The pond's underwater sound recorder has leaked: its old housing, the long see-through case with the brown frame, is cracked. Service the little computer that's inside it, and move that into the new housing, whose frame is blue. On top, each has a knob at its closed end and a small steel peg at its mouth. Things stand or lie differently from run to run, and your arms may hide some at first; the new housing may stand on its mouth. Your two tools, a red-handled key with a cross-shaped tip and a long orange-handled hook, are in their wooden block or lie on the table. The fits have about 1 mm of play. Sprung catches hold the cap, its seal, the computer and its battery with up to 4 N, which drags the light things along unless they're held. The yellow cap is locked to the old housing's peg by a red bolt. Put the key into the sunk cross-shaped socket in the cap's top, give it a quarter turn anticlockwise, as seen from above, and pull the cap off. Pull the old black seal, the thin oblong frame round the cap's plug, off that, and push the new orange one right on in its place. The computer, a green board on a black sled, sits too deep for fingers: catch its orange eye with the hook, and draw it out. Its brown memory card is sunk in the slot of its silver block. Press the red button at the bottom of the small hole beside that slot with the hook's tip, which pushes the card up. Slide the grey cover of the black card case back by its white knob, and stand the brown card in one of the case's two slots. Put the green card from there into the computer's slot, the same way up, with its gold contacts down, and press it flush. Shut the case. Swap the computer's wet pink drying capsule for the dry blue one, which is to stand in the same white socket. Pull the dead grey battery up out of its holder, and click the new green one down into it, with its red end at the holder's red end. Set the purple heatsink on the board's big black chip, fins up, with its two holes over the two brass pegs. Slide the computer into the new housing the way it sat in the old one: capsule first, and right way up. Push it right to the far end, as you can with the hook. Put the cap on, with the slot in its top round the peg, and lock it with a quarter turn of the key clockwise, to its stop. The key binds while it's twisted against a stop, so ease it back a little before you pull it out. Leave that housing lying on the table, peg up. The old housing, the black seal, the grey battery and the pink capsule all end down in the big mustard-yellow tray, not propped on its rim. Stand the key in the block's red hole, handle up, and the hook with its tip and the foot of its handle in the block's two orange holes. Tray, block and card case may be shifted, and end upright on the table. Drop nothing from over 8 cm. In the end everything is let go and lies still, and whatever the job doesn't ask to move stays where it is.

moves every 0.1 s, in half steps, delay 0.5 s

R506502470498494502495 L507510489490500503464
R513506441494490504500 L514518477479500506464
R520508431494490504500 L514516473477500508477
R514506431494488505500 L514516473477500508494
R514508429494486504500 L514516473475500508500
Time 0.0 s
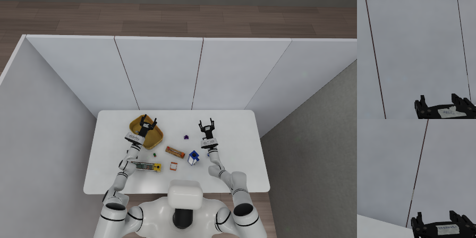C564 R544780380487508599596476514062e571730269 L455769379533505594594510467062e422735255

R518508429494488504500 L514516473477500508500
R514508429492488503500e550488448 L516514473477500510500
R510508429492488503500e545488445 L518518473475500508500
R519508433494490504500 L518512475477502508500
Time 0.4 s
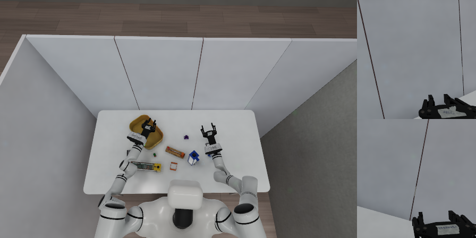C564 R546781369480510597595479521058e581729264 L458773375532520592593509465027e419735251

R510510431494488504500 L516514475477500510500
R502514426492486503500 L518514475477500510500
R498512430492486503500e524488454 L522514476477502506500
R498512430492488501500e518492451 L518514477477502508500
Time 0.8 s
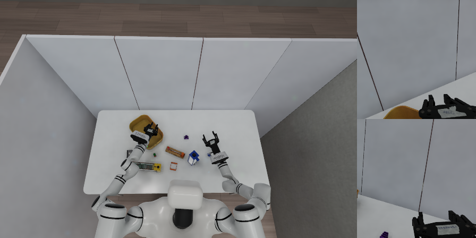C564 R548782355470515594593483532058e592725255 L461777369530539587593508464027e413733250

R503514434492490503500 L516514477477500510500
R495512433494486505500 L520512478477500508500
R486516431494486504500 L524516474475500508500
R482518430492486501500e505496462 L522518472473500510500
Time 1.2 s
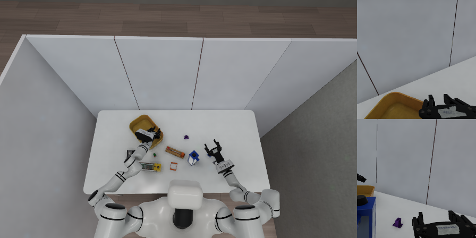C564 R548784340460518590590487542058e599722248 L465781363527556578593507463027e410729256

R482514444492488501500e503498460 L522514478479502508500
R479514464494494502500 L524516476475500508500
R455512464496490504500 L525524466467500511500
R462508475496492504500 L520512482481500507500
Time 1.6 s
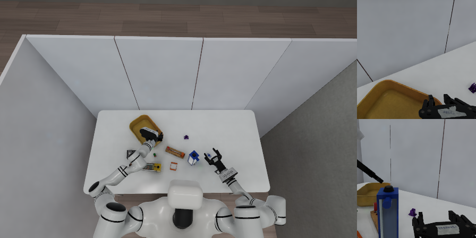C564 R547787325450521584585493552058e602720241 L469786357522572565592505462027e411726266

R459510483496494502500e487512481 L517510485483500507500
R445512484496492502500e482518478 L516520473475500508500
R451508490496496504500 L522514478477500506500
R478502498 L518516477477500508500
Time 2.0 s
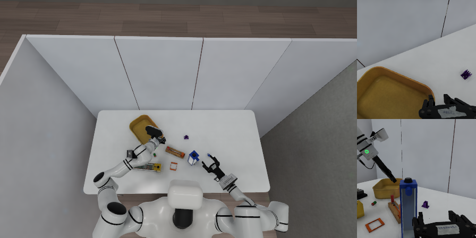C564 R541789316444524579581496559058e603720236 L473790351518584551592504461027e415723274

R496500500 L518518473475500510500
L520516476479500508500
L513510487488500505500
Re495504484 L509508489490500503500
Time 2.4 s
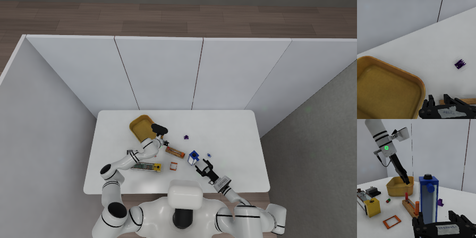C564 R531792311439526575577499564058e600722234 L476793346514592537592502461027e422719282

Re493504481 L507510489488500503500
R506500504 L509510487490500503500
L507508489490498503500
R496500498 L509508487490500503500
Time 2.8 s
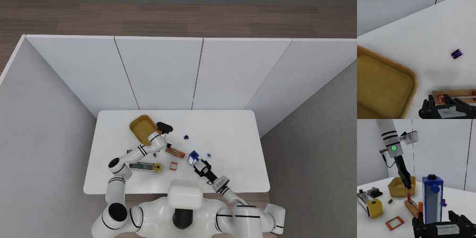C564 R529792311438526574577500564058e599723233 L480797341508597522592501460027e432716288

L507508489490500503500
L507508487490500503500
L504504494
L504502498
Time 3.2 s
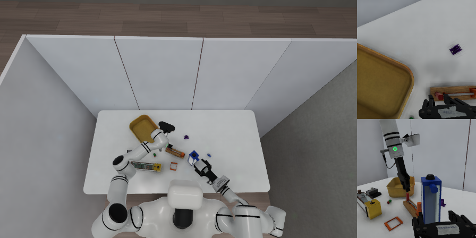C564 R530792311439526575578501563058e599723232 L481799339506599515592500461027e436714291

hold
hold
hold
R491502509 L504512498
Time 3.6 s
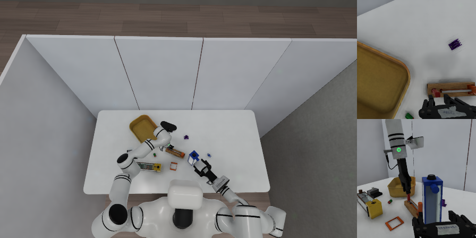C564 R530792311438526574577500564058e599723232 L482800337504600509592500461027e441712292

R480506520500498500500 L506522498500502498500
R476504526 L502526500
R482504523 L498524502498502500500
R487504517 L496520502
R491502511 L500510500
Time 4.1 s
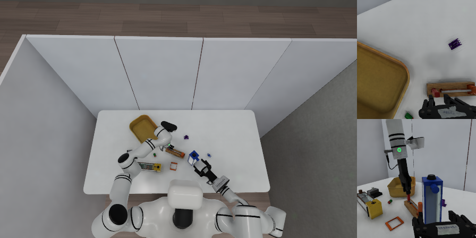C564 R529792311439526574577501563058e598723232 L482800337504600509592500461027e441712292

R493502509 L500504498500500500474
R491502511 L500500500500500500474
R491502513 L500500500500500500486e494490505
R491502513 L500500500500500500490e493490507
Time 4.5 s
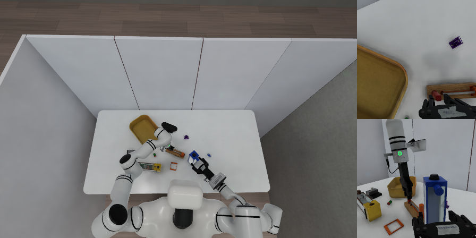C564 R525793315438526574577501564058e596726235 L483805338505600508591499459027e443713291

R491504513 L500500502500500500490
R493502507502500498472 L500500500500500500490
R498498504502500500472
R500498502500500500483
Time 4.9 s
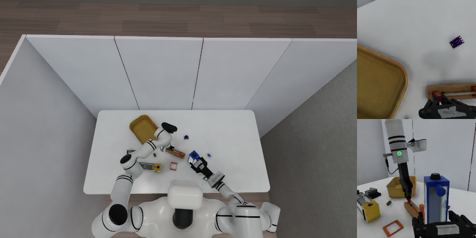C564 R524794317438526574577501564058e595727236 L483806337505600508591499459011e443713291

R500500500500498500489
R500500500500498500489
R500500500500500498489e498502494
Re497502492
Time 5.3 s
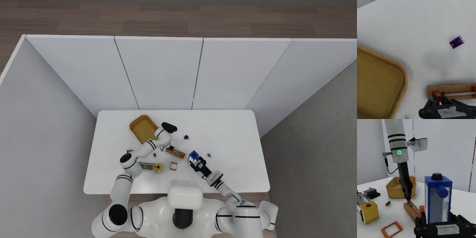C564 R523795319438526574577500564044e594728237 L483806338505600508591499459011e443712292

hold
hold
hold
hold
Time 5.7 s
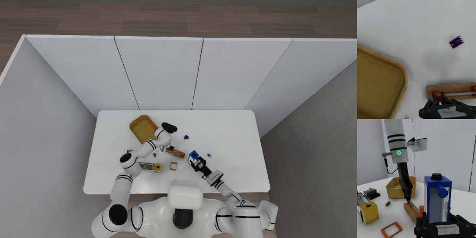C564 R523795319438526574576500564042e594728237 L483806338505600508591499459011e443712292

hold
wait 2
R506478500498498496490 L498488502
R514456503497498490490 L498478504
R522456504492498479490 L498464506
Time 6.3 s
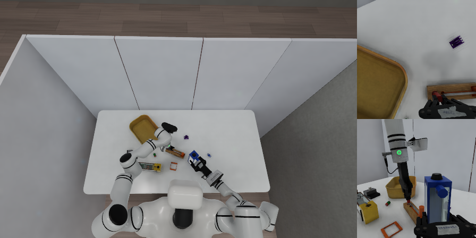C564 R523795319438526574577500564042e594727236 L483806338505600508591499459011e443712292

R522472502488496471490 L500456502
R526482500489494467490 L500472504
R530484502488494469490 L500490506
R530486500486494469490 L498498504
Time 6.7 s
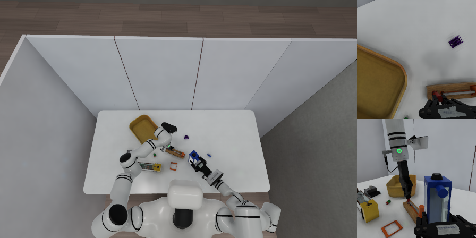C564 R524792319439531573576497565042e597724234 L483804337505600507591499459011e442711293

R530488498487494467490 L498498504
R530488496486492469490 L498498504
R528488496488492471490 L498498504
R529490494489490467490
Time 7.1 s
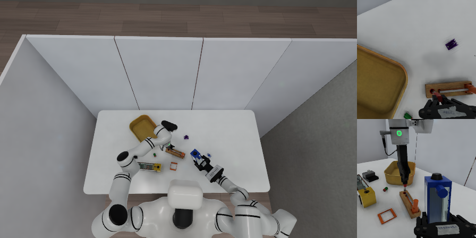C564 R530790318446552566571486569042e603718228 L483798337505600508591499459011e440710294

R527492490486488469490
R525490488484486469490
R529494484484488469490
R528494482484486469490e502492568
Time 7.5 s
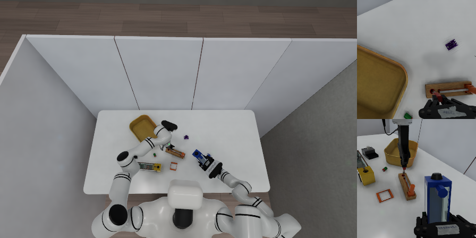C564 R537790316457569558565479573042e604717228 L483798337505600508591499459011e440710294

R528494478484486469490 Le494492505
R528494478484486471490 Le494492505
R524496472480484472490
R529498468480484470490
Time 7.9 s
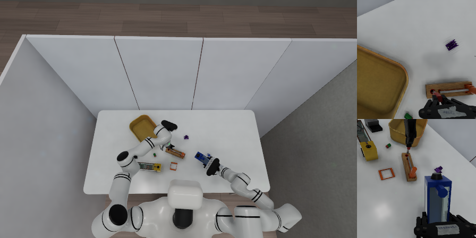C564 R544790312473586544552475582042e606715240 L483798338505600508591499459011e440709294

R532498471480486470490 L502502496
R533504467478486472490 L502502496
R535508469480486472490
R533528467480486472490
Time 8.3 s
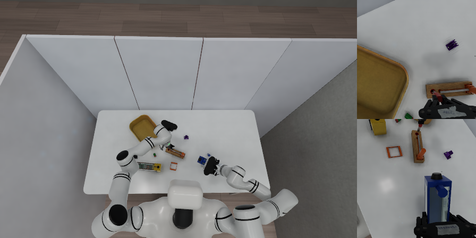C564 R550790307487594531540477588042e605714252 L483798338505600508591499458011e440708294

R529546464478486476490
R518534475485492485490
R514534481491494489490
R511540485491494491490
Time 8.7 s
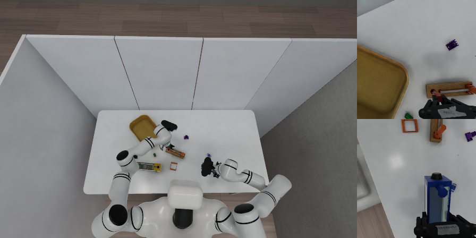C564 R557791299505599515527484595042e601711265 L483798337505600508591499459011e440708294

R512540481491496491490e483506511
R509532487495496492490
R509526489495494494490
R507520491494496496490
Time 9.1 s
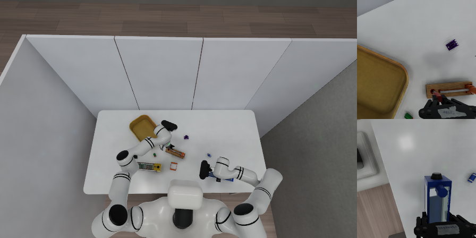C564 R562798293518598504518493598042e596713271 L483798337505600508591499459011e440708294

R504512496
R502510500
R502512502
R502516498498498498490
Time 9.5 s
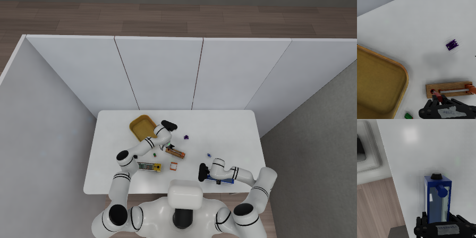C564 R564805290524597499515498599042e593715272 L483798337505600508591499459011e440708294

R502516496
R502514498
R502508500
R500504498
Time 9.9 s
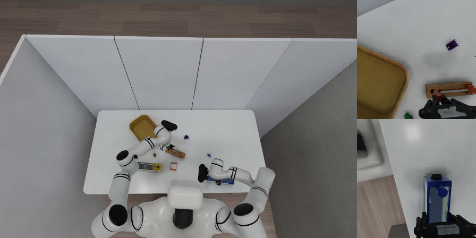C564 R565808289525597497514499599042e592716272 L483798337505600508591499459011e440708294

hold
hold
hold
hold
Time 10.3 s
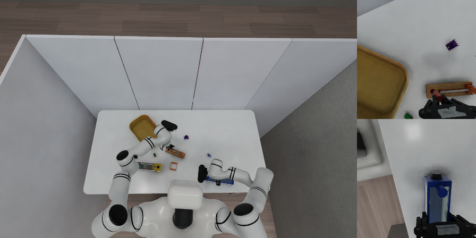C564 R565810289526597497514500599042e591717272 L483798337505600508591499459011e440708294

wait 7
R500504498500500500516
R500504498500500500517
R502502498500500500512
hold
hold
hold
hold
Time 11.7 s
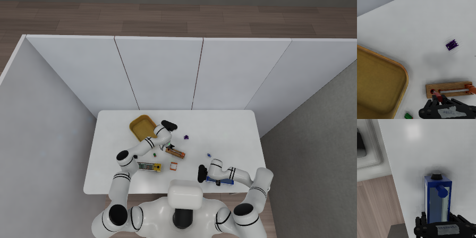C564 R565810289526597497514500599050e591717272 L483798337505600508591499459012e440708294

R494472504
R488444505
R471444514502498506500
R461458511503498510500
R445476514505500518500
R430490516502498524500
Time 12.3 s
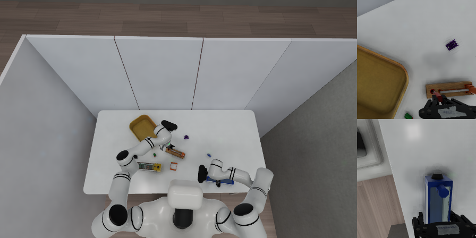C564 R565809288526596496514500599057e591716273 L483798337505600508591499459012e440708294

R432496517502498524500
R433498515504500524500
R427498514504500526500
R429498512502500526500e502500498
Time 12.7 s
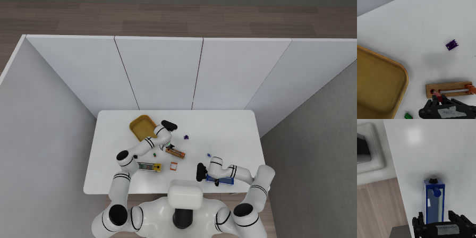C564 R557800289519598497513500599057e591714275 L483798337505600508591499459012e440708294

R431498512502500526500e502500500
R432498517504500524500
R435500515502500522500
R431500514502500524500
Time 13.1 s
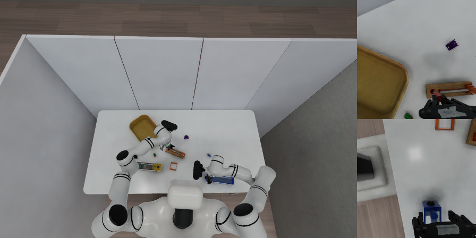C564 R545800292504600499512500599057e591715274 L483798337505600508591499459012e440708294

R429498514502500526500
R433498513502500524500
R433498515502502524500
R429498514502502526500
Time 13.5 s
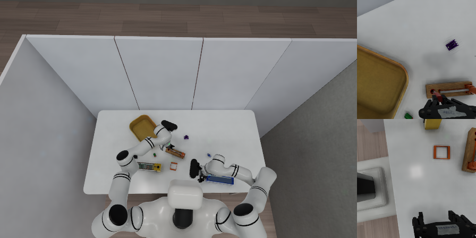C564 R531800295485599501511501599057e591716273 L483798337505600508591499459012e440708294

R433498515502502524500
R433500515502500524500
R429500514504500526500
R435500515502502524500e486512495
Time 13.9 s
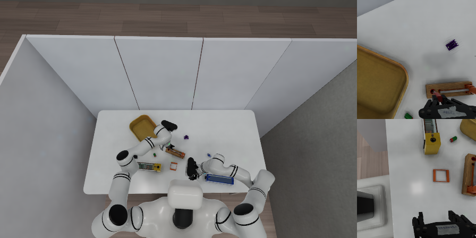C564 R516800297468595503510501599057e590719271 L483798337505600508591499459012e440708294

R433498513502502524500e484510499
R431500514504500524500
R433500511502500524500
R443508513500502520500
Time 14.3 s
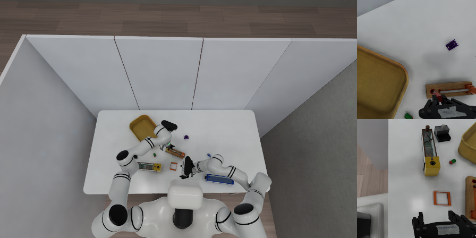C564 R500799300449586505509500600057e587723268 L483798337505600508591499459012e440708294

R449510512501502518500
R455510510501502516500
R471508510499502510500
R483514507500502506500
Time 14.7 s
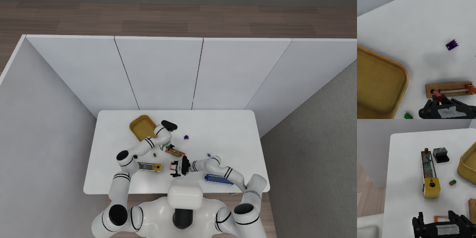C564 R486799303435575506509499600057e583726266 L483798337505600508591499459012e440708294

R487518507
R490518505500502504500e489500507
R492514505e493498509
R496516502500500502500
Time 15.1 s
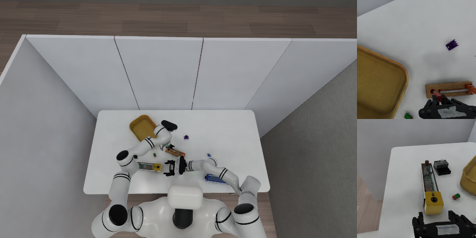C564 R478800304427568507509500600057e578730265 L483798337505600508591499459012e440708294

R494514502
R492512503
R494512504500500502500
R494504504
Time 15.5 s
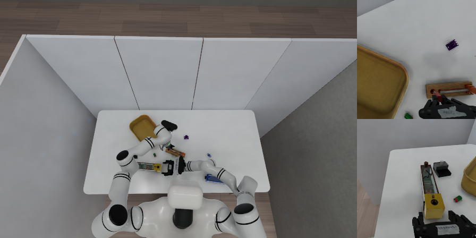C564 R475803305425566507510500600057e575731265 L483798337505600508591499459012e440708294

hold
hold
R496498500
hold
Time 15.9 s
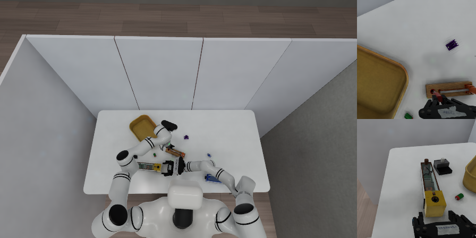C564 R474807305424565507509500600057e573731265 L483798337505600508591499459012e440708294

Re505494508
Re505494508
R504504500
hold
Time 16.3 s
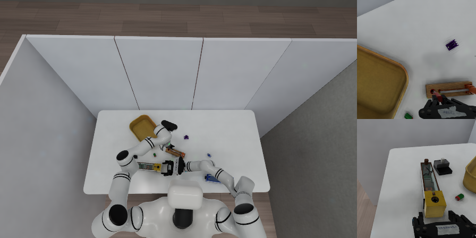C564 R474807305424565507509500600057e572732265 L483798337505600508591499459012e440708294

hold
hold
hold
hold
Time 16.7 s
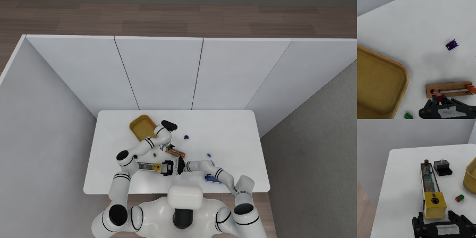C564 R474807305424565507509500600057e572731266 L483798337505600508591499459012e440708294

hold
R492506503 L495472490500512500490
R483514507 L488444479500524500490
R481512507 L486444481500524500490
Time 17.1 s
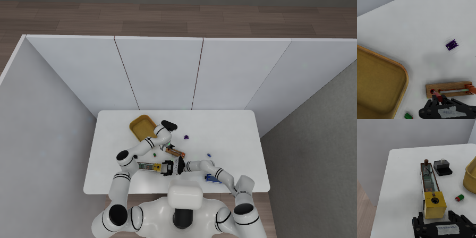C564 R473807306424564507509500600057e572731266 L483798337505600508591499459012e440708294

R480516504 L482464478500528502490
R476522504 L478478472500534502490
R482514503500500502474e481496513 L477490468500536500490
R494502502500502500474e499492514 L477498468500536500490
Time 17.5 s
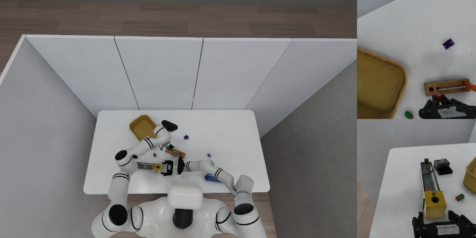C564 R473808306424565507509499600057e571731267 L482794336505600507588499453012e438708295

R504504500500500498485 L479500464500536502490
R504506500500498498489 L479500464500538502490
R504506500500500498489 L481500464500538500490
R504506500500500498489 L479502466500536500490
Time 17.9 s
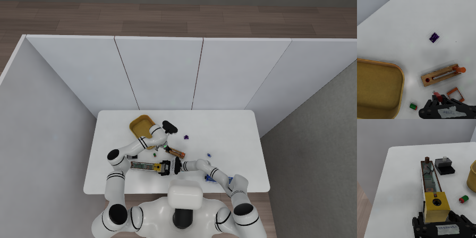C564 R468811307423563507509500600047e566732268 L479787330507600506573499431012e429705294

R504506498 L479502466500536500490
R504506498e505492510 L479500466500536500490
R504504498e507492513 L481500466500536500490
R506506498 L481500466500536500490
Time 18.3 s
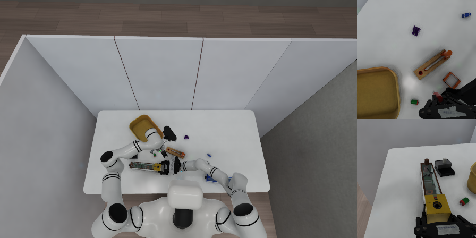C564 R468811307423564507509500600044e565731269 L475787323508600504553500415012e423706293

R504504498 L483502466500534498490
R504504498 L484502471500528498490
R504504498 L486502479500520500490
R504504498 L491506485500516500490
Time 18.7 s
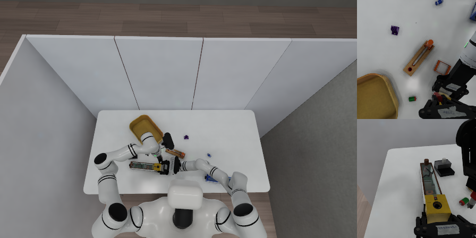C564 R468811307423564507509500600044e566731270 L472787316508600502528500404012e417705290

R504504498 L495510488500512500490
R504504498 L495512490500510500490
R504504498e505490514 L495512492500510500490
R504504498e507490515 L495512492500508500490
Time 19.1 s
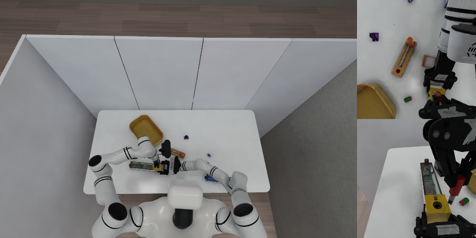C564 R468811307423564507509500600044e566730270 L468787310510600500503500400012e412705288

R506506498 L497512492500508500490
R504504500 L498506494
R504504500
R504504498
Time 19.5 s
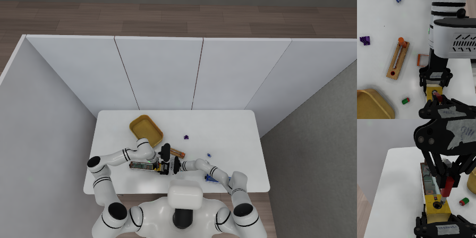C564 R468811307423564507509500600044e566730271 L467790308510600499495500400012e411705287

R504504498
R504504498
R504504498
R504504500
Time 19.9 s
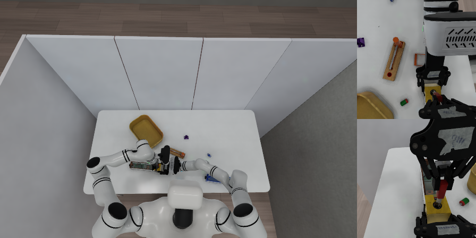C564 R468811307423564507508499600044e566729272 L467791307510600499492500400012e410706286

R504504498
R504504498
R504504500
R504504500
R504504498
R504504498
R502502500
R500500500
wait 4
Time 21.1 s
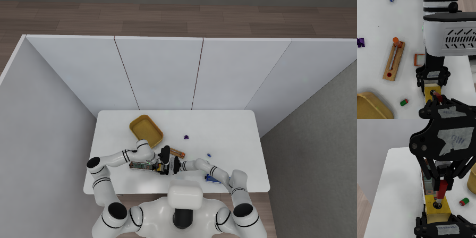C564 R468811307423564507509500600044e566729272 L467791306510600499492500400012e410706286

L496506500
L494512500
L496514500
L498514500
L498512502
L498514502
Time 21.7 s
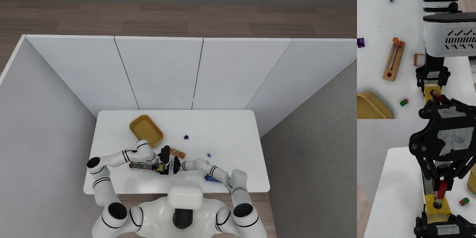C564 R468811307424564507509500600044e566729272 L467791306510600499491500400012e410706286

L500508500
hold
hold
hold
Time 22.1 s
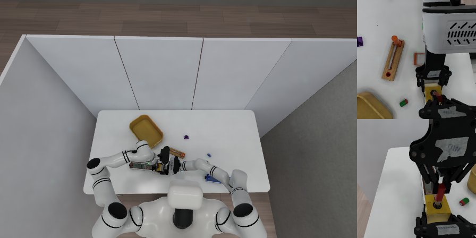C564 R468811307424564507509500600044e566729272 L466793306510600499491500400012e410707285

hold
L500502500500484498490
L502502500500468498490
L502502498500464500490
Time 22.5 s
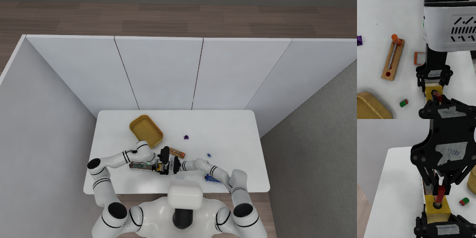C564 R468811307424564507509500600044e566729272 L466794307510600499491500400012e410708285

L502502498502464500490
L502502498502466500490
L500502500500466500490
L500502500500466500490
L500500500500464500490
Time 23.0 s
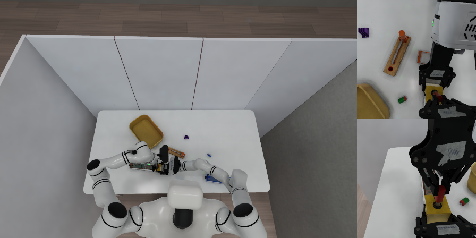C564 R468811307424564507509500600044e566729272 L466795307510599501507500400012e410709284

L500500500500464500490
L500502500500466500490
L500502500502466500490
L500500500502464500490
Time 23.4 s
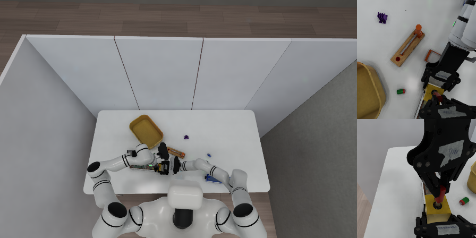C564 R468811307424564507509500600044e566729273 L466795306509599504534500406012e410711282

L500500500500464500490
L498502500500466500490
L498502500500466500490
L500500500500464500490
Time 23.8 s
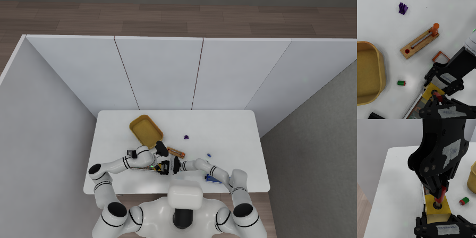C564 R468811307424564507509500600044e566729273 L466795306508599506558500418011e411714280

L500502500500464500490
L498502500500464500490
L498502500500464500490
L500500500502464502490
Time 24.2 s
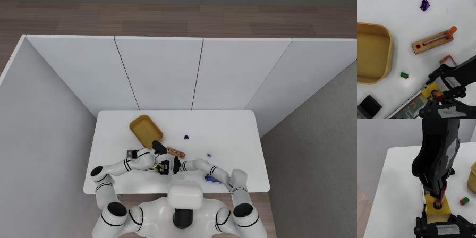C564 R468811307424564507509500600044e566729273 L467795306506599508580500440011e412718278

L500502500500464502490
L498502500500466500490
L498502500500464500490
L498502500500464502490
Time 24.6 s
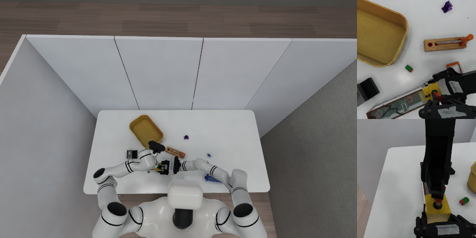C564 R468811307424564507509500600044e566729273 L467795306505599509592499460011e415721277

L498502500500464502490
L498502500500464500490
L498502500500480500490
L498502500500494502490
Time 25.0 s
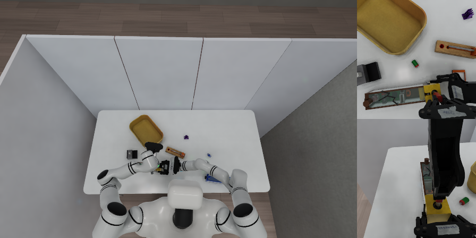C564 R468811307424564507509500600044e566729273 L467795306502599510599500486011e418724275

hold
hold
hold
hold
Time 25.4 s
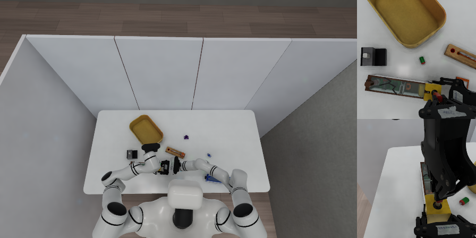C564 R468811307424564507509499600044e566729273 L467795306499599511599500511011e422726274

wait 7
L496500502498508500490
L496500502498516500490
L496502502500520500490
L494502502500520500490
L494490504500510500490
L494478504
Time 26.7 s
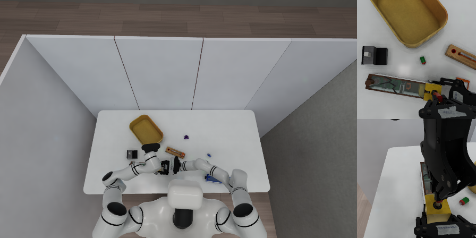C564 R468811307424564507509500600044e566729273 L467795306499599511600500509011e422726274

L501468512502504502490
L508466521502506502490
L508476545502512500490
L503488566502518500490
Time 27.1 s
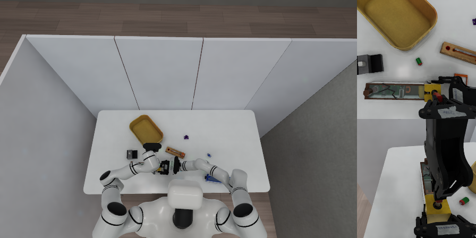C564 R468811307424564507509500600044e566729273 L467794306501599510600500497011e420725275

L495492560502512500490
L499498558500510502490
L504504569500516502490
L506502571502516500490
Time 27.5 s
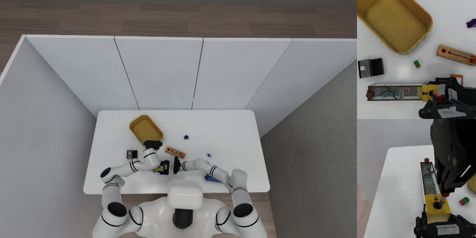C564 R468811307424564507509500600044e566729273 L469789309501600510600499491012e421721280

L515514559502514500490
L526524552500514500490
L527522536500510500490
L526520524500508500490
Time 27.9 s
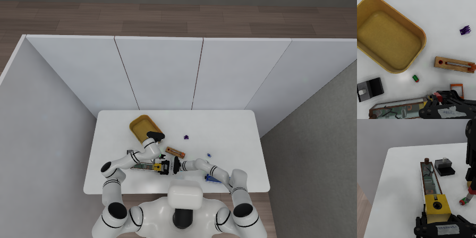C564 R468811307424564507509500600044e566729273 L470789320502600510598500480012e423717285

L527520518500508500490
L525518514500506500490
L519516510
L515512509500504500490
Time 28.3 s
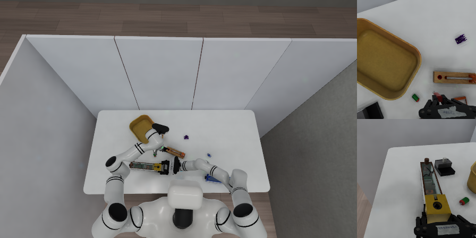C564 R468811307424564507509500600044e566729273 L473792332504599510595500469012e429713289

L511510509
L509508507500504500490
L510506505
L511506507500502500490
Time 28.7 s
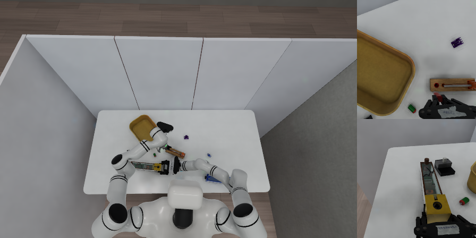C564 R468811307424564507509500600044e566729273 L479797335504599510593499464012e435713291

L511508507500504500490
L508504505
hold
hold
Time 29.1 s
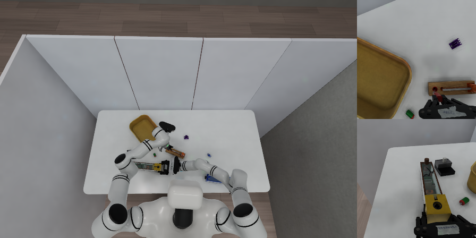C564 R468811307424564507509500600044e566729273 L481799337505599510592499462012e438712292

hold
L500502498502498500490
L500506496504496500490
L502508496
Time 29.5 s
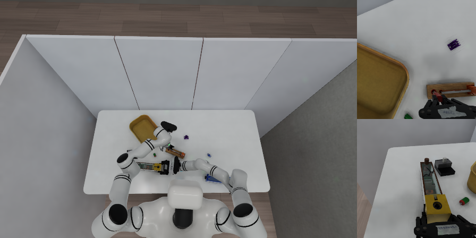C564 R468811307424564507509500600044e566729273 L482800337505599509592500460012e440712292

L502508498
L500508500
L498510500
L498510500
L498508500
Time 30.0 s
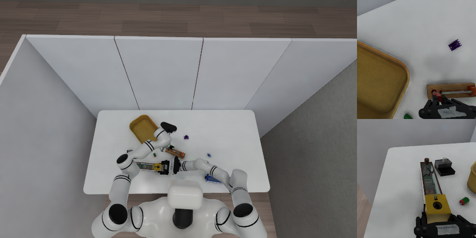C564 R468811307424564507509500600044e566729273 L482801337504599511592500462012e440713291

L500504500e494494504
Le494492505
L496498504
L496498506
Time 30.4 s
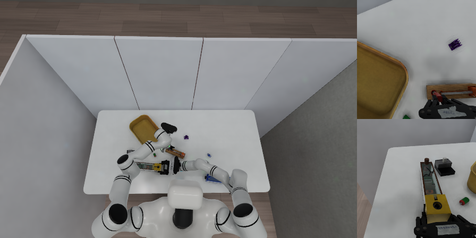C564 R468811307424564507509500600044e566729273 L483802337504599511592500462012e440714291

L498498504
L498500502
hold
hold
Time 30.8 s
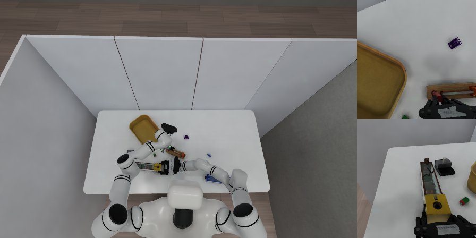C564 R468811307424564507509500600044e566729273 L483803337505599511592500461012e440713291

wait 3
L498510500
L498520500
L500518498500500500516
L502508496500500500516
L502504496500500500512
L504502494
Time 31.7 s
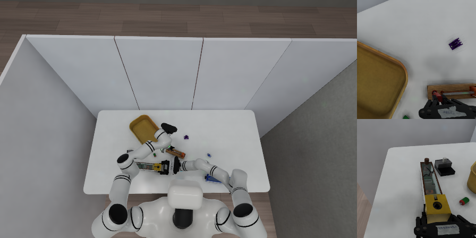C564 R468811307424564507509500600044e566729273 L483803337505599511592500462012e440713291

L504502494
L504502494
L502502496
L500476498498502498533
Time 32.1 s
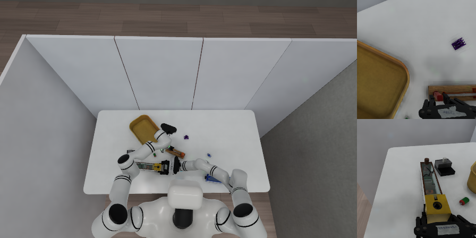C564 R468811307424564507509500600044e566729273 L482805338504599512593501462025e440713291

L496450500498504498533
L480454498502514496521
L473468490502522494500
L458486477499528492500
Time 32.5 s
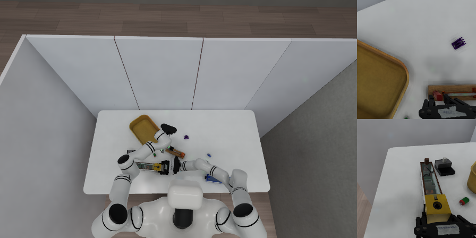C564 R468811307424564507509500600044e566729273 L482806337504599512593501462026e440714291

L454492476501532488500
L450496476501532488500
L452498476503532488500
L452500476503530488500
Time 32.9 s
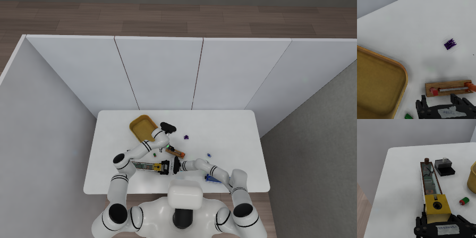C564 R468811307424564507509500600044e566729273 L481798336508599511589498454058e434712291

L450500474503532488500
L450500476505532488500
L450500476505530488500
L450500474505528486500
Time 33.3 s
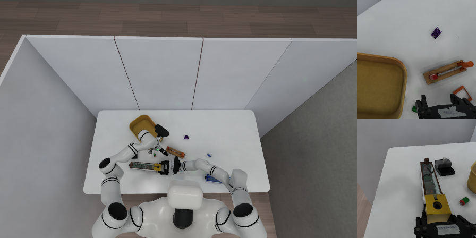C564 R468811307424564507509500600044e566729273 L474797330519598508574491433058e420713286

L452500476507528487500
L448502476507528489500
L450502474509528489500
L450504472509528487500
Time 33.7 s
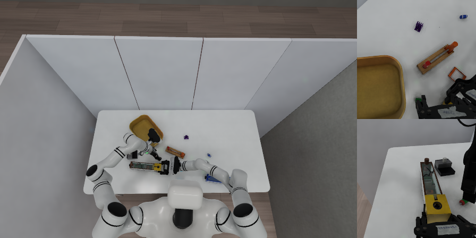C564 R468811307424564507509500600044e566729273 L464797323531595503549487414058e407713278

L450504470509528487500
L448512472509526487500
L454518472507524487500
L467514481503512492500
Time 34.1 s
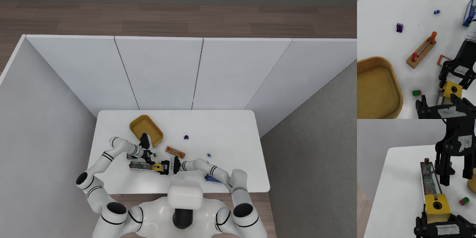C564 R468811307424564507509500600044e566729273 L457796318540592501527489404058e400713271

L483518491500504496500
L490522495502506496500
L491524493502504498500
L494518496500504498500
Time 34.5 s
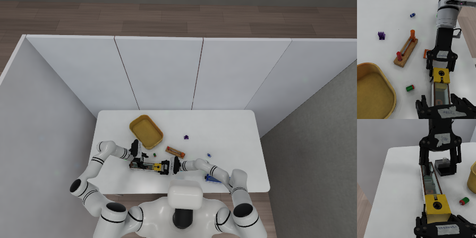C564 R468811307424564507509500600044e566729273 L448798312550587498502496400058e396713265

L494516496500504496500
L496514498
L496514498500502498500
L496512498
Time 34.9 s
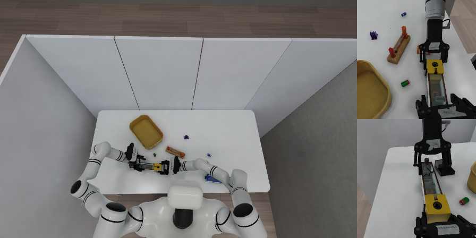C564 R468811307424564507509500600044e566729273 L444802310552585496495498400058e397714264

L496510498502502498500
L498506500
hold
hold
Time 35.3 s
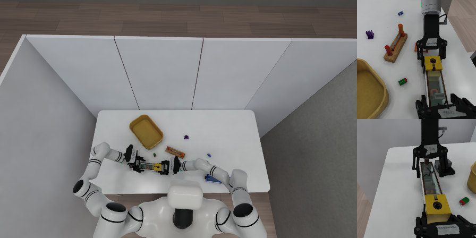C564 R468811307424564507509500600044e566729273 L443805309554584495492499400058e398716265

hold
hold
hold
hold
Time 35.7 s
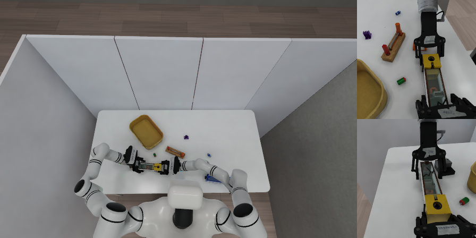C564 R468811307424564507509500600044e566729273 L443807308554584495490500400058e399716265

L504506500
L508510501
L510512499
L508514499
L508514499
L508512499
L506508498
L502504500498500502472
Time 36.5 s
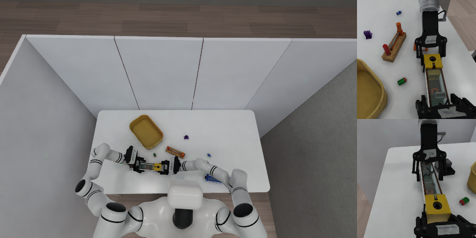C564 R468811307424564507509500600044e566729273 L444808309555584496491500400058e400717265

L498502500498500502472
L498500498500500500483
L500500500500500500489
L500500500500500500489
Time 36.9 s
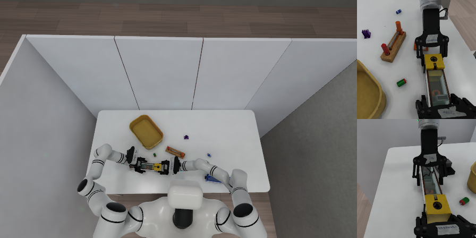C564 R468811307424564507509500600044e566729273 L445810309555584496491500400058e401718266

L500500500500500500489
hold
hold
hold
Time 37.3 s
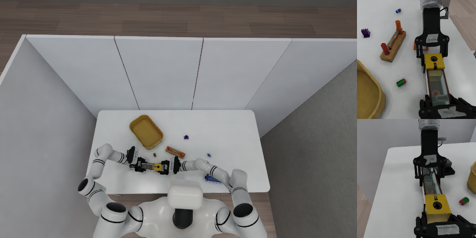C564 R468811307424564507509499600044e567729272 L446811309554584495491500400042e402718266

hold
R512500499
R524500498
R528500498
R524500500
R520498500
R512498501
R508498501
R510498499
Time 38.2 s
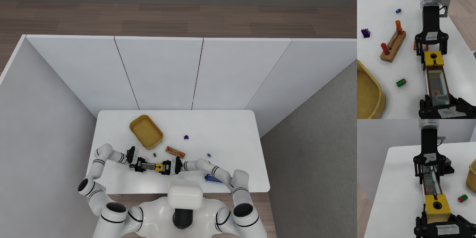C564 R471811307424565507508499600044e569729272 L446811309554584495491500400042e402718266

R514498499
R516498499
R510498501
R504498502
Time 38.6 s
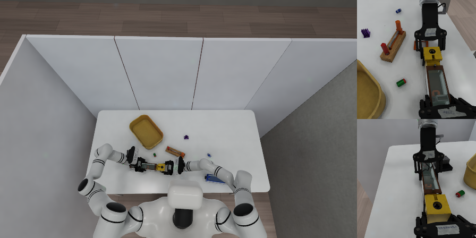C564 R474811306424565507508499600044e572729271 L446811309554584495491500400042e402718266

Re503494508
Re503494508
hold
hold
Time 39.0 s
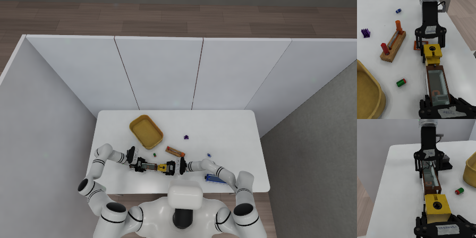C564 R477811306424565507508499600044e573728270 L446811309554584495491500400042e402718266

hold
hold
hold
hold
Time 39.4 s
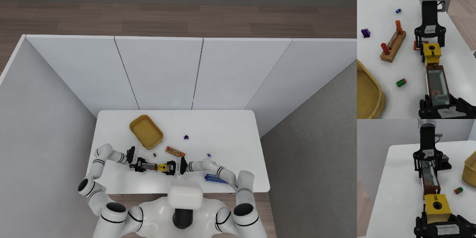C564 R477811306424565507508499600044e574728271 L446811309554584495491500400042e402718266

hold
R525482494501498508490 L500500500500500500517
R547466488501496516490 L500500500500500500517
R563464491499500518490 L500500500500500500513
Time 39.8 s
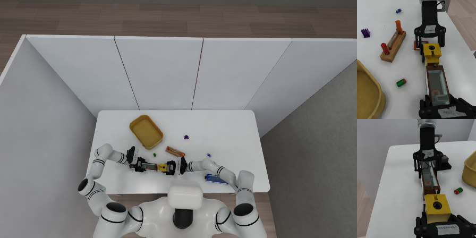C564 R477811306424564507509500600044e574728271 L446811309554584495491500400042e402718266

R561460493499500518490
R561460489499500518490
R563462491499500518490
R565464489499498516490
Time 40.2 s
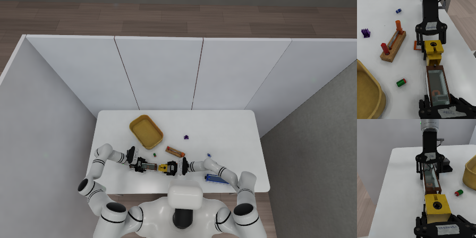C564 R481808304420560505506499600044e578728268 L446811309554584495491500400056e402718266

R565464491499498516490
R563462489499498518490
R575456488498498522490 L482476501
R587448485498496524490 L466452503
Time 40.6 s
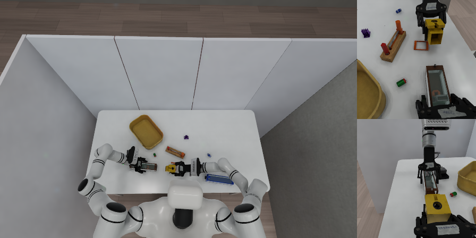C564 R491800302413550504504499600044e585728261 L446811309554584495491500400058e402718266

R557470493497500514490 L478436502500500498500
R520492502 L500430498
L504458496
L510460497502502496500
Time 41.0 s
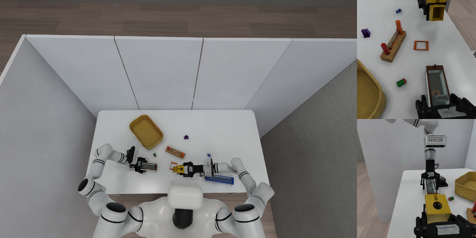C564 R506790299406535501500498600044e590726259 L445809309555583495491500400058e400717266

L521446494500498494500
L527434494501498492500
L537446491501500490500
L551456490499500486500
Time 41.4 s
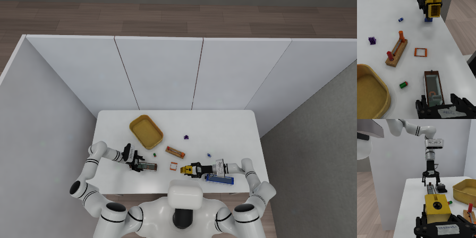C564 R513786298405530500500500600044e590725260 L443798309556583495492500400058e396713264

L543470489499500488500
L551484488499498488500
L565492485499498484500
L574492484500498480500
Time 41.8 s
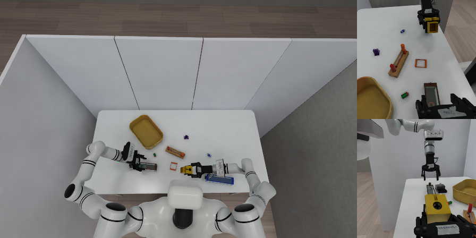C564 R513786298405530500500500600044e590725260 L449786308561579496493501400058e393712261

L573496486500498480500
L573498486499498482500
L576498484499498482500
L551500488499498486500
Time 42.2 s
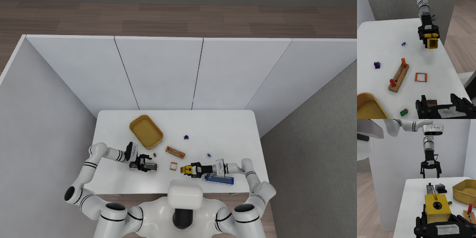C564 R513786298405530500500500600044e590725260 L459782306567574497494500400058e393713259

L551500488497498486500
L563500489497496484500
L571498486497498482500
L551498488499498486500
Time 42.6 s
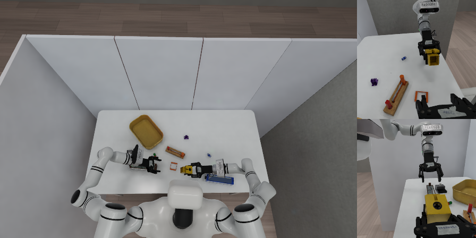C564 R513786298405530500500500600044e590725260 L475781303578563498496501400058e398720255

L541500491499498488500
L539500491499498490500
L537500491499500492500
L531500492499500492500
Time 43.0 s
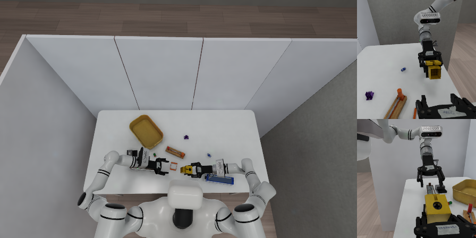C564 R513786298405530500500500600044e590725260 L485780301583555499498501400058e402725253

L524502496498498494500
L520502496498498496500
L516502495498500496500
L516500495
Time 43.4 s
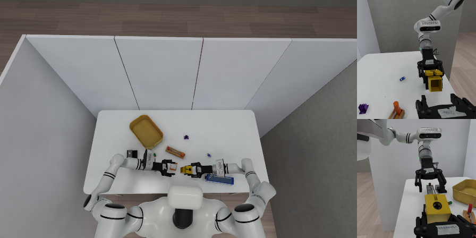C564 R513786298405530500500500600044e590725260 L494780300587548500499501400058e407729251

L514500495498500496500
L516500495
L510502497500500496500
L504502498
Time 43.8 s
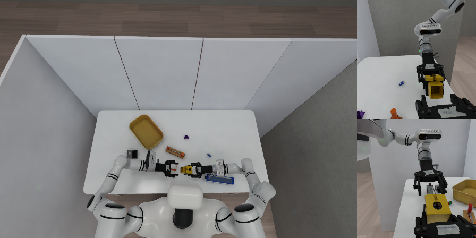C564 R513786298405530500500500600044e590725260 L499780299590545500500500400058e410731250

hold
hold
hold
L516504499500500502500
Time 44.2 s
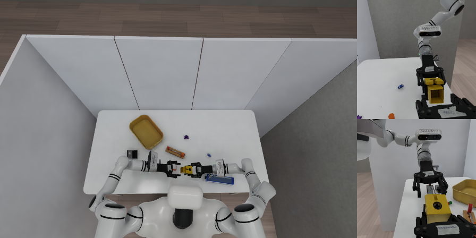C564 R513786298405530500500500600044e590725260 L501780298590543500500500400058e411732250

L528508498
L530506498
L518504499
L514506501
L514508501
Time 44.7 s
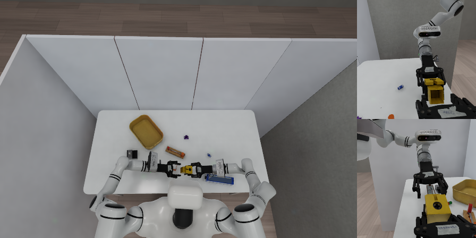C564 R513786298405530500500500600044e590725260 L502781298591542500500500400058e412732250

L514508499
L514508499
L514508499
L514508501
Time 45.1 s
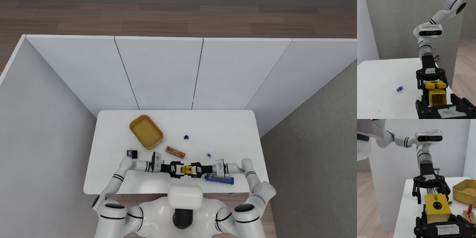C564 R513786298405530500500500600044e590725260 L506782298590543500500500400058e414733251

L510506501e497496512
L504504500500500502481e493494509
L496504500500500504481
L498500500500502502488
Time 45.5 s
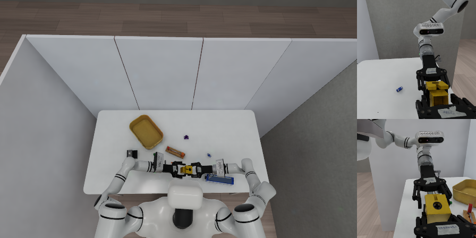C564 R513786298405530500500500600044e590725260 L509783298590543500500500400058e416734251

L498502500500502500490
L498502502500500500490
L500502502500500500490
L500500500
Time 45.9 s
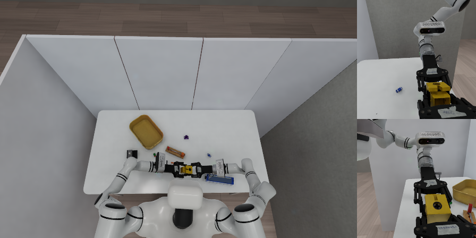C564 R513786298405530500500500600044e590725260 L511784298590543500500500400050e416734252

hold
hold
hold
L486496501
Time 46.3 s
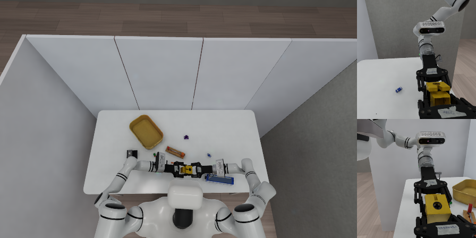C564 R513786298405530500500500600044e590725260 L511784298590543499499500400050e415733253

L474490502
L480494502
L482494503
L478492500
L478492500
L488496501
L490496501
L488494501
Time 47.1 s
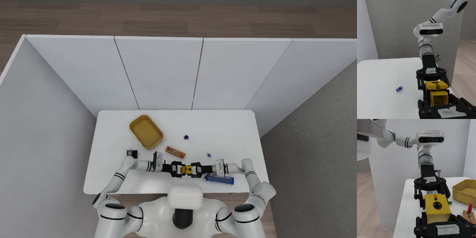C564 R513786298405530501500500600044e590725260 L508782298590543499499500400050e414733252

L486492499
L486492497
L488492499
L494494500
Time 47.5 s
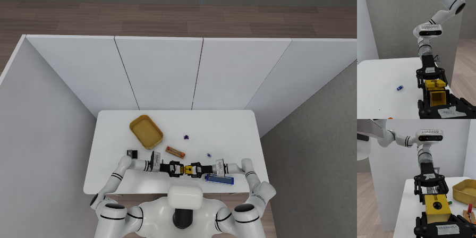C564 R513786298405530500500500600044e590725260 L504781298590543499499500400050e412732252

L498496500
hold
hold
L484502525497492510490
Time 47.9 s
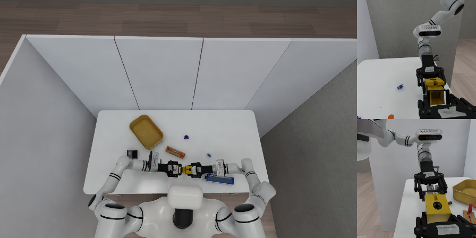C564 R513786298404530500500500600044e590725260 L501780298590543499499500400050e410731251

L468508550494484522490
L470506546501488518490
L470504546501490518490
L463510555496486522490
L472504548499490518490
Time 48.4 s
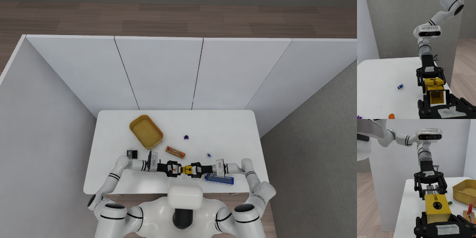C564 R513786298404530500500500600044e590725260 L501780299590545500501499400050e409730252

L470506546499488518490
L466508553498484520490
L472504546501488518490
L472504546501488518490
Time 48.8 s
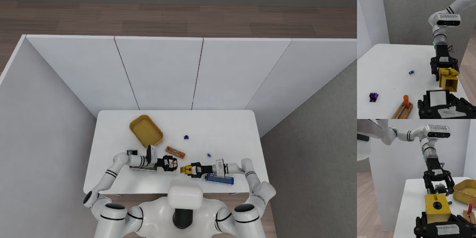C564 R513786298404530500500500600044e590725260 L493783311580559509514496401050e405726256

L465508555500484520490
L470504548501486516490
L472504546501486516490
L465510555501482518490
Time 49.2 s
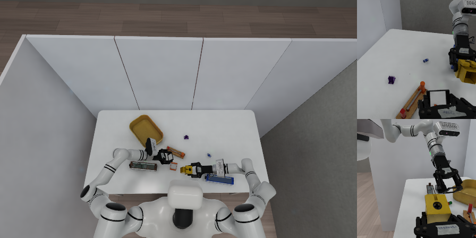C564 R513786298405530500500500600044e590725260 L486784320570570515525496403050e403722261

L472506548503486514490
L470506546503486516490
L466510553501480518490
L472506546503484514490
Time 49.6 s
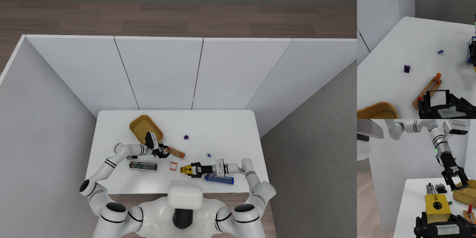C564 R513786298405530500500500600044e590725260 L480786329560577521535498406050e403719266

L472508544503486514490
L468510552503480516490
L474506544503484514490
L479508542503486512490
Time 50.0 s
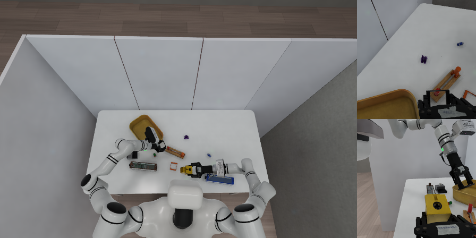C564 R513786298405530500500500600044e590725260 L473788340547584529547504412050e404717271

L470514552505480514490
L477512542505484512490
L488522529503490510490
L485536531501488510490
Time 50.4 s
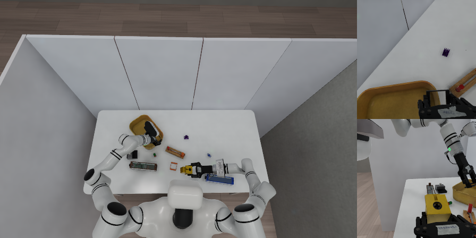C564 R513786298405530500500500600044e590725260 L465789351532587537558512420050e408715277

L493552517500492506490
L502552504
L502550496
L500534498
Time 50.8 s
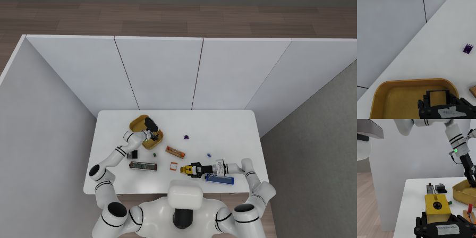C564 R513786298405530500500500600044e590725260 L458792361517588543567522429050e413715281

L502528498
L504526498
L504524496
L504520498
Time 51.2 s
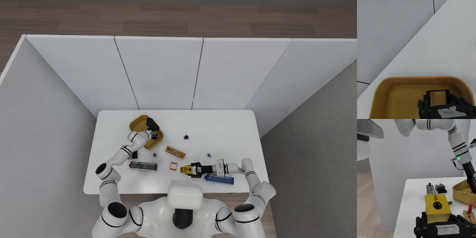C564 R513786298405530500500500600044e590725260 L457801364513589544568524431050e418717282

L504518498
L504516498
L504516496
L504514498
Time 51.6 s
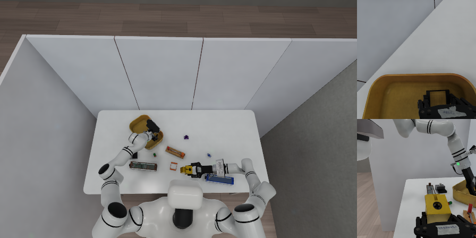C564 R513786298405530500500500600044e590725260 L457806364513589544569524431050e420719282

L504510498
L504504498
L506500498
L506500498
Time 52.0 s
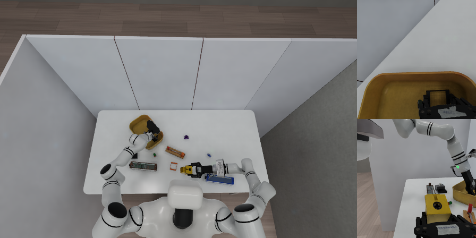C564 R513786298405530500500500600044e590725260 L456810364513589544569524431050e422720282

L506500498
L504500498
hold
hold
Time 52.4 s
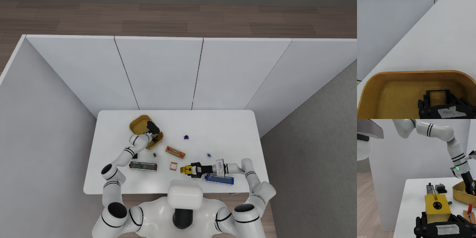C564 R513786298405530500500500600044e590725260 L457811363513589544569524431050e422720282

hold
hold
L502500498500500500514
L502502500500500500511
L500502500500500500508
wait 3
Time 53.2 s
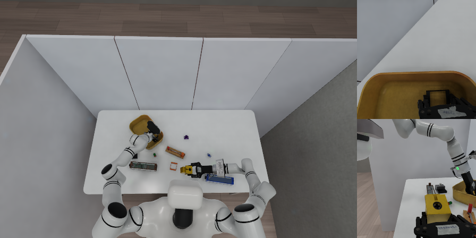C564 R513786298405530500500500600044e590725260 L457811363513589544568524431052e423720282

L498458500
L498418500
L500408504
L500420498502504504500
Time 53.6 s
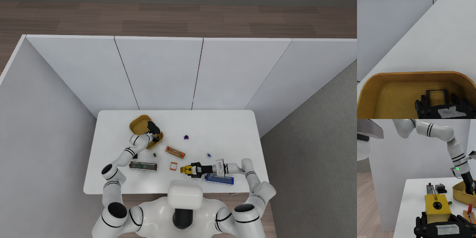C564 R513786298405530500500500600044e590725260 L457811363513589544568524431060e422720282

L514450477497514510500
L527472460493522511500
L539490445489526513500
L539494445489528515500
L527498464493520509500
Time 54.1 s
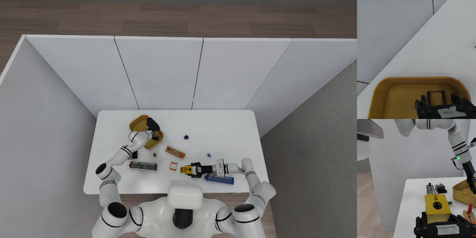C564 R513786298405530500500500600044e590725260 L458797362513589543568523431060e417717282

L529498462493520509500
L534500447491524513500
L533498461493520507500
L531498460491520507500
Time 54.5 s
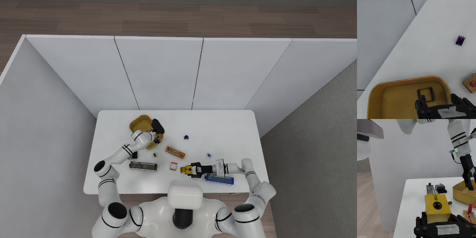C564 R513786298405530500500500600044e590725260 L463792353511593536555524420060e417713285

L534500449489526511500
L533498461491520507500
L529498460491520507500
L534500449489526509500
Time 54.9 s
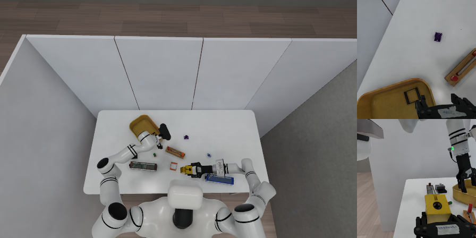C564 R513786298405530500500500600044e590725260 L470792344509595528539523411060e420712288

L529500460492520505500
L531498460492520505500
L534500449489526509500
L529500460492520505500
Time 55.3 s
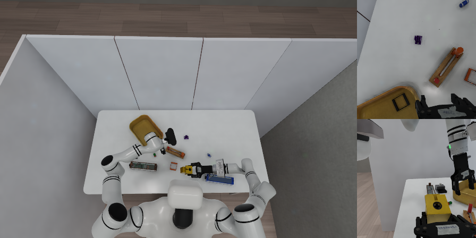C564 R513786298405530500500500600044e590725260 L475792336507597521526519405060e424711290

L527508462492518505500
L530516450489524507500
L534536449488524505500
L523548466492518503500
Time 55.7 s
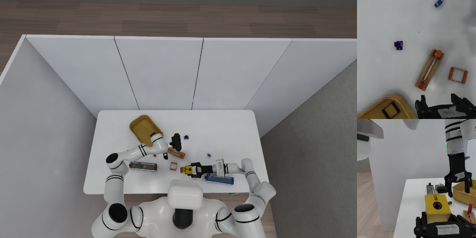C564 R513786298405530500500500600044e590725260 L481792326505599513509513401060e429710292

L514538479496508504500
L509534485496506502500
L509534489498506500500e514502499
L505534490498504502500e512500501
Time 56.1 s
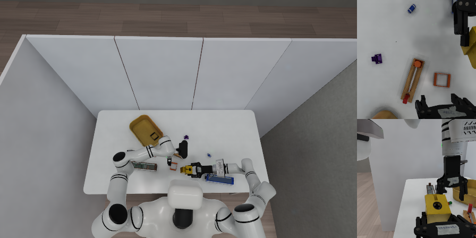C564 R513786298405530500500500600044e590725260 L488796316502600505490505401060e437711293

L504526494
L504520494498502500500
L504516494
L500516494498502502500
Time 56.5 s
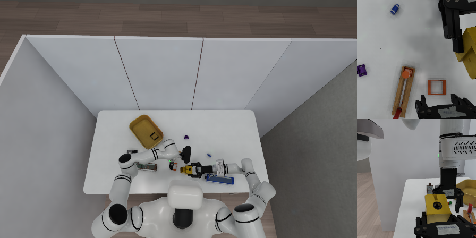C564 R513786298405530500500500600044e590725260 L490804312501600502484502401060e441713291

L502516494
L504514496
L502514496500502500500e505492506
L500508498e503490508
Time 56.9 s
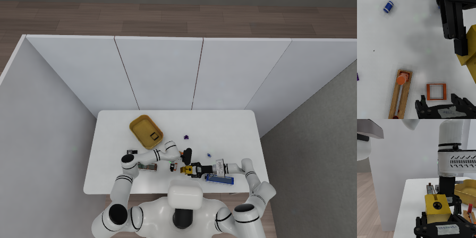C564 R513786298405530500500500600044e590725260 L491808312501600501483501402060e443714291

L497500508
L498500506
hold
hold
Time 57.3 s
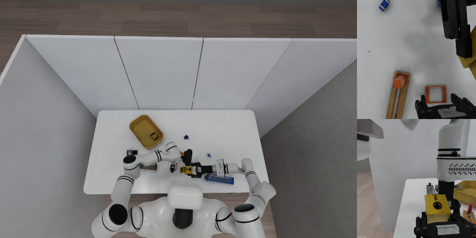C564 R513786298405530500500500600044e590725260 L492811309501600499481499402060e444714291

hold
L498508502
L498514500
L500516496
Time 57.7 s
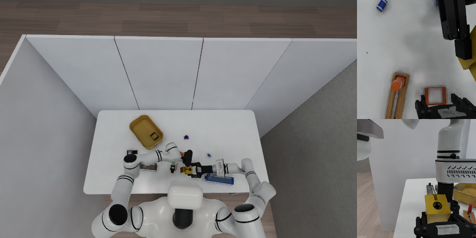C564 R513786298405530500500500600044e590725260 L492811310500600500481500402060e445713291

L500516496
L500516498
L500516498e510494503
L500512498e510492505
L498504506500502502479
L498500504500502502479
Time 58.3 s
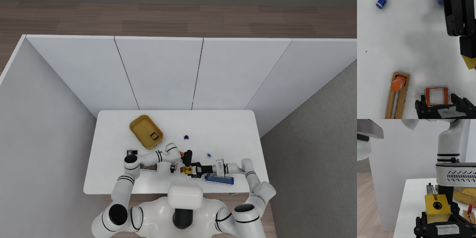C564 R513786298405530500500500600044e590725260 L492814310500600500481500402060e445714291

L502500498500500500487
L502500496500500500490
L502500496500500500490
L500500498500500500490
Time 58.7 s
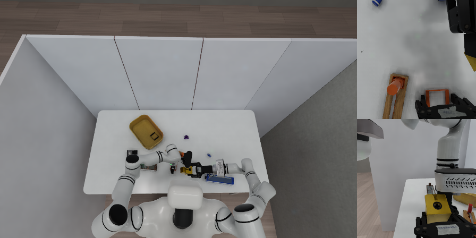C564 R513786298405530500500500600044e590725260 L491816310500600500481500402056e446714291

hold
hold
hold
hold
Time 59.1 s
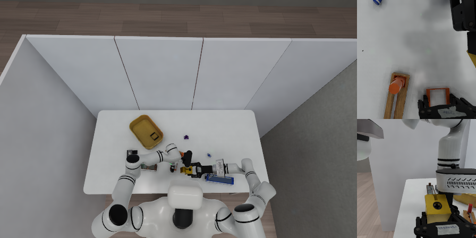C564 R513786298405530500500500600044e590725260 L491816311500600500481500402050e447713291

L502464498499500492490
L504428496499498486490
L504400498500496476490
L507390493500496470490
L504394494501494468490
L505400492501494466490
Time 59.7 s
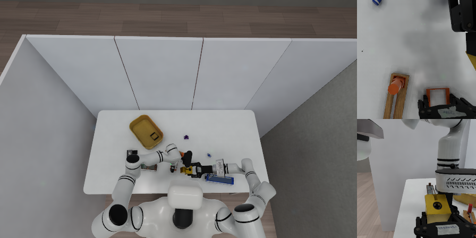C564 R513786298405530500500500600044e590725260 L492815310501600500480500402050e445713291

L503426492499492464490
L505448492499492464490
L505476490497492464490
L507492487497492464490
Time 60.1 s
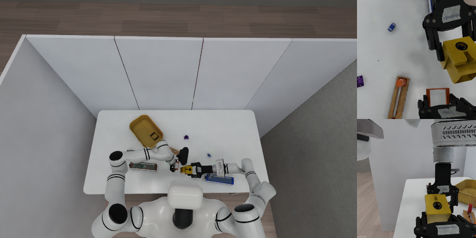C564 R513786298405530500500500600044e590725260 L494795308519598499483502401050e428708293

L505500486495490465490
L509500487495492463490
L507502491495490463490
L505502490491490465490
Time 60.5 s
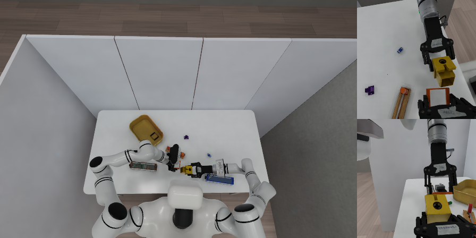C564 R513786298405530500500500600044e590725260 L497781305544590499488505401050e412708285

L507502491491490467490
L507502493493490467490
L504504494494494477490
L502504494494494479490
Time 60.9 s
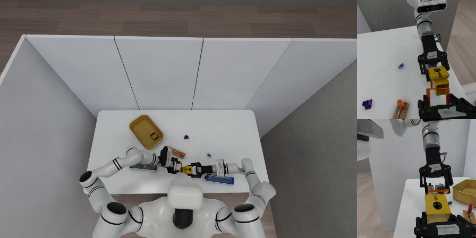C564 R513786298405530500500500600044e590725260 L499780302569572499493506400050e402716270

L507500493494496473490
L505504492492494477490
L502504498495496490490
hold
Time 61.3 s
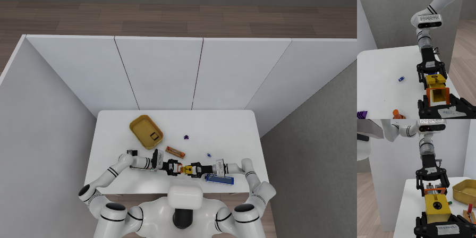C564 R513786298405530500500500600044e590725260 L501780300582557499497503400050e402723259

hold
hold
L506502500500498500490
L512508499500496500490
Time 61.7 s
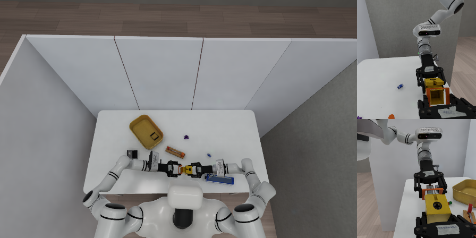C564 R513786298405530500500500600044e590725260 L502780298590544499499501400050e405727254

L514508497
L514506499
L516506501
L518508499
L520508500
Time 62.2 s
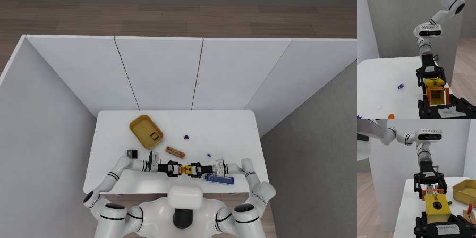C564 R513786298405530500500500600044e590725260 L503781298590544501501500400050e406728253

L518508499
L516506499
L514506501
L514506501
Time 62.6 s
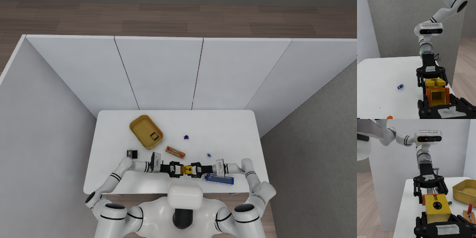C564 R513786298404530500500500600044e590725260 L505782298590544501501500400050e408729253

L514506501
L510504501
L506502500
hold
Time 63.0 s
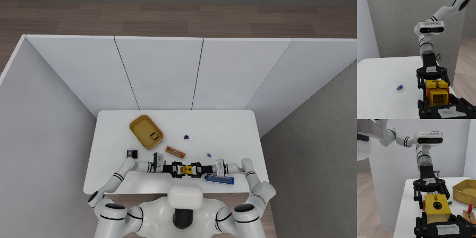C564 R513786298405530500500500600044e590725260 L508784298590544501501500400050e410730254

hold
hold
L502500500500500500514
L502500500500500500513
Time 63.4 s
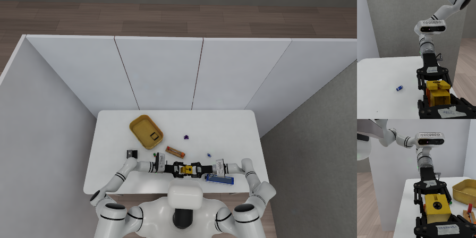C564 R513786298405530500500500600044e590725260 L510785298590544501501500400050e411731254

L500500500500500500510
hold
hold
hold
hold
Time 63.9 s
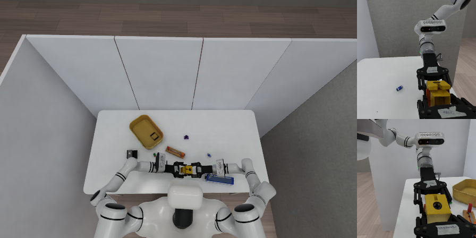C564 R513786298405530501500500600044e590725260 L511785298590544501501500400056e412731255

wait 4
L474488500
L446474500
L429480504502500506500
L427488506501502510500
L447492506501502508500
L447498510501502512500
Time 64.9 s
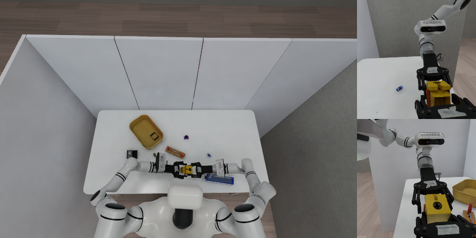C564 R513786298405530500500500600044e590725260 L509784298590543501501500400062e410730254

L437500511501502516500
L426500516502504520500
L451500508501504514500
R507514515499504492490 L451500510503502512500
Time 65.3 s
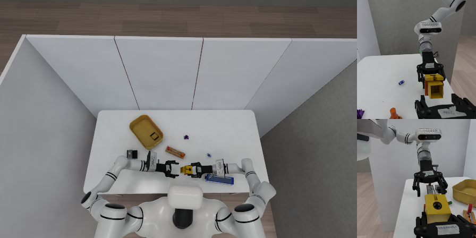C564 R513786298405530500500500600044e590725260 L496781299588548501501500400062e403725253

R516528529497508484490 L437502511501504516500
R523536534498510478490 L424502516500504520500
R516526521499506486490 L449500512501502514500
R514524521499506486490 L449502510501502514500
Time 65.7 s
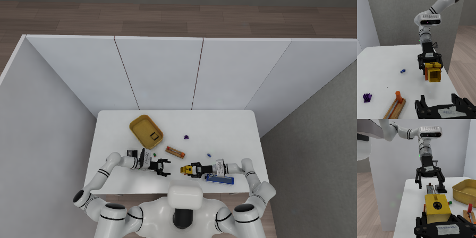C564 R513786298405530500500500600044e591725260 L485781301583556499499500400062e398720255

R520534530497508482490 L437502511501504516500
R521534538500510480490 L424502518503502518500
R516524523499506486490 L449502512501502514500
R516524527499508484490 L451512510501502514500
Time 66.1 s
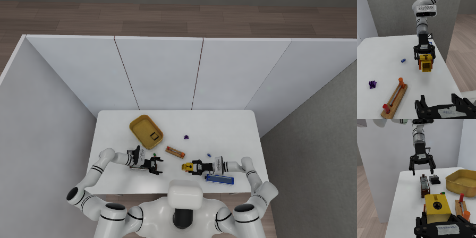C564 R516791304408539505506501600044e592724260 L473781303576565498497500400062e393714257

R523538538498512478490 L441520511501504516500
R521534538500510480490 L439522511501502516500
R521534534499510482490 L453536510499502512500
R523538536500512480490 L459554507499502510500
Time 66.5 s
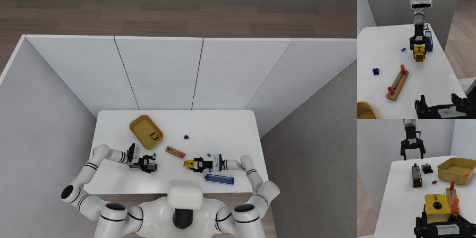C564 R519797309414550510512502599044e594722260 L461781305569572497495501400062e391709259

R521534534499510482490 L469552506499500508500
R511520519501504490490 L482544505500500506500
R505514506 L488540505
R502512500 L492534503
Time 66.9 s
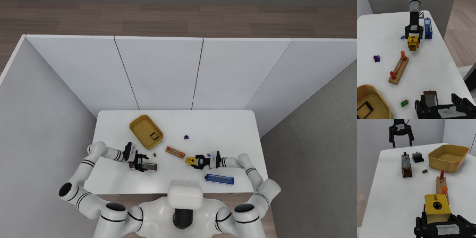C564 R523803316422560515520502598044e594721262 L450785307561579496493501400062e390707261

R502510502 L494528502500500502500
R502508502 L496524502
R504506504 L498518502
R502504504 L498516500498500502500
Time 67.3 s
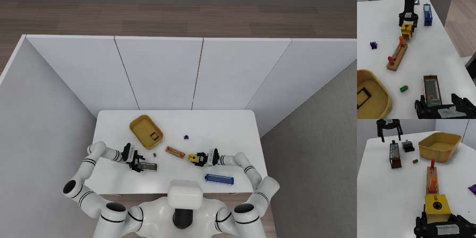C564 R526809321429568519526500597044e594721264 L444796308556582495492500400062e393709264

R502502504 L498516500
R502502504 L498514502
R502504504 L498514502500500502500
R502504504 L500510500
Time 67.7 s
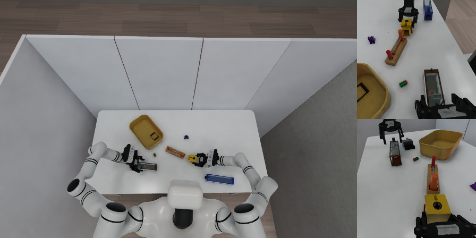C564 R526811321429568518526501597044e592721264 L442801309556583496492500400062e395711265

R502502502 L502506500
R504502502
R504502502
R504502502
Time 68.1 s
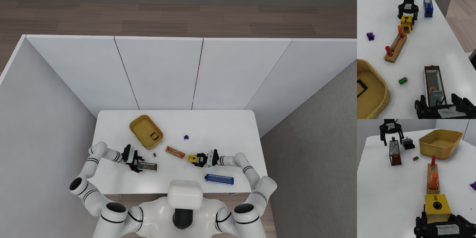C564 R526812321429568519526501597044e592722264 L441804309554584495492499400062e396712266

R504502502
R504502502
R504502500
hold
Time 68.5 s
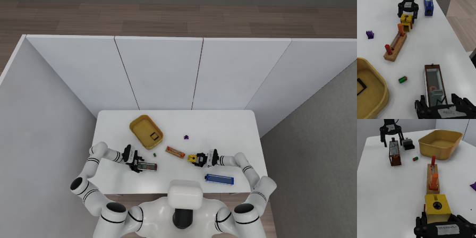C564 R526812321429568519526500597044e592722264 L441804309554584495492499400062e397713267

R502502500500502498515 L508512499
R502502500500502498515 L516524497
R500500498500500500511 L522530496
L522530500
L514518501500502500469
L504504500500500500469
L500500500500500500480
L500500500500500500489
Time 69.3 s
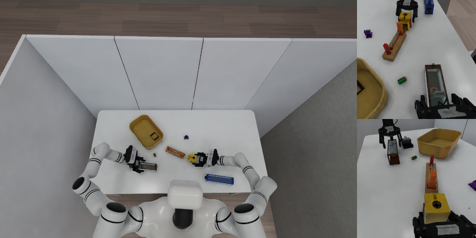C564 R526812321430568519526500596057e592722264 L444809309554584495491500400062e398714267

L498500500500500500489
L498500500500500500489
R521482494
R539464489
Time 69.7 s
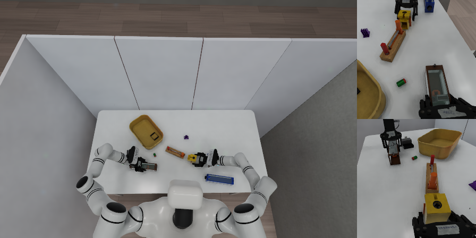C564 R526812321429568519526500596057e593721264 L446811309554584495491500400042e400716268

R529456494492508495500
R506454498486514495500
R484448503485514493500
R482450505481518488500
R475456506483520491470
R478472502481520490470
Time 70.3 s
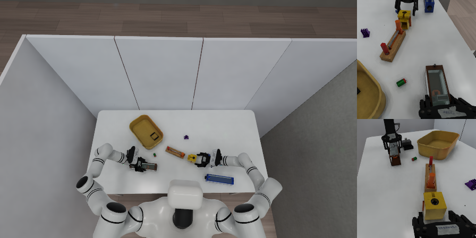C564 R531807320431570520531504595057e598716263 L445811309554584495491500400042e400716268

R480486502481520488481
R479492506483520489500
R480498502483522489500
R480500504483522489500
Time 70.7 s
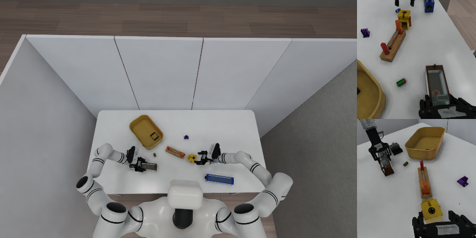C564 R528797321438576520547516587047e603705268 L445811309554584495491500400042e400716268

R480500502483522487500
R482500505483524487500
R478498502485522489500e466500523
R481500507487524489500e477520512
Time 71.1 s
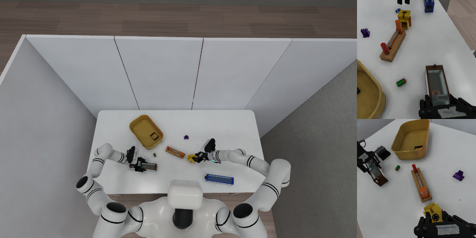C564 R524796322448584518565525571028e599693280 L445811309554584495491500400042e400716268

R475496506487528491500
R475496508487528489500
R477496510487526489500e458514519
R479498510489528487500e461522515
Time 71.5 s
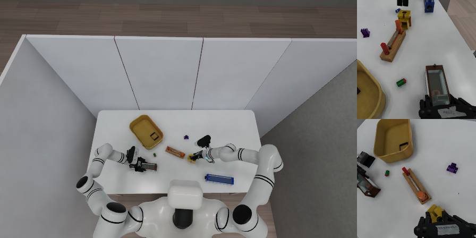C564 R521796323458589516579527555028e590684290 L445811309554584495491500400042e400716268

R477498510489532489500
R475498506491528489500
R479496510491530487500
R477496508493530487500
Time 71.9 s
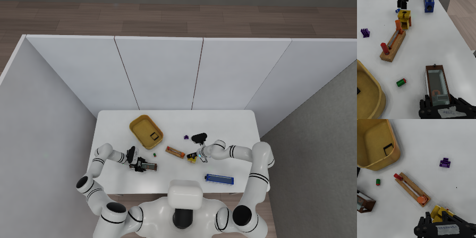C564 R518796324468594513591526533028e583686294 L445811309554584495491500400042e400716268

R477496510495532488500e441512509
R477498508493530487500e439516507
R475500508493532487500
R477500510495532488500
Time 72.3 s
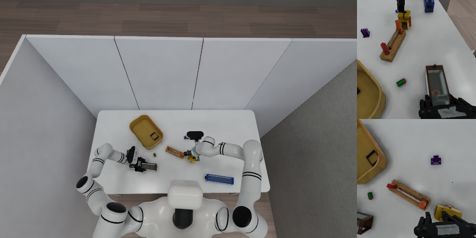C564 R514796325480597511598519509028e574689297 L445811309554584495491500400042e400716268

R485500507499518492500
R492504505500510496500
R496510504498510496500
R494512504498512494500
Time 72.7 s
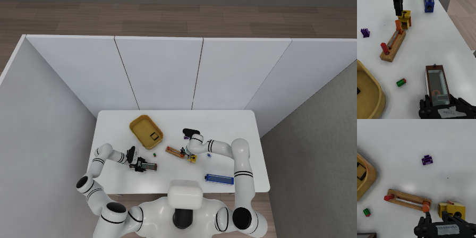C564 R510796326493599509598508480028e561690300 L445811309554584495491500400042e400716268

R492510505498512494500
R490510505498512496500
R494506505500508498500
R496502502
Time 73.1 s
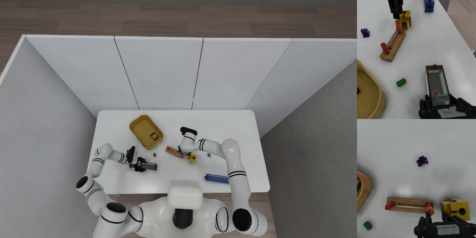C564 R508797327498600508595504470028e553691300 L445811309554584495491500400042e400716268

hold
hold
hold
hold
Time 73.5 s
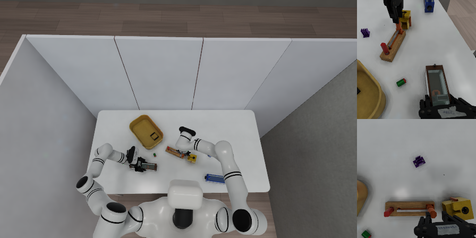C564 R507800328502600507593500462028e547694299 L445811309554584495491500400042e400716268

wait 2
R496510502500502500500 L506488498
R494522502500504500500 L510476497
R496526502 L541480491502498498490
R502524502 L559490485
R506522502 L564494481500500496490
R504512500500500500478 L555496486
R502506500500500500478 L547498490502498498490
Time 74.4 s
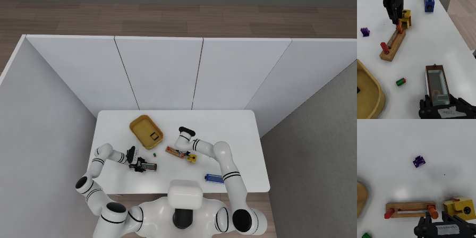C564 R506801328503600507592500461028e545695298 L445810308554584494491499400042e400716267

R502502500500500500489 L541498491
R502502500500500500491 L535496491
R502502500500500500491 L529496492
R502502500500500500491 L525496494
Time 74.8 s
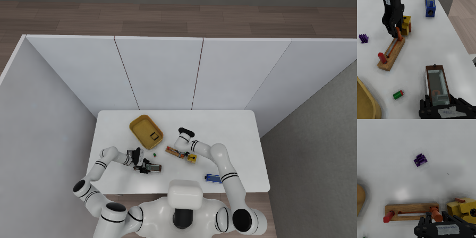C564 R506805329502600507592500460023e543698297 L454808306553585496493499400042e398716264

L520502498
L514508499
L510512501
L510508503
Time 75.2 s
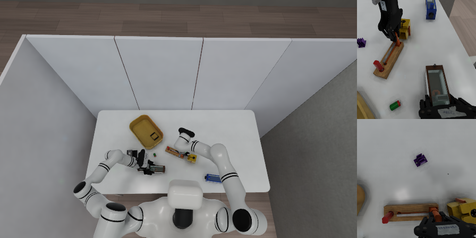C564 R506805329502600507592501460016e543698297 L460809304553585497494500400042e398717262

L512502501
L508500501
L508500501
L508500501
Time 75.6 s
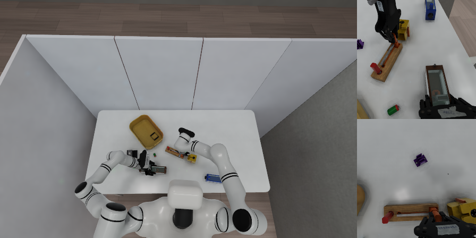C564 R506805329502600507592501460016e543698297 L461810303553585497494500400042e399718262

L508500501
L506500500
L506500500
L506500500
L506500500
L506500498
L506500500
L506500500
L506500498
L506500498
L504500500
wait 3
R502480502
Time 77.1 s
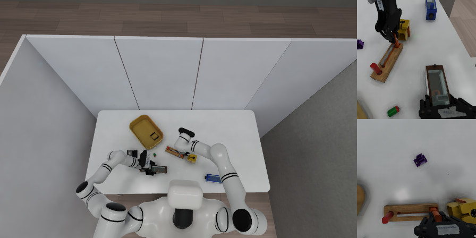C564 R506805329502600507592501460016e543698297 L462811304554584497494500400042e400719262

R502458504
R500444494500496498490
R498440480500492500490
R496456455500482500490
R495474439500476500490
R494490425498470500490
R498498428500470500490
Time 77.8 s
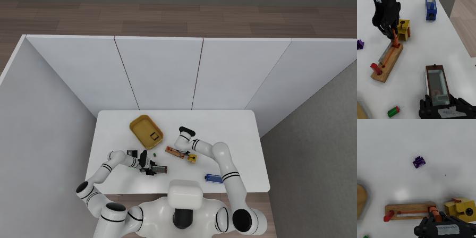C564 R507800329503600507592500460016e545695298 L463811304554584497494500400042e400719262

R498502446500480500490
R500514454498482500490
R501524462500484500490
R501520466498488500490
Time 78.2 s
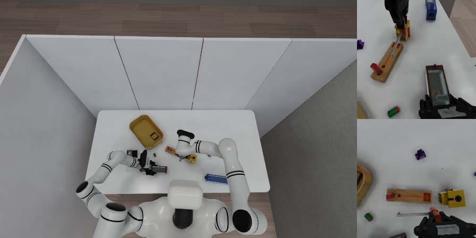C564 R505793319502600507596500472016e550688300 L463811304554584497494500400042e400719262

R498522478500492500490e502532494
R499526488e503538492
R498524480498498500490
R499518490
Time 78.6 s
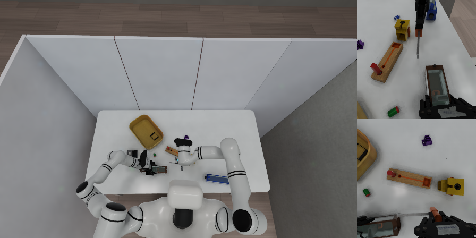C564 R505795308501600508599500488016e552689300 L463811304554584497494500400042e400719262

R500516494500498500490
R500516494
R500514494498498500490e503526492
R500514496e505528490
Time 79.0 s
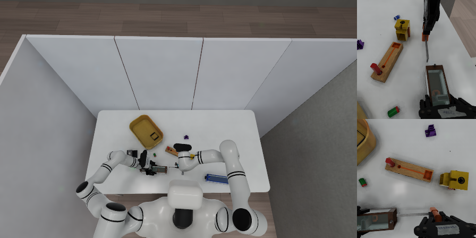C564 R505799304500600508600500491016e553693299 L463811304554584497494500400042e400719262

R498512494500500500490
R498506496
hold
hold
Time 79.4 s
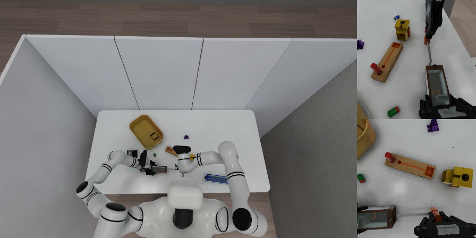C564 R505803303500600508600500494016e552696298 L463811304554584497494500400042e400719262

hold
R486500497502498500490
R474500496506498498490
R462498499506498498490
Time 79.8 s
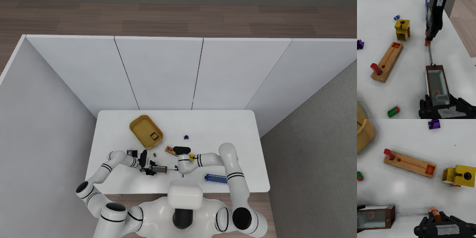C564 R505804302500600508600500494016e552699297 L463811304554584497494500400042e400719262

R458498501
R455498504
R460498503
R466498503
R480498502
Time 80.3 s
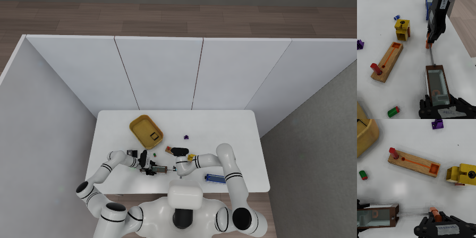C564 R501805302500600510600500495016e549700297 L463811304554584497494500400042e400719262

R484498505
R484498505
R482498503
R482498503
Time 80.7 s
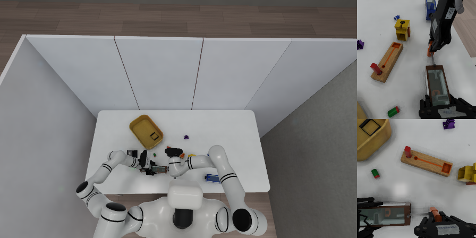C564 R493805302501599511600500495016e542700295 L463811304554584497494500400042e400719262

R482498503
R484498503
R486498503e484486499
R492498501e488486501
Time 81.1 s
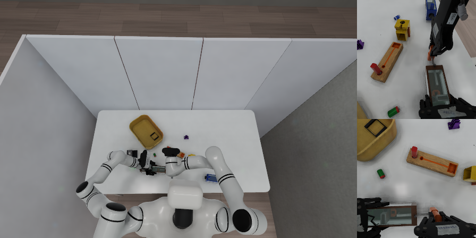C564 R490805302501599511600500495016e538701294 L463811304554584497494500400042e400719262

R500498506
R502498506
hold
hold
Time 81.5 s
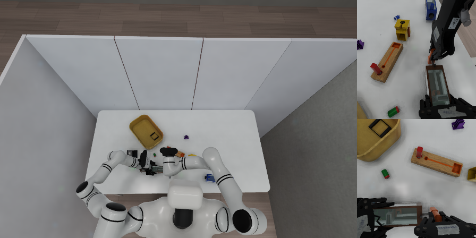C564 R487805302501600510600500495016e535700293 L463811304554584497494500400042e400719262

hold
hold
R500504500
R500510498
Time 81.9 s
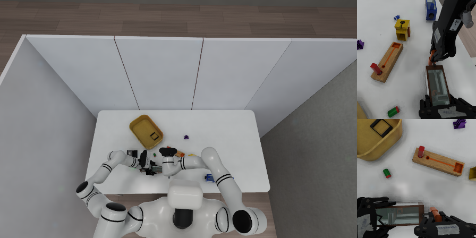C564 R486805303501599511600500495016e534699293 L463811304554584497494500400042e400719262

R500514498
R502516498
R502510500
R502504498
hold
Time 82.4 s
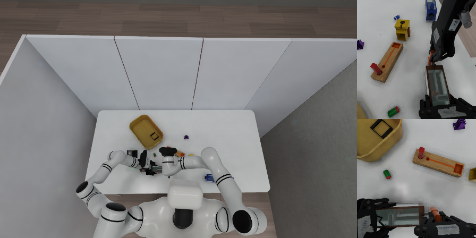C564 R486805303501599511600500495016e534699293 L463811304554584497494500400042e400719262

hold
hold
hold
hold
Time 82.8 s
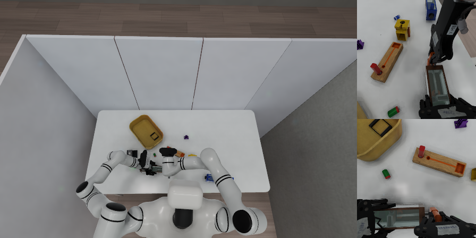C564 R486807303501599511600500495016e534700293 L463811304554584497494500400042e400719262

R508502499
R514502501
R524500502
R532498501
R546500500
R552500500
R554500500
R554500498
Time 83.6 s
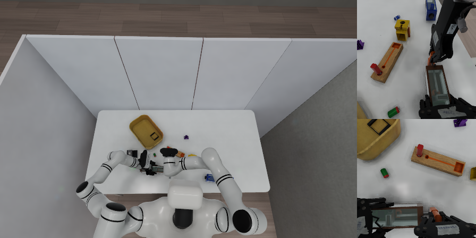C564 R488807303500599511600501495016e536700293 L463811304554584497494500400042e400719262

R554504498
R554506498e556518499
R556506499e559524493
R555506494
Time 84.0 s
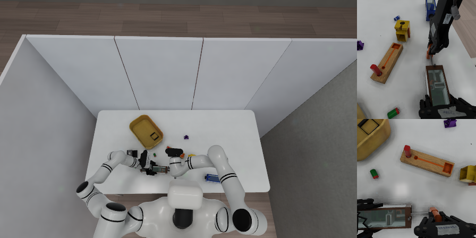C564 R496807302500599511600501495016e543700296 L463811304554584497494500400042e400719262

R554502496
R558502497
R560500499e561512487
R560500499e564516481
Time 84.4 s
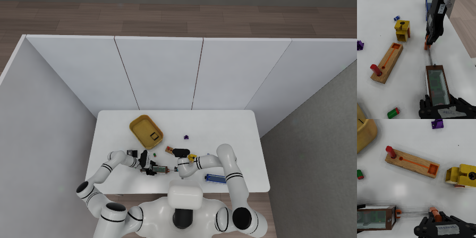C564 R505808302500599511600501496016e553701297 L463811304554584497494500400042e400719262

R554500496
R546500498
R538500499
R524500500e525514484
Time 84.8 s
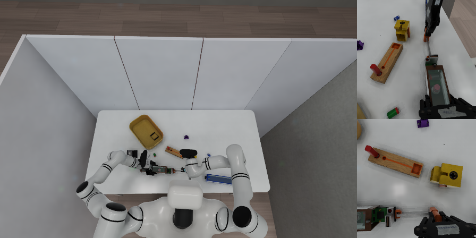C564 R517808301500599511600501497016e564702295 L463811304554584497494500400042e400719262

R516500501e524520482
R512500497
R516498497
R516498501
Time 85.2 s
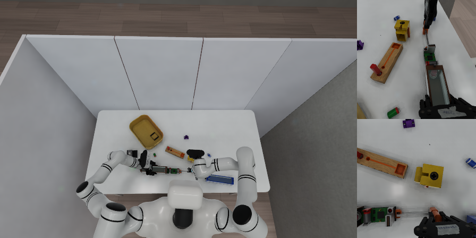C564 R525808301500599511600500495016e573703293 L463811304554584497494500400042e400719262

R514500499
R516500499e519512484
R516500499e519514484
R506500500
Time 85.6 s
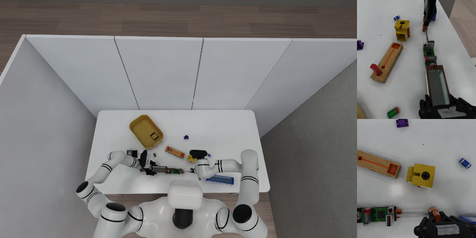C564 R529808300501599511600500495016e578705290 L463811304554584497494500400042e400719262

hold
hold
hold
R498496502 L498472506498492502490
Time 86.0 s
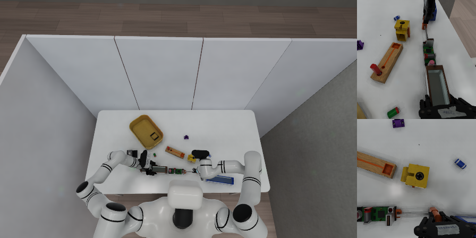C564 R532808300501599511600500496016e580706289 L463811304554584497494500400042e400719262

R496492500502504500490 L495442512496486504490
R494492498 L503440512498492502490
R496490500 L501442516498490504490
R498486502 L498432520496482506490
R500482506 L498424524495482508490
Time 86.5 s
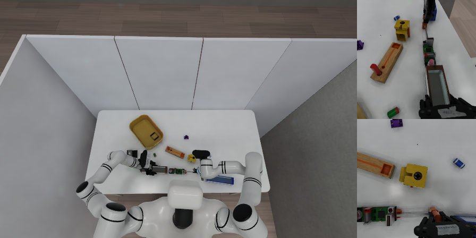C564 R532808300501599511600500495016e581707288 L462810304553585497496499400042e399718263

R500488506 L501450514498492504490
R497484508 L498454520498486506490
R495476510 L494444526493472509490
R493482511 L500452524500484506490
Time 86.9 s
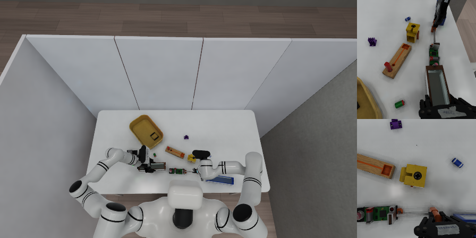C564 R532807300501599511600500493016e581706288 L461799307550587500508496400042e395712263

R485490511 L498474520498484506490
R477494510 L494484526493472509490
R479496508 L495488536495468510490
R492498505 L497494534495468510490
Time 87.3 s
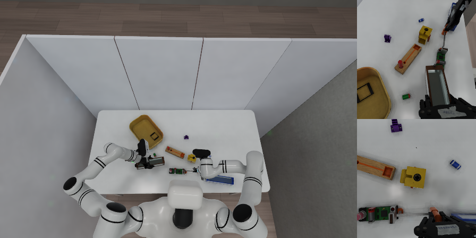C564 R532804301501599511600500493016e581705289 L459788312544590503523492403042e392706266

L495496532495468508490
L499496532497468508490
L495498532499466508490
L500498530500468506490
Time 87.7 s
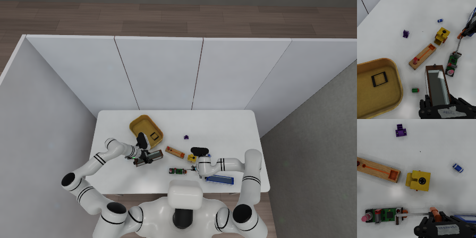C564 R529802303501599511600500494016e579704290 L456783319535593510545492411042e392701271

L500498530500466506490
L497500532500466506490
L497500532502466504490
L497500532502466504490
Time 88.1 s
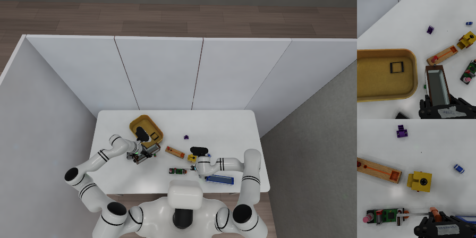C564 R529802303501599511600500493016e578704291 L453783327524596516568495427042e395700276

L498500530502466504490
L497500532504466504490
L497500532506468502490
L497500532506466502490
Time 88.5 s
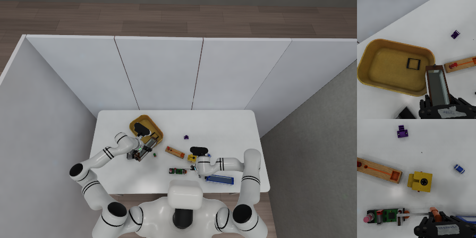C564 R528801303501599511600500493016e578704291 L450783335514596523586500448042e399701280

L496502530506466502490
L498502530508468503490
L498502530508466501490
L499502532508466501490
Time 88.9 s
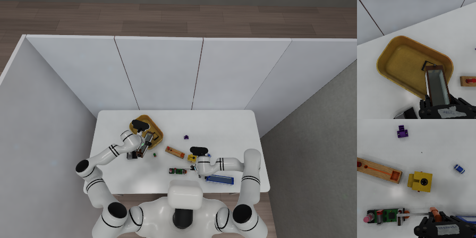C564 R528801303501599511600500494016e578704291 L448783342505596528595504470042e403702283

L497500532510466499490
L497500532512468499490
L495502532512468499490
L497504532512466499490
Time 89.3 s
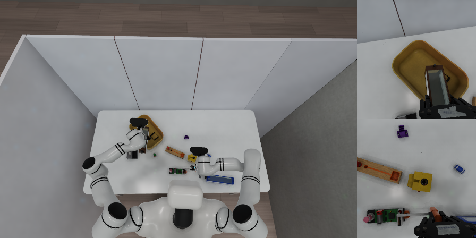C564 R528801303501599511600500494016e578704291 L445783350494594534600508497042e409704286

L496510530514468499490
L496514530514468497490
L498540524510474497490
L502562520510480499490
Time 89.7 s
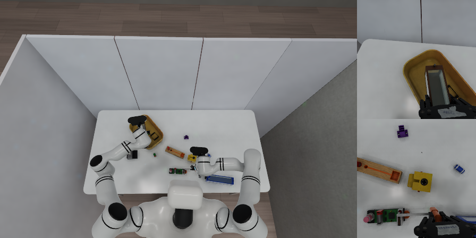C564 R528801303501599511600500494016e578704291 L442782358483590540596507527042e416706289

L506550504504490498490
L510550497
L506554498
L507556493498498498490
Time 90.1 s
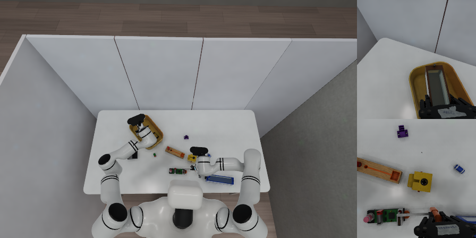C564 R528801303501599511600500494016e578704291 L439785366473585545587502549042e423709290

L504542494
L506534496
L506530496
L508526497
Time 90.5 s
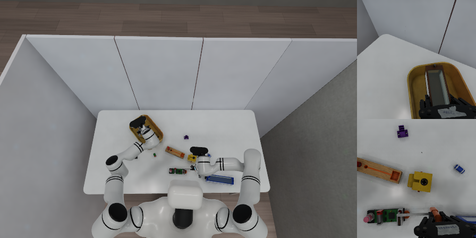C564 R528801303501599511600500494016e578704291 L439796367471584546585500553042e429713289

L506520496
L506516498
L506516498
L508516499
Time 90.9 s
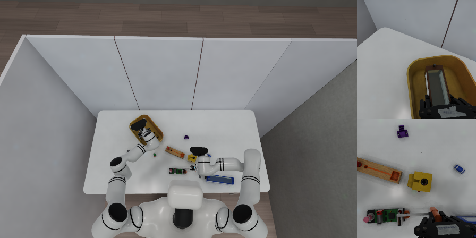C564 R528801303501599511600500494016e578704291 L438803367471584545584500554042e432716288

L508516497
L506510496
L506506498
L506504498
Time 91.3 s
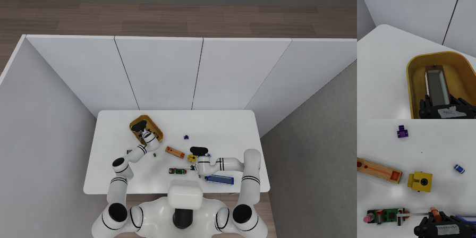C564 R528801303501599511600500494016e578704291 L438807367471584545584500554042e434717288

L506502498
L508500499
L508500499
L506500498
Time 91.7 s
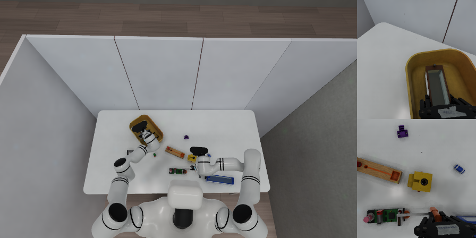C564 R528801303501599511600500494016e578704291 L438808367471584545584500554042e435717288

L504502498
hold
hold
hold
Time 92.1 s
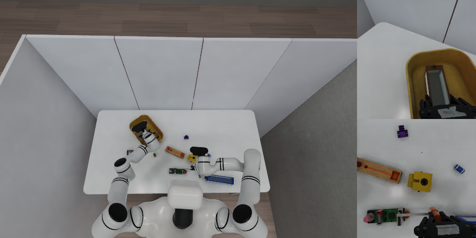C564 R528801303501599511600500494016e578704291 L439809367471584545584500554042e435717288

hold
R500508500 L500500500500500500517
R500516500498498500490 L500500500500500500517
R500520498 L500500500500500500513
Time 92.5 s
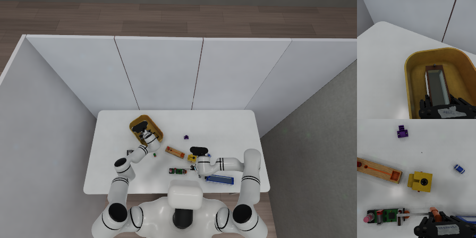C564 R528801303501599511600500494016e578704291 L439809367471584545584500554042e436717288

R502520498
R504520498
R504520500
R504512498 L500470500
R504506498 L498440500
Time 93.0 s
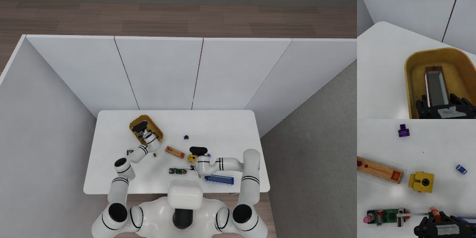C564 R528803303501599511600500495016e578704290 L439809367471584545584500554057e436717288

R504502498 L496432504
R504502498 L490444495500494496500
R504502498 L487450489499488492500
R504502498 L480468476495480486466
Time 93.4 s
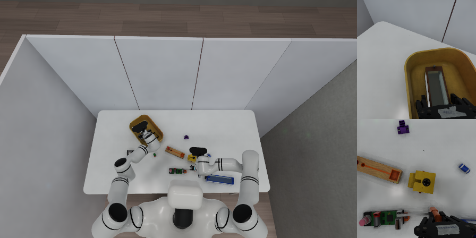C564 R528806304500599511600500495016e577706290 L440808367471585545584500554058e435717288

R504502498 L477484466496474480466
L473496460494472479478
L471498460493472481495
L473498462493470481500
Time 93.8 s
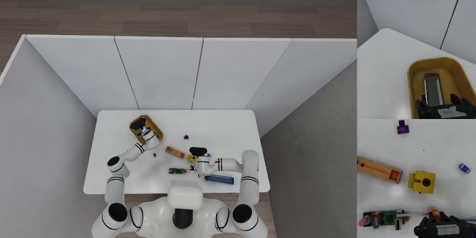C564 R528807304500599511600500494016e577706290 L439795365472586543582498557058e427714288

L475500460491470481500
L475500460491470481500
L473500460491470483500
L471500462491470483500
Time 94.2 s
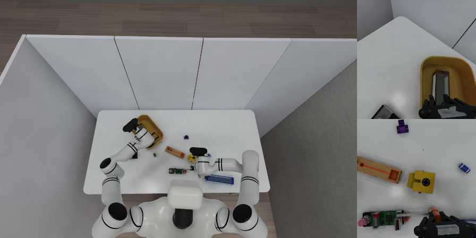C564 R528807304500599511600500494016e577706290 L434793358477591535568489573025e421714286

L473498462491470485500
L473498460489468485500
L475500460489468485500
L471502460489468487500
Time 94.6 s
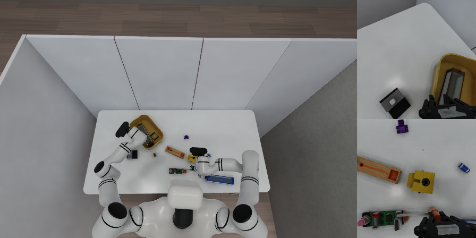C564 R528807304501599511600500494016e577706290 L430793350484596525548486586025e416714283

L473502458489468489500
L475510458487468489500
L477516460487472489500
L484512475493482493500
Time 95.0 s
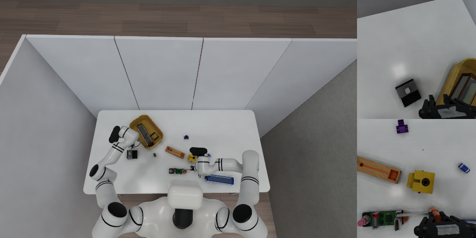C564 R528807304501599511600500494016e577706290 L426793343490598516529487595025e412714281

L489516485496488498500
L493522489496490498500
L495524488496492498500
L497520490496494498500
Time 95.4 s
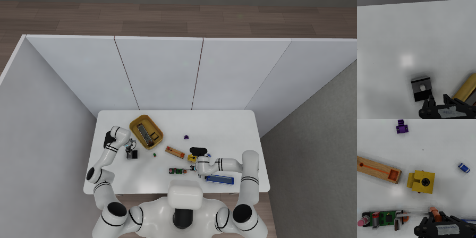C564 R528807304501599511600500494016e577706290 L422794335496600506506494600025e410715279

L499516492
L498514494498496498500
L498514494498496498500
L497516492498496498500
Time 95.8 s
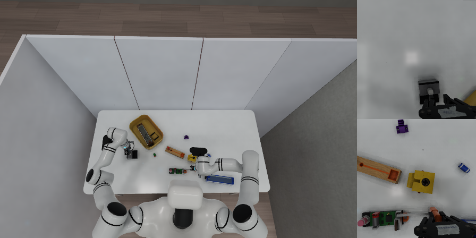C564 R528807304501599511600500494016e577706290 L420798332498600503497497600025e409716278

L498512494
L498506496
hold
hold
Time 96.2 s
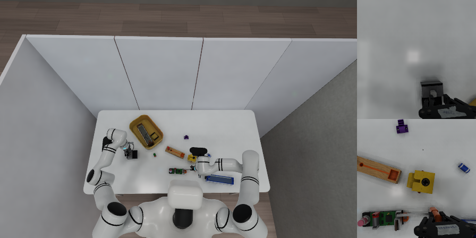C564 R528807303501599511600500494016e577706290 L419801330499600501493499600025e410716277

hold
R500486502 L502512498
R500474504 L504524496
R493458511 L502528496
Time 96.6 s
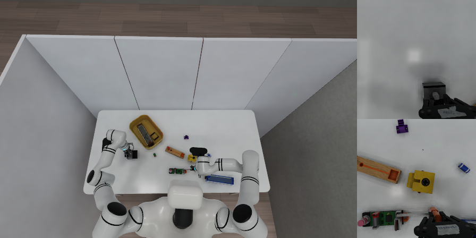C564 R528807303501599511600500494016e578706290 L419803330500600501492499600025e410717277

R491452509 L498528498
R485442515504502502490 L496516500498498500476
R476432520502504502490 L500504500498498500476
R459448541502510504490 L504500500500500498488
R447468558504518502490 L504500500500502498489
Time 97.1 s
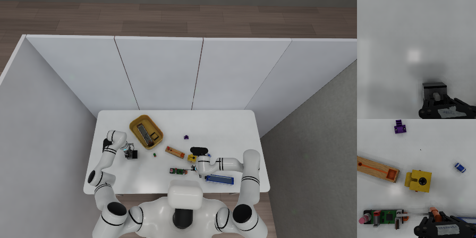C564 R530804303502600509600499494016e578704291 L419805330500600501492499600025e410718276

R456482547504516502490 L502498500500500500489
R454490544502516502490 L502500502500500500489
R450496550500520502490 L502500502
R439496559502522502490
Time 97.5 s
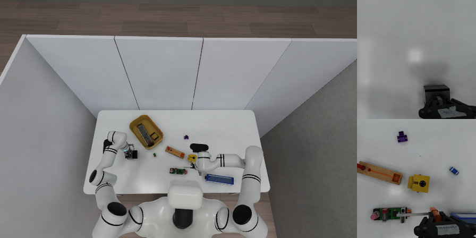C564 R527793305502600509600499491016e577698293 L418808329500600500491500600012e412718277

R457496541502514502490
R461508537502512502490
R461518537502514502490
R463516531502512502490
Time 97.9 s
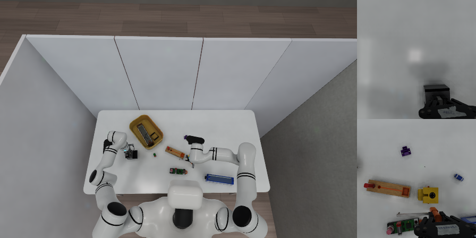C564 R518790316503599509597499477016e567697297 L418808329500600500491500600012e412718277

R474520520502508502490
R481524514
R483524511500502502490
R487520509
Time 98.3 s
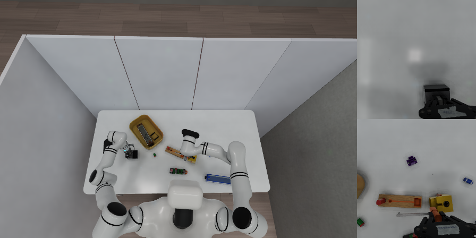C564 R512791323505599509595499468016e558697298 L419808329500600500491500600012e412718277

R487516507502504502490
R489514507
R489512507
R490512505
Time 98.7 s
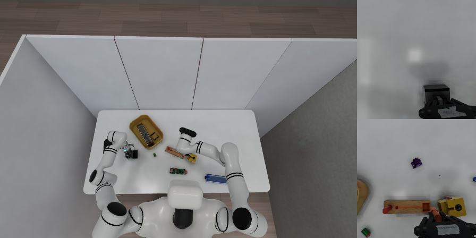C564 R508796327504599509593499463016e551700297 L419808329500600500492500600012e412718277

R489512507500502500490
R492508505e486494501
R492502505e494492504
R495498508
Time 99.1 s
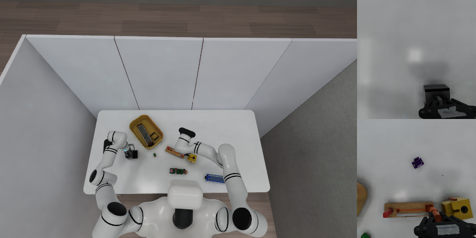C564 R507800328504599509592500461016e548701296 L419808329500600500492500600012e412718277

R496496506
R494496504
R494498504
R496498504
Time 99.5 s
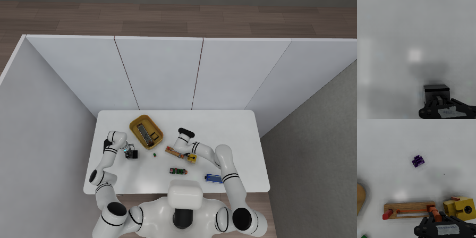C564 R506802328505600508592499460016e546702296 L419808329500600500492500600012e412718277

R498500502
R498500502
hold
hold
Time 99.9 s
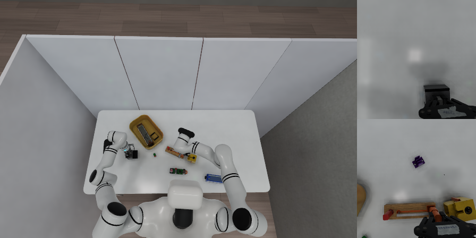C564 R506802328505599509592499460016e546701296 L419808329500600500492500600012e412718277

hold
hold
hold
hold
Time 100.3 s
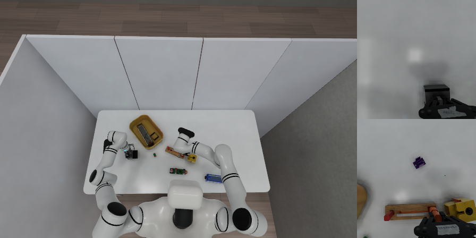C564 R506802329505599509592500460016e546701296 L419808329500600500492500600012e412718277

hold
R498504498 L510500499
R496508496498500502490 L522500500
R498508496 L530500500
R502508498 L526500500
R502506498 L518500499
R504506498 L516500501
R504506498 L516500501
R504506498 L516500501
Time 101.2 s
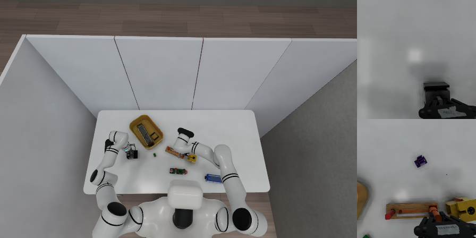C564 R505802328504600509592500461016e545702296 L421808330500600500491500600012e413719277

R502506498 L512500499
R504508500 L508500499
R504510500
R502508500e498494502
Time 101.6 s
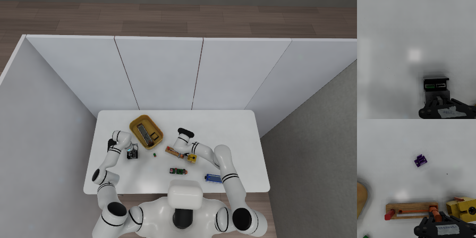C564 R505803328503600509592500460016e545702295 L425808330500600500492500600012e414719278

R502504500e500492504
R504500504
R504500504
R504500502
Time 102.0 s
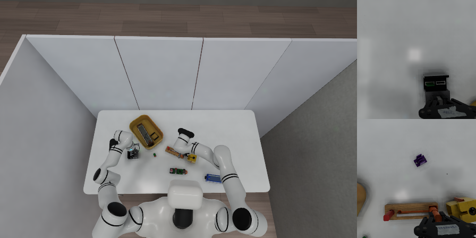C564 R506804328504600508592500460016e545702295 L427808330500600500492500600012e415719278

hold
hold
R502500500500500500514 L500500500500500500514
R502500500500500500511 L500500500500500500513
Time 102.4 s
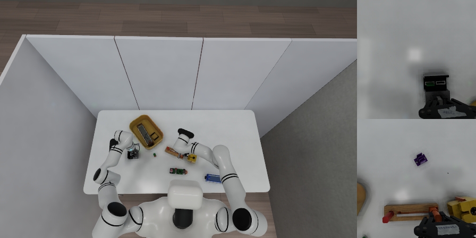C564 R505805328503600508592500460016e544702295 L427808330500600500492500600012e415719278

R502500500500500500507 L500500500500500500511
hold
hold
hold
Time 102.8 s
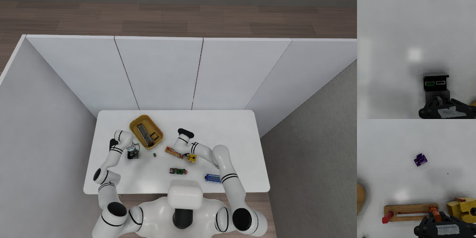C564 R505805328503600508592500460017e544702295 L427808330500600500492500600013e415719278

hold
hold
hold
R500480502
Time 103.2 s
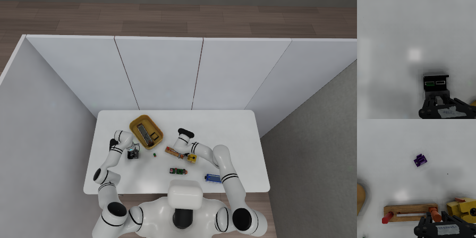C564 R506805328503600508592500460026e545701296 L427808330500600500492500600024e415719278

R502458504
R510458497 L500470500500500500486
R517472485 L502442500500502500486
R540486471498500502500 L510452501502510500491
R557490464496500502500 L522476496502516500500
R565492463 L529488490502518500500
R563492465496498502500 L535494487500522500500
R563492463 L541498485500526500500
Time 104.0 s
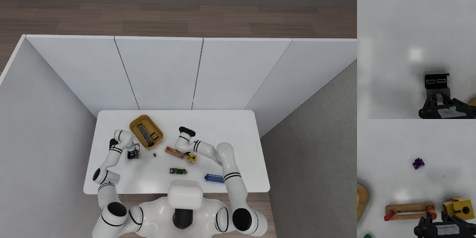C564 R508798327503600509591500460026e551698297 L428803329501600499492501600012e414719278

R563492465 L545498486500526500500
R561492463496498500500 L545498486500526500500
R563492463 L543498487500526500500
R563492465496500502500 L543498487502526500500
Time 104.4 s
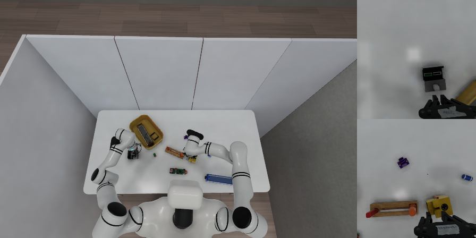C564 R518796321502600507591501459026e563697297 L432799328500600500503500600010e414718278

R563494463 L543498487502526500500
R563492465 L545500486500526500500
R561492463496500502500e559470471 L545500486500526500500
R563492465e555468466 L545498486500526500500
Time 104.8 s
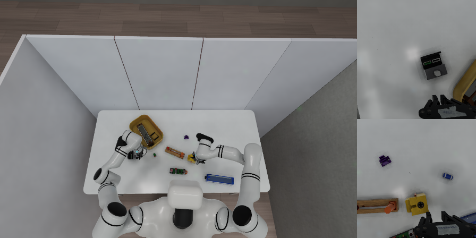C564 R533795313502600505592500460026e579694294 L442799324500600499523500597010e416720278

R567492467 L543498487500526500500
R563492465498498502500 L543498487502526498500
R536496479 L554500482502532498500
R510498495 L562500479500536500500
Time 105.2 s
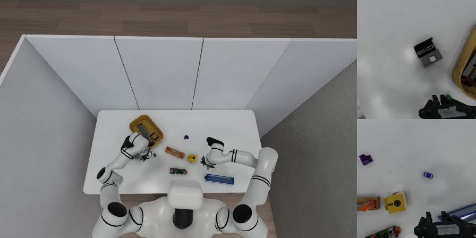C564 R546793306500600502592500460026e592691288 L451799321500600500541500591010e419721279

R496500500 L568498479500538500500
L566498479500540500500
L566498477500540500500
L568498477500538498500
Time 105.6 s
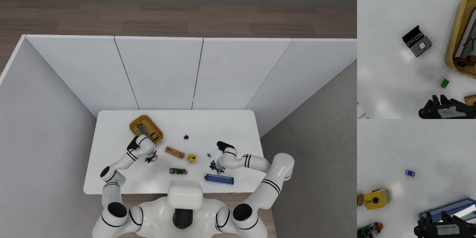C564 R557792300500600501592500461026e600686282 L458799318500600500555500583010e422722280

L566500477500538498500
L566500479500538500500
L566500477500538500500e540480523
L568500477502538500500e540476525
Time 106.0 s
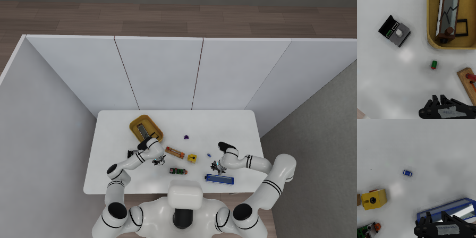C564 R557792300500600501592500461026e602686281 L471799314500600500576500565010e429722282

L564498483502538500500
L564498481500536500500
L539500489500520500500
L533502489502518500500
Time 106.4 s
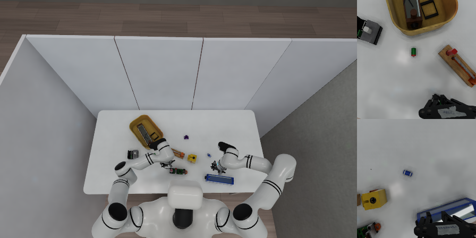C564 R557792300500600501592501461026e602686281 L485799309501600499591500541010e437721285

L533504489502522500500e527474516
L539502487500522498500e529470518
L522500504502514500500
L514508505502510502500
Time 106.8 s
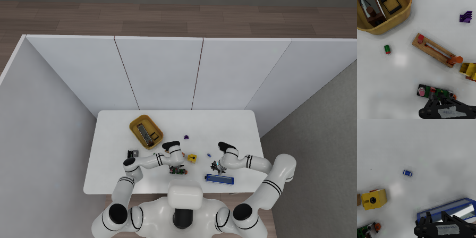C564 R557792300500600501592501461026e602686281 L498799304501600499599499516010e446716289

L514514499500508500500
L512514497500506500500e511486507
L508512499e509482511
L505510506502504500500
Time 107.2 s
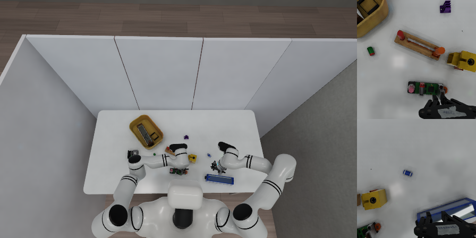C564 R557792300500600501592501461026e602686281 L504799302501600500600499503010e451713290

L505510506502506500500
L508512501
L508506499
L502502500e503484508
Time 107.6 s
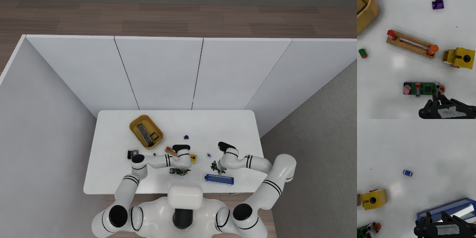C564 R557792300500600501592501461026e602686281 L506802300501600499600499498010e454712291

Le501484510
L499498512
L499498508
L500500504
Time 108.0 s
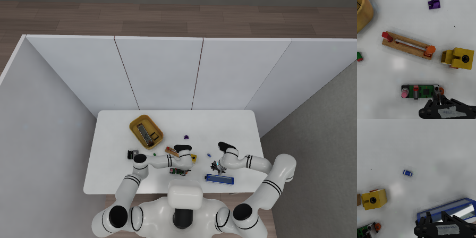C564 R557792300500600501592501461026e602686281 L508804301500600499600500495010e455711291

hold
hold
hold
hold
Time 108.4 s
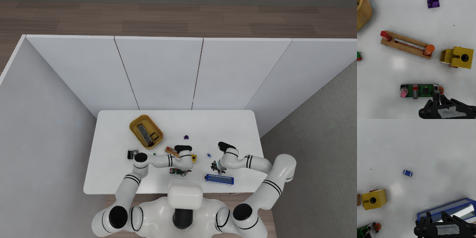C564 R557792300500600501592501461026e602686281 L508804301500600500600500495010e456709292

L502506500500504500500
L504512496
L507514493500506500500
L506510495
L502510498e507486507
L502512500e507484507
L499512510
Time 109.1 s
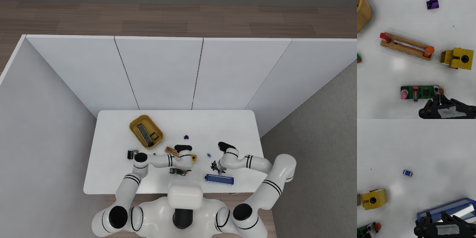C564 R557792300500600501592501461026e602686281 L508805301500600500600500494010e456709292

L500508506
L500504498500500500490
L500502496500500500490
L502502496
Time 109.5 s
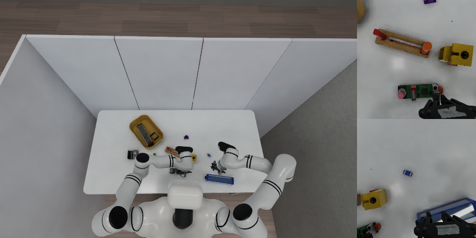C564 R557792300500600501592501461026e602686281 L509807300501600499600499491010e457709292

L502502496
hold
hold
hold
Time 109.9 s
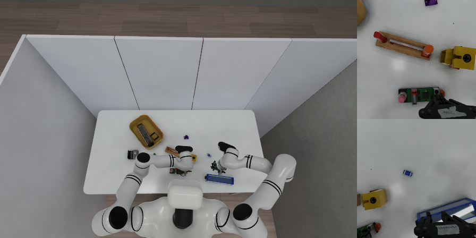C564 R557792300500600501592501461026e602686281 L509809301500600500600500492002e458708292

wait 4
L500480502
L500460504
L491442509
L481436511
L460452519502498500499
L442470527e442470523
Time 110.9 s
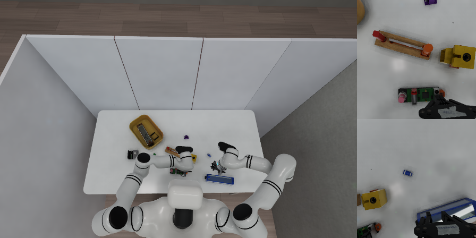C564 R557792300500600501592501461026e602686281 L509808300500600500600500492002e458708292

L450484522e455476516
L450490526502496500499
L440496525
L425498530500496502499
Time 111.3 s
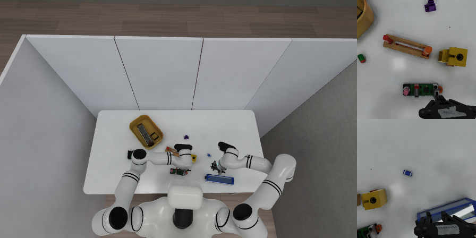C564 R557792300500600501592501461026e602686281 L506798301501600499600499492002e454704295

L448498522
L448498522500496500499
L438498523500496500499
L425498530502494500499
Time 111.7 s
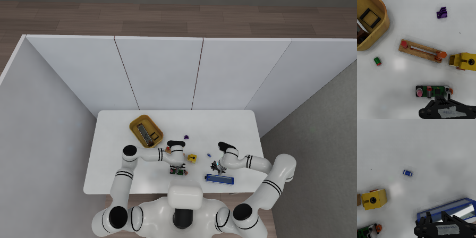C564 R557792300500600501592501461026e602686281 L496795305501600500600499493002e444700298

L448498522
L446498520500496500499
L440498523500496500499
L425498530502494502499
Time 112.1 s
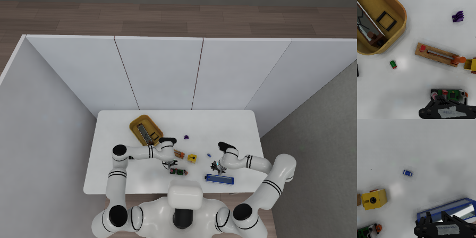C564 R557792300500600501592501461026e602686281 L485795309500600499600500495002e434699298

L448498522
L448498522500494500499
L440498525
L421498532502494502499
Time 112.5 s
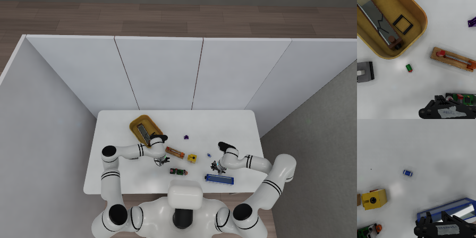C564 R557792300500600501592501461026e602686281 L473795313501600499600499497002e424698296

L446498522502494502499
L446498522502494500499
L438496525
L421498530500492502499
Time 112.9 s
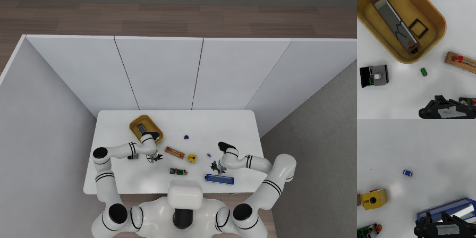C564 R557792300500600501592501461026e602686281 L462795317501600499600499499002e416696294

L446498522500492502499
L446498522
L438496525502496500499
L423498530502492502499
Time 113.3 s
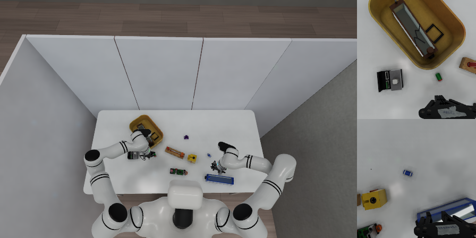C564 R557792300500600501592501461026e602686281 L451795322501600500600499501002e410694291

L446498520e487506489
L448504520
L448512518500496500499
L451512516500494500499
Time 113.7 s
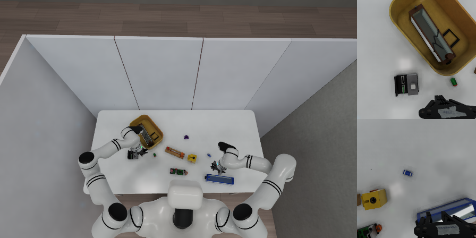C564 R557792300500600501592501461026e602686281 L437795327501600500600499504002e405694288

L473506510
L486514505
L492522505
L490522503
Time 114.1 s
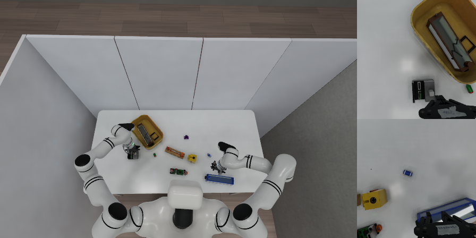C564 R557792300500600501592501461026e602686281 L427796331500600500600500505002e403694286

L492518503
L492516501
L492514501
L492512501500498500499
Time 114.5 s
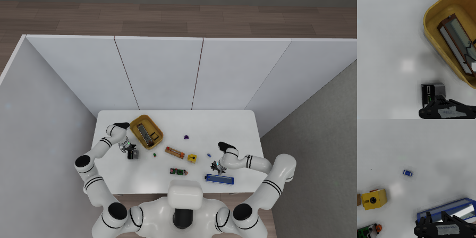C564 R557792300500600501592501461026e602686281 L422799333500600500600500507002e403696286

L494512502
L496512502
L498506502
hold
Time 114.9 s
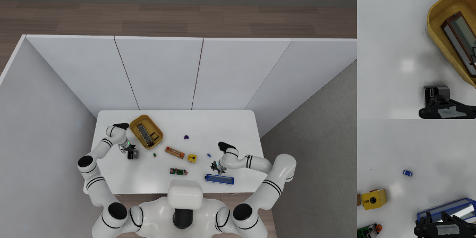C564 R557792300500600501592501461026e602686281 L420803333500600500600499507002e404698286

hold
hold
L502508500
L502518500
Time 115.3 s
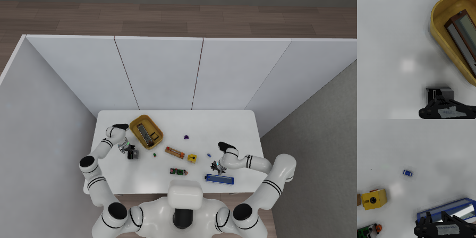C564 R557792300500600501592501461026e602686281 L419805333501600500600499508002e405700286

L502522498500504500499
L500520498
L500514498
L498510500
L498508500
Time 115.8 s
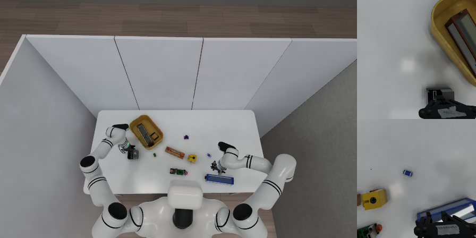C564 R557792300500600501592501461026e602686281 L419806334501600500600499508002e406700286

L498508500
L500508500
L498510500
L498516502
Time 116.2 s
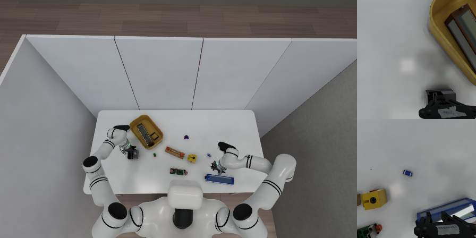C564 R557792300500600501592501461026e602686281 L420809333501600500600499506002e407702286

L498514498
L500504498
hold
hold
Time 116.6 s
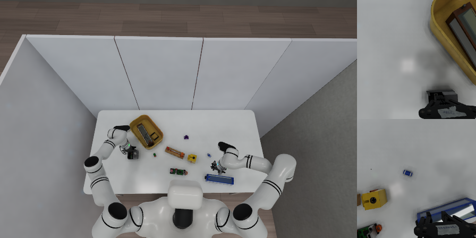C564 R557792300500600501592501461026e602686281 L420811334501600501600499506002e408703286

hold
L500500500500500500514
L500500500500500500509
L500500500500500500505
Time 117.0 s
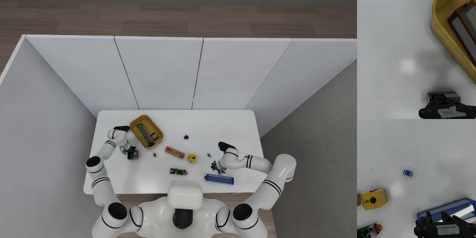C564 R557792300500600501592501461026e602686281 L419813334501600501600499506002e409704286

hold
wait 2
L498480498
L494460496
L491460487
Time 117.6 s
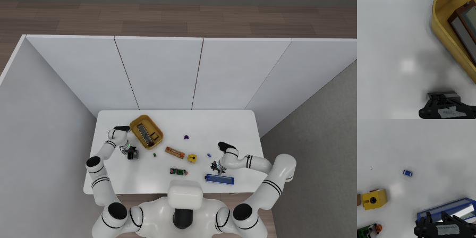C564 R557792300500600501592501461026e602686281 L419813334501600501600499506010e409704286

L494472475
L499490462
L499500462498500502500
L500504472
L499510486
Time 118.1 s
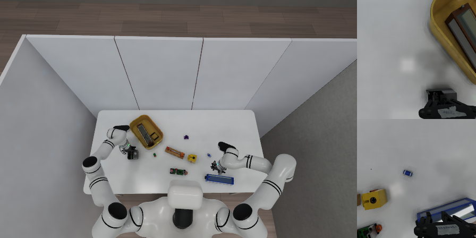C564 R557792300500600501592501461026e602686281 L420807332501600501600499507009e405701285

L497518492
L501518492
L500514494
L498514498
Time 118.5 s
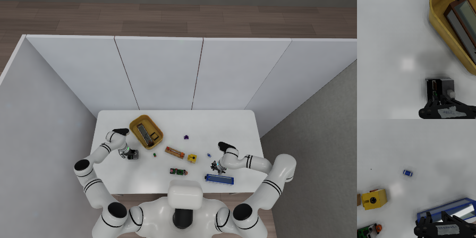C564 R557792300500600501592501461026e602686281 L420806326501600500600499507009e400700282

L498516500
L496516500
L498516500
L496510500
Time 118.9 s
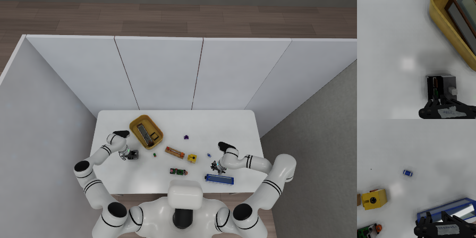C564 R557792300500600501592501461026e602686281 L420809324500600499600500507009e400701281

L498504500500500500491
L498502502500500500491
hold
hold
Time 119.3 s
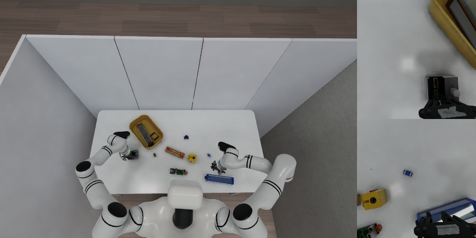C564 R557792300500600501592501461026e602686281 L420812324500600500600500507009e401702281

hold
hold
hold
hold
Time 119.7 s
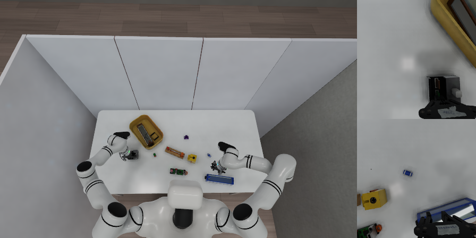C564 R557792300500600501592501461026e602686281 L420813324500600499600500507002e401703281

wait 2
L500478502
L500454502
L506432500
L512426497
L533442493
L547458488502506500499
L564476483502508500499
L564490481500506502499
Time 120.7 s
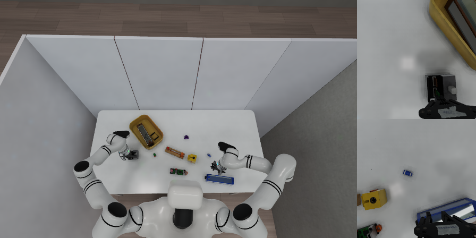C564 R557792300500600501592501461026e602686281 L421807323501600499600499507002e399700281

L572496478498508500499
L549496486500506500499
L547498486500506500499
L558500481
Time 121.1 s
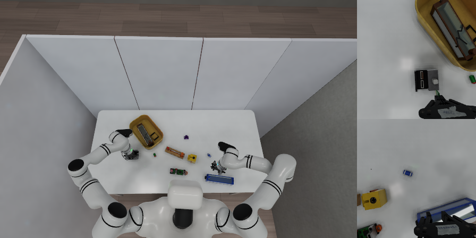C564 R557792300500600501592501461026e602686281 L430796321500600500600500507002e398694282

L574500476500508498499
L549498484500508500499
L549498484
L560500483500504500499
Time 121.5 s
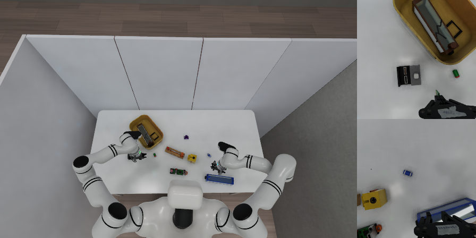C564 R557792300500600501592501461026e602686281 L441796318500600500600500504002e402695285

L574500476498508498499
L547500484500506500499
L549498486
L558500481500506502499
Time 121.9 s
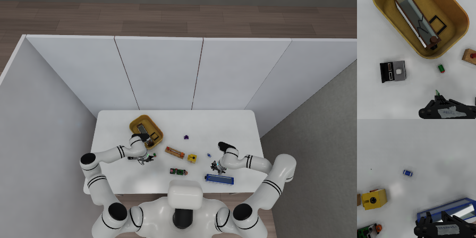C564 R557792300500600501592501461026e602686281 L452795314499600500600501502002e408697289

L574500476498508500499
L547500486e538516507
L545500488500504500499e538516505
L558500483500504500499
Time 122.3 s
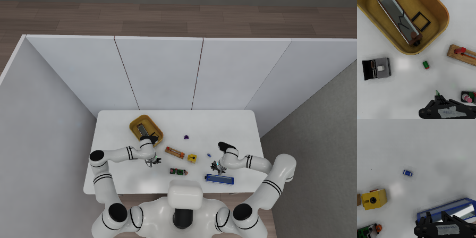C564 R557792300500600501592501461026e602686281 L463796311500600500600500499002e414699292

L574498478500506500499
L547500486
L547500486500504500499
L555500484500504500499
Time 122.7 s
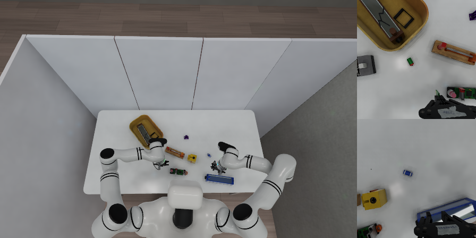C564 R557792300500600501592501461026e602686281 L474795307500600499600500496002e424701295

L572500478500506500499
L547500486
L543502485500504500499
L545506488
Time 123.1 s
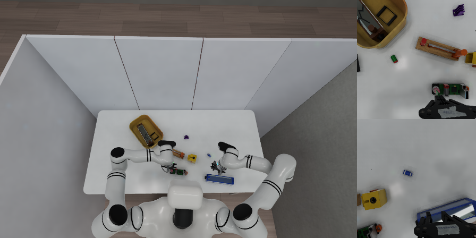C564 R557792300500600501592501461026e602686281 L487796304500600499600500494002e435703296

L549506486500504500499
L539504489
L525512494
L514518497
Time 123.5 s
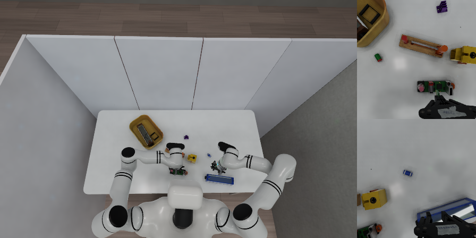C564 R557792300500600501592501461026e602686281 L498796300500600499600500491002e445704296

L508518499
L508516497e512490501
L506514498e512488503
L506512504
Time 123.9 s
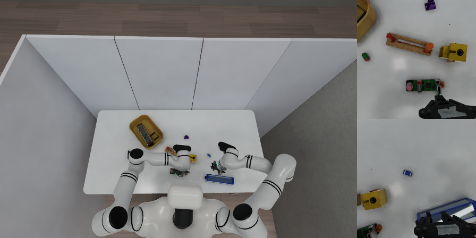C564 R557792300500600501592501461026e602686281 L506797298500600499599500489002e453705295

L504512502
L506512498
L502506500
Le504490504
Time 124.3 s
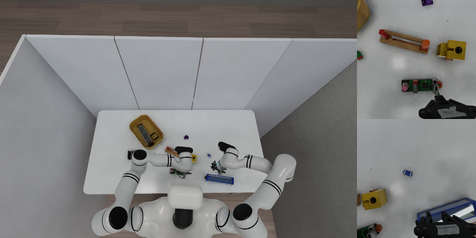C564 R557792300500600501592501461026e602686281 L508801297500600499599500489002e455705294

Le502490504
L500498506
L500498504
L500500504
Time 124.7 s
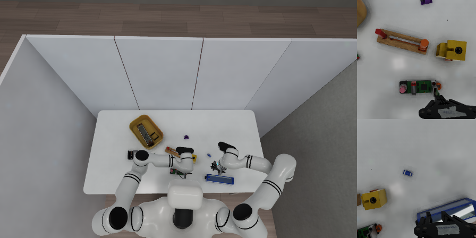C564 R557792300500600501592501461026e602686281 L509803297500600499599500489002e457705294

hold
hold
hold
hold
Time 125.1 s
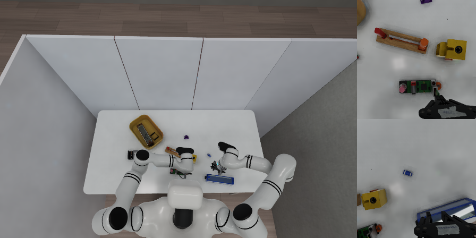C564 R557792300500600501592501461026e602686281 L509803296500600499599500489002e457704294

L498504500500502500499
L498508498
L498510498
L500510498
L500508496
L500508496e506490504
L500512496e508488503
L502512504
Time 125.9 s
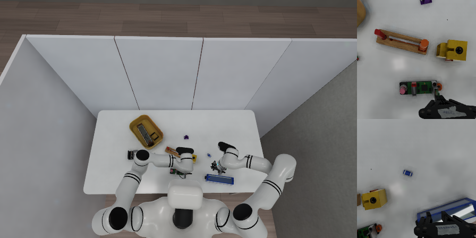C564 R557792300500600501592501461026e602686281 L508804297500600499599500488002e457704294

L500508502
L502510498
L502514498
L500514498
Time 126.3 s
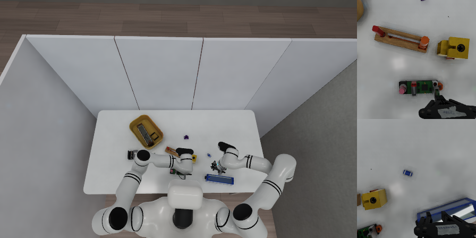C564 R557792300500600501592501461026e602686281 L509806296500600499599500488002e458704294

L500508498
L500504498e504492502
Le504490502
hold
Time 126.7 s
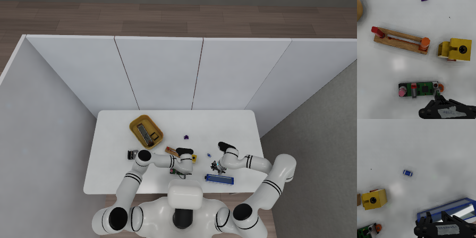C564 R557792300500600501592501461026e602686281 L509807297500600499599500488002e459704294

hold
hold
hold
hold
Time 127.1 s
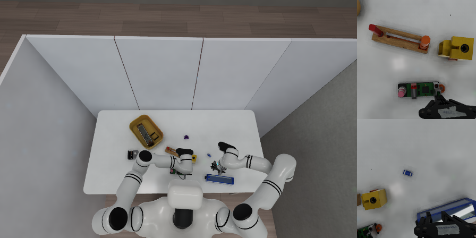C564 R557792300500600501592501461026e602686281 L509809297500600499599500488002e459704294

L500500500500502500514
L500500500500502500508
L500500498500500500505
L496502500
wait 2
L498492506
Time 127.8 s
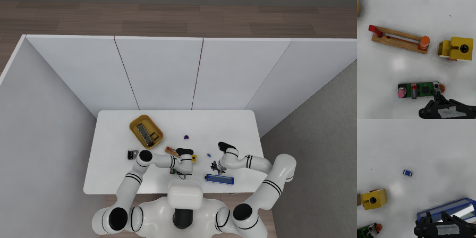C564 R557792300500600501592501461026e602686281 L509809297500600499599500488006e459704294

L497482512
L501486510502502500492
L502494502502502500492
hold
hold
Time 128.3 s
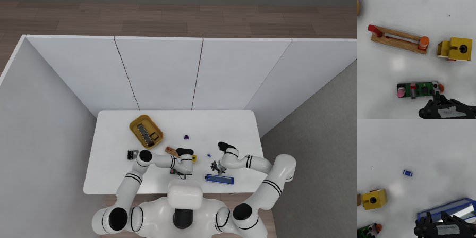C564 R557792300500600501592501461026e602686281 L509809297500600499599500488008e459703294

hold
hold
L500506498
L500512496
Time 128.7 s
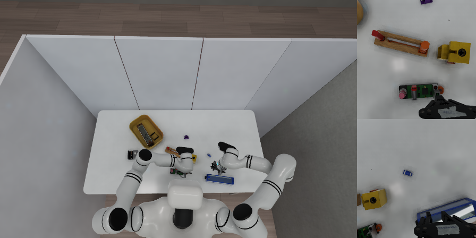C564 R557792300500600501592501461026e602686281 L509807298500600500599500488000e459702295

L500512494
L500512496
L502514500e506496498
L502512500e508492501
L502504502
L502504500
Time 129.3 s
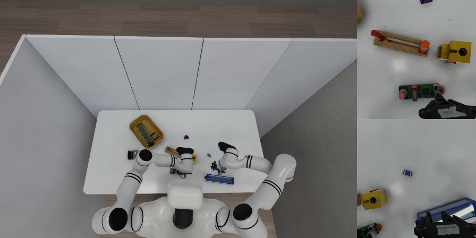C564 R557792300500600501592501461026e602686281 L509808298500600500599500487000e460702294

L502504500
L502504500
L502504500
L502504500
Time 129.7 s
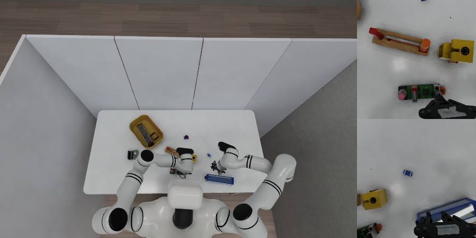C564 R557792300500600501592501461026e602686281 L509809298499600500599501488000e461702294

L502504500
L502504500
L502504500
L502504500
L502504500
L502504500
L502504500
L500482502500498498526
L498458506500496498526
L489458507500482500520
L481470507500472500500
L478486504500470500500
L475494506500466500500
L476498504500466500500
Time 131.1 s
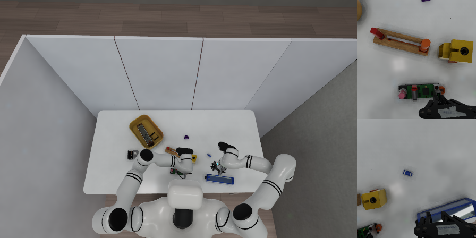C564 R557792300500600501592501461026e602686281 L508807298500600500599500489015e460701295

L474500504500466500500
L474500502498466500500
L474500504498468500500
L475500506500466500500
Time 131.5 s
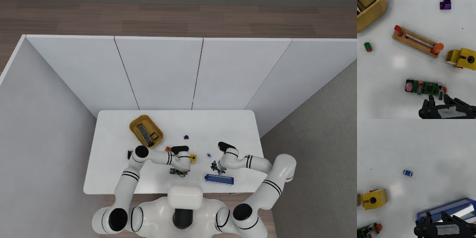C564 R557792300500600501592501461026e602686281 L505802299500600500600500510026e455697298

L476500504500466500500
L476500502500468500500
L476500504500466500500
L476504504500466500500
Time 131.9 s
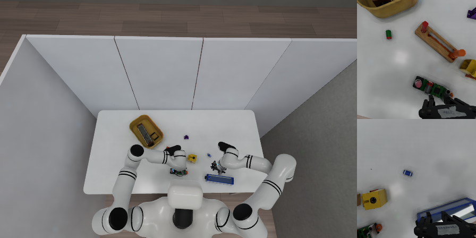C564 R557792300500600501592501461026e602686281 L500802300500600500594500535026e451698298

L476506502500466500500
L484504499500482500500
L490508499498492500500
L492512501498490500500
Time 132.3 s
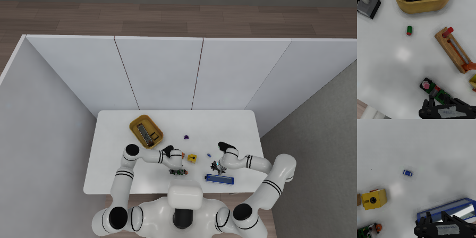C564 R557792300500600501592501461026e602686281 L495802301500600500581500558026e446698299

L492514501500488500500
L494516500500490500500
L496516498500490498500
L496514500500490498500
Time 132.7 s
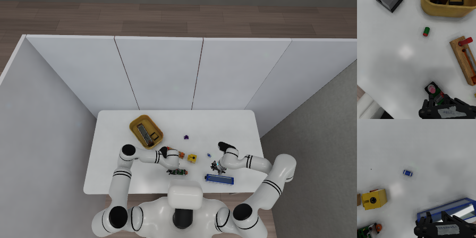C564 R557792300500600501592501461026e602686281 L491802302500600500570500572026e442699299

L496510498498494500500
L498506498
L502502496
L502502496
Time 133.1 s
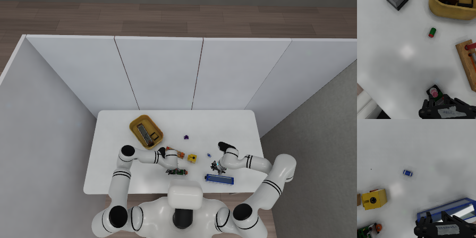C564 R557792300500600501592501461026e602686281 L489805303500600500564500577026e441700298

hold
hold
L502510496
L502518496500498500500
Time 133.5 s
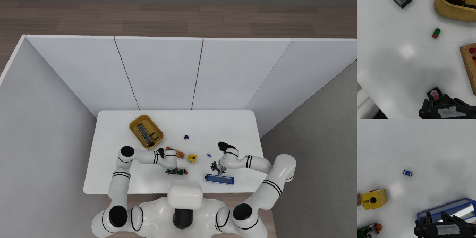C564 R557792300500600501592501461026e602686281 L488807303500600500561500579026e441702297

L500520498
L500512498
L500510500500498500500
L500512502
L500516502
L502516502500498500500
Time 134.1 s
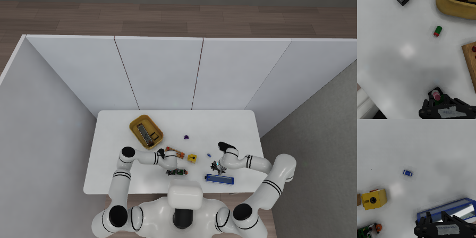C564 R557792300500600501592501461026e602686281 L489809302500600500560500580026e441703297

L502510500
L500504500500500500480
L500502500500500500480
L500500502500500500489
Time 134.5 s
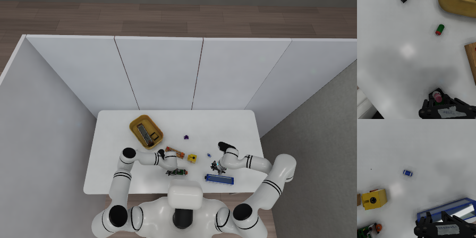C564 R557792300500600501592501461026e602686281 L489812302500600500559500581026e442705296

L500500500500500500494
L500500500500500500494
L500500500500500500494
hold
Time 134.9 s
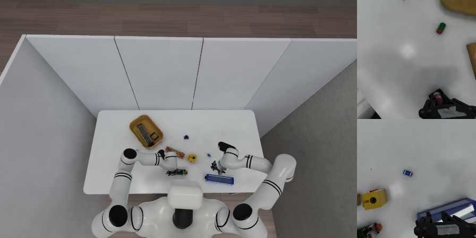C564 R557792300500600501592501461026e602686281 L489813302500600500558500581015e442705296

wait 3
L500478500
L500456500
L495430516502506500490
L488416527504512500490
L481426543506518500490
L476442548506522502490
L471464560508526503490
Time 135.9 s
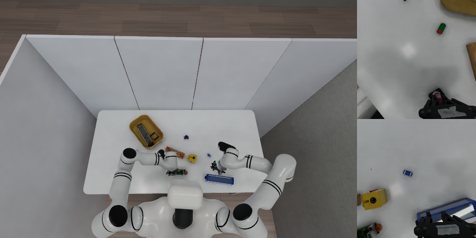C564 R557792300500600501592501461026e602686281 L489810302500600499558501581013e441704297

L469480566510532503490
L478492544506516502490
L476498544506516502490
L471500556508528503490
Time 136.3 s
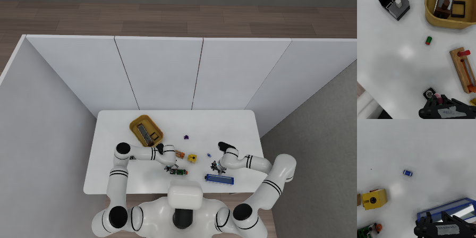C564 R557792300500600501592501461026e602686281 L486795308499600502568499573013e437694300

L474498544508516503490
L476498544508516503490
L473498556510528505490
L477498542508514505490
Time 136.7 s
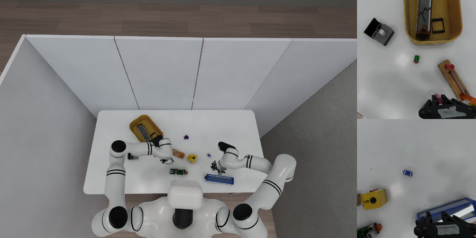C564 R557792300500600501592501461026e602686281 L482793317499600506580497560013e434690301

L475498540510516505490
L470500554514528505490e480504496
L463498565515528507490e478504494
L465500563515526509490
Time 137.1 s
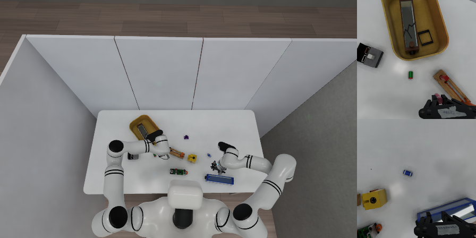C564 R557792300500600501592501461026e602686281 L476792329498599513591496541013e432689300

L467498564517528509490
L465498561517528509490
L465498561517526511490
L467500562519526512490
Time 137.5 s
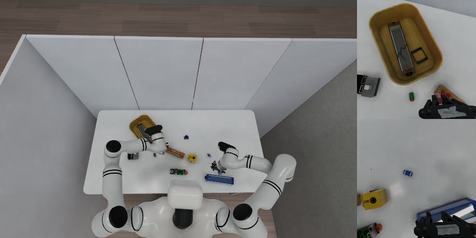C564 R557792300500600501592501461026e602686281 L472792337497598521596497527013e429689300

L469500560519526514490
L467502558519524514490
L471502558521524514490
L472504552521524516490
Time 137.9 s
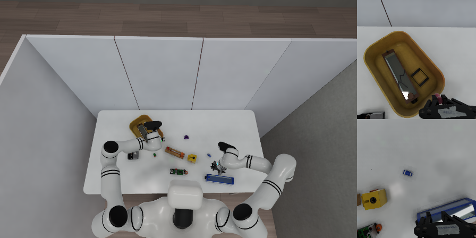C564 R557792300500600501592501461026e602686281 L466792350496594533600502505013e426689299

L479518542517520513490
L483532535513516509490
L489548517506510504490
L494552504
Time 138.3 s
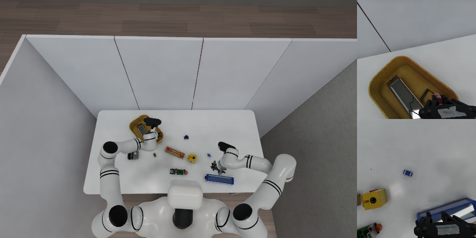C564 R557792300500600501592501461026e602686281 L459792363495588548598513487013e425690299

L500548500
L500532500
L500526498
L500524500e509526491
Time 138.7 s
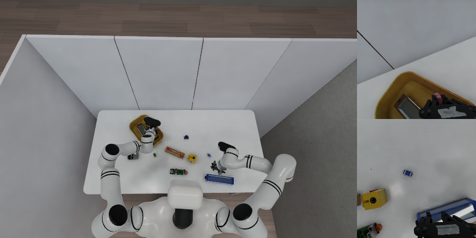C564 R557792300500600501592501461026e602686281 L455798372496581559594523475013e426696297

L500522498
L500518498
L500516500
L500516500
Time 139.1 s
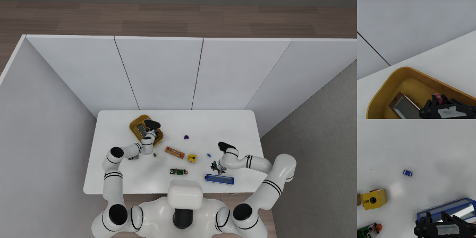C564 R557792300500600501592501461026e602686281 L455804372496581559594523475013e428702296

L500516498
L500514498
L500508500
hold
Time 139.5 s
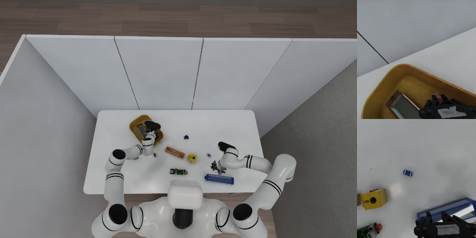C564 R557792300500600501592501461026e602686281 L455808372496581559594523475013e430706295

hold
hold
hold
R486498501502486504520 L502500500500500502514
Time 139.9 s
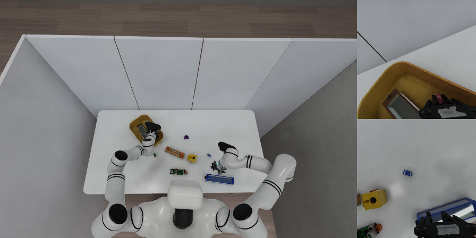C564 R557792300500600501592501461026e602686281 L455811372496581559594523475013e431708294

R472498502501470510520 L500500500502500502512
R468500501503466512512 L502498500502500500509
R472500502505468512500
R474500498503470510500 L498470500
R478500496503476508500 L498438502
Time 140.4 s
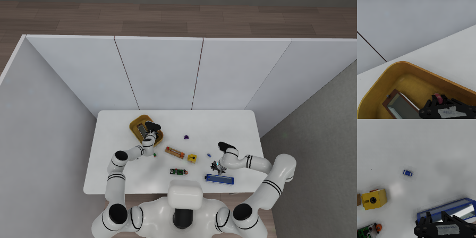C564 R557792300499600501593501463029e602686280 L455811372495581559594523475014e431708294

R482502499503478508500 L500426506
R478502496503472508500 L502430500500500500500
R474502500505468510500 L506432495498500498500
R472500500507472511500 L520452472492500495500
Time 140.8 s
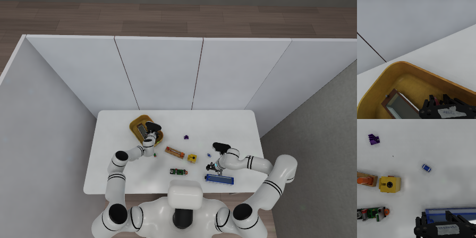C564 R550792300490599502599510487045e602686280 L455811372495581559594524475024e431707294

R478502498507476509500 L530476450489498493500
R480502494505478506500 L532488450489498493500
R482502497504482506500 L532492450487498493500
R480500498505480508500 L535494445487496493500
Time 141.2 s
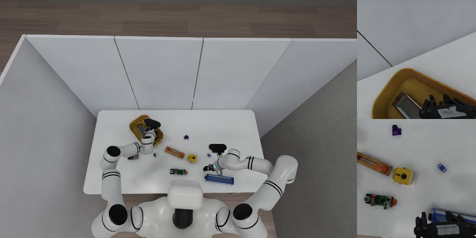C564 R545792300483599502598517509045e603686279 L455798371495582558594523475024e425698297

R482502499505480508500 L539496441487496493500e496502498
R490502497504488504500 L527496462490498495500e496506498
R490502499504488504500 L525500458489498493500
R484502497505480506500 L531502444487496493500
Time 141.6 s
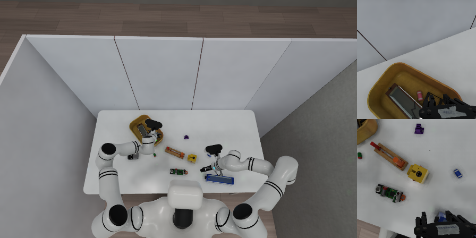C564 R540792300477597504594522528045e603686278 L461794361498587550595516475024e423692298

R482502499507480507500 L537500439485496493500
R488502499504488504500 L527498462490498495500
R486502497504488504500 L529496462490498495500
R484502499508482505500 L532498446487496493500
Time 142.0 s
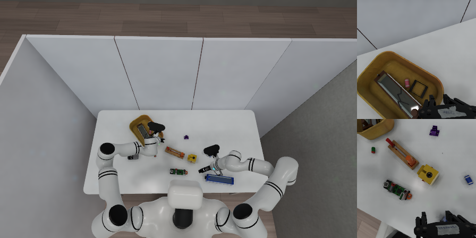C564 R537792300471596504588525541045e604687278 L467793351502591541597509476024e422691298

R480500498509480507500 L541498437485496491500
R486500497504486506500 L525500460490498495500
R486502497504486504500 L525500460490498495500
R486502501510484505500 L532498446486496495500
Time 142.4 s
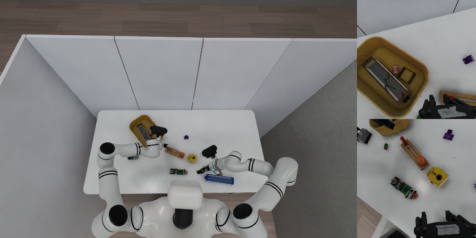C564 R533792300467594504581526552045e604688277 L473793340505595532597503478024e423691298

R480500498509480507500 L541498437485496493500
R486502495504488504500 L529498460490498495500
R486502499506488504500 L527502458490498497500
R482500501509480507500 L532502446486496495500
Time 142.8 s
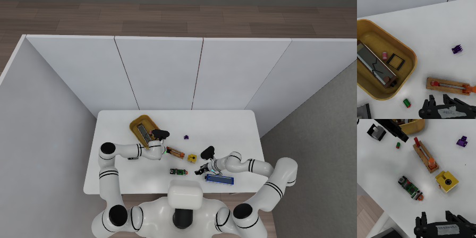C564 R530792300462593504572526565045e604688277 L479793329509597522598495481024e424691298

R480502498509480509500 L539502437485496493500
R476504498513476509500 L535518445487496493500
R472504498517472509500 L530534448486498495500
R472510498515476509500 L521554462490496497500
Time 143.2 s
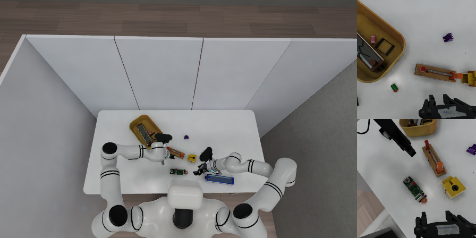C564 R527791300459591505563525574045e604689277 L485793319512598513598491484024e426692299

R478518500511480509500 L516566475494496498500e516556481
R482520501509482507500 L512566477494498498500e514556479
R480540502513482507500 L507538485
R476552498515478507500 L502512496
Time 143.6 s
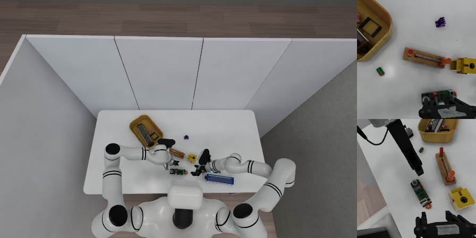C564 R522791300452588506547520586045e604691276 L492795307516599503598485487024e428696298

R484546495510486505500
R488536501508490505500e489544481
R490534501506492504500e490544479
R490530501504496504500
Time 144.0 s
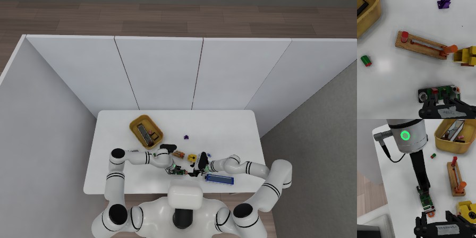C564 R516796301445583507527510596045e602697275 L495808301518598498598482490024e431705295

R492522501504496502500
R494518502504496502500
R494514504504496502500
R496516502502498502500
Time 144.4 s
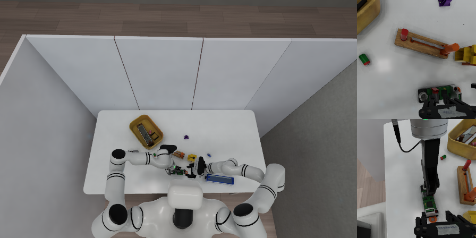C564 R513803300442581506517505598045e600705273 L495808302518598498598482489024e431705295

R496514500502496502500
R496514500502496500500
R496510502
R498504502
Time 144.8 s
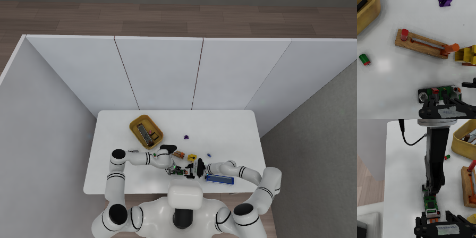C564 R511808300440579507512501599045e598711271 L495808302518598498598482490024e431706295

hold
hold
hold
R492510501 L502508498500498500500
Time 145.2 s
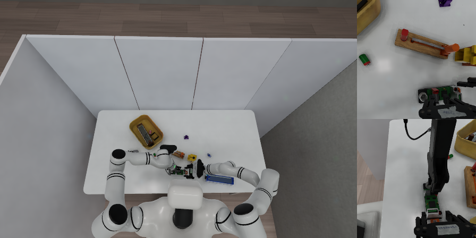C564 R510811300439579506510500600045e597713270 L495808302518598498598482490024e431706295

R486518501502498502500 L502516496
R484520501 L502516494498498500500
R490518501 L502514496
R494510500 L500508498
R498504500498500500476 L500510498
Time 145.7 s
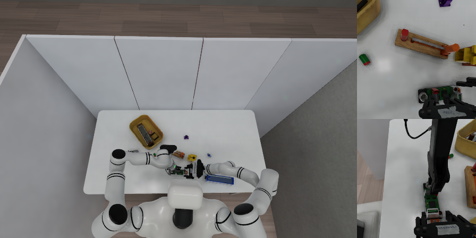C564 R510811300439579506510500600045e596714270 L496808302518598498598482490024e431706295

R500500500498500500476 L502514500
R500500502500500500486 L502516500
R500500502500500500488 L502514502
R500498500500500500488 L502508502
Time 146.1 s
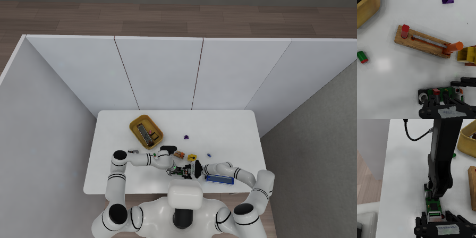C564 R507815301438578506509499600045e593717269 L496811301518598498598482492024e432708294

R500498500500500500488 L500504500500500500482
L500502498500500500482
L500500500500500502491
L500500500500500500494
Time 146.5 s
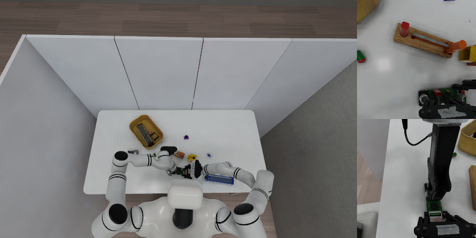C564 R508815301438578505509500600034e593717269 L496813301518598498598482492024e433709293

L500500500500500500494
L500500500500500500493
R498500500
R498502500
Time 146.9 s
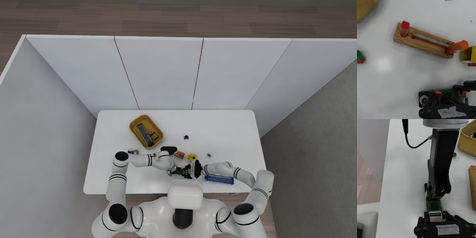C564 R507815301438578505509500600034e593717269 L496814301518598498598482492014e433709293

hold
hold
hold
hold
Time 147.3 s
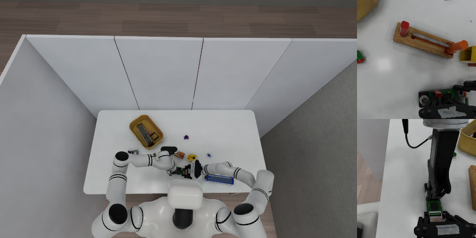C564 R508815301438579505509500600034e593717269 L497814301518598498598482492014e434709293

L500492502
L500484504
L502478504
L502478504
L500480500
L498480498
L500488500
L500496502
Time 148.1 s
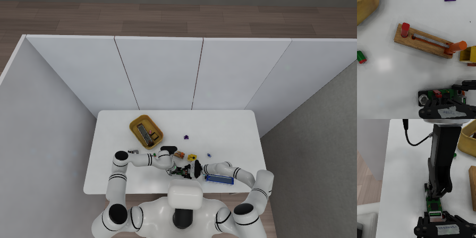C564 R507815301438578506509500600034e593717269 L496812301518598498598482492014e433708294

hold
hold
R502500500500500498514
R502500500500500498513
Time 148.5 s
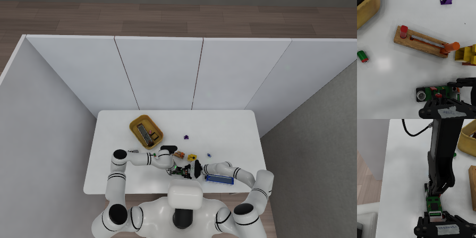C564 R507815301438578506509500600034e593717269 L497808301518598498598482492014e432706295

R500500500502498500509
hold
hold
hold
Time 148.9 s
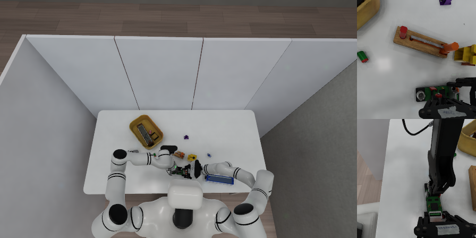C564 R507815301439579506509500600036e593717270 L497808301518598498598482492014e432706295

hold
L493472511504504500490
L488444521506508500490
L488438525506510498490
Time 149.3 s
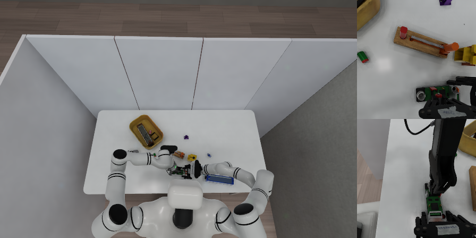C564 R507815301438579506508499600045e593717270 L497808301518598498598482492014e432706295

L479454538510516499490
L468466554514522499490
L477480540510514501490
R514480499 L477490542512514501490
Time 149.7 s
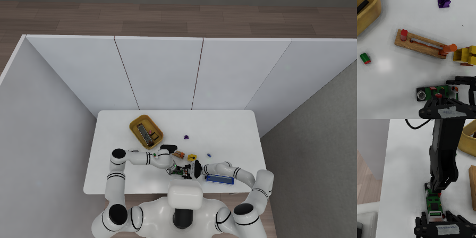C564 R507815301438579506509500600045e593717270 L495803303518598499598482489014e430703296

R530460498 L470496552514522499490
R528462496 L468498550512516499490
R524452504498506500500 L466500549512516501490
R523438510498510500500 L466502553516522501490
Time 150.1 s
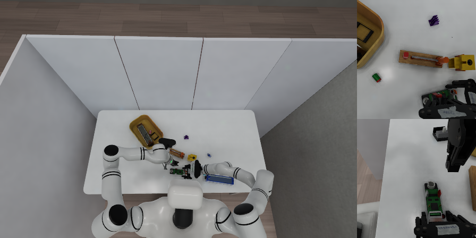C564 R507815301438579506508499600045e593717270 L491796310518598504596483477014e426697297

R519444512502506500500 L468502552514516501490
R527460514502512500475 L466502551512516503490
R542468523502520500475 L463502559516520503490
R539478519500516500485 L468502552514516503490
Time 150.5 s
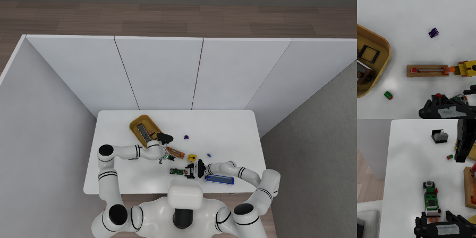C564 R512809301439579506510500600045e598712269 L486794319520598510591486461014e421694297

R542488525500520500500 L468502548512516503490
R553494534502528502500 L468500554514520503490
R554498530502526502500 L464500551514514503490
R554498530500526502500 L466502551514516503490
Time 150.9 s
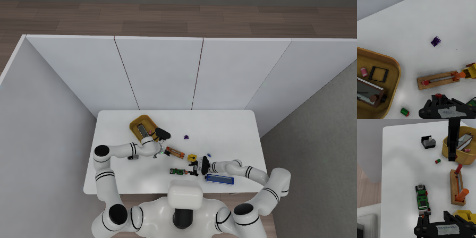C564 R518799304440579512519499598029e604703268 L480794330521596517583492446014e418693296

R559496539502530504500 L463502555516520505490
R557498535502526504500 L466502551514514503490
R558502533502526504500 L466502551514516503490
R561502537502530506500 L463500557516520505490
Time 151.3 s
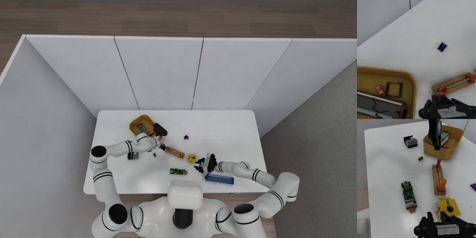C564 R527797310442578523534498594021e609700263 L474794341522595524575500433014e415692295

R552500532502526506500 L468500552514514505490
R546516530502522506500 L470504550514514505490
R546534530504522506500 L467508556516520505490
R540554521502520506500 L477534536508510503490
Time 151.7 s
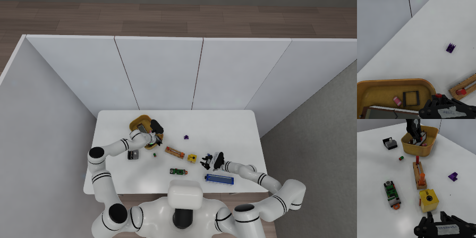C564 R538797317445576534551498586021e612700256 L468794351523592531563510423014e413693293

R525556514500514506500 L491554509
R515550511498512506500 L504556494
R513540511500510504500 L502544498
R508522505500506504500 L502526498
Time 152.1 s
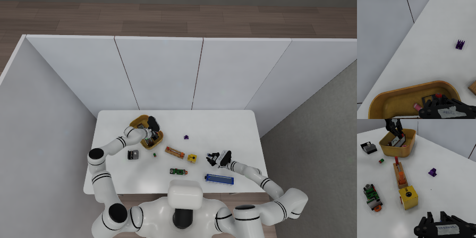C564 R549799323449574545564498577021e611706248 L461794362524589538550522416014e413695293

R502506500 L502522498
L502524500
L500526498
L502522498
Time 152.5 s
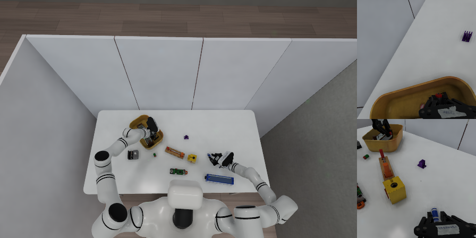C564 R554810327451572550570498571021e605717243 L459803365524589539547524415014e417702292

L502518498
L502516498
L502516498
L502518498
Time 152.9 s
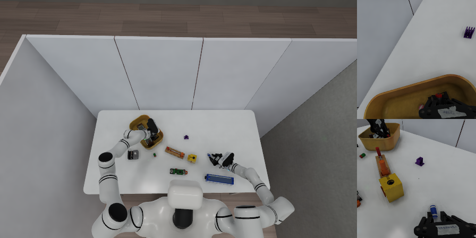C564 R555812327452572550571499570021e603719243 L459807365524589539548524415014e420706291

L502512498
L500506498
hold
hold
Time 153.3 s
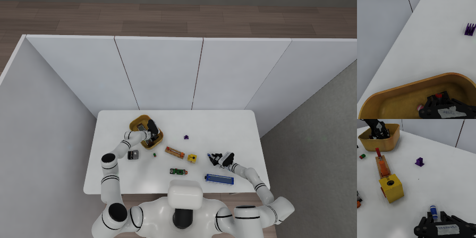C564 R555811327451571550572500570021e603719243 L459811365524589539548524415014e422709291

R494508505 L500502500500498500514
R489514509500502498500 L500502500500498500510
R489516511 L502502498500502500507
R489518511
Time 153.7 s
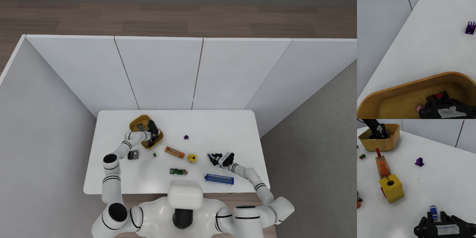C564 R555811327451571550572500570021e602719243 L459812365524589539548524416014e424710290

R493512507500498500485 L500470500
R498504504500500500485 L498440500
R502500502500500500492 L498428506
R500500502500500500494 L498428502504508504505
R500500502500500500494 L498426496502510506505
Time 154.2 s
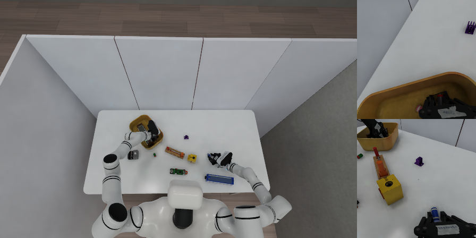C564 R553814328452572551573499569021e601721244 L459812365524589539548524415023e423709290

R502500502500500498494 L498444498502510506500
L497468492501518510500
L494484477499528516500
L498490474499532518500
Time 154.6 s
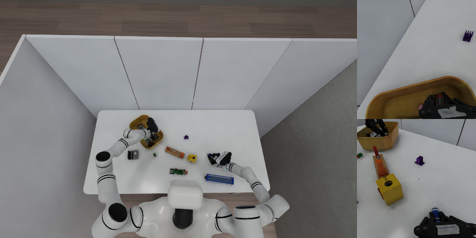C564 R552815329452572551572500569013e600722245 L459802365524589538549523416024e417702292

L500494474501534518500
L502496474499534516500
L500496474499534516500
L500496476499532516500
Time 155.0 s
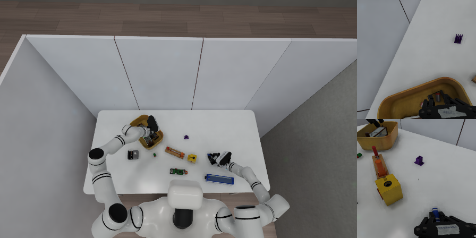C564 R552815329452572551573500569013e600722245 L459793362523591536538526411027e413694293

L500498474497534516500
L502498474497534516500
L502498474497534514500
L506498472497536514500
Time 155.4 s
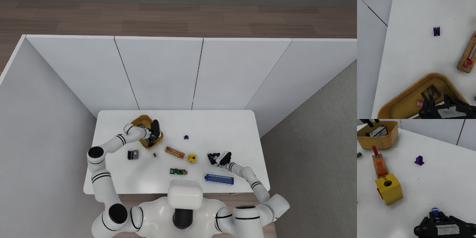C564 R553815329452572551572499569013e600722245 L459793356519593530511528405027e413691294

L504500472497534512500
L506500472495534512500
L502500470495534512500
L504498472495536512500
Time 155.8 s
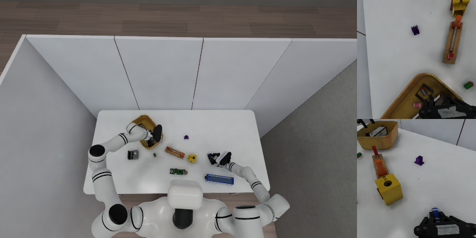C564 R553815329452572551573499569013e600722245 L458793351515596524485526405027e415689295

L502500472493536511500
L504500472493534509500e512506503
L502502474495534510500
L502516470493534507500
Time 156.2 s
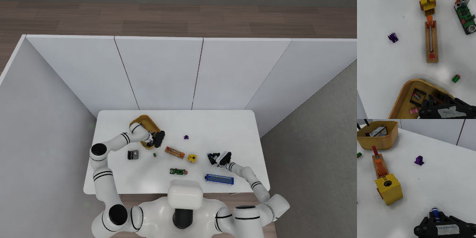C564 R553815329452572551573499569013e600722245 L459793345511598518459521411027e417688296

L502526470491536507500
L502542472491532507500
L504550478494526505500
L504546480496522506500
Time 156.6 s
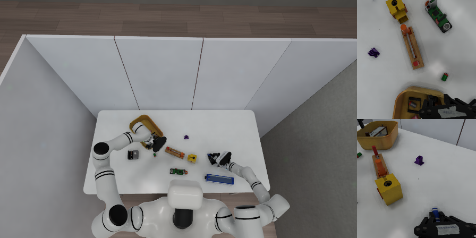C564 R553815329452572551573499569013e600722245 L459793339507599511436513424027e419688297

L501536486496516504500
L503530488496514502500
L501526492498510502500
L501520492498508502500
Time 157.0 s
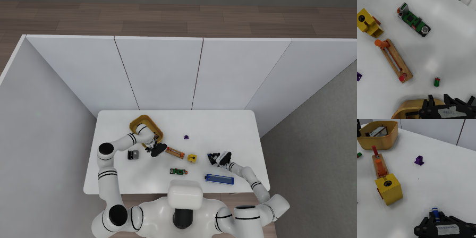C564 R553815329452572551573499569013e600722245 L459801333503600504417505444027e423692298

L500516494498508502500
L500514494498506500500
L500514494498506500500
L500514494500506502500
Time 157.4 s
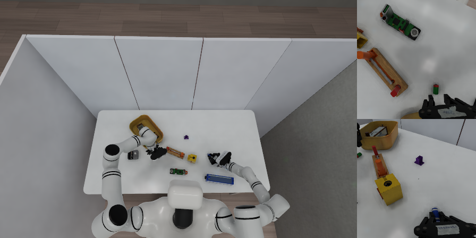C564 R553815329452572551573499569013e600722245 L459806331501600502412502452027e427697298

L502514494500506502500
L502508496
hold
hold
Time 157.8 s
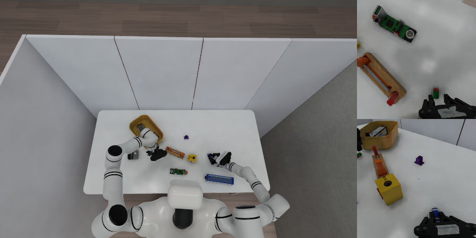C564 R553815329452572551573499569013e600722245 L459810330500600500410501457027e429699297

hold
R500490500 L500506500
R500482500 L502512500
R498480500 L502512498
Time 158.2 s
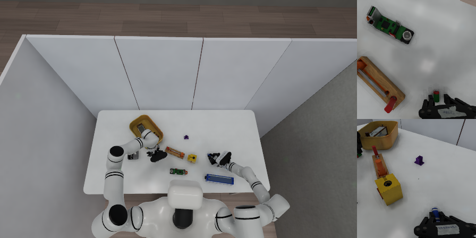C564 R553815329452572551573499569013e600722245 L459812329499600500409500459027e430700297

R498484500 L502510498
R498492500 L500512500
L498514500500502500500
L498516500
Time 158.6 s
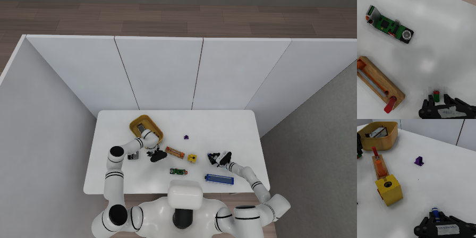C564 R553814329453572551573500569013e601721245 L459812329499600500409500460027e430701297

L500512500
L500506500500500500479
L502500500500500500479
L500500500500500500488
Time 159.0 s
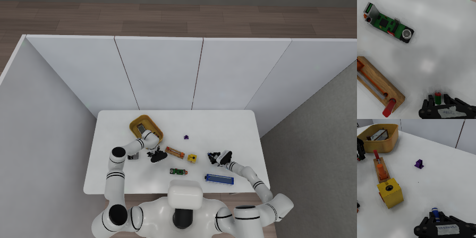C564 R552811329452572551573499569013e603719246 L459815329500600500408500460027e431702296

L500500500500500500493
L500500500500500500493
L500500500500500500493
hold
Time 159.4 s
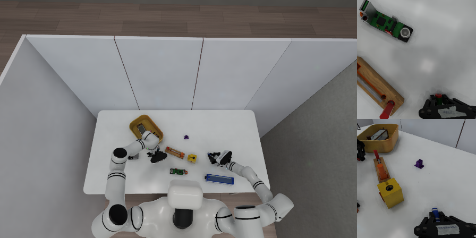C564 R552811329452572551573499569013e603719246 L459817329499600500408500460014e432704296

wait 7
L504470500500492500490
L506440498500484500490
L510440497500478500490
L515454491500470500490
L519472487500466498490
L519486487502466500490
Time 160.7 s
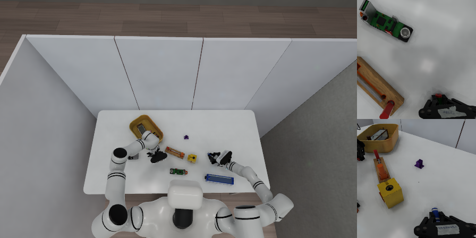C564 R552811329452572551573499569013e603719246 L459815328499600500410499457014e431702296

L517494487502466500490
L519498486500468500490
L517498487500468500490
L519500487500468500490
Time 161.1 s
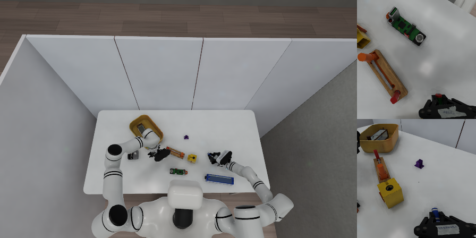C564 R552811329452572551573499569013e603719246 L462806327500600499420499441014e429697298

L521500486500468500490
L521498486500466500490
L521498484500468500490
L519500486500468500490e502512496
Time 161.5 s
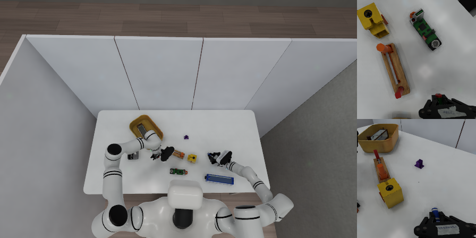C564 R552811329452572551573499569013e603719246 L465805324500600500439500421013e429696298

L519500484500468500490e502512496
L520500482498466500490
L521500484498466500490
L521498486500466500490
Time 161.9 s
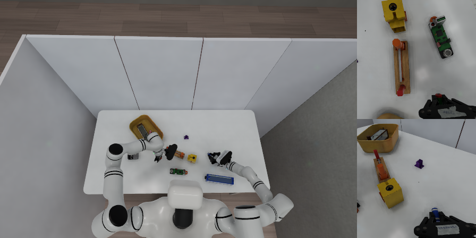C564 R552811329452572551573499569013e603719246 L469805321500600500462500407013e430696298

L521498484500468500490
L521498486500468500490
L521498486500466498490
L521498486500466498490
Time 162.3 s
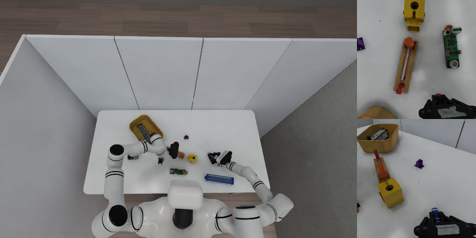C564 R552811329452572551573499569013e603719246 L473805318500600499492499400013e431698298

L521500484500466500490
L521500484500468500490
L521498484500468500490
L519498486500466500490
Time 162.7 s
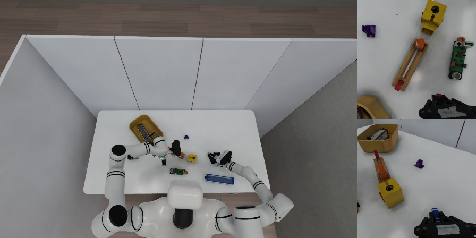C564 R552811329452572551573499569013e603719246 L477805316500600499515499401013e433699298

L521498486500468500490
L521498486500468500490
L521498484500468500490
L521500484500466500490
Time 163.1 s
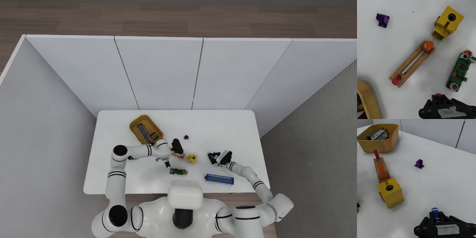C564 R552811329452572551573499569013e603719246 L481805313500600499542499409013e434700298

L521500484500466500490
L521498486500468500490
L521498486500468500490e509518493
L521498486500466500490e509518493
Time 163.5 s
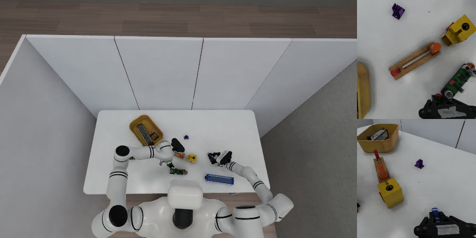C564 R552811329452572551573499569013e603719246 L485805310500600499567500426013e437701298

L520500480498464498490
L520500482500466498490
L519502484500466500490
L521502484500470500490
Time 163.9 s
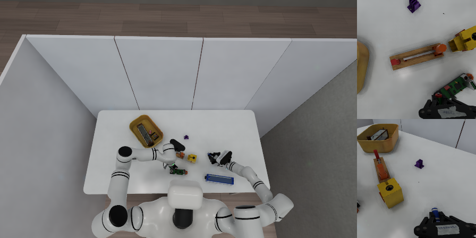C564 R552811329452572551573499569013e603719246 L489805308500600500584500446013e439703297

L513500491500482500490
L506504495500490500490
L506510496500488500490
L506514495500488500490
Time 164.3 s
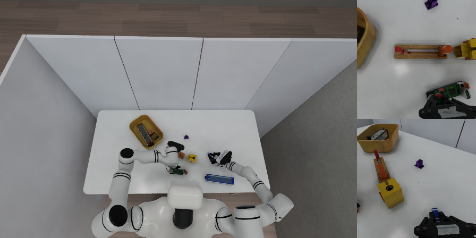C564 R552811329452572551573499569013e603719246 L492805304500600500595500468013e441706296

L506514495500488500490
L506512495500488500490
L506508496500492500490
L502504498
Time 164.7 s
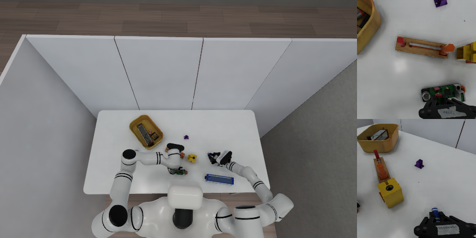C564 R552811329452572551573499569013e603719246 L494806302500600500598500481014e443707295

Le504492504
Le504492504
L499498508
L500498506
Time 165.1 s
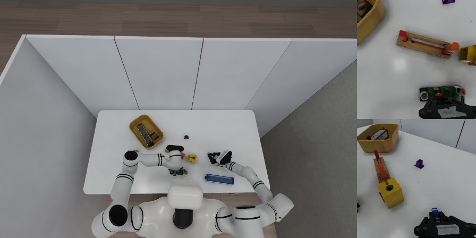C564 R552811329452572551573499569013e603719246 L496808301500600499599500490014e444709294

hold
hold
hold
hold
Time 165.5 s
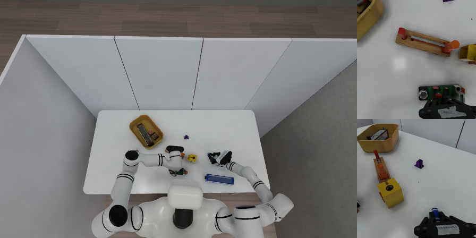C564 R552811329452572551573499569013e603719246 L496809301500600499600499490014e445708294

hold
L500504500
L500508500502500500490
L498510500
L500510496
L502510496
L502508496
L500510496
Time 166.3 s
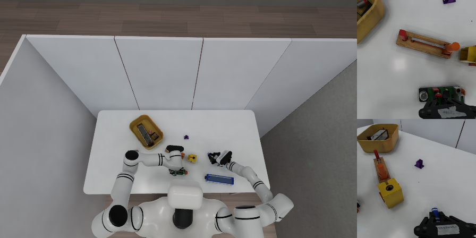C564 R552811329452572551573499569013e603719246 L496809302500600500600500491014e445709294

L500514498
L500516498e508496501
L500516498e508496503
L500512502
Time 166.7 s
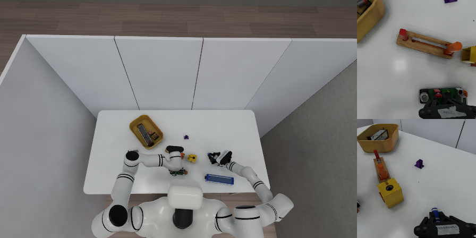C564 R552811329452572551573499569013e603719246 L496811302500600501600500491014e445709294

L500506502
L502504500
L502504500
hold
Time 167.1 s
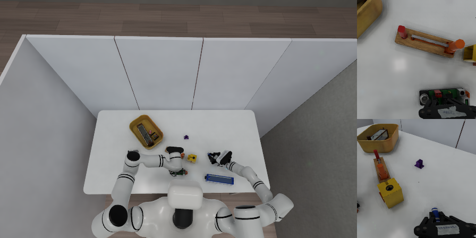C564 R552811329452572551573499569013e603719246 L496813301500600500600500491014e446709294

hold
hold
hold
hold
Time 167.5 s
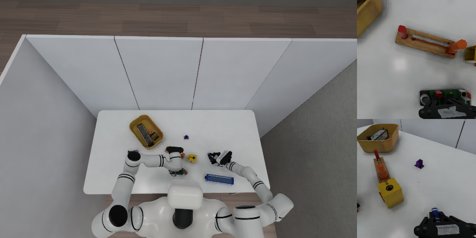C564 R552811329452572551573499569013e603717246 L496814302500600500600500491014e447709294

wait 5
R492472495494508502490 L502504500500500500514
R483444493486516503490 L502504500500500500508
R473428490488512501490
R481456488
R490466479488510497490e484400597
R480458480480524502490
R465464481480524504490 L498476500
R459478481477528506490 L498452500e486464521
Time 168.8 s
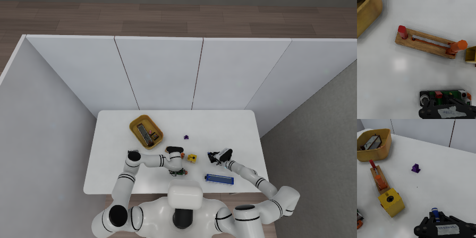C564 R550804329455574550579507560013e608707254 L496814302500600500600500491022e447709293

R459490485479526506490 L485436509502510498500e474452526
R459492491483526509490 L472432518502518500500
R474496494490516505490 L475452516502512500500
R473500490488516505490 L466472521502518500500
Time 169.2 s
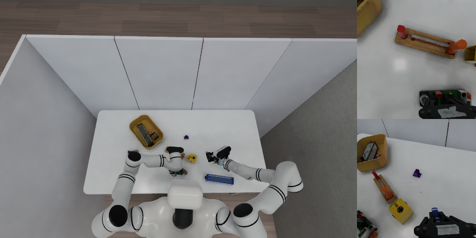C564 R546796326461579548586513549013e607688273 L496814301500600500600500491022e446709294

R469502487483526509490e487516511 L446480522500530500500
R459498485481528511490e487524507 L433488531500532500500
R459496487481530513490 L429496528500534500500
R461496489483530513490 L429498528500534502500
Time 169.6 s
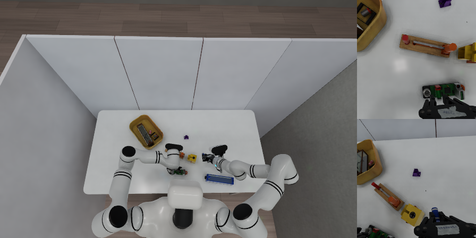C564 R539794324466583543593523528013e603685279 L493802302500600500599500484022e441701298

R461498489483530513490 L431498529500532502500
R461498489483528513490e490536497 L431498531500532500500
R459496491485528513490e493540491 L429498530500532500500
R463498491483532515490 L429498530502532500500
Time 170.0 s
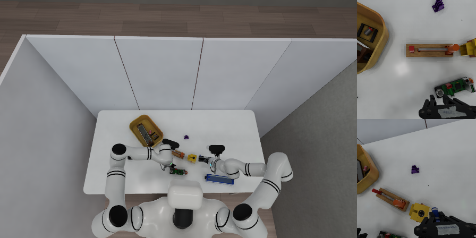C564 R533795320469587538595532503013e599688282 L481799308501600500591499457022e431696298

R463498487483530515490 L429498530502532500500
R465498491483530515490 L429498530500532502500
R465500489481528514490 L429498532500532502500
R467500489483528515490e493530491 L429498530500530500500
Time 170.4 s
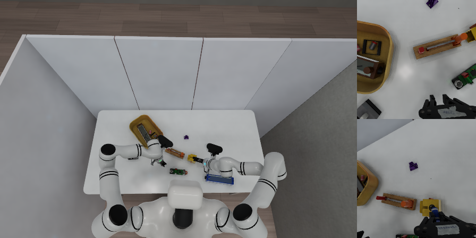C564 R526795318469589534590538481013e597692283 L469799312501600499577499436022e422693297

R467498491483528517490e495532488 L429498530500530500500
R465498487480530518490 L429498530502530500500
R466498493481530516490 L431498531502532500500
R465500489481528516490 L429500528500532502500
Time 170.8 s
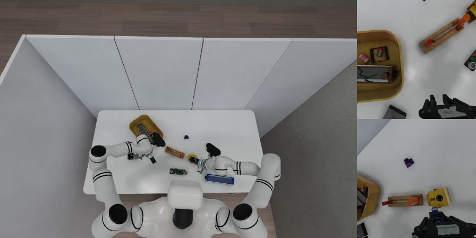C564 R518795314466590527577543453013e595698283 L454799318500600499553499415022e413691294

R469500491480526518490 L431502529500530502500
R469500487478526518490 L442516521500524500500
R469498491480528518490 L453528516500518500500
R467498489480526518490 L477520506500508500500
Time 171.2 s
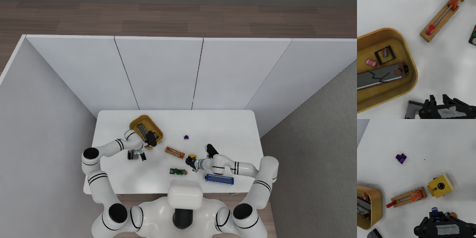C564 R511794311461589523559543432013e593703281 L440799324500600500528500404022e408690291

R469500489478524518490 L498506502
R469500491478524520490
R468500493478524520490
R471502492476524520490
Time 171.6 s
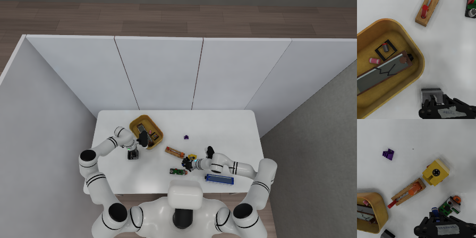C564 R506794309455587518542539418013e593707280 L429801329500600500508500400022e406691290

R471504492476524520490
R473518492476524520490
R470528494476522520490
R486522499485514511490
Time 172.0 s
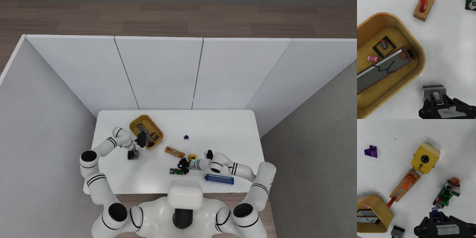C564 R499794306445583513522529407013e592711277 L427803329500600500507500400022e406693289

R494524500492508505490
R492526497493506507490
R494528496492508505490
R496524498492508503490
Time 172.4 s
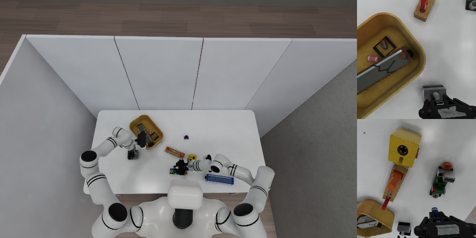C564 R491797304434574508501512401013e591716273 L428803329500600500507500400022e406693289

R494518498494504504490
R496516500496504504490
R496514502496506504490
R496514500494506504490
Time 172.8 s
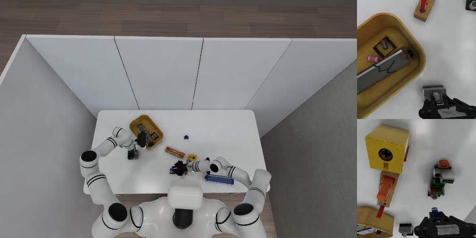C564 R490801303431572508496507400013e589720271 L428803329500600500507500400022e406693289

R494514502496504504490
R498510502
hold
hold
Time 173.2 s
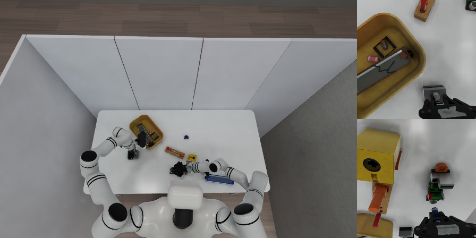C564 R489805302430571507493502400013e587723269 L428803329500600500507500400022e406693289

hold
hold
R498506500 L500510500
R496510500498502502490 L500520498500498500500
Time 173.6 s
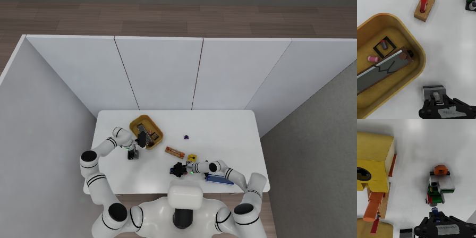C564 R488807302429570506492501400013e585724268 L428803329500600500507500400022e406693289

R496508500 L498518498
R500506500 L494516498
R500504500 L494516502
R500504500 L492518501500498500500
R500504502 L494512502
R500506502 L496506500500498500479
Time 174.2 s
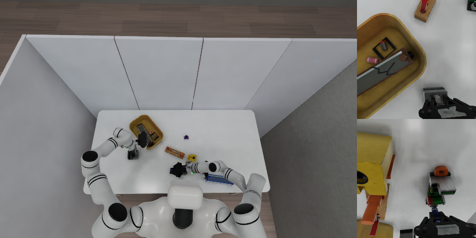C564 R488808302428569507491500400013e584725267 L429805329500600500507500400022e407694290

R500506500 L498502500500500500479
R502510500 L496502500500500502489
R504514500 L496502500500500502489
R504510500 L496500500500500500489
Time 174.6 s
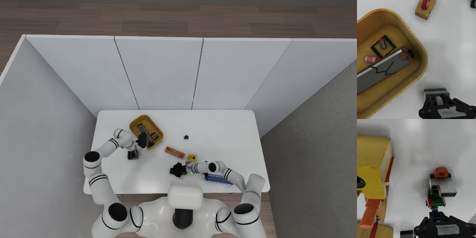C564 R487809302428569507491500400013e584726267 L428808329500600500508500400022e408696289

L496500500
L496502500
L496500500
hold
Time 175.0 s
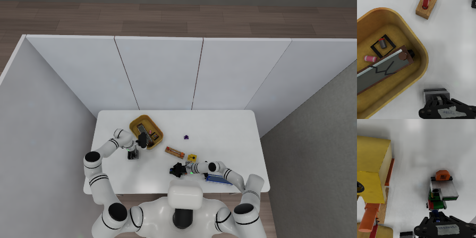C564 R488811303428569507491500400013e583727266 L428808329500600500508500400012e408697289

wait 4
R500500500500500500514 L488500499
R500500500500500500512 L476500498
R498500500500500500508 L470500498
L470500498
R500476502502500498500 L470500498
R502450504 L470500496
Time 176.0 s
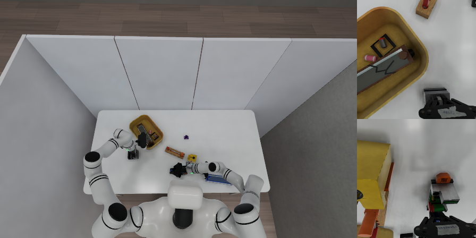C564 R488811303428569507490500400014e582727266 L428808329500600500508500400012e408697289

R503432512512490495500 L480500496
R507430517519486491500 L492500497
R506428521521486492500 L492502499
R503454510512490495500 L492502499
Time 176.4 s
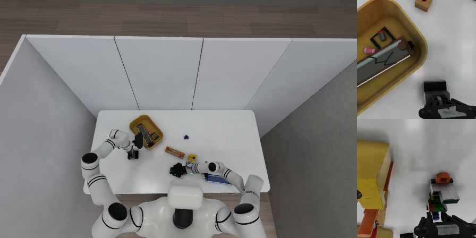C564 R488810303428569507490499401023e583726266 L422808329500600500508500400012e406696288

R507458517517486491500 L494500498
R516450531523480484500 L496500498
R513454539530478482500 L496500498
R515472537530478482500e494474526 L496500498
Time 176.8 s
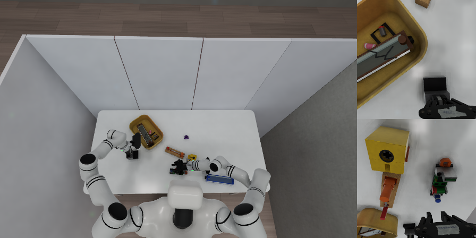C564 R490796306432572510495509401023e589717273 L420808329501600500508500400012e405696287

R516488531526478482500 L496500498
R515494537526478482500 L496500498
R513498537524478480500
R517502537524478478500
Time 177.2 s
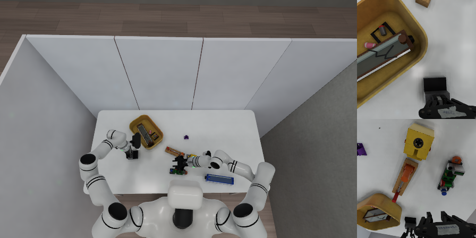C564 R492788312438577514508524403023e591710279 L420808329501600500508500400012e405696287

R517500537524476480500
R517500536522478480500
R519502538522478478500
R517502537522476478500
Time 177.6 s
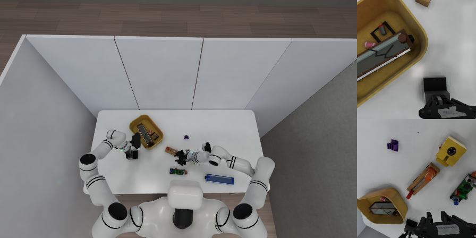C564 R495786319446582519527539412023e589705284 L420808329501600500508500400012e405696287

R519502540522478478500
R519500540520478476500
R517500536518476475500
R513500537518476477500
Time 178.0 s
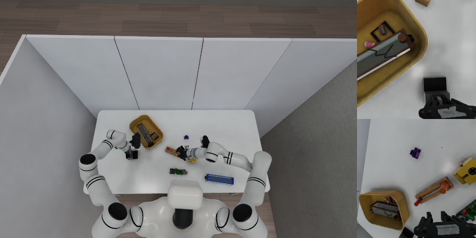C564 R498786326453585524545546424023e585701288 L419808329501600500508500400012e404696287

R517502537518476475500
R517500537518476475500
R515500535516476475500
R517502536516476473500
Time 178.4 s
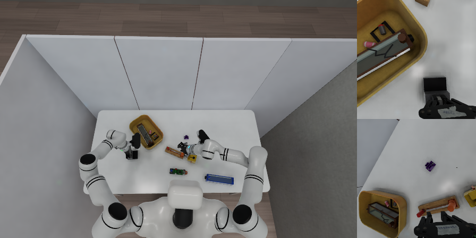C564 R502787334463588530565547441023e580697293 L419808329500600500508500400012e404696287

R517502537516476473500
R517502537514476473500
R517508537514478473500
R517516537514478473500
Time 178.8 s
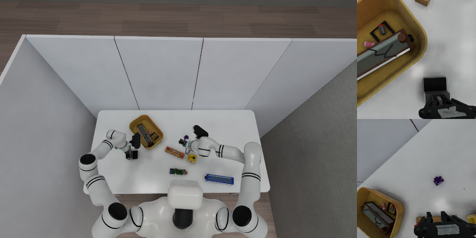C564 R505787342473589536582541460023e575692296 L419808329500600500508500400012e404696287

R515540533510478475500e468534497
R512556531508482479500e469552491
R511556519505490486500
R507546515505490488500
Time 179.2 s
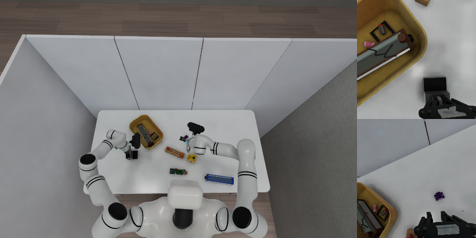C564 R509787350484589543595526482023e567691298 L419808329500600500508500400012e404696287

R509542513503492488500
R505536510503494492500
R503526508502494494500e489534485
R504522506502496494500e493532485
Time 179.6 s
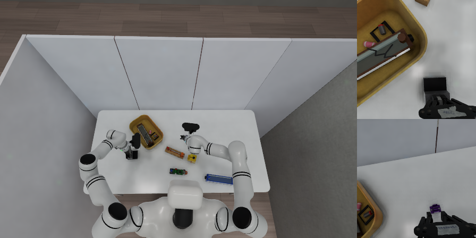C564 R511796357492588547599511496023e560697298 L419808329500600500508500400012e404696287

R504520502500500498500
R502516504502498496500
R502514506502498496500
R500516502500496496500
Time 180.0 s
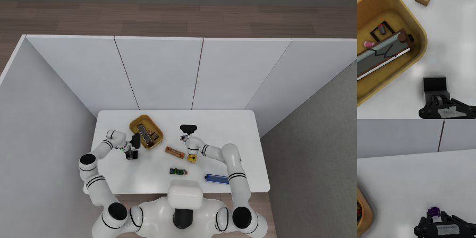C564 R512803359495587549600505502023e556701296 L419808329500600500508500400012e404696287

R502512504
R500508504502498498500
R500502504
hold
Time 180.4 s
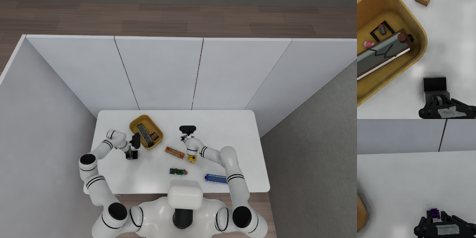C564 R513807360497587550600502504023e555706294 L419808329500600500508500400012e404696287

hold
hold
R498510504 L500500500500500500514
R495518508 L500500500500500500513
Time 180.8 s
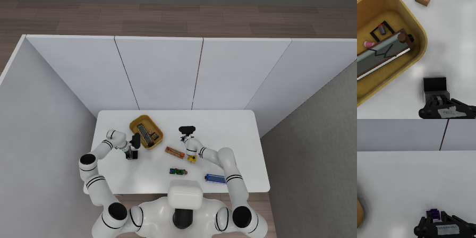C564 R513809360497586550600500505023e552707293 L419808329500600500508500400012e404696287

R497522510 L500500502500500500511
R501518516 L504500506
R501510512500500500483 L506500504
R498500506500500500483 L506500502
R496498502500500502491 L504498502
R496500500500500502492
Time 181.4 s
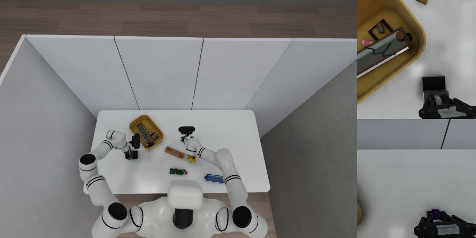C564 R513812362497586550600500506023e550709292 L419808328500600499508499400024e404696287

R498500500500500500492
R500500500500502500492
L500492500
L500484500
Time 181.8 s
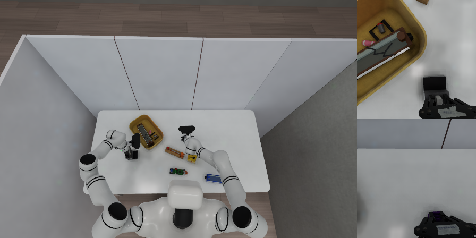C564 R514813363497586550600500506015e548710291 L419808328500600500508500400024e405696287

L498482502
L498484502
L498484500
L498484500
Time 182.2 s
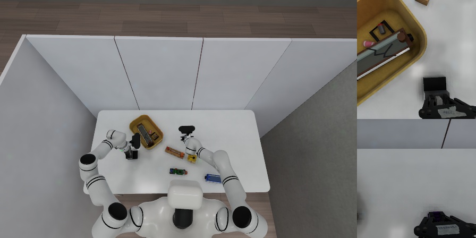C564 R514813363497586550600500505015e548710291 L419808328500600500508500400024e404696287

L496486500
L496492500
L496496500
hold
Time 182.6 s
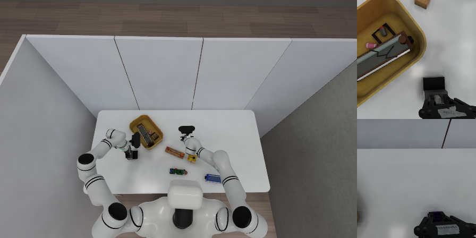C564 R513813363497586550600500505015e547710291 L420805328500600500508500400024e403694287

hold
hold
hold
R498466494498496500490
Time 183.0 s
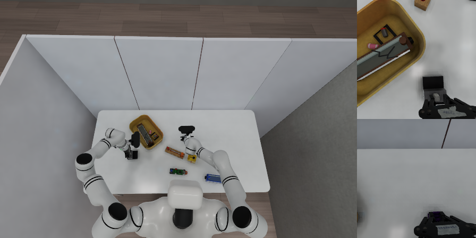C564 R513813363497586550600500505015e548710292 L419803328500600500508500400024e403693287

R497434488498492498490
R494410477496480498490
R489406461494472498490
R492426453494468498490
R490454447492466495490e554468504
R493482441492466497490e545486496
R493496441492466499490
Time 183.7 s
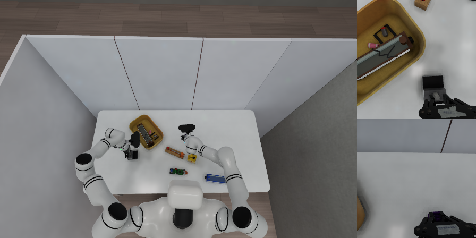C564 R513805361496587549600499509015e554704295 L419803328500600500508500400024e402692287

R495502439492464497490
R493502441494464500490
R493504441496464500490
R495504441496464500490
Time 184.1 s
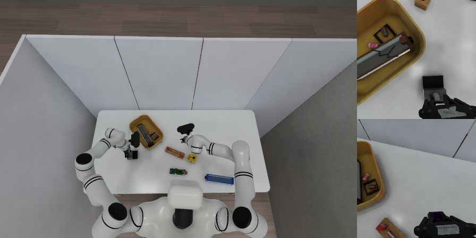C564 R511792351488590543594497533015e566694298 L419803328500600500508500400024e402692287

R493504439496464502490e535506487
R495502441498466502490e535510485
R491502441498468504490
R489500441498464506490
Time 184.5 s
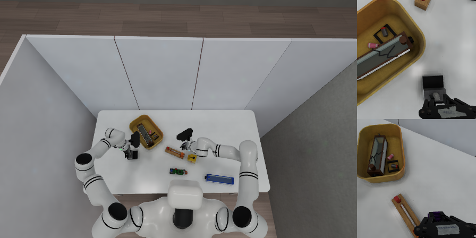C564 R508791340478591534582498557015e572692297 L419803328500600500508500400024e402692287

R495502439500464504490
R497502442502466504490e529508484
R491504439502466506490e530516480
R489502441499468508490
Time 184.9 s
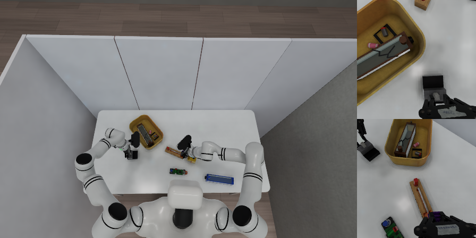C564 R506792326468591525561500579015e579692295 L419803328500600500508500400024e402692287

R488514445501468508490
R494526451502472506490
R499522464500484504490e514532481
R500524480500492502490e514542477
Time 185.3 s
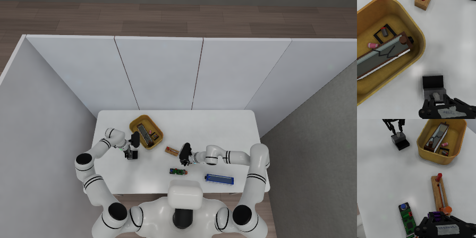C564 R504792316461590517540500591015e583691293 L419803328500600500508500400024e402692287

R497528486500494502490
R499528488500494502490
R501524490
R503522490498498502490e508530481
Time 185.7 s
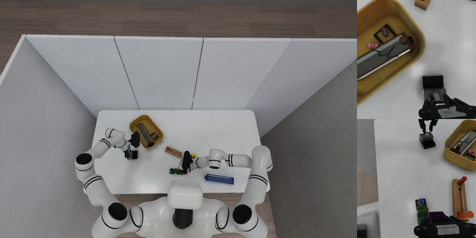C564 R502795306453588509519500598015e586694291 L419803328500600500508500400024e402692287

R501518490500496502490e508532479
R501514492
R499512492500498502490
R499514492
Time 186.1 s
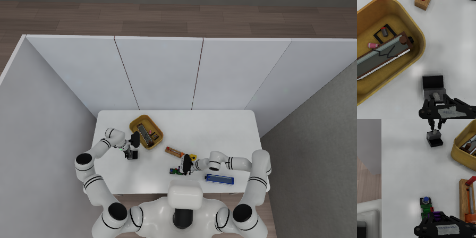C564 R501800303452587507514500599015e587700288 L419803328500600500508500400024e402692287

R502514494498498500490
R500508494e503516488
Re505516486
hold
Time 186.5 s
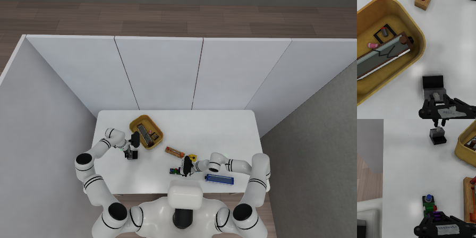C564 R501803302450586506511499599015e588704285 L419803328500600500508500400024e402692287

hold
hold
hold
hold
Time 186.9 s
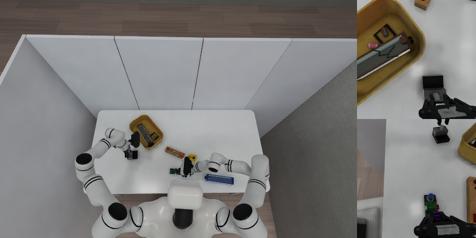C564 R501804301450587505510500599015e587706284 L419803328500600500508500400024e402692287

R502508498
R500516498
R498520498
R500518498500500502490
R500512498e501518486
R500510500e501518486
R496506502
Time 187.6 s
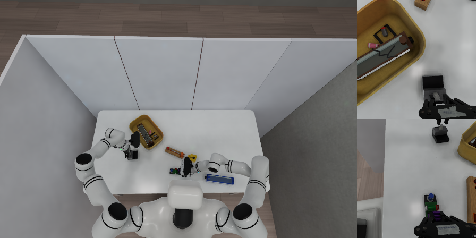C564 R501805301450587505510500599015e588707283 L419803328500600500508500400024e402692287

R498506502
R498506500
R500508500
R502512500
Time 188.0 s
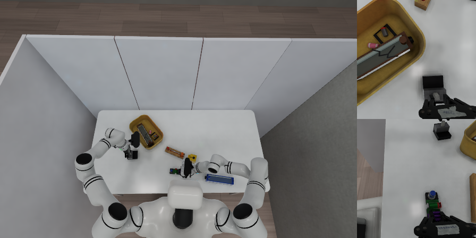C564 R501809301450586505510500600015e587710282 L419803328500600500508500400024e402692287

R500508500
Re501510492
Re501508492
hold
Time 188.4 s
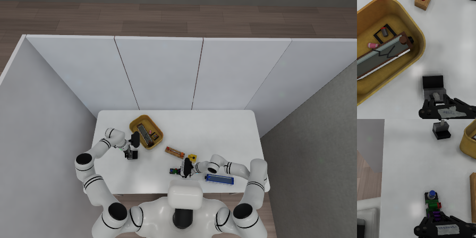C564 R501810301450586505510500599015e587712281 L419803328500600500508500400024e402692287

hold
hold
R500500500498500500514
R500500500500500500512
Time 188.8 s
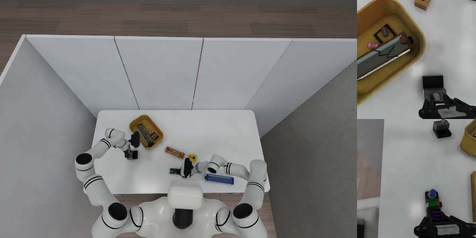C564 R501811301450586505510500599015e587713280 L419803328500600500508500400024e402692287

R500500502500500500508
hold
hold
hold
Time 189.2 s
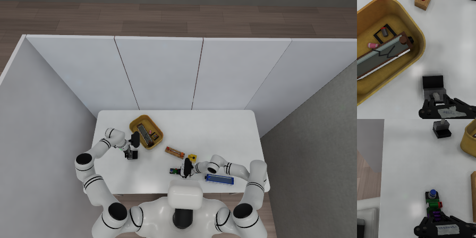C564 R501811301450586505510500599016e587713280 L419803328500600500508500400024e402692287

R502478504502500500532
R506456504500500500532
R514438499500498500520
R525434492
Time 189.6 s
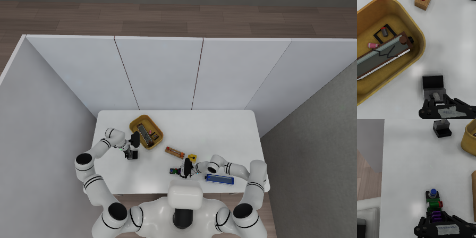C564 R501811301450586504510501599025e587713280 L419803328500600500508500400024e402692287

R545452488
R563470487
R551488490
R549496490500504500500
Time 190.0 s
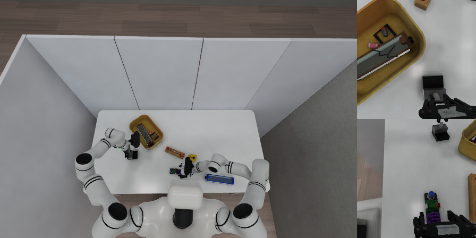C564 R502805301450586505511501599055e589709280 L419803328500600500508500400024e402692287

R561498485
R578504484
R576502484
R576502484
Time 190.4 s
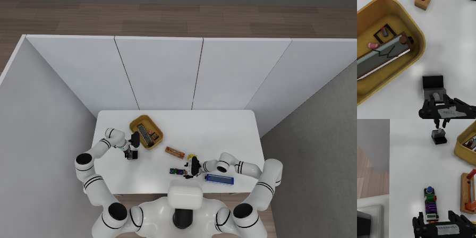C564 R511797300450586505510500600057e598701278 L419803328500600500508500400024e402692287

R578504484498504498500
R577504488498506498500
R577502490
R577502488
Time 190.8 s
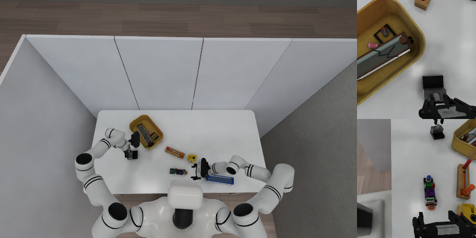C564 R523796297449586505510500600057e606696271 L419803328500600500508500400024e402692287

R579502488500506498500
R577502488500506498500
R577502486
R569506488
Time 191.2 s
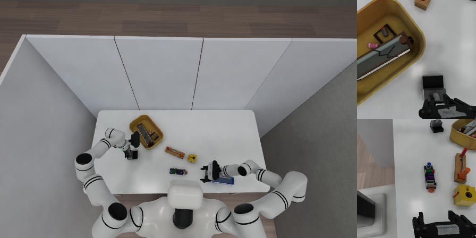C564 R539796294449586505510500599057e613691261 L419803328500600500508500400024e402692287

R561510489
R549510492
R535508495
R520514496
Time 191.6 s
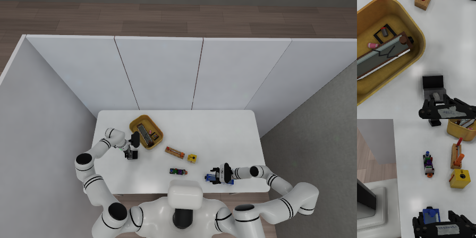C564 R552796291449586507512499599057e616690252 L419803328500600500508500400024e402692287

R512518497
R508518497
R506514496e497518488
R506512496e497518488
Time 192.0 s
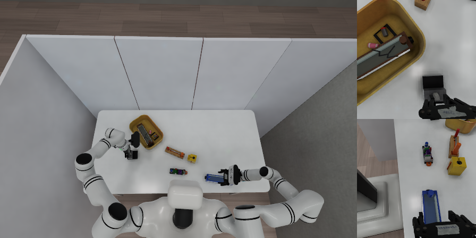C564 R564798290450586507512499599057e617690246 L419803328500600500508500400024e402692287

R506512498
R506514498
R506512496498502500500
R502506496
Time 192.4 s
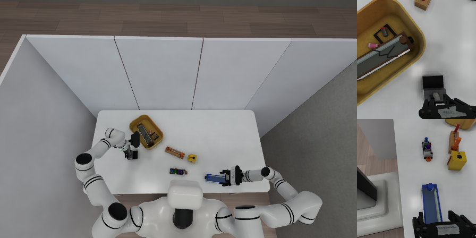C564 R566801289450586507512499599057e617693245 L419803328500600500508500400024e402692287

hold
hold
hold
hold
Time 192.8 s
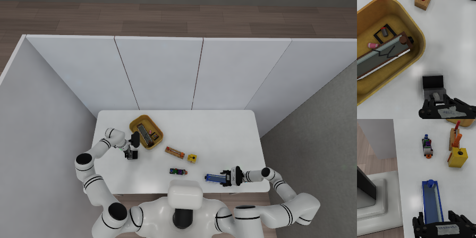C564 R567804289450587507513500599057e616696244 L419803328500600500508500400024e402692287

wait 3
R492510497
R488518497
R488518497
R494510502
R496508504
R496510506
R494512504
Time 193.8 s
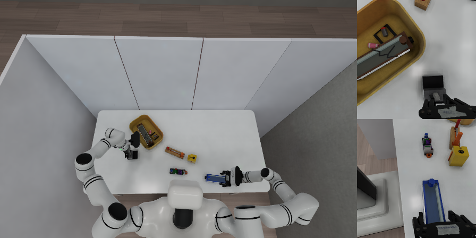C564 R566805288450586507514500599057e615697244 L419803328500600500508500400024e402692287

R494514505
R494514505
R498508504
R500502502502500498473
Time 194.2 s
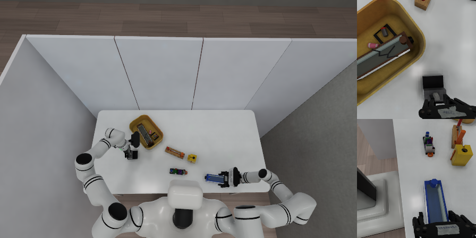C564 R564808288450586507514500599057e615699245 L419803328500600500508500400024e402692287

R502500502502500498473
R500500500500500500483
R502500500500500500489
R502500500500500500489
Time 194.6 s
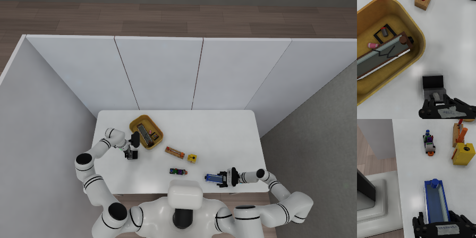C564 R563810288450586507514500599057e614701245 L419803328500600500508500400024e402692287

R502500500500500500489
hold
hold
hold
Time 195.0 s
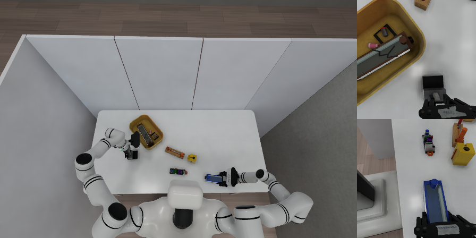C564 R563810289450587507514500599042e614701245 L419803328500600500508500400024e402692287

hold
R492466501
R484432503
R467428505
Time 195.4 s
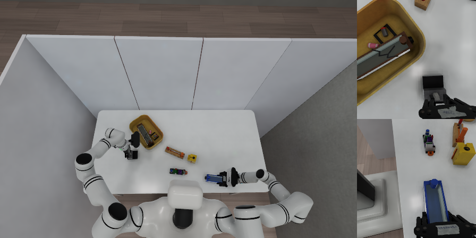C564 R563810289450587507514500599042e614700245 L419803328500600500508500400024e402692287

R455440508
R437460509502494500490
R427476508502494500490
R429484508502494502490e492512529
R427490508502494502490e488522529
R421492510
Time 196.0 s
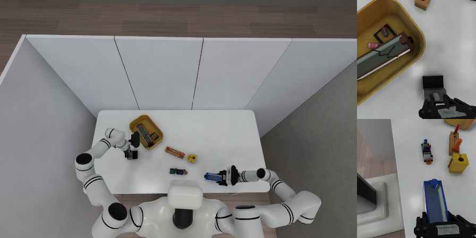C564 R558798289451587507516500599042e616693247 L419803328500600500508500400024e402692287

R415492509502494504490
R444496503500494504490
R444496503
R435500507
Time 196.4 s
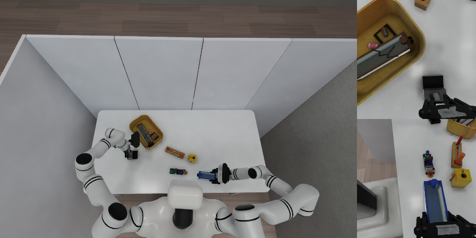C564 R546796291452588507514500599042e615692253 L419803328500600500508500400024e402692287

R417494507502494502490
R444494501502494502490
R446494502
R435498505
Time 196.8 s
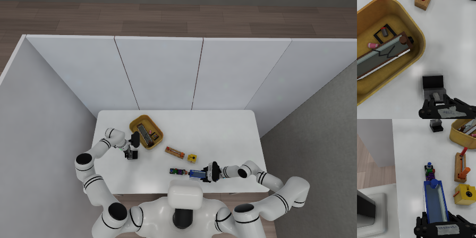C564 R534796293452587506513500599042e611696261 L419803328500600500508500400024e402692287

R417494507
R446494504500496502490
R445494508
R435498511500496500490
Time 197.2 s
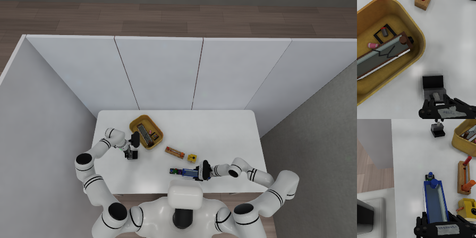C564 R523796295452587506512500599042e606701268 L419803328500600500508500400024e402692287

R417492509502494504490
R447494508
R449496506
R437498511
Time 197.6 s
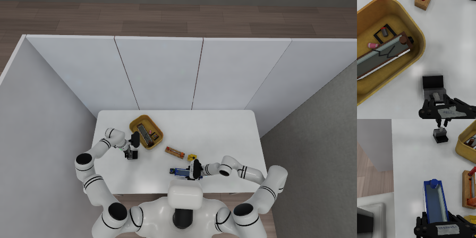C564 R512795296451587505511500599042e600706273 L419803328500600500508500400024e402692287

R419494509
R447494508
R447496506500496502490
R435498509
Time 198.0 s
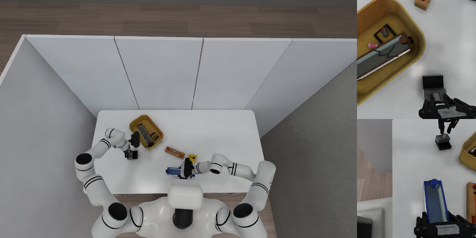C564 R500796298451587505509500600042e589710279 L419803328500600500508500400024e402692287

R419492509
R447494508
R449496508e452494518
R437500509500498500490
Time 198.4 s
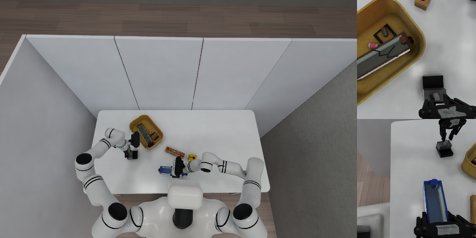C564 R489795299451587504508500600042e581713283 L419803328500600500508500400024e402692287

R421496508
R427510508502496502490
R435524509
R464518503
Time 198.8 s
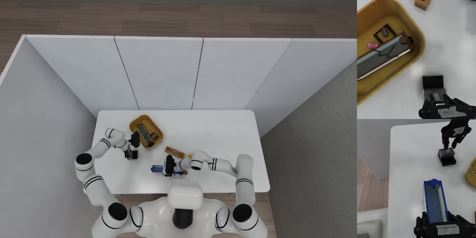C564 R476795302451587504508500600042e568714288 L419803328500600500508500400024e402692287

R478522504e472494502
R482530505e472496502
R486534503
R486528501
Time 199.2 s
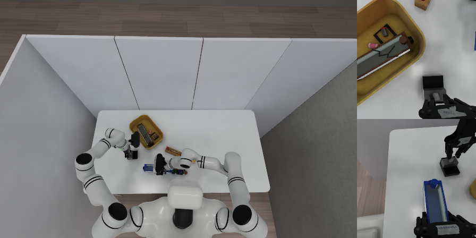C564 R464797303450587503505499600042e557714290 L419803328500600500508500400024e402692287

R486520499
R488514499
R492512499e484490505
R494512500e485488507
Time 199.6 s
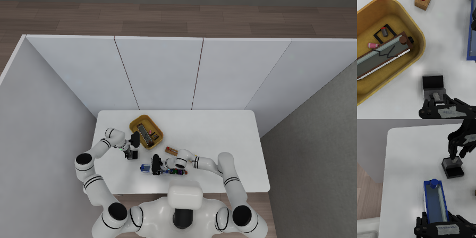C564 R459804304450587503506500600042e550714289 L419803328500600500508500400024e402692287

R498512504
R498512504
R494510498
R496504498
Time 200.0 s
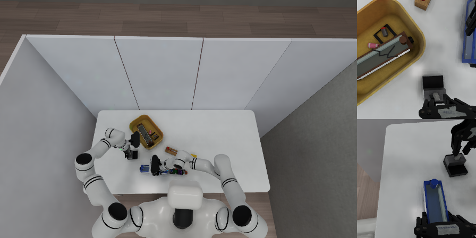C564 R457808303450586503506501600042e547716288 L419803328500600500508500400024e402692287

R500504498
R502504498
R502504498
R502504498
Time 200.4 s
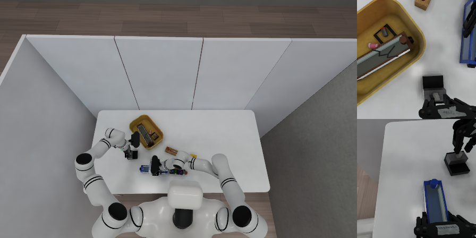C564 R457810304449586503506499600042e546715288 L419803328500600500508500400024e402692287

R502504498
R502504498
R502504498
R502504498
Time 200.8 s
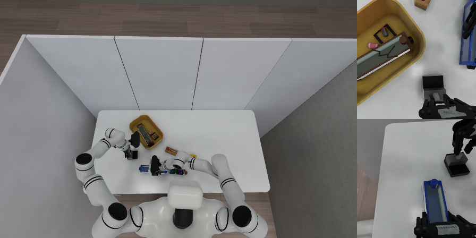C564 R456810304449586503506500600042e545715288 L419803328500600500508500400024e402692286

R502504498
R502504496
R502504498
R502504498
R502504496500498498517 L515476493498500494534
R502504496500498498516 L527450484499502490534
R502502498500498498512 L540458473499504482522
L551480462500506476505
L541494467500504480500
Re495486510 L543496467500506480500
Re495484512 L553498462500506476500
R504500506 L551500462500504476500
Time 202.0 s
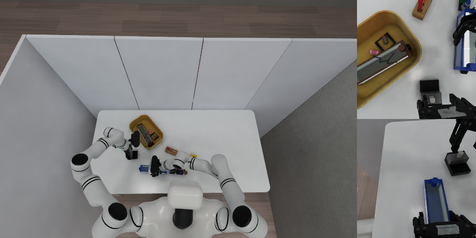C564 R457811304450587503505500600057e545715288 L425796326508600499506499400057e399689284

R512482503 L551502462500504476500
R522464502 L555500460500504474500
R524464500 L553502460500504476500
R529468492498500498500 L553514462500504478500
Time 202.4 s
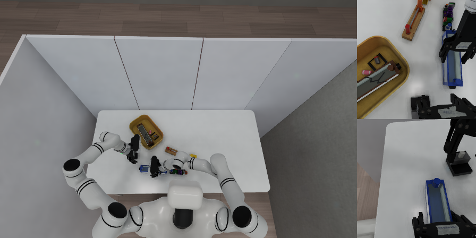C564 R457811303450587502505500600057e545714288 L434795319522597499502498400058e394690279

R535466489498500496500 L555526462500504476500
R553478488499500492488 L543542469500502480500
R569494488499500490488 L526554480499500488500
R577502486497500488493 L523556486499498490500
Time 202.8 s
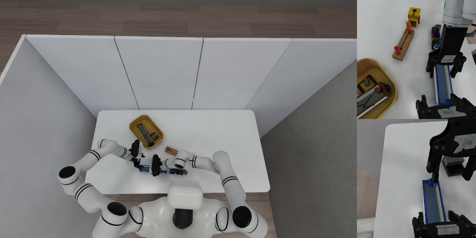C564 R460805305450587503505499600057e549710292 L446795311541591498498499400058e391695272

R549502488497500492500 L517534493498498494500
R547502488497502492500 L506512496
R563504485497502490500
R579506486497502488500
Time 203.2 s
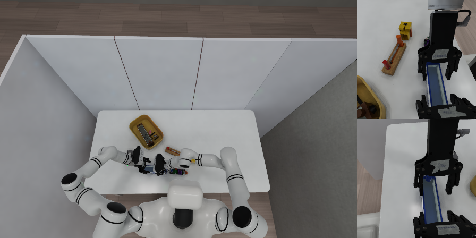C564 R468800304453588504506499600050e555706294 L454801306551586497494500400058e391702268

R551504488497502492500e531500494
R551504488497502492500e531502492
R559502485495502492500
R575504486495502488500
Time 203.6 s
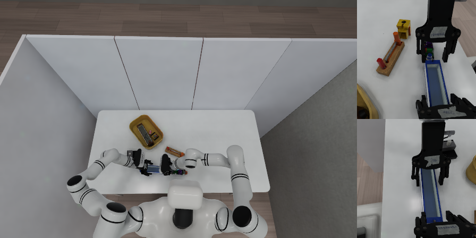C564 R481800303460591504507498600046e563703295 L456807304554584497495500400058e393708267

R551504486497502492500
R545510486496502494500
R547516484495502494500
R551518486495502492500e525508488
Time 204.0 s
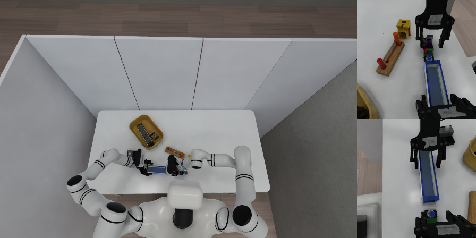C564 R491800303465593504508498600046e569702294 L456807304554584497495500400058e393708267

R529512486496502496500e515512489
R513516487
R509522489496500498500
R513526487
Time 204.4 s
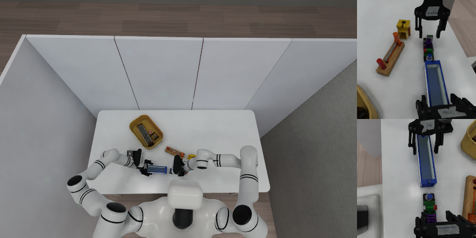C564 R501801302470595504509498600046e575701293 L456807304554584497495500400058e393708267

R511520487e503516490
R509518487e505518488
R505516488
R505516488
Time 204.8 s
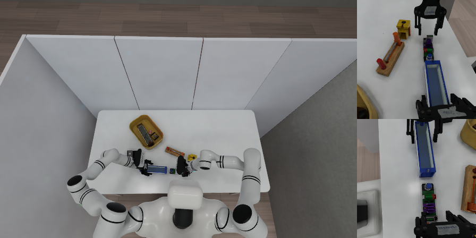C564 R506804302472596505510498599046e578703291 L456807304554584497495500400058e393708267

R507516489
R507514487496502498500
R503508488
R501504488
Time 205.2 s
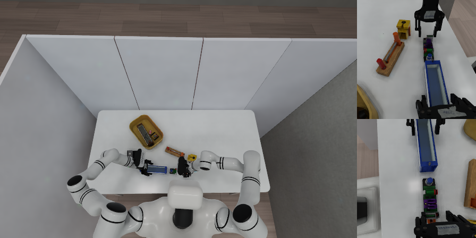C564 R509808302474596504510498600046e579706289 L456807304554584497495500400058e393708267

R501504490
R501504490
R500502494
R500500496
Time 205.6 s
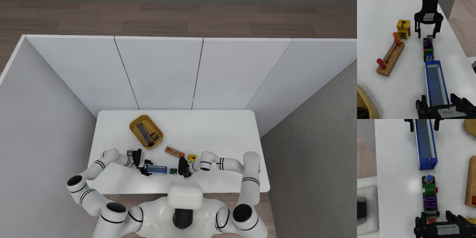C564 R509810302474596504511498599046e579707288 L456807304554584497495500400058e393708267

hold
hold
hold
R496512500 L504504498
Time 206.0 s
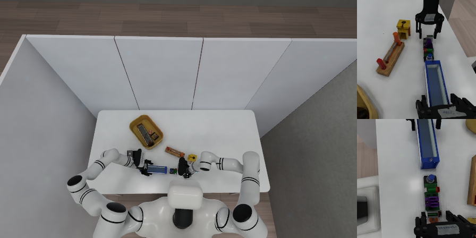C564 R509810301474597503511499599046e579707289 L456807304554584497495500400058e393708267

R494522500 L508508499
R494524500 L508510497
R496520500 L506508496
R498514500 L504506498
R498508498500500500475e501518486 L504508498
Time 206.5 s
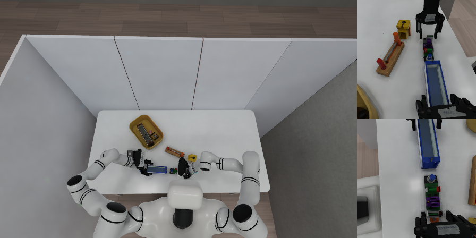C564 R509811300474597503511500599046e578707289 L456807304554584497495500400058e394708267

R500504498500500500475e505518486 L506512500
R498500498498502502485 L506514498
R498500500500502500488 L506512498
R498500500500502500488 L502508498500502500473
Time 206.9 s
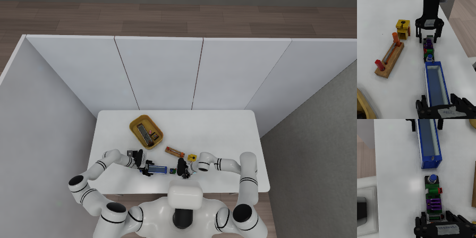C564 R508814301474597503511500599046e576710288 L458808304555584497495500400058e395709267

R498500498500500500488 L500504500500502500473
L500500500498500500483
L500500500500500500489
L500500500500500500489
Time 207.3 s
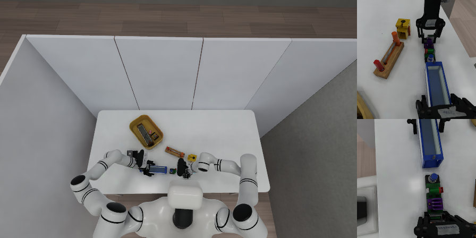C564 R508815301474597503511499599034e577711287 L459810304555584497495500400058e396711267

L500500500500500500489
hold
hold
hold
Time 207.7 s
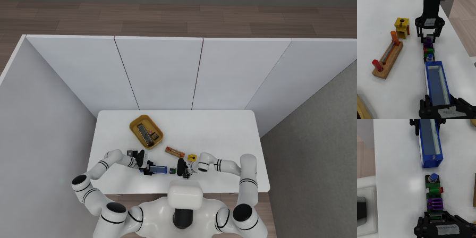C564 R508815301475597503511499599034e577712287 L459811304555584496494499400042e396711268

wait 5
R498494502
R494490502500498500490
R490490505500494500490
R487494509500492500490
R487496511502494500490
R489498509
R493498507
R498498506
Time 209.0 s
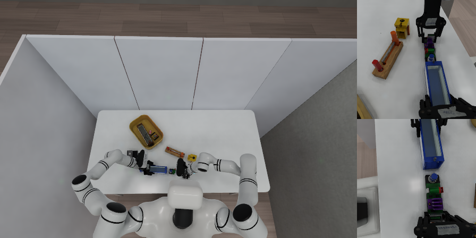C564 R507814300474597502509500600034e576711287 L459811304555584496494500400042e396711268

R500498504
R500498504
R500498504
R500498504
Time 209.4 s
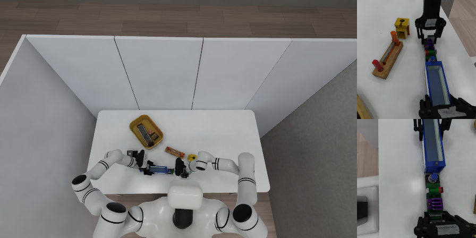C564 R505814301474597502506500600034e574711288 L459811304555584496494500400042e396711268

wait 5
R494500502
R486500501
R482500499
R482500499
R476500502
R466500501
R458500501
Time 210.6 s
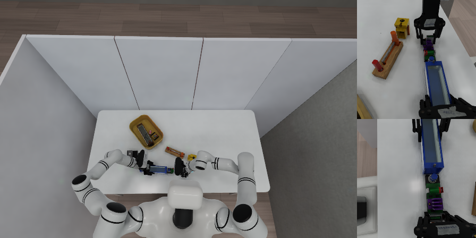C564 R504813302474597502506499600034e573711289 L459811304555584496494500400042e396711268

R456502500
R452500502
R460500501
R466498501
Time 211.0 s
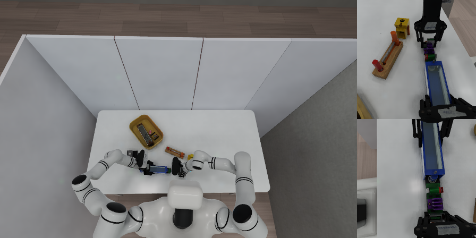C564 R499813302474597502506499600034e568711289 L459811304555584496494500400042e396711268

R480498500
R482500501
R482500501
R480500500
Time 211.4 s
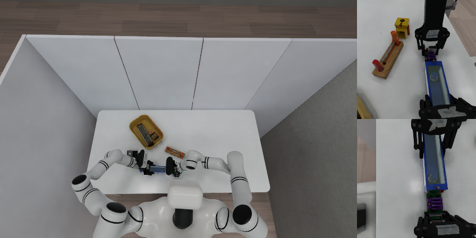C564 R492813302475597502506499600034e562712290 L459811304554584496494500400042e396711268

R480500500
R480500500
R480500500e479490506
R486500501e483488509
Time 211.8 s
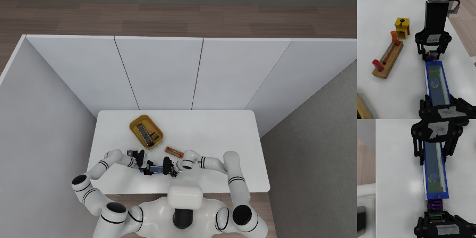C564 R488813302475597502506499600034e558712290 L459811304554584496494500400042e396711268

R494500502
hold
hold
hold
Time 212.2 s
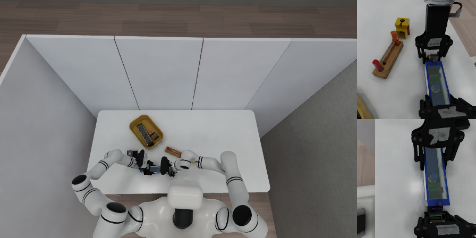C564 R485813303475597502507500600034e555712291 L459811304554584496494500400042e396711268

R498500500502500500514
R498500500502500500513
R500500498500498498509
R504502498
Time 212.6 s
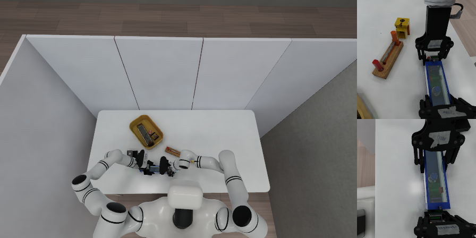C564 R484813303474597502506499600034e553711291 L459811304554584496494500400042e396711268

hold
hold
hold
R508472497
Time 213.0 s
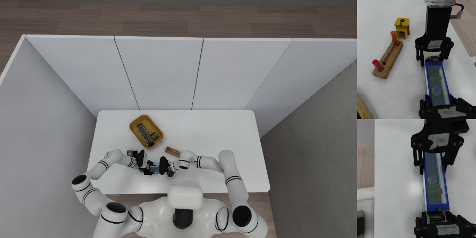C564 R484813303474597503506499600045e553711291 L459811304554584496494500400042e396711268

R514444497
R515428509498514500500
R515426515494528498500
R510442521494532498482
R508458525494534498482
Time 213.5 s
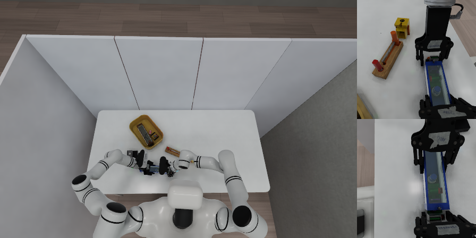C564 R484813303475597503506499600045e553710292 L459811304554584496494500400042e396711268

R512478521494534496489
R512488521494534496500
R514494521494536496500
R512496521494536496500
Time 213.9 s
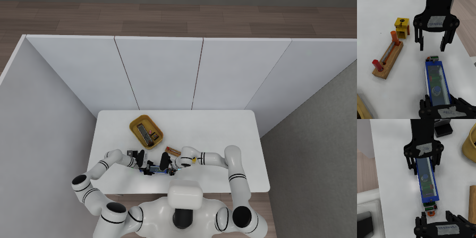C564 R488800304477597503520502598042e558704295 L459811304554584496494500400042e396711268

R513498519494536496500
R511498519494536498500
R511500519496536498500
R513500519496538496500
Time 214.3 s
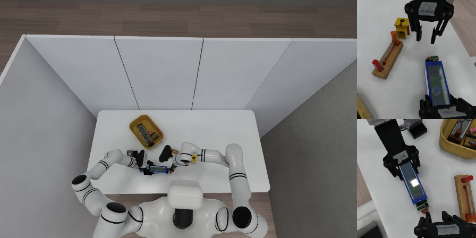C564 R491796308481598504549506587028e557702296 L459811304554584496494500400042e396711268

R513498519496536496500
R510498521496536498500
R511498519496536498500
R513498519496536496500
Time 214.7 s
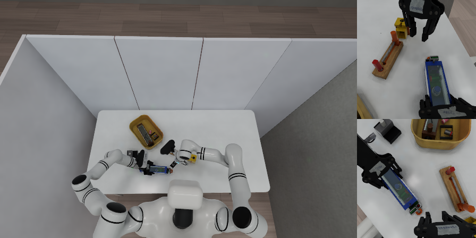C564 R493796311485599504568507573028e557701296 L459811304554584496494500400042e396711268

R511498519498536496500
R511498519498536498500
R513498519498536498500
R513500519498538496500
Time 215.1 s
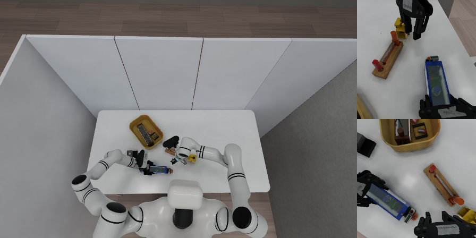C564 R497796316489599505587507548028e555702296 L459811304554584496494500400042e396711268

R513500519498536496500
R511498519498536498500
R513498519500538498500
R513500519500536496500
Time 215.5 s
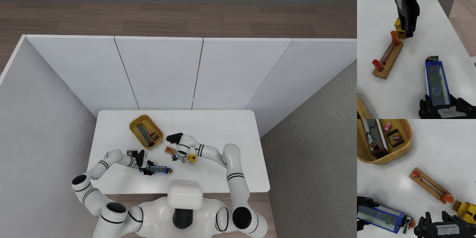C564 R499796319493600506596506526028e554702296 L459811304554584496494500400042e396711268

R513500517500536496500
R511500517500536498500
R505500510500520500500
R503506508500512500500
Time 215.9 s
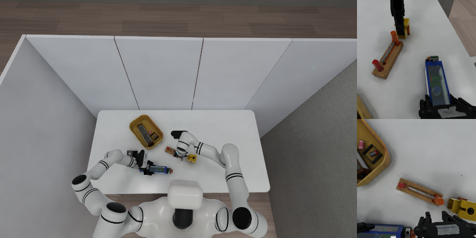C564 R502796323497600506600503494028e551701296 L459811304554584496494500400042e396711268

R502510506500512498500
R503510508500514498500
R502510506500514500500
R503512508500514500500
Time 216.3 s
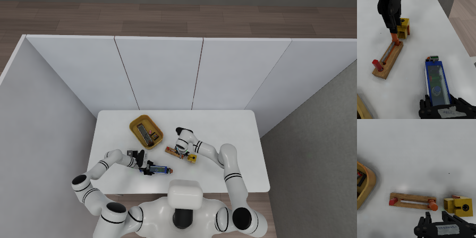C564 R504796326501600507596501474028e549701296 L459811304554584496494500400042e396711268

R502508506500508500500
hold
hold
R496498502
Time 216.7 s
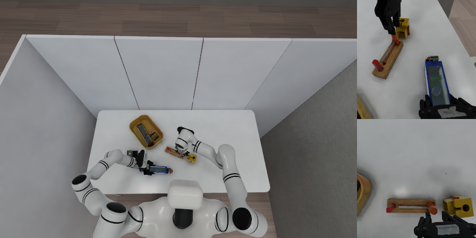C564 R505798327502600506594500465028e548702296 L459811304554584496494500400042e396711268

hold
hold
hold
hold
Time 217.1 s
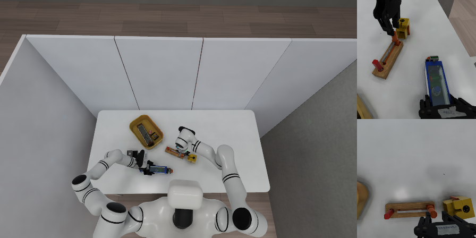C564 R506799328503600506592500460028e547703295 L459811304554584496494500400042e396711268

R498510498
R498518498
R500520498
R504514498
R504512498
R504516500
R506518502
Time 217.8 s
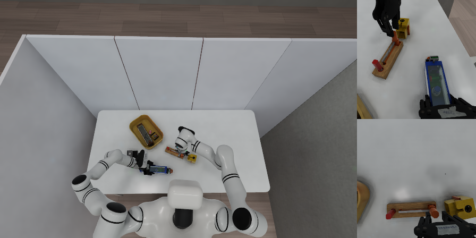C564 R505800328502600507592500460028e546703295 L459811304554584496494500400042e396711268

R506516502
R506512500
R504506498500498500478
R504504498500498500478e502492504
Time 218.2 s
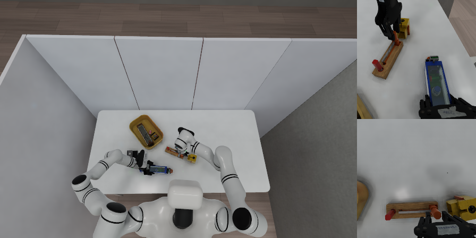C564 R505803328502600507592501460028e545704294 L459811304554584496494500400042e396711268

R504502500500500498489e500492504
R506500504502498498491
R504500502502500498491
R504500500500500500491
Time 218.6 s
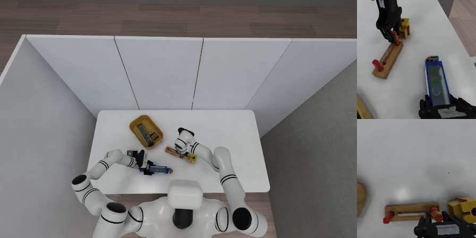C564 R505805328502600506592501460018e544705294 L459811304554584496494500400042e396711268

hold
hold
hold
hold
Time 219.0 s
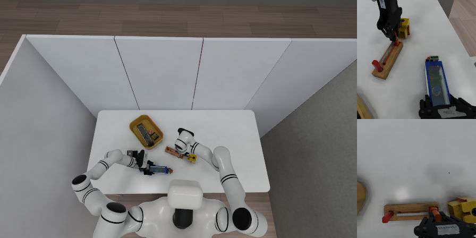C564 R505805328502600507592501461016e544704294 L459811304554584496494500400042e396711268

R502482500
R504462502
R503468482500492500490
R497484462500486500490
R503498436498478500490
R508500430500474500490
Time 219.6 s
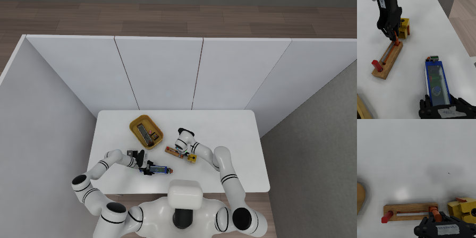C564 R505805328502600507592500461016e545704294 L459811304554584496494500400042e396711268

R507500436500476500490
R505502442500478500490
R506504450500480500490
R506504454498482500490
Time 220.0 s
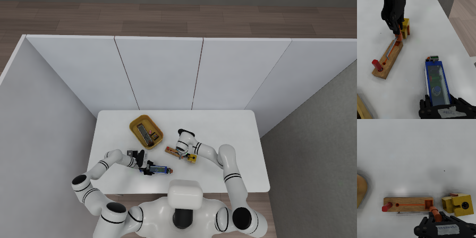C564 R506800323502600507594500466016e550702296 L459811304554584496494500400042e396711268

R505502464500488500490
R504502472500492500490
R502508480500492500490
R501512488
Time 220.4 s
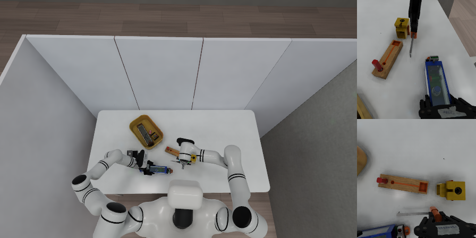C564 R508800311501600508598500482016e557704295 L459811304554584496494500400042e396711268

R499514488498496500490
R497512488
R499512490500496502490
R499512488
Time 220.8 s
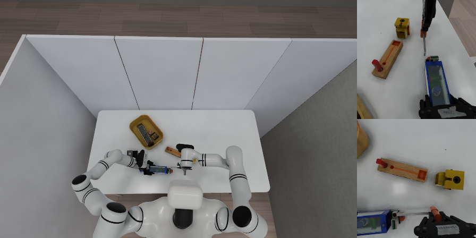C564 R509801304501600508599500490016e559705295 L459811304554584496494500400042e396711268

R499508490
R498504496
R498502498
hold
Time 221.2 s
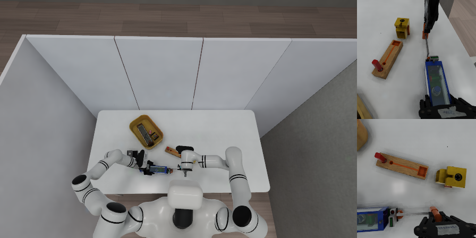C564 R509804303501600507600500493016e559706294 L459811304554584496494500400042e396711268

hold
hold
hold
hold
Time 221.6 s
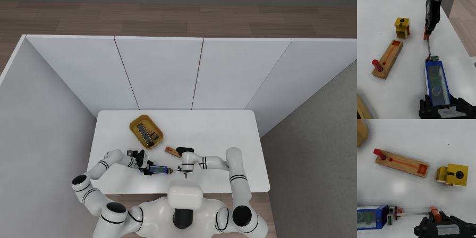C564 R509805301500600507600500493016e559707293 L459811304554584496494500400042e396711268

R490500495502498498490
R483500493
R468498495
R461498505
R445498506
R440498503
R440498503
R446498504
R458498503e462484501
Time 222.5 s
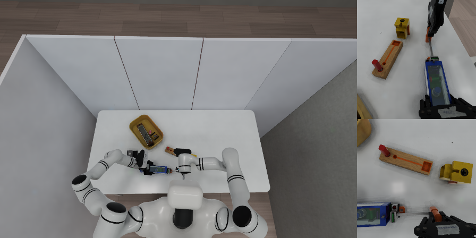C564 R504805300502600508600499494016e553708293 L459811304554584496494500400042e396711268

R466498501e468480503
R472498504
R474500504
R476498502
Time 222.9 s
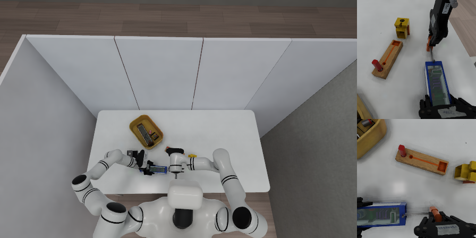C564 R494805301502600508600499495016e544707292 L459811304554584496494500400042e396711268

R480498502
R480498502e484482503
R480498502e480480502
R479498508
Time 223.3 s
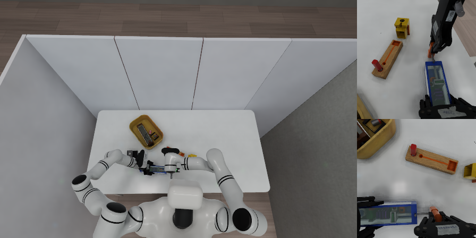C564 R489805301502600508600499495016e538705292 L459811304554584496494500400042e396711268

R485500507
R492498503
R494498502
R494498502
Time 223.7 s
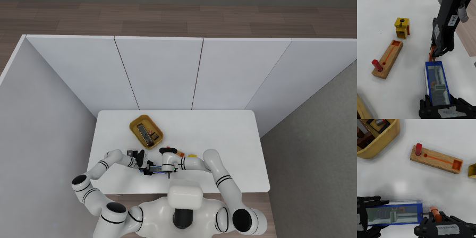C564 R487805301502600508600499494016e535704292 L459811304554584496494500400042e396711268

R494498502
R496498502
hold
hold
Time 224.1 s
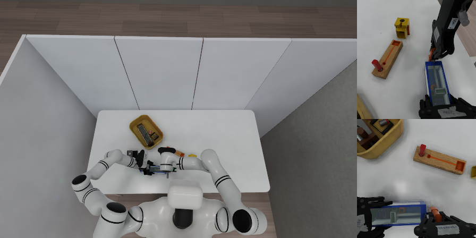C564 R485805302502600508600499494016e533703291 L459811304554584496494500400042e396711268

R526500500
R556500501
R578502498
R579502494
R571502492
R565502493
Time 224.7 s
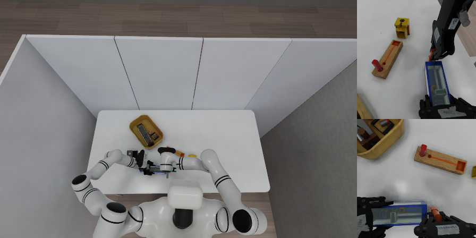C564 R485805302500600509600501494016e536703292 L459811304554584496494500400042e396711268

R540480503498502500490
R521458512500506498490
R506452531502510500490
R503458538500514500490
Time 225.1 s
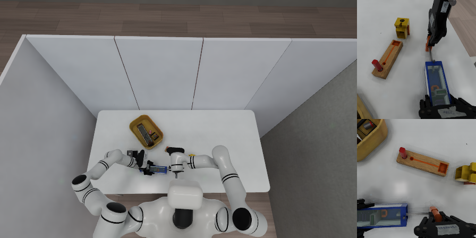C564 R498805302500600509600500494016e546702295 L459811304554584496494500400042e396711268

R507474561500522498490
R506486573500526498490
R507494563502522498490
R504504550500518500490
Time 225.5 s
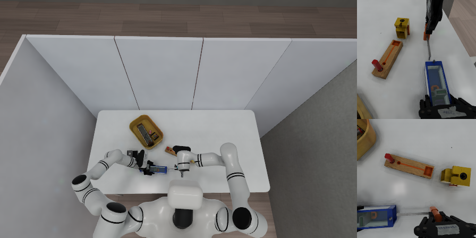C564 R504799303501600508600500491016e553699297 L459811304554584496494500400042e396711268

R502510544498518500490
R504508545500518498490
R504506528500512500490
R503514516500508500490
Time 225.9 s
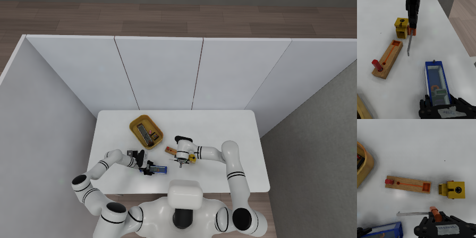C564 R505794316502600509597500475016e552696298 L459811304554584496494500400042e396711268

R503520508
R504520504
R505516506500504498490
R506516504
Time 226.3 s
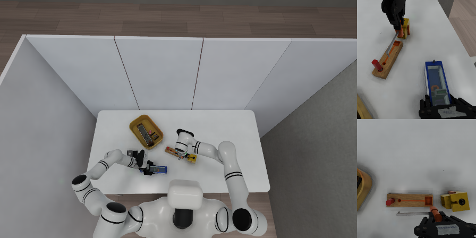C564 R505796324503600508594500466016e549696298 L459811304554584496494500400042e396711268

R506516504
R506516504498502500490
R506514504
R504508500
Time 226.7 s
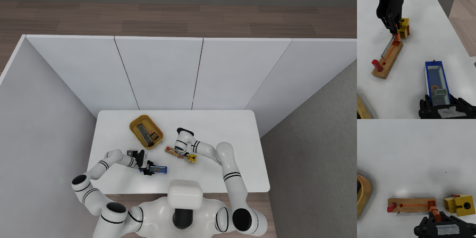C564 R504798326503600508593501463016e547698297 L459811304554584496494500400042e396711268

R502504496
R502502496
R502502496
R502502496
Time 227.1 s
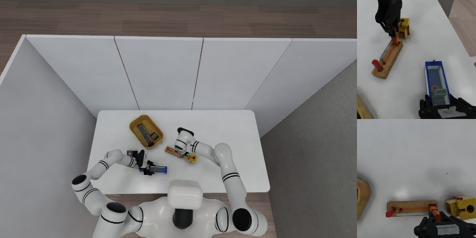C564 R505801328503600508592500462016e545699297 L459811304554584496494500400042e396711268

R502502496
R502502496
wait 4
R502504500
R502510500
R502510502
R502508504
R502506504
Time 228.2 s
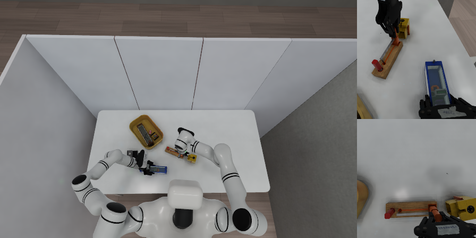C564 R505802328503600507592500461016e545700296 L459811304554584496494500400042e396711268

R502506502
R502508502
R500510502
R500506502
hold
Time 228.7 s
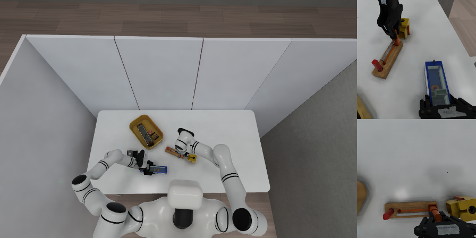C564 R505804327503600507592500461016e544701296 L459811304554584496494500400042e396711268

hold
hold
hold
R500500502500500500514
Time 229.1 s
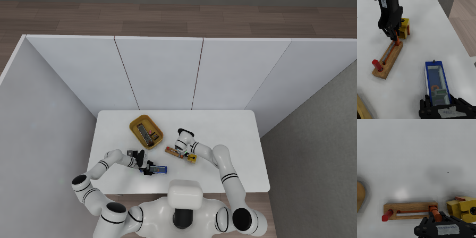C564 R505805328503600507592500461016e544701295 L459811304554584496494500400042e396711268

R500500502500500500511
R500500502500502500507
hold
hold
hold
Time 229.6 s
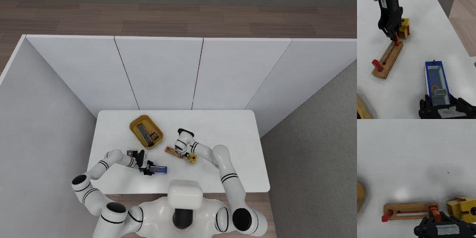C564 R505805328503600507592500461017e544701295 L459811304554584496494500400042e396711268

R500476502
R502454504
R508448505502486504532
R514454499503474510532
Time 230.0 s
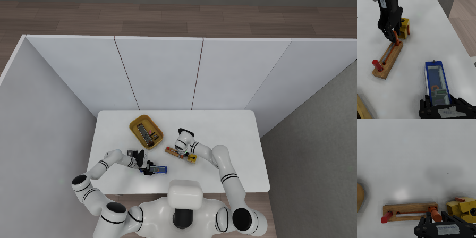C564 R506805328503600507592500461026e545701296 L459811304554584496494500400042e396711268

R521472494505470512520
R521488494505468512500
R521498490505468512500
R523500494507468515500
R525502492507468513500
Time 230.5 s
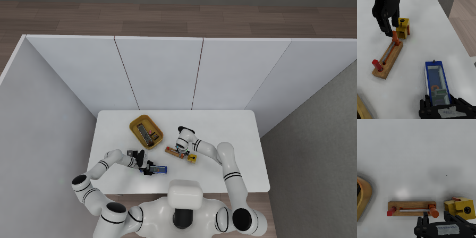C564 R506797328500600508594502467045e550697298 L459811304554584496494500400042e396711268

R525502492509470513500
R523502492509468513500
R525502492509468513500
R525502494511472513500
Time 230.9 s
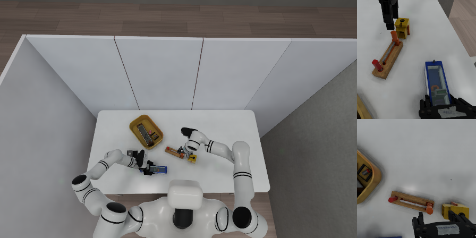C564 R509794327486598511599515494057e567696297 L459811304554584496494500400042e396711268

R525502492511472511500
R525502492513470511500
R525502494513472511500e551512460
R527504492513474511500
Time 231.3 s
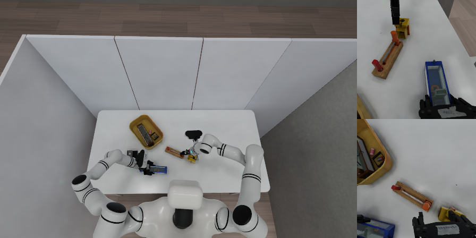C564 R512794326475596513596523517057e579697293 L459811304554584496494500400042e396711268

R522500496515474513500
R524500498517474511500
R526500498519476512500
R526502496519476512500
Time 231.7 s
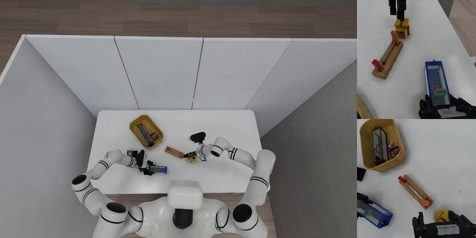C564 R517794324462592514585528545057e590698286 L459811304554584496494500400042e396711268

R526504496517478509500
R526504498519478510500
R524506496521478512500
R525518494519480512500
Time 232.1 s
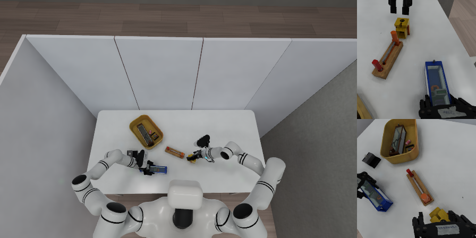C564 R520794323452586516571528564057e598700279 L459811304554584496494500400042e396711268

R523524494519480510500
R522534496519482510500
R520538496515486509500
R516534497509492507500
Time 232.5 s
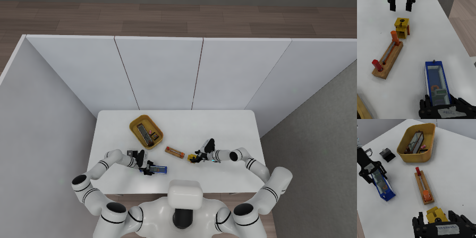C564 R524794322440578518551520583057e602706268 L459811304554584496494500400042e396711268

R512526497508494505500
R510522497508494505500
R510520497506494504500
R508518497504496504500
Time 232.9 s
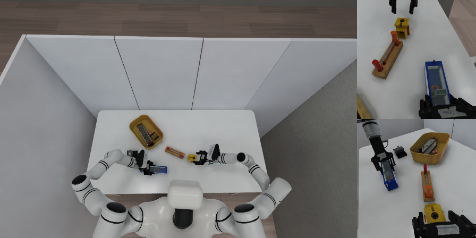C564 R527798321432571519537510592057e601714261 L459811304554584496494500400042e396711268

R506516498504496502500
R506514498504496502500
R506514498506496502500
R504510498
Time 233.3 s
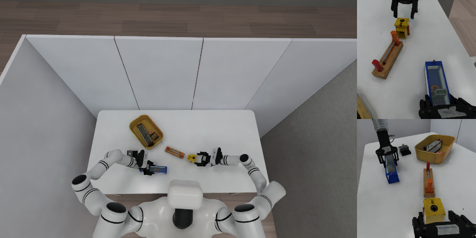C564 R529804320428567520530503595057e597720259 L459811304554584496494500400042e396711268

R502504498
hold
hold
hold
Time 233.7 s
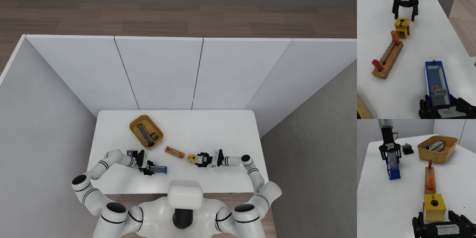C564 R531807320426565520526499597057e594722260 L459811304554584496494500400042e396711268

R490508503
R484514505
R482512505
R492508503
R494508504
R494510504
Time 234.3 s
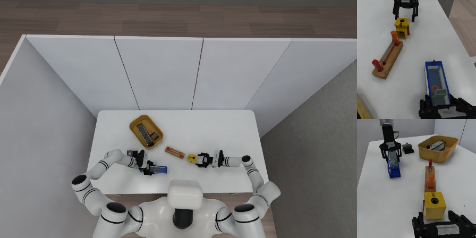C564 R530808320426564520526500597057e593723260 L459811304554584496494500400042e396711268

R490510503
R490510503
R490510505
R496506504
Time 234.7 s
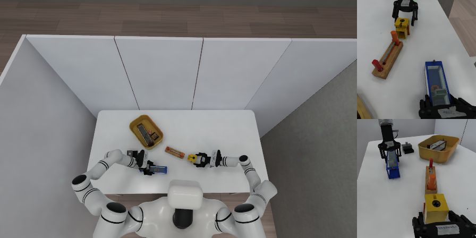C564 R528810321426564520526500597057e591724261 L459811304554584496494500400042e396711268

R498502502500500500475
R500502502500500500474
R500500502500500500484
R500500500500500500489
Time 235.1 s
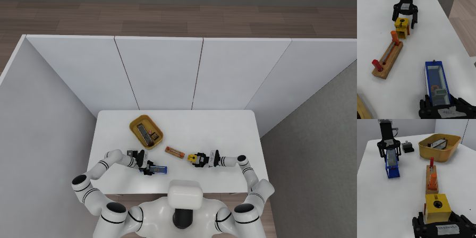C564 R526812321426564520526500597057e588725263 L459811304554584496494500400042e396711268

R502500500500500500489
R502500500500500500489
hold
hold
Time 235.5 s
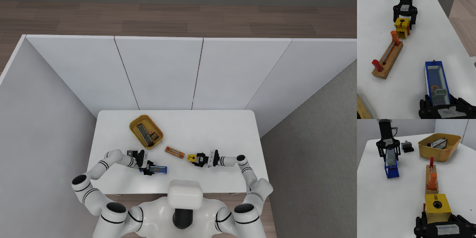C564 R525812322426564520526500597044e588725263 L459811304554584496494500400042e396711268

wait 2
R494468496
R489436493500498500490
R468440479504490500490
R452464468504488500490
R439484459500488502490
R437492459500488502490
R433496458500488502490
R450496470500490502490e487514493
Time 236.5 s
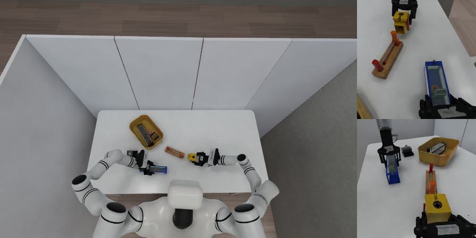C564 R524805321426565520526500597044e593723261 L459811304554584496494500400042e396711268

R450498470502490502490e482516495
R440498467500492504490
R435500459500488504490
R456500472500492502490
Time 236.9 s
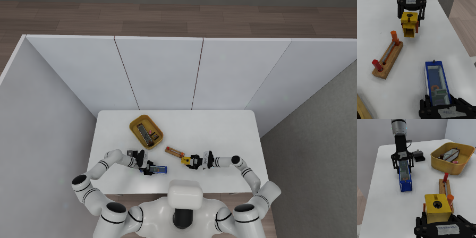C564 R511801313425564513518500598044e594723259 L459811304554584496494500400042e396711268

R467510481500496502490
R469522483500494500490
R473524482
R483520491
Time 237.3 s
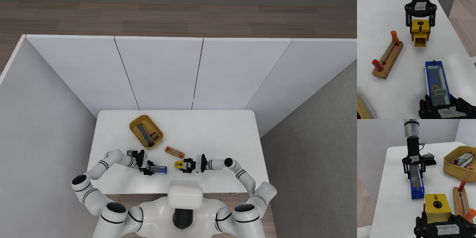C564 R502802307423564509512500599044e591725259 L459811304554584496494500400042e396711268

R491522493
R492520495
R492516497500500502490
R494512500
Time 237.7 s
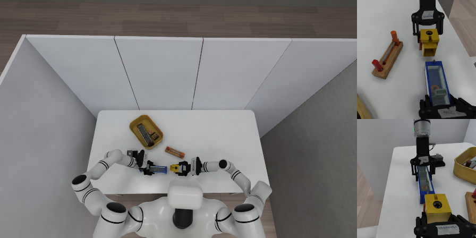C564 R496804303423563506507500600044e587727260 L459811304554584496494500400042e396711268

R496512498
R494512498
R494510498
R496504498
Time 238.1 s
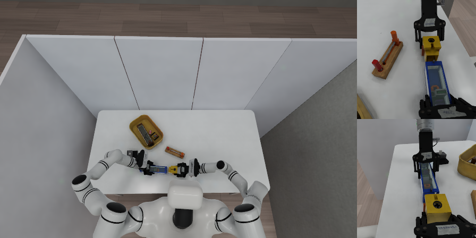C564 R494809302423563505506500600044e584729260 L459811304554584496494500400042e396711268

hold
R496498500
R496498500
R496498500
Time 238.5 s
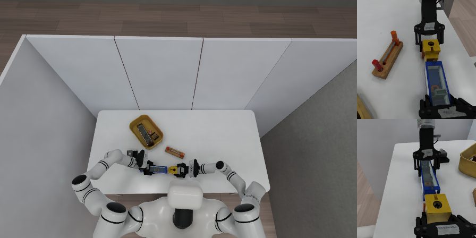C564 R494811302423563505506499600044e582730259 L459811304554584496494500400042e396711268

hold
hold
hold
R494500500500498498490
R488500499
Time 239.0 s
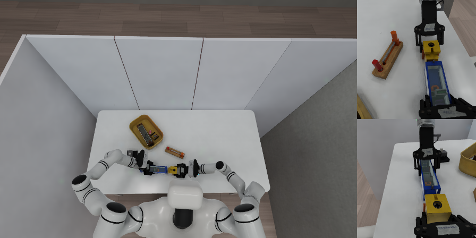C564 R493812302422563505507500600044e581731259 L459811304554584496494500400042e396711268

R484500499
R486500497
R488502499
R488502499
R484502499
R482502499
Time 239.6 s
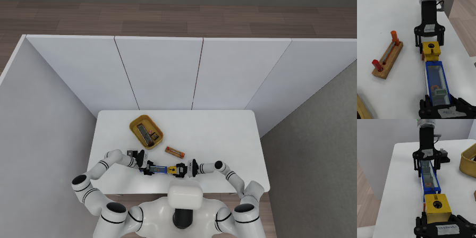C564 R492812302423563505506500600044e581731260 L459811304554584496494500400042e396711268

R484502499
R486502499
R486502499
R486502501
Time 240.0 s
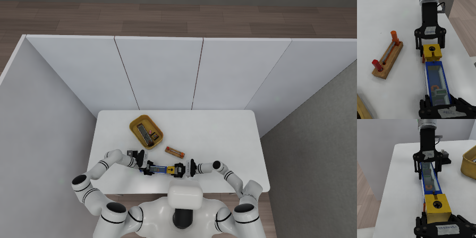C564 R489812302423563505506500600044e580731261 L459811304554584496494500400042e396711268

R488502501
R492500499
hold
hold
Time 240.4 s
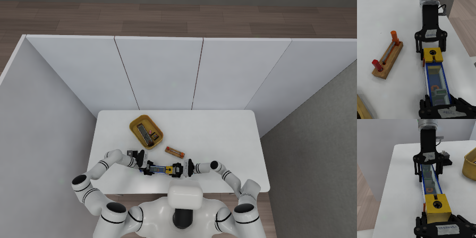C564 R486812302423563505506500600044e578731262 L459811304554584496494500400042e396711268

hold
L500500500500500500517
L500500500500500500517
L500500500500500500513
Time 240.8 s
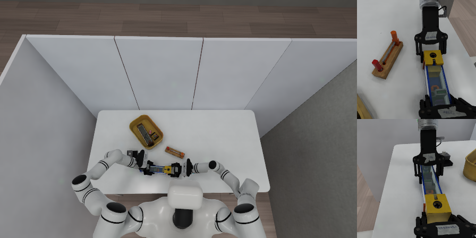C564 R484812303423563505506500600044e577731262 L459811304554584496494500400042e396711268

hold
hold
hold
hold
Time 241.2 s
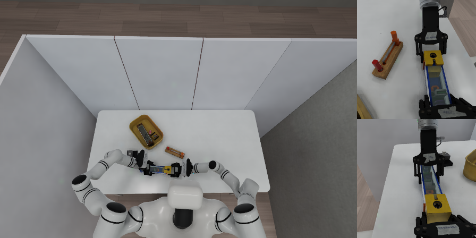C564 R484812303423563505506500600044e577731263 L459811304555584496494500400056e396711268

L484478503
L468454503
L471444510498494504500
L485444511495490508500
L506456521495486510468
L518470528493478513468
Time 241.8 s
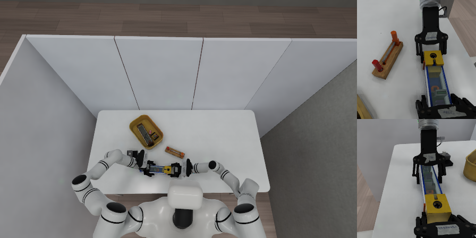C564 R484812303423563505506500600044e577731263 L459810304555584496494499400058e396710268

L528482530491476513480
L529490532493476513500
L527498532493474515500
L532498531493474513500
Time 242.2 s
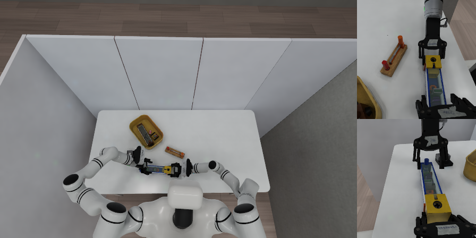C564 R484812303423563505506500600044e577731263 L456799306552586497503495400047e392702269

L531498533493474513500
L531498535493474513500
L531498535493474513500
L529500534495474514500
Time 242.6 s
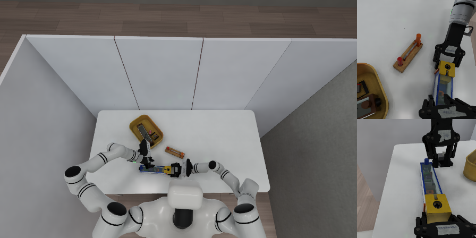C564 R484812303423563505506500600044e577731263 L461797312542591500526488404027e395697277

L529500532495472514500
L527500532495472514500
L529498534497472514500
L529498534497470512500
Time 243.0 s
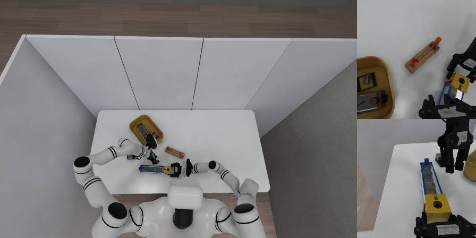C564 R484812303423563505506500600044e577731263 L466797318534594502546486412027e402695285

L529500532499470512500e558504525
L525502532499470514500
L530500528499474512500
L524500526499476510500
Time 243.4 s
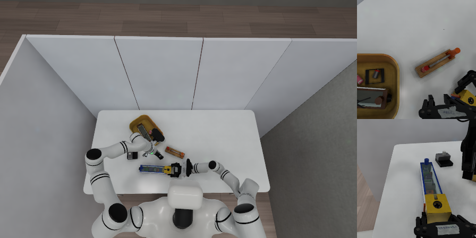C564 R484812303423563505506500600044e577731263 L471797325523597504566488426027e412694293

L518502520499480508500
L513508515500486506500
L509510511500492504500
L505512508500492504500
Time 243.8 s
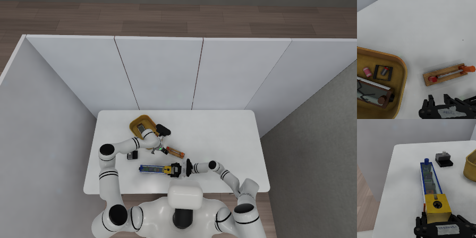C564 R484812303423563505506500600044e577731263 L477797331513599507583493444027e424694298

L503512508500492504500
L505510508500492504500
L505510508500492502500
L504506504
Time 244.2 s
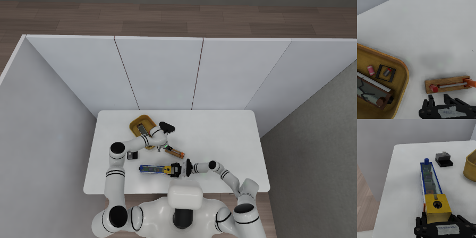C564 R484812303423563505506500600044e577731263 L481798335507599508590497456027e434694300

hold
hold
hold
L502508502
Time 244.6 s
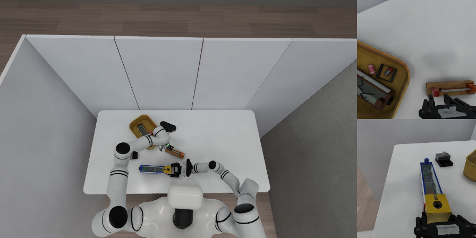C564 R484812303423563505506500600044e577731263 L481800337504600508592499461027e438696300

L502516500
L500518498
L498510498
L498510502
L498514504
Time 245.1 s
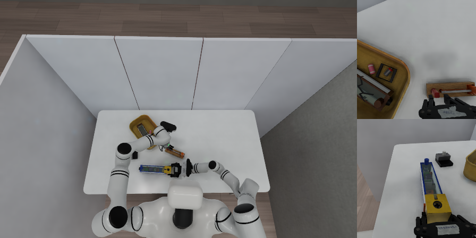C564 R484812303423563505506500600044e577731263 L482801337504600508592499461027e439696299

L498516502
L498514500
L498508500500500500473
L498504500500502500473
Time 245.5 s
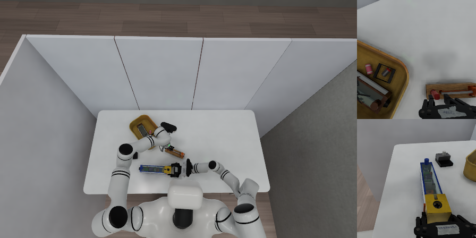C564 R484812303423563505506500600044e577731263 L482803337504600508592499461027e441698299

L498502500500502502486
L498500500500500502490
L498500500500500500490
L498502500500500500490
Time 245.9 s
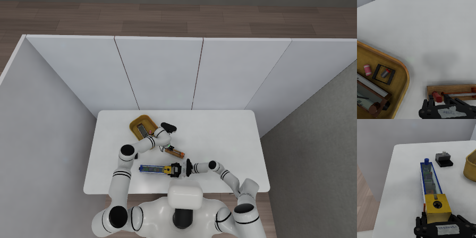C564 R484812303423563505506500600044e577731263 L482806338504600508592499461015e442700298

hold
hold
hold
hold
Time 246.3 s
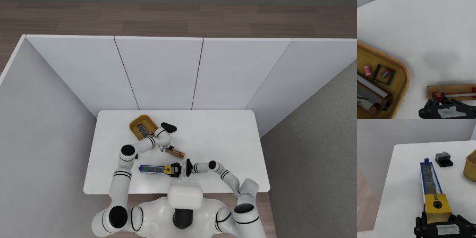C564 R484812303423563505506500600044e577731263 L482806338504600508592499461011e442700298

L498490500
L498478502
L498464504
L502456502
L503440490500496500490
L502428478500494500490
L501440462502492500490
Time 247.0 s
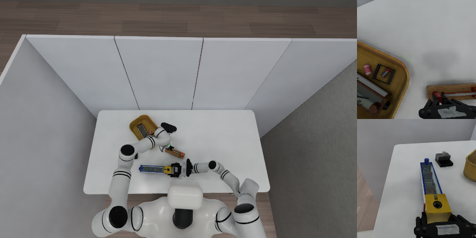C564 R484812303423563505506500600044e577731263 L482805337504600508592499461011e441699299

L502458448502488500490
L501478434500488500490
L501488432502486500490
L502494428500484502490
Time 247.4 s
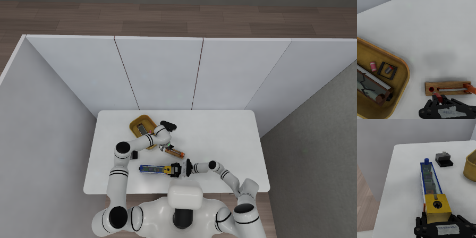C564 R484812303423563505506500600044e577731263 L482793334504600507593499464011e437692300

L502496456500494500490
L501498462500496500490e494510498
L499500458502486500490e496514498
L504502446500490500490
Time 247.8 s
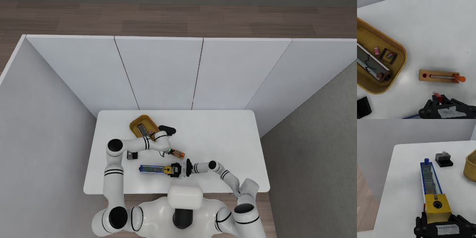C564 R484812303423563505506500600044e577731263 L483788322503600509597499477011e432687301

L504502456498494500490
L503500466498494500490
L501500482
L501506484
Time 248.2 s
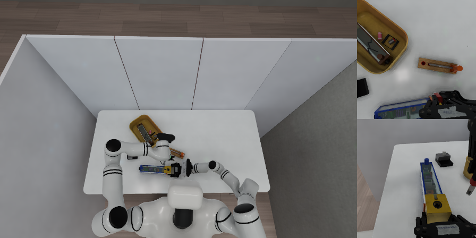C564 R484812303423563505506500600044e577731263 L483787314502600510599500485012e431687301

L501510488502498502490
L501512484
L503510486500498500490
L501508488
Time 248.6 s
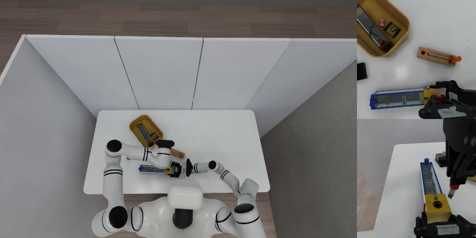C564 R484812303423563505506500600044e577731263 L484788306502600509600499491012e431689301

L499510488500498500490
L501508490
L501504492
hold
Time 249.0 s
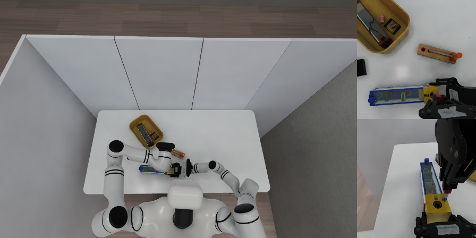C564 R484812303423563505506500600044e577731263 L484790304501600510600500493012e432690300

hold
hold
hold
L498504500
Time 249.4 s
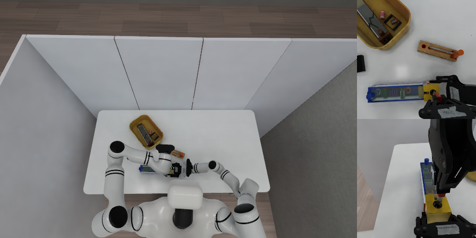C564 R484812303423563505506500600044e577731263 L484791302501600510600500494012e433692300

L496510500502498498490
L498514498
L500514494
L502512498
L500512504
L500508504
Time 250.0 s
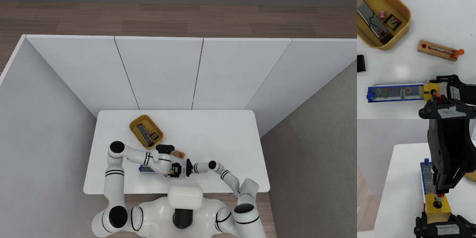C564 R484812303423563505506500600044e577731263 L483792302501599511600500495012e432692300

L500504502
hold
hold
hold
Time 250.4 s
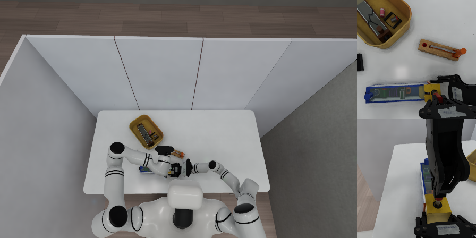C564 R484812303423563505506500600044e577731263 L483794302501599511600499494012e432694299

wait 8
L500502502500516498490
L500502504500532498490
L500502504500534498490
L500502502500534500490
L500502502500534500490
L500502502500534498490
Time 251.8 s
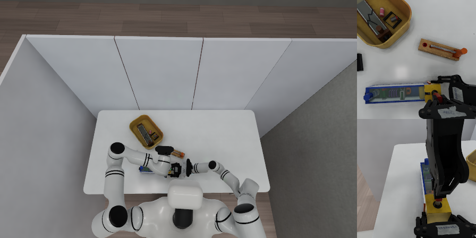C564 R484812303423563505506500600044e577731263 L483795302502599510600499491011e432694299

L500502502500534498490
L500502502500534498490
L500502502500534498490
L500502502500534500490
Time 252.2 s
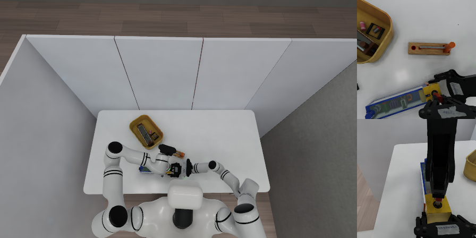C564 R484812303423563505506500600044e577731263 L483795302504599510594499466011e430692300

L500502502500534500490
L500502502500534498490
L498502502500534498490
L498502502500534500490
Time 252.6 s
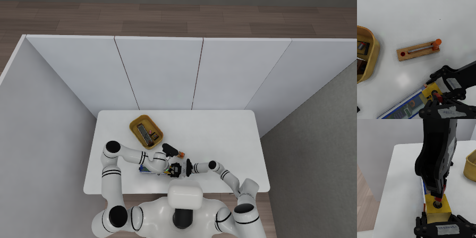C564 R484812303423563505506500600044e577731263 L483795302507599508581499441011e428689300

L498502502500534500490
L498502502500534500490
L498502502500532500490
L498502502500532500490
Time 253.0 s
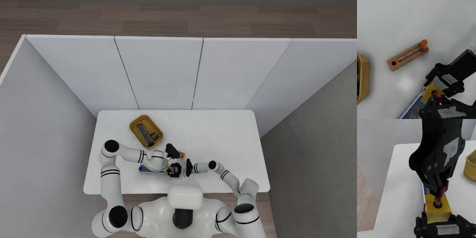C564 R484812303423563505506500600044e577731263 L483795302510599506562499421011e427687300

L498502502500534500490
L498502502500534500490
L498502502500534500490
L500502502498534500490
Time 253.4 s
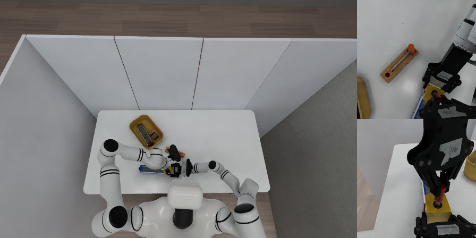C564 R484812303423563505506500600044e577731263 L483795302511599504538499408011e427685300

L500502502498532500490
L500502502500532500490e498508498
L500502502500534500490
L500502500500534500490
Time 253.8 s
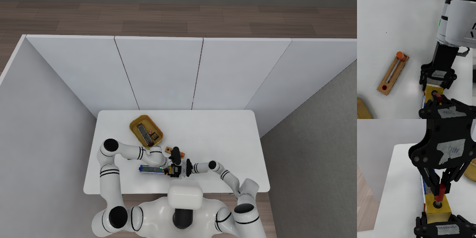C564 R484812303423563505506500600044e577731263 L483795302512599501508500400011e427684300

L500502500500518500490
hold
hold
hold
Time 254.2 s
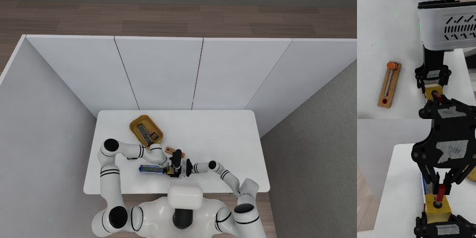C564 R484812303423563505506500600044e577731263 L483795303512599497481499402011e427684300

L498502500500492500490
L498502500500484500490
L498502502500480500490
L498502502500480500490
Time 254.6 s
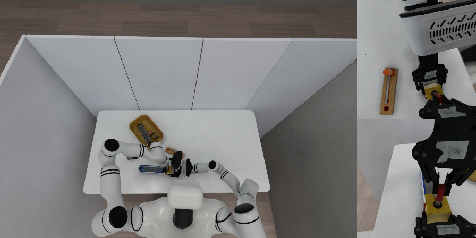C564 R484812303423563505506500600044e577731263 L483795303512599496474499403011e427685300

L498492502500490500490
L498480502
L499466510500492500490
L500460520502486500490
L501472536502476502490
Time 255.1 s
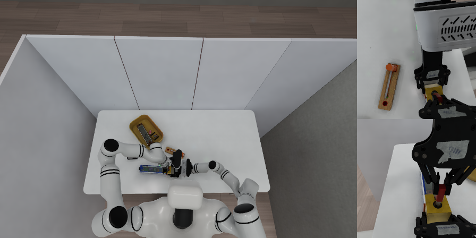C564 R484812303423563505506500600044e577731263 L483795303512599497488499401011e427684300

L500486546500466502490
L500494554502462502490
L500498550502462502490
L502498548502462500490
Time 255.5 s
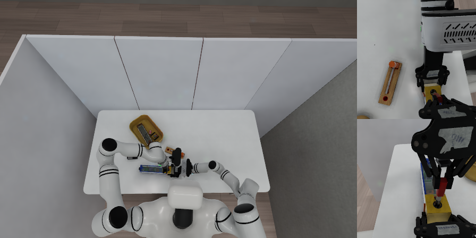C564 R484812303423563505506500600044e577731263 L483790303512599497493498400011e426682300

L502498550500462500490
L502498550500464500490
L502500552502462500490
L500500550502462500490
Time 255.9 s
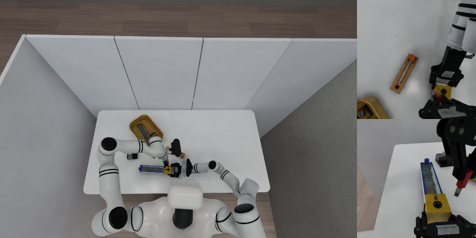C564 R484812303423563505506500600044e577731263 L482788312510599500517499402011e427680301

L500500550502462500490
L500510548502464500490
L500520548500464500490
L500514528500478500490e510524499
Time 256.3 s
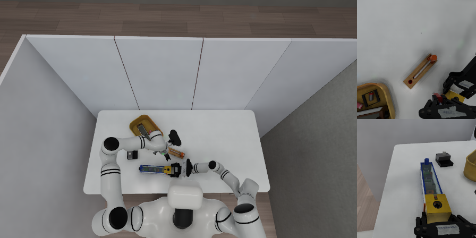C564 R484812303423563505506500600044e577731263 L482788322509599503544499410011e429681301

L501518516502488498490e506524496
L501528510500490498490
L499530512500490500490
L501524510500492500490
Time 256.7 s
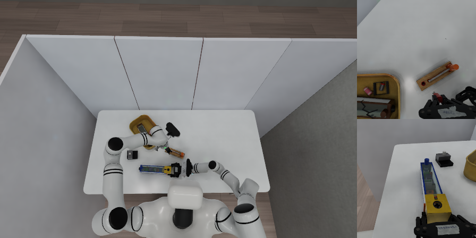C564 R484812303423563505506500600044e577731263 L482789331508599507567500425011e433683302

L501520508500494500490
L499516508
L499514508500496500490
L499512508500494500490
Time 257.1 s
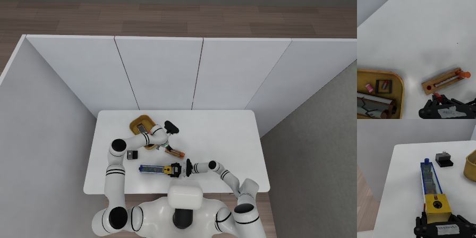C564 R484812303423563505506500600044e577731263 L482794335507599508574500433011e435688301

L501512508500494498490
L502512506
L500506504
hold
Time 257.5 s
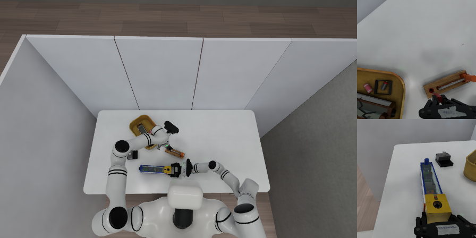C564 R484812303423563505506500600044e577731263 L482798336507599508576500435011e437691301

hold
hold
hold
hold
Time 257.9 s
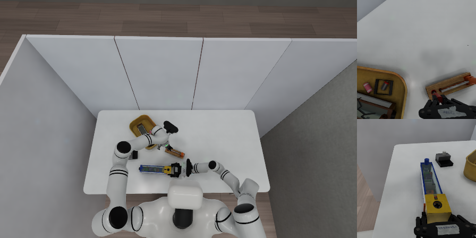C564 R484812303423563505506500600044e577731263 L481800337507599508578500438011e438693300

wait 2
L500504498502498500490
L498508498504496498490
L498508496
L498508496
L500508498
L500508496
L500508500
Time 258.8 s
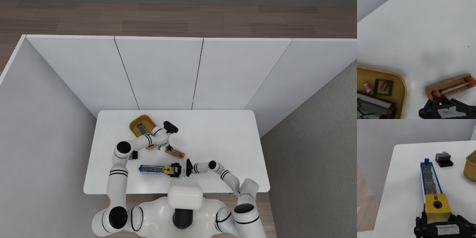C564 R484812303423563505506500600044e577731263 L482801338508599509579500439011e438693300

L498510500
L500506500
hold
hold
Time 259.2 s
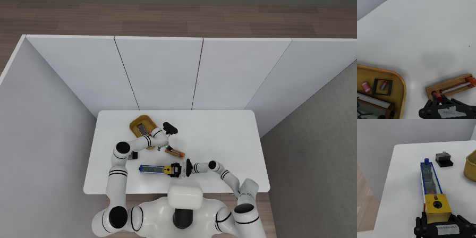C564 R484812303423563505506500600044e577731263 L482802337508599510580500439011e437694300

hold
R500500500500502500515 L500512498
R500500500500502500515 L500522498
R500502498500500500511 L498516498500500500516
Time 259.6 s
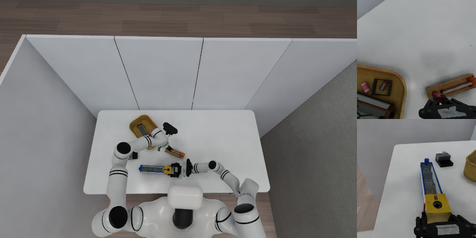C564 R484812303423563505506500600044e577731263 L482803337508599510580500439011e438695300

L498506500500500500516
L500502500500500500512
hold
hold
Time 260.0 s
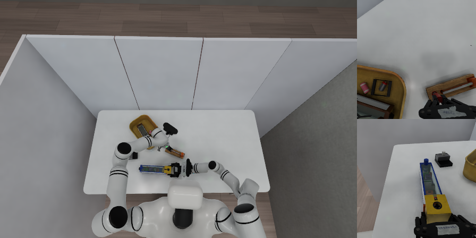C564 R484811303423563505506500600056e577731262 L482805337508599510579500439011e438695300

hold
hold
hold
hold
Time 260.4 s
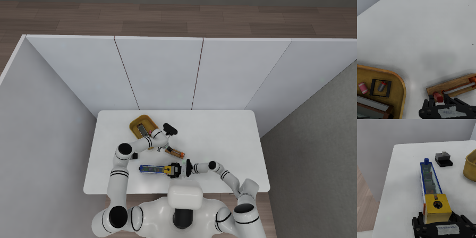C564 R484812303423564505506500600057e578731262 L482806337508599510579500439026e438697299

R520484500
R542470497
R554460498 L500476500
R550450496 L500454500
R550442496 L500426506
R554442496 L498412504
R534464501 L500442506
R512488503 L500480504
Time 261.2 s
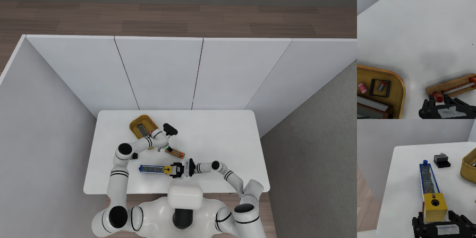C564 R490806302423563505507500600057e584728261 L482805337508599510580499440026e438694300

hold
hold
hold
hold
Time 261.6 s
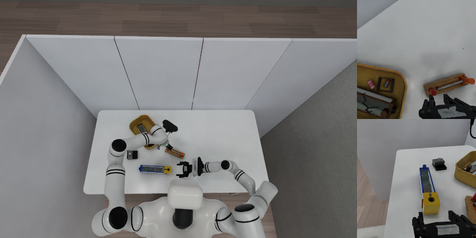C564 R498797302423563505507500600057e593724259 L482793337508599510580499440026e435688301

hold
hold
hold
hold
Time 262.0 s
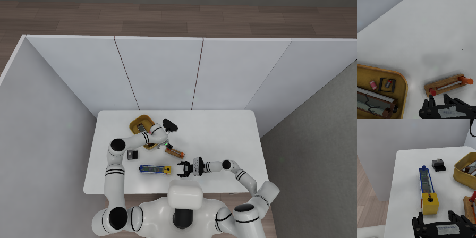C564 R499796302423563505506500600057e594723259 L482791337508599510580500439026e434686301

hold
hold
hold
hold
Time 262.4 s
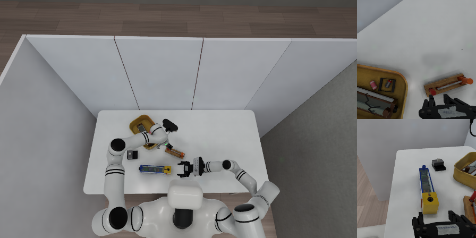C564 R499796302423563505506500600057e594723259 L482791337508599510579500439026e434686301

hold
hold
hold
hold
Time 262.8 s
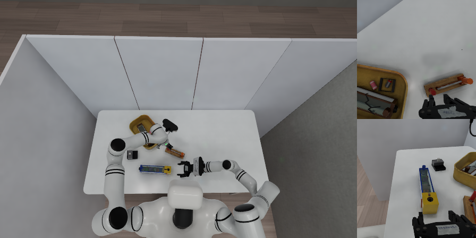C564 R499796302423563505506500600057e594723259 L482791337508599510579500439026e434686301

hold
hold
hold
hold
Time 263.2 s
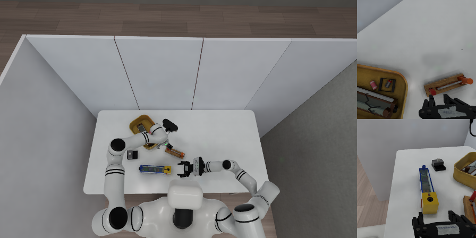C564 R499796302423563505506500600057e594723259 L482791337508599510579500439026e434686301

done
